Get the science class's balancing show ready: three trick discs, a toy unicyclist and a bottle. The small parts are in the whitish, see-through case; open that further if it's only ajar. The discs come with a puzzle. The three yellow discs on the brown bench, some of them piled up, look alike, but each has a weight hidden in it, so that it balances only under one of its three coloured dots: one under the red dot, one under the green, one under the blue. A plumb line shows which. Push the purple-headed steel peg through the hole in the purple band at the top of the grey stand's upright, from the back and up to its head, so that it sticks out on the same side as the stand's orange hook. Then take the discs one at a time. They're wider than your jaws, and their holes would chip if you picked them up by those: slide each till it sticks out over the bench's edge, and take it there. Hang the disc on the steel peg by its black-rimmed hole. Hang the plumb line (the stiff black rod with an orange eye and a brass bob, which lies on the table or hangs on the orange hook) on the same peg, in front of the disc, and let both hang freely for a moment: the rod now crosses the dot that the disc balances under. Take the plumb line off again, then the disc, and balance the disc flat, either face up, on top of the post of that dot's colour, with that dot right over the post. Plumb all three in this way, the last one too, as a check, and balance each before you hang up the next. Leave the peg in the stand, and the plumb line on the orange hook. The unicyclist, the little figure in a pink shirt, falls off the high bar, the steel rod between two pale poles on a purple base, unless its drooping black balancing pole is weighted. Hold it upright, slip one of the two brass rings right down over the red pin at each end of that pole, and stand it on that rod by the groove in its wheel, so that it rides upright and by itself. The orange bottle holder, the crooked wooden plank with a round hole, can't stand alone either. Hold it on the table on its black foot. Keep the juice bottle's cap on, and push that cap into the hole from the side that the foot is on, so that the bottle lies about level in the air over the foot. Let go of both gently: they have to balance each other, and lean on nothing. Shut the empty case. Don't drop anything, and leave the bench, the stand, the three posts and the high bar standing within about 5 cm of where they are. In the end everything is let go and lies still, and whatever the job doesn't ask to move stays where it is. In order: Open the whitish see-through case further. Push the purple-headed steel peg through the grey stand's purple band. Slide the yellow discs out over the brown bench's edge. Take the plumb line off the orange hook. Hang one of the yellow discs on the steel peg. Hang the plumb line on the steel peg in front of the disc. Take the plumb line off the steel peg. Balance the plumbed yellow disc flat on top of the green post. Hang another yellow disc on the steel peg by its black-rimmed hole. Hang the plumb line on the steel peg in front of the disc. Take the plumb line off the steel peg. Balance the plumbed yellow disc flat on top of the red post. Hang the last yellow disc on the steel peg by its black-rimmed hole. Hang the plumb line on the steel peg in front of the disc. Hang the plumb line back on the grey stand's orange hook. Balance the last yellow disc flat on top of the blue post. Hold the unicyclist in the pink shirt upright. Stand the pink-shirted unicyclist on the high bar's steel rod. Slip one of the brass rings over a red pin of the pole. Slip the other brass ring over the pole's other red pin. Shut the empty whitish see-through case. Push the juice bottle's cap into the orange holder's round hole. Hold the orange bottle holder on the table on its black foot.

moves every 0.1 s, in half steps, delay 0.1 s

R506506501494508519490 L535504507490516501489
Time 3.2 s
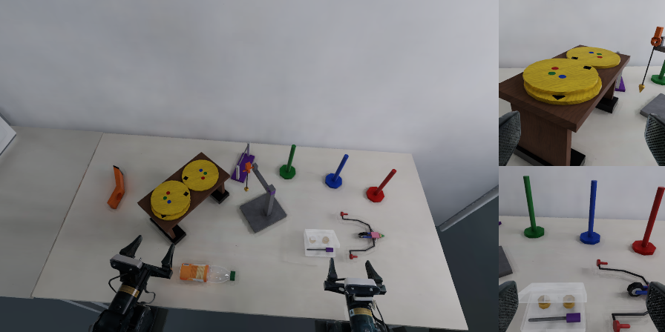C557 R578721311508524597600498493100 L436715323526517595597496474100

R510512501488518537490 L568508513482532504489
R509516507480526562480 L608510517478548506479
R505514510475530577485 L631502519480554506484
R494512521474530585478 L643502522484552506476
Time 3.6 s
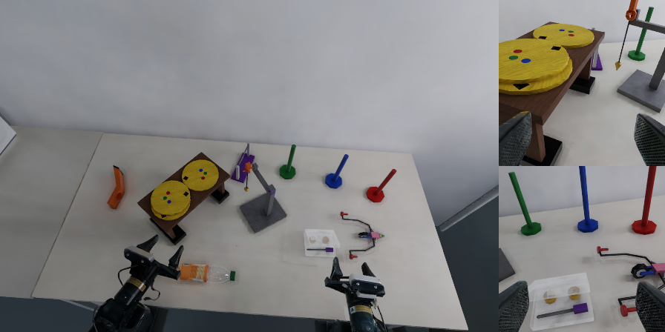C557 R579723311510533594597517483080 L448720324542531585590496457079

R485512528474528587485 L645504524488546505483
R480520538474530585478 L648514530492540505475
R480522544476534585485 L650522533496534502482
R489530547482544580486 L652532533500530502474
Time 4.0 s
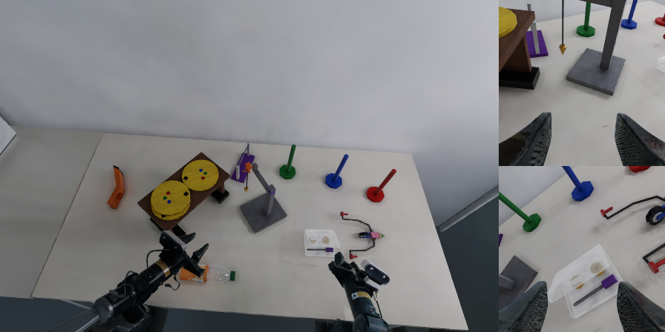C557 R577728315504552585575554463051 L470724328560543568576496436048

R495536549484550578493 L654538533504528500482
R499544548487556574500 L655542527504526498474
R499548548489560571500 L657542521505524493482
R498546542492554561500 L658540509505524489481
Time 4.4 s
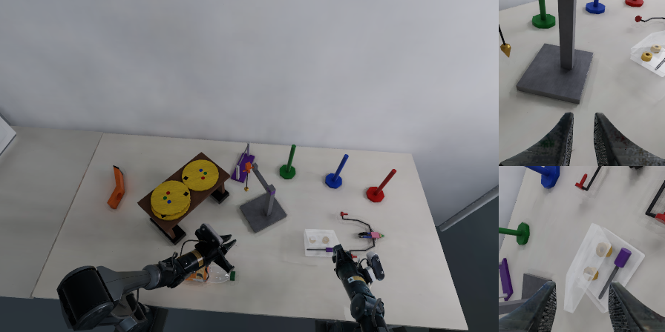C557 R575735322501563578534573441042 L495734332568547556565497424015

R497544534493548551500 L659540500505526487489
R500528520497530530500 L660538492506526483500
R501514510499516514500 L660536488506526483500
R500506504498504504500 L659540484510526483500
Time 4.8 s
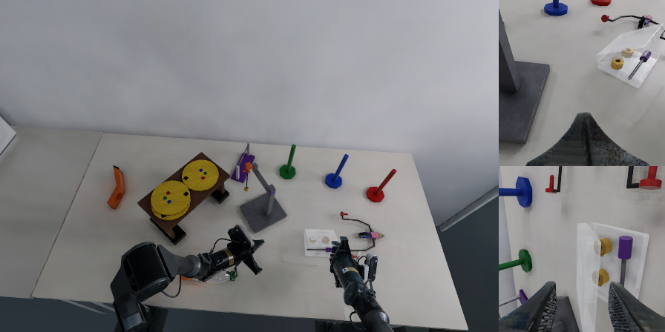C557 R575741327503566575498575434042 L519744332577544546553496416000

R500506500 L655544487514526483500
R500506500 L629540487517522484500
R500506500 L603534490517516486500
R500506500 L562516494511510491500
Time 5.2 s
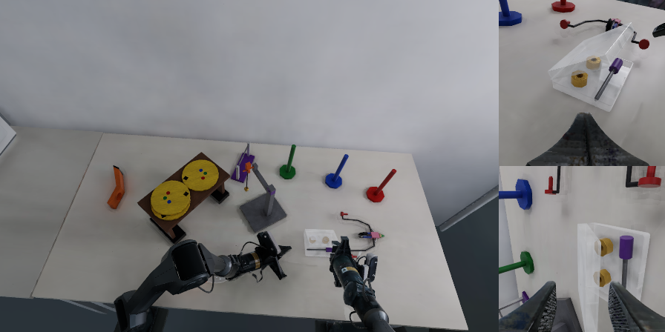C557 R575741327503566575497575434042 L542753330585536538542498409000

L532500497507506493500
L514490501503502494500
L510486501503502494500
L510488501504502496500
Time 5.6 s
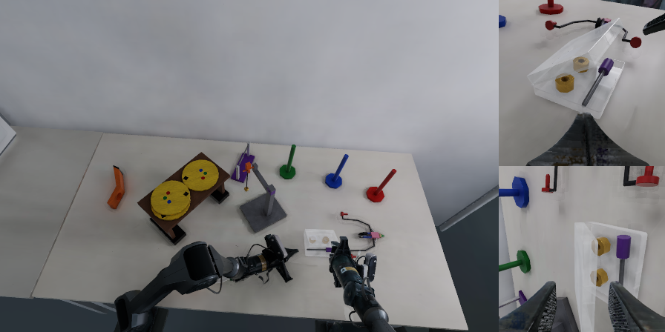C557 R574742327502567575498575433042 L547756329587534536539499408000

L508488501
L506490501
L504494500
hold
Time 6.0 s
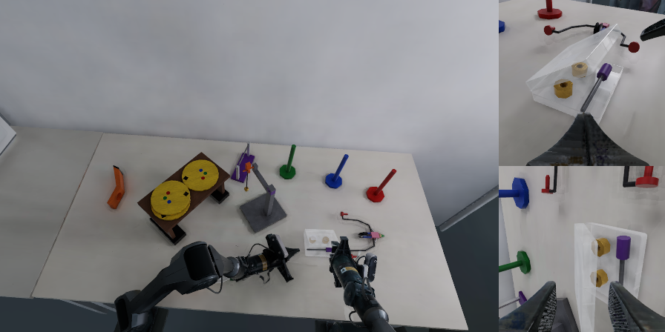C557 R575742327502567574498575433042 L548755329587533536538499408000

hold
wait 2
R500516516 L517506508
R499530532 L534510517
R499522530 L528512515500498500500
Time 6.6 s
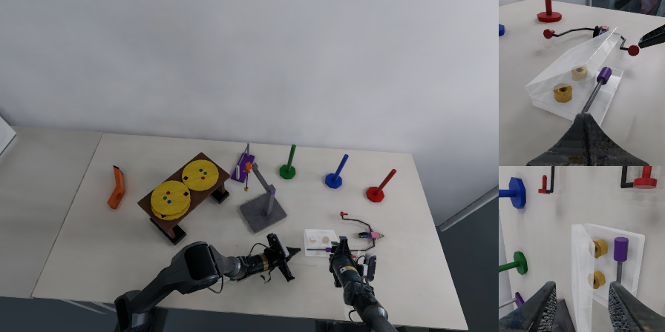C557 R575744327503568573498573432042 L550754329588531536538500407000

R499514528 L528518515
R500510524 L526520516
R500508522 L526520516
R500506522 L521520514
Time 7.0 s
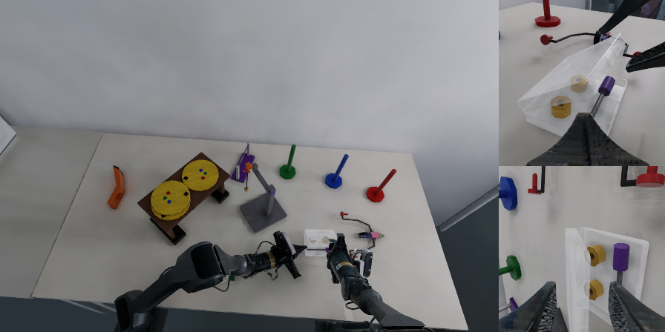C557 R575748331502569573498573431042 L555756332588529536538500407000

R500506520 L517520512498498502500
R500506518 L515520511
R502506516 L513518509
R501502512 L507520507
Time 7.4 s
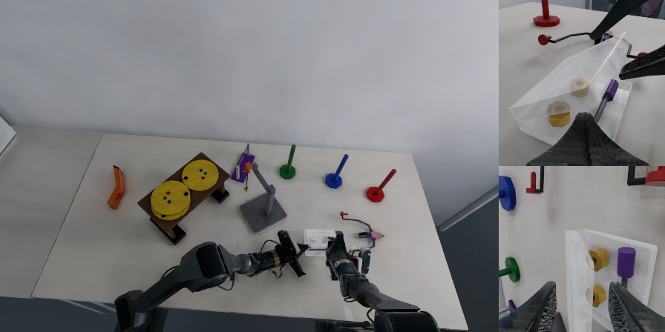C557 R575750334502568573498573432042 L559758333589529536538500407000

R501498508 L500524504
R501496506 L496526502
R500494504 L496520502
R500494504 L498510502
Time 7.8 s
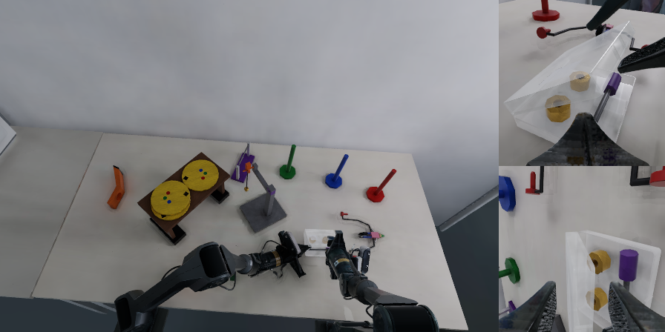C557 R575751334502568573498573432042 L560760334588530536538500407000

R500496504 L498508502
R500496502 L496508502
L496508502
L496508502
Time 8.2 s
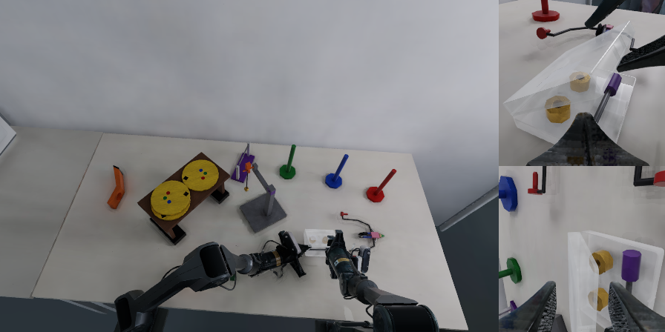C557 R575751335502568574498574432042 L560760334588530536538500407000

L496508502
L498506502
L498506500
L498506500
L498506500
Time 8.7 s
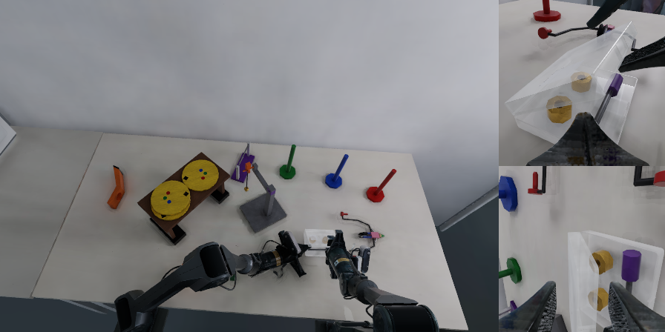C557 R575751335502568574498574432042 L560760334588530537538500408000

L498506500
L498506498
L498506500
L498504500
L498504500
L498504498
L498504500
L498504500
L498504500
L498504500
L498504500
L498504500
hold
L498504500
R500482516492500501500 L500504498
R499464530484500502500
R501456548468500501500
R501460552456500502500
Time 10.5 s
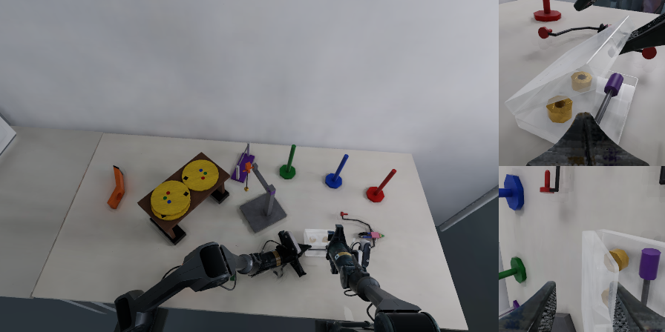C557 R575746339502570571498571430042 L560760334588530537538500408000

R502472558450500501500
R504486560446502499500
R506504560444500500500
R504514560446500501500
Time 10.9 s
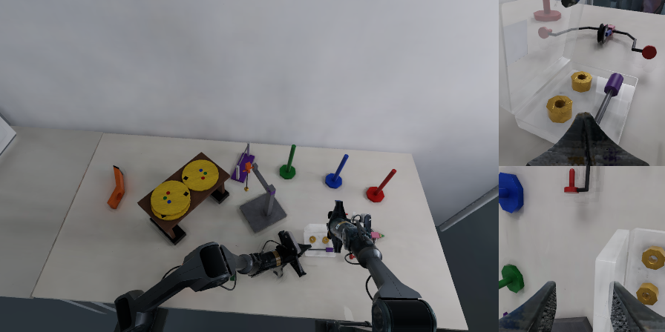C557 R575739351501585553497553415042 L560760334588530537538500408000

R502524560452500501500
R502532560456500502500
R502542558462500502500
R502550556466500501500
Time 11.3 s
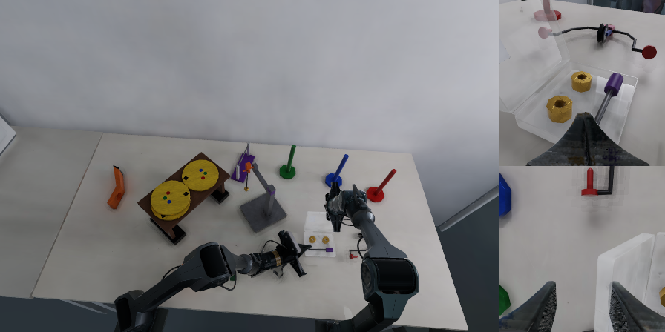C557 R576742363502595531497531405042 L560760334588530537538500408000

R501560550468500503500
R500566544470500503500
R501566534472500503500
R501564526476500502500
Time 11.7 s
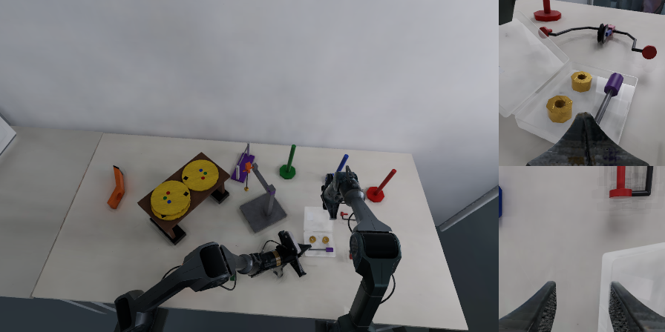C557 R576750373501599515497516401042 L560760334588530537539500408000

R500558516478500502500
R499554512482500502500
R500536504488502501500
R500520500492502501500
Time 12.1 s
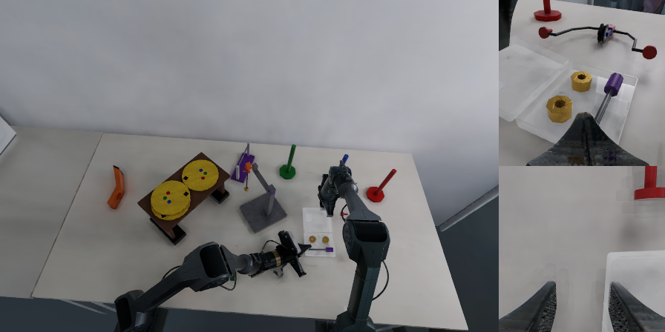C557 R576759376501600505497505400042 L560760334588530537539500408000

R500508498 L502488502503502494500
R500504500 L506472503507502487500
R499474494498496502500 L508464503508502483500
R501444486498490502500 L510454503510502479500
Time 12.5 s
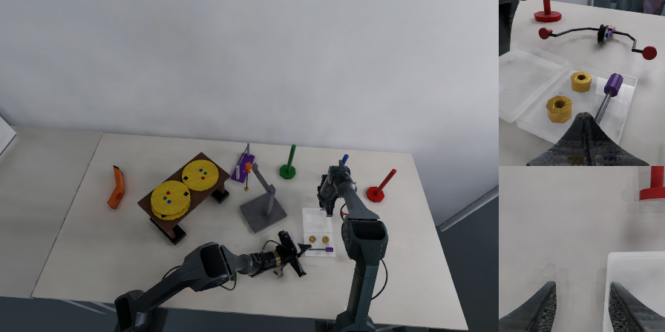C557 R576760376501600503497503400042 L560760334588529537539500408000

R505442471498460500500 L510456503508500481500
R508450461498434498500 L508458503506500483500
R507470451496414496500 L481444492507500485500
R504486443492406497500 L454430480505502487500
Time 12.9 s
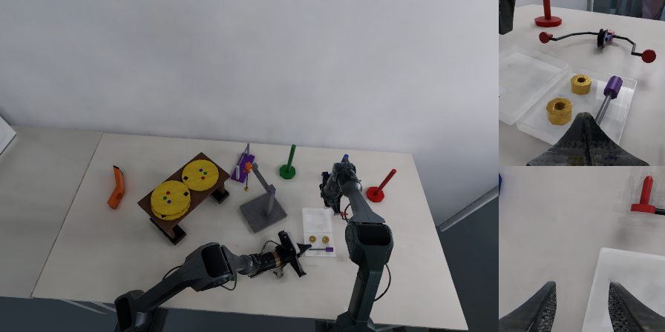C557 R577752373501600505520505402042 L560760334589526537539500408000

R500494442490404497494 L416412466502500498500
R496496442490404497494 L398388462498500504500
R492498442490404497500 L391370495493490509514
R488502443490404497500 L388372527489480515508
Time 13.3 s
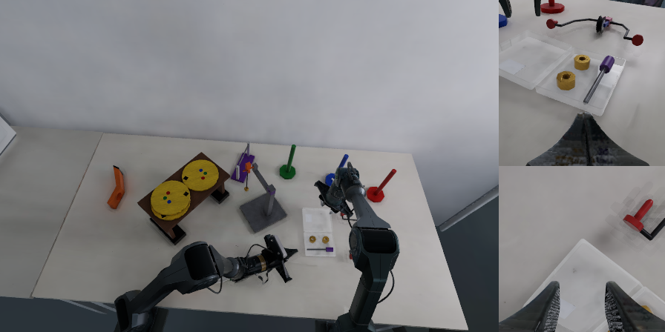C557 R578750366500600501566501425036 L544755328586536537540500408002

R488504443490404497500 L381386554482470518509
R489504445491402495500 L375400561475464516500
R493504448492402497495 L373412573463452512509
R497504452494402497495 L375420579456442506507
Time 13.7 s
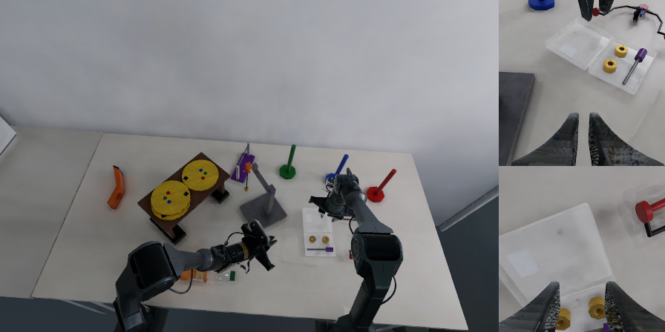C557 R576751357501600496595498468035 L523742335571555544554497416013

R504502455494402499500 L384422592456432498510
R506502455496402498500 L395416601459426492507
R510500457496402498500 L397406601469424489511
R512500457498402500500 L389402597475422490508
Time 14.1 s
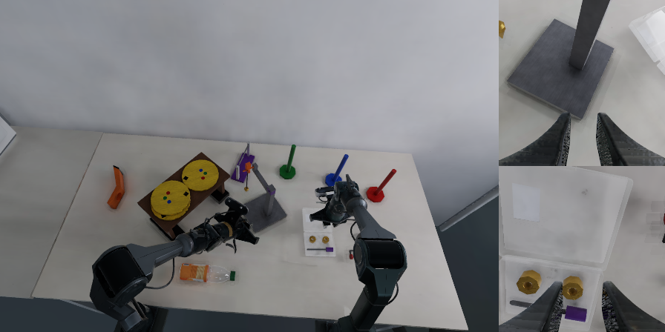C557 R577751350502600494598499520032 L502736348548574548582483446025

R512502459498402500500 L377398574483428496510
R510504457498400500500 L369400555486432497507
R508506457500402498500 L362404530488438501510
R506508455500402498500 L359410516490442505507
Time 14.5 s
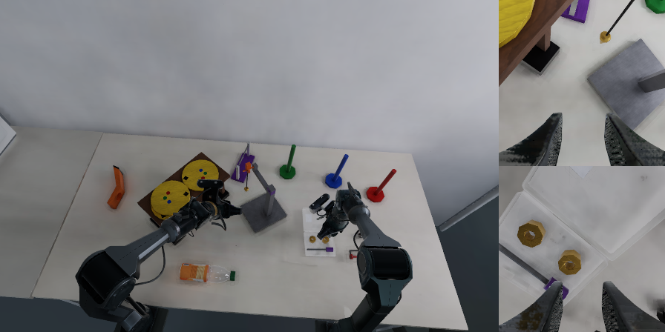C557 R578751343504600495573501568032 L480727358523584550597481487037

R501512454500402498500 L354420510493440509505
R497514452500402498500 L351430513493436511500
R496514456500414498500 L351444537499430512500
R494514462500426496500 L353456559503424514500
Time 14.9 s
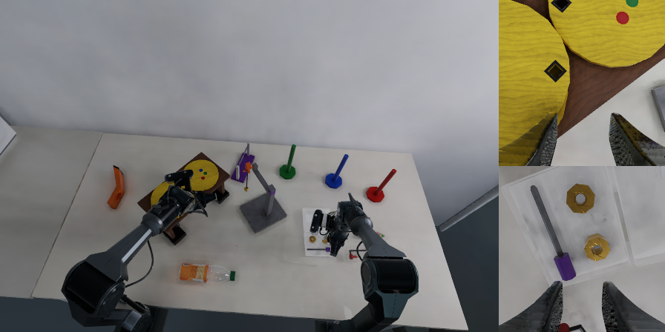C557 R578752336505600498530501595032 L456720358498591542597492523043

R494508477500454496500 L362472584514424515500
R497504486500474498500 L369486599518424516500
R499502492498490498500 L395490593521438514500
R499502494 L416486581523452512500
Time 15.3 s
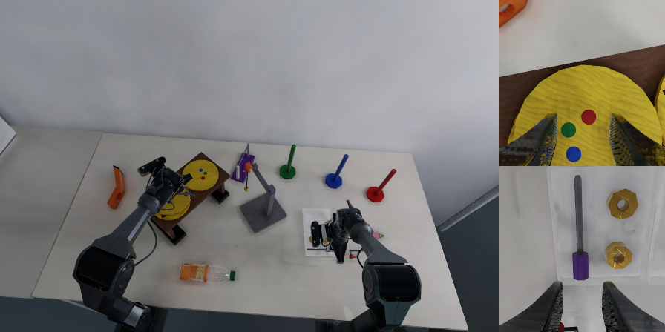C557 R577753333506600499506500600032 L433720368470589534579504561043

R499502492 L451478555521472506500
R499502494 L477472536518488502500
R500502496 L494470525516496498500
R500502496 L498468522516500498500
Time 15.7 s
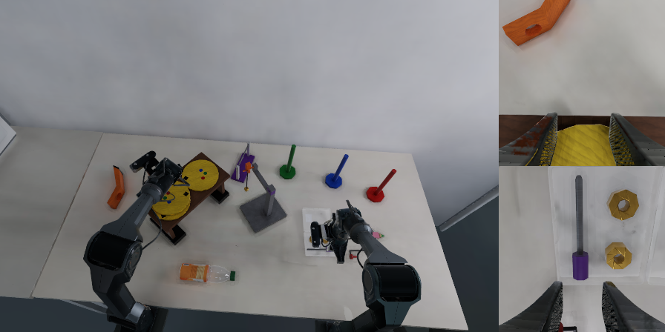C557 R577753333506600499505500600032 L425722374460587530568506573043

R500502496 L498468522516500498500
L500470522516502496500
L500474520514502497500
L501478514512502497500
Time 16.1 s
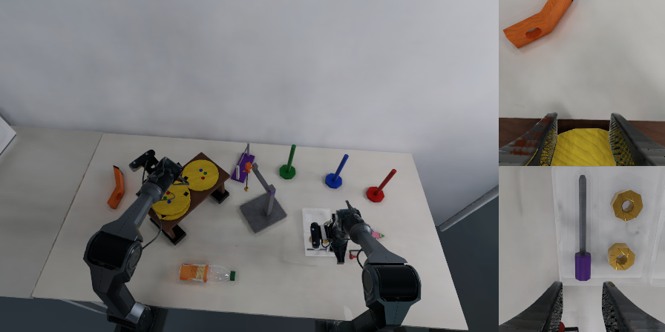C557 R577753332507600499504501600032 L425721375460586532568504573043

L503484510510502499500
L503490506
L502498502
hold
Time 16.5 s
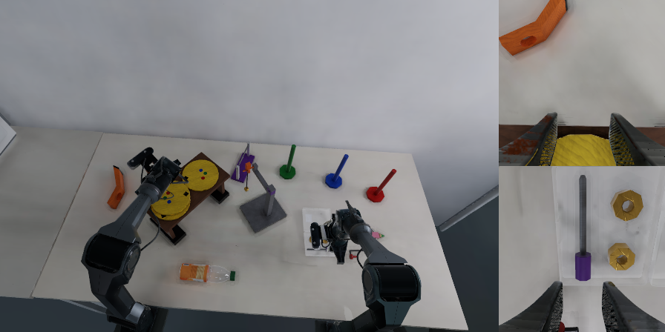C557 R577753332507600499504501600032 L425718377461585536568500573043

hold
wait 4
R502522502 L498520498
R504542502500498498500 L498536500
R504550502 L498540502
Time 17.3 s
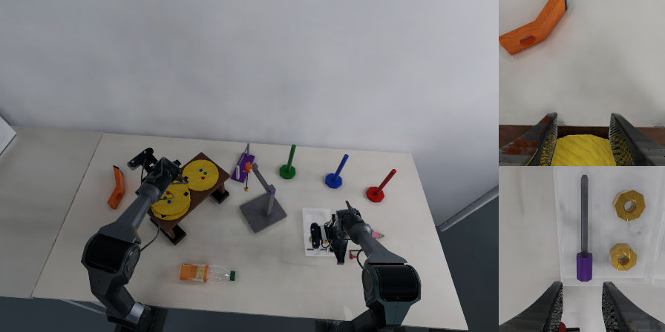C557 R577754332507600499504501600032 L425720377461584536568500573043

R504550502 L500536504
R504542500 L500526504
R504536500 L500518502
R502526500 L500512500
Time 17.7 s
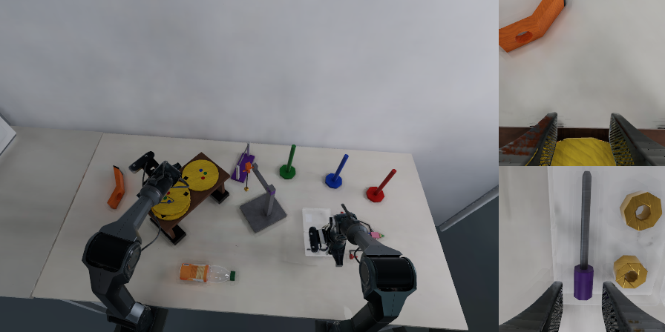C557 R578761332508600499501501600032 L425723377461584537568499573043

R502516500 L500510500
R502510498 L507510493
R502508498 L515510486
R502508498498502500469 L520510480
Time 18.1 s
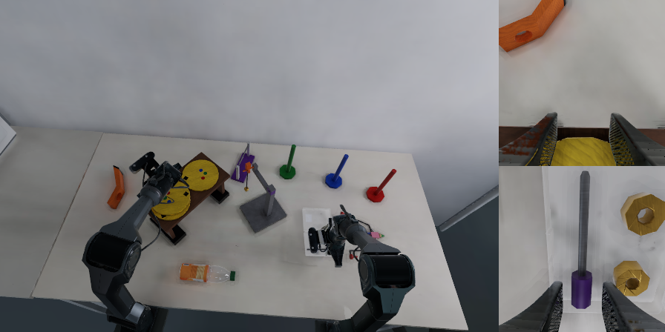C557 R578763333508600500501500600032 L425724377461584537568499573043

R502508496498504500469 L522506478
R502506498498502500484 L524504474
R502506498498502500487 L527506471
R502506498498502500487 L527508469496498498500
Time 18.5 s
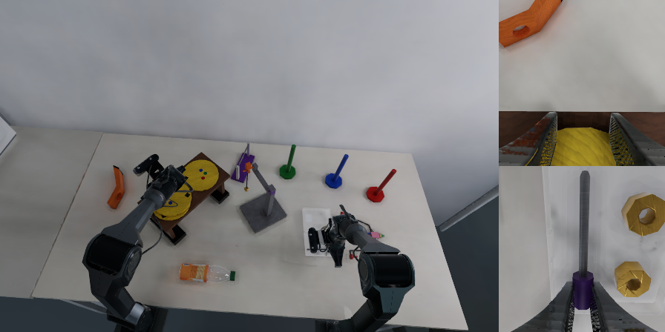C557 R578763333508600500501500600014 L428724375461583539569499572043

R502504498498502500487 L525508467494496499500
R502504498 L525510465494496499500
R502504498 L525512463494496499500
R502504498 L517512470494496499500
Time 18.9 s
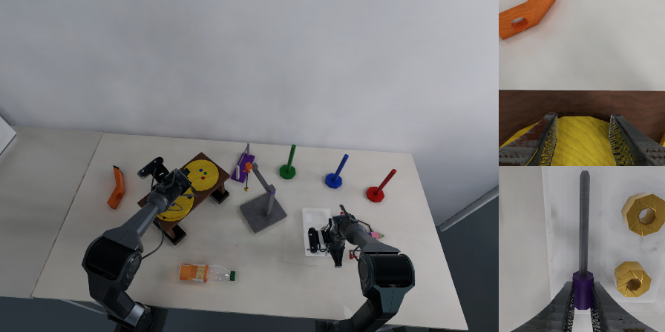C557 R578763333508600499501500600014 L432723372461583540569498572043

R502504498 L508512477492496499500
R502504498 L502512482492496499500
R502504498 L502512484492496499500
R502504498 L493486491492498499500
R502504498 L485458495492502499500
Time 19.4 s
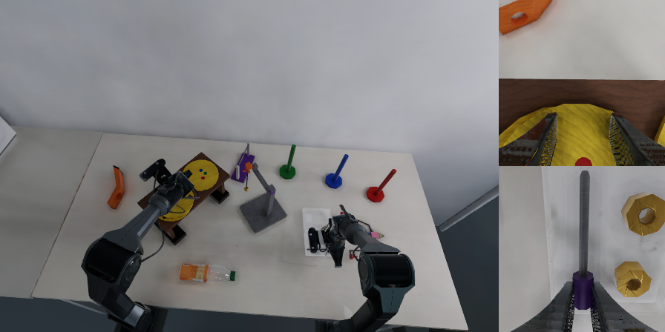C557 R578763333508600499502500600014 L434723371461583539569498572043

R502504498 L482446498488528497490
R502504498 L480440502487554495490
R502504498 L482456504485574495483
R502504498 L489472509483584494488
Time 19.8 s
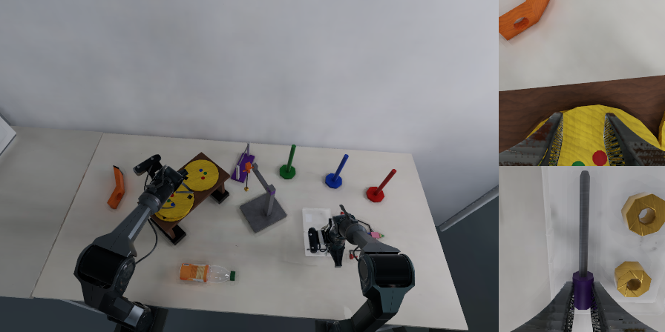C557 R578763333508600499502500600014 L431717369469588537579502561032

R502504498 L493488515485586493484
R502504498 L494498517489588493489
R502504498 L490494517497586492488
R502504498 L484490518503584494493
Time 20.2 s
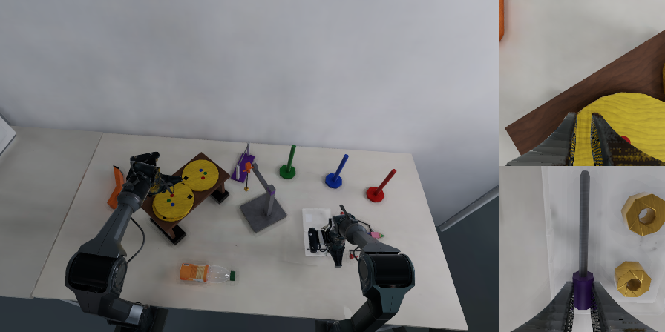C557 R578763333508600499502500600014 L429718369491593535598502519012

R502504498 L479486516510584497490
R502504498 L475486514514586501495
R502504498 L482496518512588503500
R502504498 L488510523508590503500
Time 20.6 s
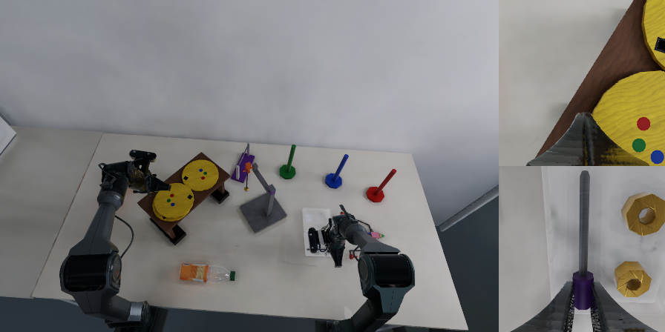C557 R578763333508600499502500600014 L425717370511593536596499473000

R502504498 L498520522504578502500
R502504498 L502522522504566500500
R502504498 L504512516504540498500
R502504498 L501502512504522498500
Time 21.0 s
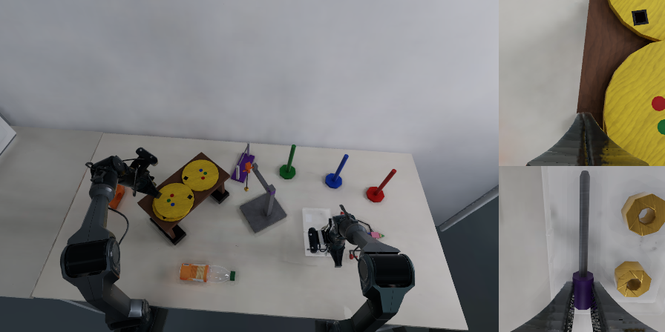C557 R578763333508600499502500600014 L425721373525592530577500437000

R502504498 L501494508502508498500
R502504498 L499492508
R502504498 L499494506
R502504498 L499494506
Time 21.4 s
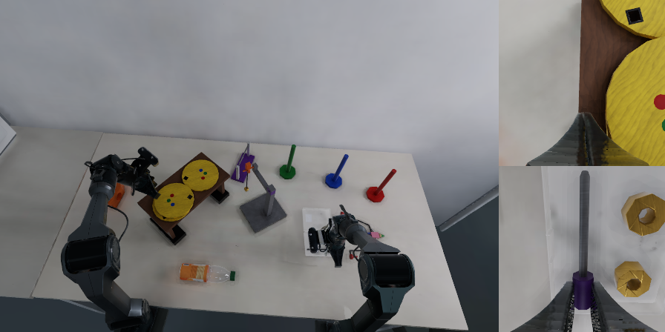C557 R578763333508600499502500600014 L425721374527592530574501432000

R502504498 L498496504
R502504498 L498496504
R502504498
R502504498
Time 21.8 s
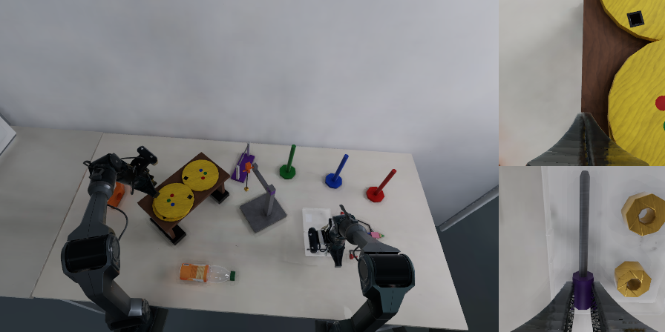C557 R578763333508600499502500600014 L424721374527591530573500432000

R502504498
R502504498
R499476506504500500490 L510504503
R495446513508498499490 L521508508
R479420552534486499490 L527512509
R465400590556474496490 L531514511
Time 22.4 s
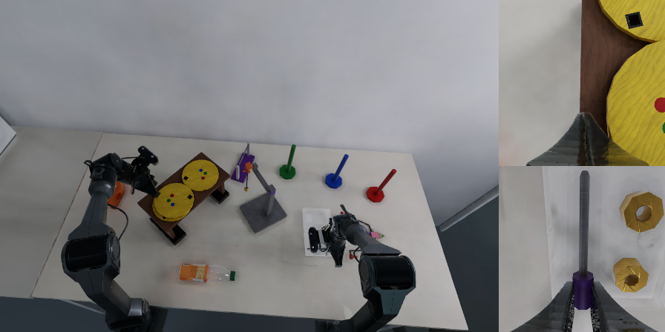C557 R578760333508600501501498600014 L426721374528591529573500431000

R449392610574466493490 L521514510
R439388615584462492490 L511516507
R427400616585468504490 L504514504
R417416615582470516490 L502512502
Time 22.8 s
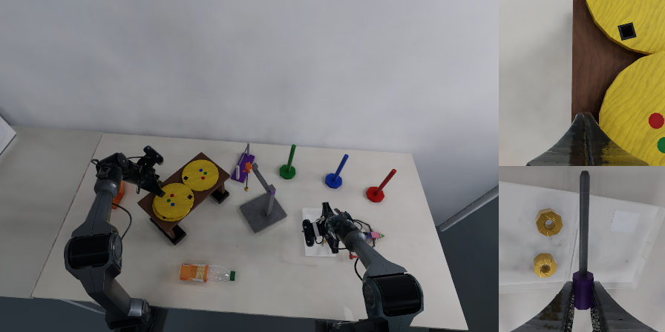C557 R570746349508592538484464592014 L429722376528591529573500431000

R420424622576474533490 L504508500
R422424630573476543490 L504508500
R436412629569470545490 L508508497
R450396626567466546490 L509508493
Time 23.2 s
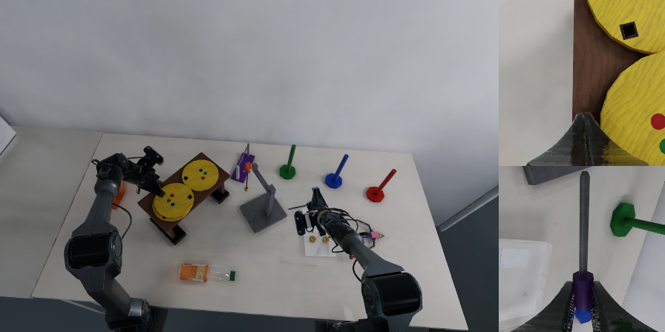C557 R558737368487570570481428567014 L429723376528591529573500431000

R455386597562456536490 L511506491
R452386565555450529490 L511502491
R454416527538464516490 L513496491
R456446502521478510490 L513494491
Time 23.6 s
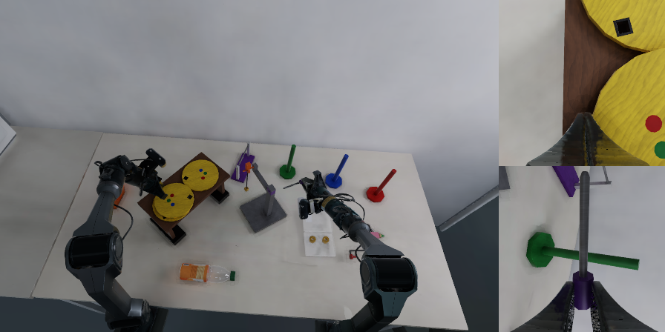C557 R552724382459542581486409539014 L430725374528592528573499431000

R474468497510492503490 L511494489
R484476500508496501490 L513496489
R492476501506498501490 L513496487
R494476501506498501490 L513498487
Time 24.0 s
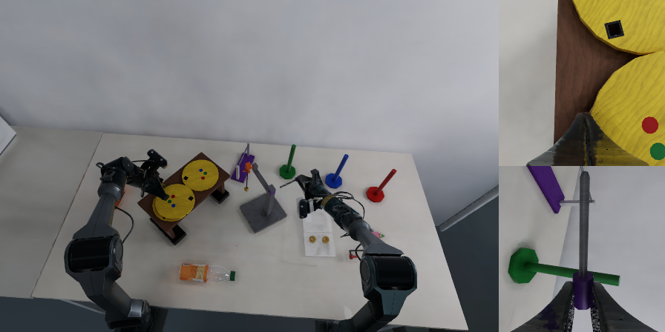C557 R548722382453537580485407535014 L432724373528591529573500432000

R494476503506500501490 L509498489
R496476502506500501490 L505500491
R496478502506500501490 L503500494
R498480502 L503498494
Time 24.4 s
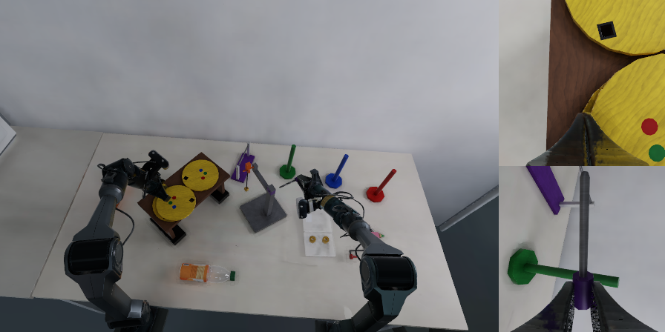C557 R548721382453537580485407534014 L433724373528591529573500432000

R498486502 L503498494
R500490502 L503498494
R500494502 L502498496
hold
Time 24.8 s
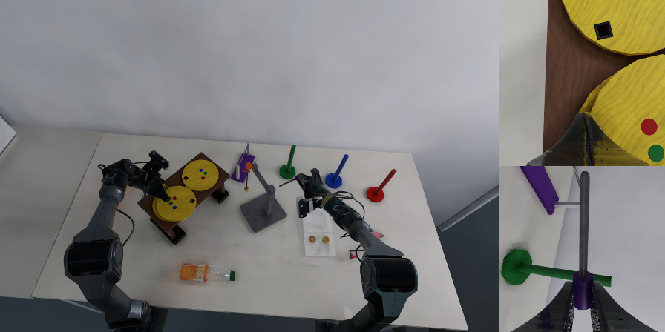C557 R547720382453535581486407533014 L433724372528591530573500432000

hold
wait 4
L504500498
L507500493
L511500491
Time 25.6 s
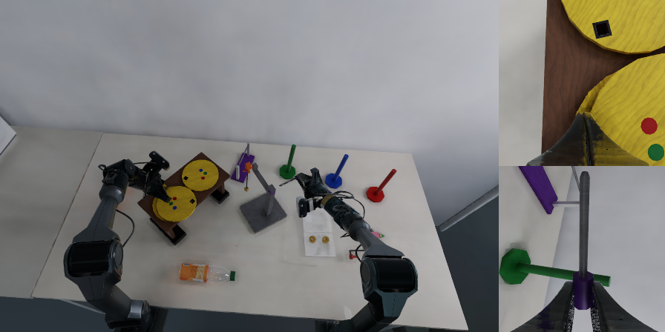C557 R547719382453535581486406532014 L433724372527591530573500432000

L513502489
L509502491
L504502496
hold
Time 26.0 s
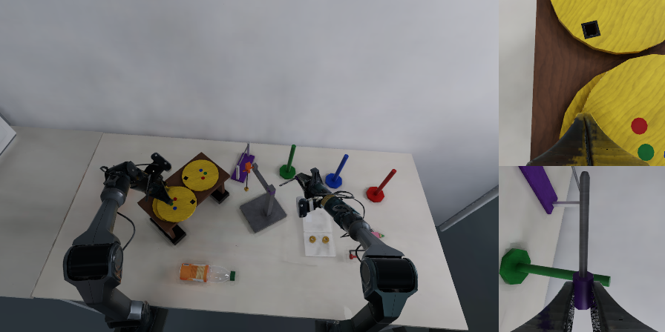C557 R547719382453535581486406532014 L435723370527591530573500432000

hold
L485498510
L468494519
L456496524
L450502523
L467512513
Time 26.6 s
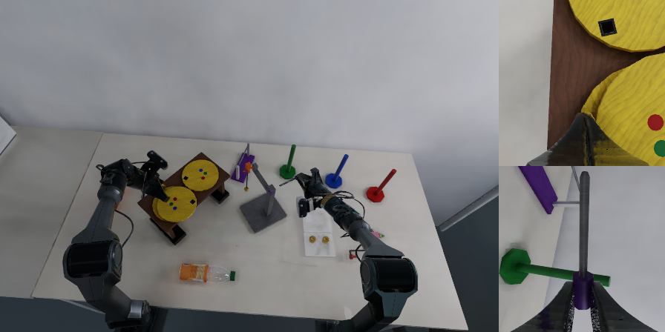C557 R547719382453535581486406532014 L431723372527591530574501433000

L483518508
L497514506
L499510506
L498506504
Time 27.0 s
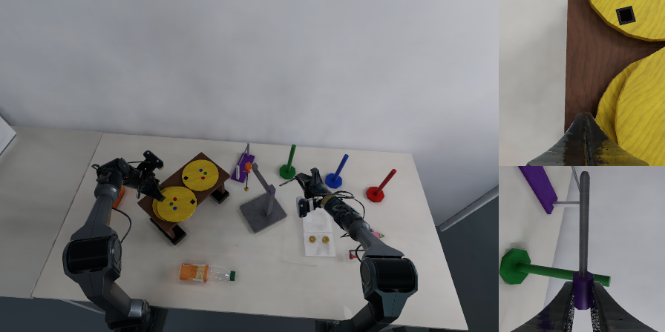C557 R547719382453535581486406532014 L428725373527592530573501432000

L498506504
L502506500
L508506495
L513504491
L517500488
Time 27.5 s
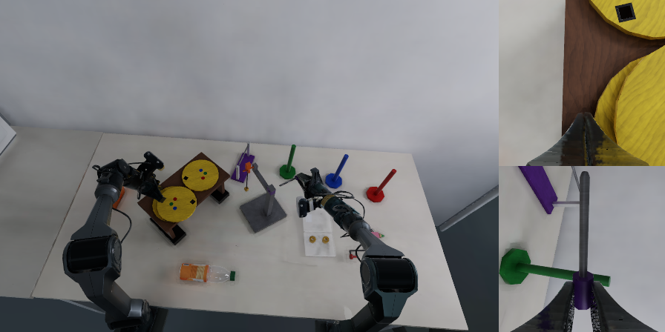C557 R547719382453535581486406532014 L428726372527592529573500432000

L519494488
L523494484
L523496484
L524498482
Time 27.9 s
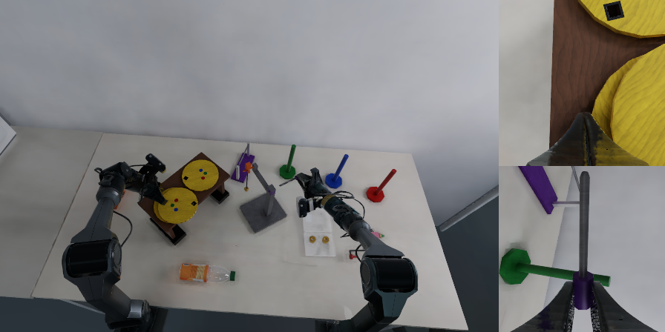C557 R547719382453535581486406532014 L430726371527592530573501432000

L517498488
L511498491
L508498495
L506498495
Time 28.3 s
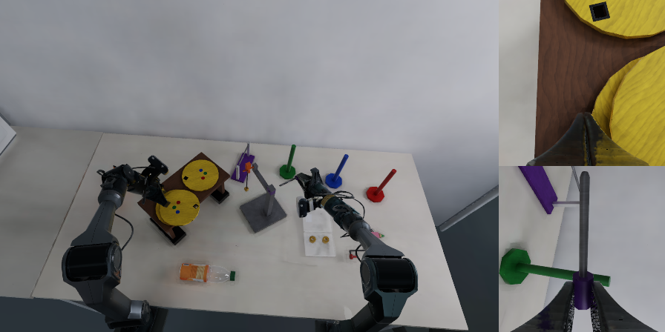C557 R547719382453535581486406532014 L432726369527592530573501432000

L504482520
L500468542502500498500
L526468582504500496500
L551478610505500493500
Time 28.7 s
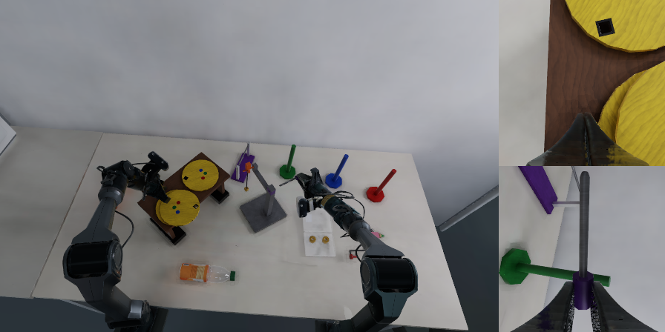C557 R547719383453535581486406532014 L433723373528591531573501432000

L570490624503500494500
L577492627503502494500
L565494606504500496500
L550494583502500496500
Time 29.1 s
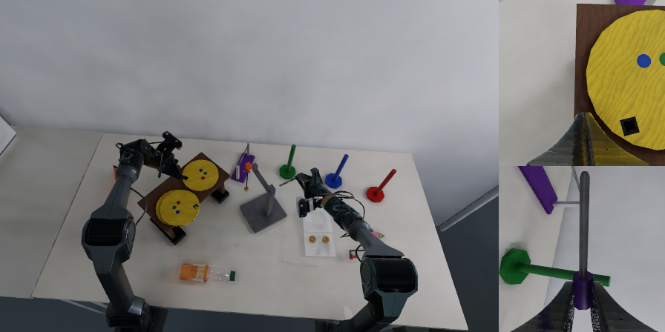C557 R547719382453535581486406532014 L444721394531589534573501432000

L527496548
L510498521
L501498506
hold
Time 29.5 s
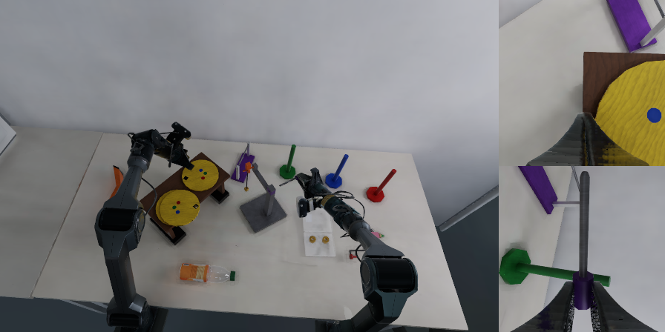C557 R547719382453535581486406532014 L449721401532588535573500432000

L496498502
L496498502
hold
hold
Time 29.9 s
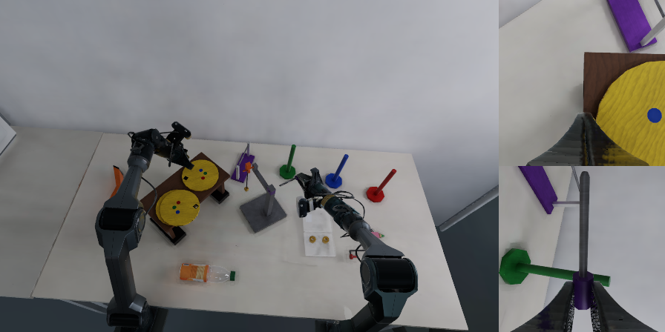C557 R547719383453535581486406532014 L449721402532588534573500432000

hold
hold
L500510500
L500518502
L498524502
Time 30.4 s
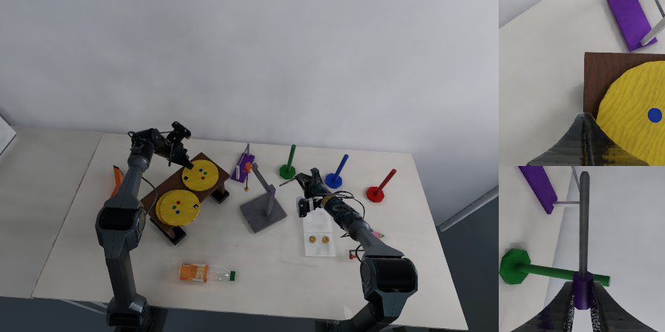C557 R547719383453535581486406532014 L449721402532588534573500432000

L498530502
L498524502
L500514502
L502508504
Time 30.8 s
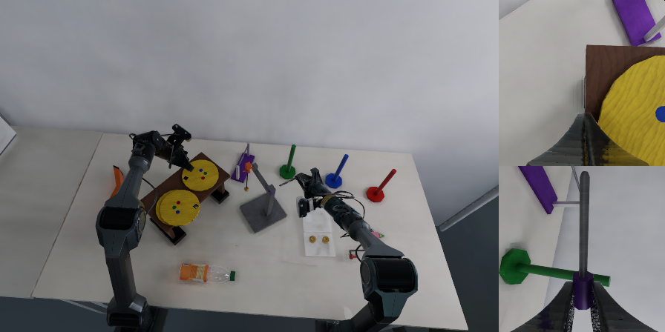C557 R547719382453535581486406532014 L448725401531589533573499432000

L502504504
L510504497
L517504490
L521502484
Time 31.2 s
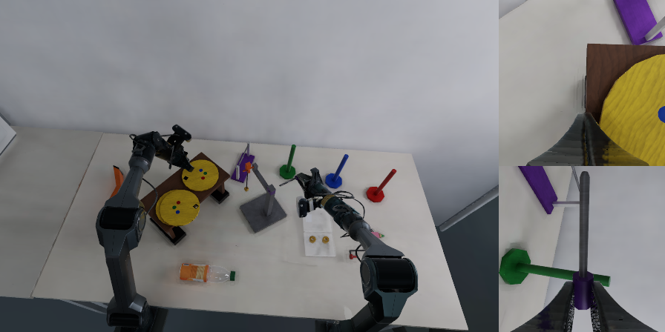C557 R547719383453535581486406532014 L448726401531589533574499432000

L526496481
L526494481
L526494479
L526494479
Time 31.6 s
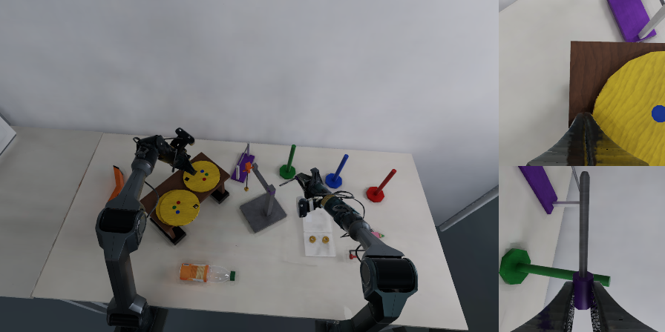C557 R547719383453535581486406532014 L451726399531589533573500432000

L526494479
L526494479
L526494479
L519494484
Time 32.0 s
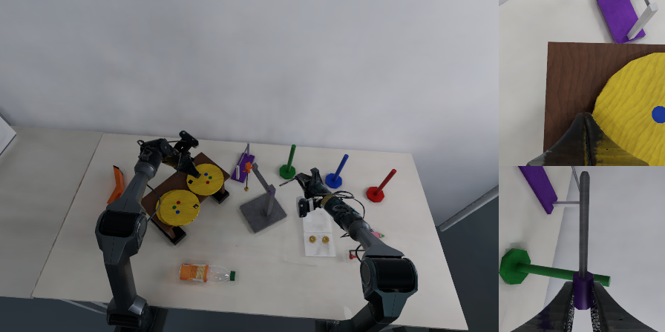C557 R547719383453535581486406532014 L455726396532589533573500432000

L511496491
L504496496
L502496496
L487474489
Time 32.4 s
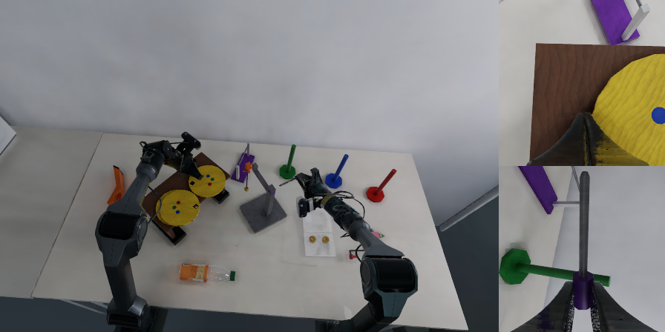C557 R547719383453535581486406532014 L457726395532589534573500432000

L472452485
L442460443498500504500
L415478408495500507500
L400496383493500509500
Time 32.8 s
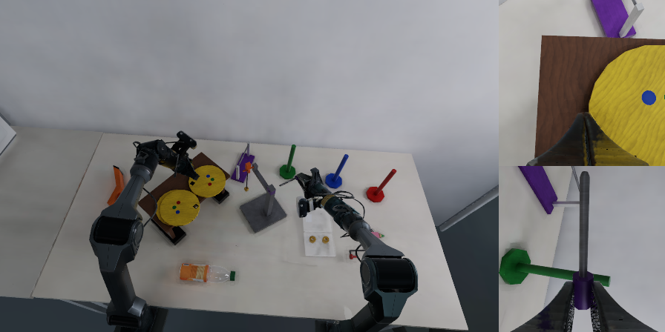C557 R547719383453535581486406532014 L452721390531589534574500432000

L399506377491502509500
L424512403495502507500
L447516431496502504500
L474518464
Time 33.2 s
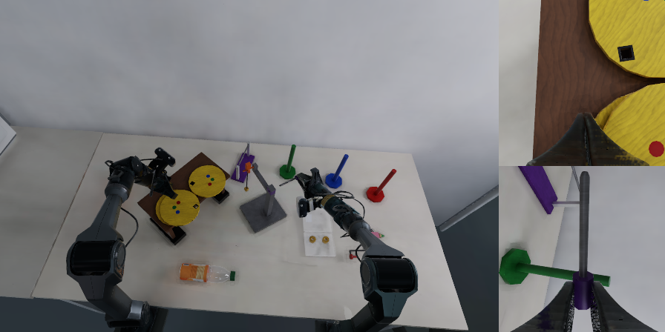C557 R547719383453535581486406532014 L437722372527591530574500433000

L489518487
L496510500
L496502502
L496498502
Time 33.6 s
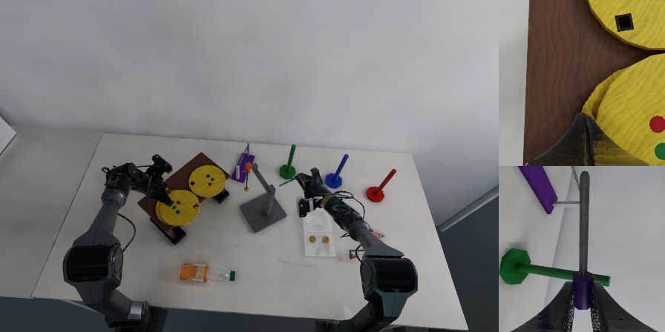C557 R547719383453535581486406532014 L435724369527592529573500432000

hold
L502498498
L504498496
L507498493
L509498491
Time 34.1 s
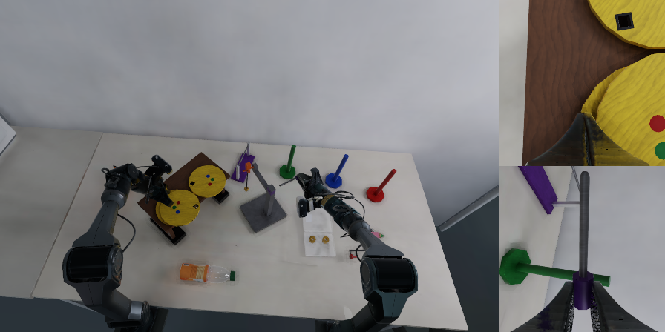C557 R547719383453535581486406532014 L435724368527592529573500432000

L511498491
L513498491
L515498492
L515498490
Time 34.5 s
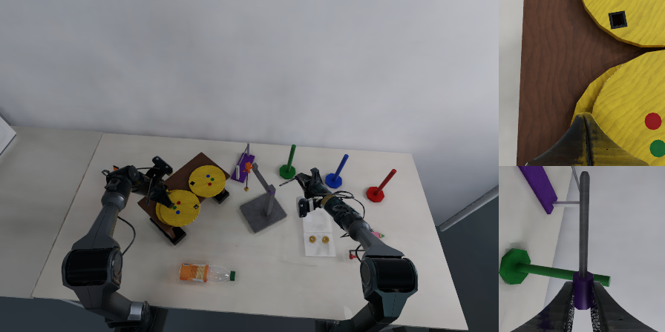C557 R547719383453535581486406532014 L436724367527592530573501432000

L511500491
L507500493
L505502493
L506502495
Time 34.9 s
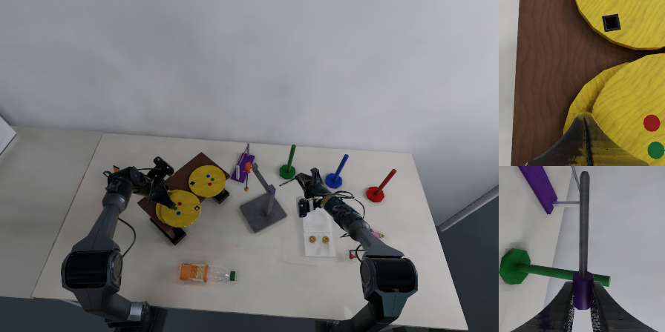C557 R547719383453535581486406532014 L437724367527591531573501432000

L506502495
L506502495
L504502496
L502502496
L502502496
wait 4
L498480502
L494458505
L515426513509490511514
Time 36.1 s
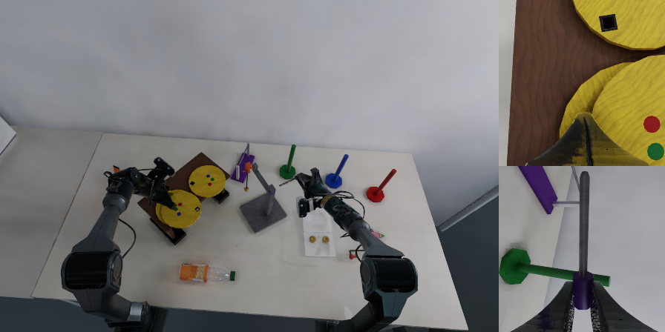C557 R547719383453535581486406532014 L438723366527591530574500432000

L536402521520478524508
L565390526539468530508
L581386528551462531500
L600406540568470519510
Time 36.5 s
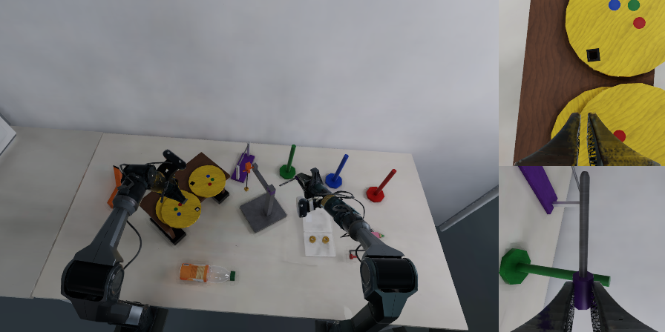C557 R547719383453535581486406532014 L446711367512591540578515440009

L616424551579480508508
L629442570581500486511
L641452581577518468508
R496498496 L639458589564536452509
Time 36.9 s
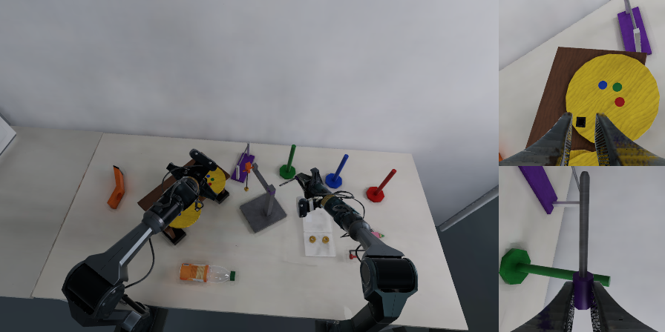C557 R547719383453535581486406532014 L466701374504569572582539458022

R491494493502498500490 L637462589553550443506
R489494489 L613478569533556447500
R487496487 L589496551520558454500
R487502487 L568532521500566462500
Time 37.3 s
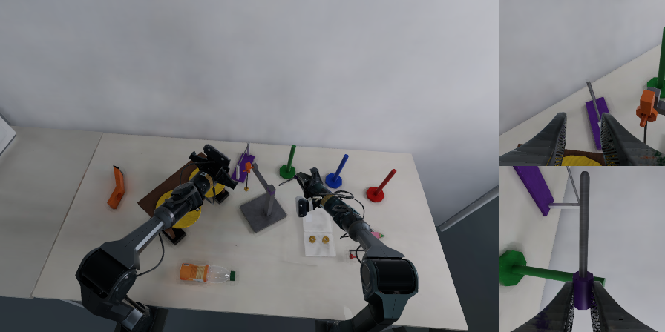C557 R546717382452534581486406531014 L486698387540542582581527447029

R489506489 L560562498489574465500
R491510489 L543576472479572472500
R493512489 L528574457476564476500
R495512490 L513544467483540486500
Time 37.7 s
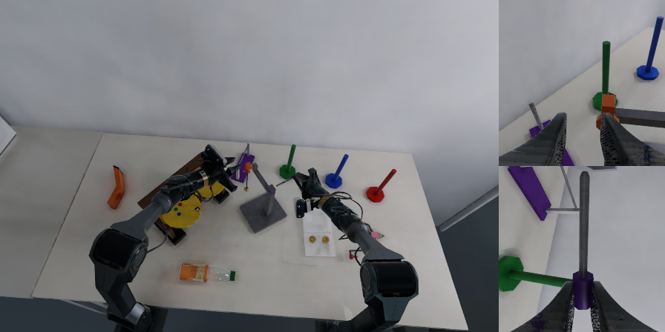C557 R544716381452533581486406530014 L495708387573535559560508420029

R497510494 L504518481491520493500
R502510496 L499500494500508496500
R502510496
R502510496 L496498502
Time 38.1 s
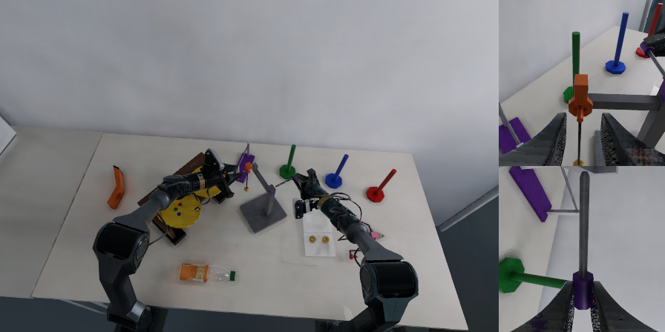C557 R543716381452533581486406530014 L496712383581535547550501413029

R502510496 L496498504
R502508496 L496498504
R500506496 L498498504
R500504498 L500498504
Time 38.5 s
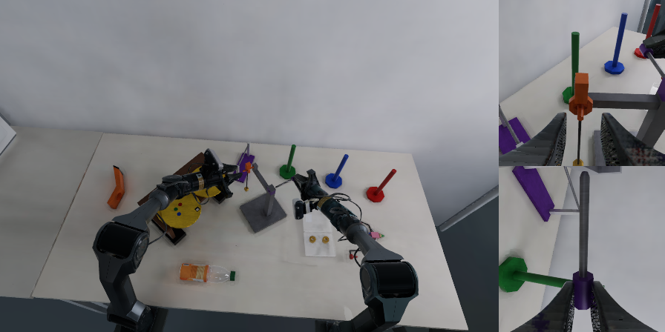C557 R544717380452534581486406531014 L496712383582534546550500413029

L500496502
L500496502
L500494502
L500496502
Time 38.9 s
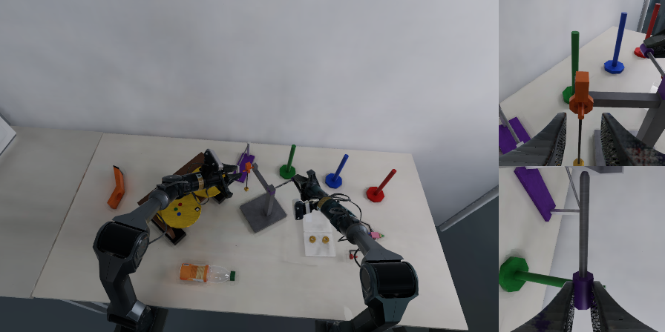C557 R544718380452534581485406531014 L496712383582534546549500413029

L500496502
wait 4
R496500498
R494500497
R491500495
R491498495
R491498495
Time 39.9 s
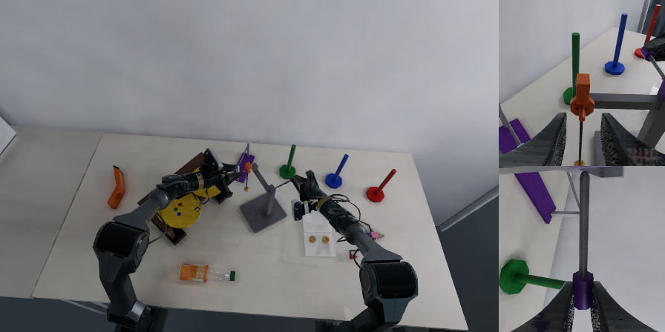C557 R543718379452534581486406531014 L496712383582534546549501413029

R489498493
R487498493
R487498491
R487498491
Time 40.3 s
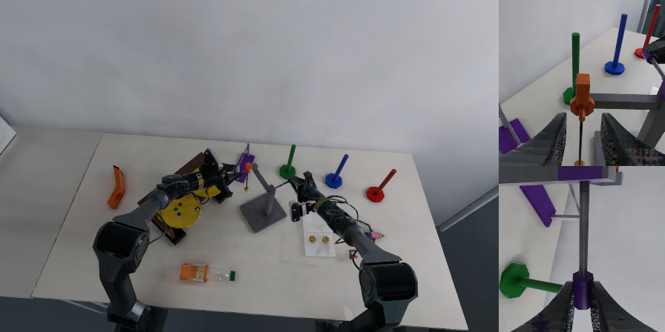C557 R541718378452534581486406531014 L496712383582534546549501413029

R491500493
R489500495
R487498493
R485498491
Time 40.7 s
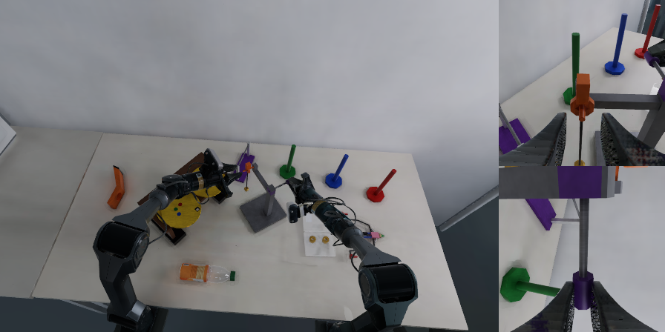C557 R539718377452534581486406531014 L496712383582534546549501413029

R485498491
R487498493
R487498493
R487498491
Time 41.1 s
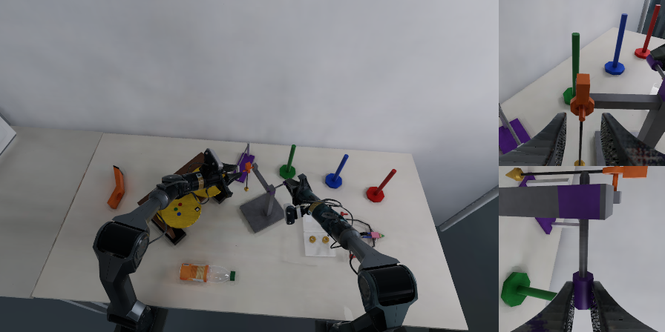C557 R536717376452534581485406531014 L496712383582534546549501413029

R485498491
R483498492
R487498493
R487498493
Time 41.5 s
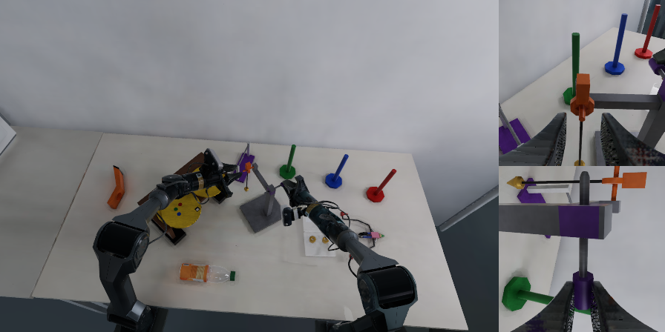C557 R534717374452534581485406531014 L496712383582534546549501413029

R485498491
R483498492
R483498492502500502490
R485498493
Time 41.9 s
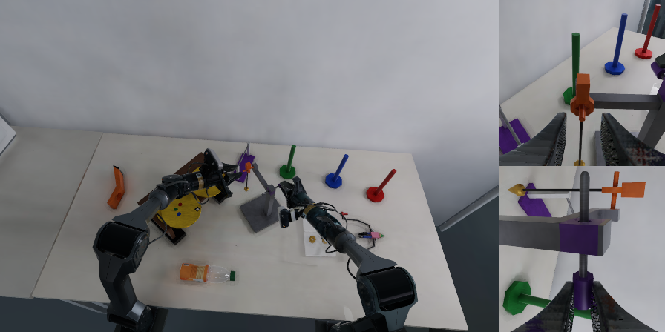C557 R532717373452534581485406531014 L496712383582534546549501413029

R485498491
R481498492
R479498490
R485498493
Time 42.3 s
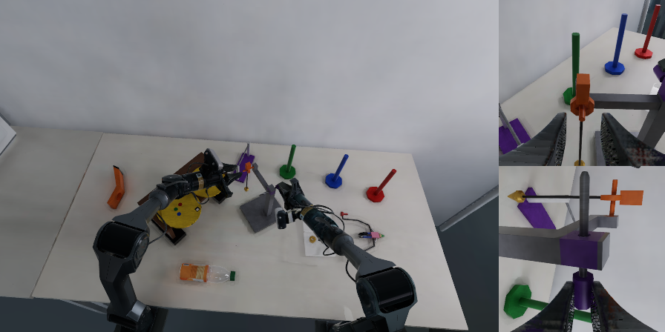C557 R530717372453534582486406531014 L496712383582534546549501413029

R485498493
R485498493
R487498495
R492498497
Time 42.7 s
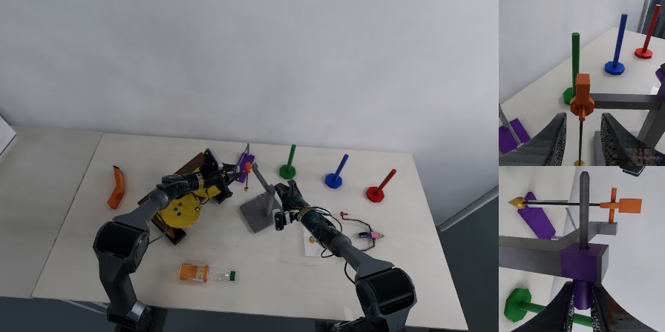C557 R528717371453533582486406531014 L496712383582534546549501413029

R494498499
R494498499
R496498498
R496498498
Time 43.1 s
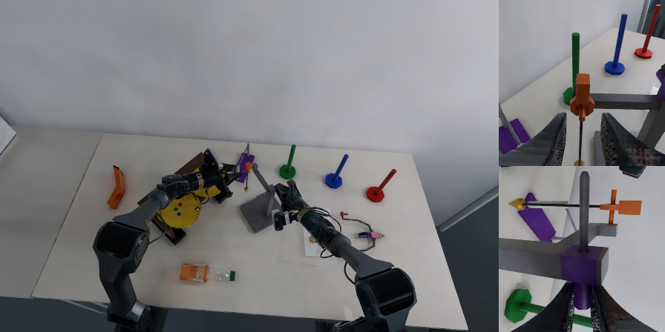C557 R527717371453533582486406531014 L496712383582534546549501413029

R496500498
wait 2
L515498509
L528498517
L534500519
L532506517
L525510514
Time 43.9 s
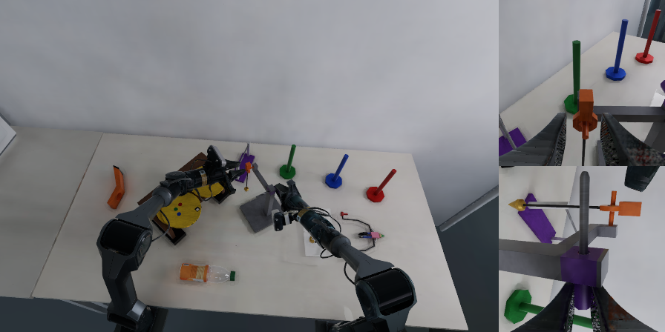C557 R527717371453533582486406531014 L499710386582532546549502413029

L521510512
L519508510
L517508508
L517508508
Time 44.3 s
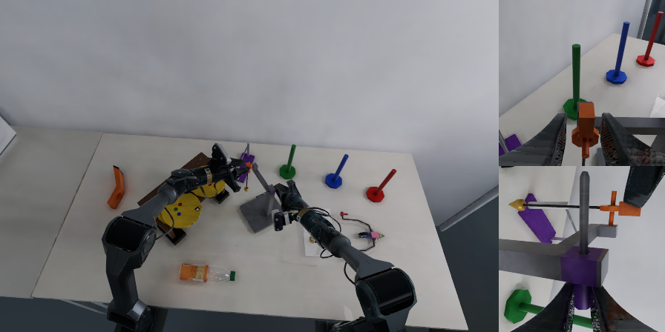C557 R527717371453533582486406531014 L502710388582532547549501413029

L517510508
L513512507
L508512503
L504512502
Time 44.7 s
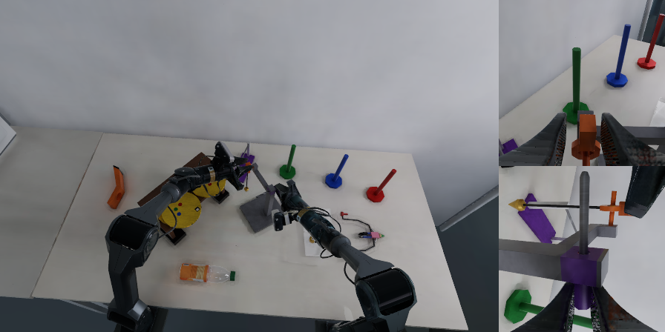C557 R527717371453533582486406531014 L504710389582532547549501413029

L502510500
L502510500
L502510500498500504470
L502508500498502502470
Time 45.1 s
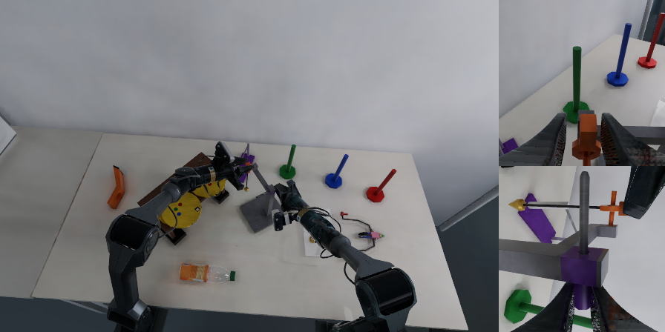C557 R527717371453533582486406530014 L505710389582533547549501413023

L502506500498502502484
L498506500500500502489
L498506500500500500489
L498506500500500500489
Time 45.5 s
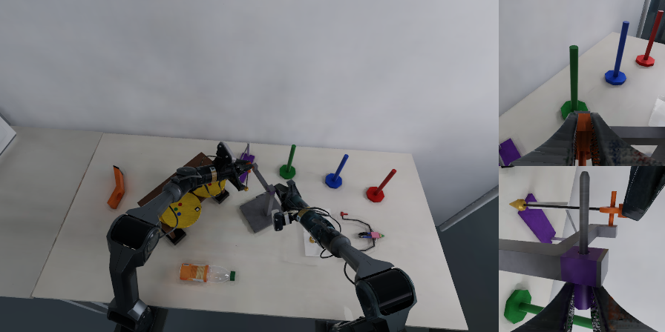C557 R527717371453533581486406530014 L506711389582534546548501412012

L498506500
L498504500
L498504500
L498504500
L498504500
L498504500
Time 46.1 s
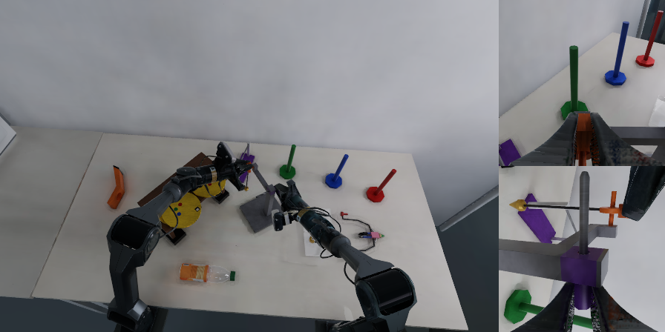C557 R527717371453533581486406530014 L506711389583533546548501412012

L498504500
L498504500
L498504500
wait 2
R500500500500500500517 L489500495
R500500500500500500517 L483500488
R515490472498500500514 L472500483
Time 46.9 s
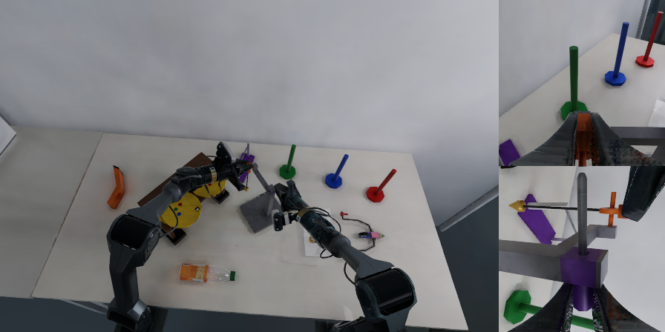C557 R527717371452533581486406530023 L505711389583533546548500412012

R535484444496502500500 L466500479
R511488429478508526500 L451500471496498500490
R479500428463512550500 L438500464494494499490
R456512438451516569500 L445470491499482486490
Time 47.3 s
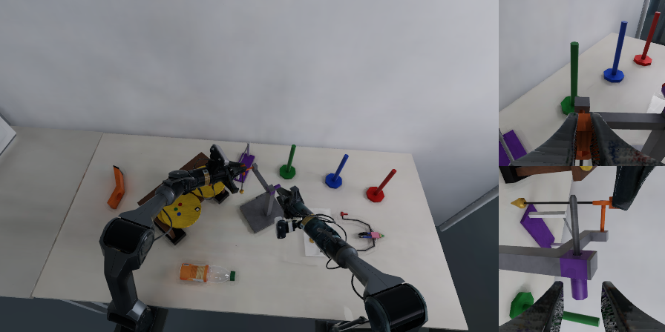C557 R527714362449532580493406533030 L499711385582533546549498413012

R451516447445520576500 L462430520508470475490
R450516459443522578500 L482366546527468467490
R447512467443522578500 L488330559539468466490
R444512479444520580500 L476356547535464472490
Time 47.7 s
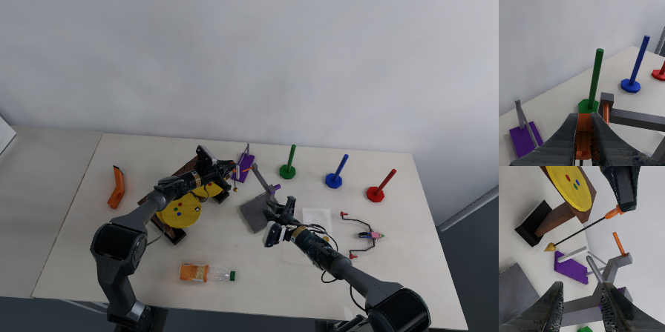C557 R516716352442532575531424557030 L491706389577525559562494422012

R441520490444520580500 L463386530530462477490
R440524498443520578500 L473424511519474484490
R438522504443522578500 L488452501511486491490
R440516506443522578500 L503464494508498495490
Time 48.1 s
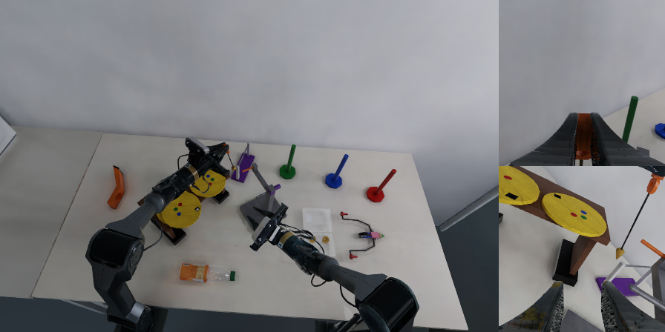C557 R504718348435528571561464570030 L485693396565510575576497435012

R440510506445522578500 L511464489508502497490
R444506500443520576500 L513464489508504497490
R447502493443520576500 L513464489508504497490
R448498487441518574500 L511468491508502495490
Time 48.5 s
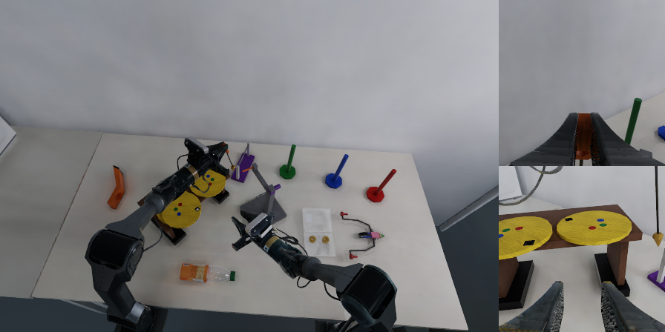C557 R493720346432521570573514567030 L485693396564510576577497436012

R450496483439518572500 L508476495506502497490
R448496481437516573500 L504484498
R446498481437514573500 L502488500
R440504486439512574500 L502492500
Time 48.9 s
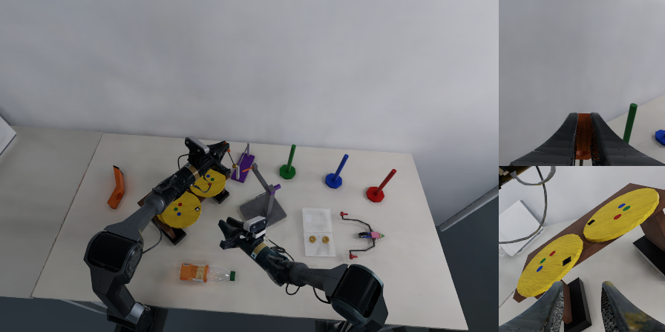C557 R483719340430516569562562548030 L486690395565508576576497435012

R435508490441512574500 L502494500
R429516495443510576500
R424522499445508578500
R434528504455506569500
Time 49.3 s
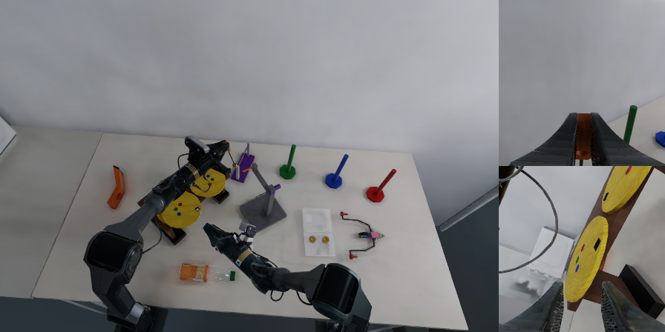C557 R470720336428508569530593520030 L486689395565507576576498435012

R444528505462504558500
R471520509477504536500
R489510513488504517500
R502504516494504505500
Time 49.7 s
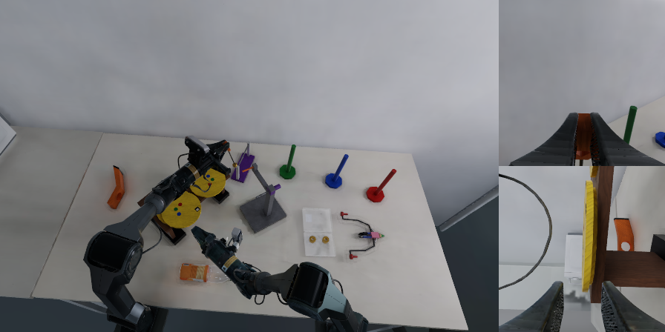C557 R461724335427500568501600501030 L486689395565507576576498435012

R506504516
R506506516
R506506516
R503506514
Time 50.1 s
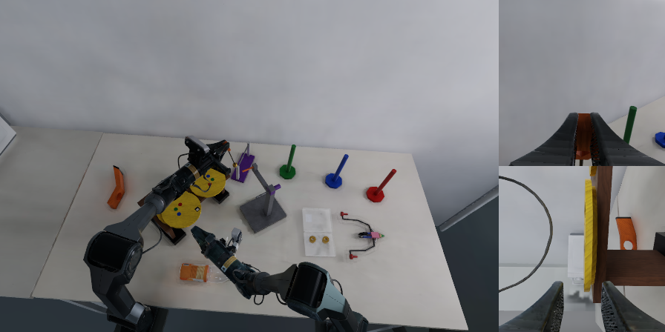C557 R461723335427499569499600500030 L486689395565507576576498435012

R503506510
R505508508
R502506504
R502504502
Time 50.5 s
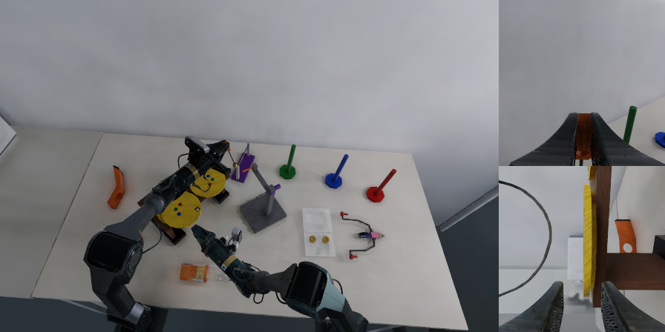C557 R461724336428500569499600500030 L486689395565507576576498435012

hold
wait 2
R498502516502498500500
R495502531502496500500
R492502537502494500500
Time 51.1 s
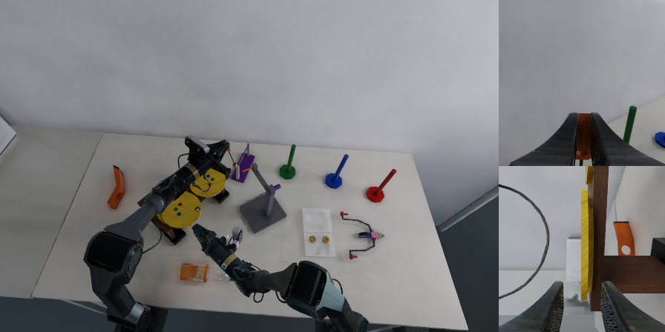C557 R462724338428500570500600499030 L486689395565507576576498435012

R490498521500492500500
R485498512500494500500
R483496508
R481496510
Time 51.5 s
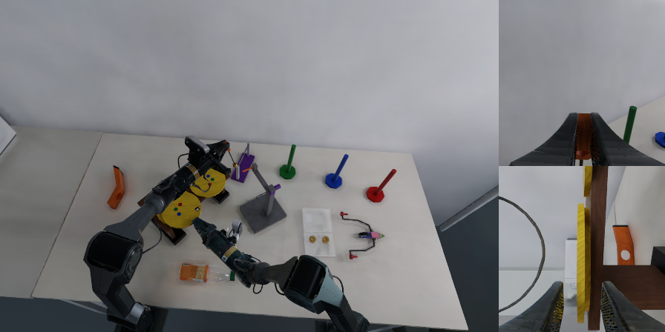C557 R461725343428501569500600499030 L486689395565507576576498435012

R484496506
R484496506
R484496506
R483496508
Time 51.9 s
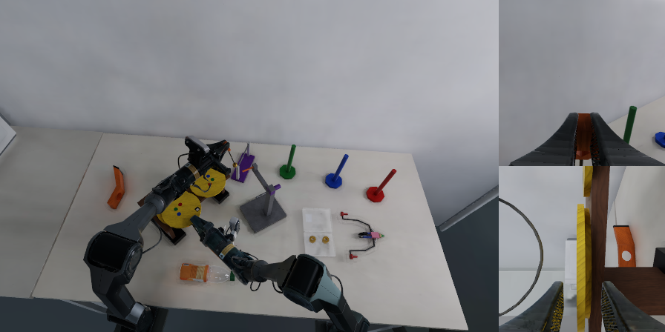C557 R459725345427501569500600499030 L486689395565507576576498435012

R484496506
R488496501
R492496499
R494496497
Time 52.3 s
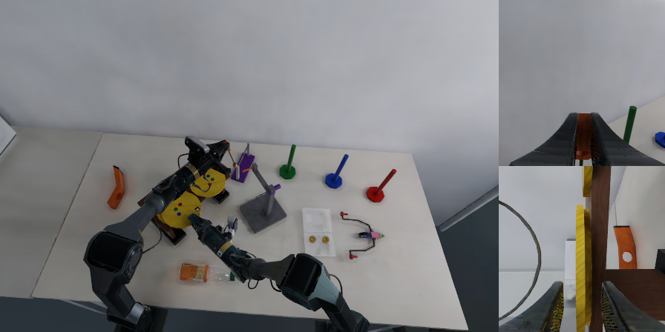C557 R457725346427501569500600498030 L486689395565507576576498435012

R494496497
R494496497502496500470
R494496497504496500470
R496496496502496500484
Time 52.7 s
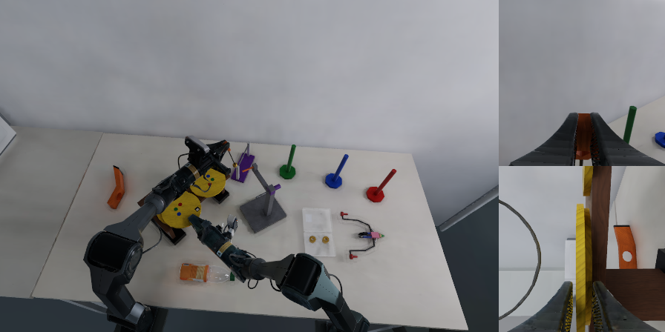C557 R457725346427500568500600499011 L486689395565507576576498435012

R498502498500498500495
R498500498500498500495
R500500498500500500495
hold
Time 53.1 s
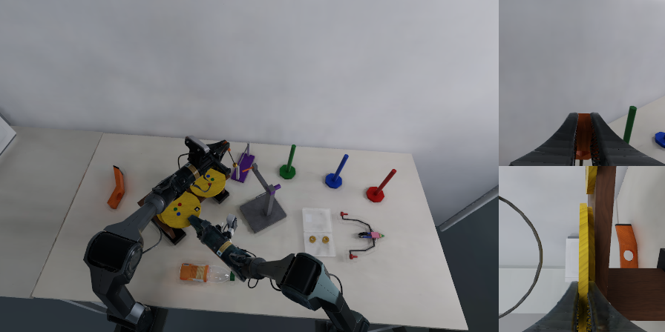C557 R457725346426500568500600500006 L486689395565507576576498435012

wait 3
R516480480
R532458463
R556446456500492496495
R568436457500484496495
R581436482499476486495
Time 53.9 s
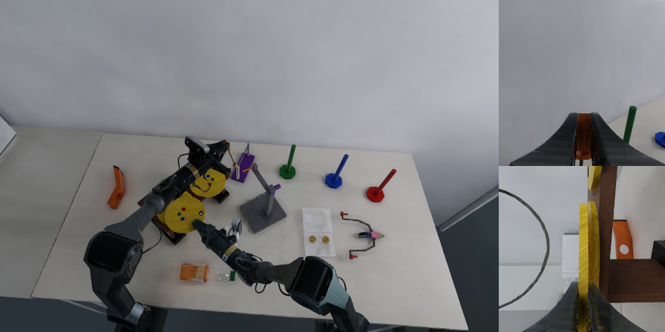C557 R462722340425504566503600497006 L486689395565507576576498435012

R591440507498470476495
R618458516494482456495
R640472514494494442495
R624494496507502427495 L490478483500504496490
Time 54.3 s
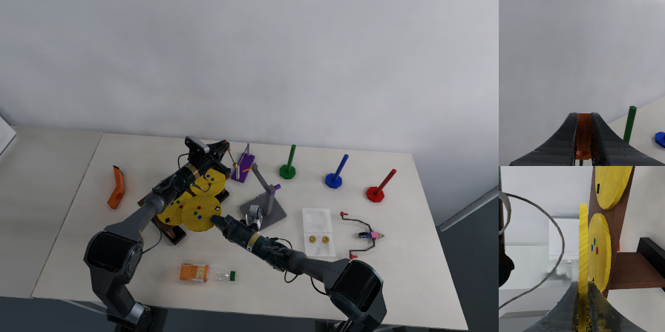C557 R479714341419520555520598495006 L486689395565507576576498435012

R599508484518502418495 L478454464497508494490
R565518488532494416495 L463432431495514492490
R542518494540484416495 L449426409491516493490
R527510509546474417495 L441440391488516501490
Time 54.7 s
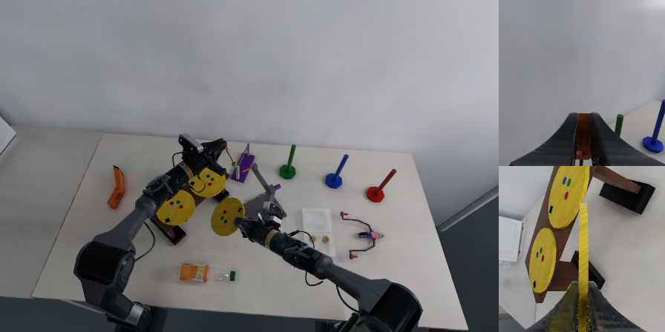C557 R495717340435549558561579502006 L483679388569504572572497431012

R522502520546470419495 L438454382487516511490
R523502534542468419495 L460498377491522527490
R526510540536466416495 L482538377492530539490
R530520539526464419495 L527586403491532535490
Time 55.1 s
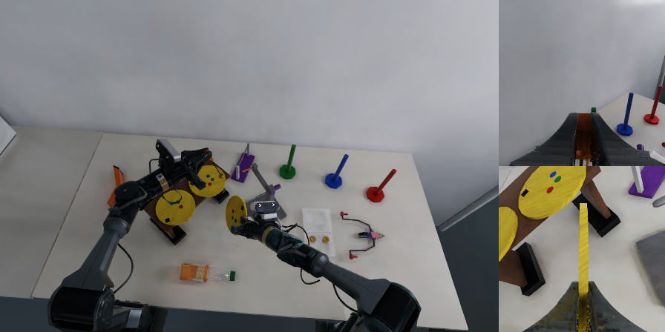C557 R500719344451562561587540529006 L476669368577510563563501422012

R532522537519464424495 L557614428488530525490
R533514533511474447495 L574630457485522512490
R537504530505484471495 L580636472486516505490
R526498520501494490495 L565644492484502504490
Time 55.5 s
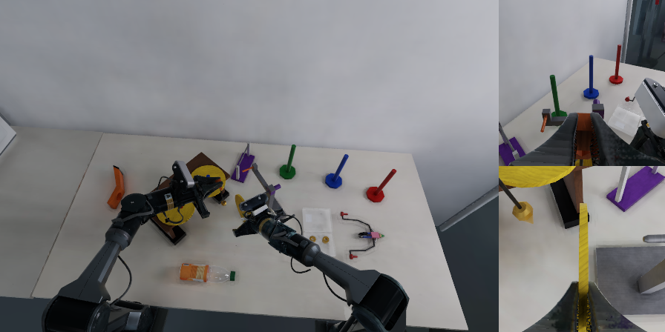C557 R505723349466573560588502548006 L486684353586523545545506411012

R511494511 L551652505484492506490
R500490504 L531634509487486509490
R496488504 L517616506489486511490
R496488504 L503576508493488509490
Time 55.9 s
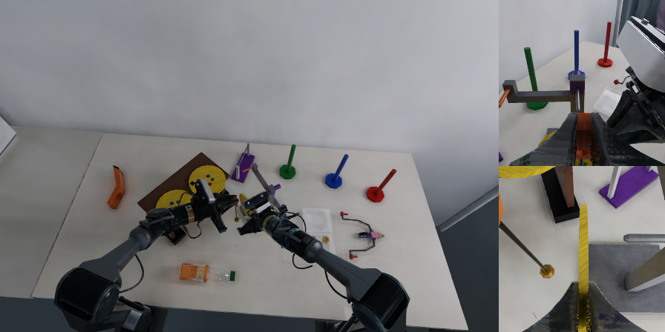C557 R507724350467574559587500549006 L495704351586527543545502411012

R498490504 L495548507493490507490
R500494502 L493530507494494505490
L492526505492494505490
L492524505492496503490
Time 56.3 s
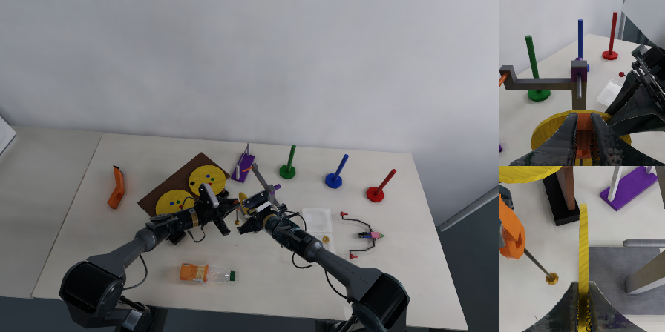C557 R507723351467574559587500549006 L496709352584529545547502412012

L492524505492496503490
L492522503494496503490
L494514503
L496508502
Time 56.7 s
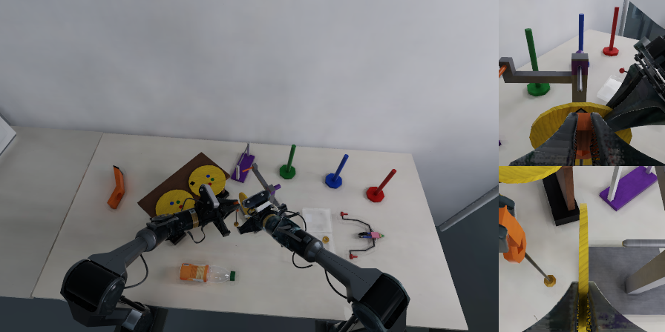C557 R507723351467574559587500549006 L495711352584531546548501412012

hold
hold
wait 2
R504496504
R509492507502500502495
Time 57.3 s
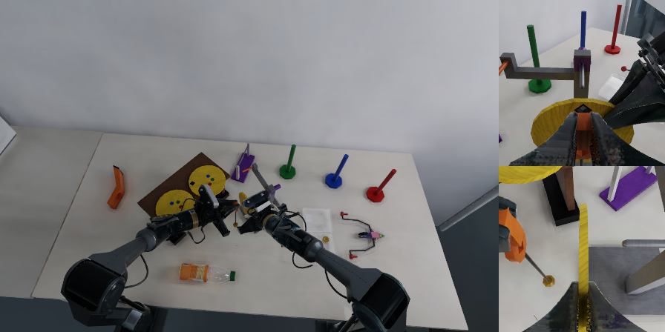C557 R507723351467574559587500549006 L495712352583531546548500412012

R507494507
R507494505
R505494506504500502495
R507496507
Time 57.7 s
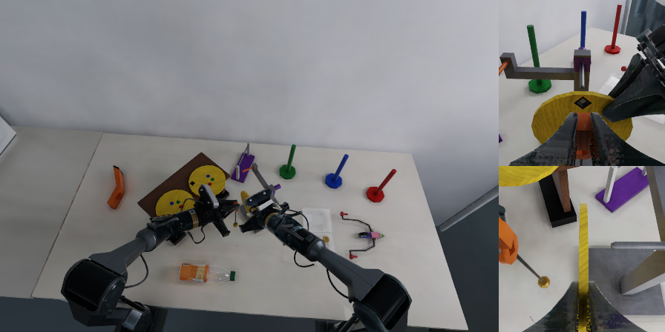C557 R509722352467573560587500549006 L495712352583531546548500412012

R507498505
R509502505
R510504503
R506504501
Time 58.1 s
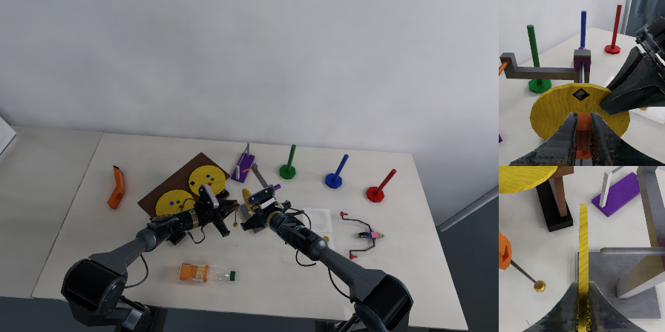C557 R510721353467572561588500548006 L495712352583531546548500412012

R502504500
R500504498
R500504498
R500506498
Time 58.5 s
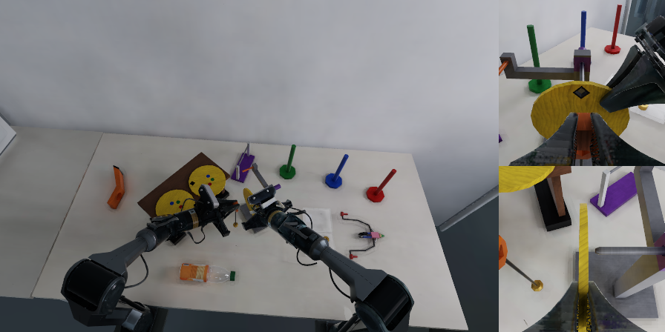C557 R511721353467572561587500548006 L495712352583531546548500412012

R500504498
hold
hold
hold
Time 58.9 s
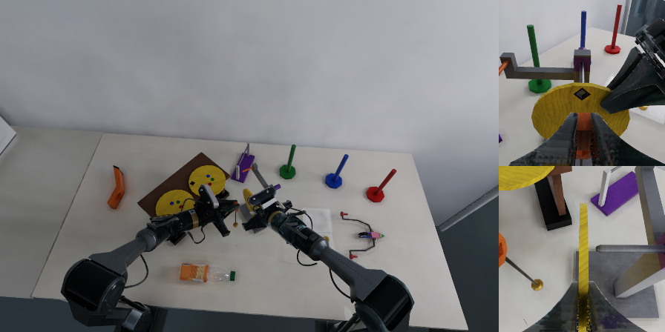C557 R511722353466572561587500549006 L495712352583531546548500412012

hold
R502500502
R504500504
R507502505
R509502505
R509500505
R509500505
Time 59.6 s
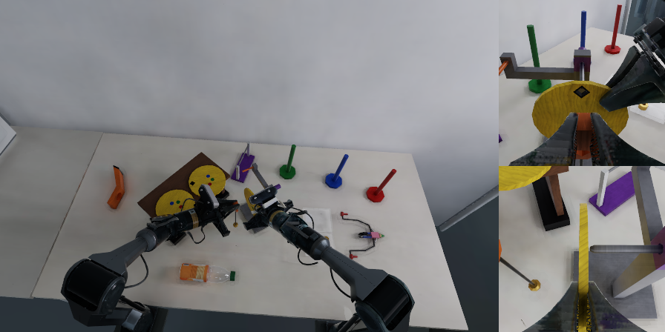C557 R512722354466572561587500549006 L495712352583531546548500412012

R511500507
R513500507
R515500509
R515500509
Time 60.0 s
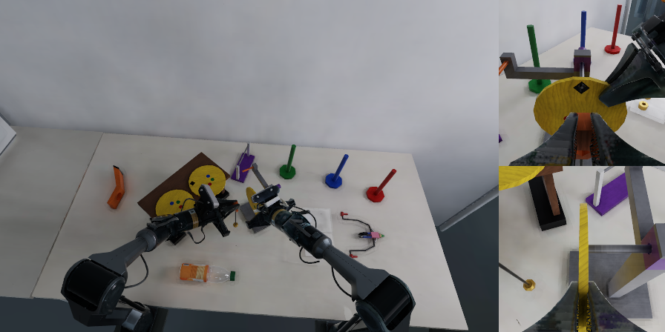C557 R514722355466572561587500549006 L495712352583531546548500412012

R511500507
R504500504
hold
hold
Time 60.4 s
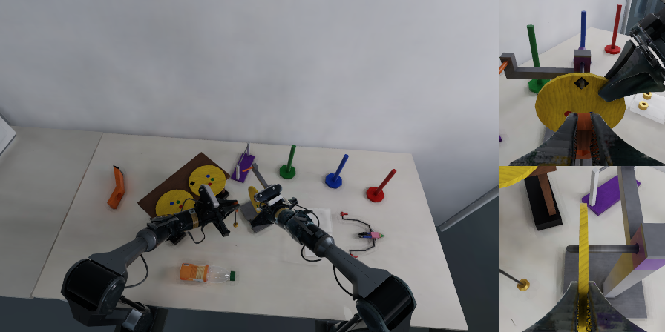C557 R515722356466572560587500549006 L495712352583531546548500412012

hold
R513500507
R525500514
R534500519
R536500519
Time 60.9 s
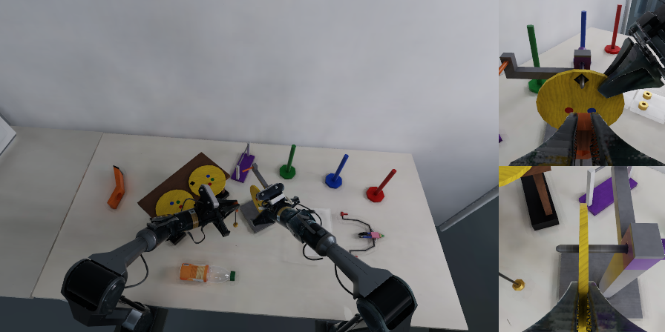C557 R518722357466572560587500549006 L495712352583531546548500412012

R521500512
R509500505
R502500500500498500525
R500500500500500500525
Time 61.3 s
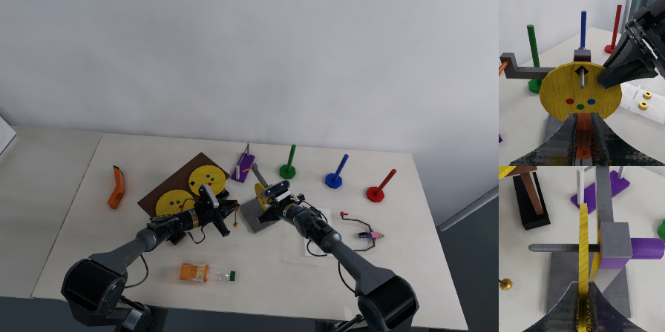C557 R521722359466572560587500549009 L495712352583531546548500412012

R500500500500500500518
R502504498
R500506498
R502506498
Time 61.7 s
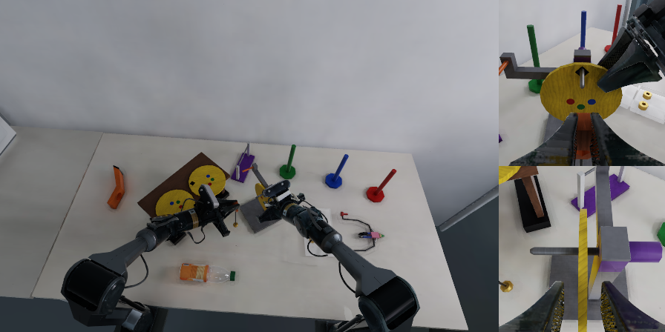C557 R521721359465571561587500549030 L495712352583531546548500412012

R502504498
R510486481
R521466464
R526454453
R526454453
R519474468
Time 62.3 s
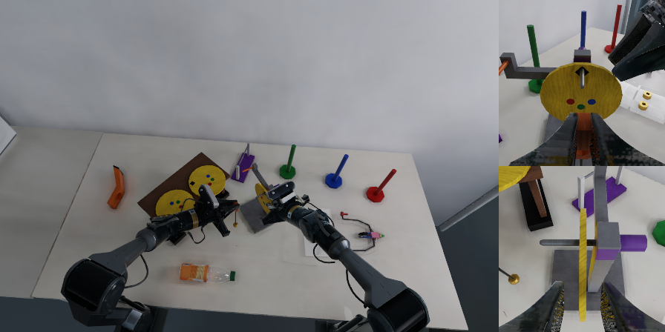C557 R524715355465571561587500549030 L495712352583531546548500412012

R510492481
R505504491
R504506496
R504504496
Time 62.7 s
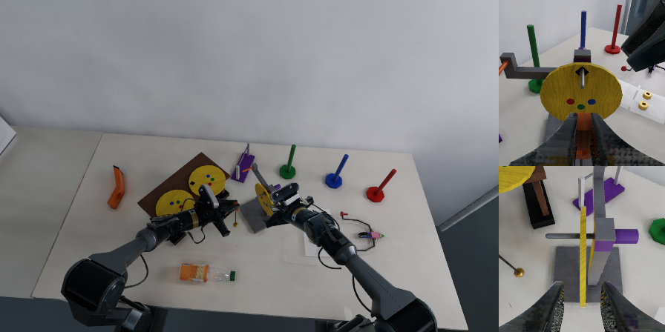C557 R525712352465571561587500549030 L495712352583531546548500412012

R502504496
R502504498
hold
hold
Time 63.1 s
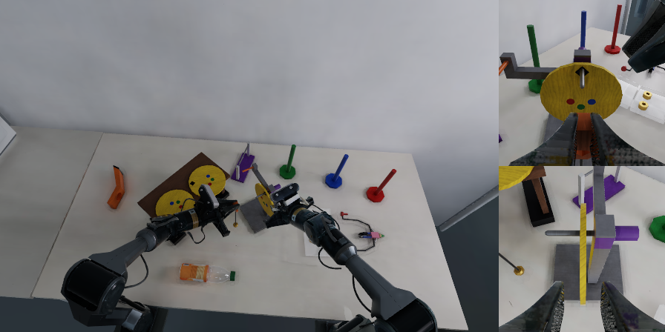C557 R525713352465572561587501549030 L495712352583531546548500412012

hold
R518492518500500498485 L517498508
R536486537500500500485 L534496519
R554486579502500500478 L547492528
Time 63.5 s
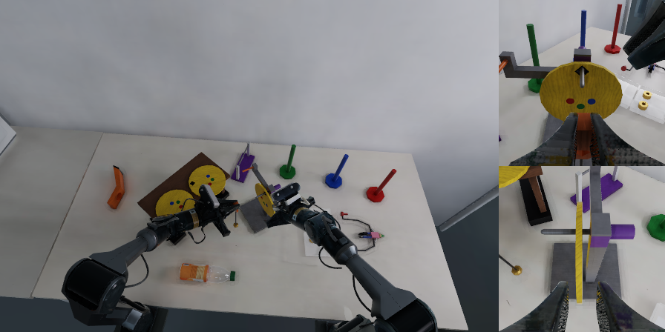C557 R527712353466572561587500549020 L496712352583532546548500412012

R561492611504498502485 L551486533502496500490
R531520608 L545488532
R499542591 L539488528
R472548563 L528490521
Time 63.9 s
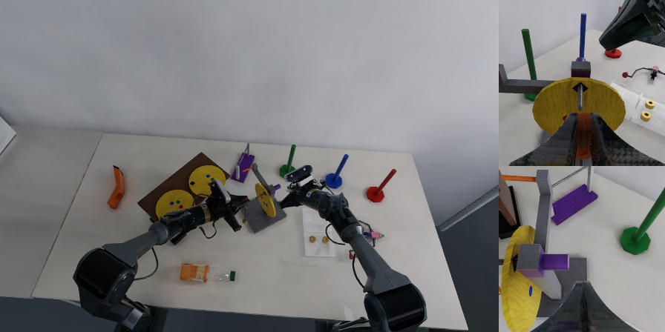C557 R536713368467571562588499548000 L504712356583532546549499413012

R467540548 L520492516
R468520525 L513492513
R469504511 L513492511
R477496506 L509492509
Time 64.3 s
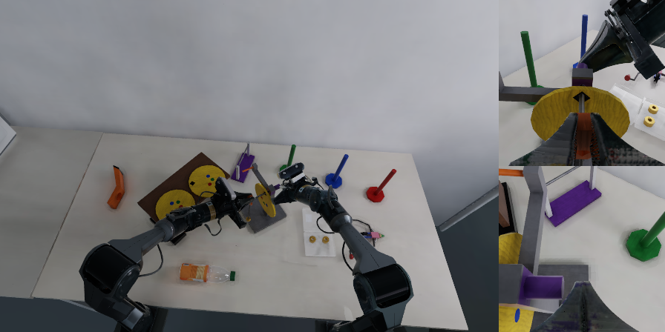C557 R532720373466572560587500549000 L507712358583532546549499413012

R487496507 L507492507
R491498507 L505492506
R491498507 L503490506
R491498507 L503490506
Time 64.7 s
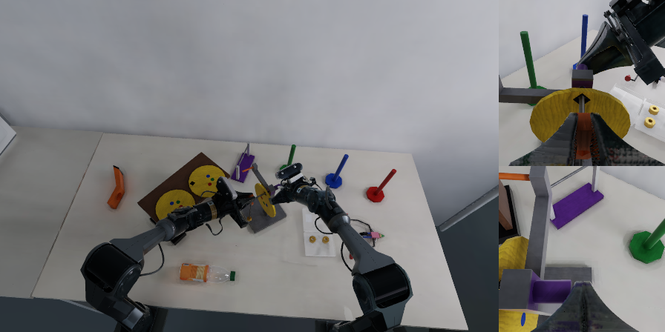C557 R531719373466572561587500549000 L507712359583532546549499413012

R491498507 L503490506
R491498507 L502492504
R492500505 L502496502
R494500503
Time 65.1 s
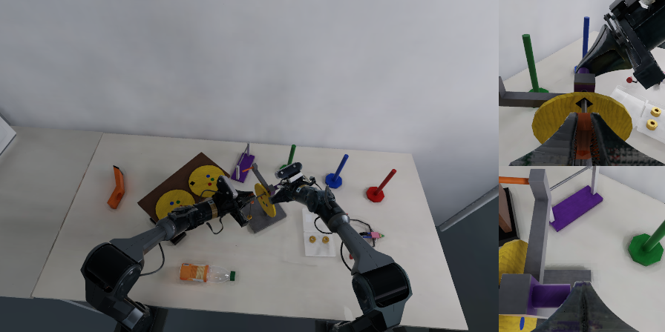C557 R531719374466571562587500549000 L508711359582532547550500413012

R496500498
R496500498
R496500498
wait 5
L504498502
L508498503
L511498505
L511500505
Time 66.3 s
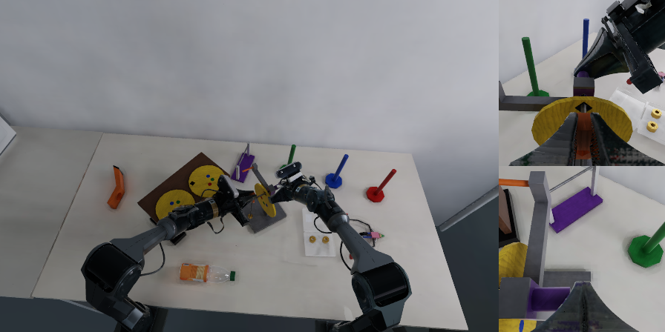C557 R531719374466571562587500549000 L509710360582531547550501413012

L509502505
L509502507
L511502507
L511502507
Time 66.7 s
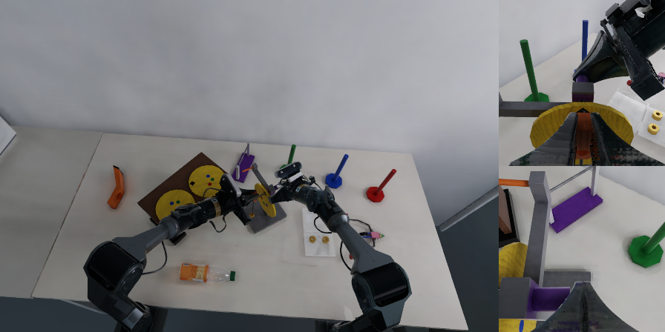C557 R531719374466571562587500549000 L510710361582531547549502413012

L513504507
L513502509
L513502511
L513502511
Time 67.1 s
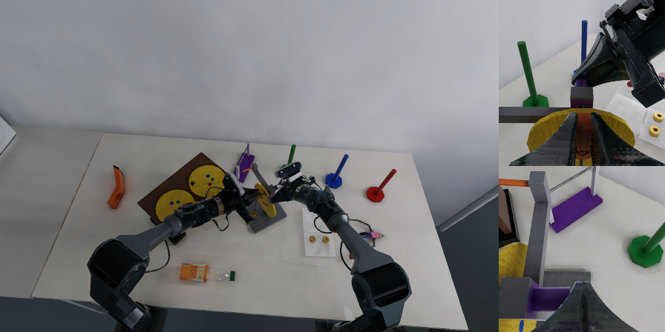C557 R531719374466571562587499549000 L512710361583532547549502413012

L511502509
L513502509
L513502511
L511502509
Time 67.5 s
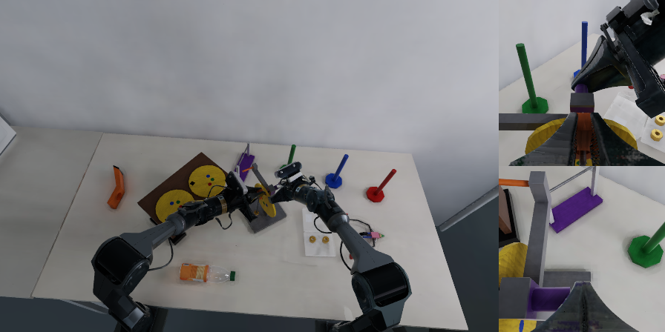C557 R531719374466571562587499549000 L515710363582532547549502413012

L507502505
L502502504
hold
hold
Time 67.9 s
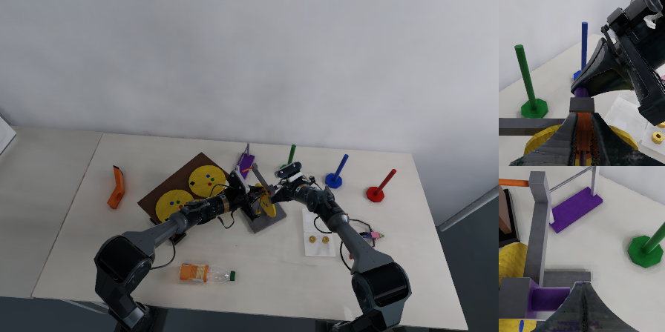C557 R531719374466571562587499549000 L516710363582532547549502413012

hold
hold
hold
hold
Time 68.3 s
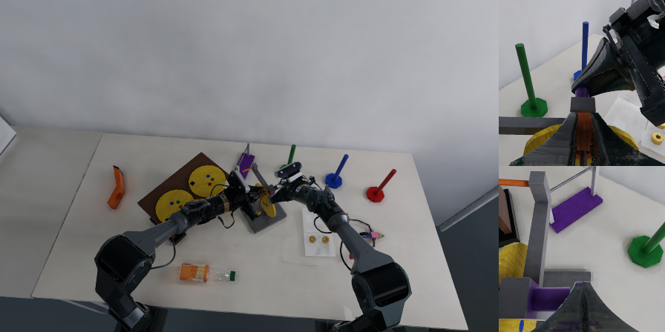C557 R531719374466571562587499549000 L516710364582532547549501413012

hold
L500500500500500500525
L500500500500500500525
R513488493 L479502490500500500519
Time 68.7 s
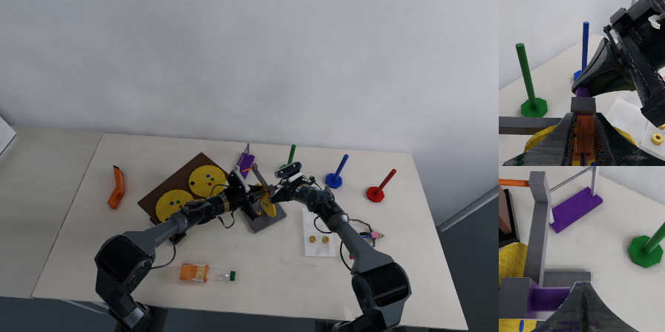C557 R531719374466571562587499549000 L516710364582532547550501413025

R527478487 L460504478
R535462472 L447504467
R544448459 L444500465
R536456440500508498514 L463498475
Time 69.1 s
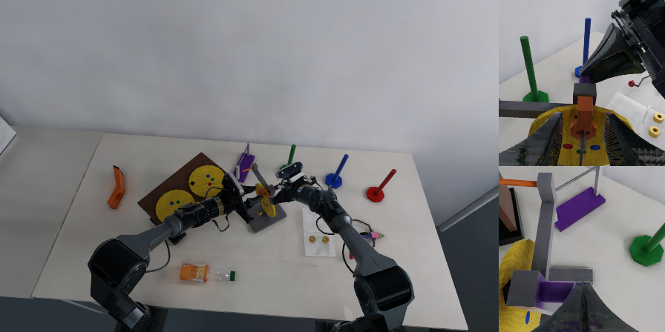C557 R531716372464571561586500551000 L511711361582532548551499414035

R523472425498514498513 L480498484
R520488438498516496509 L493498489
R502506443512512501515 L495498488
R491518449525508506515 L495500490
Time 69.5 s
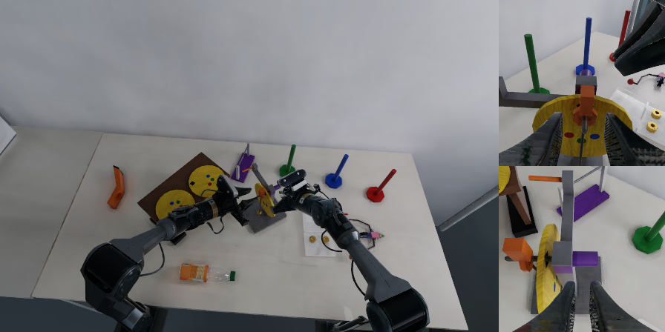C557 R531710360466571562587500548017 L508711360582532548551498414035

R488518461527506507507 L495500490
R499520474529504513500 L495500492
R513520485530502515500 L498500496
R519524486528500517500
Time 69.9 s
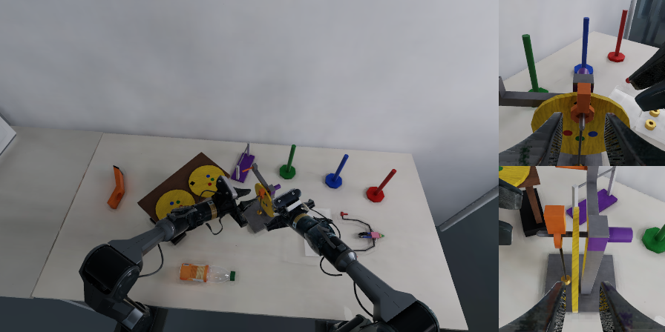C557 R526716352464562569588497548027 L507711359582532547550500413035

R517516492521500514500
R519506492519502512500
R522500494517502508500
R522500494515504509500
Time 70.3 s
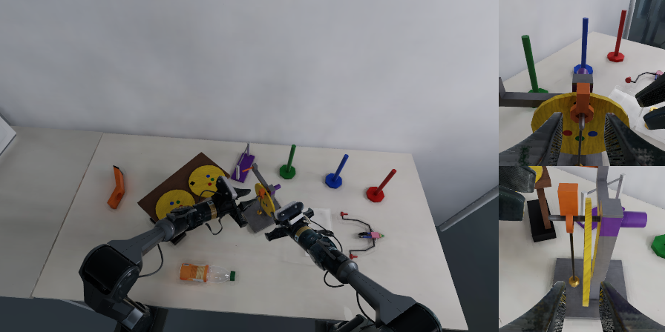C557 R526720349457553574586499551027 L507710359582531547549500413035

R519500492513502507500
R519500492511502507500
R519500492511502507500
R519500492511502507500
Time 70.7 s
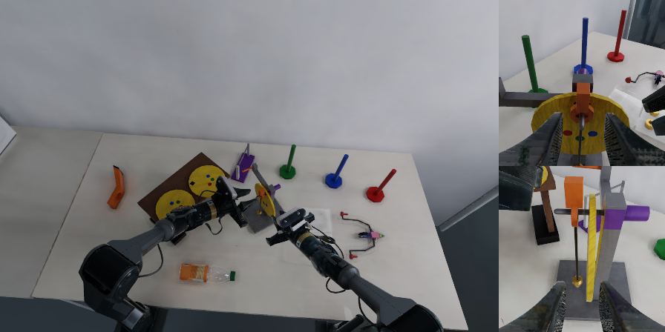C557 R526721347454548575585500552027 L507710359582531547549500413035

R520498498509504505500
R518496502506504503500
R519494504506504501500
R520494504504504502500
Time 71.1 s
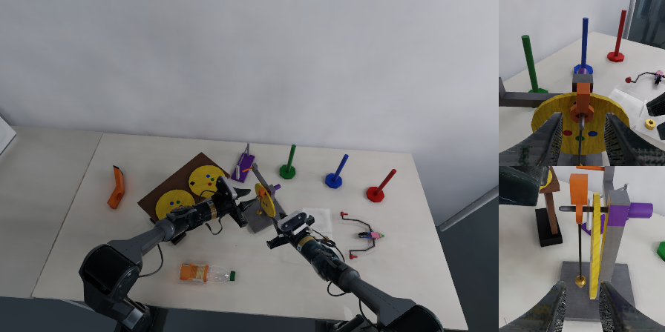C557 R526722346453544576585500553027 L507710359582531547549500413035

R520496504504504502500
R520496504504504502500
R517496504
R510496503
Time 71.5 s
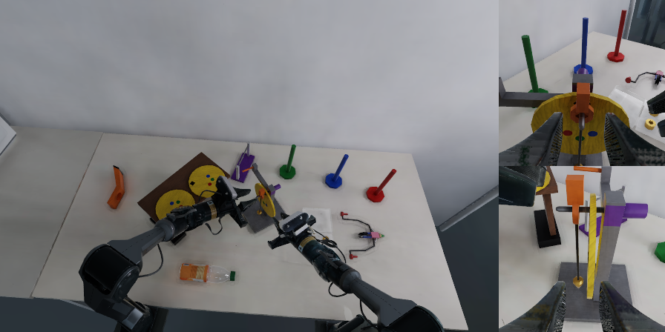C557 R527721346453543577585500552027 L507710359582531547549500413035

R506498501
hold
hold
hold
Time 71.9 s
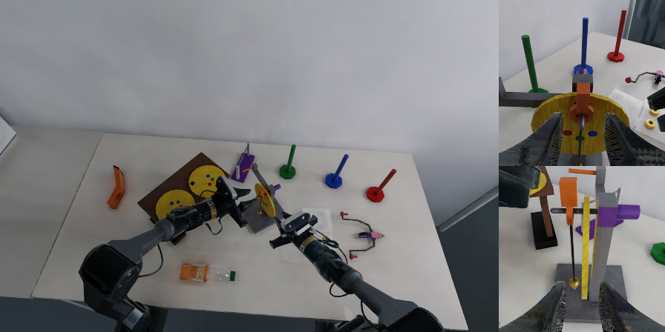C557 R528721346453542578586500552027 L507710359582531547549500413035

hold
L515504507498502502493
L525506514498502502493
L532506519
L532506521498500504500
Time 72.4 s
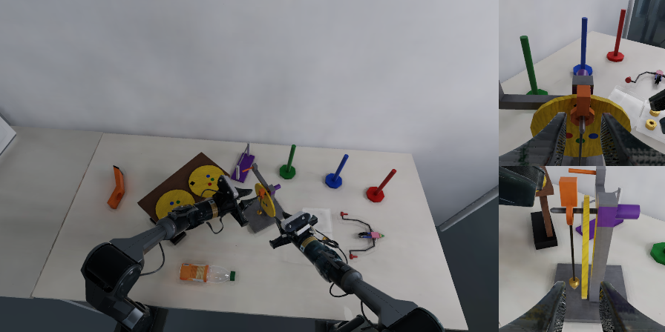C557 R528721346453542578586500552027 L509711360583532546549501413029

L528506517
L524506516
L521506514498500502500
L517506512
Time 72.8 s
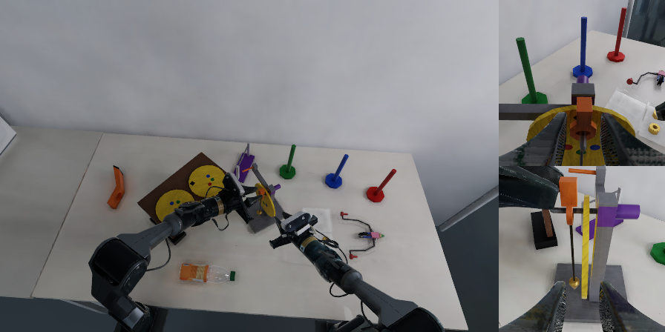C557 R528721346453542578586500552027 L512711362583533546548501412029

L517504512
L519502510
L517502510
L513502507
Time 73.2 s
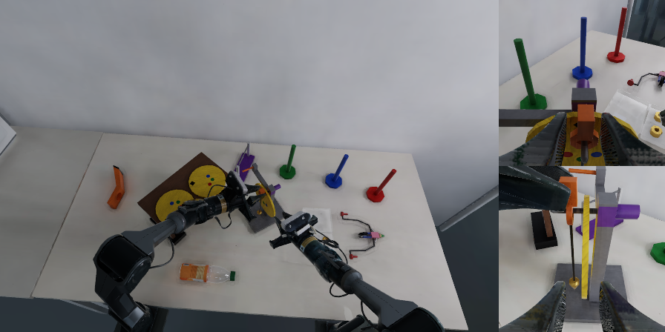C557 R528721346453542578586500552027 L514712363583533545548501412029

L507502505
L506502503
L506502503
L506502503498498502471
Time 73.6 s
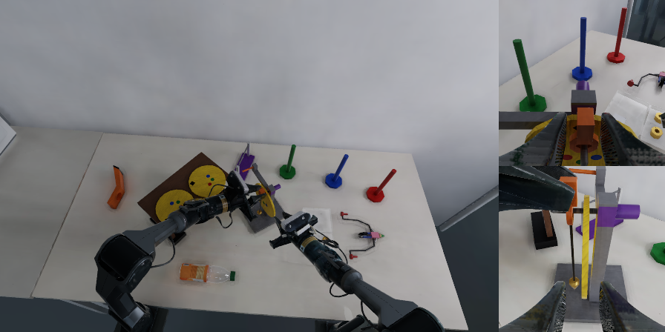C557 R528721346453542578586500552027 L515712363583533545548501412029

L504502504498498502471
L502502502498500502485
L500502502498500500489
L498502502500500500489
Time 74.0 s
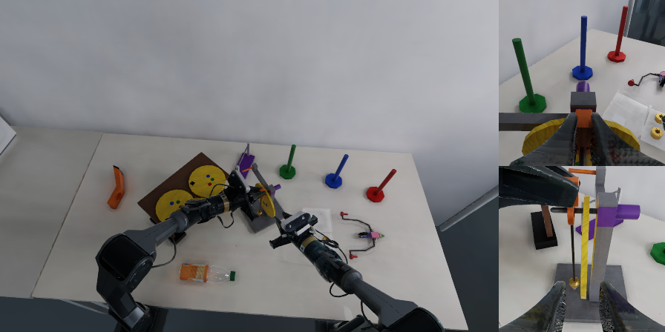C557 R528721346453542578586500552027 L516712364582534545548501412012

L498502502500500500489
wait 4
R498500500 L491500493
R498500502 L481500488
R500500502 L472502483
L466502479
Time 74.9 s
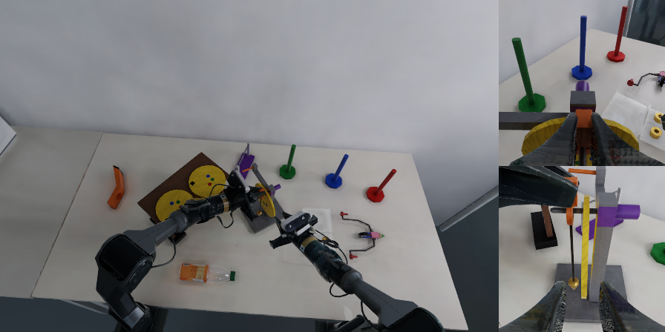C557 R528721346453542578586500552027 L515712363583534545548500412012

R500500500 L455502472
L447500467
L417482456500498500490
L396462448
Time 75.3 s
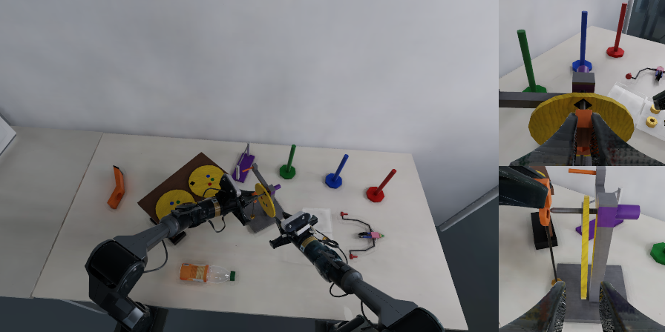C557 R528721346453542578586500552027 L508713360582535545549500413012

R486510525500504498500 L393414458503490492490
R475522549500506498500 L405382469503484486490
R471524557502506498500 L406370481502474482490
R475520551 L398372488502466480490
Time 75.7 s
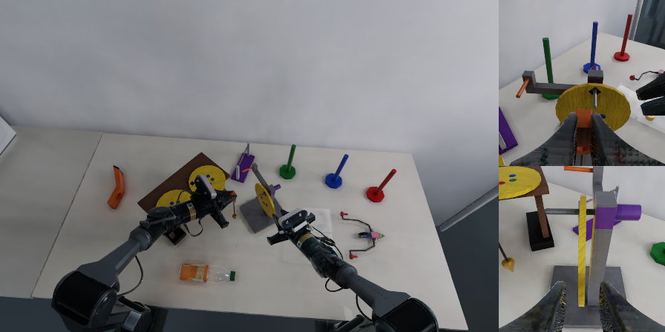C557 R526723350455543578587500550027 L491700355580531552554500416012

R478516540 L390380507504458480490
R477514536 L382386524506452479490
R484510526 L390404563511450485490
R489506513 L397418593515450490490
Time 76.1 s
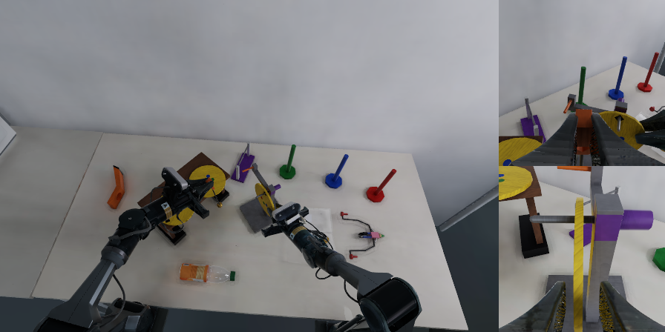C557 R523726357456543579587499549027 L474681357570522568571495429012

R494502505 L418442623518456502490
R494500505 L432462643519460508490
R494500505500500500473 L449482652517468512490
R496502502500500500473 L455492655517470514490
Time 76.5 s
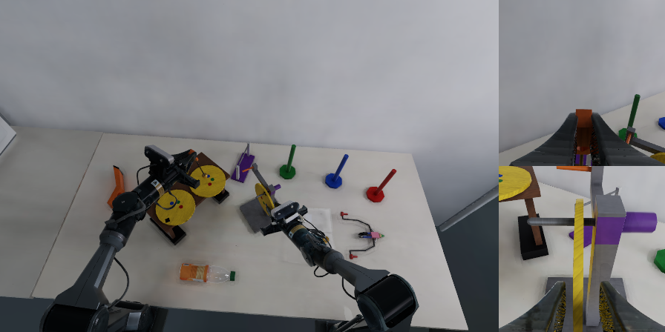C557 R523726358456542579587499549020 L463673377553516584584501447012

R496502502500500500487 L464498628513476513490
L472500603511482511490
R500502500500500500495 L480496558507488505490
R500502500500500500495 L486490525504492502490
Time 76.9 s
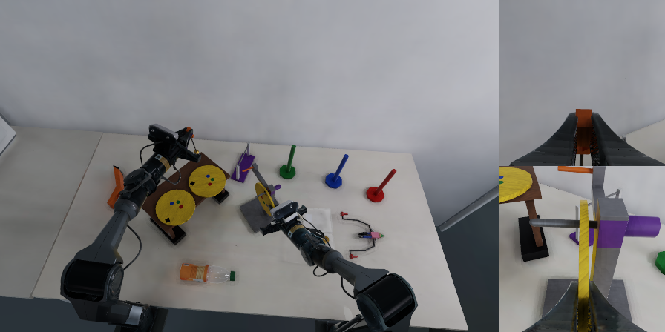C557 R522726358456542579587499549006 L458676398541515590590511457012

L490486505
L494484501
L496484500
L496484498
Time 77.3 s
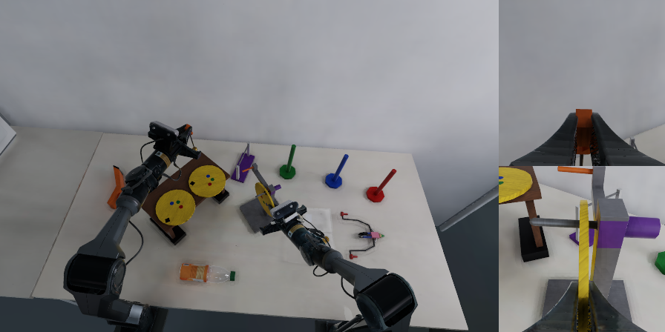C557 R522726358456542579587499549006 L457676400539515591590511459012

L496488498
L498490498
L498492498
L500492498
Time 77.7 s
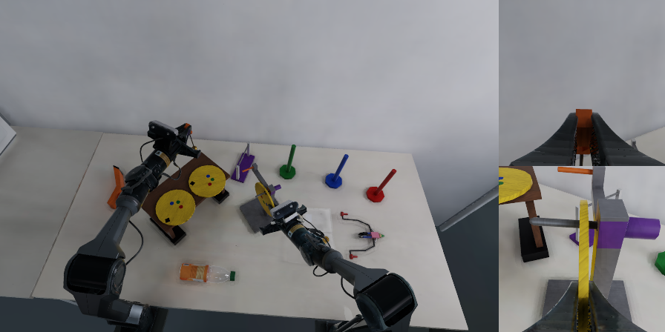C557 R522726358456542580587499549006 L457675400539514591591511459012

L500494498
L500496498
hold
hold
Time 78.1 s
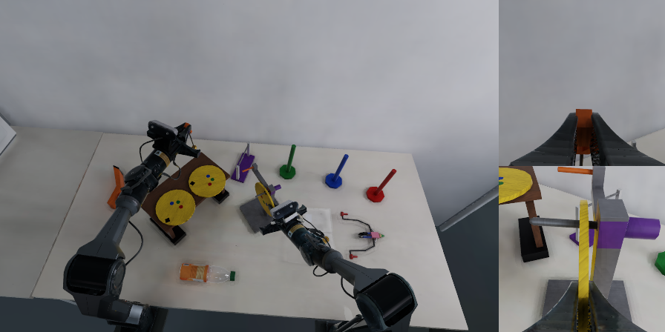C557 R522726358456542580587499549006 L457675400539513591591511460012

hold
hold
R489500493
R477500488
R464500479
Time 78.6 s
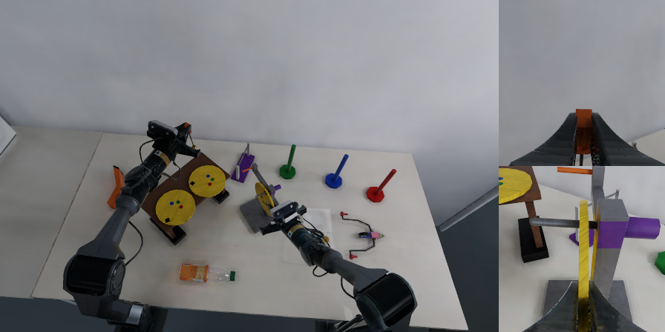C557 R522726358457542580588500548006 L457674400539513591591511460012

R453500474
R451498473
R451496473
R449476469491500509495
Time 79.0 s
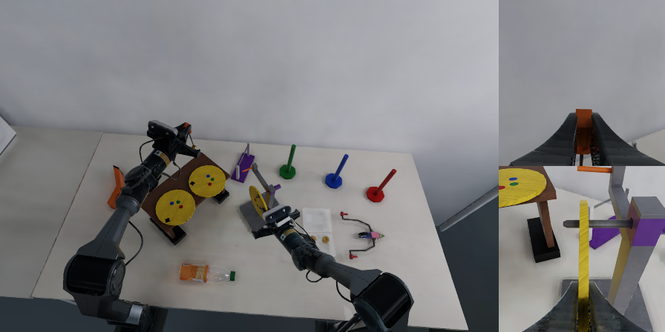C557 R516727354457542580588500547006 L457674400539513591591511460012

R448454465482506520495
R460420478472514543495
R471386495470520565495
R488362539484528580495
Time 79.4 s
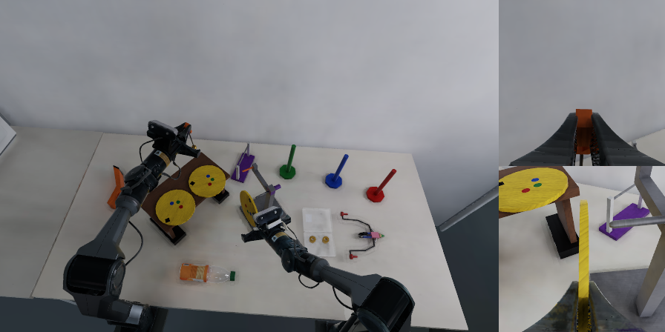C557 R508723349455547576589516543006 L457674400539513591591511460012

R499354572496536587495
R518362605509540588495
R530368622516540585495
R561406627510540581495
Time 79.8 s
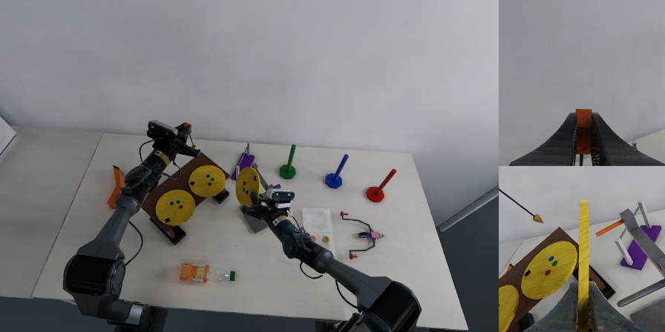C557 R507704361454531584579556523006 L457674400539513591591511460012

R584434622503538576495
R609470606492538565495
R621494591486538558495
R629512582485538552495
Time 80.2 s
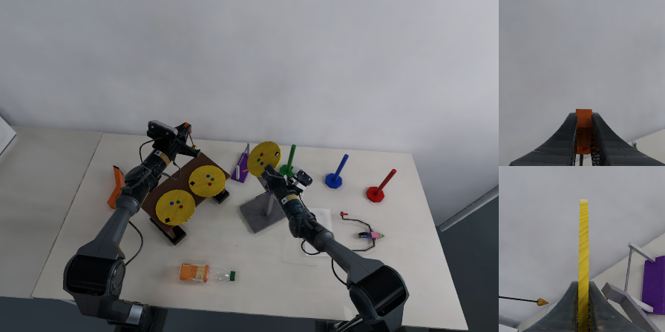C557 R522700381467518593555583503006 L457674400539513591591511460012

R628520578489538549495
R621526585501532552495
R614524591515526555495
R581522584528510558495
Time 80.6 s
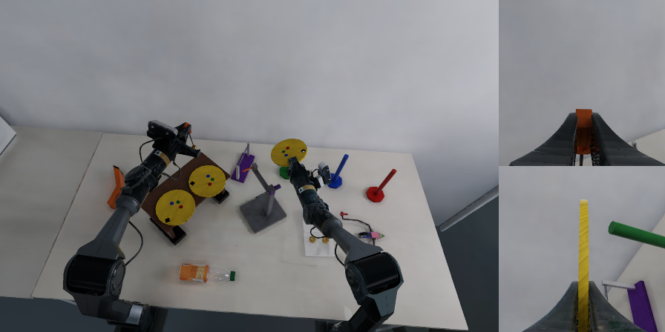C557 R543709394484521596529594484006 L457674400539513591591511460012

R549518572536498557495
R518512542530492539495
R502506520522492522495
R497496506513494507495
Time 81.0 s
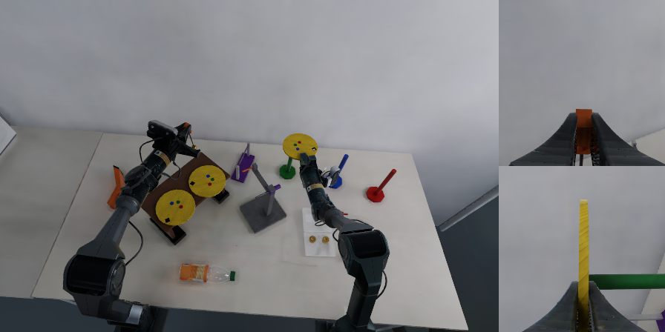C557 R553718405485505599502600495006 L457674400539513591591511460012

R496490502508496501495
R494488501
R494488501
R494488501
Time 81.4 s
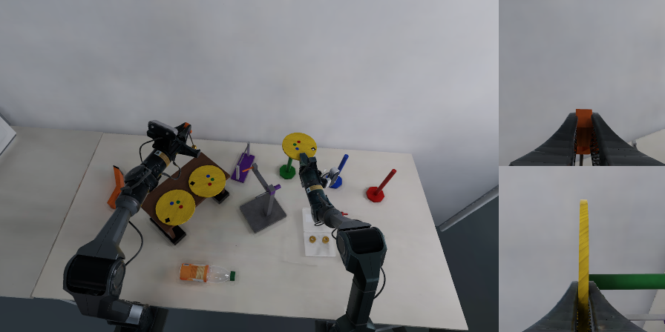C557 R552718405484501599499600499006 L457674400539513591591511460012

R494488501
R496488500
R498490500
R500490502
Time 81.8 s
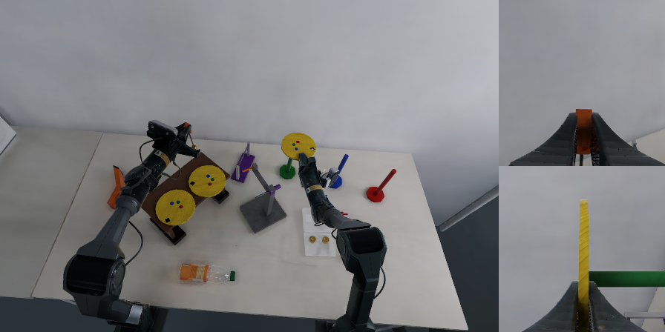C557 R551718405482501598500600499006 L457674400539513591591511460012

R502490502
R502492502
R502492500
R502494500
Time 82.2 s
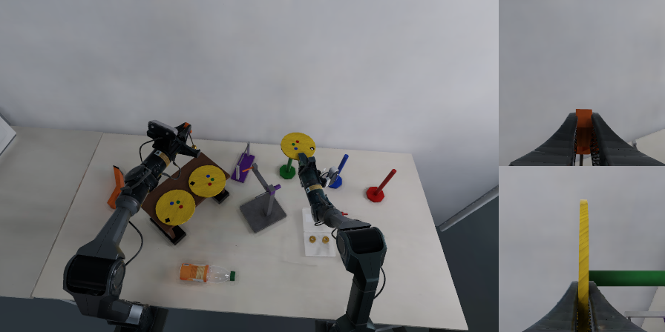C557 R551718406482501598500600499006 L457674400539513591591511460012

R502494500
R502494500
R502494500
R502496500
R502496500
R502496500
R502496500
R500496500
R500496500
hold
R502500500
R502502500502502500495
R502506500
R502510500
R500512500
R500514500
R500516500
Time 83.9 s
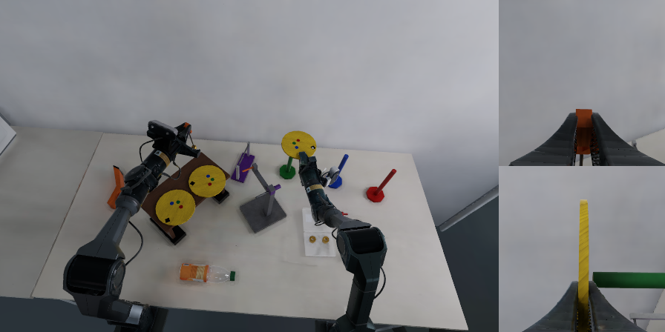C557 R552717406482499598500600501006 L457674400539513591591511460012

R500516500
R500516500
R500512500
R498508498
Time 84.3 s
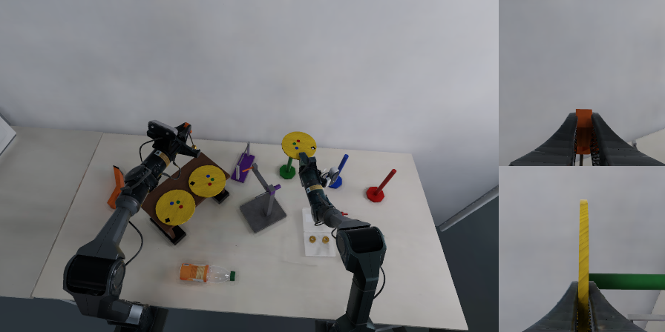C557 R552718406483499598500600501006 L457674400539513591591511460012

R500504498
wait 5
R498500500500500500525
R498500500500500500525
R503502474500498500518
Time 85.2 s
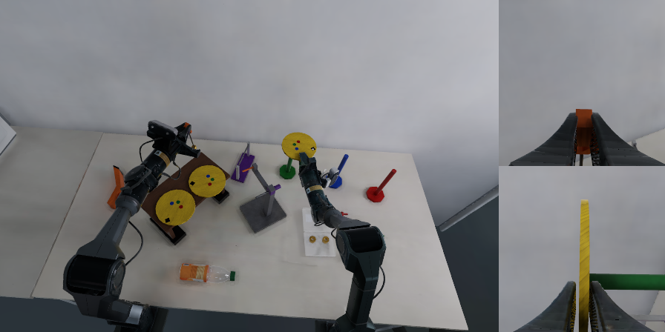C557 R552718406483499599500600501020 L457674400539513591591511460012

R509504449
R497494426496500480500
R484480419496500460500
R466468419498498436500
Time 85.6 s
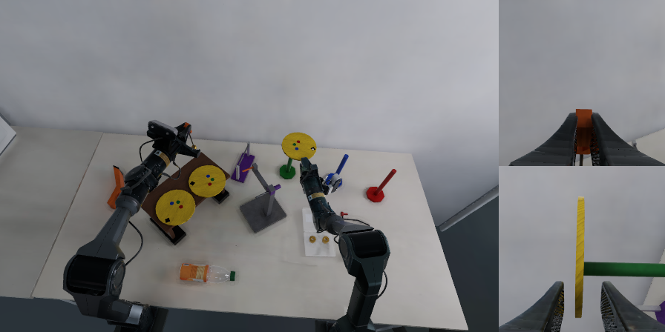C557 R553718397483501599505600500030 L457674400539513591591511460012

R452468420496496420500
R446476417497494410500
R443480415497490408500
R441482415501488407500
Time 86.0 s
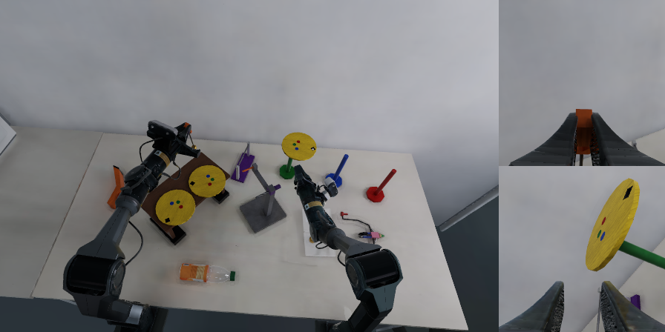C557 R545711384481507598546589503030 L457674400539513591591511460012

R438482418505484409500
R434482422511482408500
R433482428513480410500
R429484437517478412500
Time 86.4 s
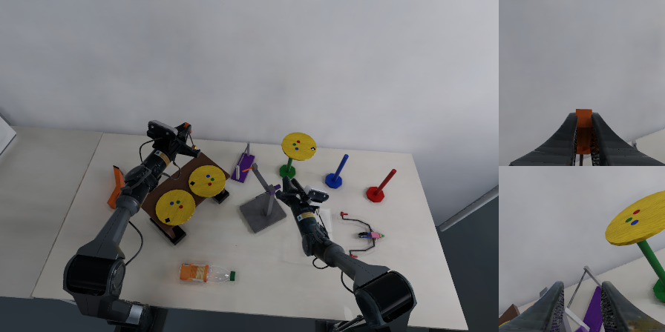C557 R535706371477511597582555513030 L457674400539513591591511460012

R428488443522478413500
R429498453524478413500
R428504459526480413500
R429508469528480415500
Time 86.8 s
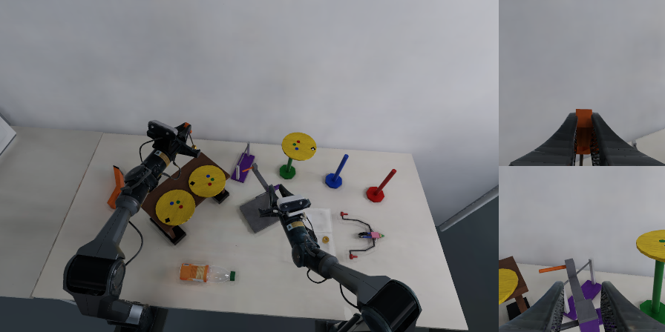C557 R523703362470511595595507530030 L457674400539513591591511460012

R427512477530482415500
R424522487530482415500
R421528496532482416500
R418534504534484418500
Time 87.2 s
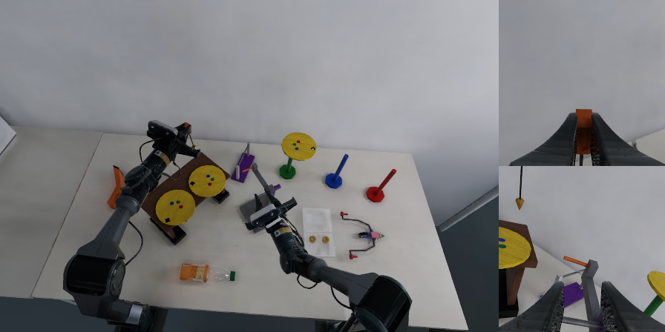C557 R511705359464511593583457537030 L457674400539513591591511460012

R417538510536484418500
R413544517540486420500
R412550523542486421500
R410558527547486423500
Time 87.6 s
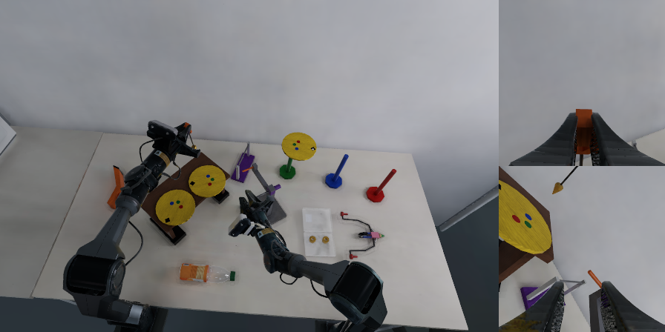C557 R498712361461509592550419529030 L457674400539513591591511460012

R406564527549486423500
R416562520546488433500
R427558515539488444500
R452536507525492467500
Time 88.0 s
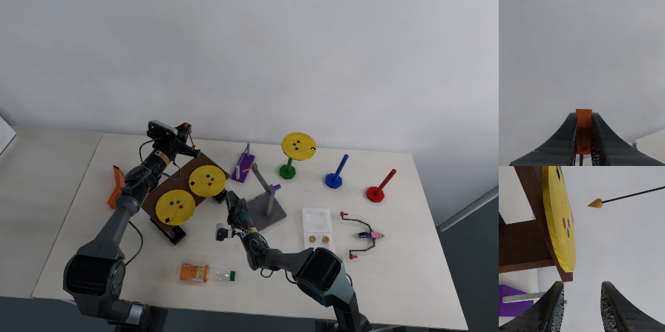C557 R486723365457503590510401508030 L457674400539513591591511460012

R472516501513494485500
R484502498504496498500
R488498497
R488500497
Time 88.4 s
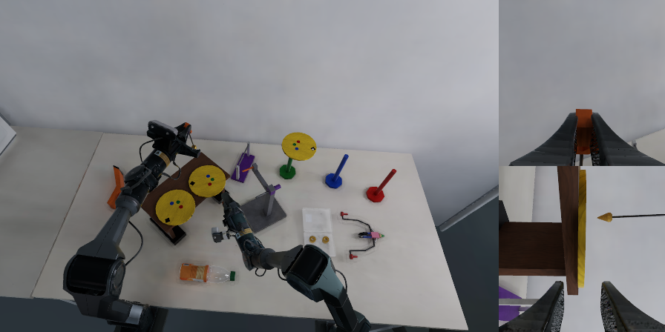C557 R482726366456500590499400500030 L457674400539513591591511460012

R490502497
R492504497
R494504497
R496504498
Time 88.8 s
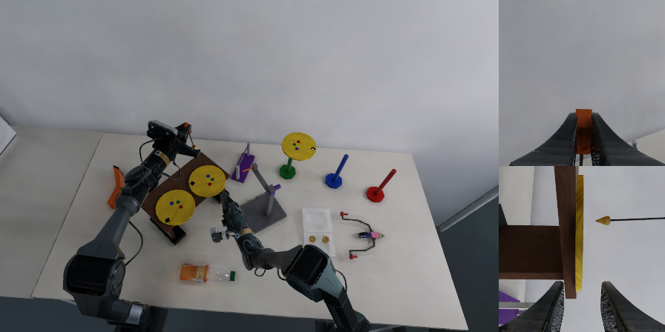C557 R481725366455500589499400499030 L457674400539513591591511460012

hold
hold
hold
hold
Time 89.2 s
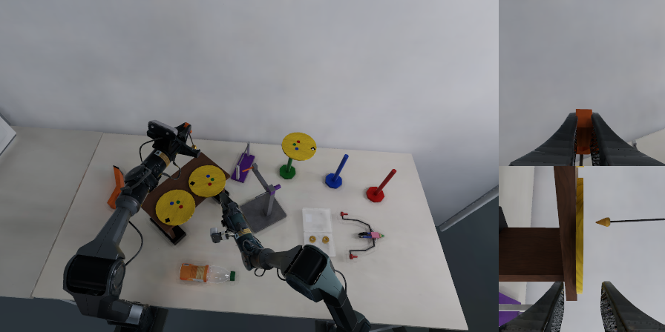C557 R481725366454500589500400500030 L457674400539513591591511460012

R491502513
R484502524
R483502530
R487502527
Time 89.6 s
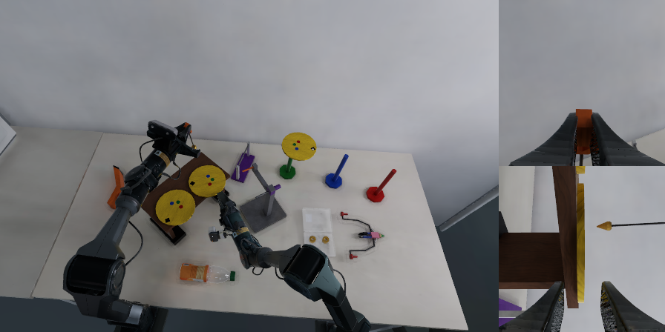C557 R478726367454500589501400500030 L457674400539513591591511460012

R495502527
R496500524
R500500516
R500500516
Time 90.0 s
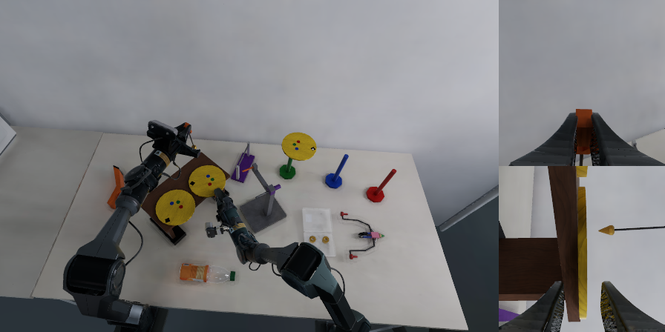C557 R476726371453500588502400501030 L457674400539513591591511460012

R500500518
R498500520
R500500518
R503500512
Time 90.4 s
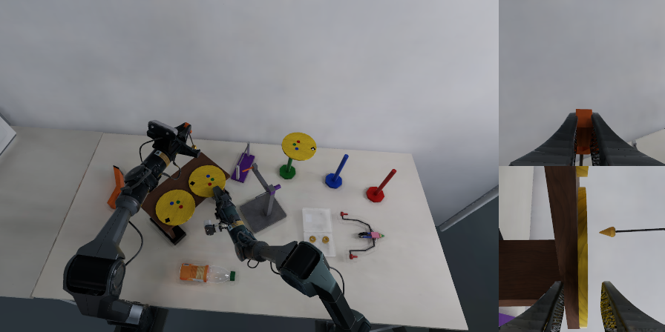C557 R475726373453500588502400501030 L457674400539513591591511460012

R505500508
R507500507
R507500507
R505498508502500496471
R505500506502500496471
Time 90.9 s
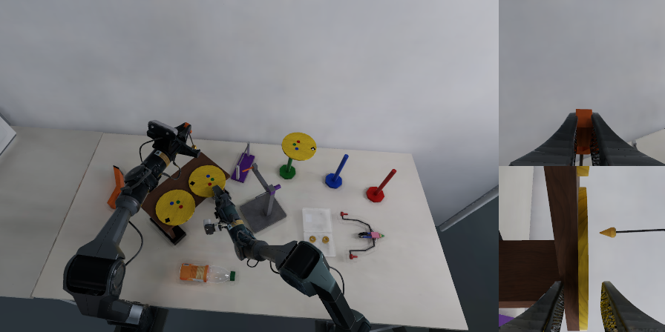C557 R475726373453500588501400501023 L457674400539513591591511460012

R505498506502500498485
R504502504
R504500502
R504500502500500500496
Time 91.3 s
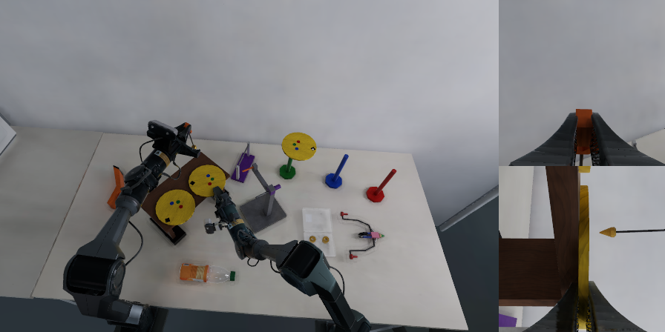C557 R475726374453500588500400500006 L457674400539513591591511460012

hold
hold
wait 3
R515480484
R525460467 L500498500
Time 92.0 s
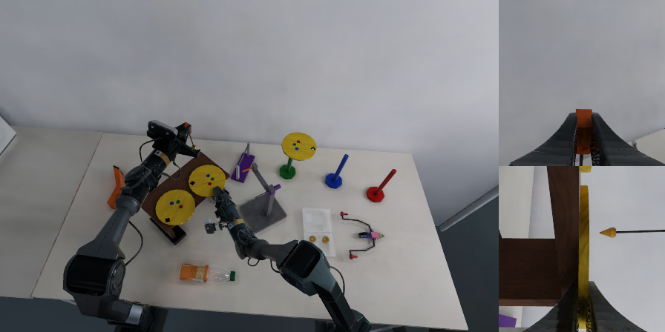C557 R475726374453500588500400500006 L457674400539513591591511460012

R546450437487502511496
R560440416478502524496
R564444419462502546496
R559454430450502559495
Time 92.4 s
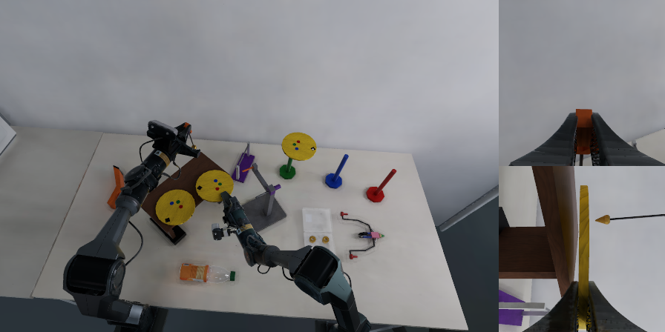C557 R483721365453507588504401509006 L457674400539513591591511460012

R552476437442504568495
R550490435440506568495
R548506433441510570495 L509496467495508490490
R543512431443512572495 L516494434490516483490
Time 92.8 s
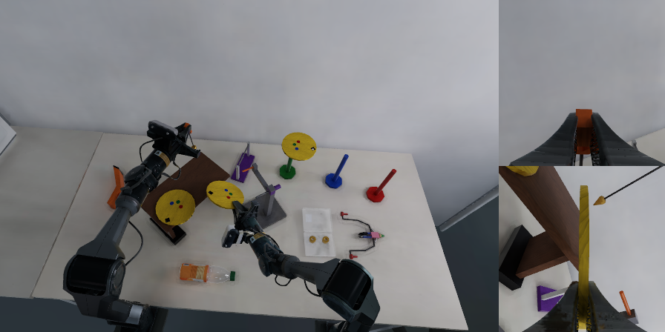C557 R493718355452518586536415538006 L457674400539514591591511460012

R540516440447516576495 L529502391482526476490
R541518448449518575495 L539512364476532476490
R544522459451520577495 L546528351474534482490
R547524467453524577495 L550540350475536490490
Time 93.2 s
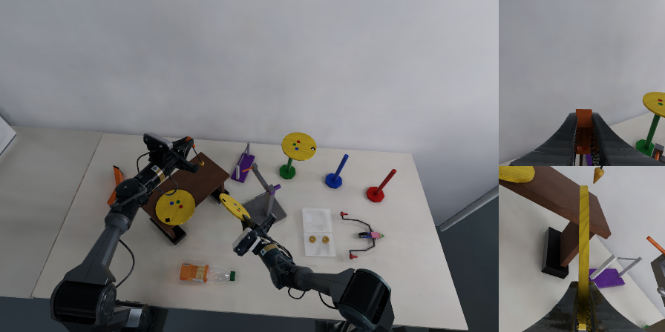C557 R500724345452528583567450555006 L461673382552516584585497448012

R546524475461524572495 L558570372480536500490
R546520481466524568495 L568592391485536508490
R544506498480516546495 L579618426487534513490
R539494508491508529495 L586628451490534517490
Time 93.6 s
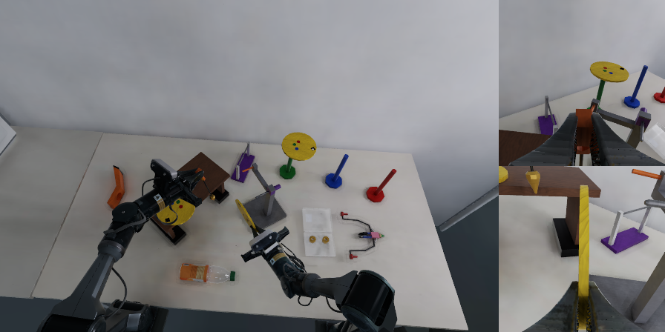C557 R508731341454532583586491551006 L470684361567524570574490433012

R523486508501502514495 L595626468496538519490
R508482503505500508495 L602626476500540518490
R500480500507500505495 L592604477505536514490
R498480500507500505495 L578582478509532509490
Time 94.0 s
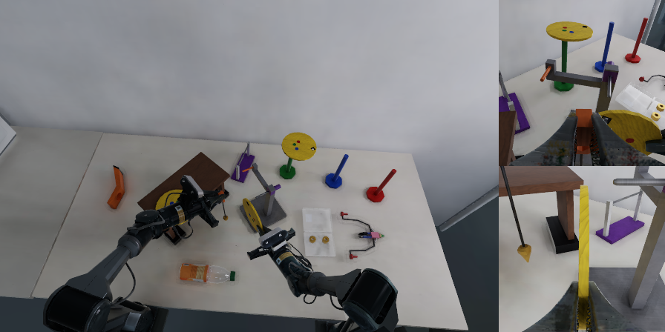C557 R512732342454532583587500549006 L486704354577534554558495419012

R498480500507500505495 L547548487507520505490
R498480500507500505495 L523524494504510502490
R498484500506500503495 L510510497
R498490498 L506508497
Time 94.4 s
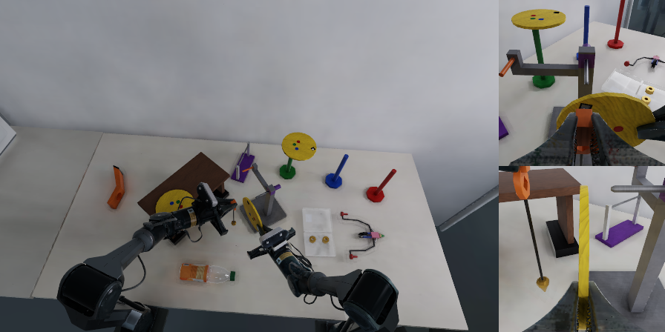C557 R512730342454530583587500549006 L493711352581535546549501413012

R498496498 L504508498
L504510498
L504508498
L502506498
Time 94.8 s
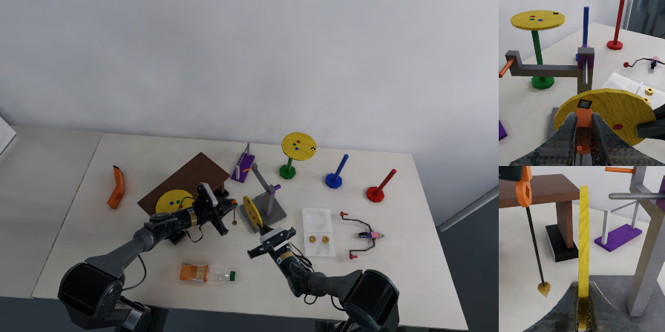C557 R512730343454529584588500548006 L493711352582534546549501413012

hold
hold
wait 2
R506496503500498500495
R511492507502498500495
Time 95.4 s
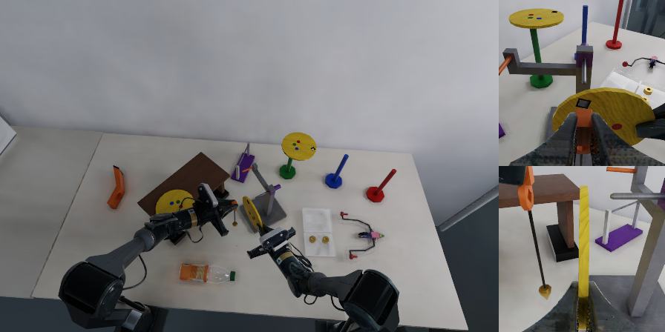C557 R512729342453528584587500549006 L494712352582534546549500413012

R513494507
R513500507
R513502507
R513502507
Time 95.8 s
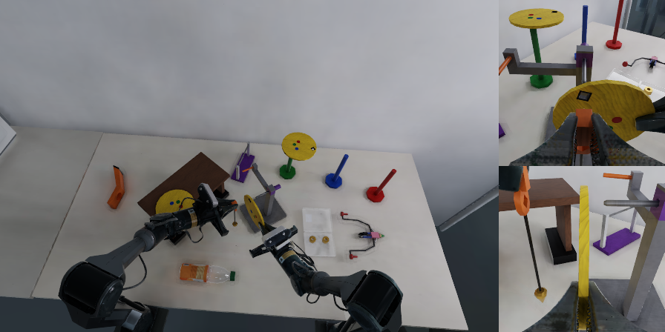C557 R514728343453527584587499549006 L494712352582534546549500413012

R509502505
R504504502
R502506500
R502504500
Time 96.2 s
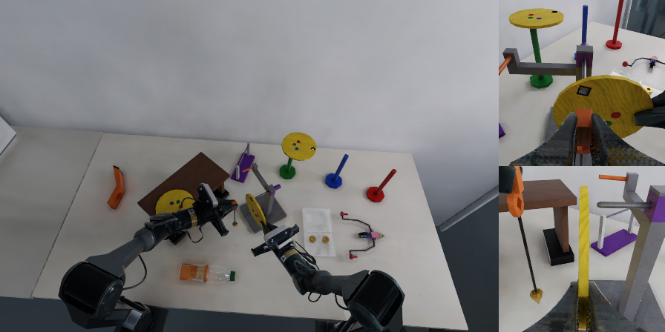C557 R515728344452527584587499550006 L494712352582534546549500413012

R502504500
R502504500
R502504500
hold
hold
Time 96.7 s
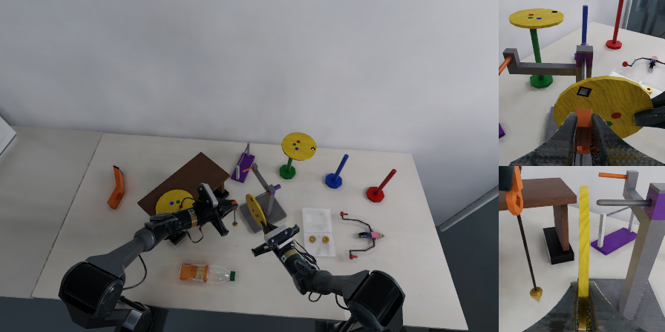C557 R515728344452527584587499550006 L494712352582534546549500413012

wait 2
R502500502
R504500504
R507500505
R507500505
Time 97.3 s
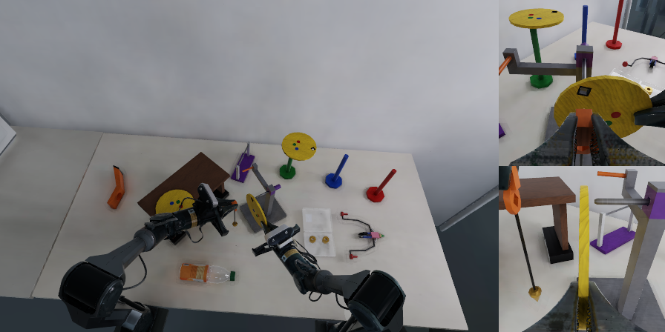C557 R516728344452528583587499550006 L494712352582534546549500413012

R509500505
R509500505
R509500505
R508500503
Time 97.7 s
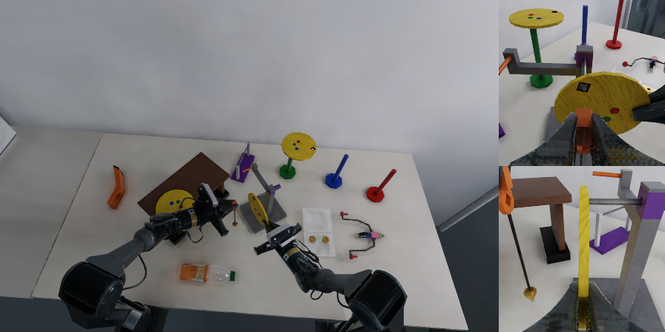C557 R517728345452528583587500550006 L494712352582534546549500413012

R509500505
R511500507
R513500507
R515500507
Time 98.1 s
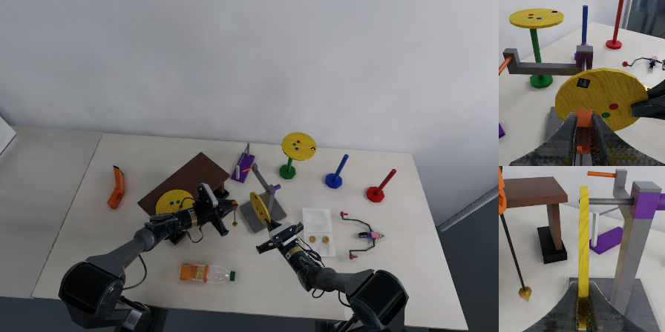C557 R519728346453528583587500550006 L494712352582534546549500413012

R511500505
R504500504
hold
hold
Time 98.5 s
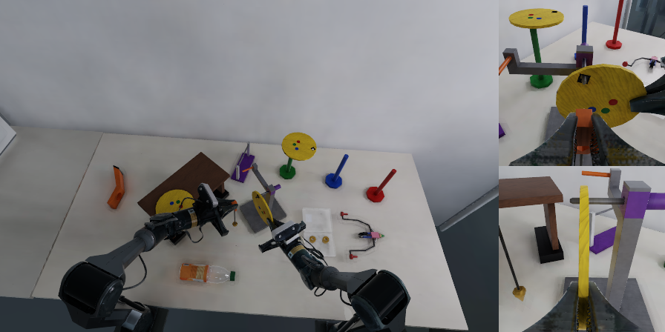C557 R521728347452528583587500550006 L494712352582534546549500413012

hold
R513500507
R523500512
R532500515
R534502517
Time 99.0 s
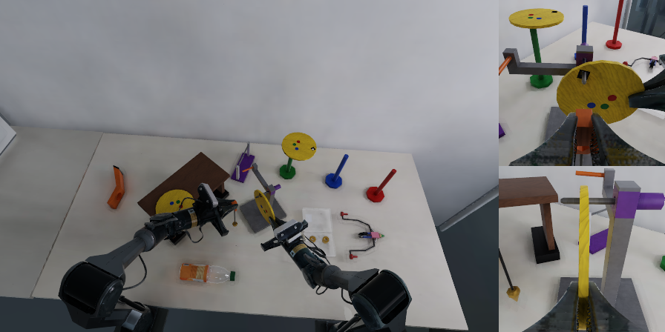C557 R523728348453528584587500549006 L494712352582534546549500413012

R521502510
R508500503
R500500500502500500525
R500500500502500500525
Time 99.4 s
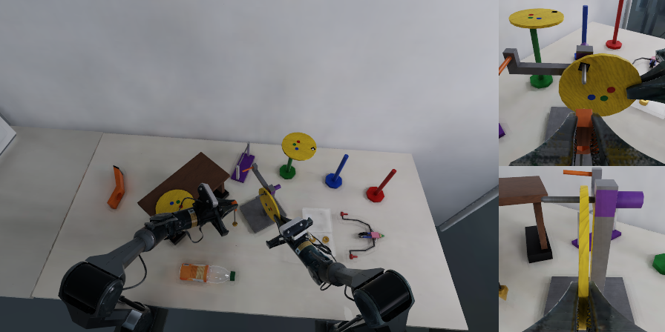C557 R526729350452528583587500550009 L494712352582534546549500413012

R500500500502500500518
hold
R500504498
R500506498
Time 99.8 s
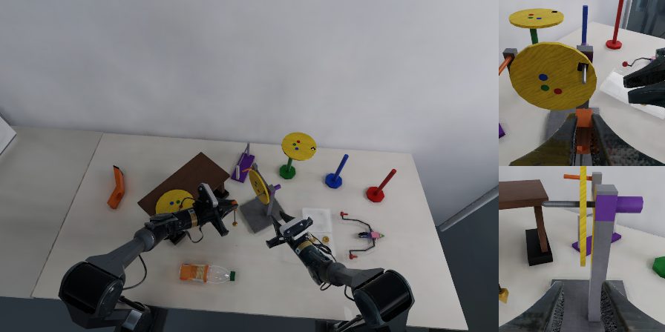C557 R526728350452527584587500550030 L494712352582534546549500413012

R500504500
R510498483
R519496470
R523492464
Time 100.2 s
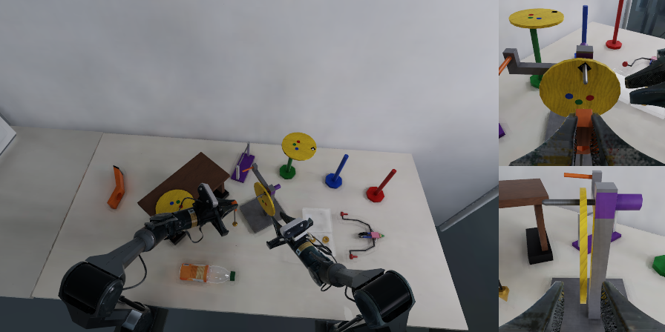C557 R527728349452527584587500550030 L494712352582534546549500413012

R517490470
R514490477
R512494479
R512498481
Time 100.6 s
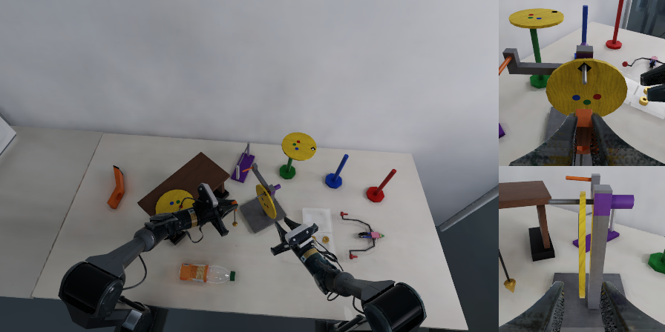C557 R530726344452526584587500550030 L494712352582534546549500413012

R510498483
R511498485
R511498485
R509498485
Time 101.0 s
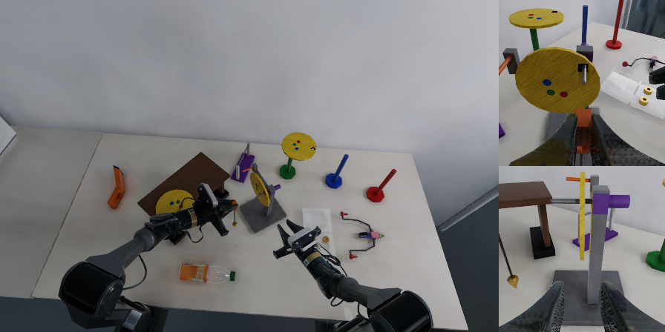C557 R531725341452526584587500549030 L494712352582534546549500413012

R505500489
R503502494
R502502496
hold
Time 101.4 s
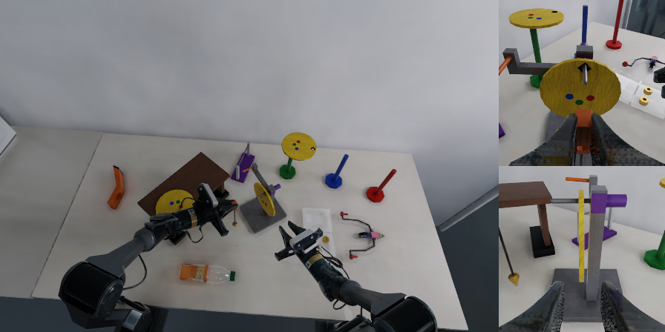C557 R532725340453526584587500549030 L494712352582534546549500413012

hold
hold
hold
hold
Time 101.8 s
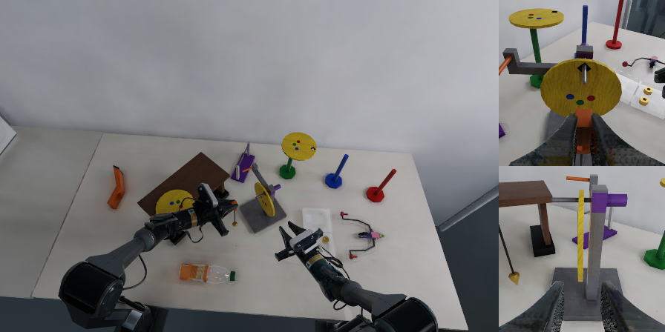C557 R532725340452526584587499549030 L494712352582534546549500413012

hold
hold
hold
hold
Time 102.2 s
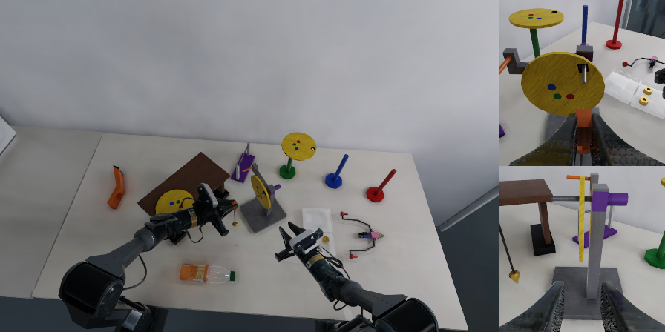C557 R532725340452527584587499550030 L494712352582534546549500413012

hold
hold
hold
hold
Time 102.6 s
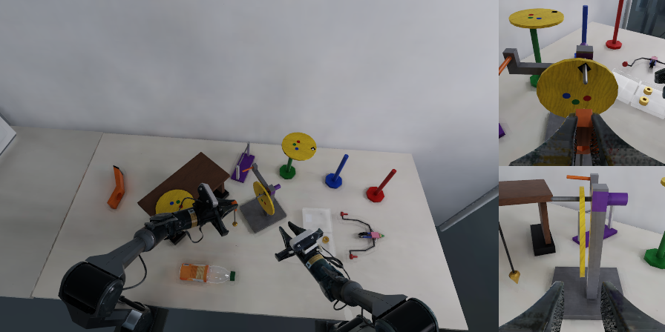C557 R532725340452527584587499550030 L494712352582534546549500413012

hold
hold
hold
hold
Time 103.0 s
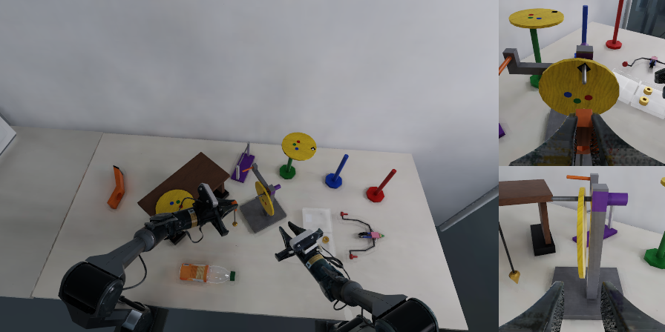C557 R532725340452527584587499550030 L494712352582534546549500413012

hold
hold
hold
hold
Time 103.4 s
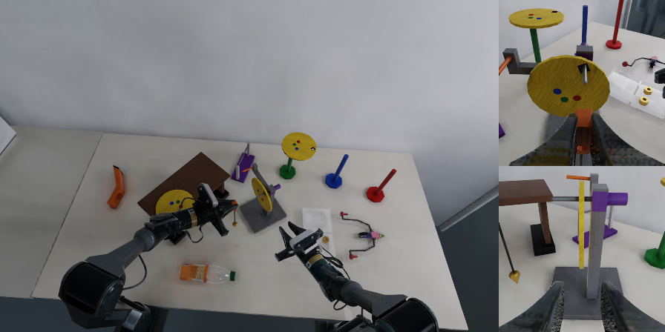C557 R532725340452527584587499550030 L494712352582534546549500413012

hold
hold
hold
hold
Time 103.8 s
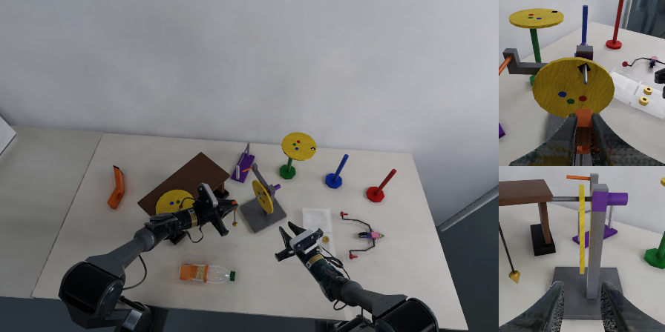C557 R532725340452527584587499550030 L494712352582534546549500413012

hold
hold
hold
hold
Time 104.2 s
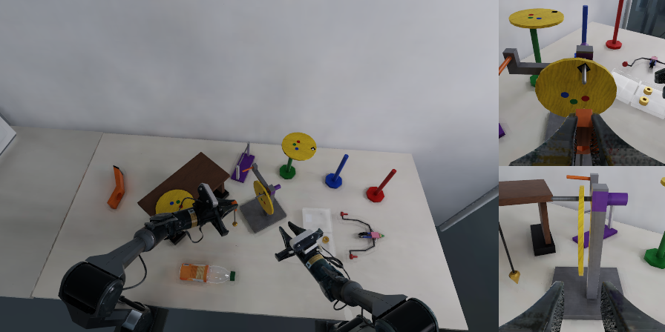C557 R532725340452527584587499550030 L494712352582534546549500413012

hold
hold
hold
hold
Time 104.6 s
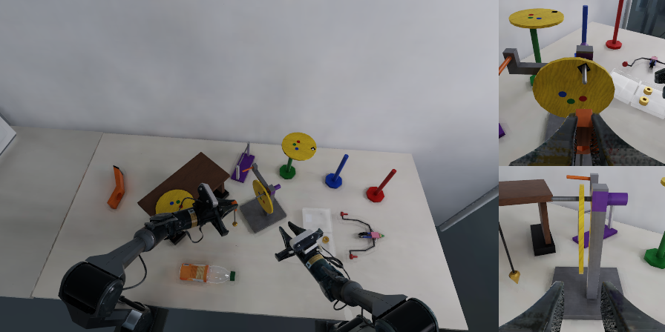C557 R532725340452527584587499550030 L494712352582534546549500413012

hold
hold
hold
hold
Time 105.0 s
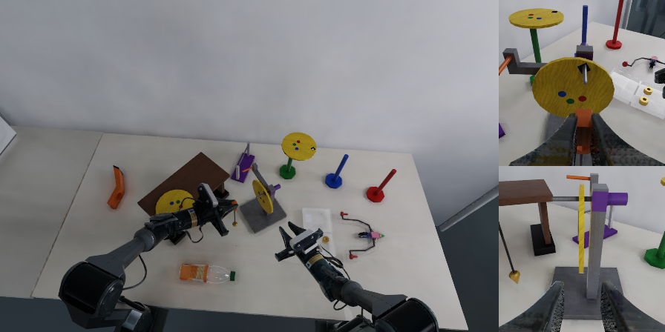C557 R532725340452527584587499550030 L494712352582534546549500413012

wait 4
R508488517498500500491 L517500508
R515478535500500500491 L536498517
R520462580500500500480 L549496527500500502490
R518450617502498502484 L554492535
R513452635502498502489 L548492533
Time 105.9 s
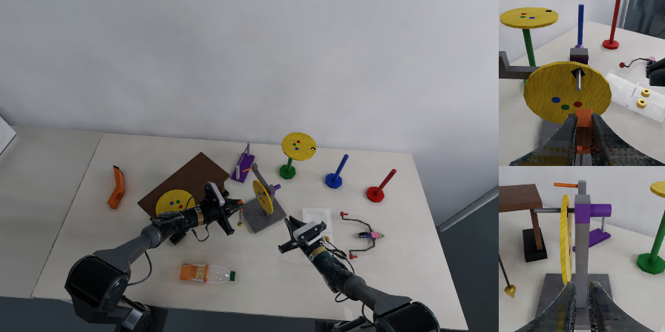C557 R535721347453526584587500549007 L499713353583535544547500412012

R509464634 L543492530500496502490
R487490612 L529492525
R469510595 L520492520
R464520568 L512492517
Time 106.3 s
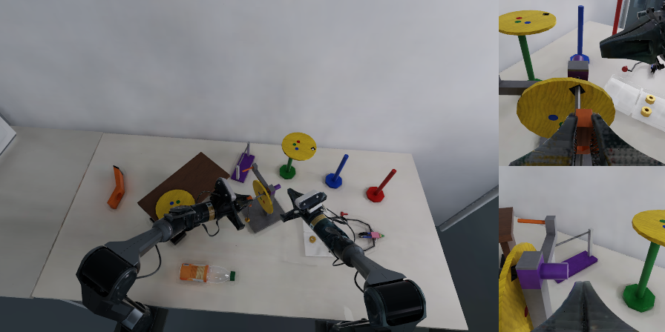C557 R536715368452525584587500549000 L506713357582536544547501412012

R463520548 L512492515
R470512523 L507492513
R475506509 L505492510
R484502504 L503492508
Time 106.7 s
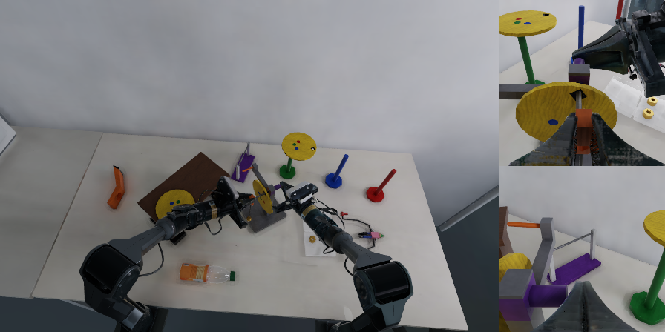C557 R531718374452526584587501550000 L507713358582537544547501412012

R490502505 L503492508
R492502505 L501492508
R492502505 L501492510
R492502505 L501494508
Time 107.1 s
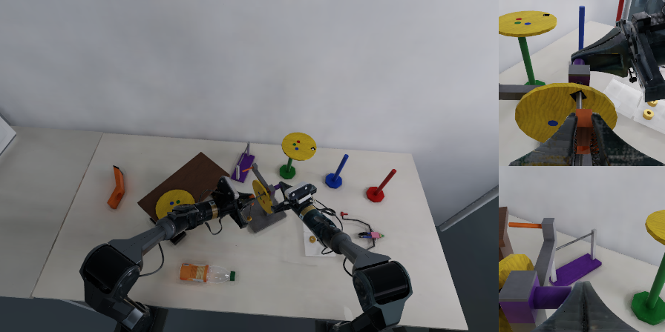C557 R530718374453526584587501549000 L507712358582537545548501412012

R492502505 L500496504
R492502503
R492500501
R494500501
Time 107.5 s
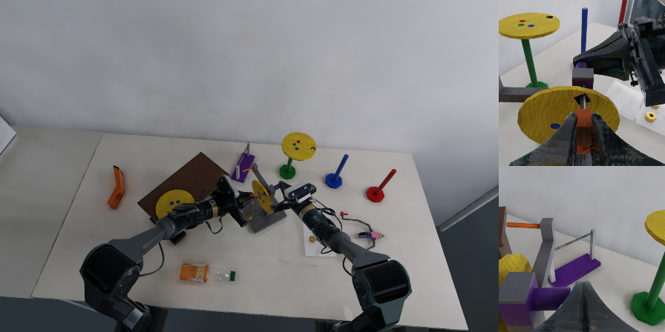C557 R530718375453527584588501548000 L507712359581536546549501413012

R494500499
R494500499
R494500499
R496500498
R496500498
R496500498
R496500498
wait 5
L504498502
L508498503
L511496505
L513498505
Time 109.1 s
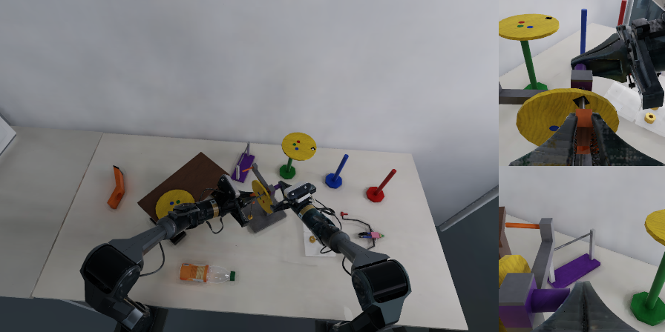C557 R530718375453527584588501548000 L508711359581536545548501413012

L511500507
L511500507
L511500507
L511500507
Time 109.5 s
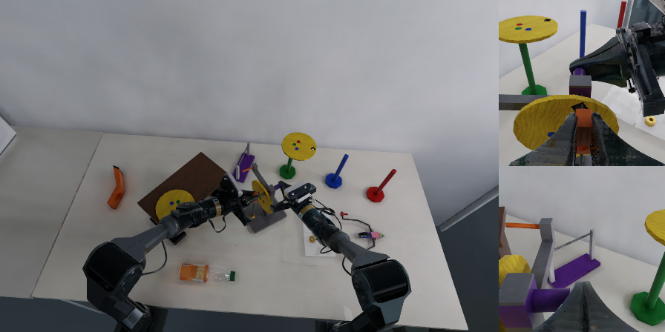C557 R530718375453527584588501548000 L510711360581536545548501412012

L511502509
L511502511
L513500511
L515500511
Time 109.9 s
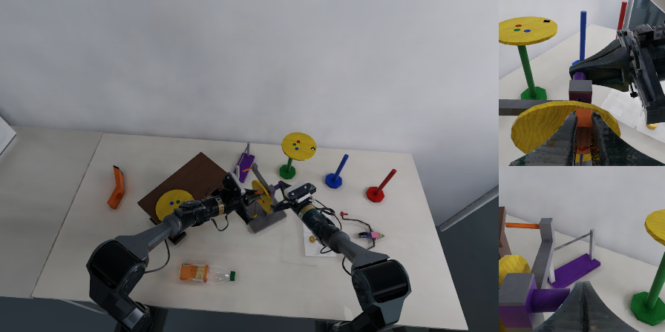C557 R530718375453527584588501548000 L512711361581536545548501412012

L513500509
L513500509
L513500511
L511500509
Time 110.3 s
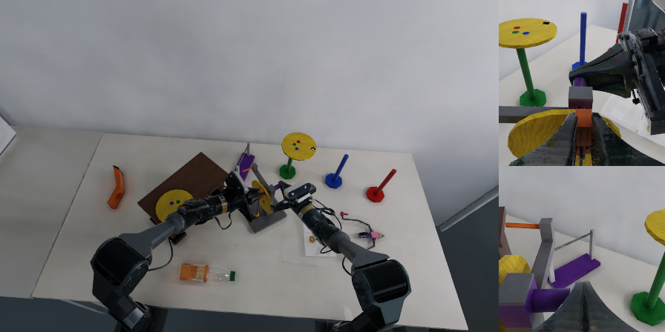C557 R530718375453527584588501548000 L514711362581536545548501413012

L507500505
L502502504
hold
hold
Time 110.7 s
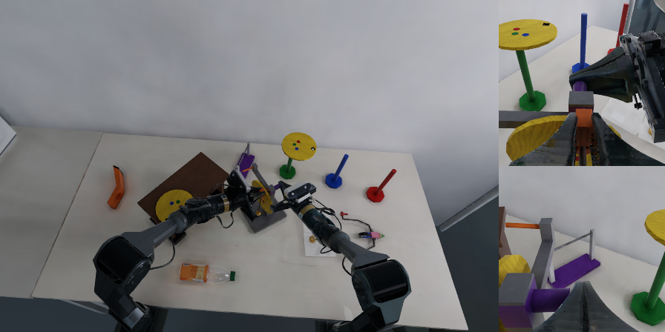C557 R530718375454527584588501548000 L516711363581536545549500413012

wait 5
L500500500500500500525
L500500500500500500525
R513496491 L479500488500500500519
R528492483 L459502476
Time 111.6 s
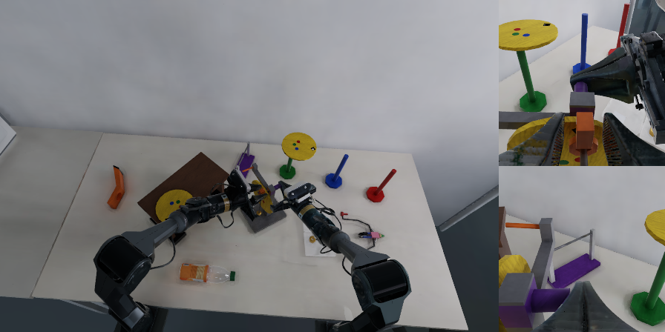C557 R530718375453527584588501548000 L516711363581536546549500413034

R541488464 L447504467
R549484449 L445502467
R540492436500504502514 L463498475
R523504429500504502512 L480498484
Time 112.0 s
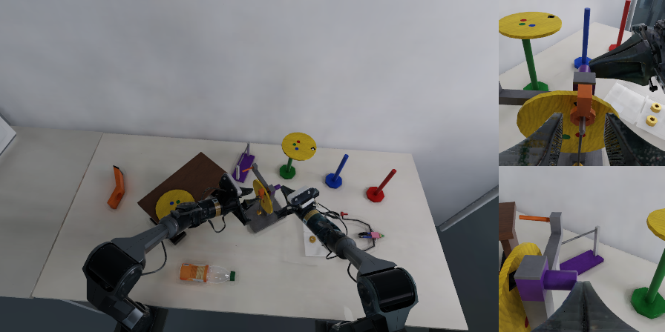C557 R532717369450527582585499552002 L508712360581537546550499414035

R507516433500504502527 L493498489
R500520444500506502518 L495498490
R502518456500506502509 L495500490
R505514467500508502500 L495500490
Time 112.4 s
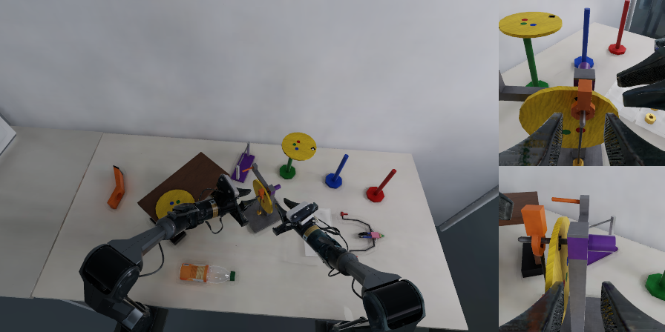C557 R529721357448528581584499555030 L507712359581537546550499413035

R510508475500508502500 L497500492
R517502488502510502500 L498500496
R519500492500510504500
R519500492500510504500
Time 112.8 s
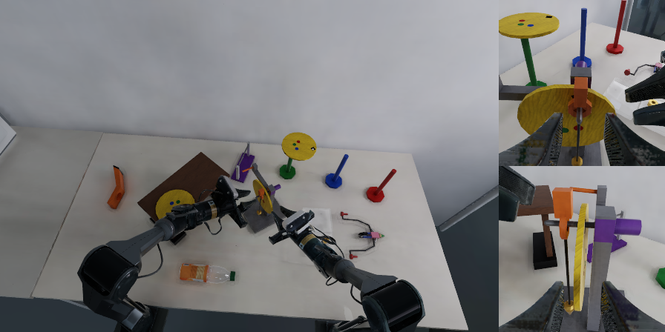C557 R526723352447527580583499555030 L507711358581536545549500413035

R517502492500508502500
R517504492500508502500
R517504492500508502500
R517504492500508502500
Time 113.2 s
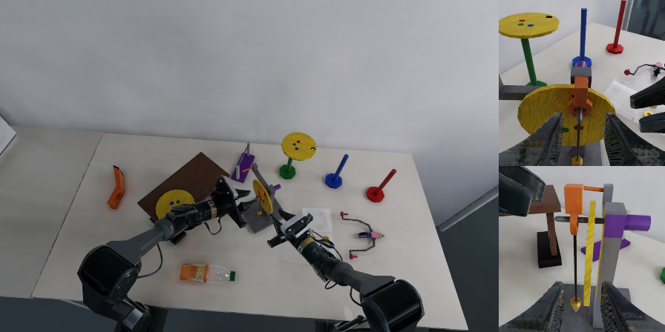C557 R525724349446527580583499556030 L507711358581536545549500413035

R520504496498510502500
R522504500498510502500
R525502506498510502500
R525500508498510502500
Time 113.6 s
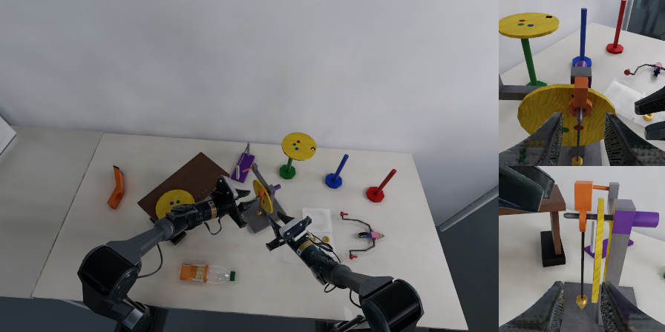C557 R524724348446526580583499556030 L507711358581536545549500413035

R525500508498510502500
R525502508498510500500
R521502506498508500500
R517500504
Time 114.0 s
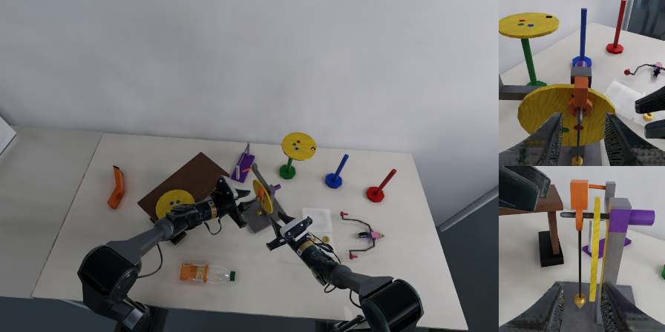C557 R525724348447526581584500555030 L507711358581536545549500413035

R510498503
R506500499
hold
hold
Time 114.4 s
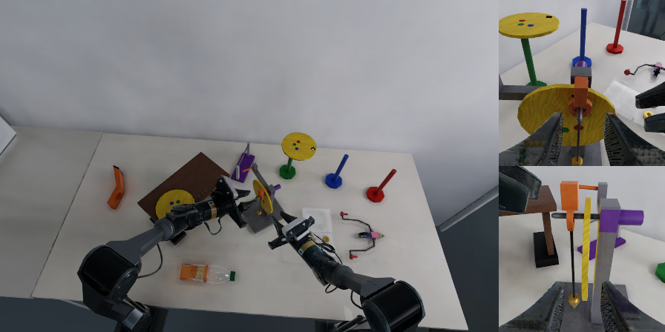C557 R527724348449526582585500553030 L507711358581536545549500413035

hold
hold
hold
L515500511500502500494
L526500518502502498494
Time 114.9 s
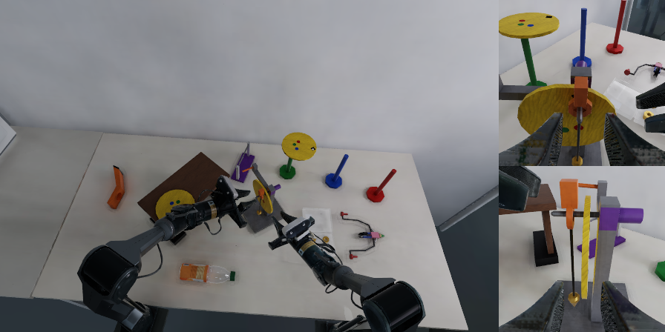C557 R527724348449527582585500553030 L507711358581536545549500413034

L534502523
L534502521
L532500517502502498500
L528500515
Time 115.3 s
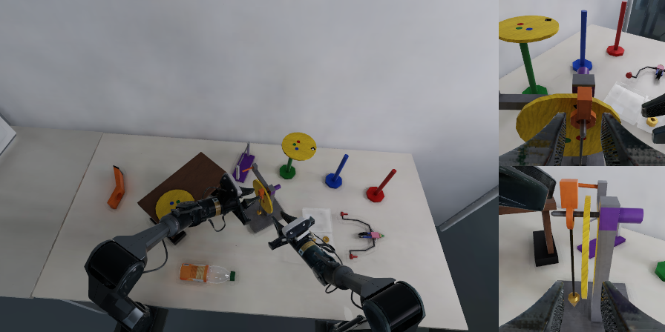C557 R527724348449527582585500553030 L510712361582535545548501412030

L524500516
L521502514500502498500
L519502514
L521502512
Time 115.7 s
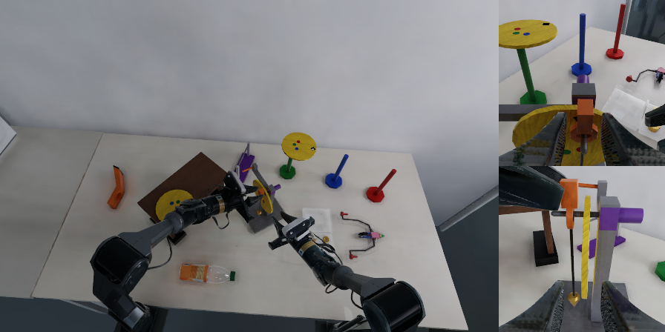C557 R527724348449527582585500553030 L513712363583535544547501412030

L519500510
L517500506
L511500505
L510502503
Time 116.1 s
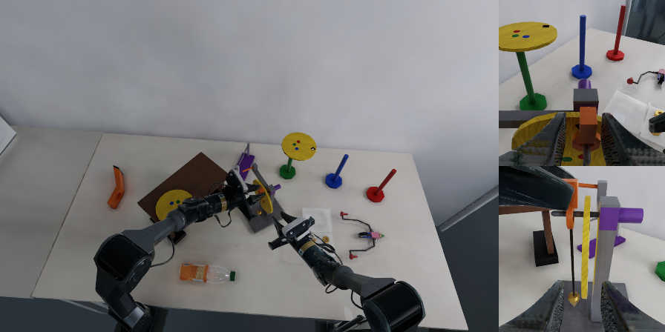C557 R527724348449527582585500553030 L514712364583534544546501411030

L508502501
L508502501498500500470
L506502501498498500470
L504502504498498500484
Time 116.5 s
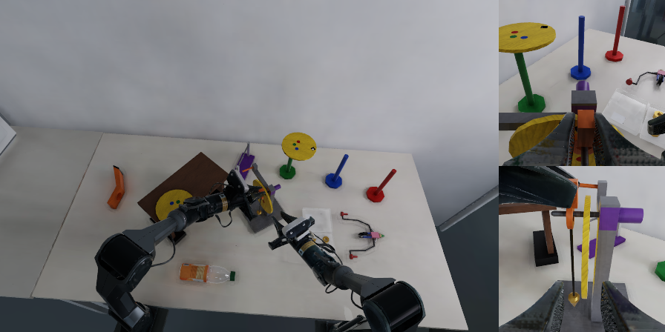C557 R527724348449527582585500553030 L515712364583534544546501411014

L500502504500498500489
L498502504500498500489
L498502502500498500489
hold
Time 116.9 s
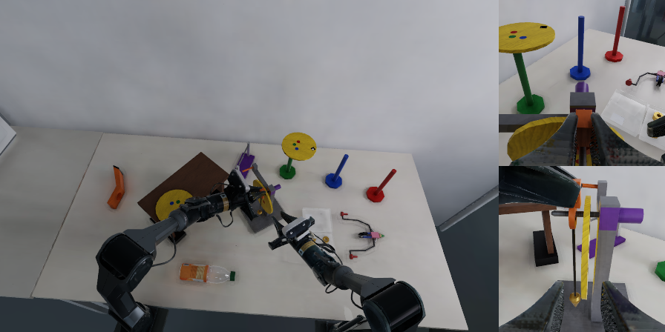C557 R527724348449527582585500553030 L516712364583534544546501411012

hold
hold
hold
hold
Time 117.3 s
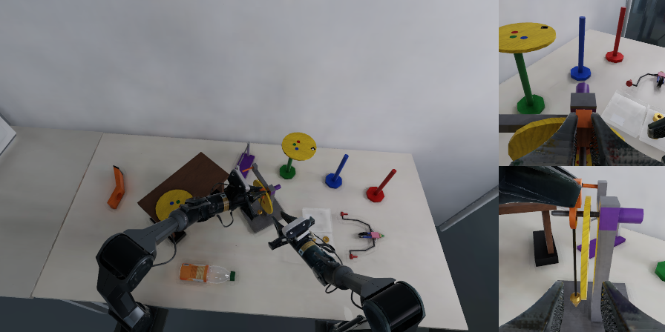C557 R527724348449527582585500553030 L516712364583534544547500412012

L489502493
L481502488
L472504483
L466502481
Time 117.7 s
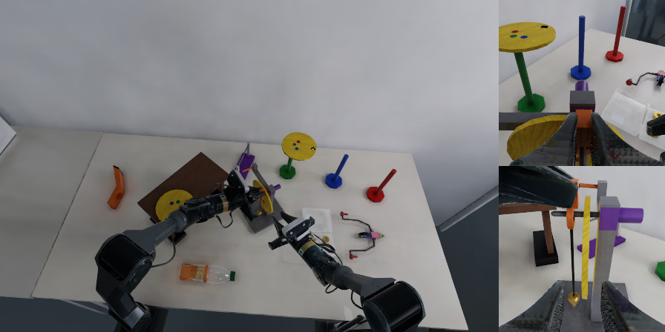C557 R527724348449527582585500553030 L515712363583534544547501412012

L455502472
L445502467
L423480471498500500490
L409454477498498500490
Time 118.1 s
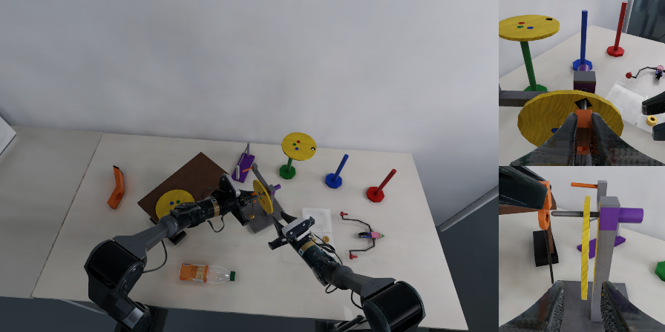C557 R527724348449527582585500553030 L507713360582535545548500413012

R486506525502506500500 L419408512500492496490
R473512551502512500500 L432386541500486496490
R468514559502512500500 L448372567507480491490
R469510555504508500500 L456364579513478487490
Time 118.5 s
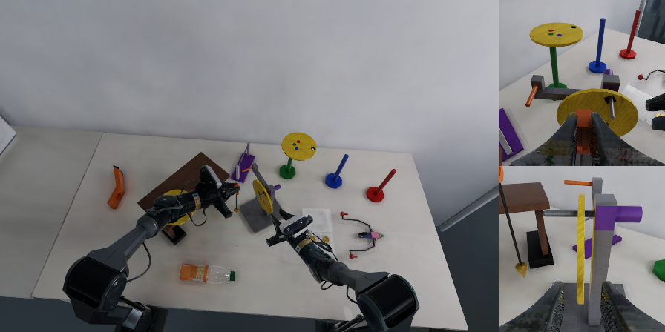C557 R525726352453527584587500549030 L494701364579535551554500416012

R474508545 L457372591522474480490
R474508541 L454380601527472473490
R481504528 L451418593526474477490
R485500516 L448448584523476484490
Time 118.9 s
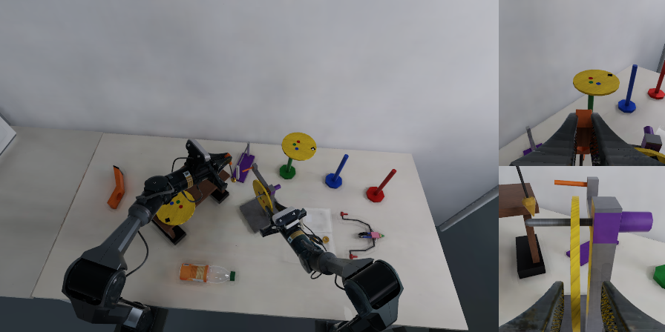C557 R522728359455527585589500547030 L488681379574520564565503424012

R491500507 L463474550515484490490
R490500505 L482484524510492495490
R490500505502498498471 L495486507506498497490
R490500505502498500471 L498490500
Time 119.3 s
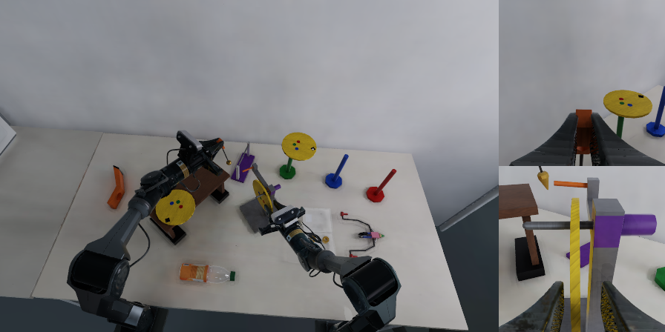C557 R521728360455527585588500547023 L482678388568511572572505431012

R492500503502498500485 L500490500
L500490500
L498492500
R498500500500500500496 L498492500
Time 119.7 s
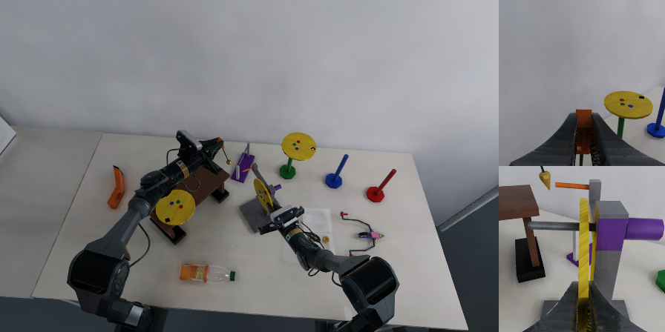C557 R521728361455526585588499547006 L482678388568511572572505431012

L500494500
L502494498
L502496498
hold
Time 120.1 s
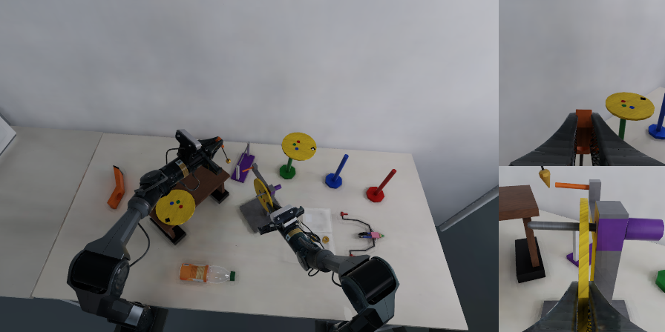C557 R521728361455526585588499547006 L482677388568511573572505431012

hold
hold
hold
hold
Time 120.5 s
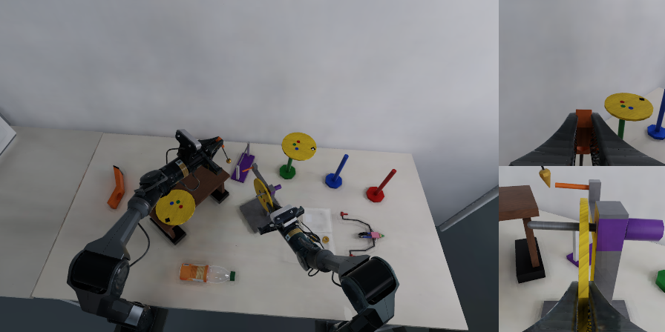C557 R521728361455526586588499547006 L482677388568510572572505431012

hold
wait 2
R489498495
R479496488
R464498481
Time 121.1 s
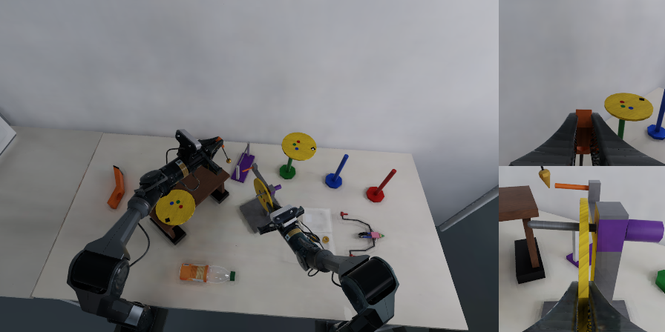C557 R520728361456526586589500546006 L482677388568510572572505431012

R455498474
R455498472
R457500474
R466472465501500508495
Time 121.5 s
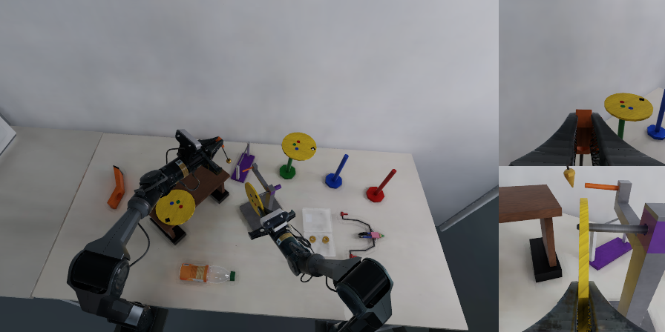C557 R512728356454526585588498548006 L482677388568510572572505431012

R474446456502500516495
R510408439505500534495
R547380423509500549495
R572366435505502570495
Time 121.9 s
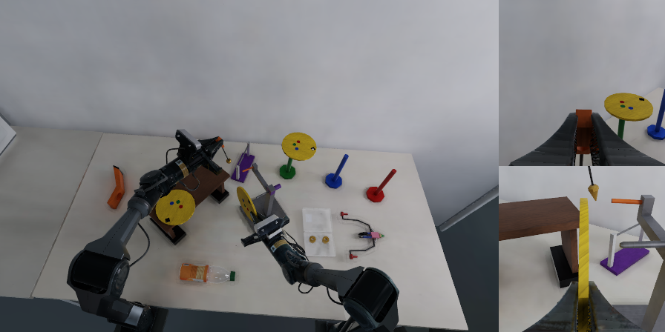C557 R508720348450522584587505550006 L482677388568510572572505431012

R580356456502504584495
R573368523498514581495
R566386580493522571495
R568414620490530557495
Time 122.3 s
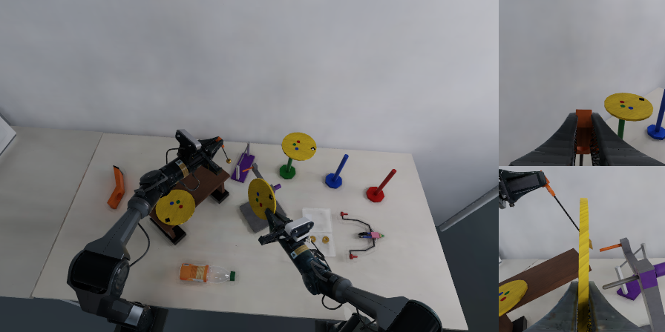C557 R519700345451503587580540544006 L482677388568510572572505431012

R571432634489532547495
R589456630488536541495
R607468622488538539495
R632474599492544543495
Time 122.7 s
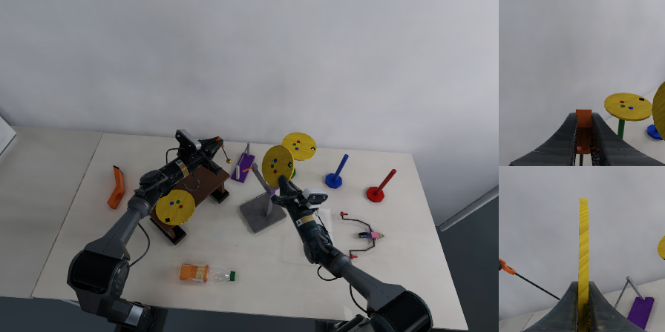C557 R530690367468498595574562527006 L482677388568510572572505431012

R652476577495548547495
R666480536503550548495
R673482503507552548495
R674488469512552545495
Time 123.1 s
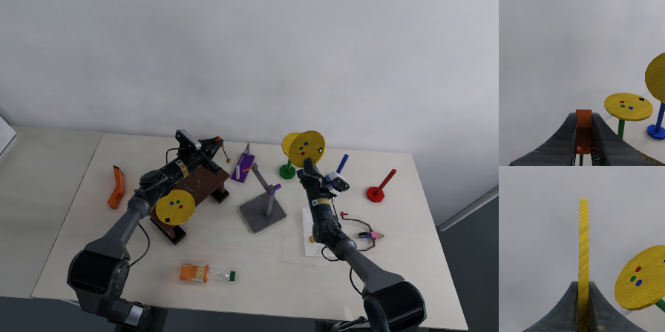C557 R552689379494498600562578506006 L482677388568510572572505431012

R673492443516552543495
R672498433520552542495
R672502431524552542495
R669514459524548542495
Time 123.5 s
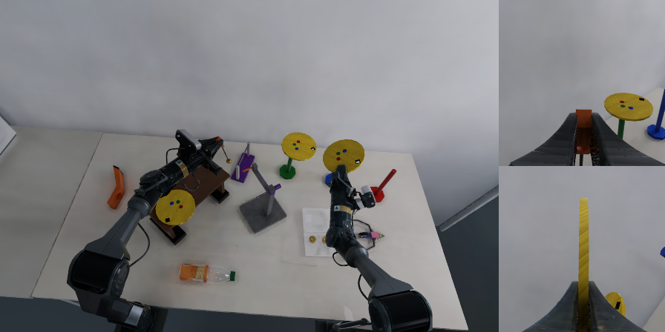C557 R579691373523495597543590494006 L482677388568510572572505431012

R667524486524542540495
R657540519520534538495
R647550542516526537495
R636554553515518533495
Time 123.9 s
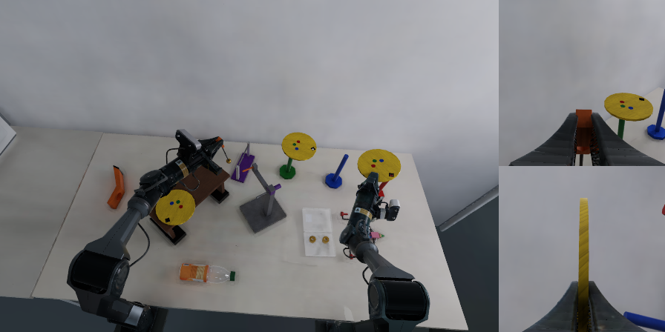C557 R606698373547496588520598494006 L482677388568510572572505431012

R632556553515516529495
R615558541513512525495
R597554529510510519495
R562544514509504511495
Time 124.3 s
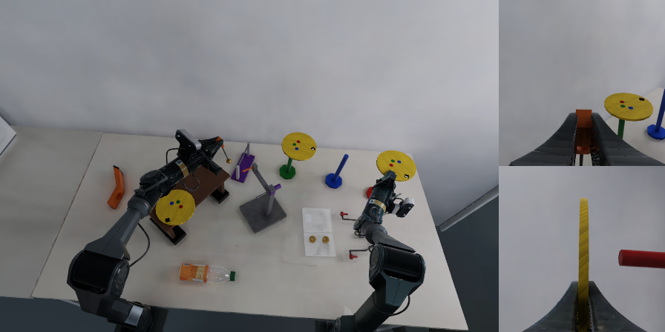C557 R626711382556501583503600497006 L482677388568510572572505431012

R533536505507502505495
R512512499508500501495
R508492495508500499495
R504492496
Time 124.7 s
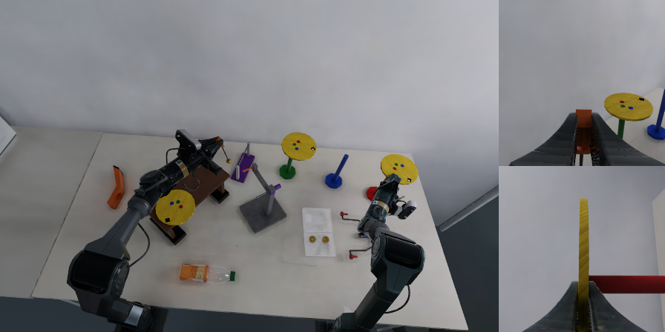C557 R631718383558502582499600498006 L482677388568510572572505431012

R505492493
R505492493
R505492493
R504492496
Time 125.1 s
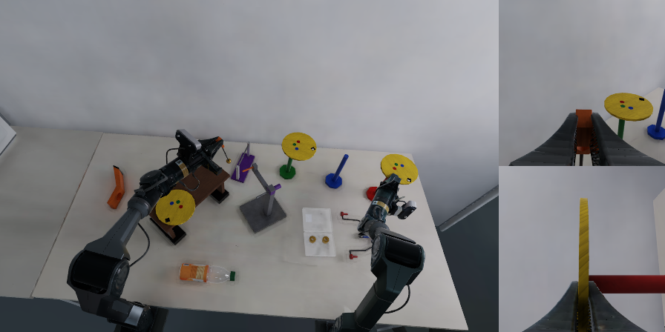C557 R631718383557502582499600499006 L482677388568510572572505431012

R504492496
R502492496
R502494496
R500494498
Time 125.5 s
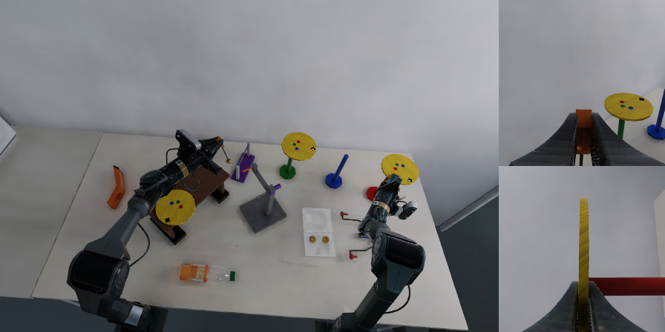C557 R632718383557501582499600499006 L482677388568510572572505431012

R500494498
R500494500
R500494500
R500494500
R500496500
hold
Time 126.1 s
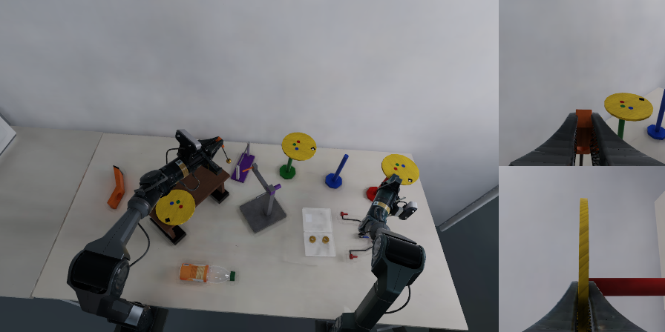C557 R632718383558501582499600500006 L482677388568510572572505431012

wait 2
R500496500
R500492498
R497494494
R497498492
R497504494
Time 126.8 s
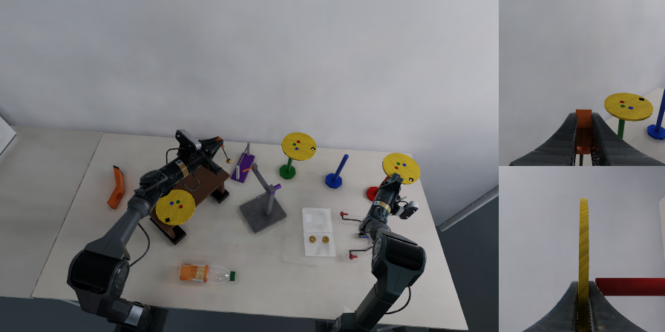C557 R632716382558500582500600501006 L482677388568510572572505431012

R500504496
R500504498
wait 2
R500504500
hold
R500508500
R498512500
R498514500
R498516500
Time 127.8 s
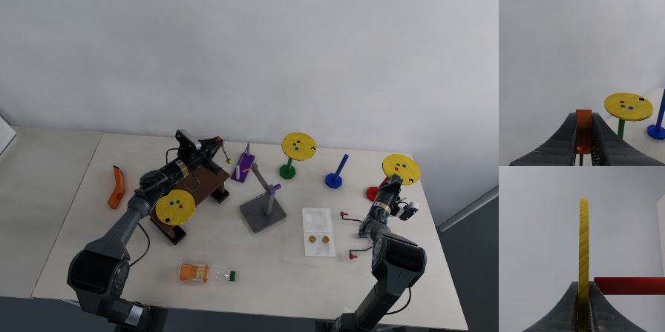C557 R632716382558500582499600500006 L482677388568510572572505431012

R498516500
R498516502
R498514502
R498514502
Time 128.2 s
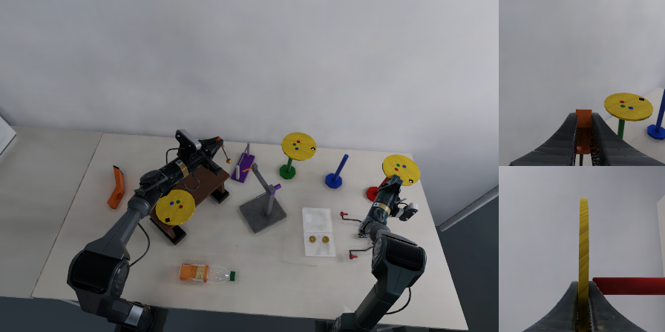C557 R632717381558500582500600501006 L482677388568510572572505431012

R498512502
R498512502
R498510502
R498506502
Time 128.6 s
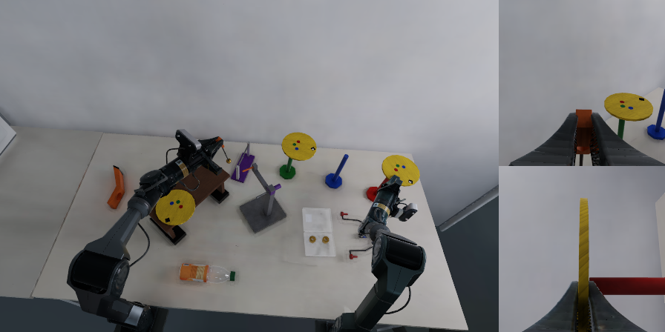C557 R632718381558500582499600500006 L482677388568510572572505431012

hold
hold
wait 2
R500500500500500500525
R500500500500500500525
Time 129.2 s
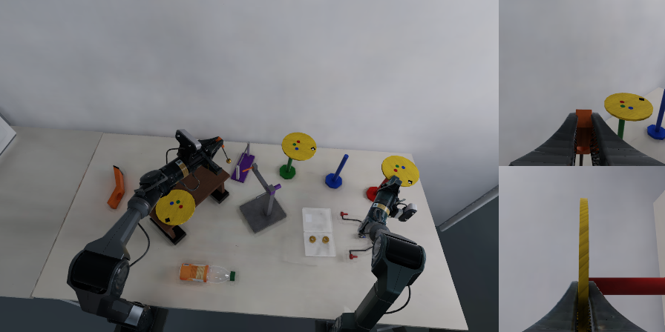C557 R632718381558500582499600500009 L482677388568510572572505431012

R484504479490500505518
R466510459481500514500
R433504454470494501500
R410498459467488487500
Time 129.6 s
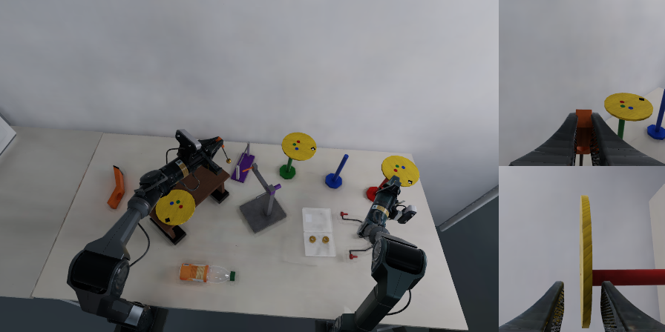C557 R628718378557505582497600496030 L482677388568510572572505431012

R381490472464478459500
R359482480464470439500
R349478479467466427500
R347474475472464420500
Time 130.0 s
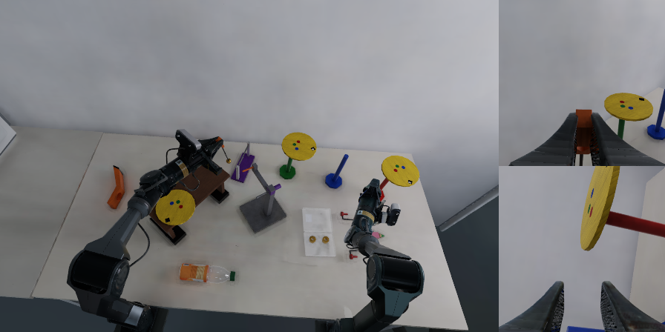C557 R608715374546509588521596480030 L482677388568510572572505431012

R350474469478464418500
R350478467480464416500
R352482464484464415500
R354486462486464415500
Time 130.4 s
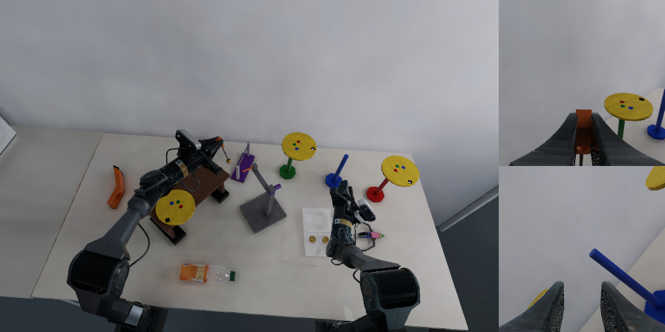C557 R581711370526502596566573480030 L482677388568510572572505431012

R356490462492462414500
R356494462494462416500
R355500460500462416500
R355502460504460415500
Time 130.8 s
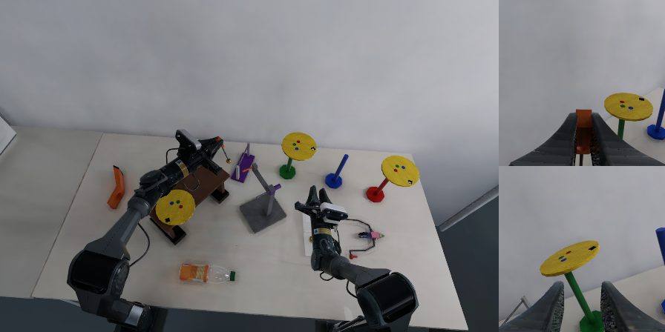C557 R556708364502499600594534498030 L482677388568510572572505431012

R357508460510462417500
R356514462512462416500
R350520465518460416500
R346522467522460415500
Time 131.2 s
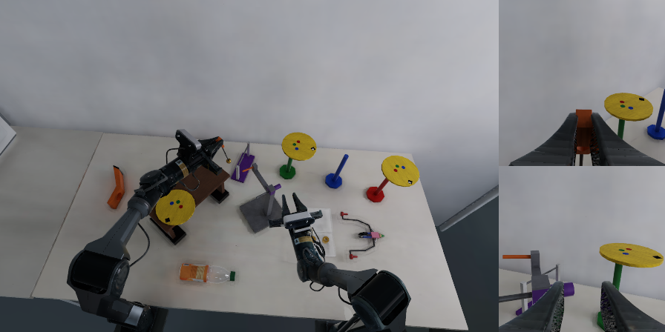C557 R532709358478498598597489522030 L482677388568510572572505431012

R344524467528460417500
R344526467532462418500
R346530467538464420500
R346532469542466421500
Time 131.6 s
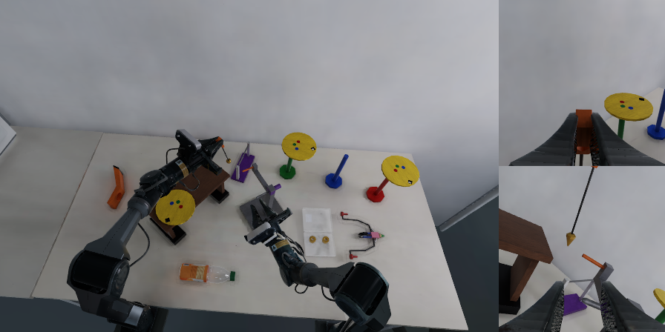C557 R506712353455498589574444536030 L482677388568510572572505431012

R346538469547468423500
R346542469551470425500
R348548469553472428500
R350552467555472428500
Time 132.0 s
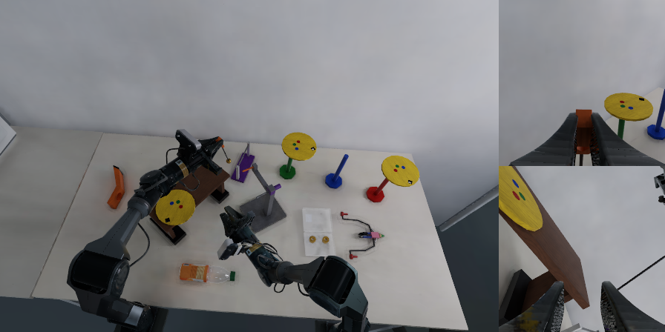C557 R481717348438497578537411526030 L482677388568510572572505431012

R374550470548478439500
R399546472541482450500
R440532484523490470500
R471522491510494483500
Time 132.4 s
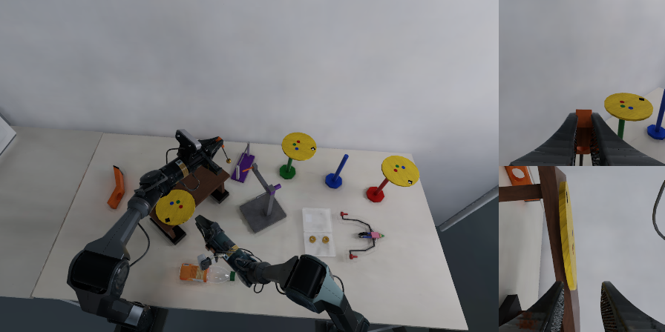C557 R461724343427498569506400503030 L482677388568510572572505431012

R490512497501498492500
R496510498
R496510500
R498510502
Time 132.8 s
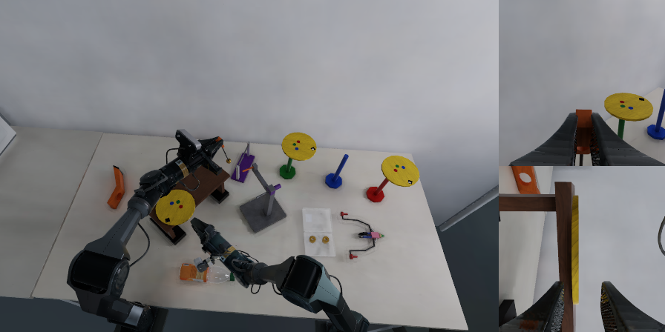C557 R459725342426498567501400499030 L482677388568510572572505431012

R498508502
R500506500
hold
hold
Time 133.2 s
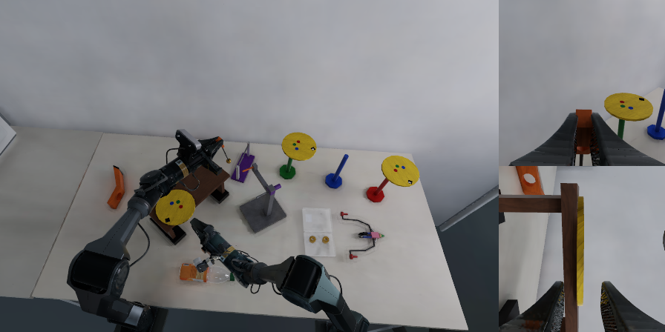C557 R459726342426500567500400500030 L482677388568510572572505431012

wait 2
R489502511
R480502518
R476502520
R478502518
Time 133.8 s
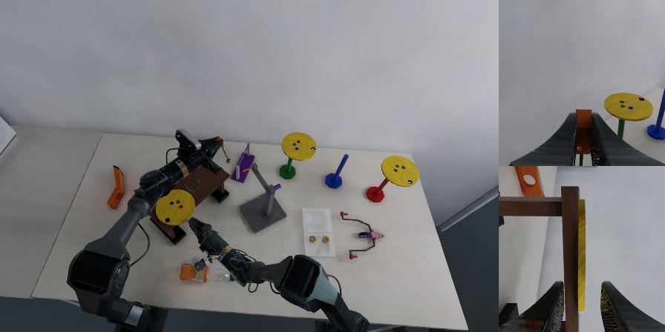C557 R456726343426500567500400500030 L482677388568510572572505431012

R484500518
R488500517
R490498519
R490500519
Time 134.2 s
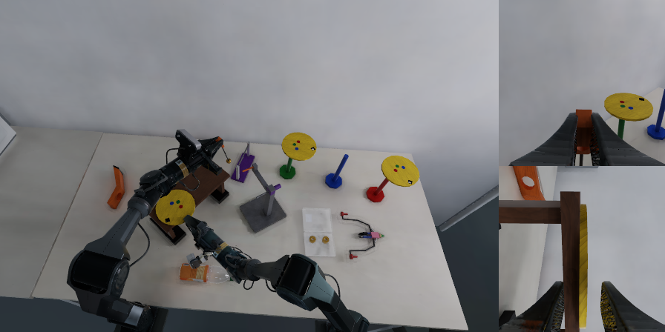C557 R453726345426500567500400500030 L482677388568510572572505431012

R490500517
R493500513
R497498508
R501498506
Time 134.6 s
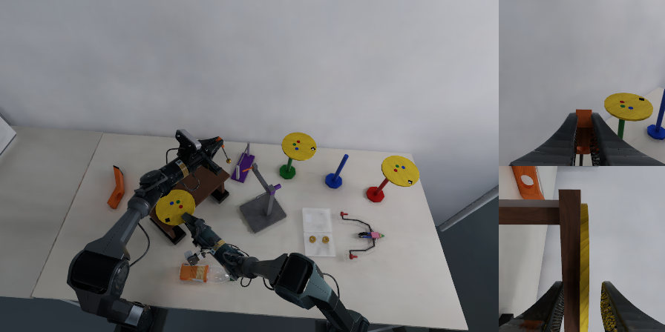C557 R451726347426500567500400501030 L482677388568510572572505431012

R501498506
R502498504
R502498504500500500471
R502500504500500500471
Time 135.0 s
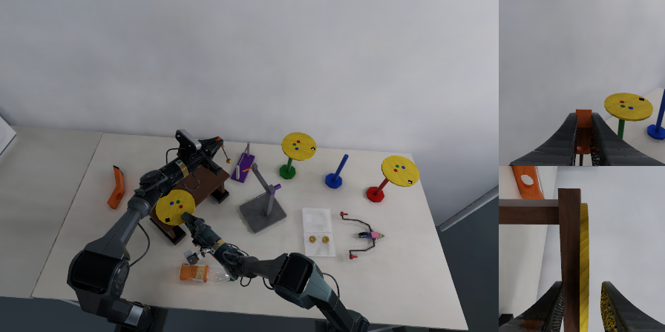C557 R451726348426500567500400501023 L482677388568510572572505431012

R500500502500500500485
R500502500500500500495
R500500500500500500495
R500500500500500500495
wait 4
R517480486
R535460472
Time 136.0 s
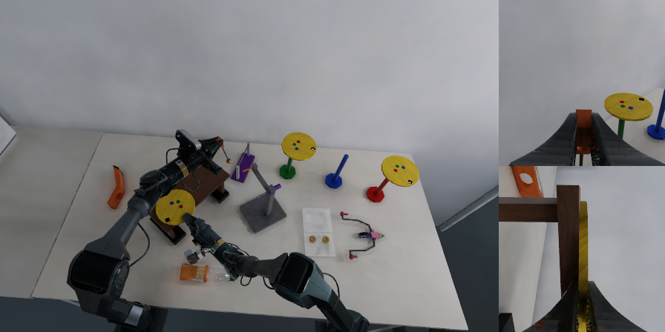C557 R452726348426500567500400500006 L482677388568510572572505431012

R568444459485506510495
R592430455470512519495
R598430474451520537495
R592436493438526548495
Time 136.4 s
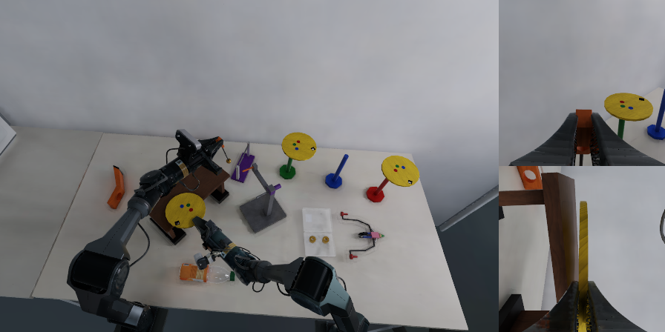C557 R463721343428506570502401511006 L482677388568510572572505431012

R587450505431528557495
R585464508429528559495
R585480506430528561495
R587492505432530561495
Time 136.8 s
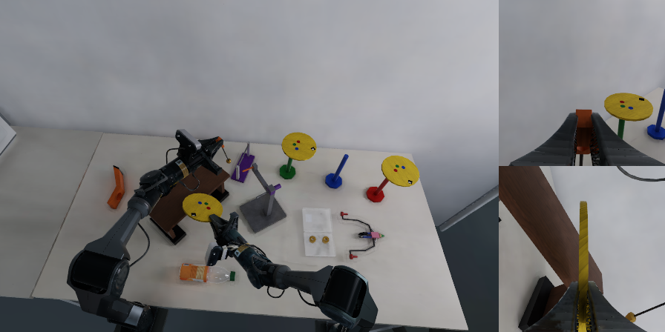C557 R476714342437515576531415543006 L482677388568510572572505431012

R591510503432532563495
R590526499434532563495
R591538503436536563495
R591544509438538562495
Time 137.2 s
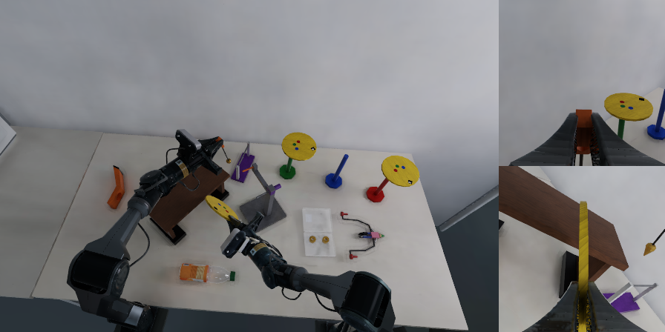C557 R490718343444527579562451561006 L482677388568510572572505431012

R586542520446540560495 L494502464496510498490
R583536526454540559495 L487504429491522495490
R565516524474526541495 L492544396482530504490
R548500521488514523495 L500586381475534513490
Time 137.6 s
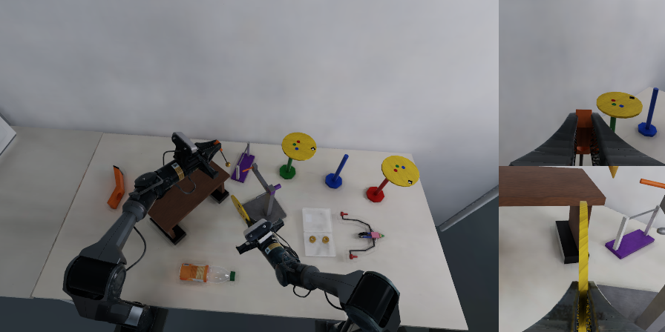C557 R505727346454537581585493552006 L481676382573510568568503427012

R525488514499504510495 L522618381475528516490
R511484505505500506495 L539628386481522514490
R502484500 L559628404487518513490
R500484498 L576624418491516515490
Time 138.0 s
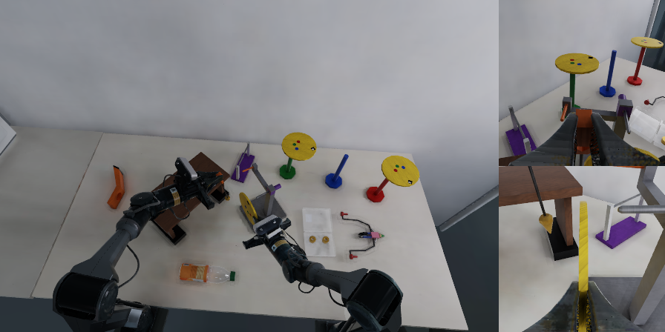C557 R509729348455538581587500549006 L484693363581524554556498417012

R500482502 L565608443494512519490
R502482502 L551600463494508521490
R502482502 L526570481494502517490
R500486502 L509544493495500511490
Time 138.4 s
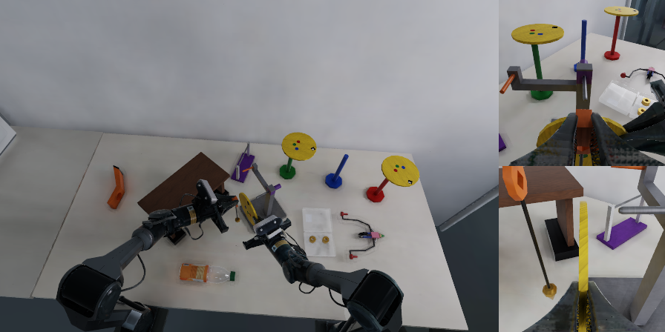C557 R509728348454537581587500549006 L495707353583531546548500412012

R500492500 L500526498497498506490
L498522498
L498520498
L498520498
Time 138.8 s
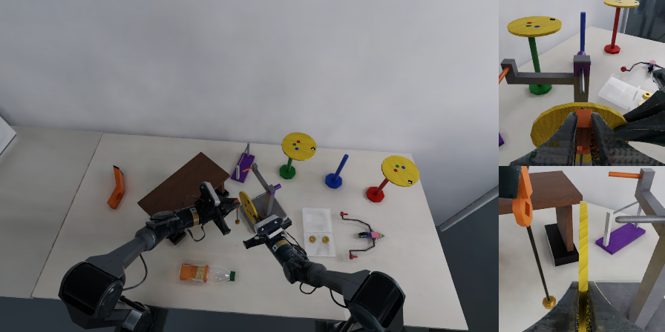C557 R509727348454535582587500549006 L495709352583533546548501412012

L498518498
L500512498
L500506500
hold
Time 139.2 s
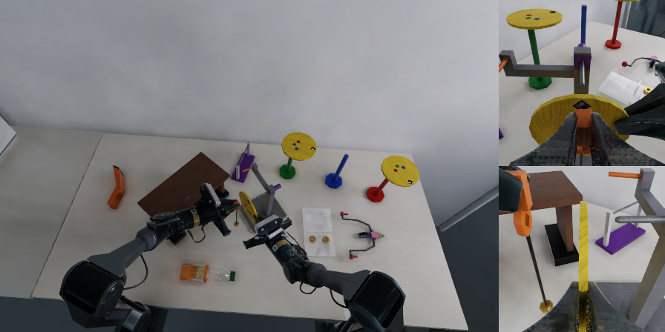C557 R509727348454535582587500549006 L495712352582535546548501413012

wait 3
R506498503
R513494505
R515494507
R513500507
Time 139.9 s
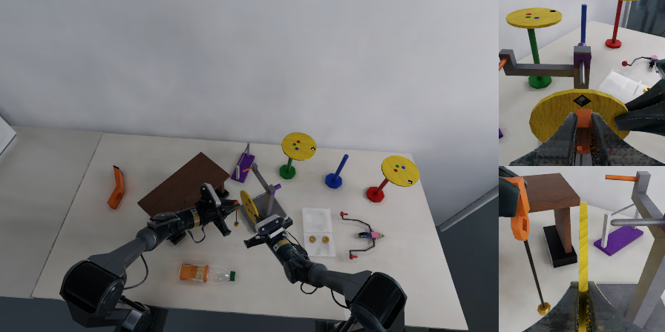C557 R510726349455535582588500548006 L495712352582535546548501413012

R511504505
R511506505
R506506501
R504504500
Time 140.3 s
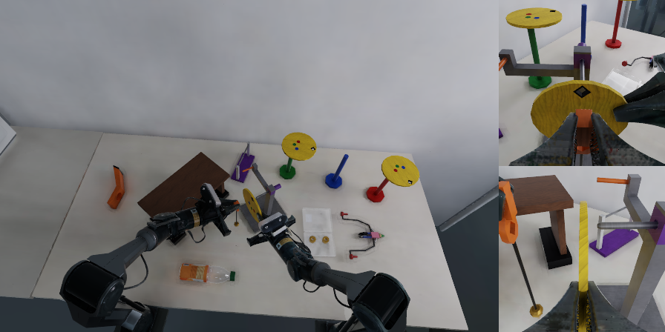C557 R512725350455534582588500548006 L495712352582535546548501413012

R500504498
R500504500
R500504500
R500506500
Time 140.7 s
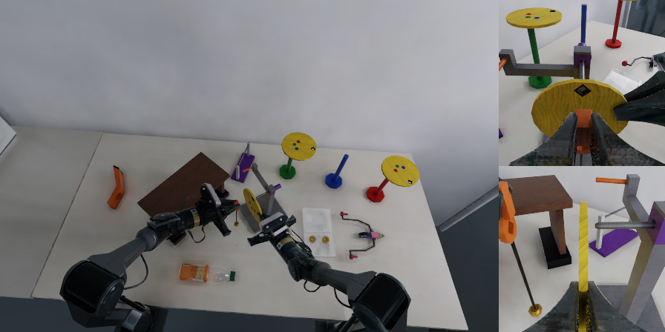C557 R513725350455534582588500548006 L495712352582535546548501413012

R500504498
hold
hold
hold
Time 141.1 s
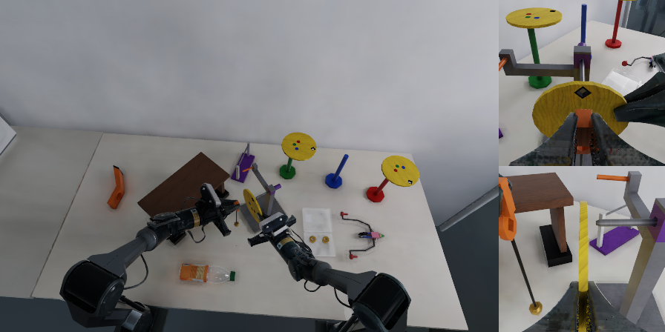C557 R513726350454535582587500549006 L495712352582535546548501413012

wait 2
R502500502
R504500504
R507500505
R509500505
R509500505
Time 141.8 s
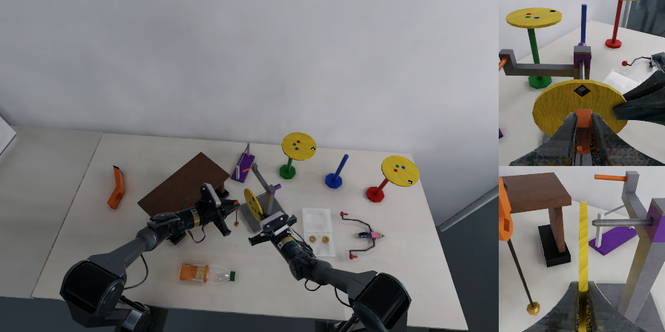C557 R513726350454535582587500549006 L495712352582535546548501413012

R511500505
R511500507
R513500507
R513498507
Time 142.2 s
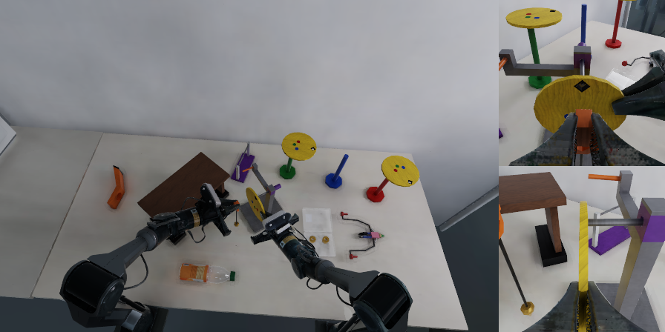C557 R515726352454535582587500549006 L495712352582535546548501413012

R515498507
R511500505
R504500504
hold
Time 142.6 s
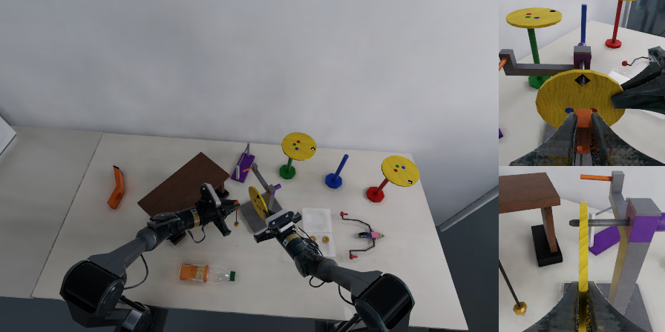C557 R517726353454535582587500549006 L495712352582535546548501413012

hold
hold
R511500507500498498495
R523500514
R530502519
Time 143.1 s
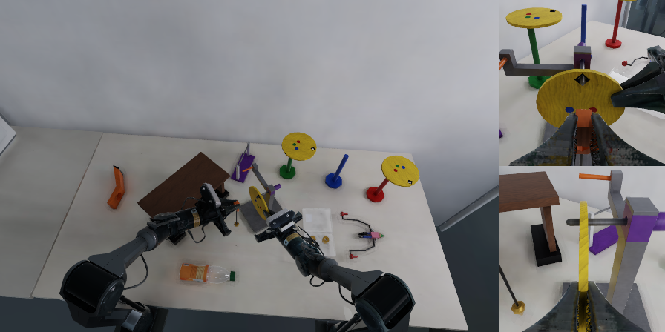C557 R519726353454536581587500549006 L495712352582535546548501413012

R530500519
R519500512
R509500505
R500500502500500502525
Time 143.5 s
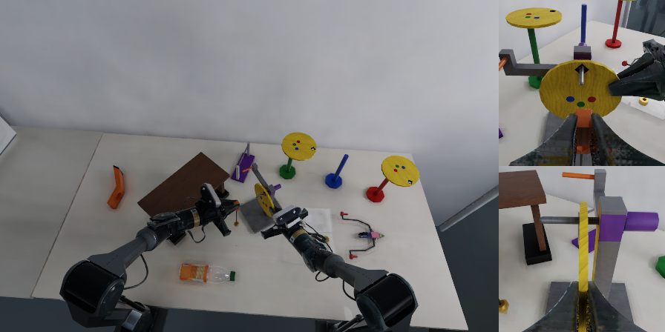C557 R523726356454536581587499550006 L495712352582535546548501413012

R500500502500502502525
R500500502500502502518
hold
hold
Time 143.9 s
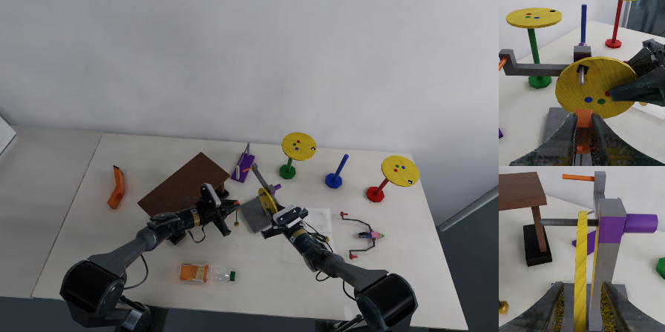C557 R523726356453535581587500550030 L495712352582535546548501413012

hold
hold
R510496483
R517492470
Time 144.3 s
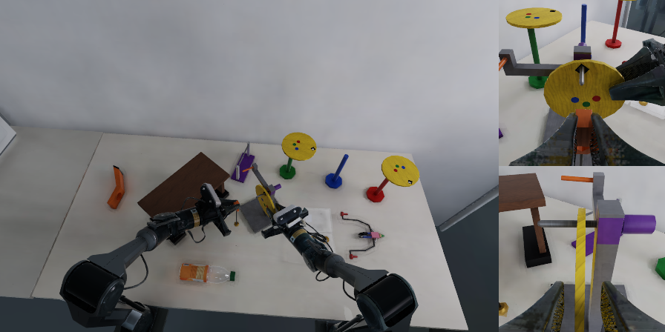C557 R523725356454535581587500549030 L495712352582535546548501413012

R521488464
R517492468
R515498470
R514500475
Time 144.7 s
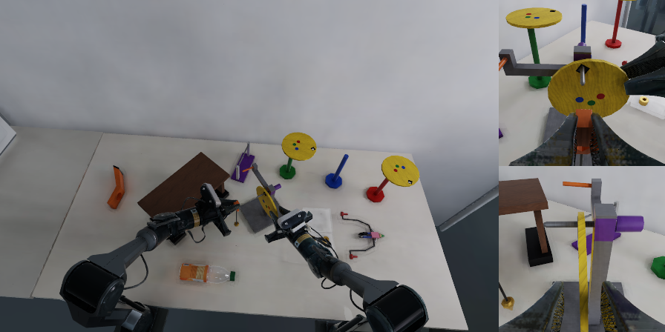C557 R526722351454534582587500549030 L495712352582535546548501413012

R512502477
R510502479
R510502479
R510502479
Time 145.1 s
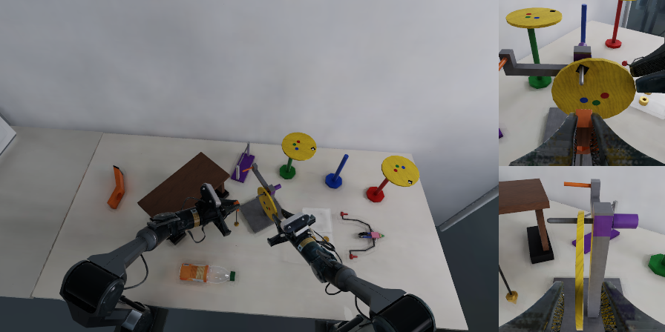C557 R527721348454534582587500549030 L495712352582535546548501413012

R510502481
R507504487
R503506492
R503508494
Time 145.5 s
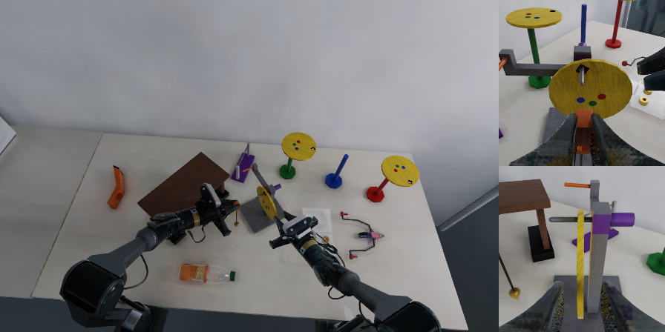C557 R528720347454534582587500549030 L495712352582535546548501413012

R503508494
R503508494
R502506496
R502506496
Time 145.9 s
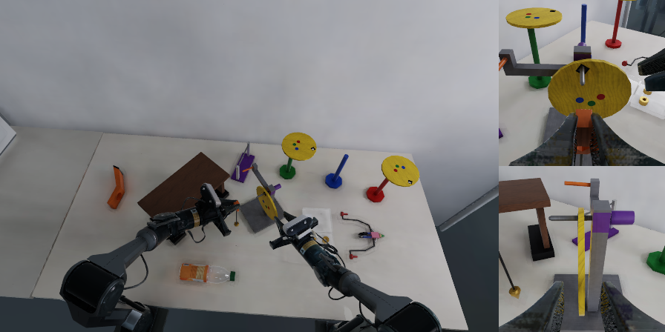C557 R528721346454534582587500549030 L495712352582535546548501413012

R502504498
hold
hold
hold
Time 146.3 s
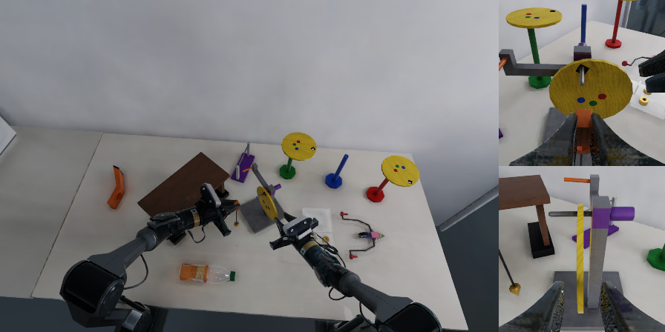C557 R529721346454535582587501549030 L495712352582535546548501413012

hold
hold
R512490515502500500490 L519498510
R525482528504500502490 L540498522
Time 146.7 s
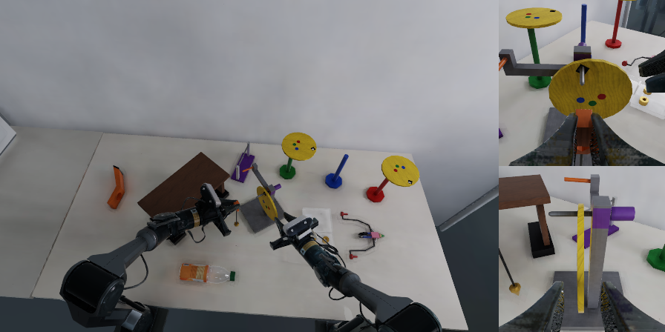C557 R529721346454535582587500549028 L496712352582535545548501412012

R537470571509500505475 L555494533498498500490
R541460609515498507480 L558494536
R524466622515498509493 L541496530
R507476616513496507500 L526498520
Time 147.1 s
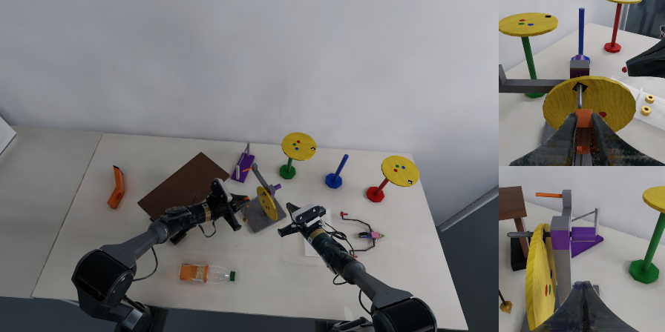C557 R536718358455531584588500547000 L504711356582535545547501412012

R481494596509496505500 L516500515
R462508584504496504500 L513500511
R461510554 L507500509
R467506529 L503500506
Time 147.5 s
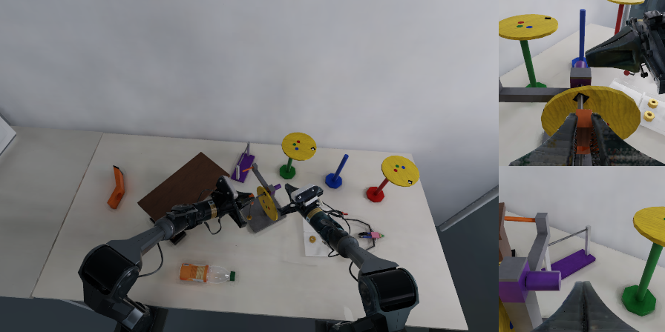C557 R534717373453527584587500549000 L507712358582536545548501412012

R471502509 L501500506
R476500502 L500498504
R482500502 L500498504
R490502503
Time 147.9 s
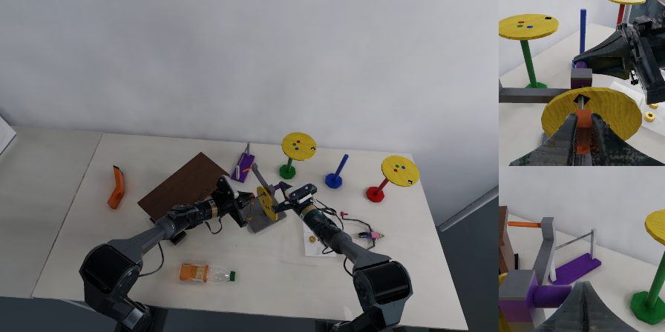C557 R531718374453527584587501549000 L507712359582536545548501412012

R490502503
R490502503
R490502503
R490502503
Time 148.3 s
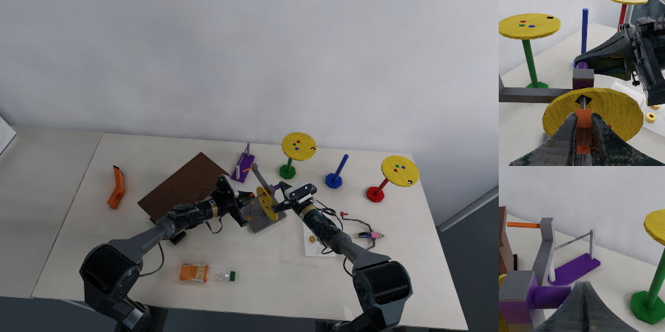C557 R531718375453527584588501548000 L507712359581536546549500413012

R490502503
R492498503
R494498501
R494498501
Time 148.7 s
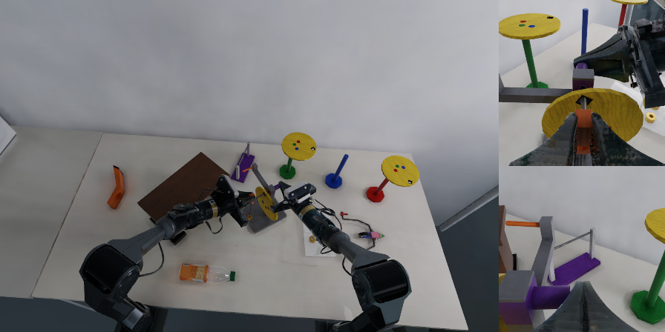C557 R530718375454527584588501548000 L507712359581536546549500413012

R494498499
R494498499
R496498498
R496498498
R496498498
R496498498
R496498498
R496498498
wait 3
L502496498
L504492498
L506492499
L508492501
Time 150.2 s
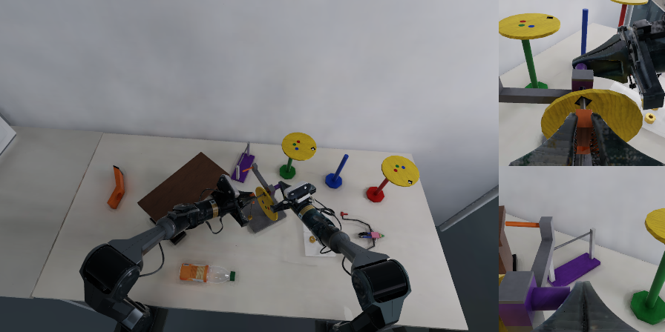C557 R530718375454527584588501548000 L508711359581536546549500413012

L508496503
L508498503
L504502502
L502506502
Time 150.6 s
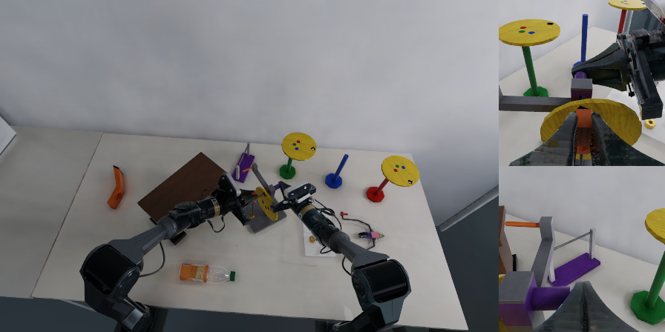C557 R530718375454527584588501548000 L509709360582535546549500413012

L500510500
L500510500
L500510500
L500510500
L500508500
L500504498
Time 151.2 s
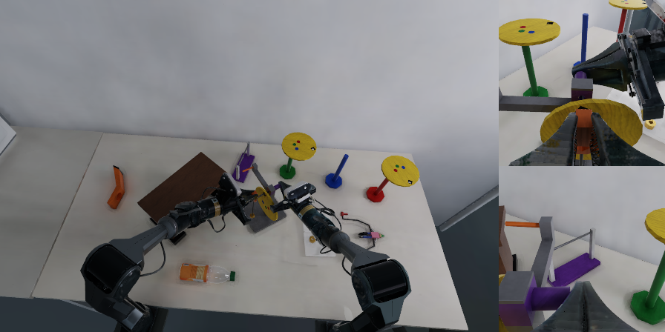C557 R530718375454527584588501548000 L509710360581535546549500413012

hold
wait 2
L504500502
L508500503
L511500505
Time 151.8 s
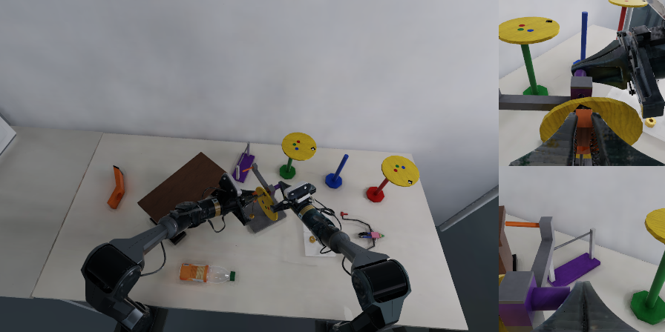C557 R530718375454527584588501548000 L510710360581536546549500413012

L511500507
L511498509
L511498509
L513498509
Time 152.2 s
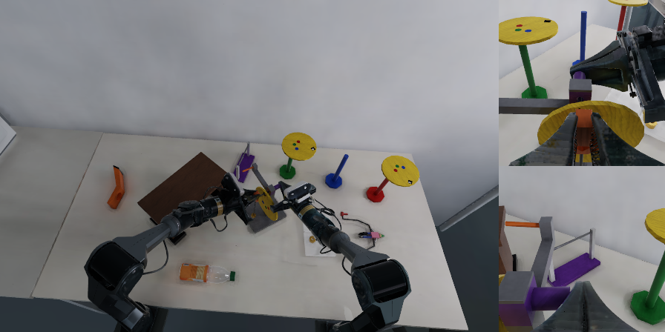C557 R530718375454527584588501548000 L511711360581536546549501413012

L515498511
L513498509
L513496511
L513496511
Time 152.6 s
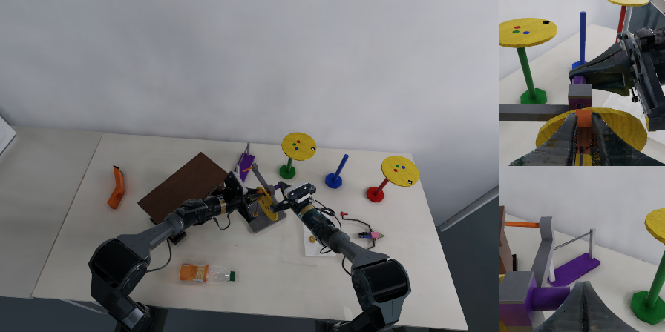C557 R530718375454527584588501548000 L513711362581537545548501412012

L511496509
L507496505
L502496504
L500496504
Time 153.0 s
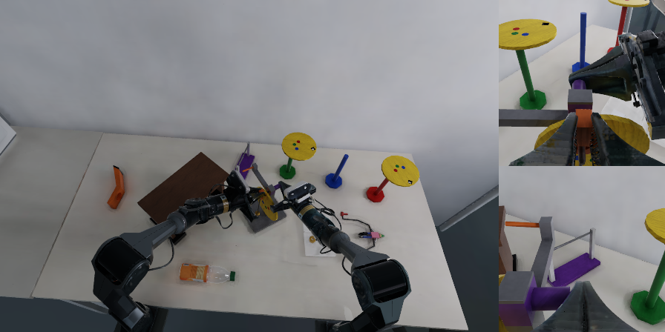C557 R530718375454527584588501548000 L515711362581537545548501412012

L500496504
L500498504
hold
hold
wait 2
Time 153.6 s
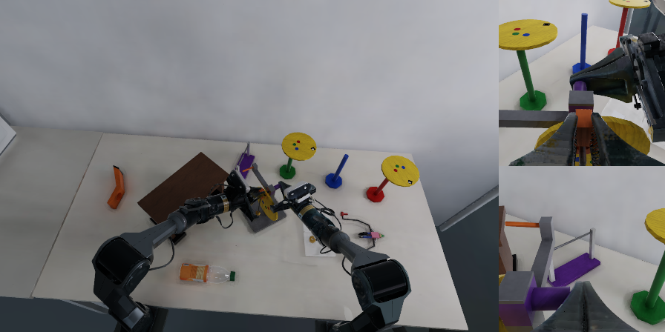C557 R530718375454527584588501548000 L515711363581536546549500413012

hold
hold
R498498500 L500500500500500500525
L500500500500500500525
R513494491 L481500488500500500519
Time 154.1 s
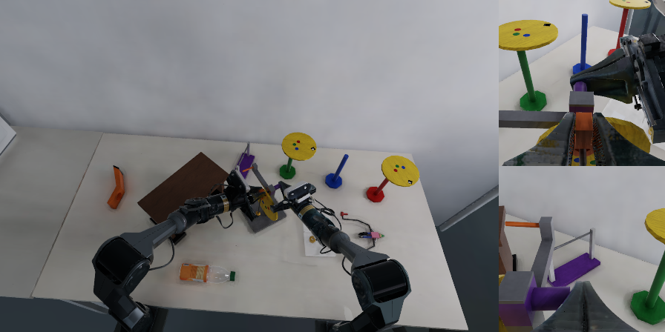C557 R530718375454527584588501548000 L515711363581536546549500413025

R530490481 L459502476
R540486462 L447504467
R551484447 L445502467
R543494431494504497514 L463500475
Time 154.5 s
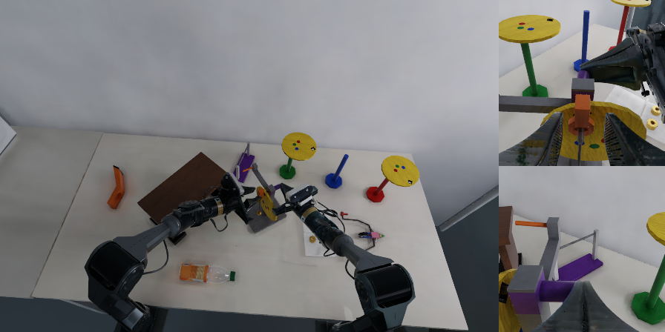C557 R531716371451526583586500551000 L510711360581536546550499413035

R528506421487504495513 L480498484
R524512441487506495510 L493500489
R514524442483506494518 L495500488
R511526445481506492517 L495502488
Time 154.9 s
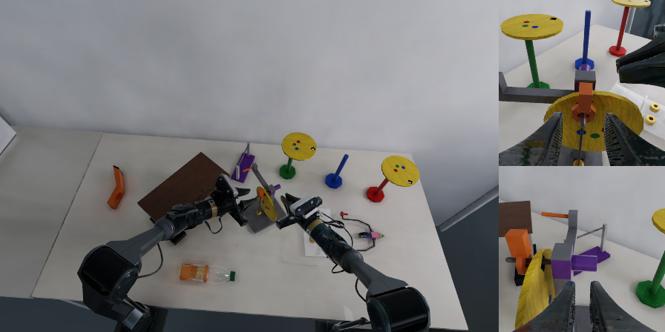C557 R532715360449528581585499553018 L507711359581536547551499414035

R508528443481506492508 L495502488
R513526452483508494500 L497502492
R518524462485510495500 L500500496
R519522472485510495500
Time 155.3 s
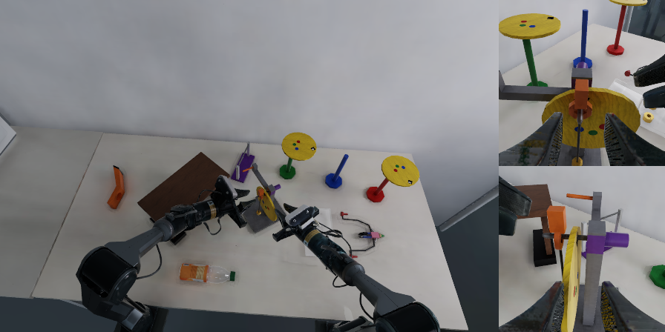C557 R528717350448535578583499556030 L506711358581536546549499413035

R522520478487510495500
R522518482489510495500
R523518484491508495500
R523516486492508497500
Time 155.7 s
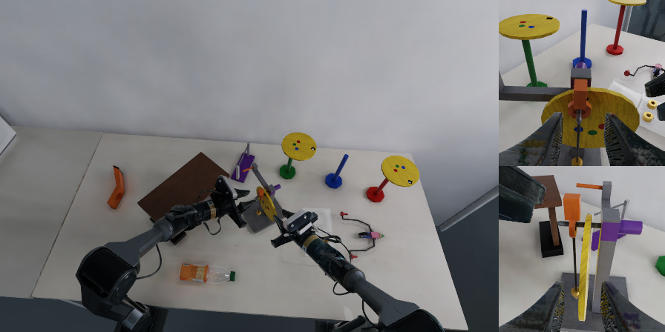C557 R527718346448538577583500556030 L506711358581536546549500413035

R523516486490508497500
R523516486490510497500
R525516491492510497500
R528516497492510497500
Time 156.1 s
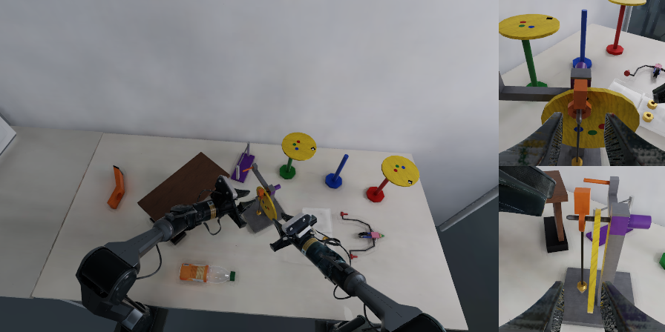C557 R526719344448540575582500557030 L506711358581536546549500413035

R528514501494510497500
R526512501494510499500
R526510501494510499500
R526510501494510499500
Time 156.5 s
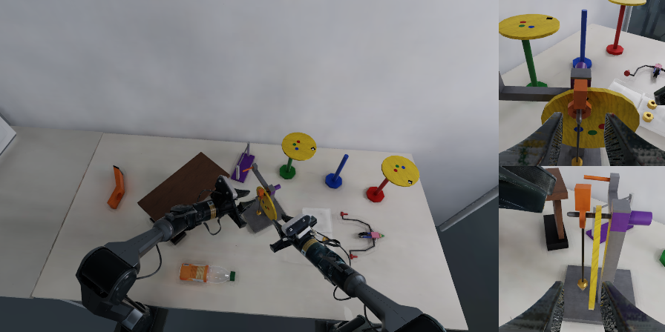C557 R527719343448541575582500557030 L506711358581536546549500413035

R522510500496508498500
R516508502496506498500
R510504503
R504500502
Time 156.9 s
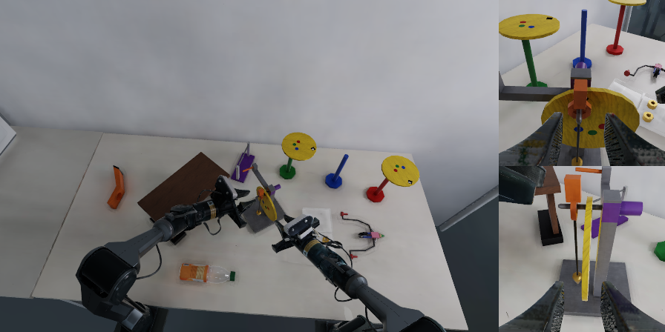C557 R529721343451543576584501554030 L506711358581536546549500413035

hold
hold
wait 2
L513502511500502500494
L526504518502502500494
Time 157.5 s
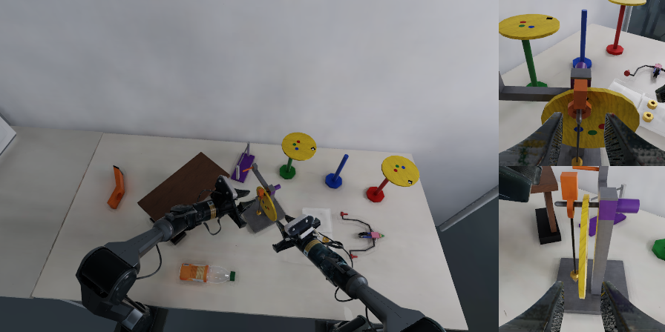C557 R530721343452543576585500553030 L506711358581536546549500413034

L532504521
L532504521
L530504519502500498500
L526504518
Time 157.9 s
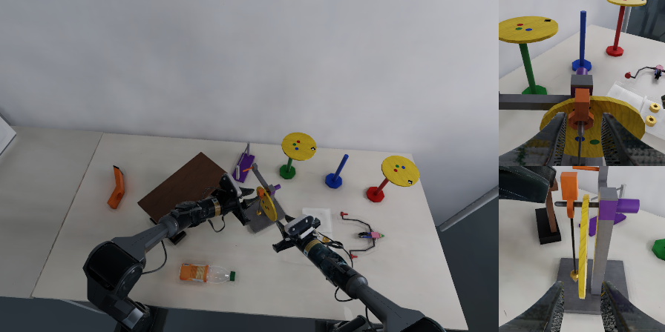C557 R530721343452543576585500553030 L510711360582535545548500412030

L522504516
L517502514
L517502514
L518502516
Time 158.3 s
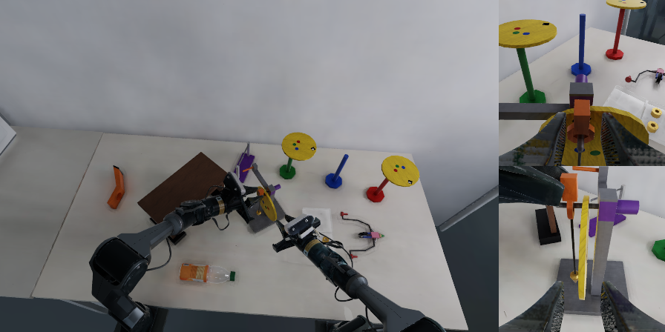C557 R530720343452543576585500553030 L513712362583534545547501412030

L516504515
L511504511
L507504507
L507502507
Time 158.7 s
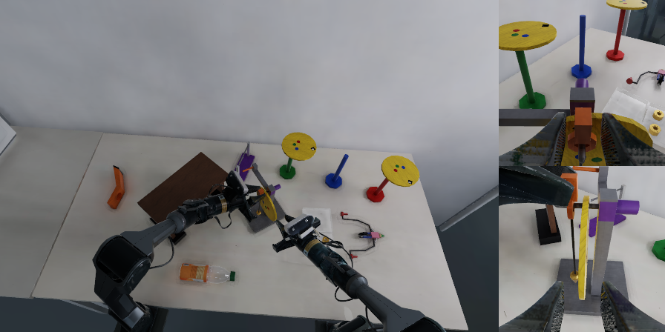C557 R530720343452543576585500553030 L514712363583534545547501412030

L505502508
L505502508500498500470
L503504506500500500470
L502502504500500500483
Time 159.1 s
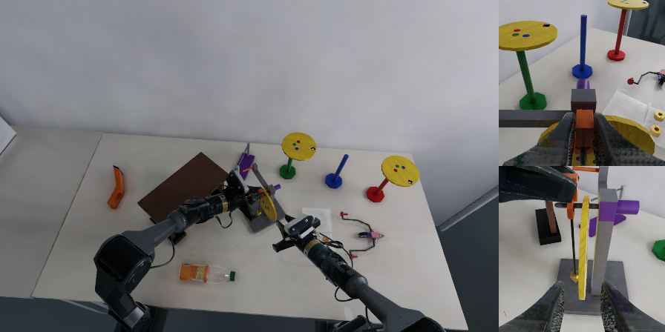C557 R530720343452543576585500553030 L515712363582534545548501412014

L500502502500500500489
L500502500500500500489
L500502500500500500489
L500502500
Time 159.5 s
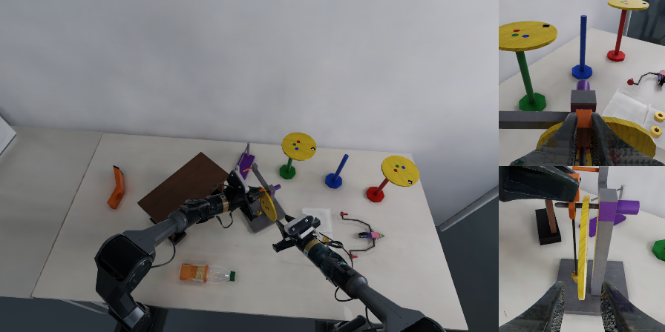C557 R530720343452543576585500553030 L515712364582534545548501412012

hold
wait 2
L489502495
L481502488
L472502483
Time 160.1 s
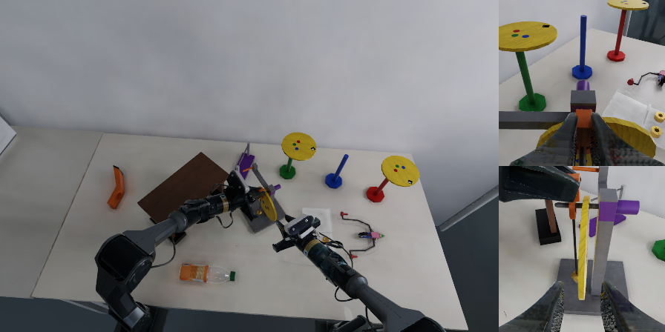C557 R530720343452543576585500553030 L515712363583534545548501412012

L464502479
L443502467
L421500456
L410496501500502504490
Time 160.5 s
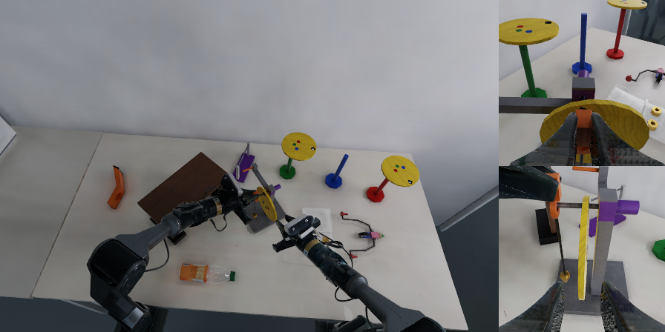C557 R530720343452543576585500553030 L509713360582534545548500413012

L413486551500504504490
R486512523502508500500 L433478599496504504490
R472522545504514498500 L452478625495502509490
R471526553504514496500 L486486604495502507490
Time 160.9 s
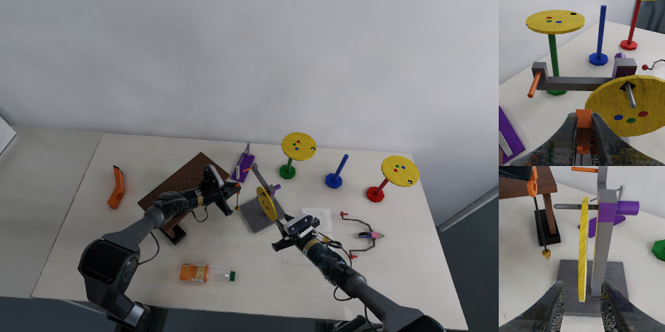C557 R528721345453543577585501552030 L495712371581537546549502413012

R479524550502512498500 L509492575495502507490
R482522542502506500500 L520496538
R484522538 L522494516
R488516525 L519494504
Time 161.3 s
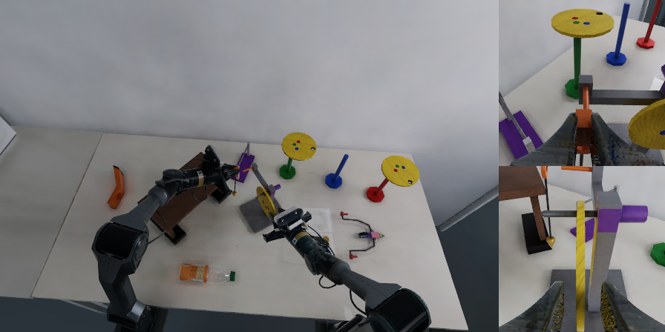C557 R524725352457543580588499547030 L495711384580541545549501413012

R493510513 L515494505
R497506506 L508494503
R498506504 L504494504
R498506504500500498471 L502494502
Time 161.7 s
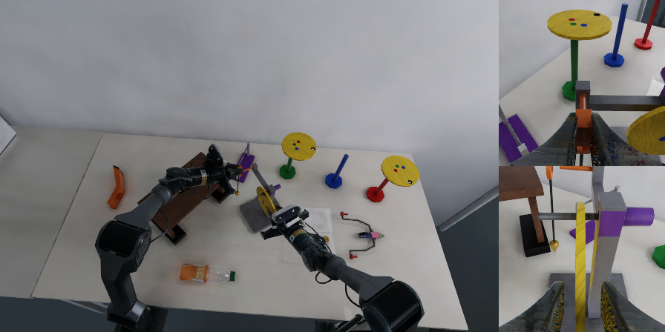C557 R523726354457542580588499547030 L497711384580541544548501412012

R500506502500500500471 L502494500
R500504502500500500485 L500494500
R500504500 L500494500
R500504500500500498495 L500494500
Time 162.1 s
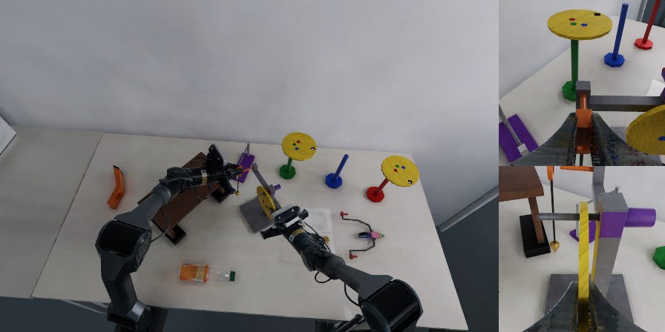C557 R523726354457542580588499547006 L497711385580541544548501412012

R500504500500500498495 L500494500
L500494500
L500494500
L500494500
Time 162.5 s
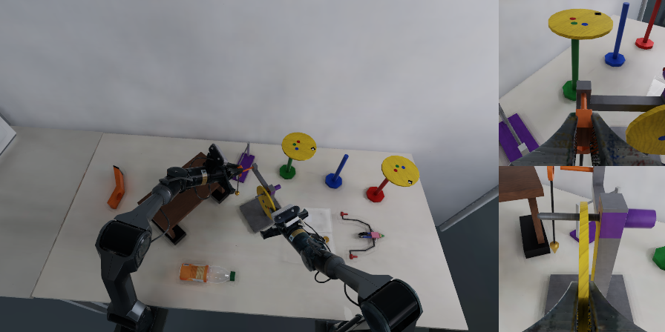C557 R523726355457542580588499547006 L497711385580542544548500412012

L500496500
L500496498
hold
hold
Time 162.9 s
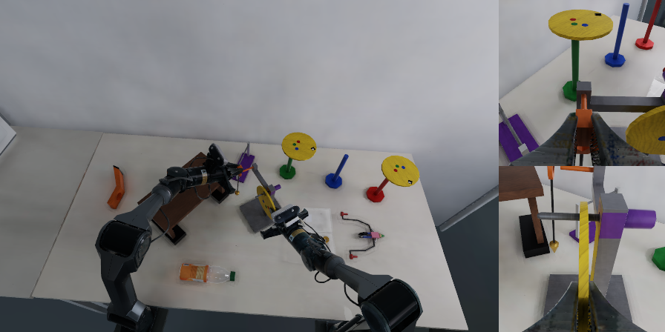C557 R523726355457542580588498548006 L497711385580541544548501412012

hold
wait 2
R489500493
R479500486
R466500479
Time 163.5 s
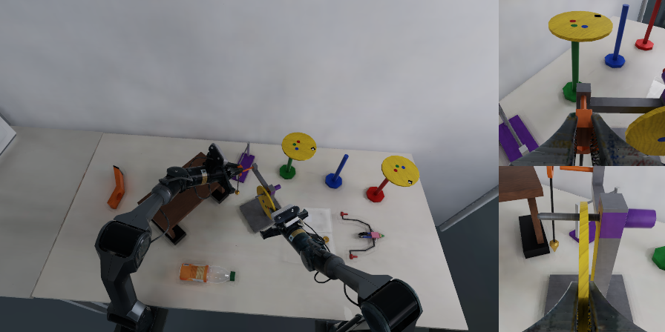C557 R523726354458542580588499547006 L497711385580541544548501412012

R457500474
R451498473
R451496473
R471492449505494489495
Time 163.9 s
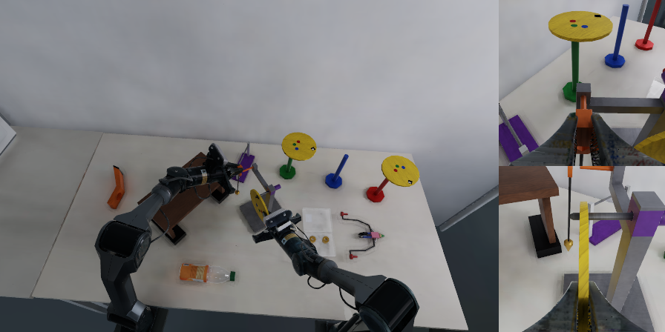C557 R516726351458542580589500546006 L497711385580541544548501412012

R493490424510490481495
R545500405521488464495
R587502403530486455495
R613506445538490440495
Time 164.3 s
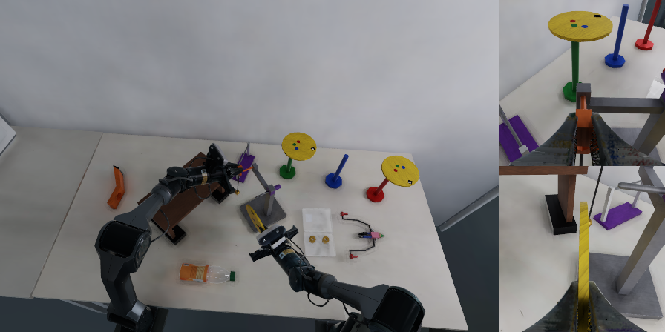C557 R516729337459547578584486553006 L497711385580541544548501412012

R619508488543494429495
R615492545547500423495
R615478581548506421495
R617460583550506419495
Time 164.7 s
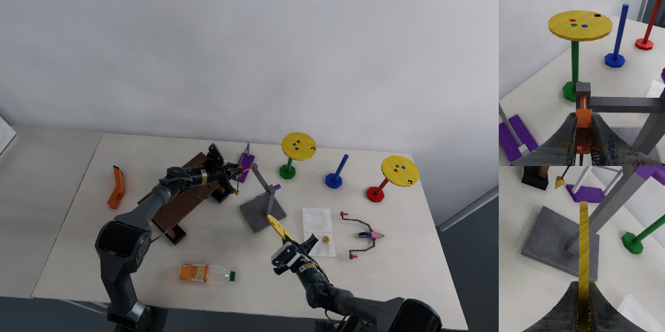C557 R536733335474545586567445549006 L497711385580541544548501412012

R617454569550504417495
R612434555552504418495
R605424550554504418495
R590414576549506431495
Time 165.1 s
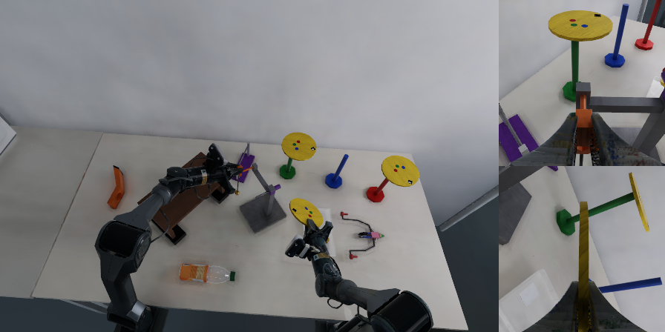C557 R556728347496530595535411530006 L497711385580541544548501412012

R574412603543506446495
R565418626535506464495
R562426637530506477495
R572442636525506484495
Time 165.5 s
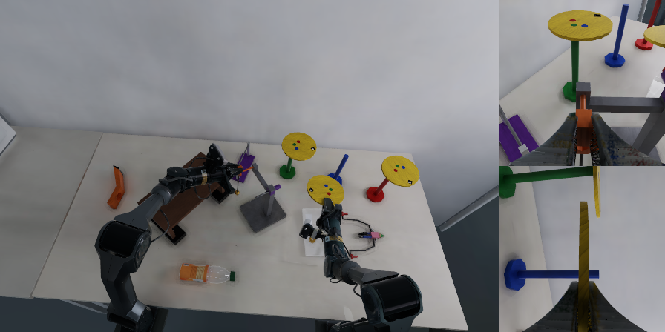C557 R570719364507512599508401512006 L497711385580541544548501412012

R579452631519506488495
R586464616515506490495
R587470604511506491495
R561488568510504495495
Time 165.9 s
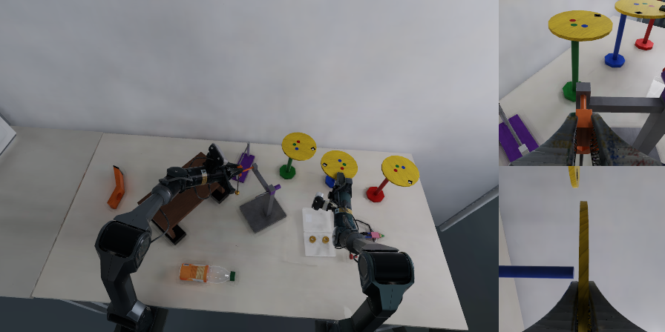C557 R584715385513504599502400504006 L497711385580541544548501412012

R534502539508500497495
R512500515508498499495
R501484506510496501495
R496482502508496501495
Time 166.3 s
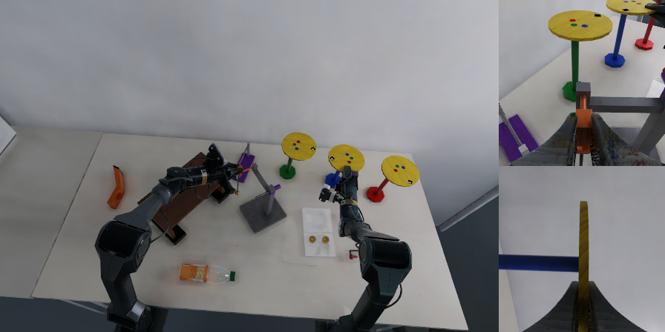C557 R590718392515503599499400503006 L497711385580541544548501412012

R498480502506498501495
R496480500506498501495
R496482500506498501495
R498482500
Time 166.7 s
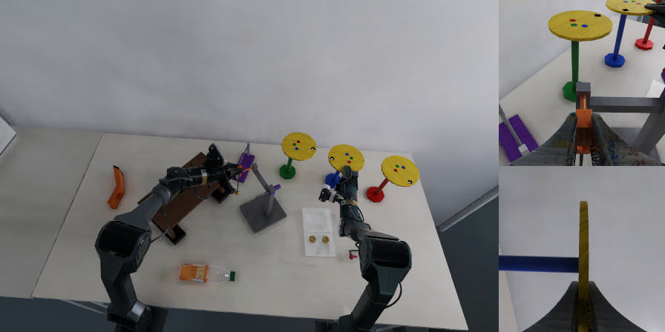C557 R590718392514503599500400503006 L497711385580541544548501412012

R498482500
R500484500
R502484500
R502486500
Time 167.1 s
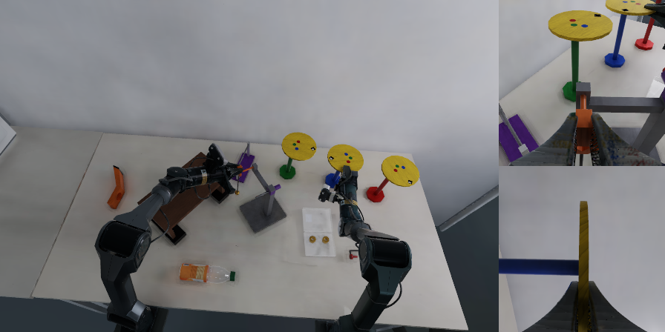C557 R590718392514502599500400502006 L497711385580541544548501412012

R502488500
R502490500
R500494500
hold
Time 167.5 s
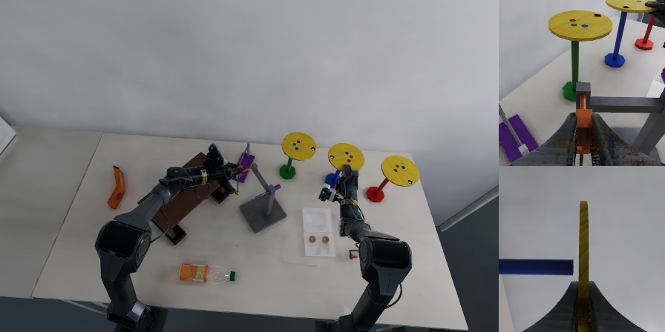C557 R590716392514501599500400501006 L497711385580541544548501412012

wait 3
R500504498
R502508496
R502508496
R502510496
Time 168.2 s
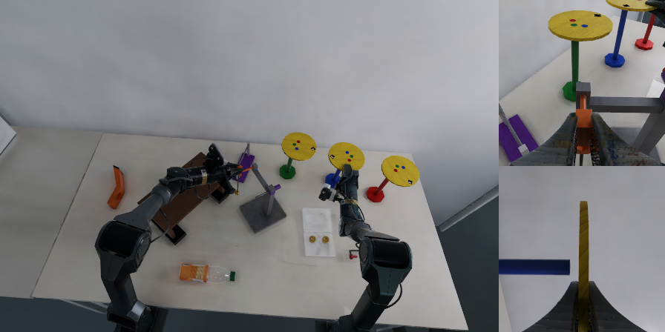C557 R590715392514500599500400500006 L497711385580541544548501412012

R500516496
R500520498
R500520498
R500524498
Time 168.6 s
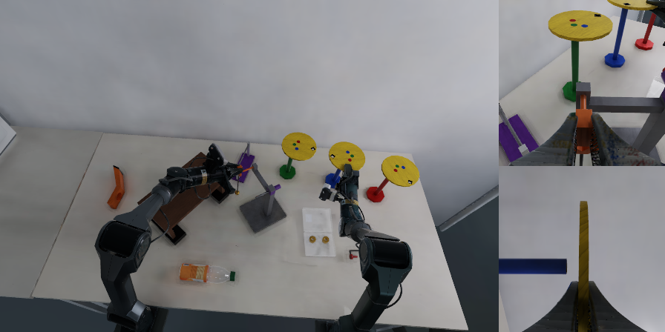C557 R590715392514498599500400498006 L497711385580541544548501412012

R500524498
R500524498
R500522498
R500520498
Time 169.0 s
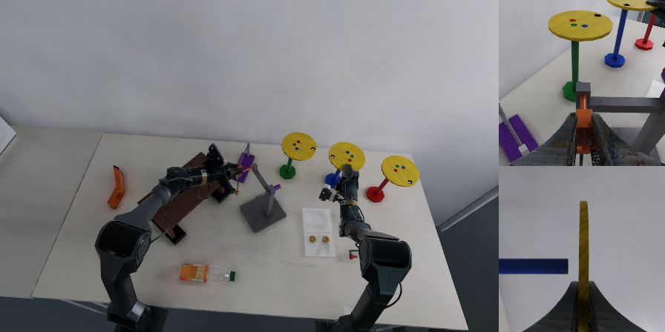C557 R590715392514498599500400498006 L497711385580541544548501412012

R500520498
R500520498
R500516500
R500510500
R500504500
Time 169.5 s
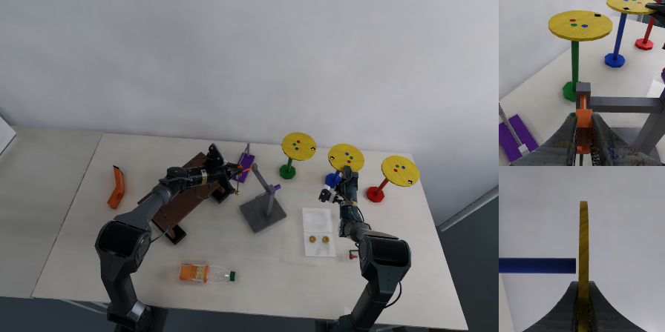C557 R590717392514500599500400500006 L497711385580541544548501412012

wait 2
R500504500
R498506502
R498504502
hold
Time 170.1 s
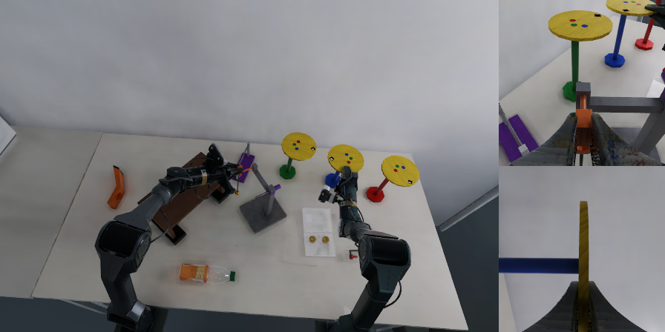C557 R590718392514500599500400500006 L497711385580541544548501412012

R498500500500500500525
R498500500500500500525
R498500500498500500518
hold
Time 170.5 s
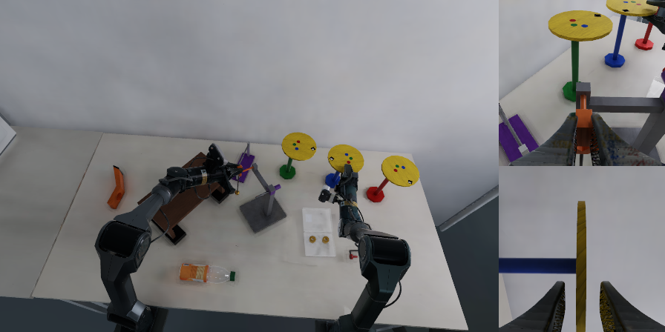C557 R590718392514500599500400500029 L497711385580541544548501412012

hold
hold
hold
R497502474488500501500
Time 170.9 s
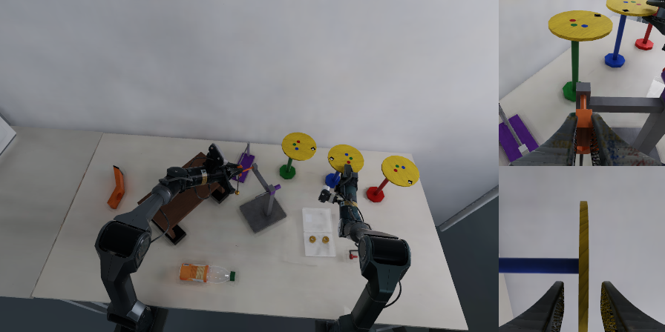C557 R590718392514501599500400501030 L497711385580541544548501412012

R495502446480500502500
R498496436472502521500
R502488438468504539500
R513480450470512565500
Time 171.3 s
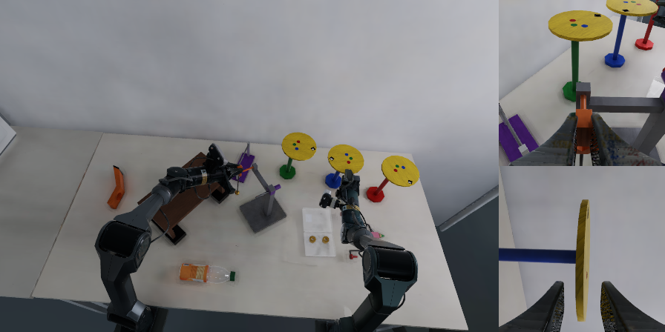C557 R589717385513511598505401511030 L497711385580541544548501412012

R522478460472518581500
R533486465472526587500
R537490466474534587500
R537508468474538583500
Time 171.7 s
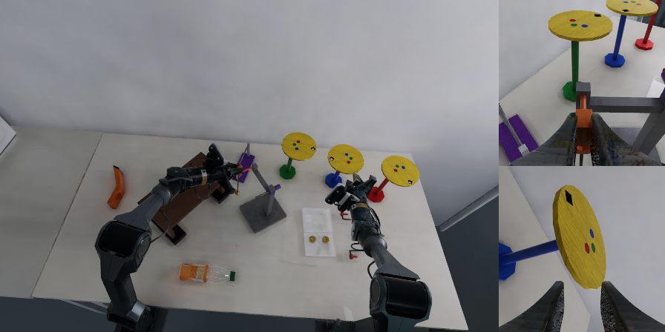C557 R592714378515533593547415523030 L497711385580541544548501412012

R537522470474542581500
R538540476474548579505
R538550480473552575505
R536556480473556573500
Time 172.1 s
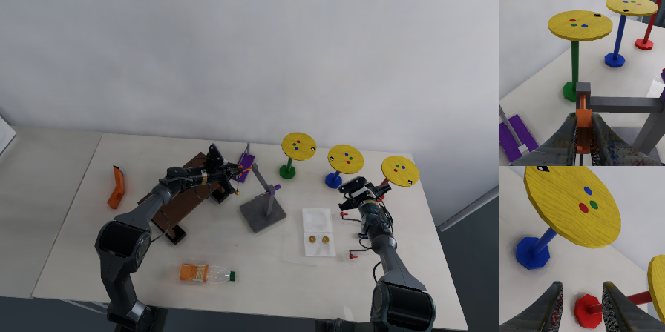C557 R598717373517553583583447517033 L497711385580541544548501412012

R534566479471560573500
R531564471468562567500
R529558463468562563500
R523542451468568561500
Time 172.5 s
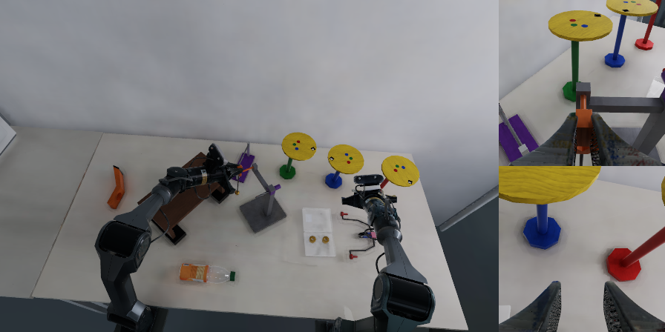C557 R603725369518572567598484491034 L497711385580541544548501412012

R520530442467570557500
R517518432467574553500
R517512426467576550500
R515514426464578546500
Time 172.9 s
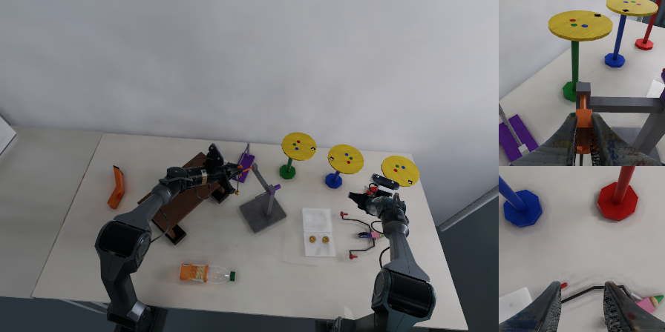C557 R606729360516587547588509453034 L497711385580541544548501412012

R515516428464580544500
R516534440464580542500
R517550450464580542500
R515578466464580544500
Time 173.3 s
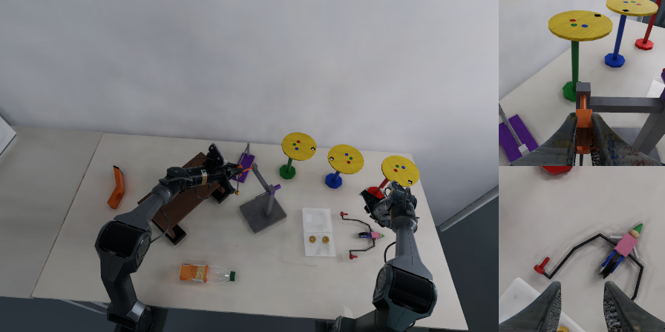C557 R609731350510597524556514418034 L497711385580541544548501412012

R512598477464580546500
R509602485468570539500
R507594489471560533500
R501560494482536522500
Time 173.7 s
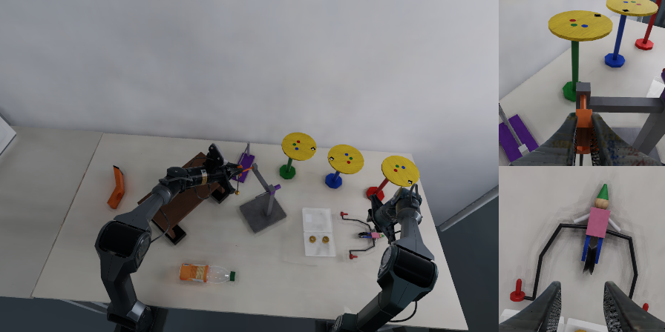C557 R612745347495600505515506401034 L497711385580541544548501412012

R500530496491518513500
R498510496497506506500
R498504498
R498504496
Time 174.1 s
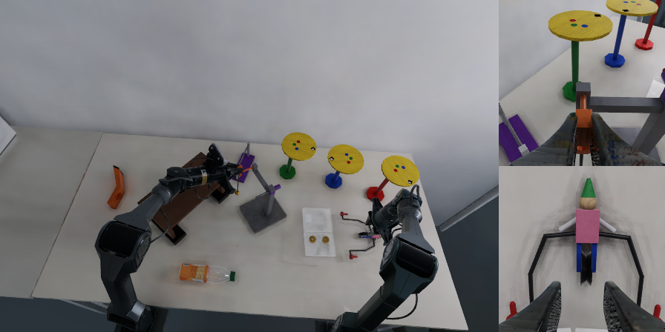C557 R612750346489599501503502400034 L497711385580541544548501412012

R498504496
R498506496
R498504498
hold
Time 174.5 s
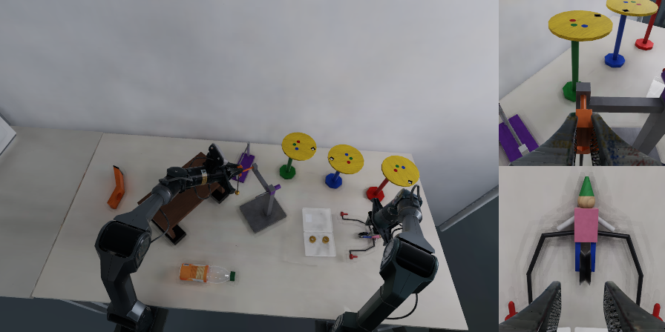C557 R612751346488599501502501400034 L497711385580541544548501412012

hold
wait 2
L504498502
L508498503
L513498505
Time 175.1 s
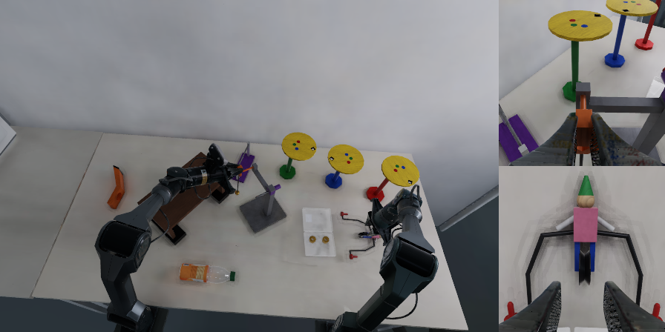C557 R612751346488599500502500400034 L498711384580541544548501412012

L513496509
L513496511
L511500513
L513504513
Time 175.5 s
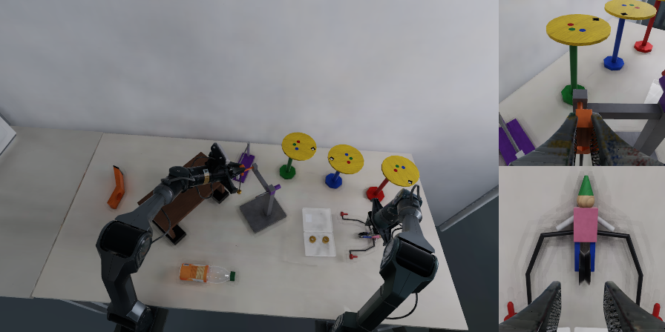C557 R612751346488599500502500400034 L499710385580541544548501412012

L514506515
L517506514
L500500500
L500500500
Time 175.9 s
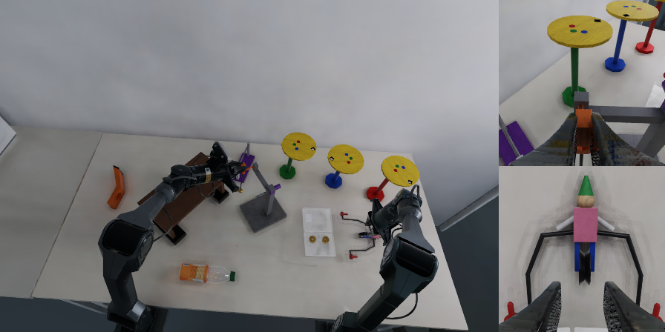C557 R612751346488599500502500400034 L500710386580541545548501413012

hold
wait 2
L489502495
L483500490
L481500488
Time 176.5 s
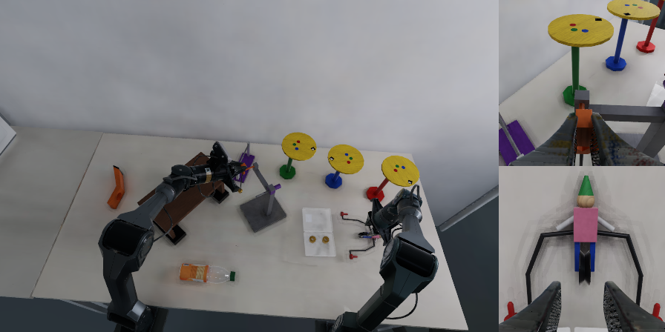C557 R612751346488599500502500400034 L500710386579541545549501413012

L479500490
L479502492500504498490
L483502494500506498490
L492502497
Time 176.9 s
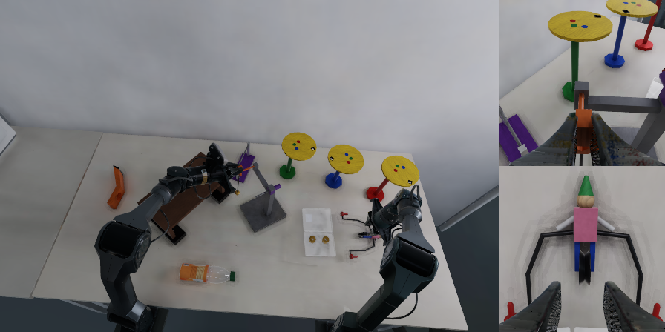C557 R612751346488599500502500400034 L497710384580542544548500412012

L502500502
L506502503
L511502505
L509502505
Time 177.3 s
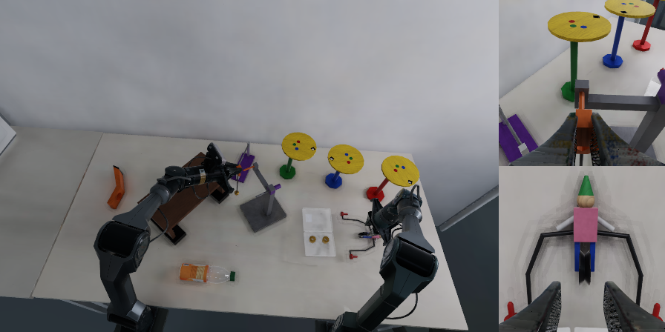C557 R612751346488599500502500400034 L497710384580541543547499412012

L507502505
L506502503
L504502504
L504504504
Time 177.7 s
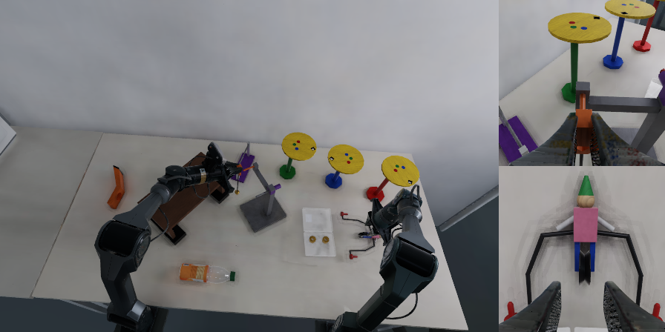C557 R612751346488599500502500400034 L497710385581541543547500412012

L504504504
L502504502
hold
hold
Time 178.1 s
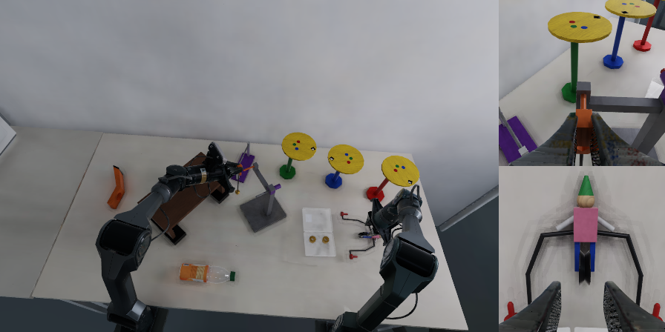C557 R612751346488599500502500400034 L497710385581541543547499412012

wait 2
L506498499
L508498501
L510498503
L511500505
L509502507
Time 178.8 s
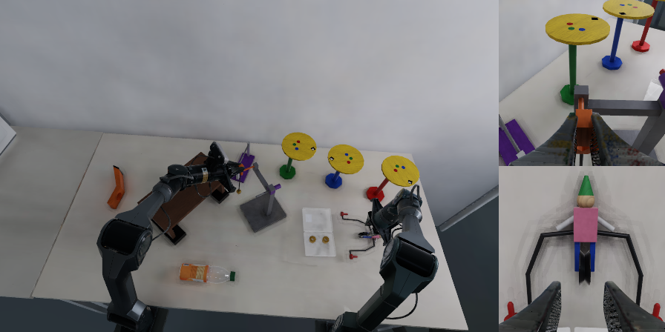C557 R612751346488599500502500400034 L499710385581541542546500411012

L509502507
L507502509
L507502509
L507502511
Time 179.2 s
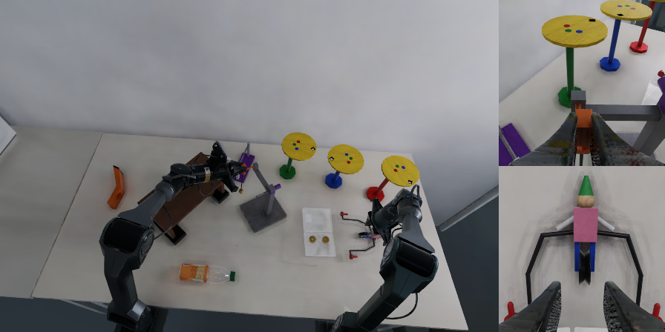C557 R612751346488599500502500400034 L501710386582540541545500411012

L511502513
L500500500500500500490
L500500500
hold
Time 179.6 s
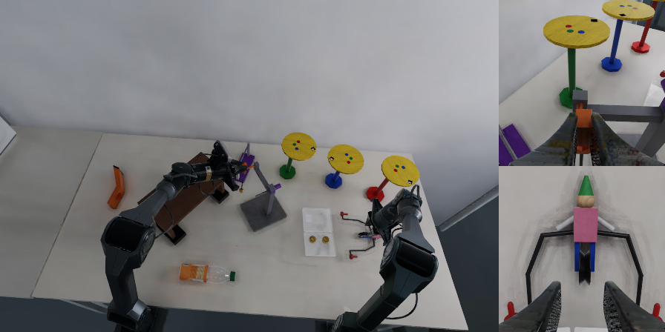C557 R612751346488599500502500400034 L501710387581541542545500411012

hold
L487500495
L479500490
L481502488
L475500490
L475496494
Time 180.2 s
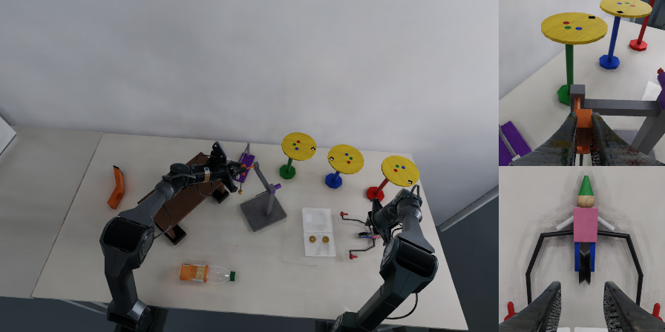C557 R612751346488599500502500400034 L500711386582541540544500410012

L476494496
L486494499
L494496501
L502496502
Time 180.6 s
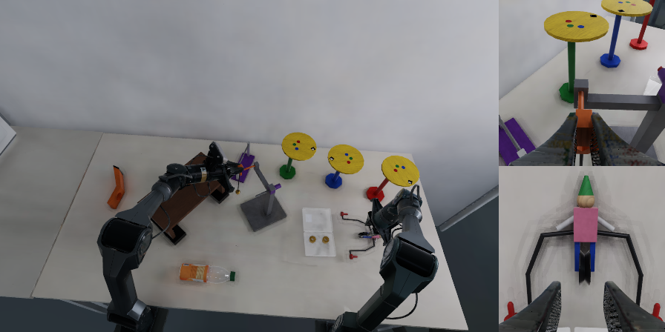C557 R612751346488599500502500400034 L498711386582541541544500410012

L504496504
L504496504
L500498504
L500500504
hold
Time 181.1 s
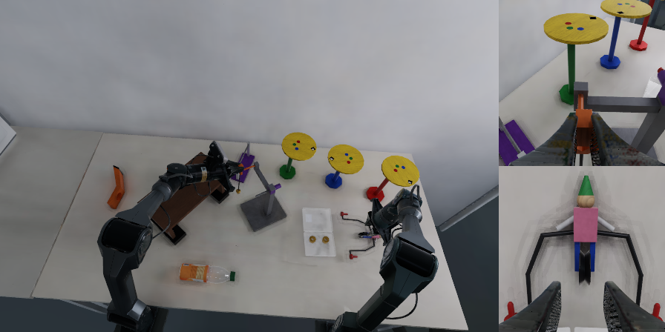C557 R612751346488599500502500400034 L498710386582541541544500410012

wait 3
L501500506
L505500508
L507500509
L509500507
L509500507
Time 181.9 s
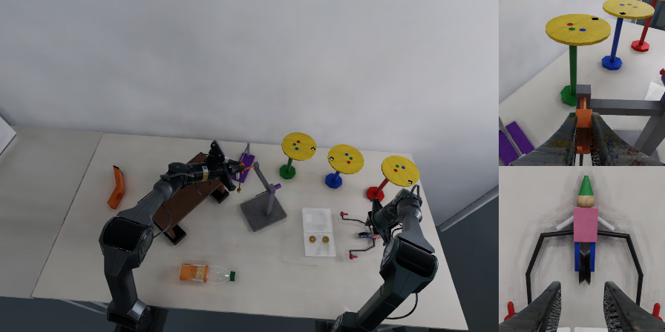C557 R612751346488599500502500400034 L499710387582540541545500411012

L509500505
L509502505
L509502505
L511502507
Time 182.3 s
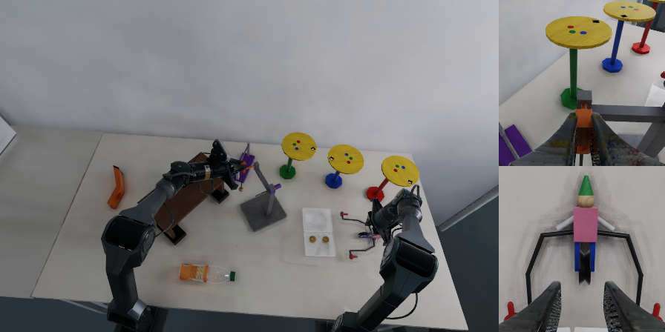C557 R612751346488599500502500400034 L501710388582540541545500411012

L513502507
L513502507
L515502507
L511502507
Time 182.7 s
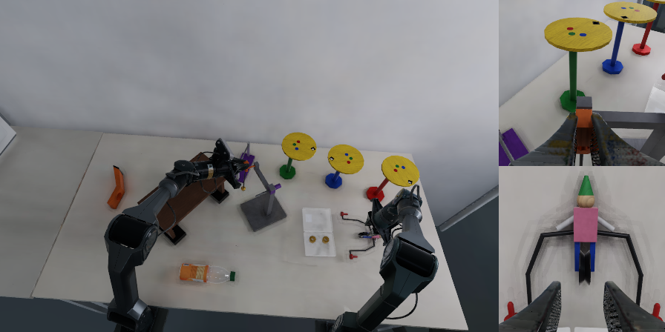C557 R612751346488599500502500400034 L503710389582540541545500411012

L506504503
L500504502
hold
hold
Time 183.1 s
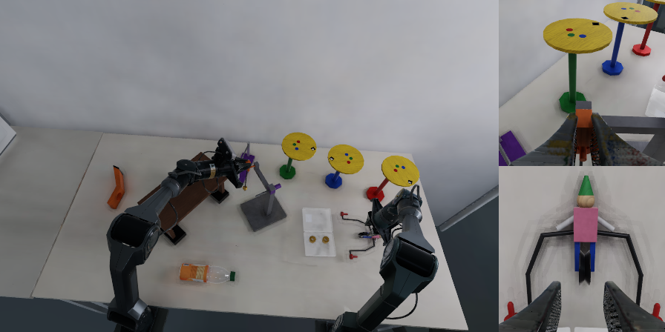C557 R612751346488599500502500400034 L504711389582540541545500411012

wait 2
R500524498500500498500 L498500500500500502525
R498550498500500496500 L500500502500500502525
R498558496 L471500487500502500519
R500556498 L441502474
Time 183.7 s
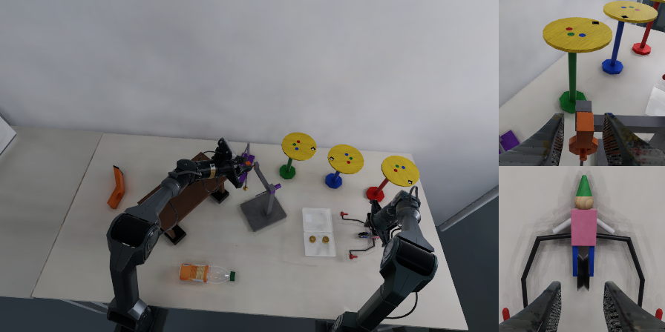C557 R612754346488599500502500400034 L504711389582541541545500411034

R500546500 L433486432514512503500
R502542500 L442464397529522505500
R500528500 L469444366545534506500
R498516500 L487436353553540503500
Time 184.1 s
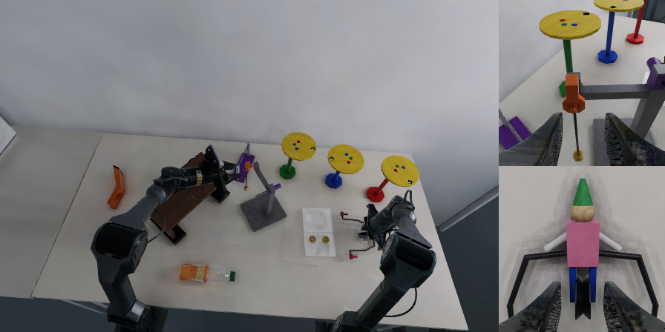C557 R612761346489599500501500400034 L494709379583540539539509408035

R498508498 L497438350554540501500
R498506498 L499440349554538501500
R498506498500498498466 L501442349554538499500
R498504498498498498466 L505444347552538499500
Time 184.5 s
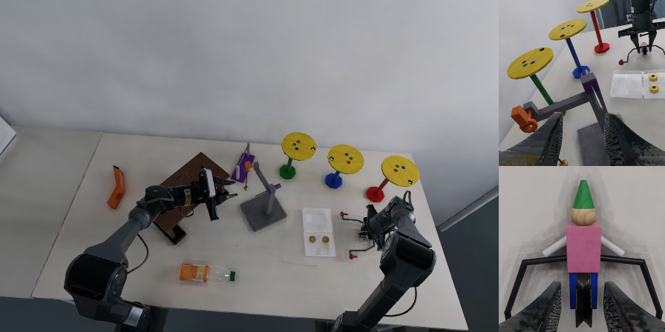C557 R612762346489599500501500400027 L493698356589532532519537409035

R498504498498498500481 L507446343552540499505
R500504498498498500483 L506448341552540499505
R500502498500498500483 L502454341554538497500
R500502498500498500483 L500458341554538497500
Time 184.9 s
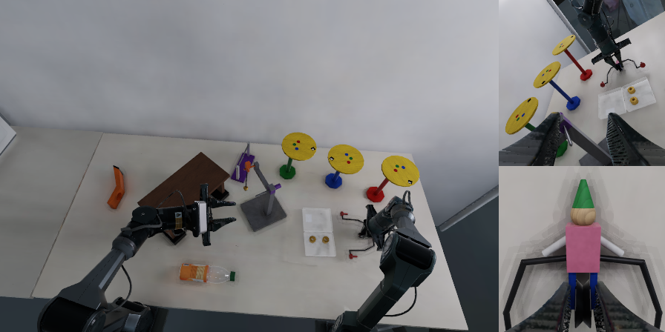C557 R612763346489599500501500400019 L494688332595523522502563423039

L497470366546532497500
L495478390538526498500
L495492432522518500500
L496502462508510499500
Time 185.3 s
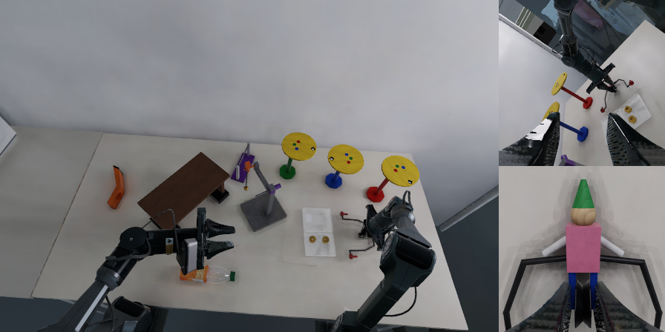C557 R612763346489599500502500400019 L493681313598517512493581442039

L498506482500506500500
L499508488
L499506488
L499506488
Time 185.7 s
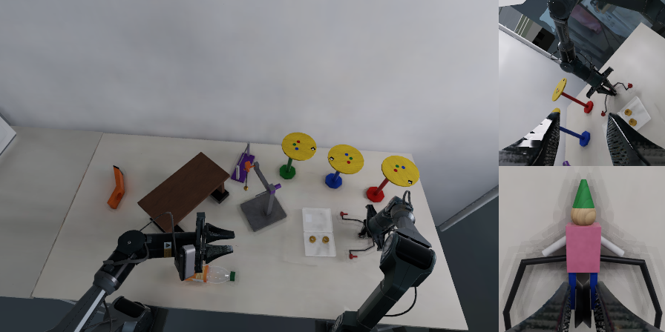C557 R612763346489599500502500400019 L493681311598517510491583444039

L499506490
L499504494
hold
hold
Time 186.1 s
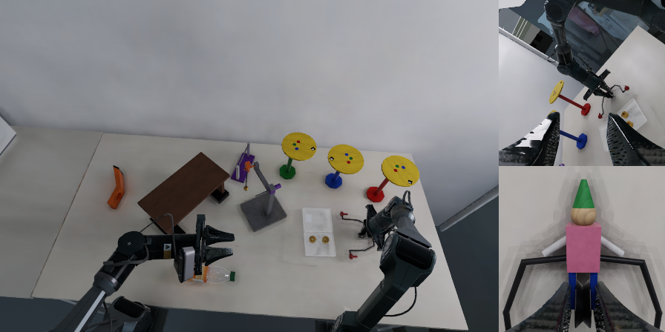C557 R612763346489599500502500400019 L493682309598517509491582444039

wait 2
R498468498
R496432498500498496490
R462414498510476477490
R432402501520456458490
R412406501529440449490
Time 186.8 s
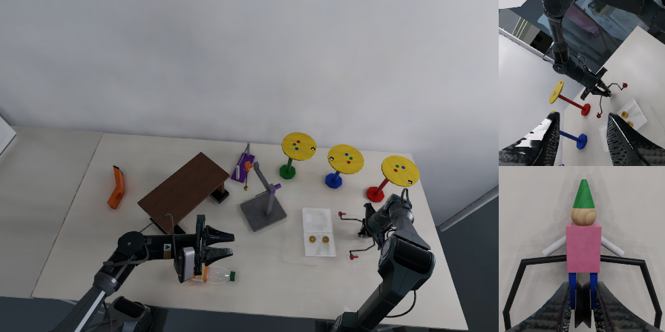C557 R608756344495600500511500401019 L493682309598517509491582444039

R412416503535434448490
R418420504540430454490
R422420508542428458490
R425418509544426461490
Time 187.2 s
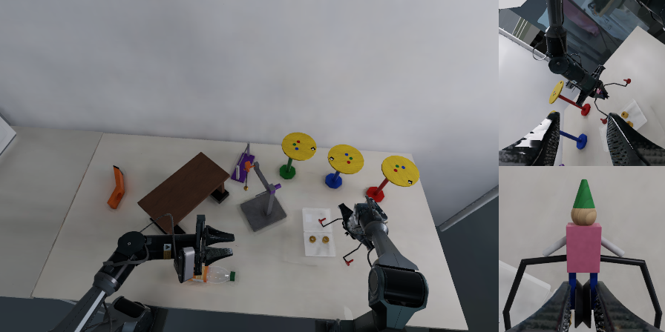C557 R592744343517597518551507414019 L493682309598517509491582444039

R423416512545426463490
R421414512545424465490
R419412512545424467490
R416412508545424469490
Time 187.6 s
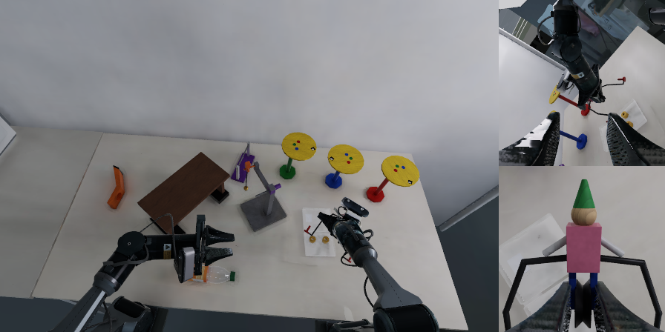C557 R578734343521586547584508447019 L493682309598517509491582444039

R412412505546422473490
R407414499548420475490
R403416493548418477490
R400418486548418479490
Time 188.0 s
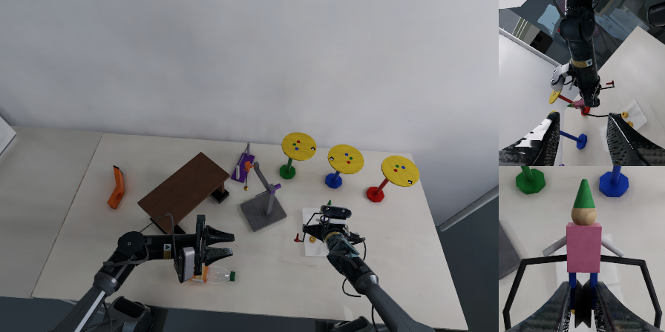C557 R564724342506570571599502490019 L493682309598517509491582444039

R395420478550418479490
R393420472552418481490
R393422470553418483490
R392420468555420485490
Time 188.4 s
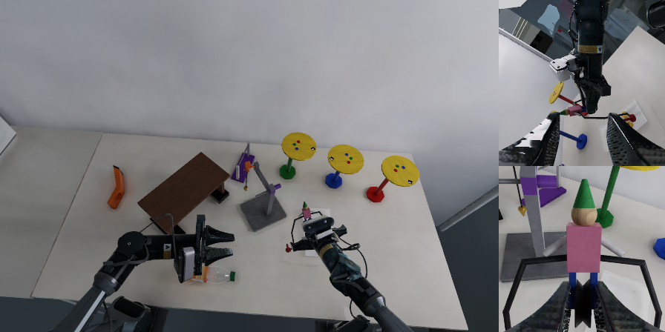C557 R547715338477553582593487535019 L493682309598517509491582444039

R392418466559422484490
R396416464561424484490
R400414464565426484490
R406416463565428486490
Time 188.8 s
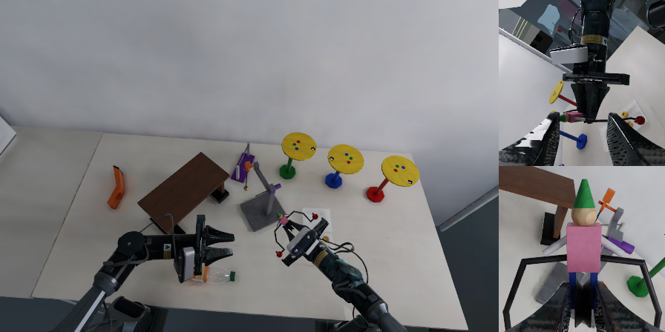C557 R530706333444535576566463565019 L493682309598517509491582444039

R410424465565428482490
R416434462565428482490
R420440460565428482490
R436452462557438486490
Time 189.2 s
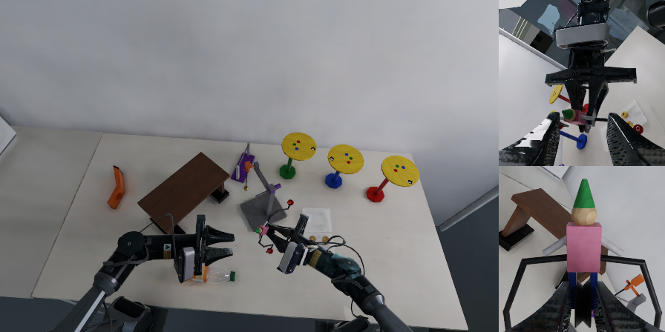C557 R515698326419521555531435570019 L493682309598517509491582444039

R450458467549446491490
R474468482532468497490
R489474495518486500490
R498476504510498503490
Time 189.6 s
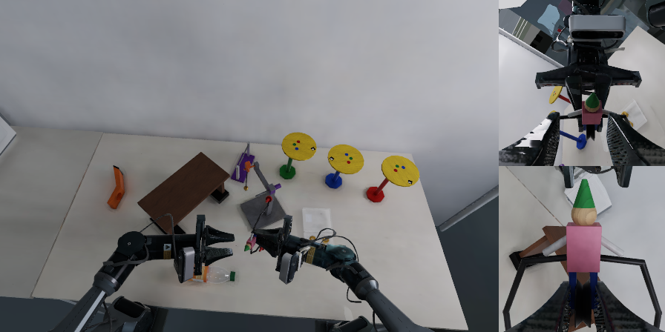C557 R507695320407516534508420559019 L493682309598517509491582444039

R501476508506502503490
R501476508504502504490
R501476510
R503482508
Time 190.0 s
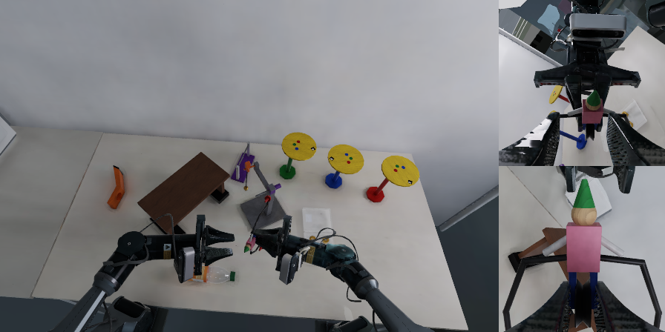C557 R506694320407516534507418557019 L493682309598517509491582444039

R503488506
R502494502
R500494500
R500496500
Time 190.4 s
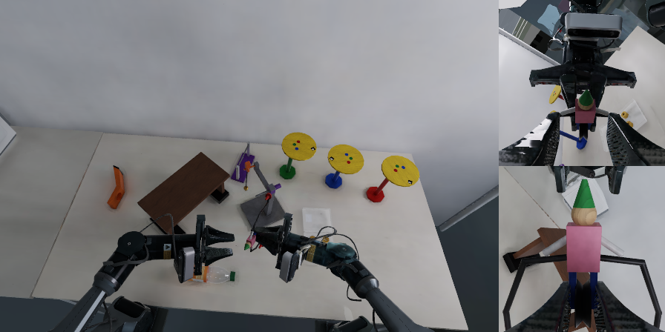C557 R507693321407515534508418557019 L493682309598517509491582444039

R500496500
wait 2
L518504502
L533508505
L539510506500498498500
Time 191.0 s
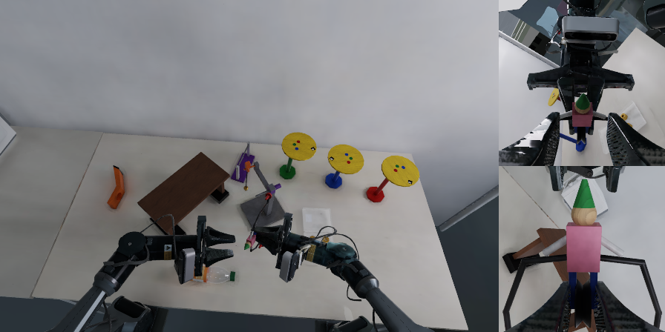C557 R507692321407515534508418557019 L494682308598517507490583445039

L525506514500494498500
L524508516498494498500
L523508514
L523508510
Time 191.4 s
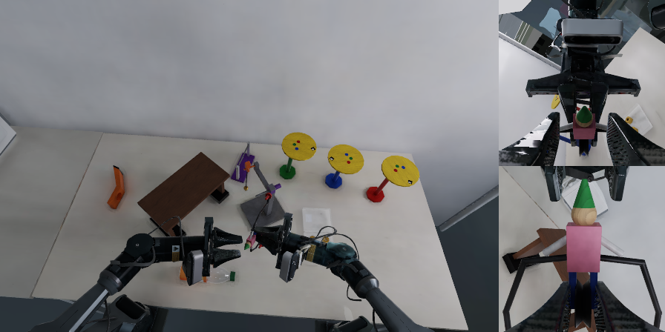C557 R507692321407515534508418557019 L499682308598516508491584446039

L517506510
L517506512
L519502510
L521502510
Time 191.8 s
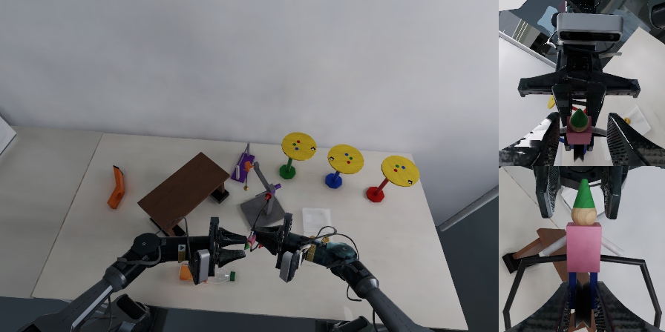C557 R507692321407515534508418557019 L501684309598517508491583444039

L521500512
L515498513
L509494511
L507494509
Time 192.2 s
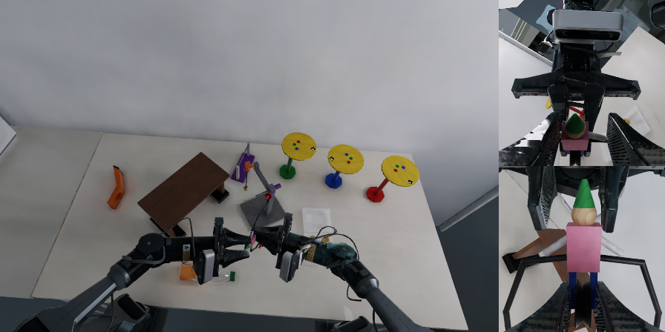C557 R507692321407515534508418557019 L503685309598517508490582444039

L507494509
L505492510500498498460
L505494510500498498460
L505496508500498498474
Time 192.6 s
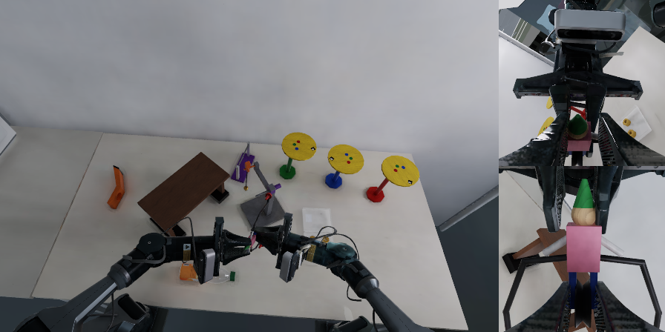C557 R507692321407515534508418557019 L504685309598517509491582444021

L502502504500500500485
L502502502500500500485
L502502502498500500485
hold
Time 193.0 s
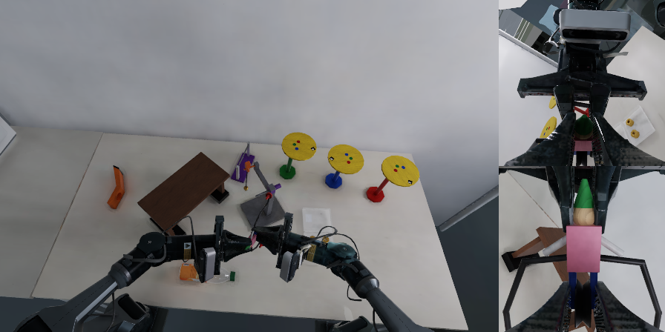C557 R507692321407515535508418556019 L504684310598516509492583445015

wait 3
R500500498500500500519
R500500498500500500519
R533498487498500500515
R568498475500502498500 L498496498
R586536496486528505500 L498496498
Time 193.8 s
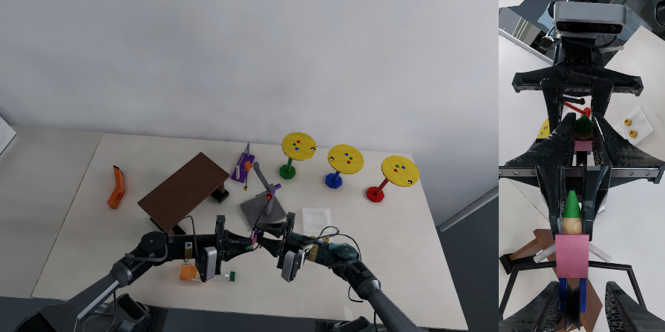C557 R510690321407513536511418557036 L505685310598517509491582443015

R584576518471554511500 L498496498
R587614544457572510500 L498496498
R594626561450582507500 L498498498
R596630561444580500500
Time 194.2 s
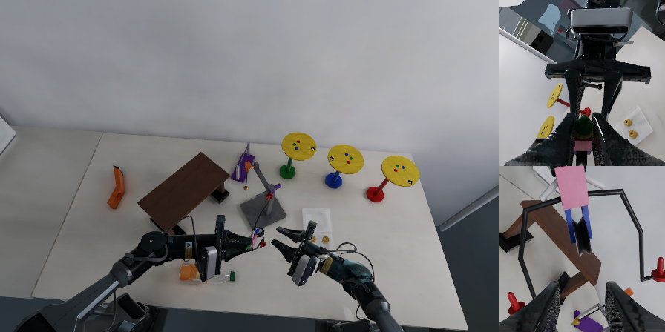C557 R523700323420514558534431564036 L505685310598517509491582443015

R594630555437576494500
R589624549431570489500
R585622544426566485500
R580612540426562481500
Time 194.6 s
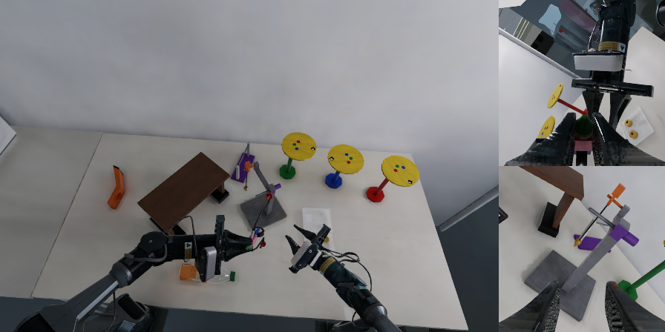C557 R537717332449537578561452563036 L504685310598516509492582443015

R578600535426560479500
R581588528425562477500
R587578524425562475500
R594572517423562475500 L522520504488500505490
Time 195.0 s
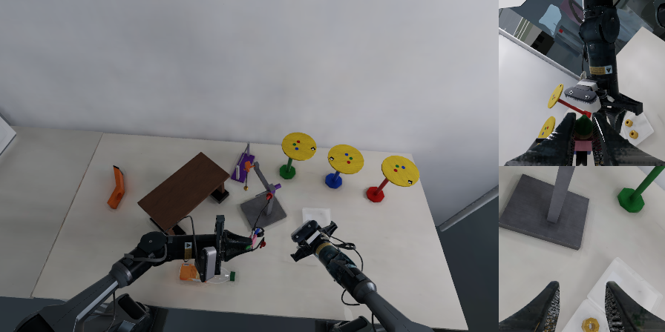C557 R549732339480570568580471553036 L504685310598516509492582443015

R599568508423562475500 L543538508475498511490
R600568500422560482500 L576562519457492516490
R598570492420560488500 L597574531446486519490
R585574486420558500500 L612580537444480522490
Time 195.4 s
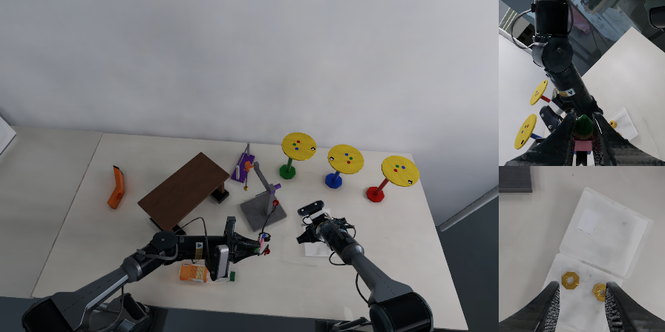C557 R564741343508593537593480530036 L512692310597524507487573433015

R570578481419556512500 L616582539446478521490
R548572479428546519500 L618584531448476519490
R532562479438538524500 L617586525448474519490
R518540480459520516500 L612588517447472517490
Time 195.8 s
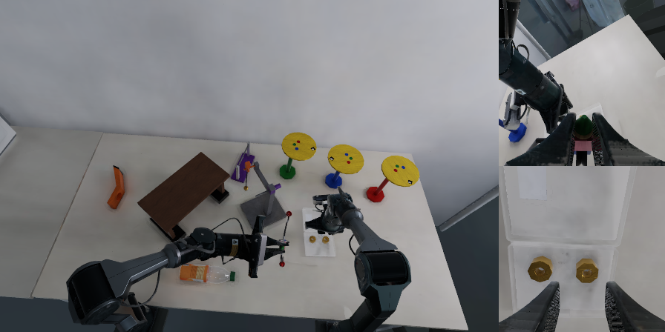C557 R573752344506600496600495501036 L530706315592538508487549414015

R510522481477504508500 L610590515447470517490
R506510483488496501500 L588580513457472514490
R507508485492492501500 L569566509465476511490
R507508485492492499500 L539538506480486506490
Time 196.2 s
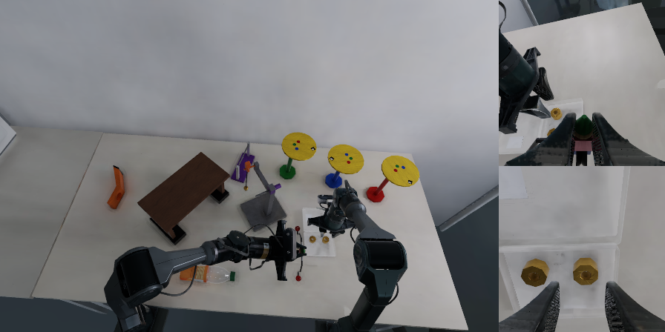C557 R575755343499599486600500493036 L547720317587549510498524403015

R507508485492492499500 L520516504490492503490
R505506487492494499500 L508504503
R505504491494496499500 L506500501
R506502495 L506502499
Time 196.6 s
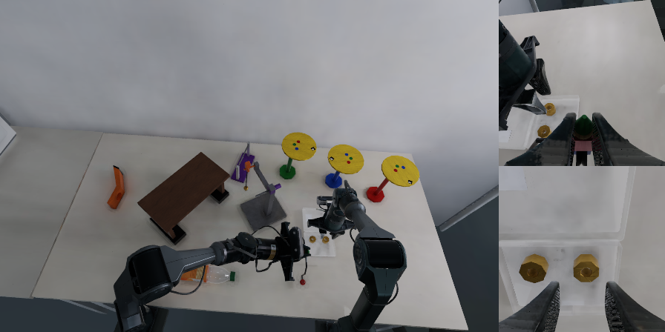C557 R574756341499599483600500495036 L549723318585551511502518402015

R504500500 L506502499
R504500502 L504502500
R504500502
hold
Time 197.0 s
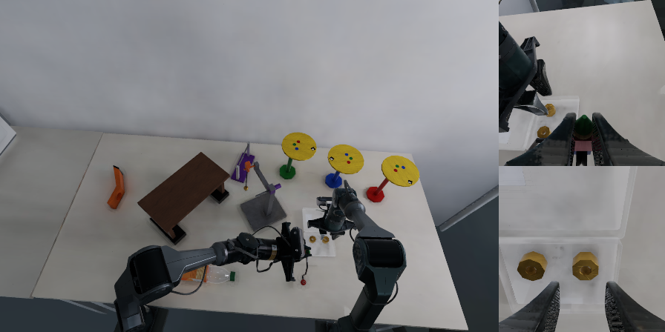C557 R575756341499598482600500496036 L550724318585552511502518402015

hold
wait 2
R502514500
R502524500
R502530500
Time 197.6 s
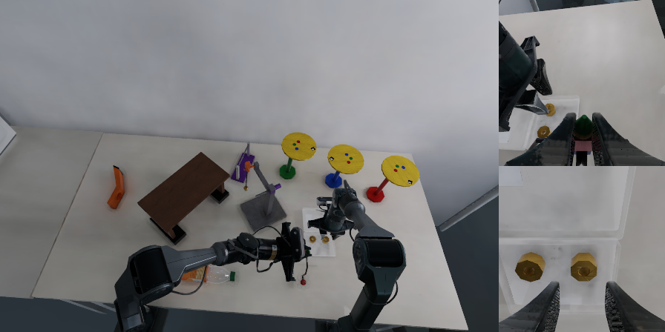C557 R575756341500598482600500496036 L550724318585552511502518402015

R500530500
R500526498
R500522498
R500522498
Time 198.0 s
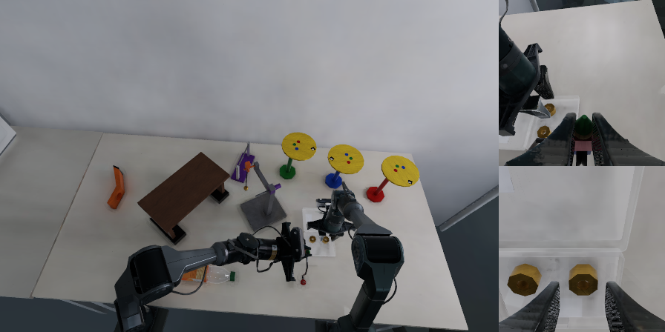C557 R575760341500598482600500496036 L550724318585552511502518402015

R500522498
R500524498
R502518498
R502510498
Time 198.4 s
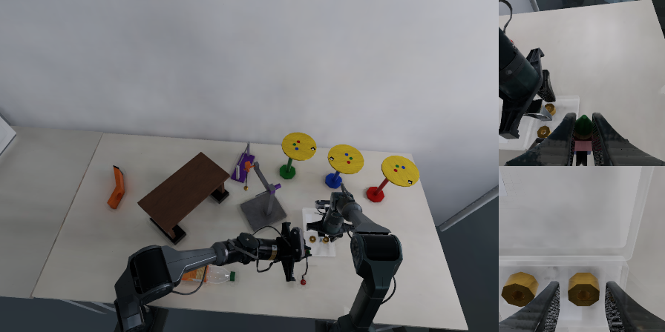C557 R575763341500598482600500496036 L550724318585552511502518402015

R500506498
R500504498
R500504498502500500464
R500504498502500500464
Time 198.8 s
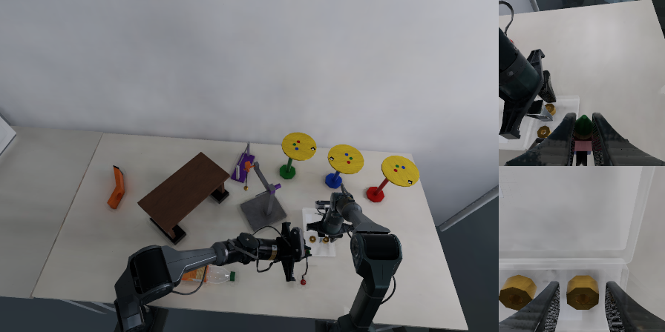C557 R575764341500598482600500496029 L550724318585552511502518402015

R500504498502500500478
R500502496502500500479
R500502498502500500479
hold
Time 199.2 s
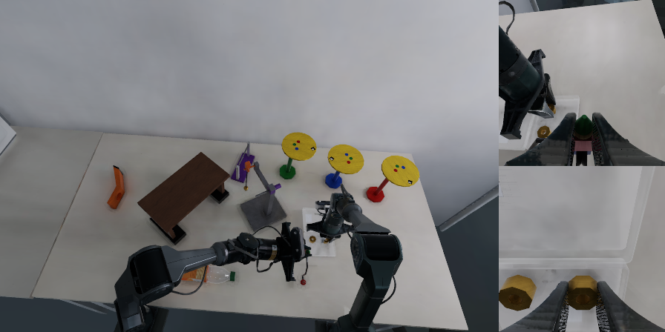C557 R575764341500598483600500496023 L550724318585552511502518402015

hold
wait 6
R501466506502496502490
R502432516504492504490
R475406553518498502490
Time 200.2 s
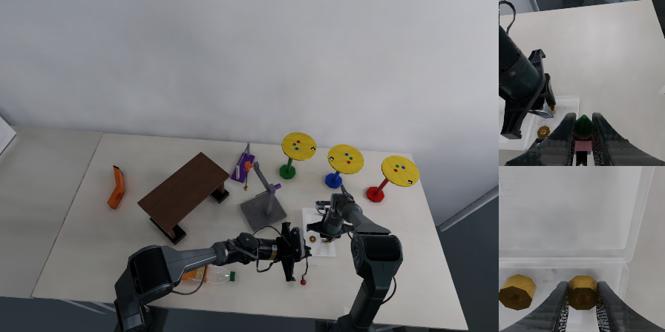C557 R575763341500599483600500497023 L550724318585552511502518402015

R449390591532508499490
R427386576532522499490
R414386541526530499490
R398418480512514501490
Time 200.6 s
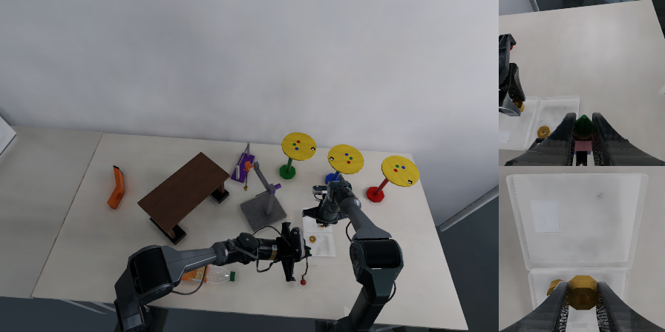C557 R569749352500600496600499493023 L550724318585552511502518402015

R382450441502494500490
R397478438498484498490
R424492445496484498490
R461496472498494498490
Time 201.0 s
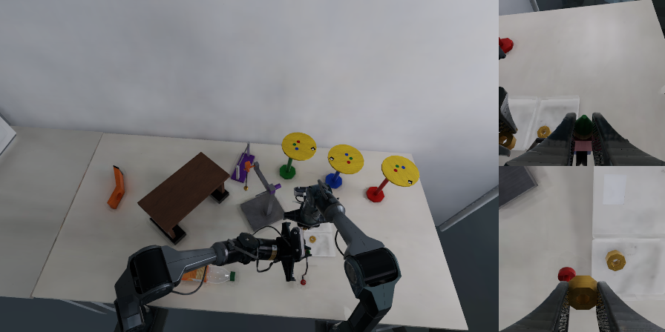C557 R551743344501600498600499497023 L550724318585552511502518402015

R485498491
R494494503
R496490504
R496490504
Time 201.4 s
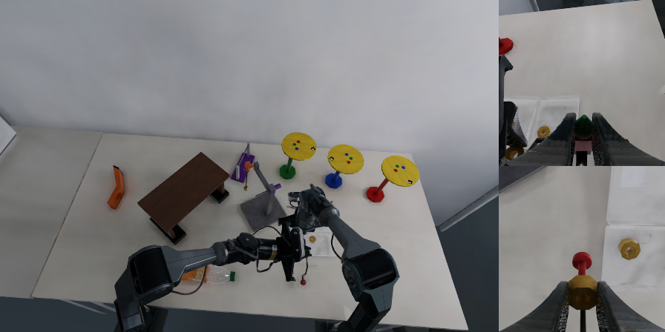C557 R549744341502600496600498498023 L550724318585552511502518402015

R496490504
R496490504
R497488506
R497490506
R497490506
R496492504
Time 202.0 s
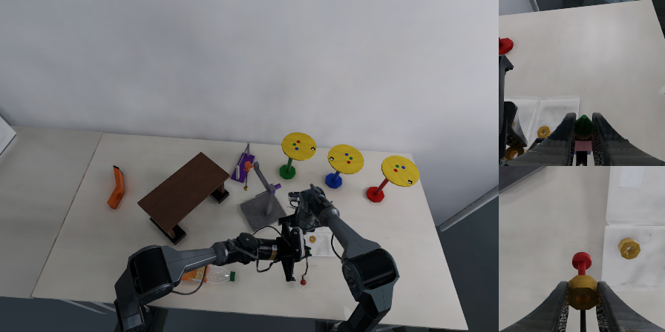C557 R549744341502600496600498497023 L550724318585552511502518402015

R498492504
R498496502
hold
hold
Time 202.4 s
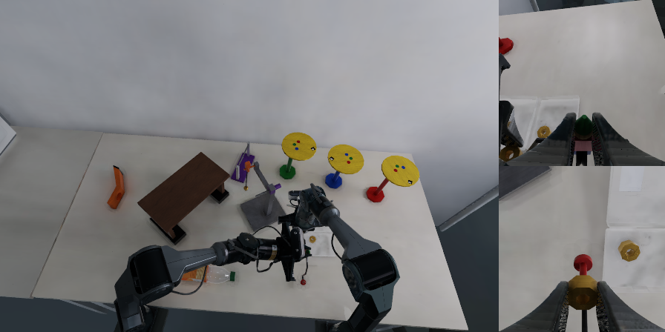C557 R548743342502600497600498497023 L550724318585552511502518402015

hold
R500502498
R500506498
R502510498
R502514498
R502516498
R502518498
R504524498
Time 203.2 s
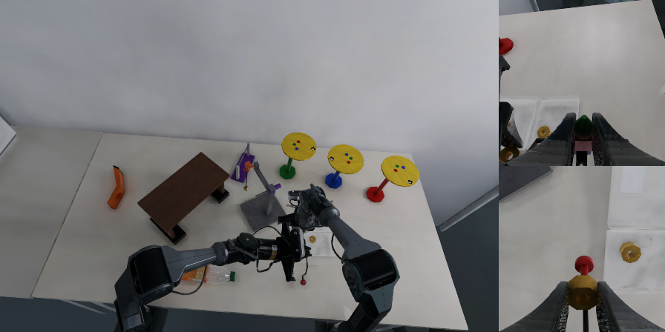C557 R548743342502600498600498497023 L550724318585552511502518402015

R504528498
R504526498
R504528498
R504530498
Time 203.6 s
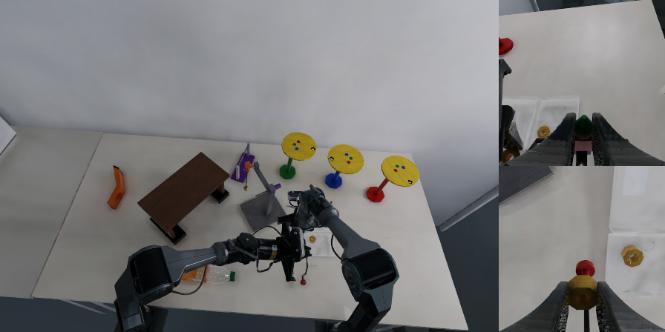C557 R548745343501600499600499497023 L550724318585552511502518402015

R504530498
R504526498
R504524496 L500496500
R504522496 L500494500
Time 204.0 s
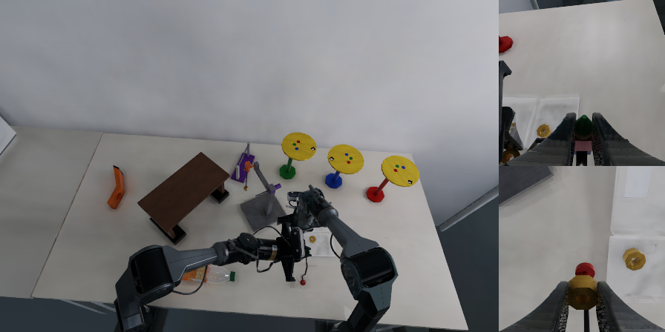C557 R548746343501600499600499497023 L550725318584552512502518402015

R506522495 L500494500
R506522495 L500494500
R504522496 L500496500
R500500500500500500490 L500494500
R500500500 L500492498
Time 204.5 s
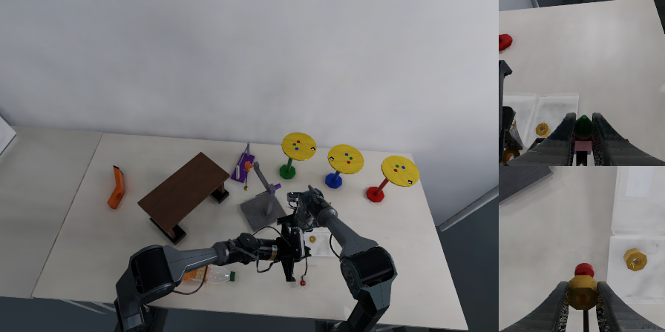C557 R548747343501600499600499498023 L550725318584553511503517401015

L500492498
L500492498
R502498498 L500492500
R502496496498500500490 L500492500
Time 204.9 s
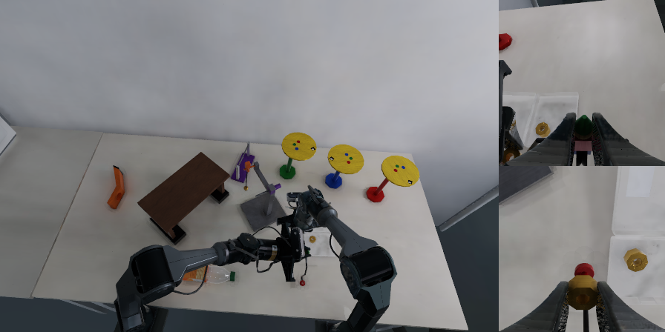C557 R548747343501600499600499498023 L550725318584553511503517402015

R503494494 L502492500
R505492491 L502492498
R505490489 L502492498
R507490487496500498490 L502494500
R505492487
R505494489
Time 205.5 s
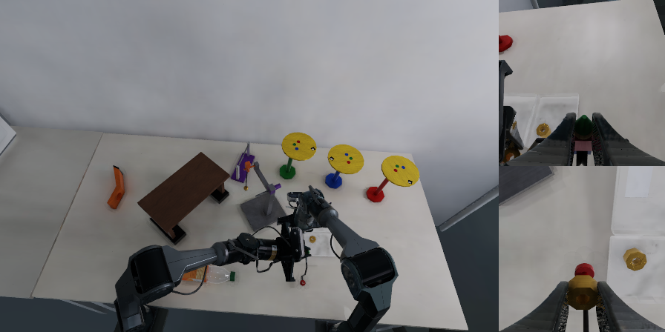C557 R548746343501600500600499498023 L550725318584552512503517402015

R505494489
R505494489
R505494489
R503494492
R502496496
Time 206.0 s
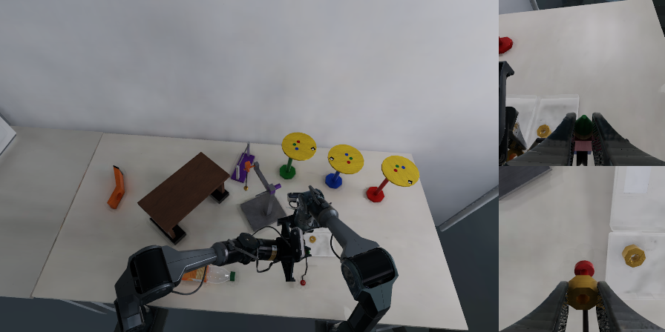C557 R548746342502600498600498498023 L550724318585552511502519402015

R498496500 L500508502
R496496498 L498514500
R496496500 L498514500
R498496500 L498512500
L498512500
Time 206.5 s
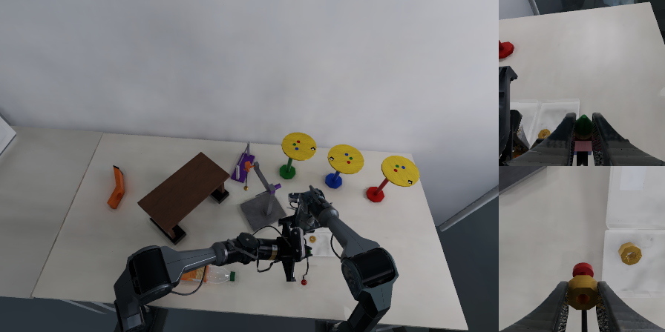C557 R549746342503600497600497497023 L550722317585551511502519402015

L498512500
L498510500
L498510500
L498510502
L498508502
L498506500
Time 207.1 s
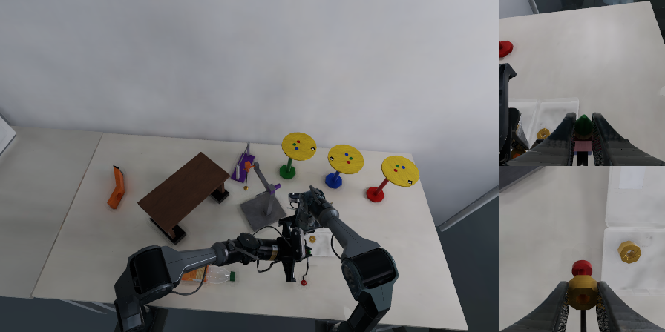C557 R549746341503600497600497497023 L550723317585551511502519402015

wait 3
R498504502
R498508504
R498512504
R498516504
R498520504
R500524504
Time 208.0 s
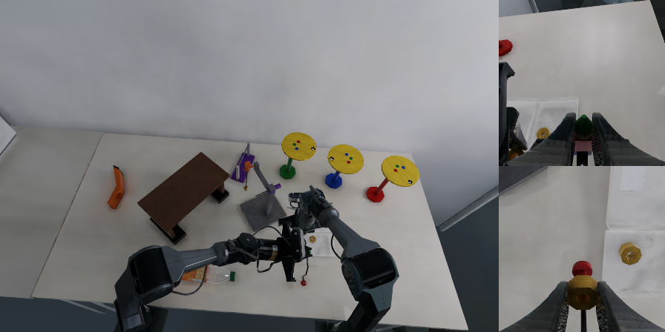C557 R549746342502600498600498498023 L550724317585551511502518402015

R500522502
R500520502
R500518502
R500516502
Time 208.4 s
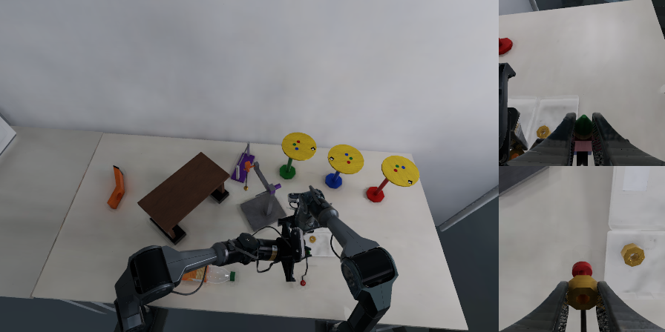C557 R548747342502600497600498497023 L550724317585552511502518402015

R502516502
R502512502
R502506500
hold
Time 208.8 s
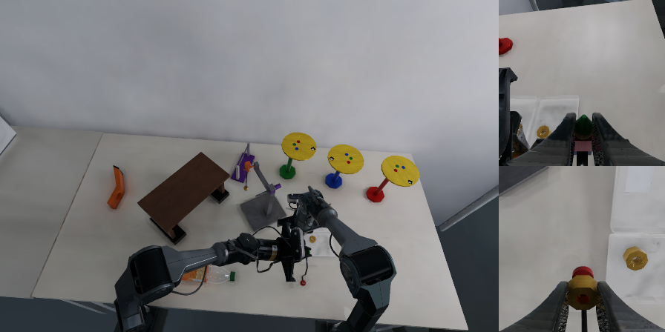C557 R548748342502600497600498497023 L550724317585552511502518402015

hold
hold
R502500498500500498514
R502500498500500498510 L502498500
R500480504498500498507
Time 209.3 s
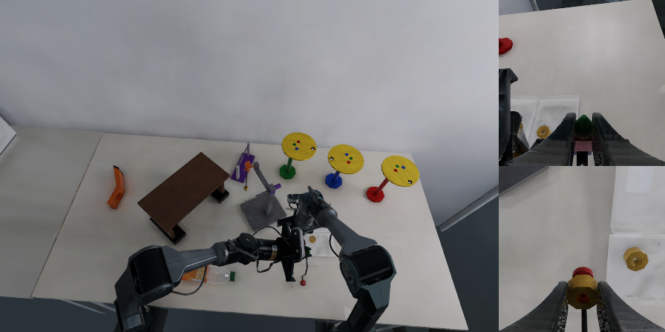C557 R548749342502600497600498497028 L550724317585552511502518402015

R501460508
R523458514
R548466515
R570480515502500498500 L482498518498494500490
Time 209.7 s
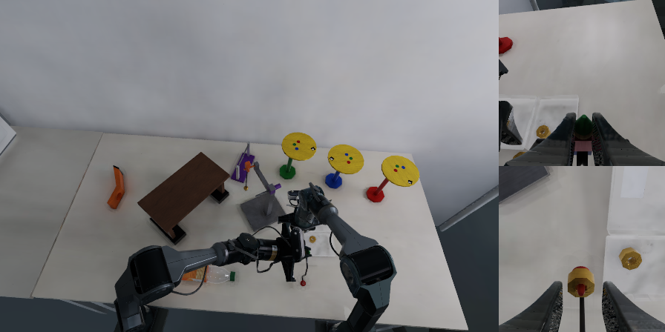C557 R550745344502600497600498498032 L550724317585552511502518402015

R580484516508500497500 L463498536496486498490
R563498510527494491500 L439498554492476499490
R546512499547488485500 L428496567490472499490
R531526509561478488500 L422492570490470499490
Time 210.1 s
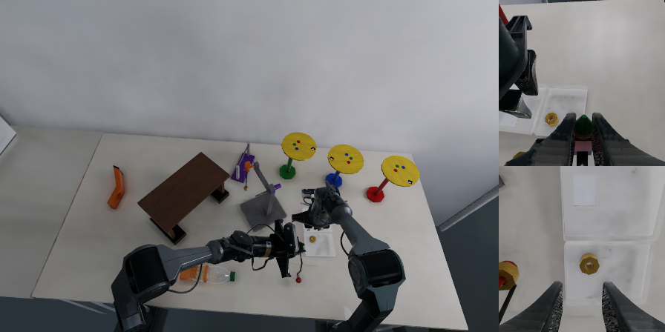C557 R561745345505600502600495498032 L544725323584553516510514401015

R520534522570470493500 L421494572490470499490
R506528523569466505500 L421494570488468499490
R493520515568464513500 L421496570486468499490
R486510501562468522500 L429496559488470499490
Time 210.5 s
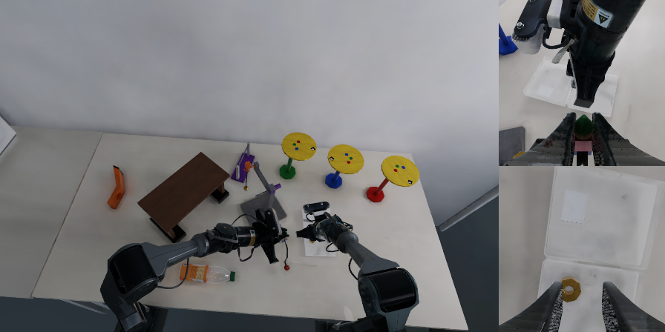C557 R565752345505593536599490513032 L532724334580554526527508404015

R481504492559472528500 L437498552490474499490
R485500491551476529500 L459498532496484500490
R489496495547476526500 L476498518498492500490
R494490501532484515500 L489498507
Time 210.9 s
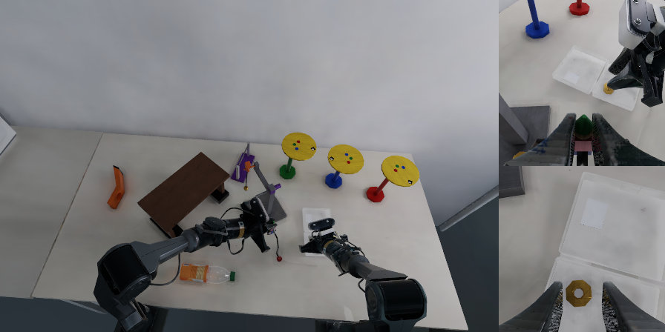C557 R564756342485578560597498525032 L524724341577554533538502408015

R494492503517490508500 L492500505
R496494504506496503500 L492498503
L492498503
L494498503
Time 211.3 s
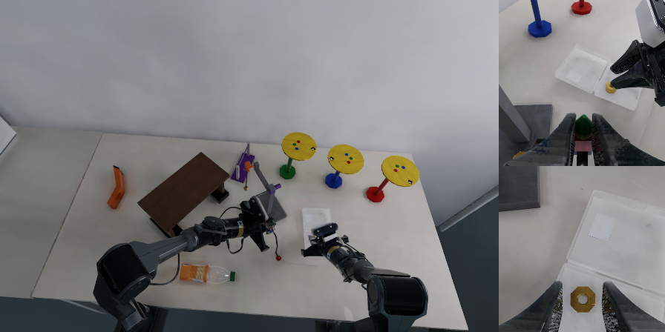C557 R563755342478571567595500531032 L523724342577555534539502408015

hold
hold
hold
hold
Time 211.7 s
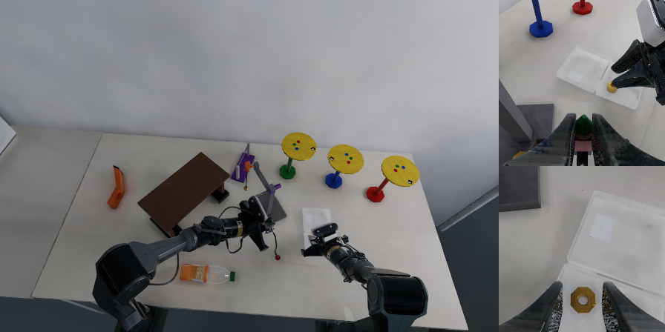C557 R563755342478571567595500532032 L523723342577555534539502408015

R500514502
R502524502
R502528502
R504524502
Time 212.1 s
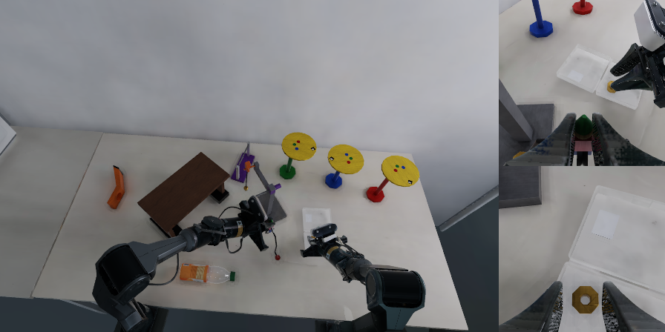C557 R562757342477571566595501532032 L523723342577555534539502408015

R504518502
R504516502
R504516502
R504516502
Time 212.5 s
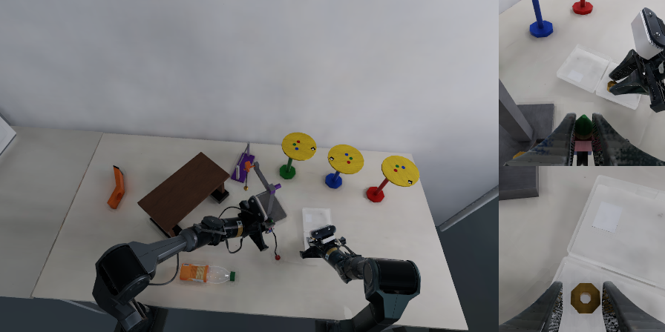C557 R562761343476571566595501532032 L523723342577555534539502408015

R504516502
R506512499
R504506500
R504502500
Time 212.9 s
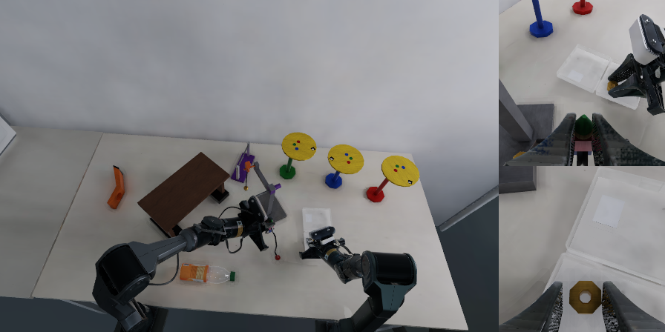C557 R562763343476571567595501532032 L523723342577555534539502408015

R504500500
R504500500502502498469
R504500500502502498469
R502500500502502498479
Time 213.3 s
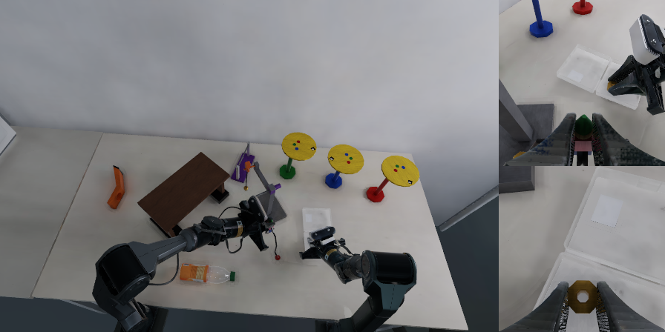C557 R563763343477570567595501532023 L523723342577555534539502408015

R500500500500500498479
R500500500500500500479
hold
hold
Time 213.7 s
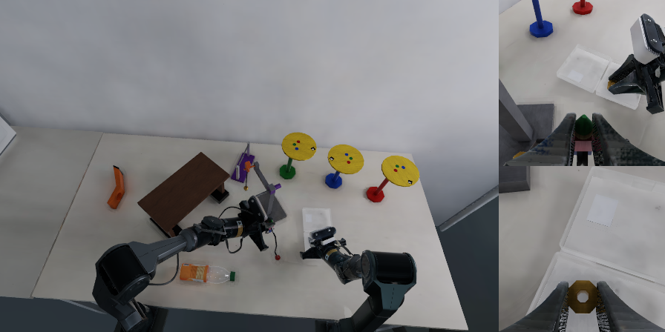C557 R564763343478570568595500531023 L523723342577555534539502408015

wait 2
R498480500500498502490
R498458500500496504490
R497450494501488510490
R499452492501482514490
R495450474501476514490
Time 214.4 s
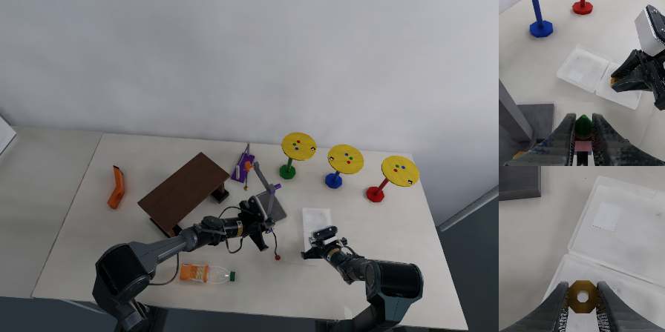C557 R563759341473570566594504534023 L523723342577555534539502408015

R490444457501474512490
R466424439509474511490
R442410425515474511490
R409414433515462509490
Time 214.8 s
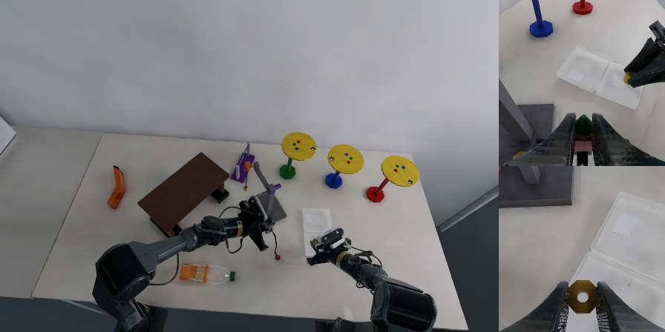C557 R560749334460566563588508547023 L523723342577555534539502408015

R388424447511448505490
R376462468501448494490
R378490484496454484490
R397512490498470478490
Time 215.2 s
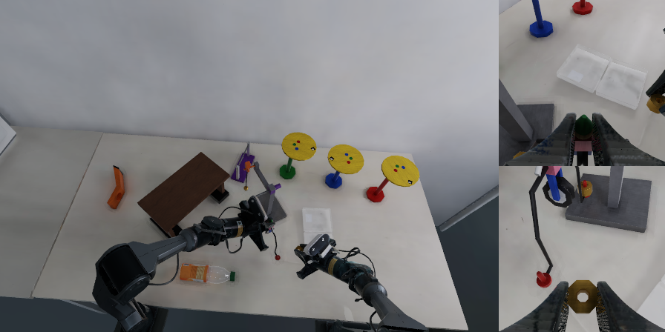C557 R542740325443563552571508570023 L523723342577555534539502408015

R417524492498484478490
R454526499499496486490
R481520508501502494490
R497514514
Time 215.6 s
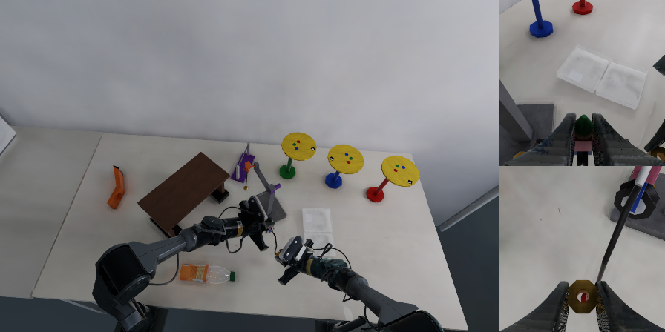C557 R528744322443570542562503578023 L523723342577555534539502408015

R501512512
R503508506
R502504504
hold
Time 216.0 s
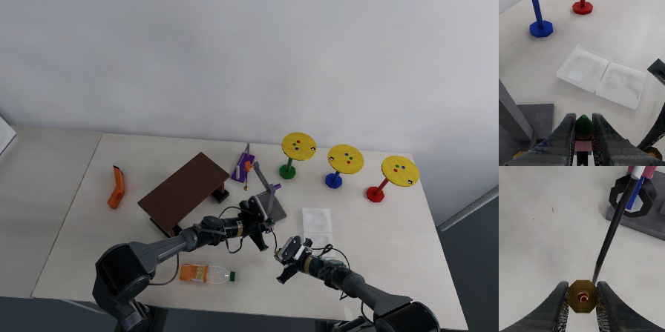C557 R528746323444570544563502577023 L523723342577555534539502408015

hold
hold
R500502502
R500506502
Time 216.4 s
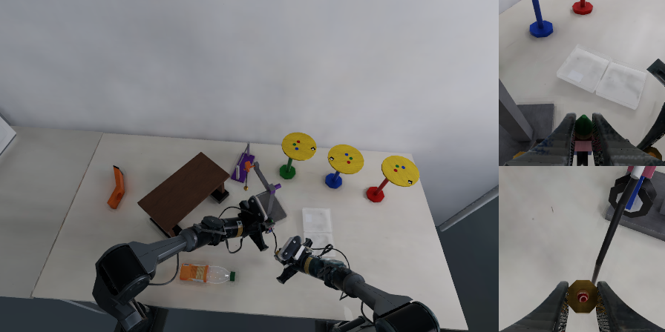C557 R528746323444570544563501577023 L523723342577555534539502408015

R500510502
R498512502
R498512502
R496510500
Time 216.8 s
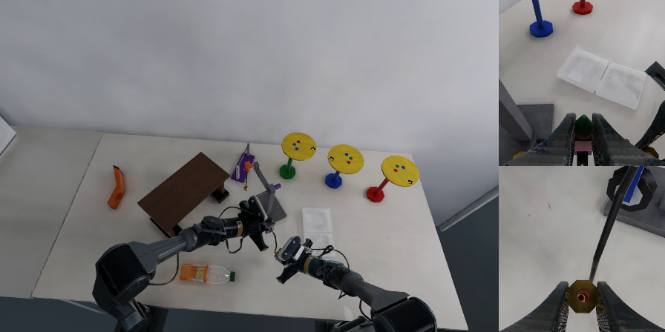C557 R529748324445571545564501577023 L523723342577555534539502408015

R496510500
R496512500
R498510500
R498512500
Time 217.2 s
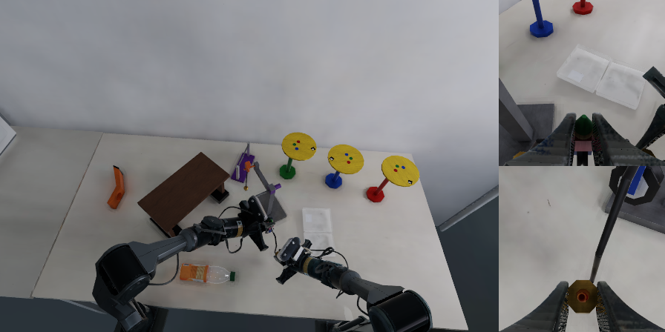C557 R529750324445571544564501577023 L523723342577555534539502408015

R498512500
R498512500
R498506500
hold
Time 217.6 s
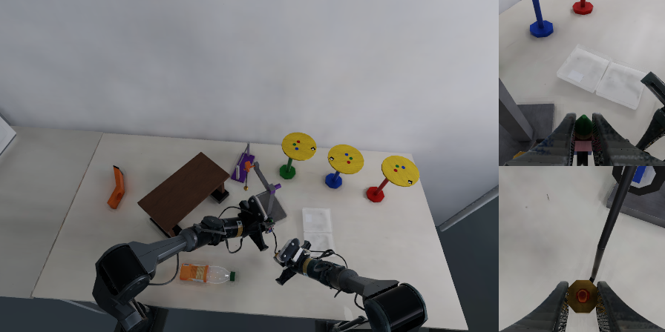C557 R529752324445571544563501577023 L523723342577555534539502408015

hold
hold
hold
hold
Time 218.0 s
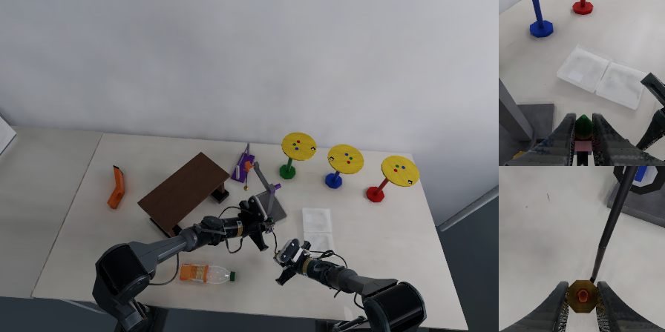C557 R528752324445570544563501577023 L523723342577555534539502408015

hold
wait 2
R500500500500500500514
R500500500500502500510
R519478490498504500507
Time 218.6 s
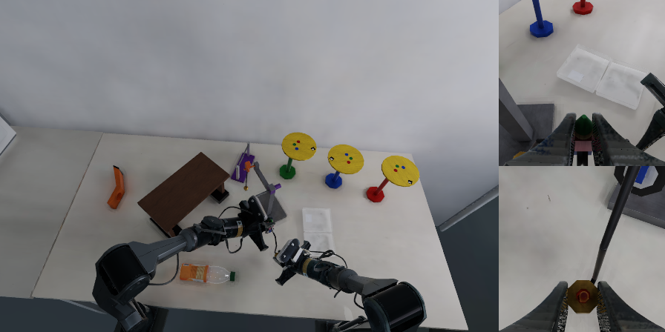C557 R528752324444570544563501577028 L523723342577555534539502408015

R540456480496508498500
R559464512488536499500
R571488549480562498500
R578502577478582498500 L480476500504482504490
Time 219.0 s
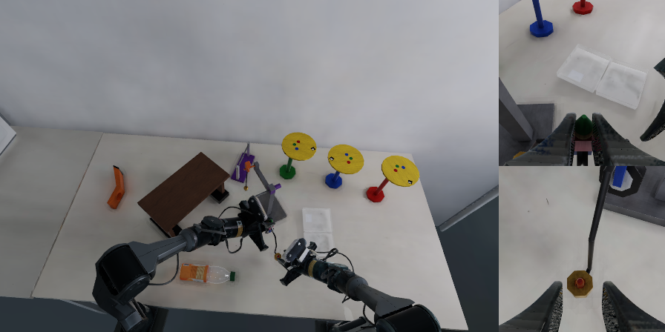C557 R533747323447571546570505571032 L523723342577555534539502408015

R579502587478590500500 L458452498509466505490
R578506579476594502494 L449424511510454503490
R577506571476596502494 L450412527510448499490
R573502567480596504494 L463392548505442493490
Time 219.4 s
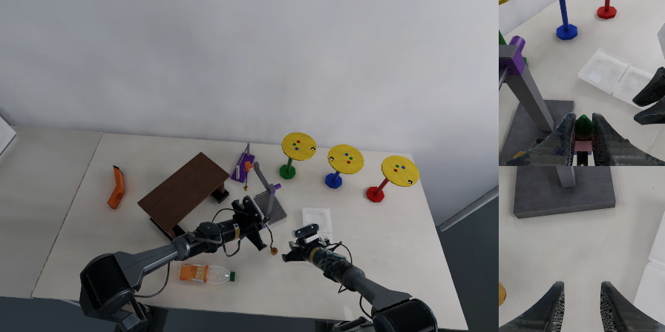C557 R545748335472578556594512531028 L517715343568554549554509416015

R571498563482596504500 L472370563505440491490
R567496564485596508500 L481354570503442488490
R563494564487592507500 L483352572499446486490
R558496563485592514500 L480364582492452485490
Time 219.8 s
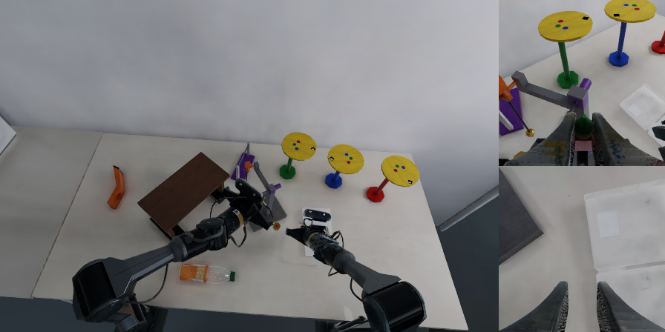C557 R555749346499583556596516479024 L512694354551548571579508439015

R556498563484594518500 L479384593489454487490
R556502561482592524495 L473424615487462491490
R556508559478590526495 L469454634488468497490
R560510554477588530500 L472502645492480503490
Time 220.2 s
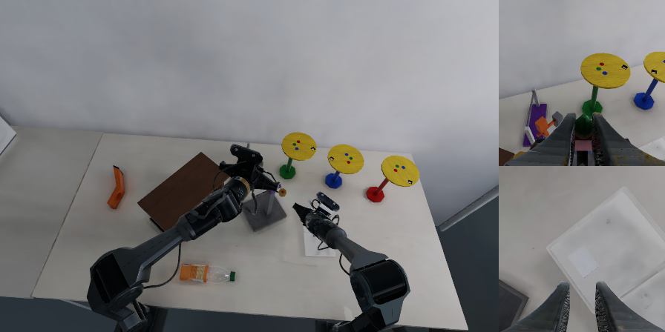C557 R562749358514588545573522435020 L510675370536548580592498460015

R559512552475586535500 L478534647494488505490
R561510544474582541500 L488562640497496506490
R560508540474580543500 L495574635499500506490
R551504529476566541500 L503582628502506504490
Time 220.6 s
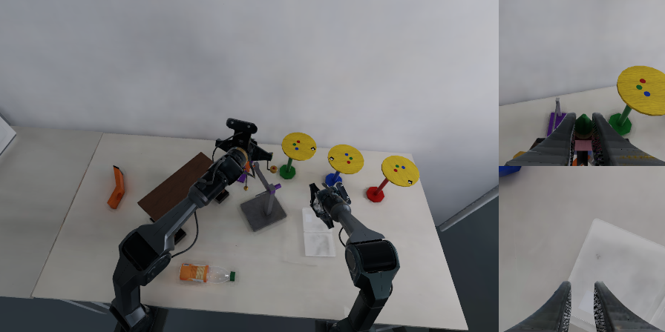C557 R571751368513595527529523407019 L505682393526554580595500469015

R542500520479554536500 L504586624504508502490
R523498506486532523500 L503590616504508502490
R510496499491514511500 L501594612506506501490
R504496496494504503500 L496592601506506499490
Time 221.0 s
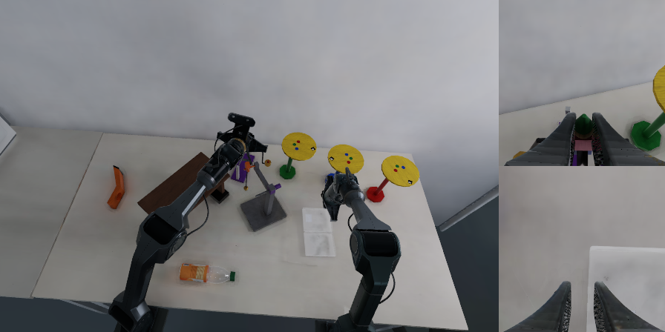C557 R577752372501599516498516401019 L504700412526557578594502467015

R502496496 L493586591506506499490
R501494494 L496566565508504497490
R501494494 L502546540508504495490
R502496496 L508520519508504495490
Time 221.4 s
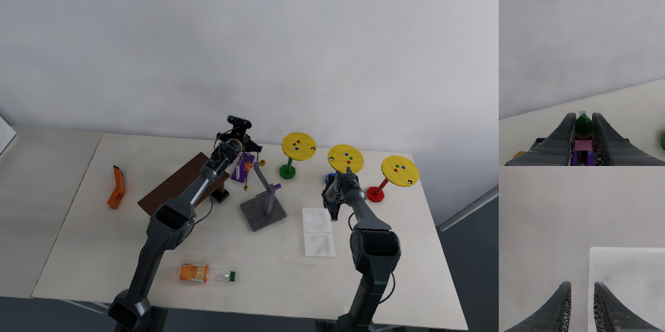C557 R578752372501599515497515401019 L501718425526558577594504465015

R502496498 L509506511508502495490
L507504507506502495490
L505506508506500497490
L505504506
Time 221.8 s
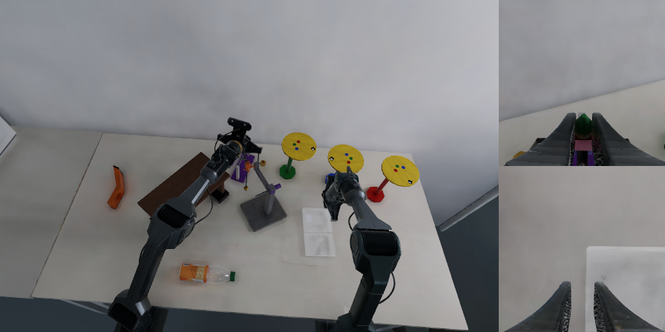C557 R578752371501599514497514401019 L502720426528556578593504464015

L505500506
L507496505
L507496505504502496490
L509496505504502496490
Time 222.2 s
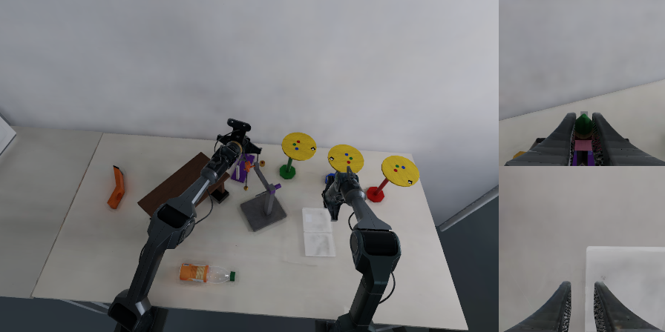C557 R578752371501599514497514401019 L501721426527556578594504465015

L506496503
L504496502
hold
hold
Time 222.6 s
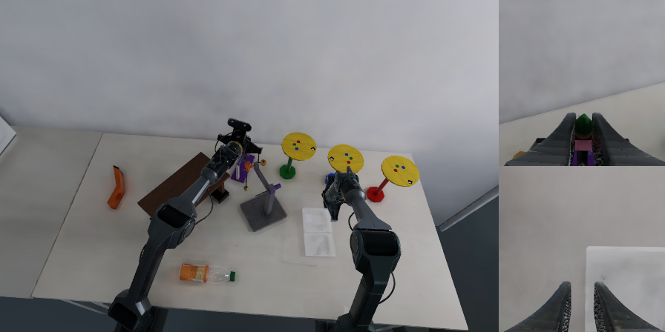C557 R578752371501599514497514401019 L502721427528555579593504464015

hold
L500502500
L500506502
L498510502
L498514500
L496518500
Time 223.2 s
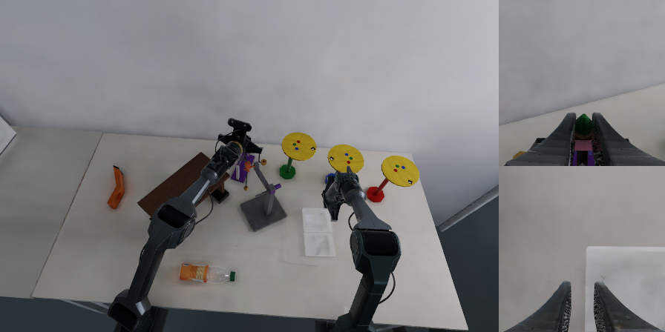C557 R578752371501599514497514401019 L503721427529554579593503464015

L496518500
L496514500
L496508500
L496508500
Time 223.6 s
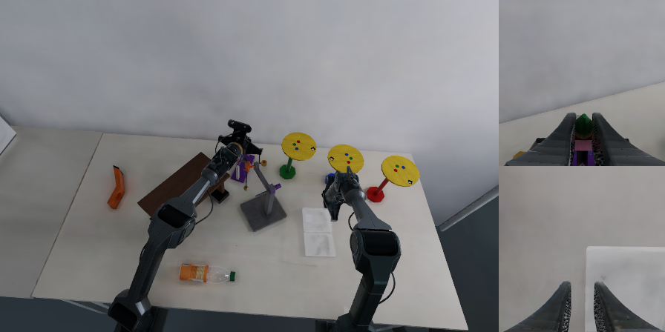C557 R578752371501599514497514401019 L503722427529554579593503464015

L496508500
L496508500
L496508500
L496508500
L498506500
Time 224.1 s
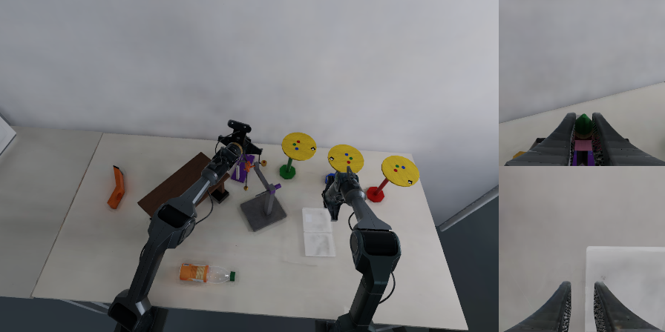C557 R578752371501599514497514401019 L502722427529554579593503464015

L498504500
L498504498
hold
hold
hold
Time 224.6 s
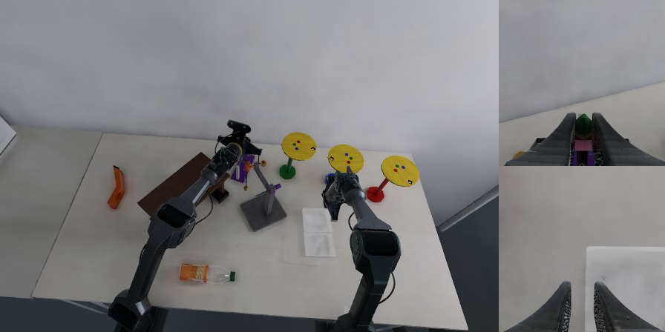C557 R578752371501599514497514401019 L502723427529554579593503464015

hold
L502502500500498498521
L502502500500498498521
L499492494500500500517
L501482486
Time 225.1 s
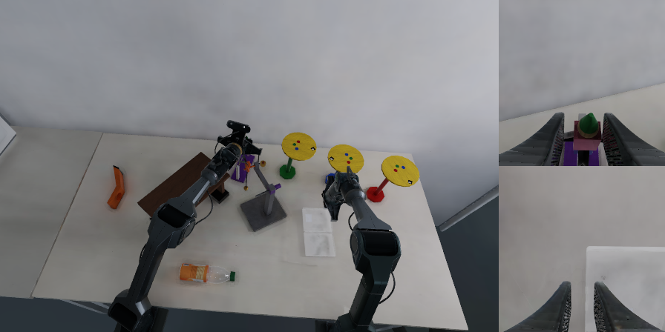C557 R578752371501599514497514401019 L502723427528554579594502465034

L498468478
L495454474
L494438464
L495430454
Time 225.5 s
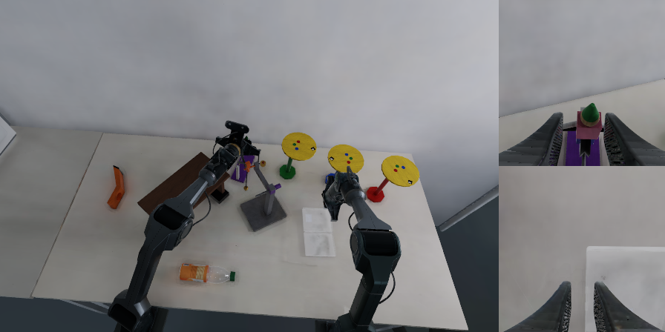C557 R578752371501599514497514401019 L500720424528555579594502465035

L526424437502512496496
L557420422501520494500
L587428405499528492492
L604436393495534490494
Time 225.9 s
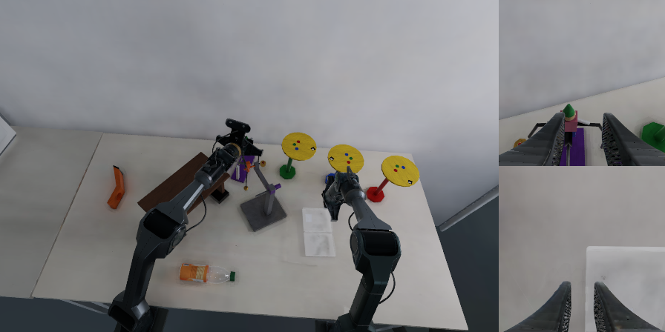C557 R578752371501599514497514401019 L504708415534553578592500460031

L611456385493538491491
L611470381491540491494
L610488377491540491491
L608502373491540491494
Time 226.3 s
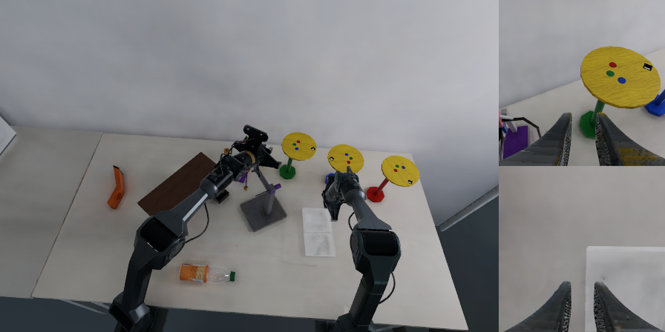C557 R578752371501599514497514401019 L522701397552552567581493442020

L604514371491538491491
L600520372493536491494
L592532372495530492494
L586542375499528492500
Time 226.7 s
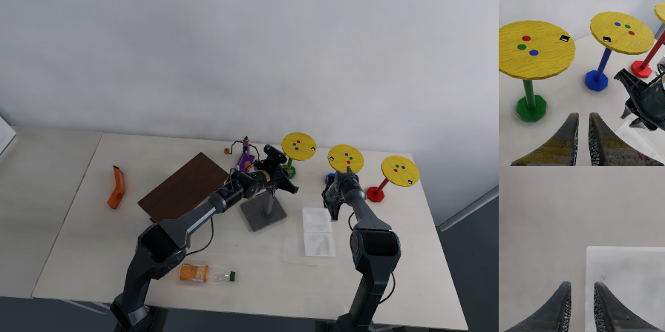C557 R578752371501599514497514401019 L539705375567554552568486428010

L581558380503522494491
L577568386508520495493
L577580400512514495500
L578594414516508496500
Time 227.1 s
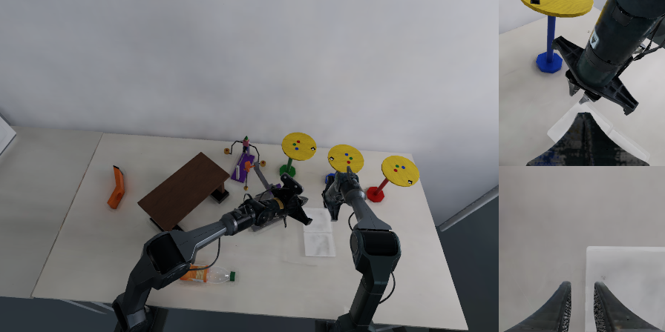C557 R578752371501599514497514401019 L552716355574552543557484420000

L578614432520502496500
L577624442520498496500
L568632455522492494500
L561634462523488494500
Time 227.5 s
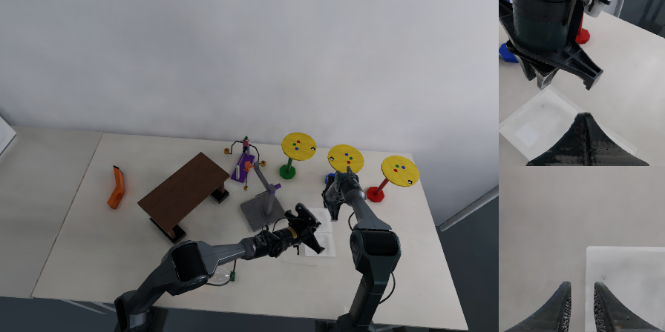C557 R578752371501599514497514401019 L564735342576546545555491417000

L545610471523488494500
L534582479522490494500
L521538492514494495500
L512506501508496495500
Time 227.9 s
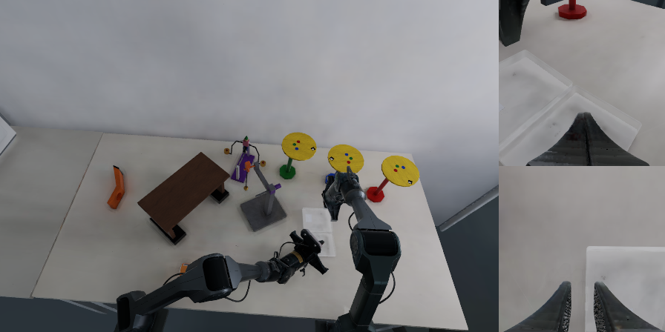C557 R578752371501599514497514401019 L570756336574541553558499419000

L509488507506496495500
L509486507
L509488505
L506492503
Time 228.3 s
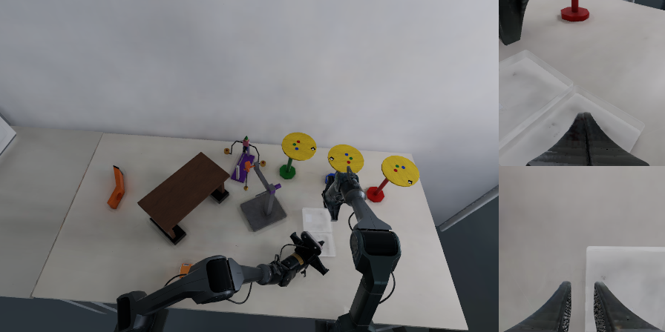C557 R578752371501599514497514401019 L571756336574538556560500420000

L504496502
hold
hold
hold
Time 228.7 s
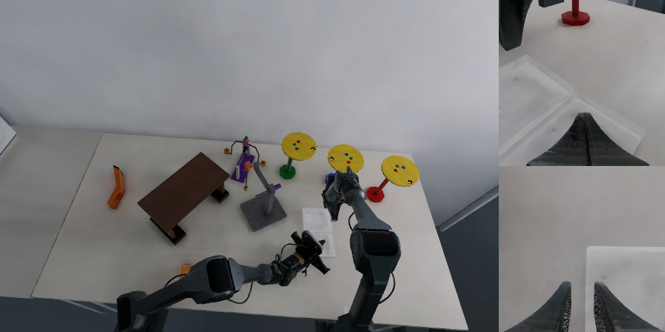C557 R578752371501599514497514401019 L571755337574537556560501420000

hold
R496526498
R492550497 L502500500
R493558495
R493558495
R496542496
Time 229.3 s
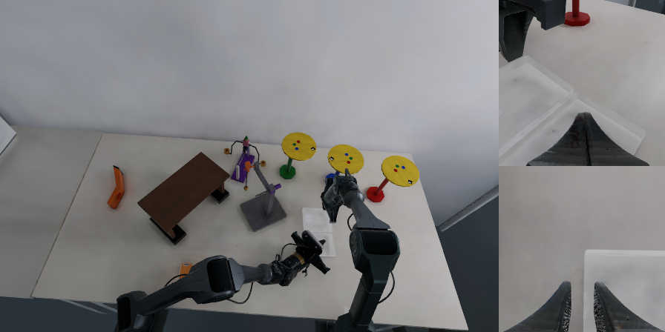C557 R577756371501599515497515401019 L571755337574537556560501420000

R498526496
R498518496
R497516494
R497516494496498500481
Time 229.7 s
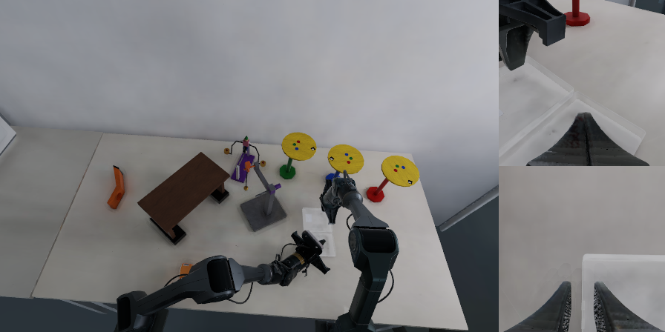C557 R577758371501599515497515401019 L571755337574537556560501420000

R497518494496498500481
R498514496498498500495
R498510496
R498504498
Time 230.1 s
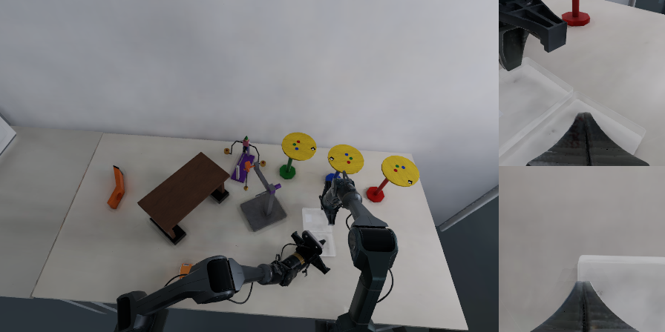C557 R577760370501599514497514401000 L571755337574537556560501420000

hold
R500490498514500501500 L498520496
R500478498528500499500 L497540492
R499460494548500499500 L497544494
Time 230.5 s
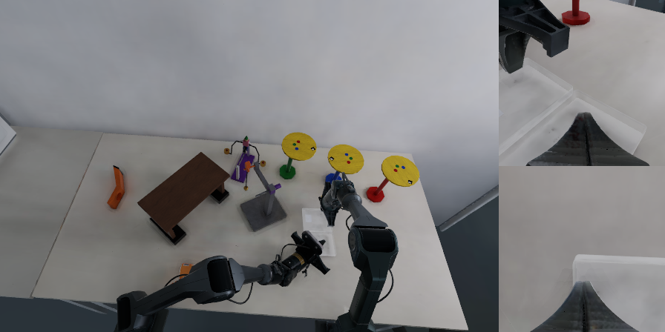C557 R577761369501599516497516401000 L571756337574537557561501420000

R500442498564500498500 L500538496
R500444500560500498500 L500526498
R498450502552500499500 L502522500
R501464506534500499526 L500522498
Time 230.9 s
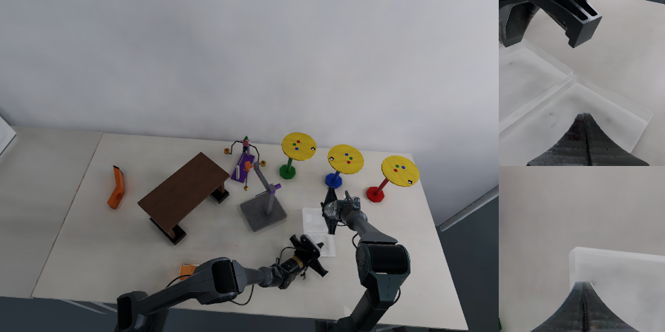C557 R577756367501590543497543410000 L571761337574536557561501421000

R501474508520500500526 L498522496
R501482508510500499518 L495522494496502504500
R501484506 L495522494496502504500
R500486504 L495522494496502504500
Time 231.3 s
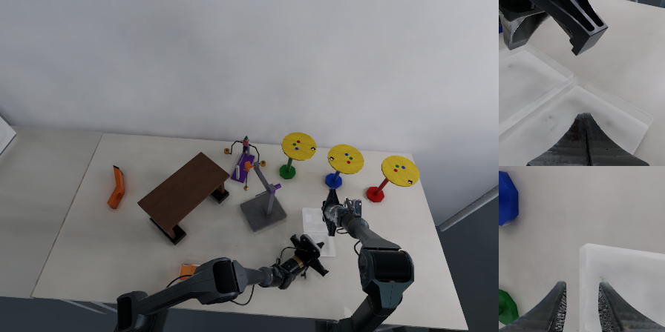C557 R577754367502586551497551414026 L571761337574535558561501421000

R500486504 L495522494496502504500
R500488504 L495522494496502504500
R500498500480500500528 L496520496496502504500
R500506496458500502528 L496520496496502504500
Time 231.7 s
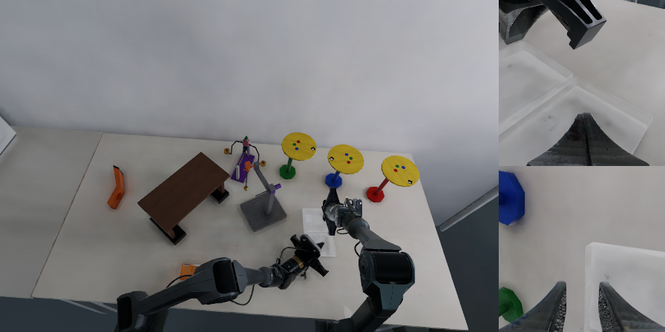C557 R577752368502585552497552415033 L572761337574535557561500421000

R501520486432500503517 L496518496
R499536472416500502500 L494518497
R498542462418500504500 L494518497
R498542456426500503500 L494516497
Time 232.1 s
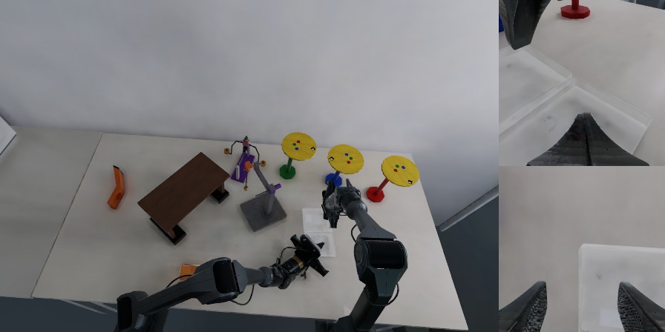C557 R577753368502597523497523403056 L572761337575535557561500421000

R498530464452500503500 L496516496
R498518476472500503500 L494516497
R499510486488500503500 L494516497
R497506494494500503500 L496514498
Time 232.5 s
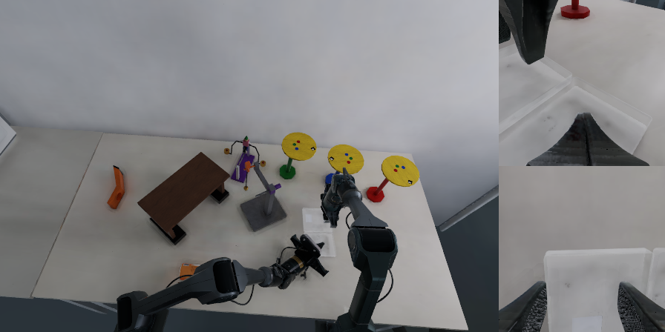C557 R577757364502600500497500400056 L572761337575535557561499420000

R497506492494500503500 L496512498
R497506492494500503500 L496512498
R497506494 L496512498
R498504496 L496512498
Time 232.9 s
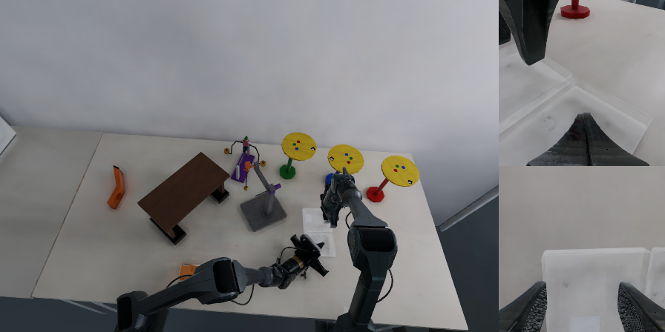C557 R577757363501600498498498400056 L572761337575535557561499420000

L496512498
L496512498
L496512498
L494512499
R502494522512500499467 L496512498
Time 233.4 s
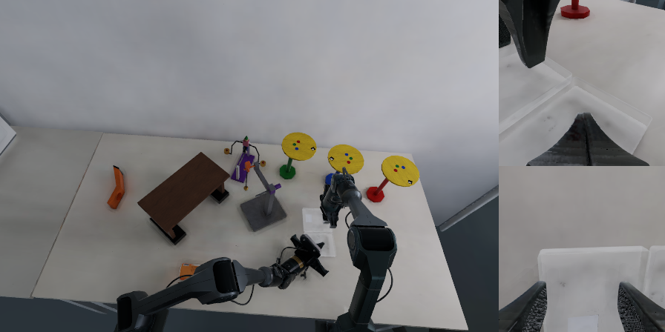C557 R576758363500600497498497400056 L572761337575535557561499420000

R504488544524500500467 L496512498
R505496554530500499476 L496512498
R505502554532500501493 L494512499
R506512536522502500500 L496512498
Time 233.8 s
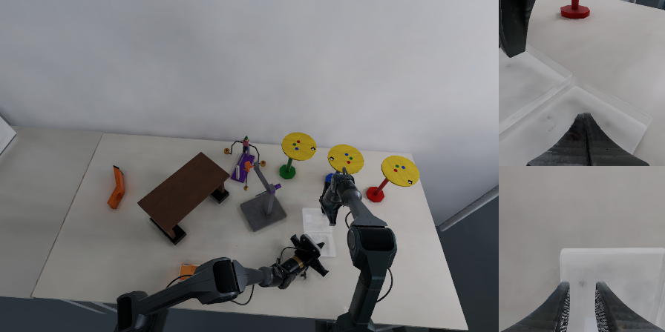C557 R576758368500600506498506400020 L572761337575535557561499420000

R506520518512502501500 L496512498
R505514508506502499500 L496512498
R504512502 L496512498
R502506500 L496512498
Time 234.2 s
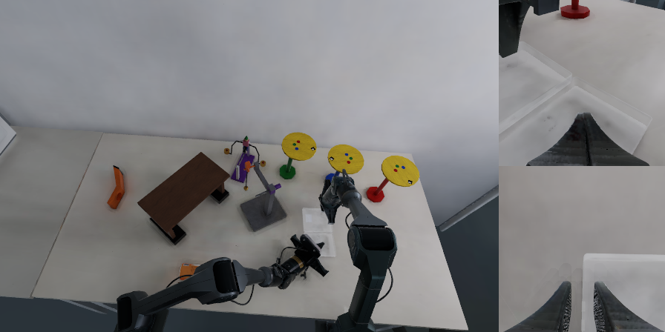C557 R577760371500599513498513401019 L572761337575535557561499420000

R502504500 L496512498
R502504500502500500482 L496512498
R502504500502502500482 L496512498
R502502500502502500494 L494512499
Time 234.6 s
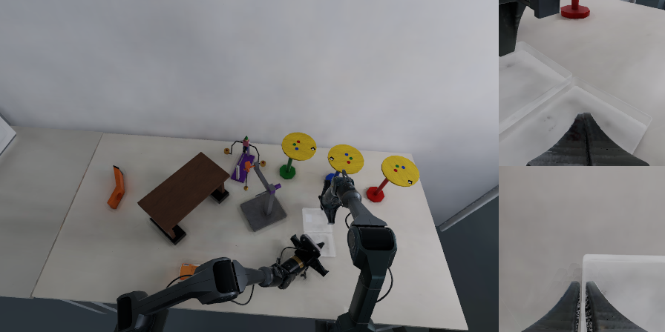C557 R577760371500599513498513401004 L572761337575535557561499420000

L496512498
L496512498
L496512498
L496512498
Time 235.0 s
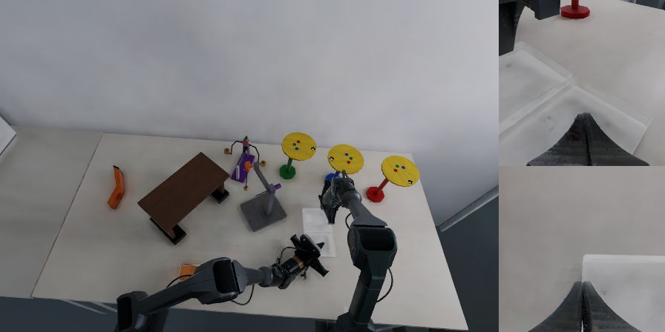C557 R577760371500599514498514401002 L572761337575535557561499420000

L496512498
R502490498516500500500 L496512498
R502478496532500499500 L496512498
R501466492548500499500 L496512498
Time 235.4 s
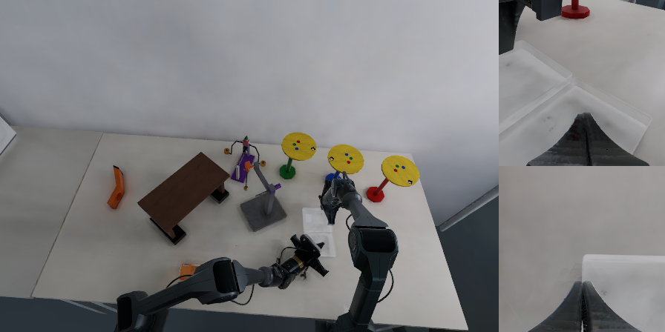C557 R577759371500598519498519402002 L572761337575535557561499420000

R501460490556500498500 L496512498
R501464490552500499500 L496512498
R501470490544500498500 L496512498
R501482494526500499500 L496512498
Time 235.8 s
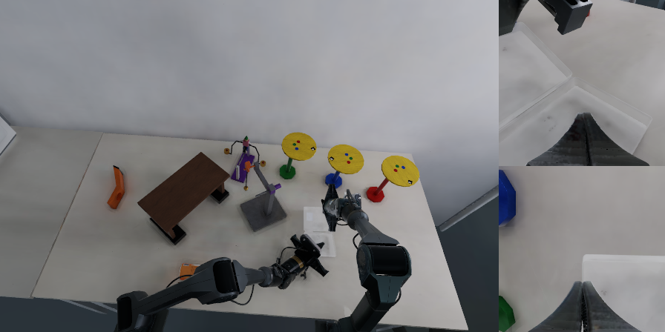C557 R577753369501588547498547412002 L572761337575535557561499420000

R502490498512500499499 L496512498
L496512498
L496512498
L496512498
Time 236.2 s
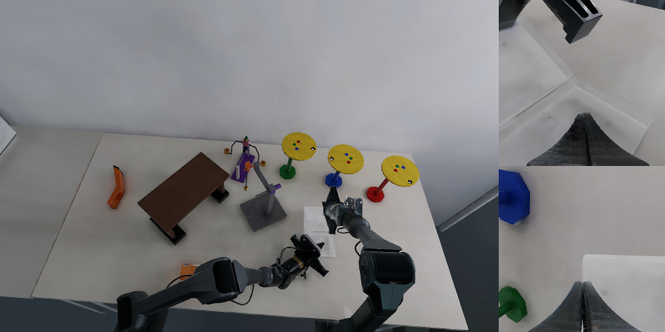C557 R577751369501584554498554416002 L572761337575535557561499420000

L496512498
L496512498
L496512498
R500498500500498500526 L496512498
R500498500500498500526 L496512498
R500502498480498500540 L496512498
R498506496458500502529 L496510498
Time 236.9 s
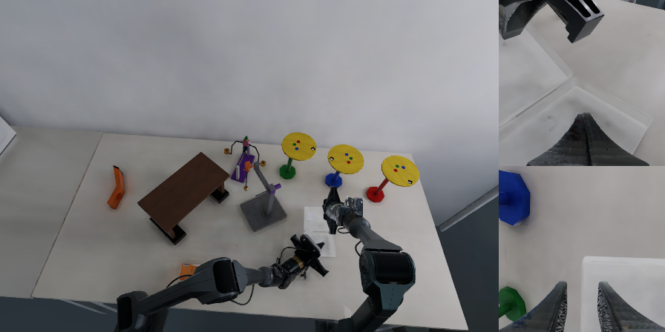C557 R577751369501585553498553415031 L572761337575535557561499420000

R497516486432500503519 L496512498
R497528472416500502506 L496512498
R498534460420500502500 L496512498
R498534456428500501500 L496512498
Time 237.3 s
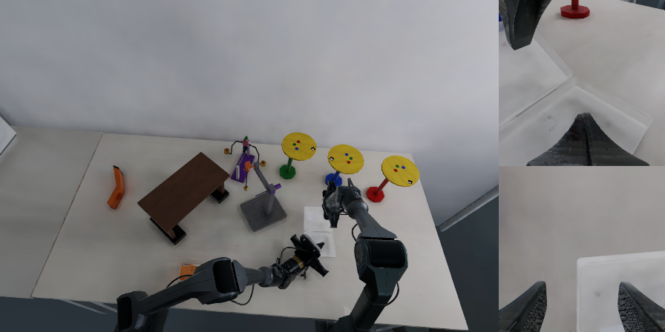C557 R577753368500598522498522403056 L572761337575535557561499420000

R497522466454500501500 L496512498
R496512480476500500500 L496512498
R497504490490500501500 L496512498
L496512498
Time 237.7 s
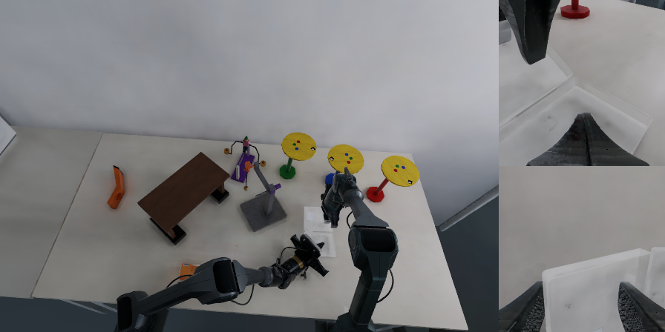C557 R577757363500600499498499400056 L572761337575535557561499420000

L496512498
L496512498
L496512498
L496512498
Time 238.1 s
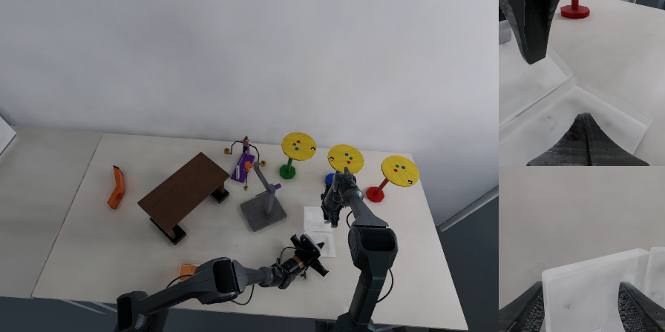C557 R577757363500600497498497400056 L572761337575535557561499420000

L496512498
L496512498
L496512498
R499496490 L496512498
R498492478502500500500 L496512498
R498472462504500500500 L496512498
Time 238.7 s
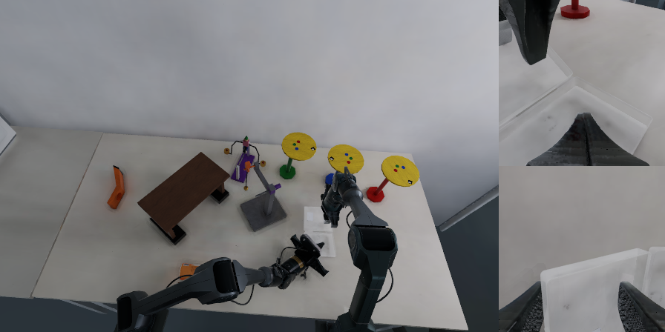C557 R577757363500600497498497400056 L572761337575535557561499420000

R499450446506500499500 L496512498
R499446428504500500500 L496512498
R498452416502500500500 L496512498
R497466410504500500500 L496512498
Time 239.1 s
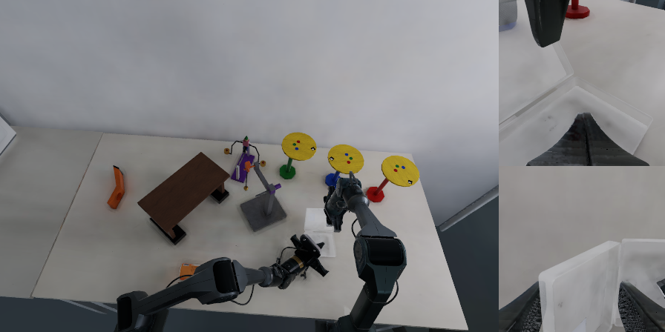C557 R577749356500600502497502400057 L572761337575535557561499420000

R497474412508500499500 L496512498
R498488420512500499500 L496512498
R499500430514500499500 L496512498
R500502458512500499500 L500498502504500498500
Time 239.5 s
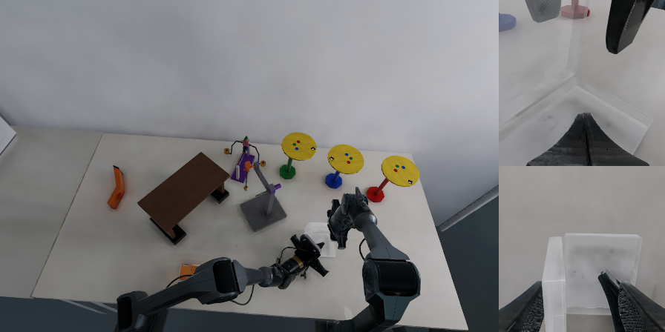C557 R576746341500600503497503400057 L572761337575535557561499420000

R500500482508500499500 L502484504507500493500
L505476506511500489500
L507468507513500487500
L505470508511498487500
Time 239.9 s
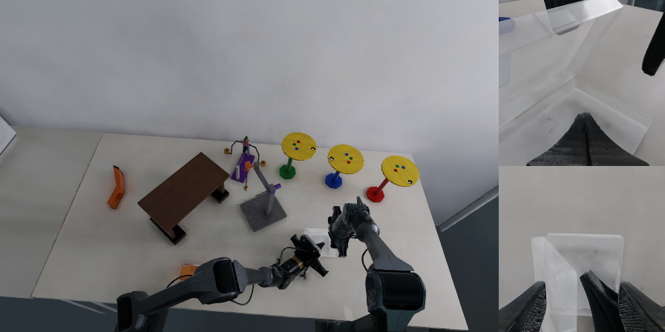C557 R576746337500600506497506400057 L572761337576532557560500420000

L505472506507498489500
L479456488505498491500
L455440470503498492500
L423420451496496502500
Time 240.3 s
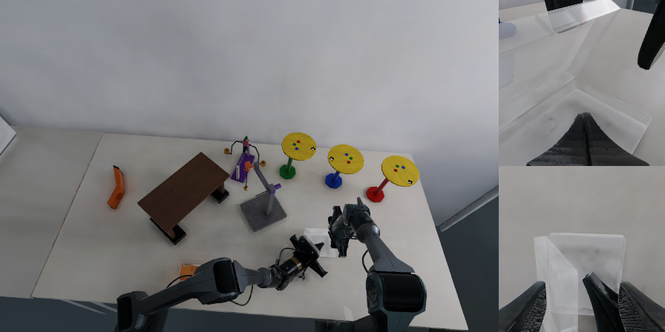C557 R576746337500600507497507400057 L570760336576531557560501420000

L406396441489496509500
R500512482502500500500 L399380490485492512514
R498522462506500499500 L396368546485488512507
R499534452508498499500 L390376585487486509506
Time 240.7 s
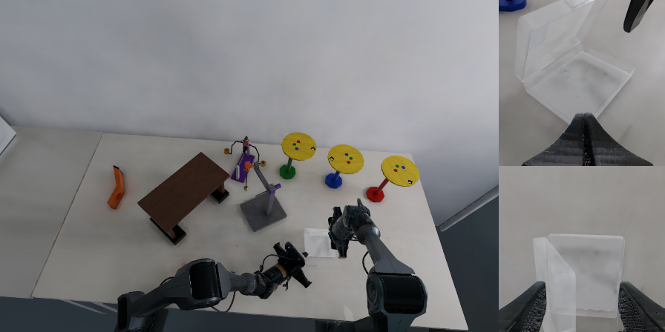C557 R576746335500600508497508400057 L552755327570548553559502419006

R499542450510498499500 L379386600487484509500
R500544460510498499500 L372394591488486505506
R499546470510500499500 L369398579490488505505
R500540482508500499500 L366400571494490503507
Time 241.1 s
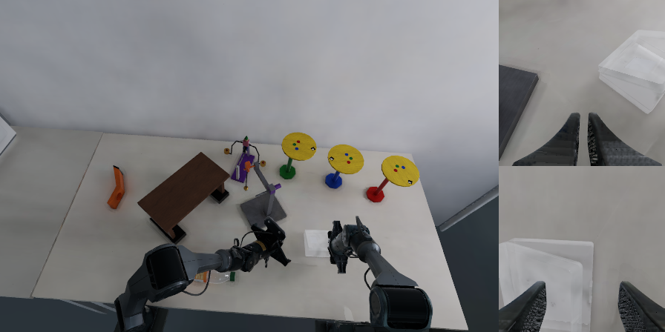C557 R576753327500599513497513401057 L531744339560563550564499424011

R501534490506500501500 L364400568500490502505
R499530494506500501500 L362402570506488499507
R499532494 L362404572510484499505
R499524494 L361406574516482498508
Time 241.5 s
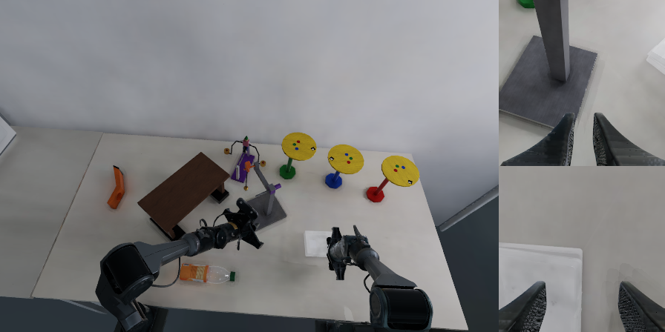C557 R576758325501598518498518402057 L507736348554570547568497427019

R500516496 L359408576520482500506
R500510498 L357412574524480502507
R500508498 L357414574526480503505
R498474496498498500500 L352416569526476503507
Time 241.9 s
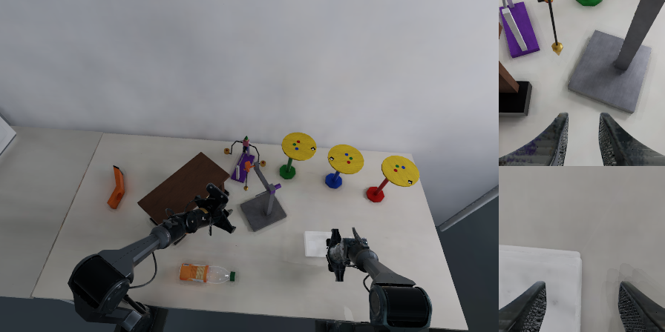C557 R576760325501598519498519402057 L484729357546571553574502433028

R498440496 L348418565527476505505
R463434496494468497500 L345422558527474505507
R429442497491440495500 L340426552525474508505
R405462491489418491506 L337432542523474508507
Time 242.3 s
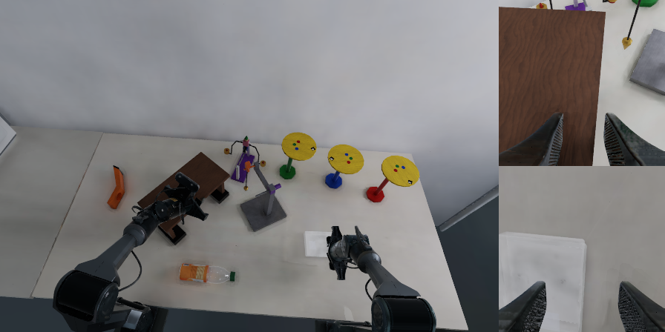C557 R573753324500598517505517402057 L459723366536570562581509443036

R399470490491408491506 L335438536521474510505
R396474486493406491507 L334448532519476510505
R398476484493406491500 L334454528515476511500
R396480482495406490505 L334468528511476509500
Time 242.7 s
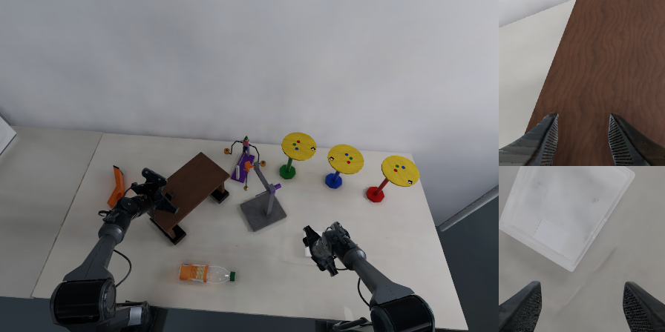C557 R556748323496599513552513416065 L433722369525570567587513453043

R394484480495406490500 L332484529509476507500
R389486479495406490505 L336506526505478506500
R387486479497406490500 L340520524500480504500
R385488479497404492505 L349538521498480500500
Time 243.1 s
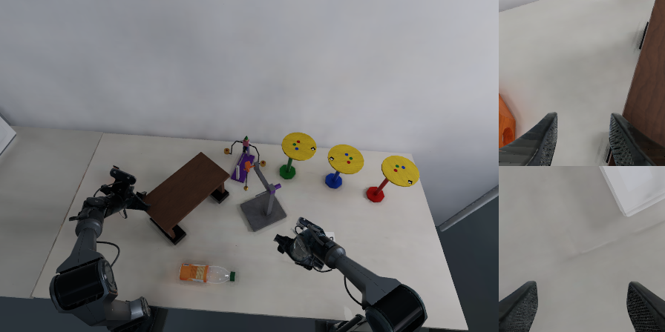C557 R538745320495599509588509453071 L408727370517573566592512463043

R385490479499404492500 L355550516496480498500
R384492481499404494505 L362562510496482498500
R382492482500406496500 L366568505496484496500
R380496484502406496505 L388556503498486498500
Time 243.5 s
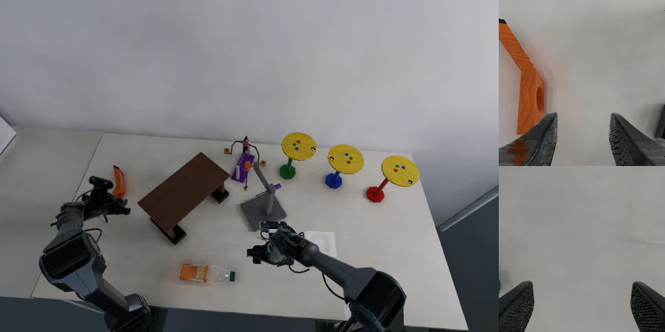C557 R519743317494600507600506504077 L388743370517578560595502470043

R380498484502406498500 L406540503500488502500
R378502484502406498500 L435506510505490506500
R378504486502406500500 L453482517509494509500
R378508484504406502500 L464466520511494511500
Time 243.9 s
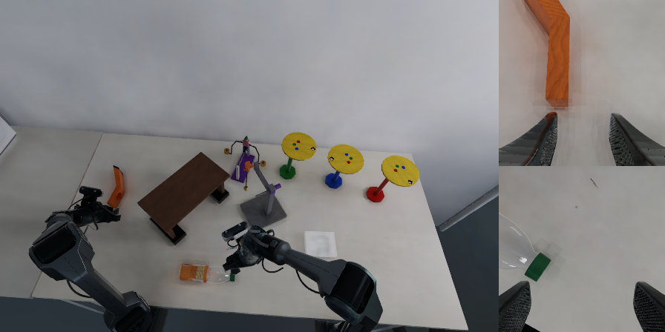C557 R499744316492600505584504554080 L379754367519581556597494475043

R378512484506404501500 L468464521511496513500
R378516482506404503500 L468464519511494513500
R377520480508406503500 L468464519511494513500
R395520478508418503500 L470468517509494511500
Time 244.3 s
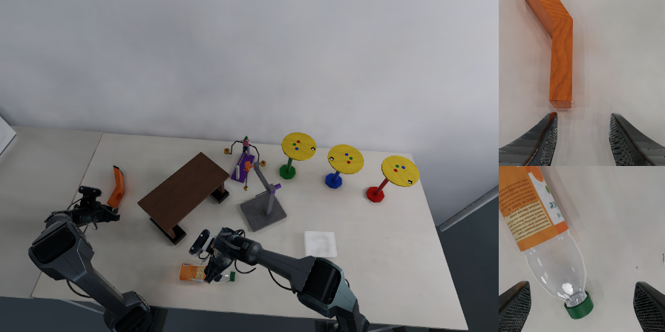C557 R479746315488599504545502589080 L378754368519580557597495474043

R413518476506430503500 L475476513507496509500
R448512481502456502500 L484486506503498506500
R475504488500478502500 L494494501
R491500493498492500500
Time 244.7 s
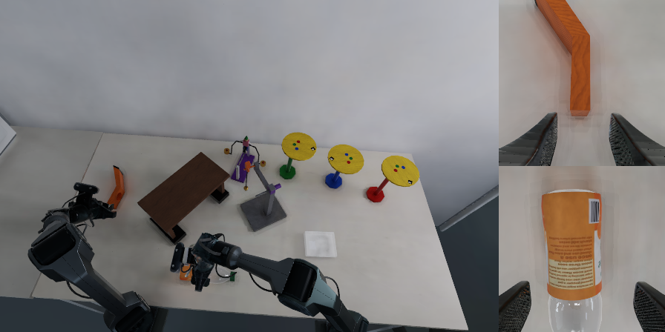C557 R467750312486599503511499599080 L375750370515579560597500476043

R495498494
R495498494
R495498494
R496498496
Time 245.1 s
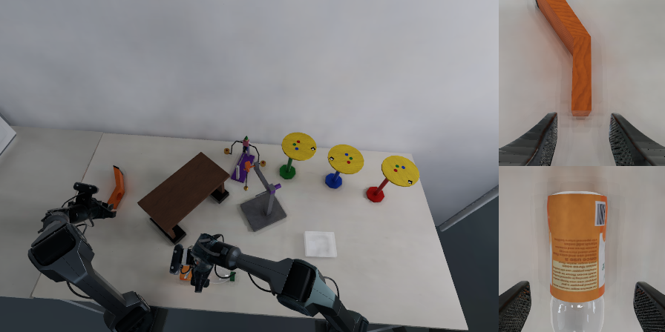C557 R466750311486599502510499600080 L375750370515579560597500476043

hold
hold
hold
hold
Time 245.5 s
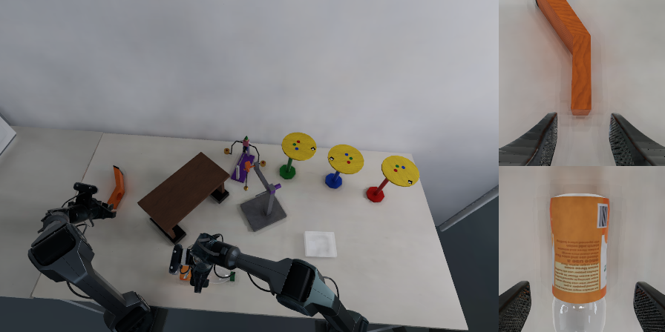C557 R466749311486599501509500600080 L375750369515579559597500476043

R496520498 L501514512
R493534495 L502526522500498502500
R491538495500500502500 L502532522
R492538497 L506534523
R494532499 L508532521
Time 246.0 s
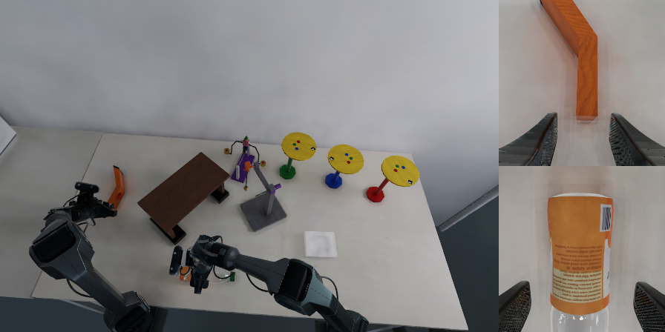C557 R465754311486599501509500600080 L374753372513579560597501478043

R494530499 L508528519
R496526498 L508526517
R496522498 L508522515
R496522498 L507522513
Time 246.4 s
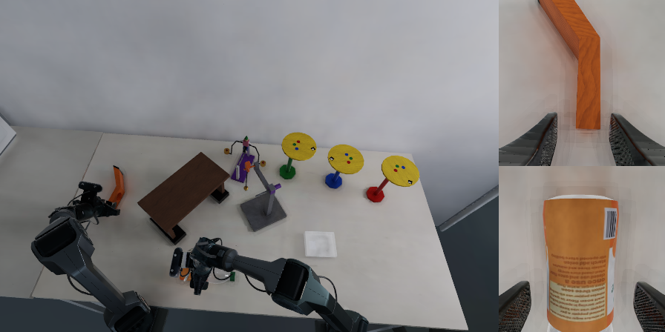C557 R465758311486599501510500600080 L374756374512579560597501478043

R496522498 L507522513
R496522498 L507522513
R498516498 L507516509
R498510498 L507512507
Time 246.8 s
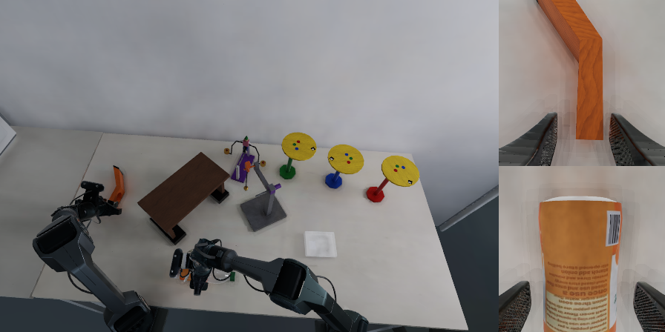C557 R464760311486599501510500600080 L375758376512579560598501478043

R500506498 L506510503
R500504498 L506510503
R500504498502500502460 L506510503500502498460
R500504498502500502460 L506510501500502498460
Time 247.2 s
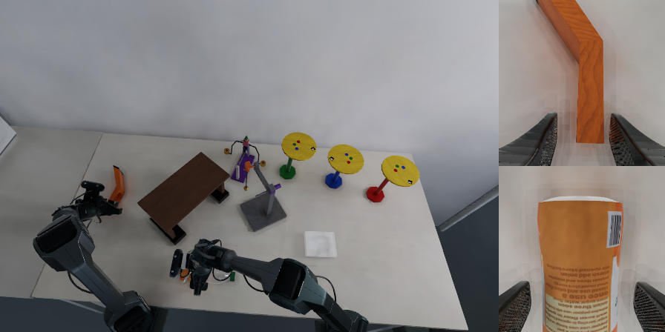C557 R464761311486599501510500600073 L375758376512579560597502478036

R500504498500500502460 L506508501500502498470
R498500500500500502460 L504504502500500498482
R498498500502500502460 L504504500500500498482
R498498500500500500460 L504504500500500498482
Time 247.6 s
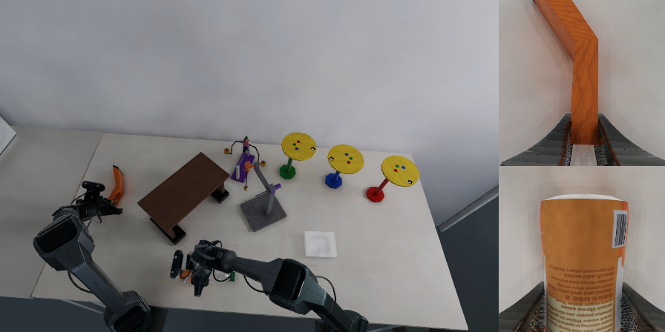C557 R464762311485599501509500600051 L375759377513579560597501478018

L504504500
L504504500
L504504500
L504504500
L504502498
L504502498
L504502500
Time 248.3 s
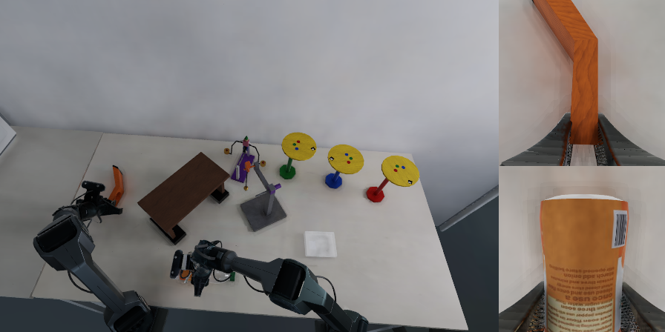C557 R464762311485599501509500600051 L375759377513579560598501478018

L502502500
L502502500
L502502498
L502502500
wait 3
R500482502 L502478498
R500464502 L500454498
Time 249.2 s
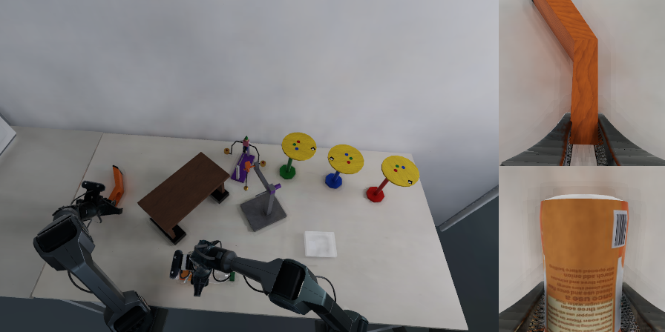C557 R464761311485599501509500600051 L375759377513579560598501478018

R502454502 L500438498
R500446502 L496424500
R500454504 L490432505506498503490
R498464504 L487446507507498505490
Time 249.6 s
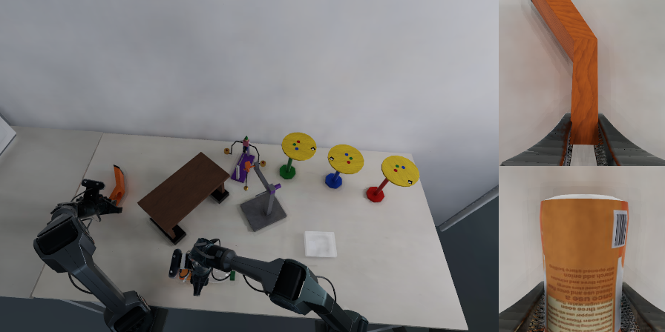C557 R464758310487599500509501600051 L377755375516580557597498476018

R498476504 L484462506507498505490
R500480504 L484466506507498505490
R500480504 L485466508507498505490
R500480504 L485466508507498505490
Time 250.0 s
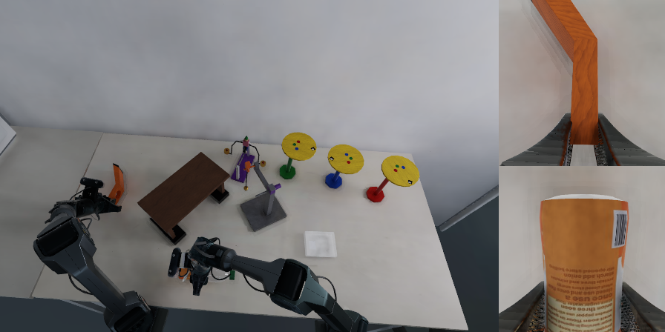C557 R464756310487599500509501600051 L377753376516580557597498476018

R500484504 L486472505507498505490
R500490502 L490482503
L494492501
L496498498
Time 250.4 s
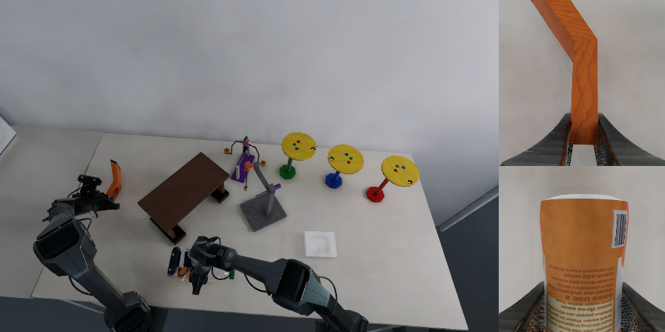C557 R464754311486599501509500600051 L376749377514579560597501476018

L496500498
hold
hold
hold
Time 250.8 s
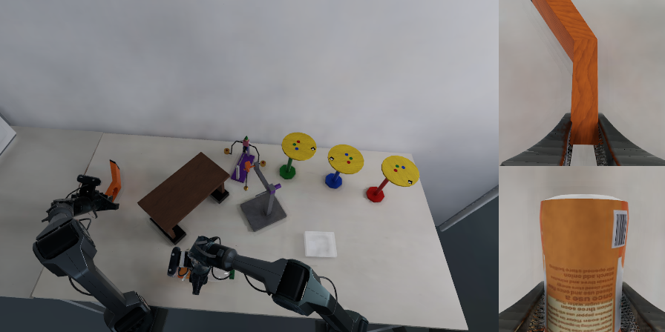C557 R464754310486599501509500600051 L375749376514579560597501477018

hold
L527476505499494486490
R500500502 L553452511497488474490
L591422509494482456490
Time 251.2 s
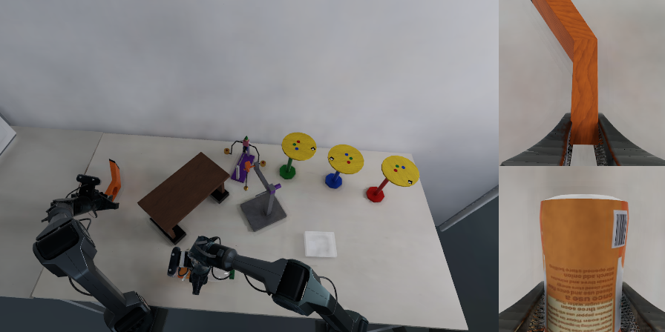C557 R464754310486599501509500600051 L376747377514578560598498479018

L620404510491482449490
L637396503485482445490
L640398496481484446490
L641404486479484448490
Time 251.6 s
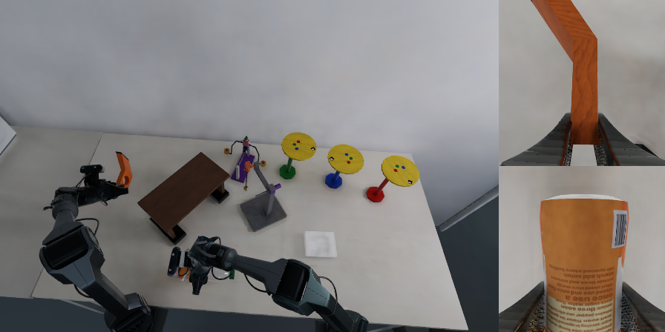C557 R464754310486599501509500600051 L394731379528575560595472490018

L641408482477484450490
L640410476475486454490
L640410474476488458490
L640412468476488460490
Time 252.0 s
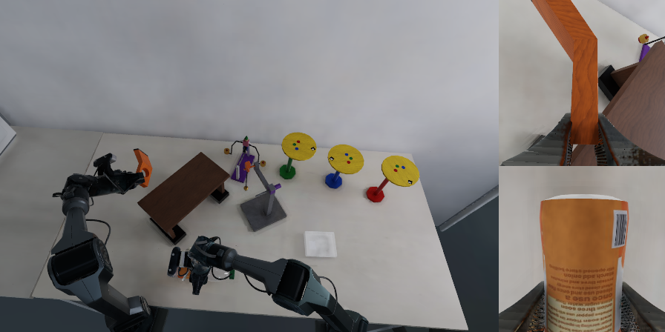C557 R464754310486599501509500600051 L417715376543572555585447503018

L639414464476488460490
L637416458474486460490
L636418454472486463490
R523492486517490506490 L636418450468484461490
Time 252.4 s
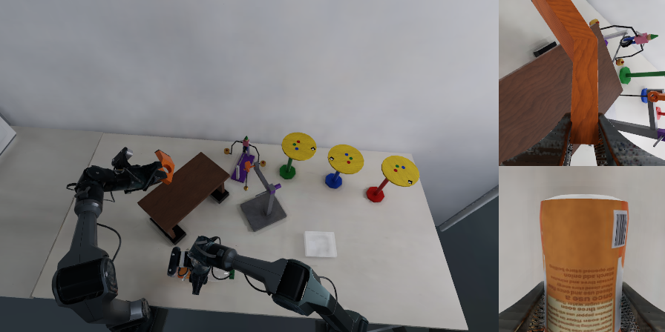C557 R464754311486599501509500600051 L439701370555568549570431517018

R543484470531480513490 L637420446466482461490
R568478455542466522490 L637430440458478458490
R579476444547454530490 L638440436450476457490
R584476452548444537490 L631472439436472458490
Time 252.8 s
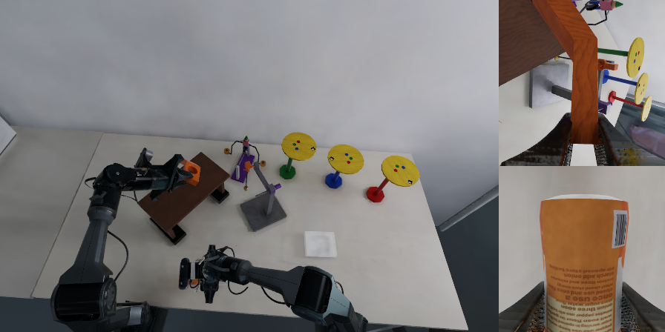C557 R473751305478597513497486599051 L463687361565563541551423538018

R584474460548436539490 L625500445426472459490
R570468481548434543490 L608546455417472470490
R560462498550434543490 L595582465411474479490
R547460505547438544490 L579624466406478487490
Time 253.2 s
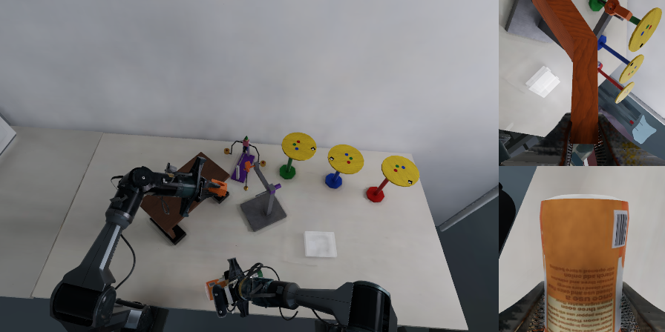C557 R488746299453585526472458587051 L483687350574563525530437572018

R526470503535456533490 L548600479433484495490
R524468502537458532490 L540610476434486499490
R523464490544454536490 L537622464428488501490
R524458474548446541490 L539648446414488500490
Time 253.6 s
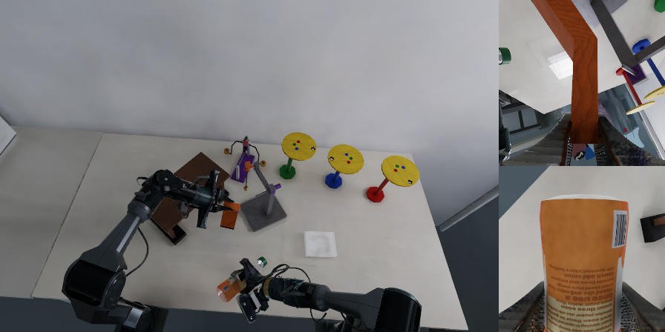C557 R495741301432569526461436566051 L491703345575566504521470593018

R499466452550432537490 L532648435412490503490
R476470442549424531490 L523634431418492504490
R455488446542422522490 L513598448444494504490
R443510453537424512490 L507568465468498503490
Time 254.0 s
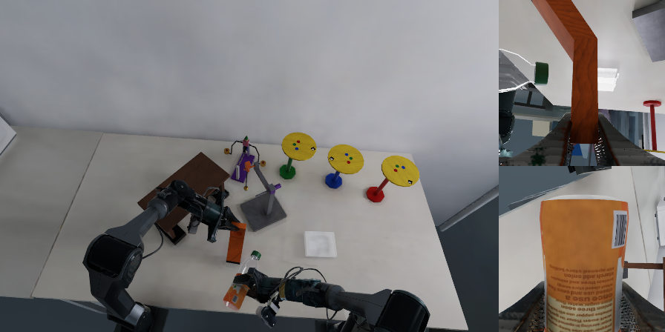C557 R495736296414549514456415530051 L495725336574564481515512598018

R458516482525448508490 L504544481484500502490
R477514508513470507490 L503534488492500501490
R492508517502486504490 L503526490494500503490
R497506514498494504490 L501522492494500503490
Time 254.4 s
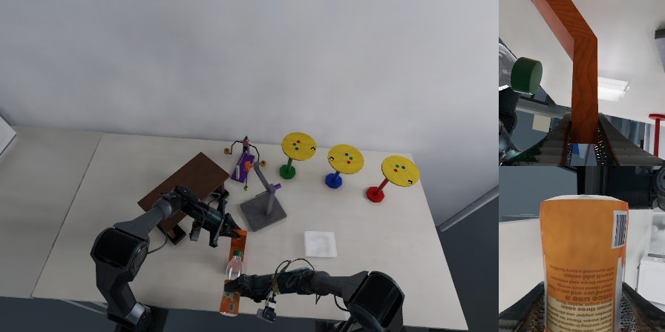C557 R489739294412547497453412505051 L496730334575562477514519597018

R499504510496496504490 L501518492494500503490
R499504508494498505490 L501518492492500503490
R498502504494496505490 L501518492492500503490
R498500498494496505490 L501518492494500503490
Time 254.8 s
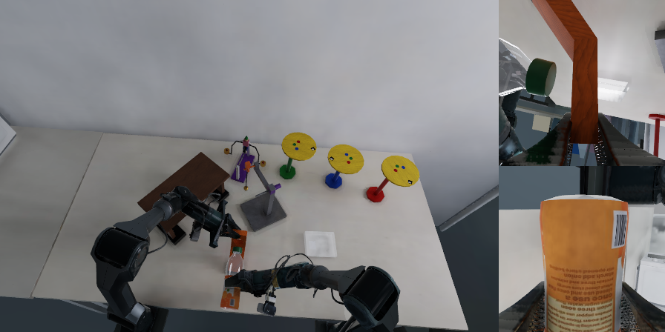C557 R490740297412547497453412504051 L496731334575562477514520597018

R497500492494498505490 L501514492
R497500492494498505490 L499508494
R497500492494498505490 L500504496
R497500492494498505490
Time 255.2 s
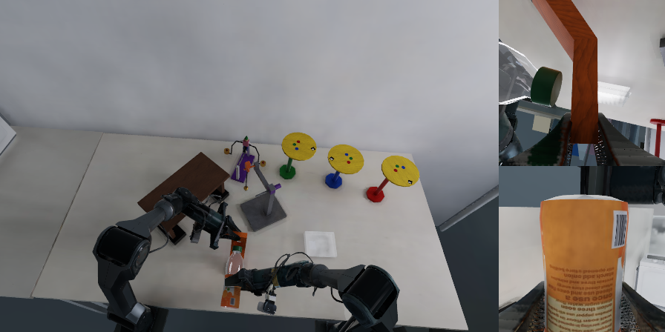C557 R490740297412546496453412503051 L496733333574562475514522597018

R497500494494500503490
R500500496
hold
hold
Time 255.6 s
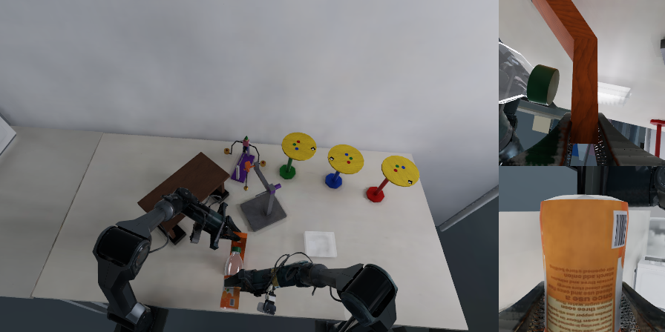C557 R489739297411545495455411504051 L496733333574562475514522597018

R500502500 L500500500500504498490
R498504504498506500490 L498502500500506496490
R497502506498508500490 L498502500499508494490
R497502508500508500490 L498500500499508492490
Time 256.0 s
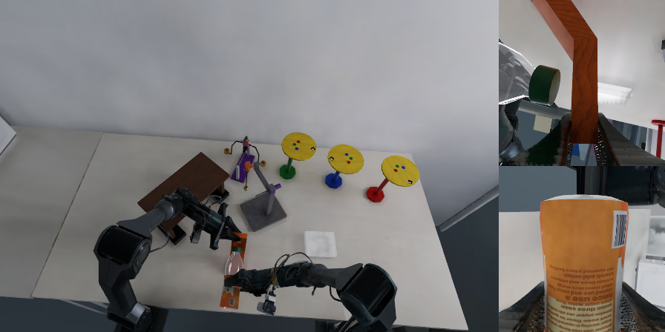C557 R489739297411545496455411506051 L496733333574562474515522596018

R495502509502506500490 L496500502499506494490
R497504506502506498490 L496500502
R497506506502506498490
R499506508502506498490
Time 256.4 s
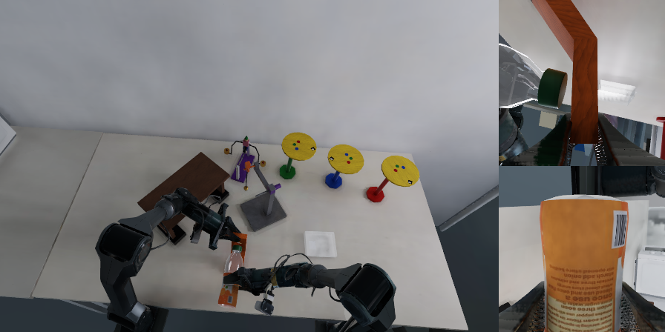C557 R488739299410544499456410509051 L496734332576559472517522596018

R499506506504504498490
R500506504
R502506500
R502506500
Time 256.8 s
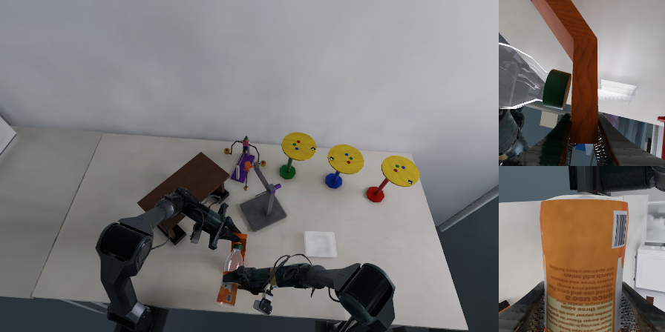C557 R488739299410543501457410510051 L496734332576559472518523596018

R502506500
R502506500
R502504500
hold
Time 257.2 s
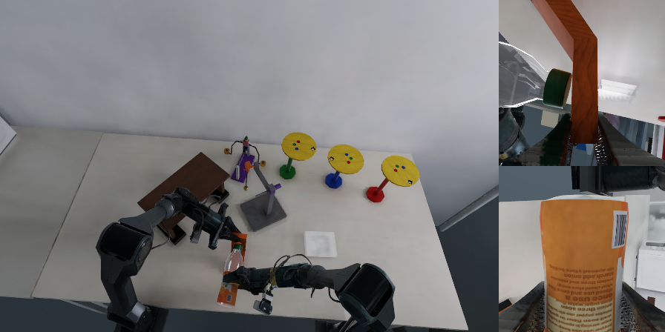C557 R488740299410544501456411509051 L496733333576559472518523596018

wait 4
R500500502
R498500504
R499500506498502500490
R499500508
R499500506
R498500504
R498504504
R498506504
R499506506
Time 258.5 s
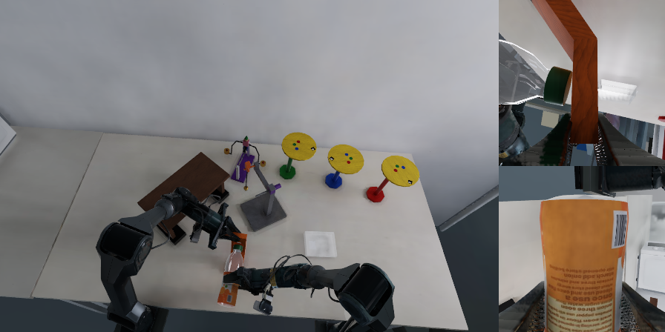C557 R488741299411545501455411509051 L496733333576559472518522596018

R499502506496500500490
R499496508494500503490
R499492512492500503490
R499490514490500503490
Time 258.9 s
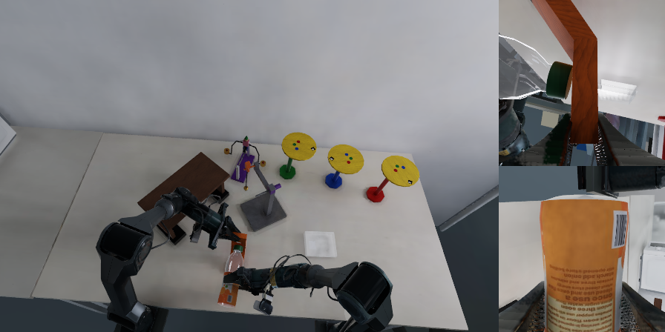C557 R488741299411546501455411510051 L496733333576559472518522596018

R499490514488500503490
R500488516488502503490
R500488518486502503490
R500486522486502503490
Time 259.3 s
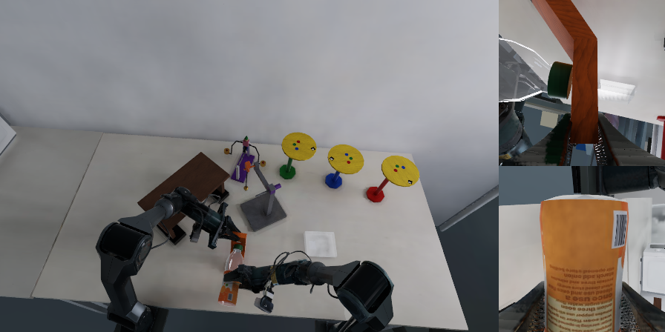C557 R489740300411545497456412514051 L496733333576559472518522596018

R501486526484504504490
R500490522488504503490
R500490524488504503490
R503488528488504501490 L502498496
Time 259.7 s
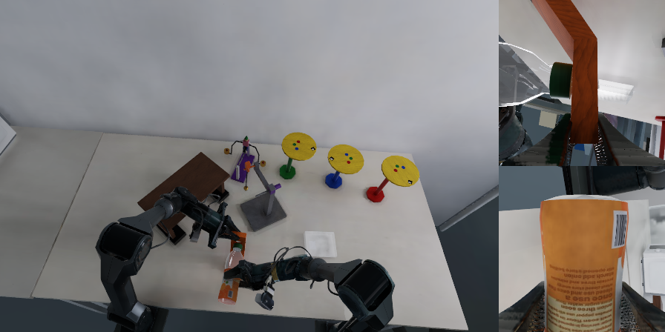C557 R489738301410543494457412520051 L496733333576559473517522596018

R503492528490504501490 L502498496
R503496532496506500490
R504500536500506500490
R503502534500506500490 L502500496
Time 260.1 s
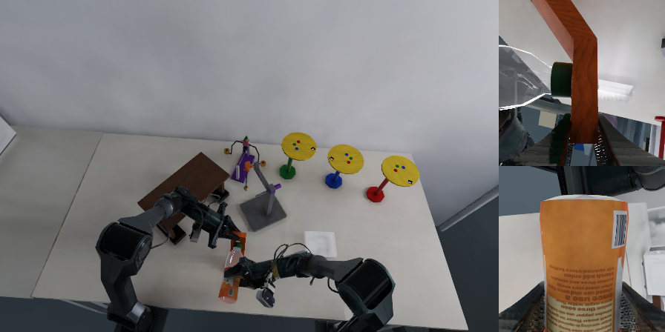C557 R489737301409541491458412523051 L496733334576559473517522596018

R500500500500500500490 L502498496
L502498496
L502498496
R501500506
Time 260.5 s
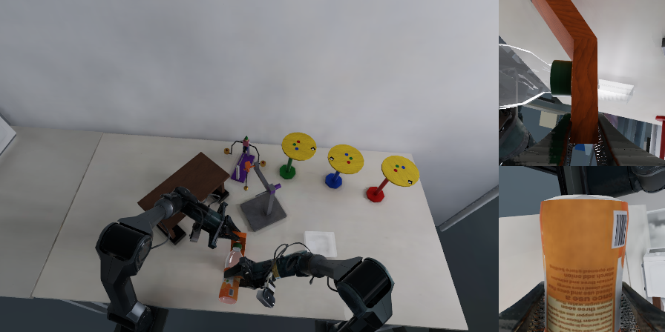C557 R489737301409541490458412523051 L496733333576559473518522596018

R501500506
R501500506
R500498500
R500498496
R499502490510502499490
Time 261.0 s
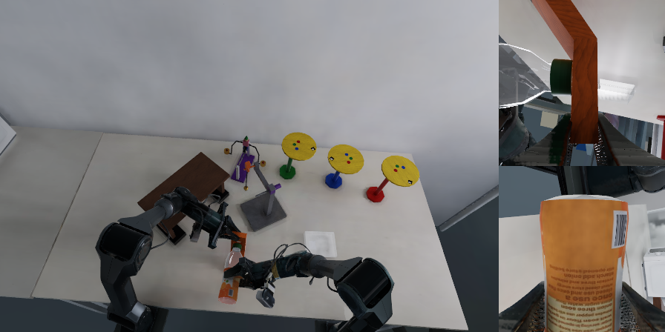C557 R489737301409541490458413523051 L496733333576559472518521596018

R497506486518504498490
R494510484528506495490
R492510485532506495490
R495506486526502497490 L498502504
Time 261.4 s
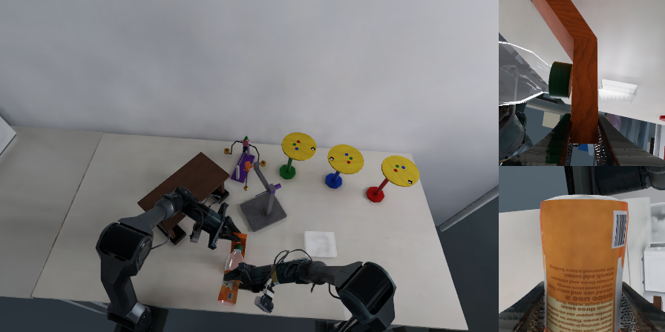C557 R488739299410544498456412517051 L496733332575559471519522596018

R498500496516500500490 L498502504
R498496502506498501490 L498502504
R499494506
R499496508
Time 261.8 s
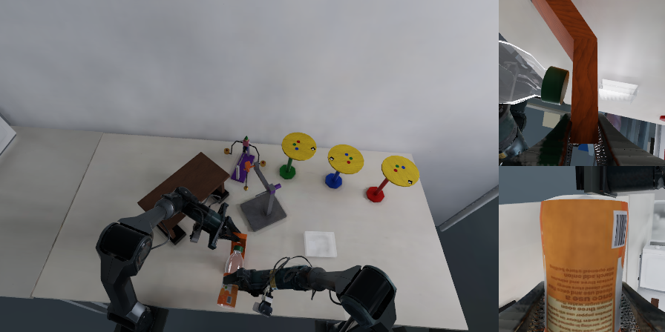C557 R488740299411546502454412510051 L496733332575559471519522596018

R497496508
R497496508
R495496507
R494496505
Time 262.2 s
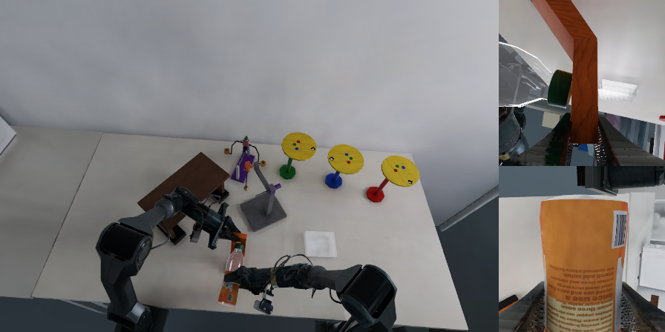C557 R489740300411546503454412508051 L496733333575559472519522596018

R494496503
R496496500
R496496500
R496496500
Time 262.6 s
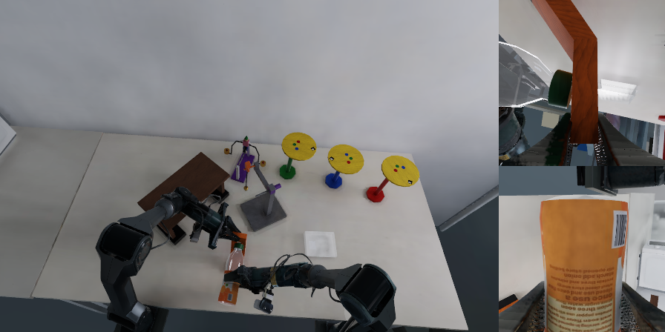C557 R489740300411546502454411508051 L496733333575559472519521596018

R496496500
hold
hold
hold
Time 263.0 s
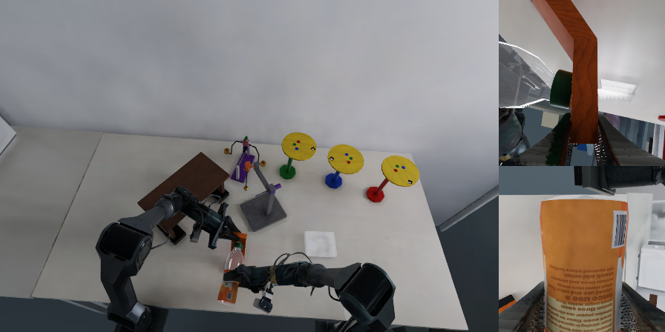C557 R488740301411545502455411509051 L496733333576559472519522596018

R500502496
R500504496
R498506498
R500508498
R500508498
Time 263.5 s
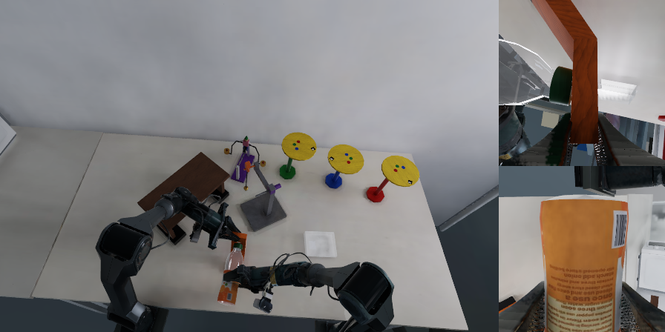C557 R488741301411545501455411509051 L496733333576559472519522596018

R500506500
R500504500
R500504500
R502504502
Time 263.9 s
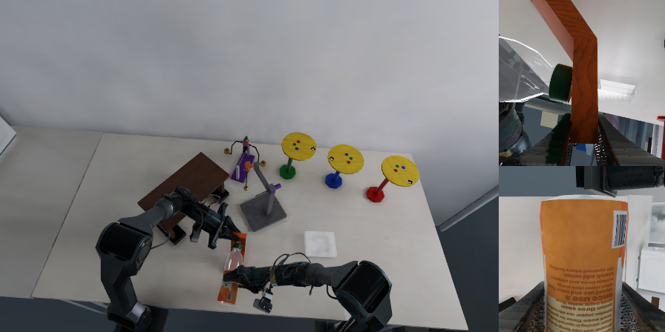C557 R488741301411545501455411509051 L496733333576559472518522596018

R503502506
R503502510
R503502512
R504498516496500500490
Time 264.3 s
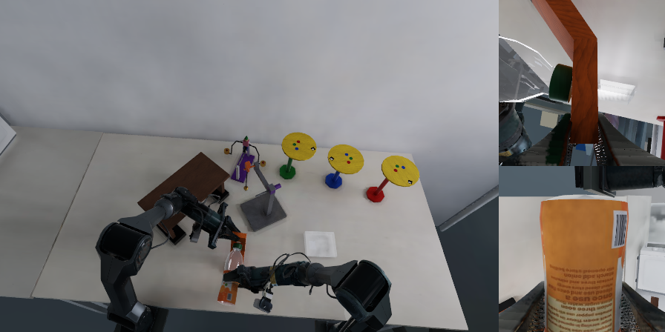C557 R488741301410545500456411509051 L496733333576559472518522596018

R504494518490502501490
R504488520486502501490
R502486520484504502490
R500500500500500500490 L502498498
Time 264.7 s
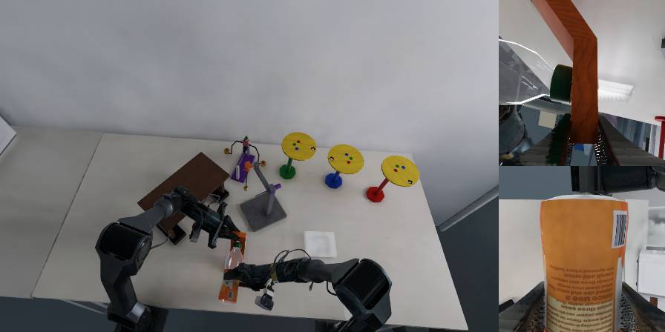C557 R488740301410543497457411512051 L495734334576559473517522596018

R500500500500500500490 L504498496
L504498496
L504498496
L504498496
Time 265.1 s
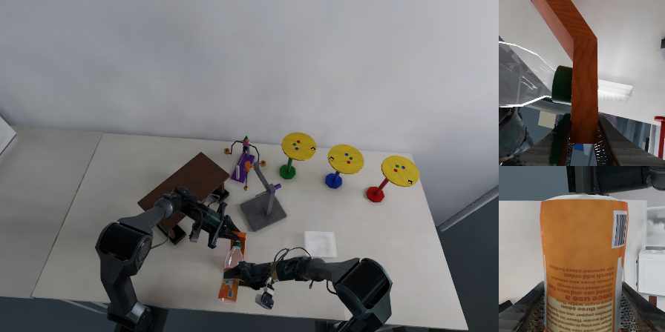C557 R488739302410542496457410513051 L495733334576559473517522596018

R502504500 L502498498
R504504498 L502498498
R504506498 L502498498
R506506495 L502498498
R506506495
R504504496
R504504498
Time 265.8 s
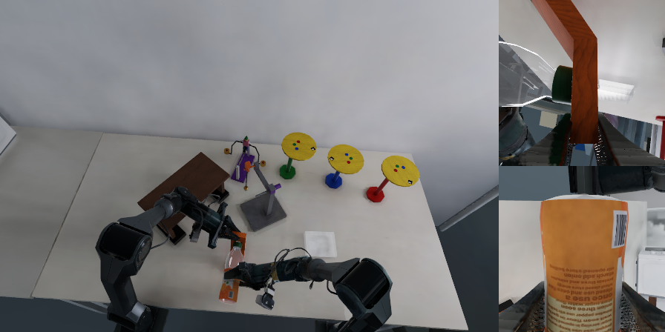C557 R489739301410543496457410512051 L496733333576559472518522596018

R504504498
R502504498
R502504498
R502504498
R502504498
R502504498
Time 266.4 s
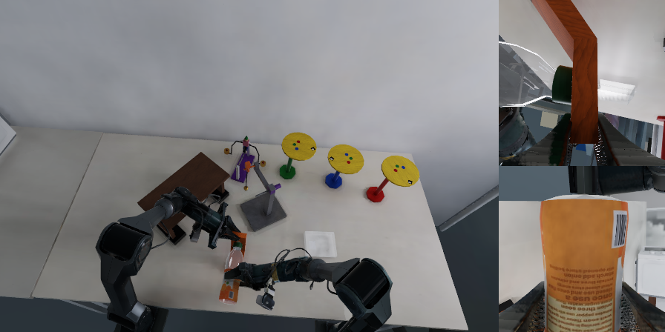C557 R489739301409542496458410512051 L496733333576559472518522596018

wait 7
R502500502496500500490
R502500502494500501490
R502498502492500501490
R502496502490500501490
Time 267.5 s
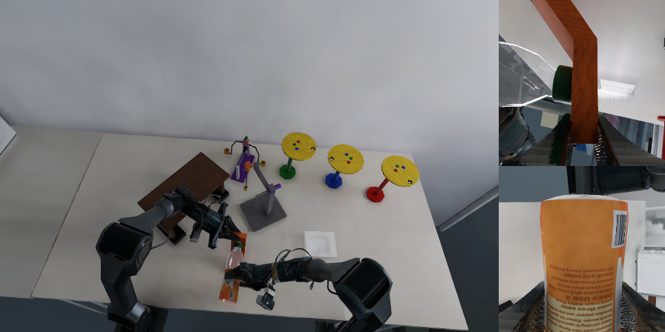C557 R489739301409542496458410513051 L496733333576559472518522596018

R502496502490500501490
R504496504490500499490
R504498504492500499490
R504498504492500499490
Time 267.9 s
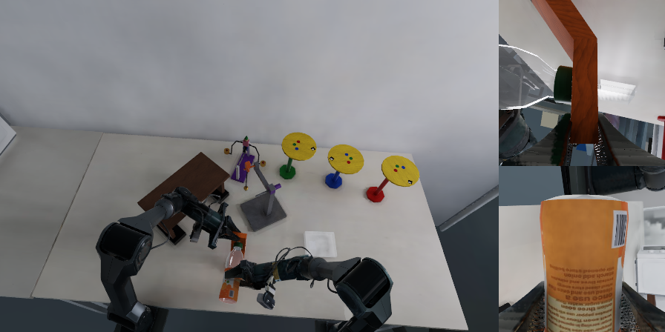C557 R489738301409540494459410517051 L496733333576559472518522596018

R502498504492500499490
R503498506490500499490
R502500504492500499490
R502502504
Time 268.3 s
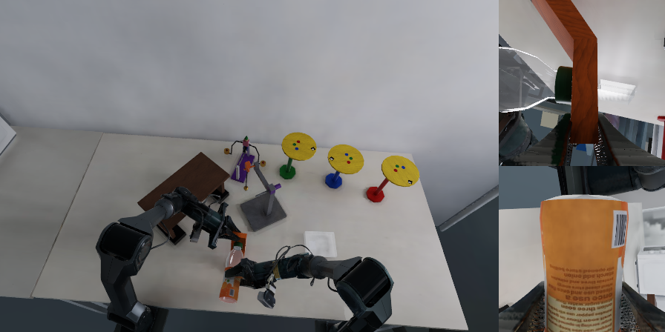C557 R489737302408539493460410520051 L496733333576559472518522596018

R502504504
R502504504
R502504504
R502504504
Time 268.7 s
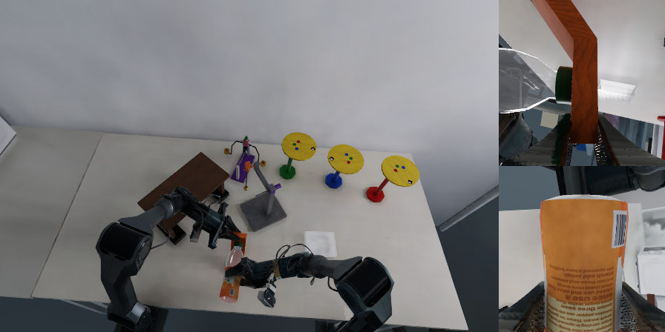C557 R489737302408539492460411520051 L496733333576559472518522596018

R502504502
R502504502
R502504502
R502504502
R502504502
R500504502
R500504502
R502502504
R503500506
R503502510
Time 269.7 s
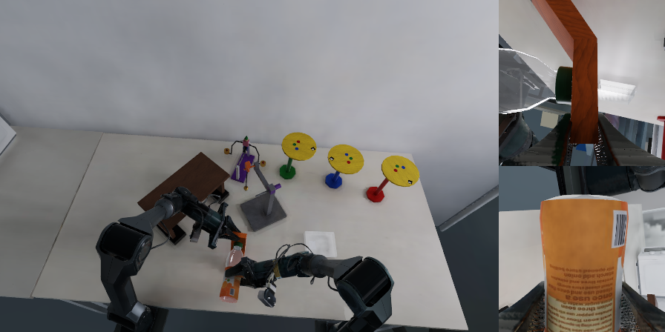C557 R489737302408539491460411521051 L496733333576559472518522596018

R503502514
R504502518
R504504520
R504504520
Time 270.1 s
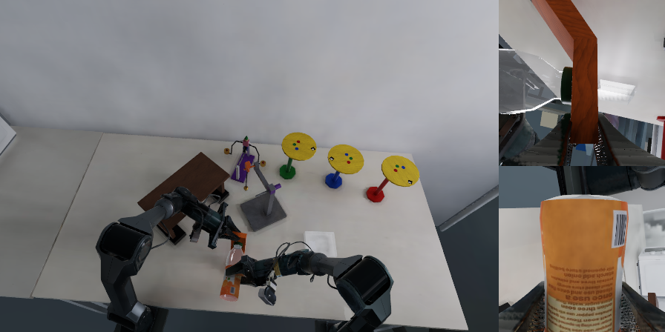C557 R490737303409539491460411521051 L496733333576559472518522596018

R504504520
R504504516
R503504510
R503502506
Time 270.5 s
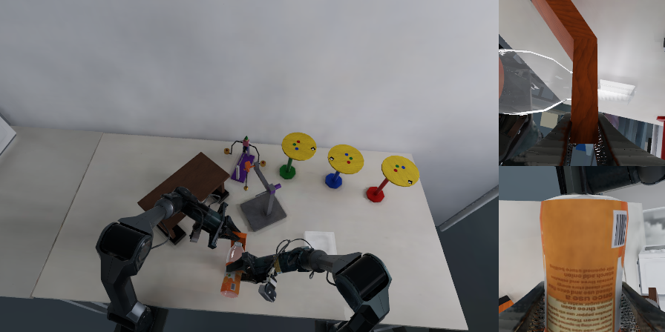C557 R490737305408539491460411521051 L496733333576559472518522596018

R502502504
R502502504
R502502504
R502502504
R502502504
R502502502
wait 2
R500502502504502500490
R498502500508502497490
R500502500508502497490
hold
R500496496502500500514
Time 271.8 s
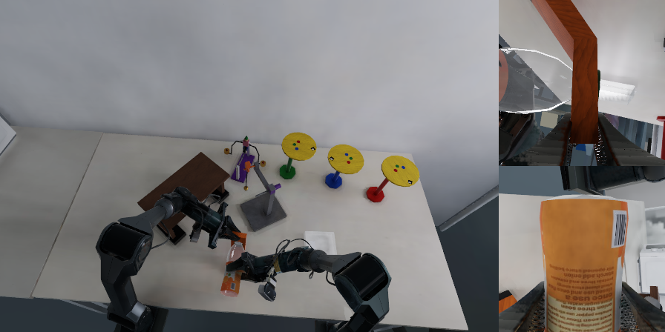C557 R490738306409541492459411519051 L496733333576559472518522596018

R500496496500500502509
R498494496500500502507
R493486493505496506500
R493488491505496506500
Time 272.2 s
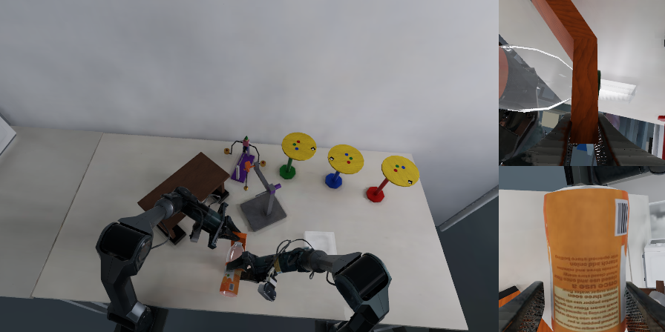C557 R491739307410542494457412522060 L496733333576559472519522596018

R493488491504494504500
R495490492504494504519
R495490494504496504519
R495492494504496504510
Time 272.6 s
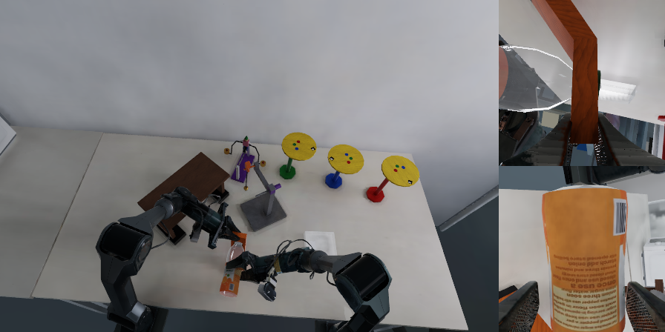C557 R491739307409542495458412522073 L496733333576559472519522596018

R495492494
R498494496
R498496498
hold
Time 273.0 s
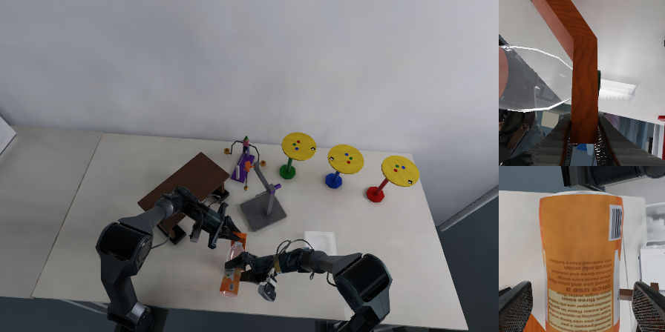C557 R490738306409541494459411520078 L496733333576559472519522596018

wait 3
L500502500500500500514
hold
L500502500500500500507
hold
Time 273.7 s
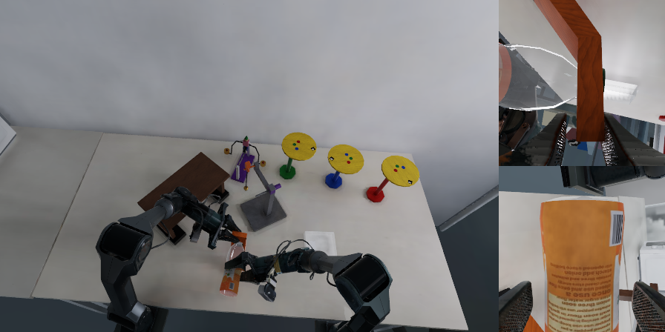C557 R490738306409541494459411519078 L496733333576559471519522596029

L500502504
L500502504
L500502502
hold
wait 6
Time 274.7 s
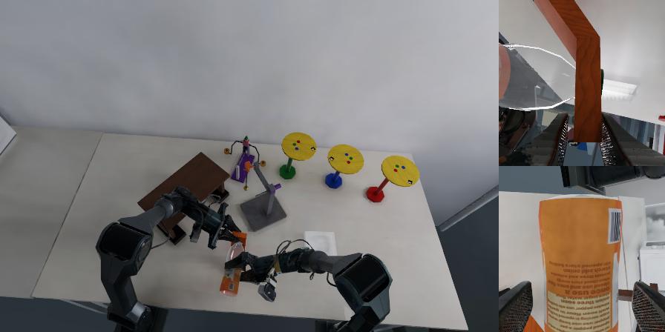C557 R490738306409541494459411519078 L496733333576559471519522596027

hold
hold
R516494502 L500490504500496502508
R530488503 L503478508500490502508
R542484502 L503468510500488504512
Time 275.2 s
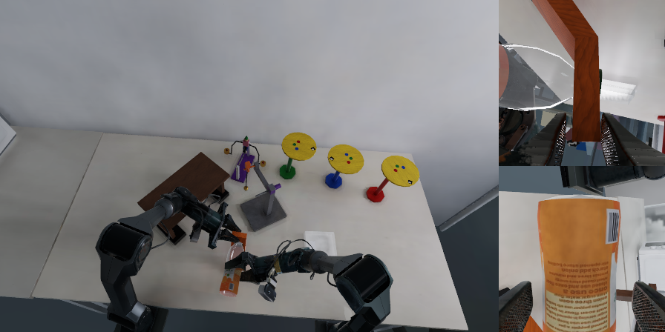C557 R491737306409541494459411518078 L496733333576559473518522596032

R550486499 L503464510500486504508
R552484497494500497500 L499464510498484504500
R552482497494500497500 L495464511498484504500
R548480495494500497500 L487460511501480506500
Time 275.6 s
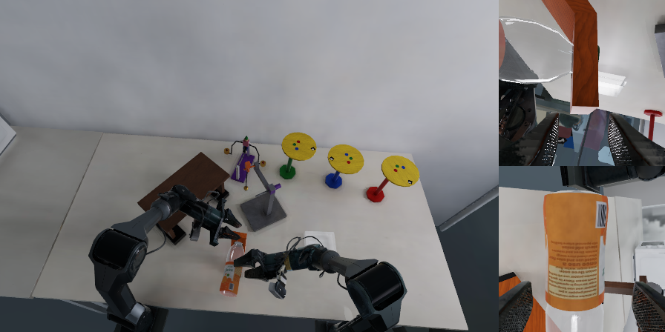C557 R498733307409540494459410517078 L496727335577560479510522597041

R542482494 L481458514501478506500
R536486494 L479460514501478506500
R528492495 L479472512499480506500
R518498494 L481480512499484506500
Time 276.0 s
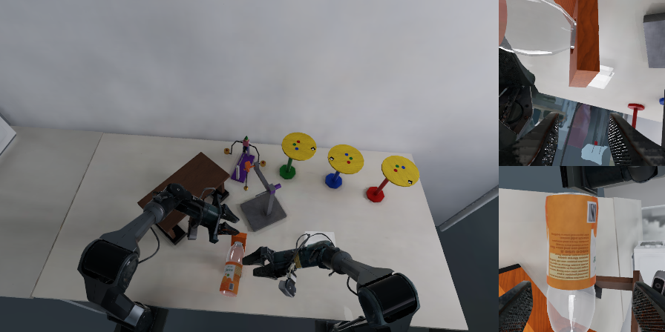C557 R504729308409541494459410517078 L495720336577562487499521598041

R510502495 L483484510499486506500
R506504495 L485484510498488504500
R506506497 L487484509500488504500
R506506497 L487484509500488504500
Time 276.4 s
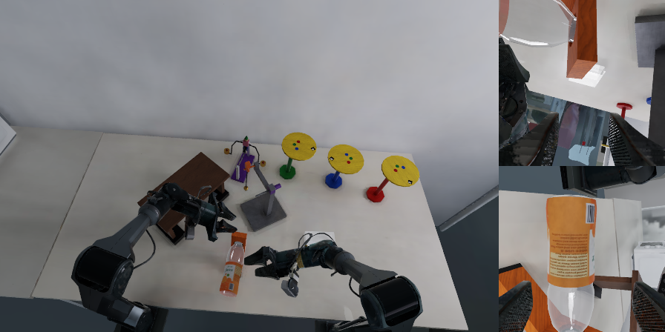C557 R505728307409541493459411517078 L493718337577564492493521597041

R504506498 L487482511500488504500
R504506498 L487486509500490502500
R502504498 L491490509500492502500
L493496507
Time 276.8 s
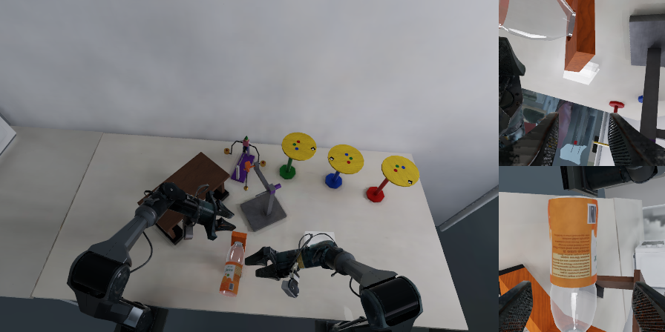C557 R505729307409541493458411519078 L491715338576565495488521597041

L495498507
L494498505
L494498505
L496498504
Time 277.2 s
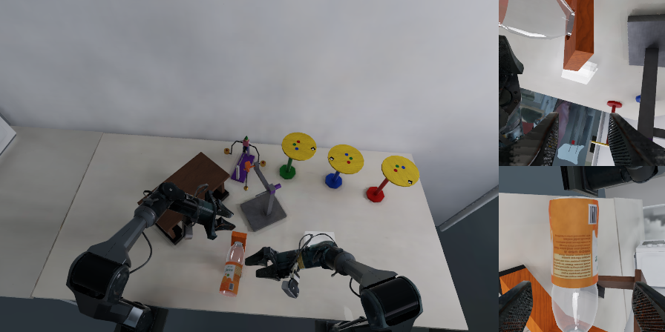C557 R505729307409541493458411519078 L491715338576565496487521597041

L498498504
hold
hold
hold
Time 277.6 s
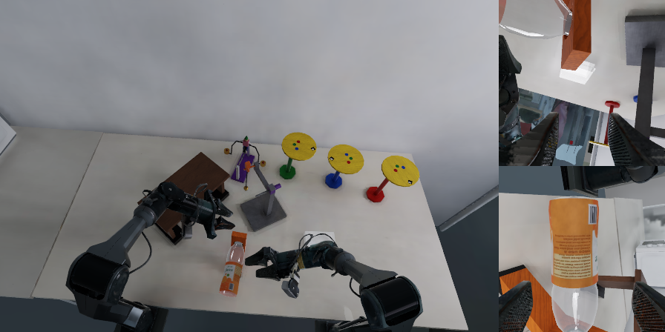C557 R505729307409541493458411519078 L491715339576565497486521597041

hold
hold
hold
hold
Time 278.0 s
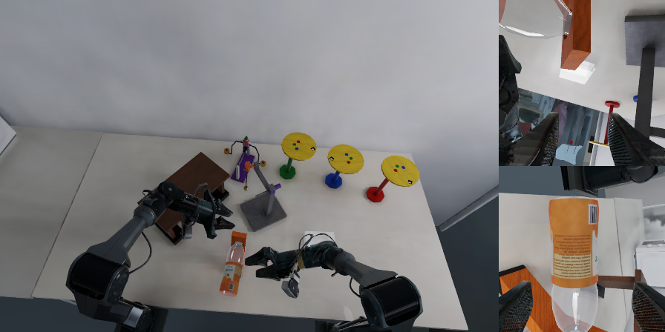C557 R505729307409541493458411519078 L491715339576565497486521597041

hold
hold
hold
hold
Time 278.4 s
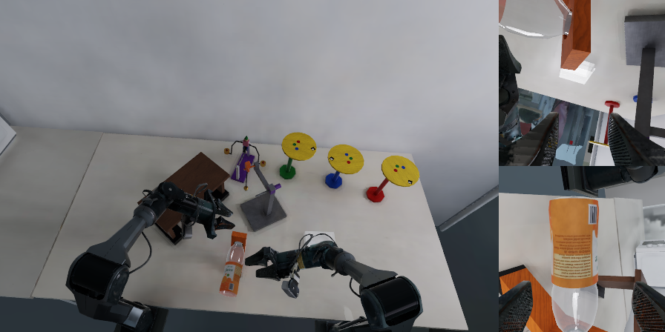C557 R505729307409541493458411519078 L491715339576565497486521597041

hold
hold
hold
hold
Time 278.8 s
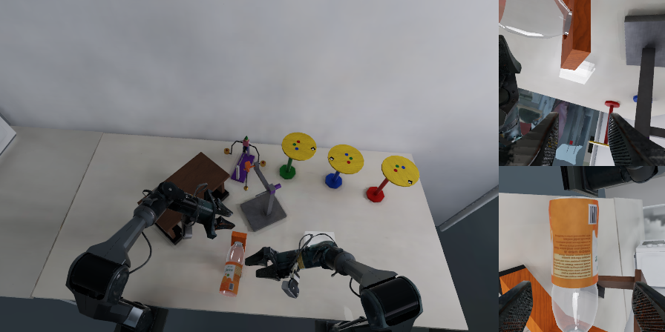C557 R505729307409541493458411519078 L491715339576565497486521597041

done
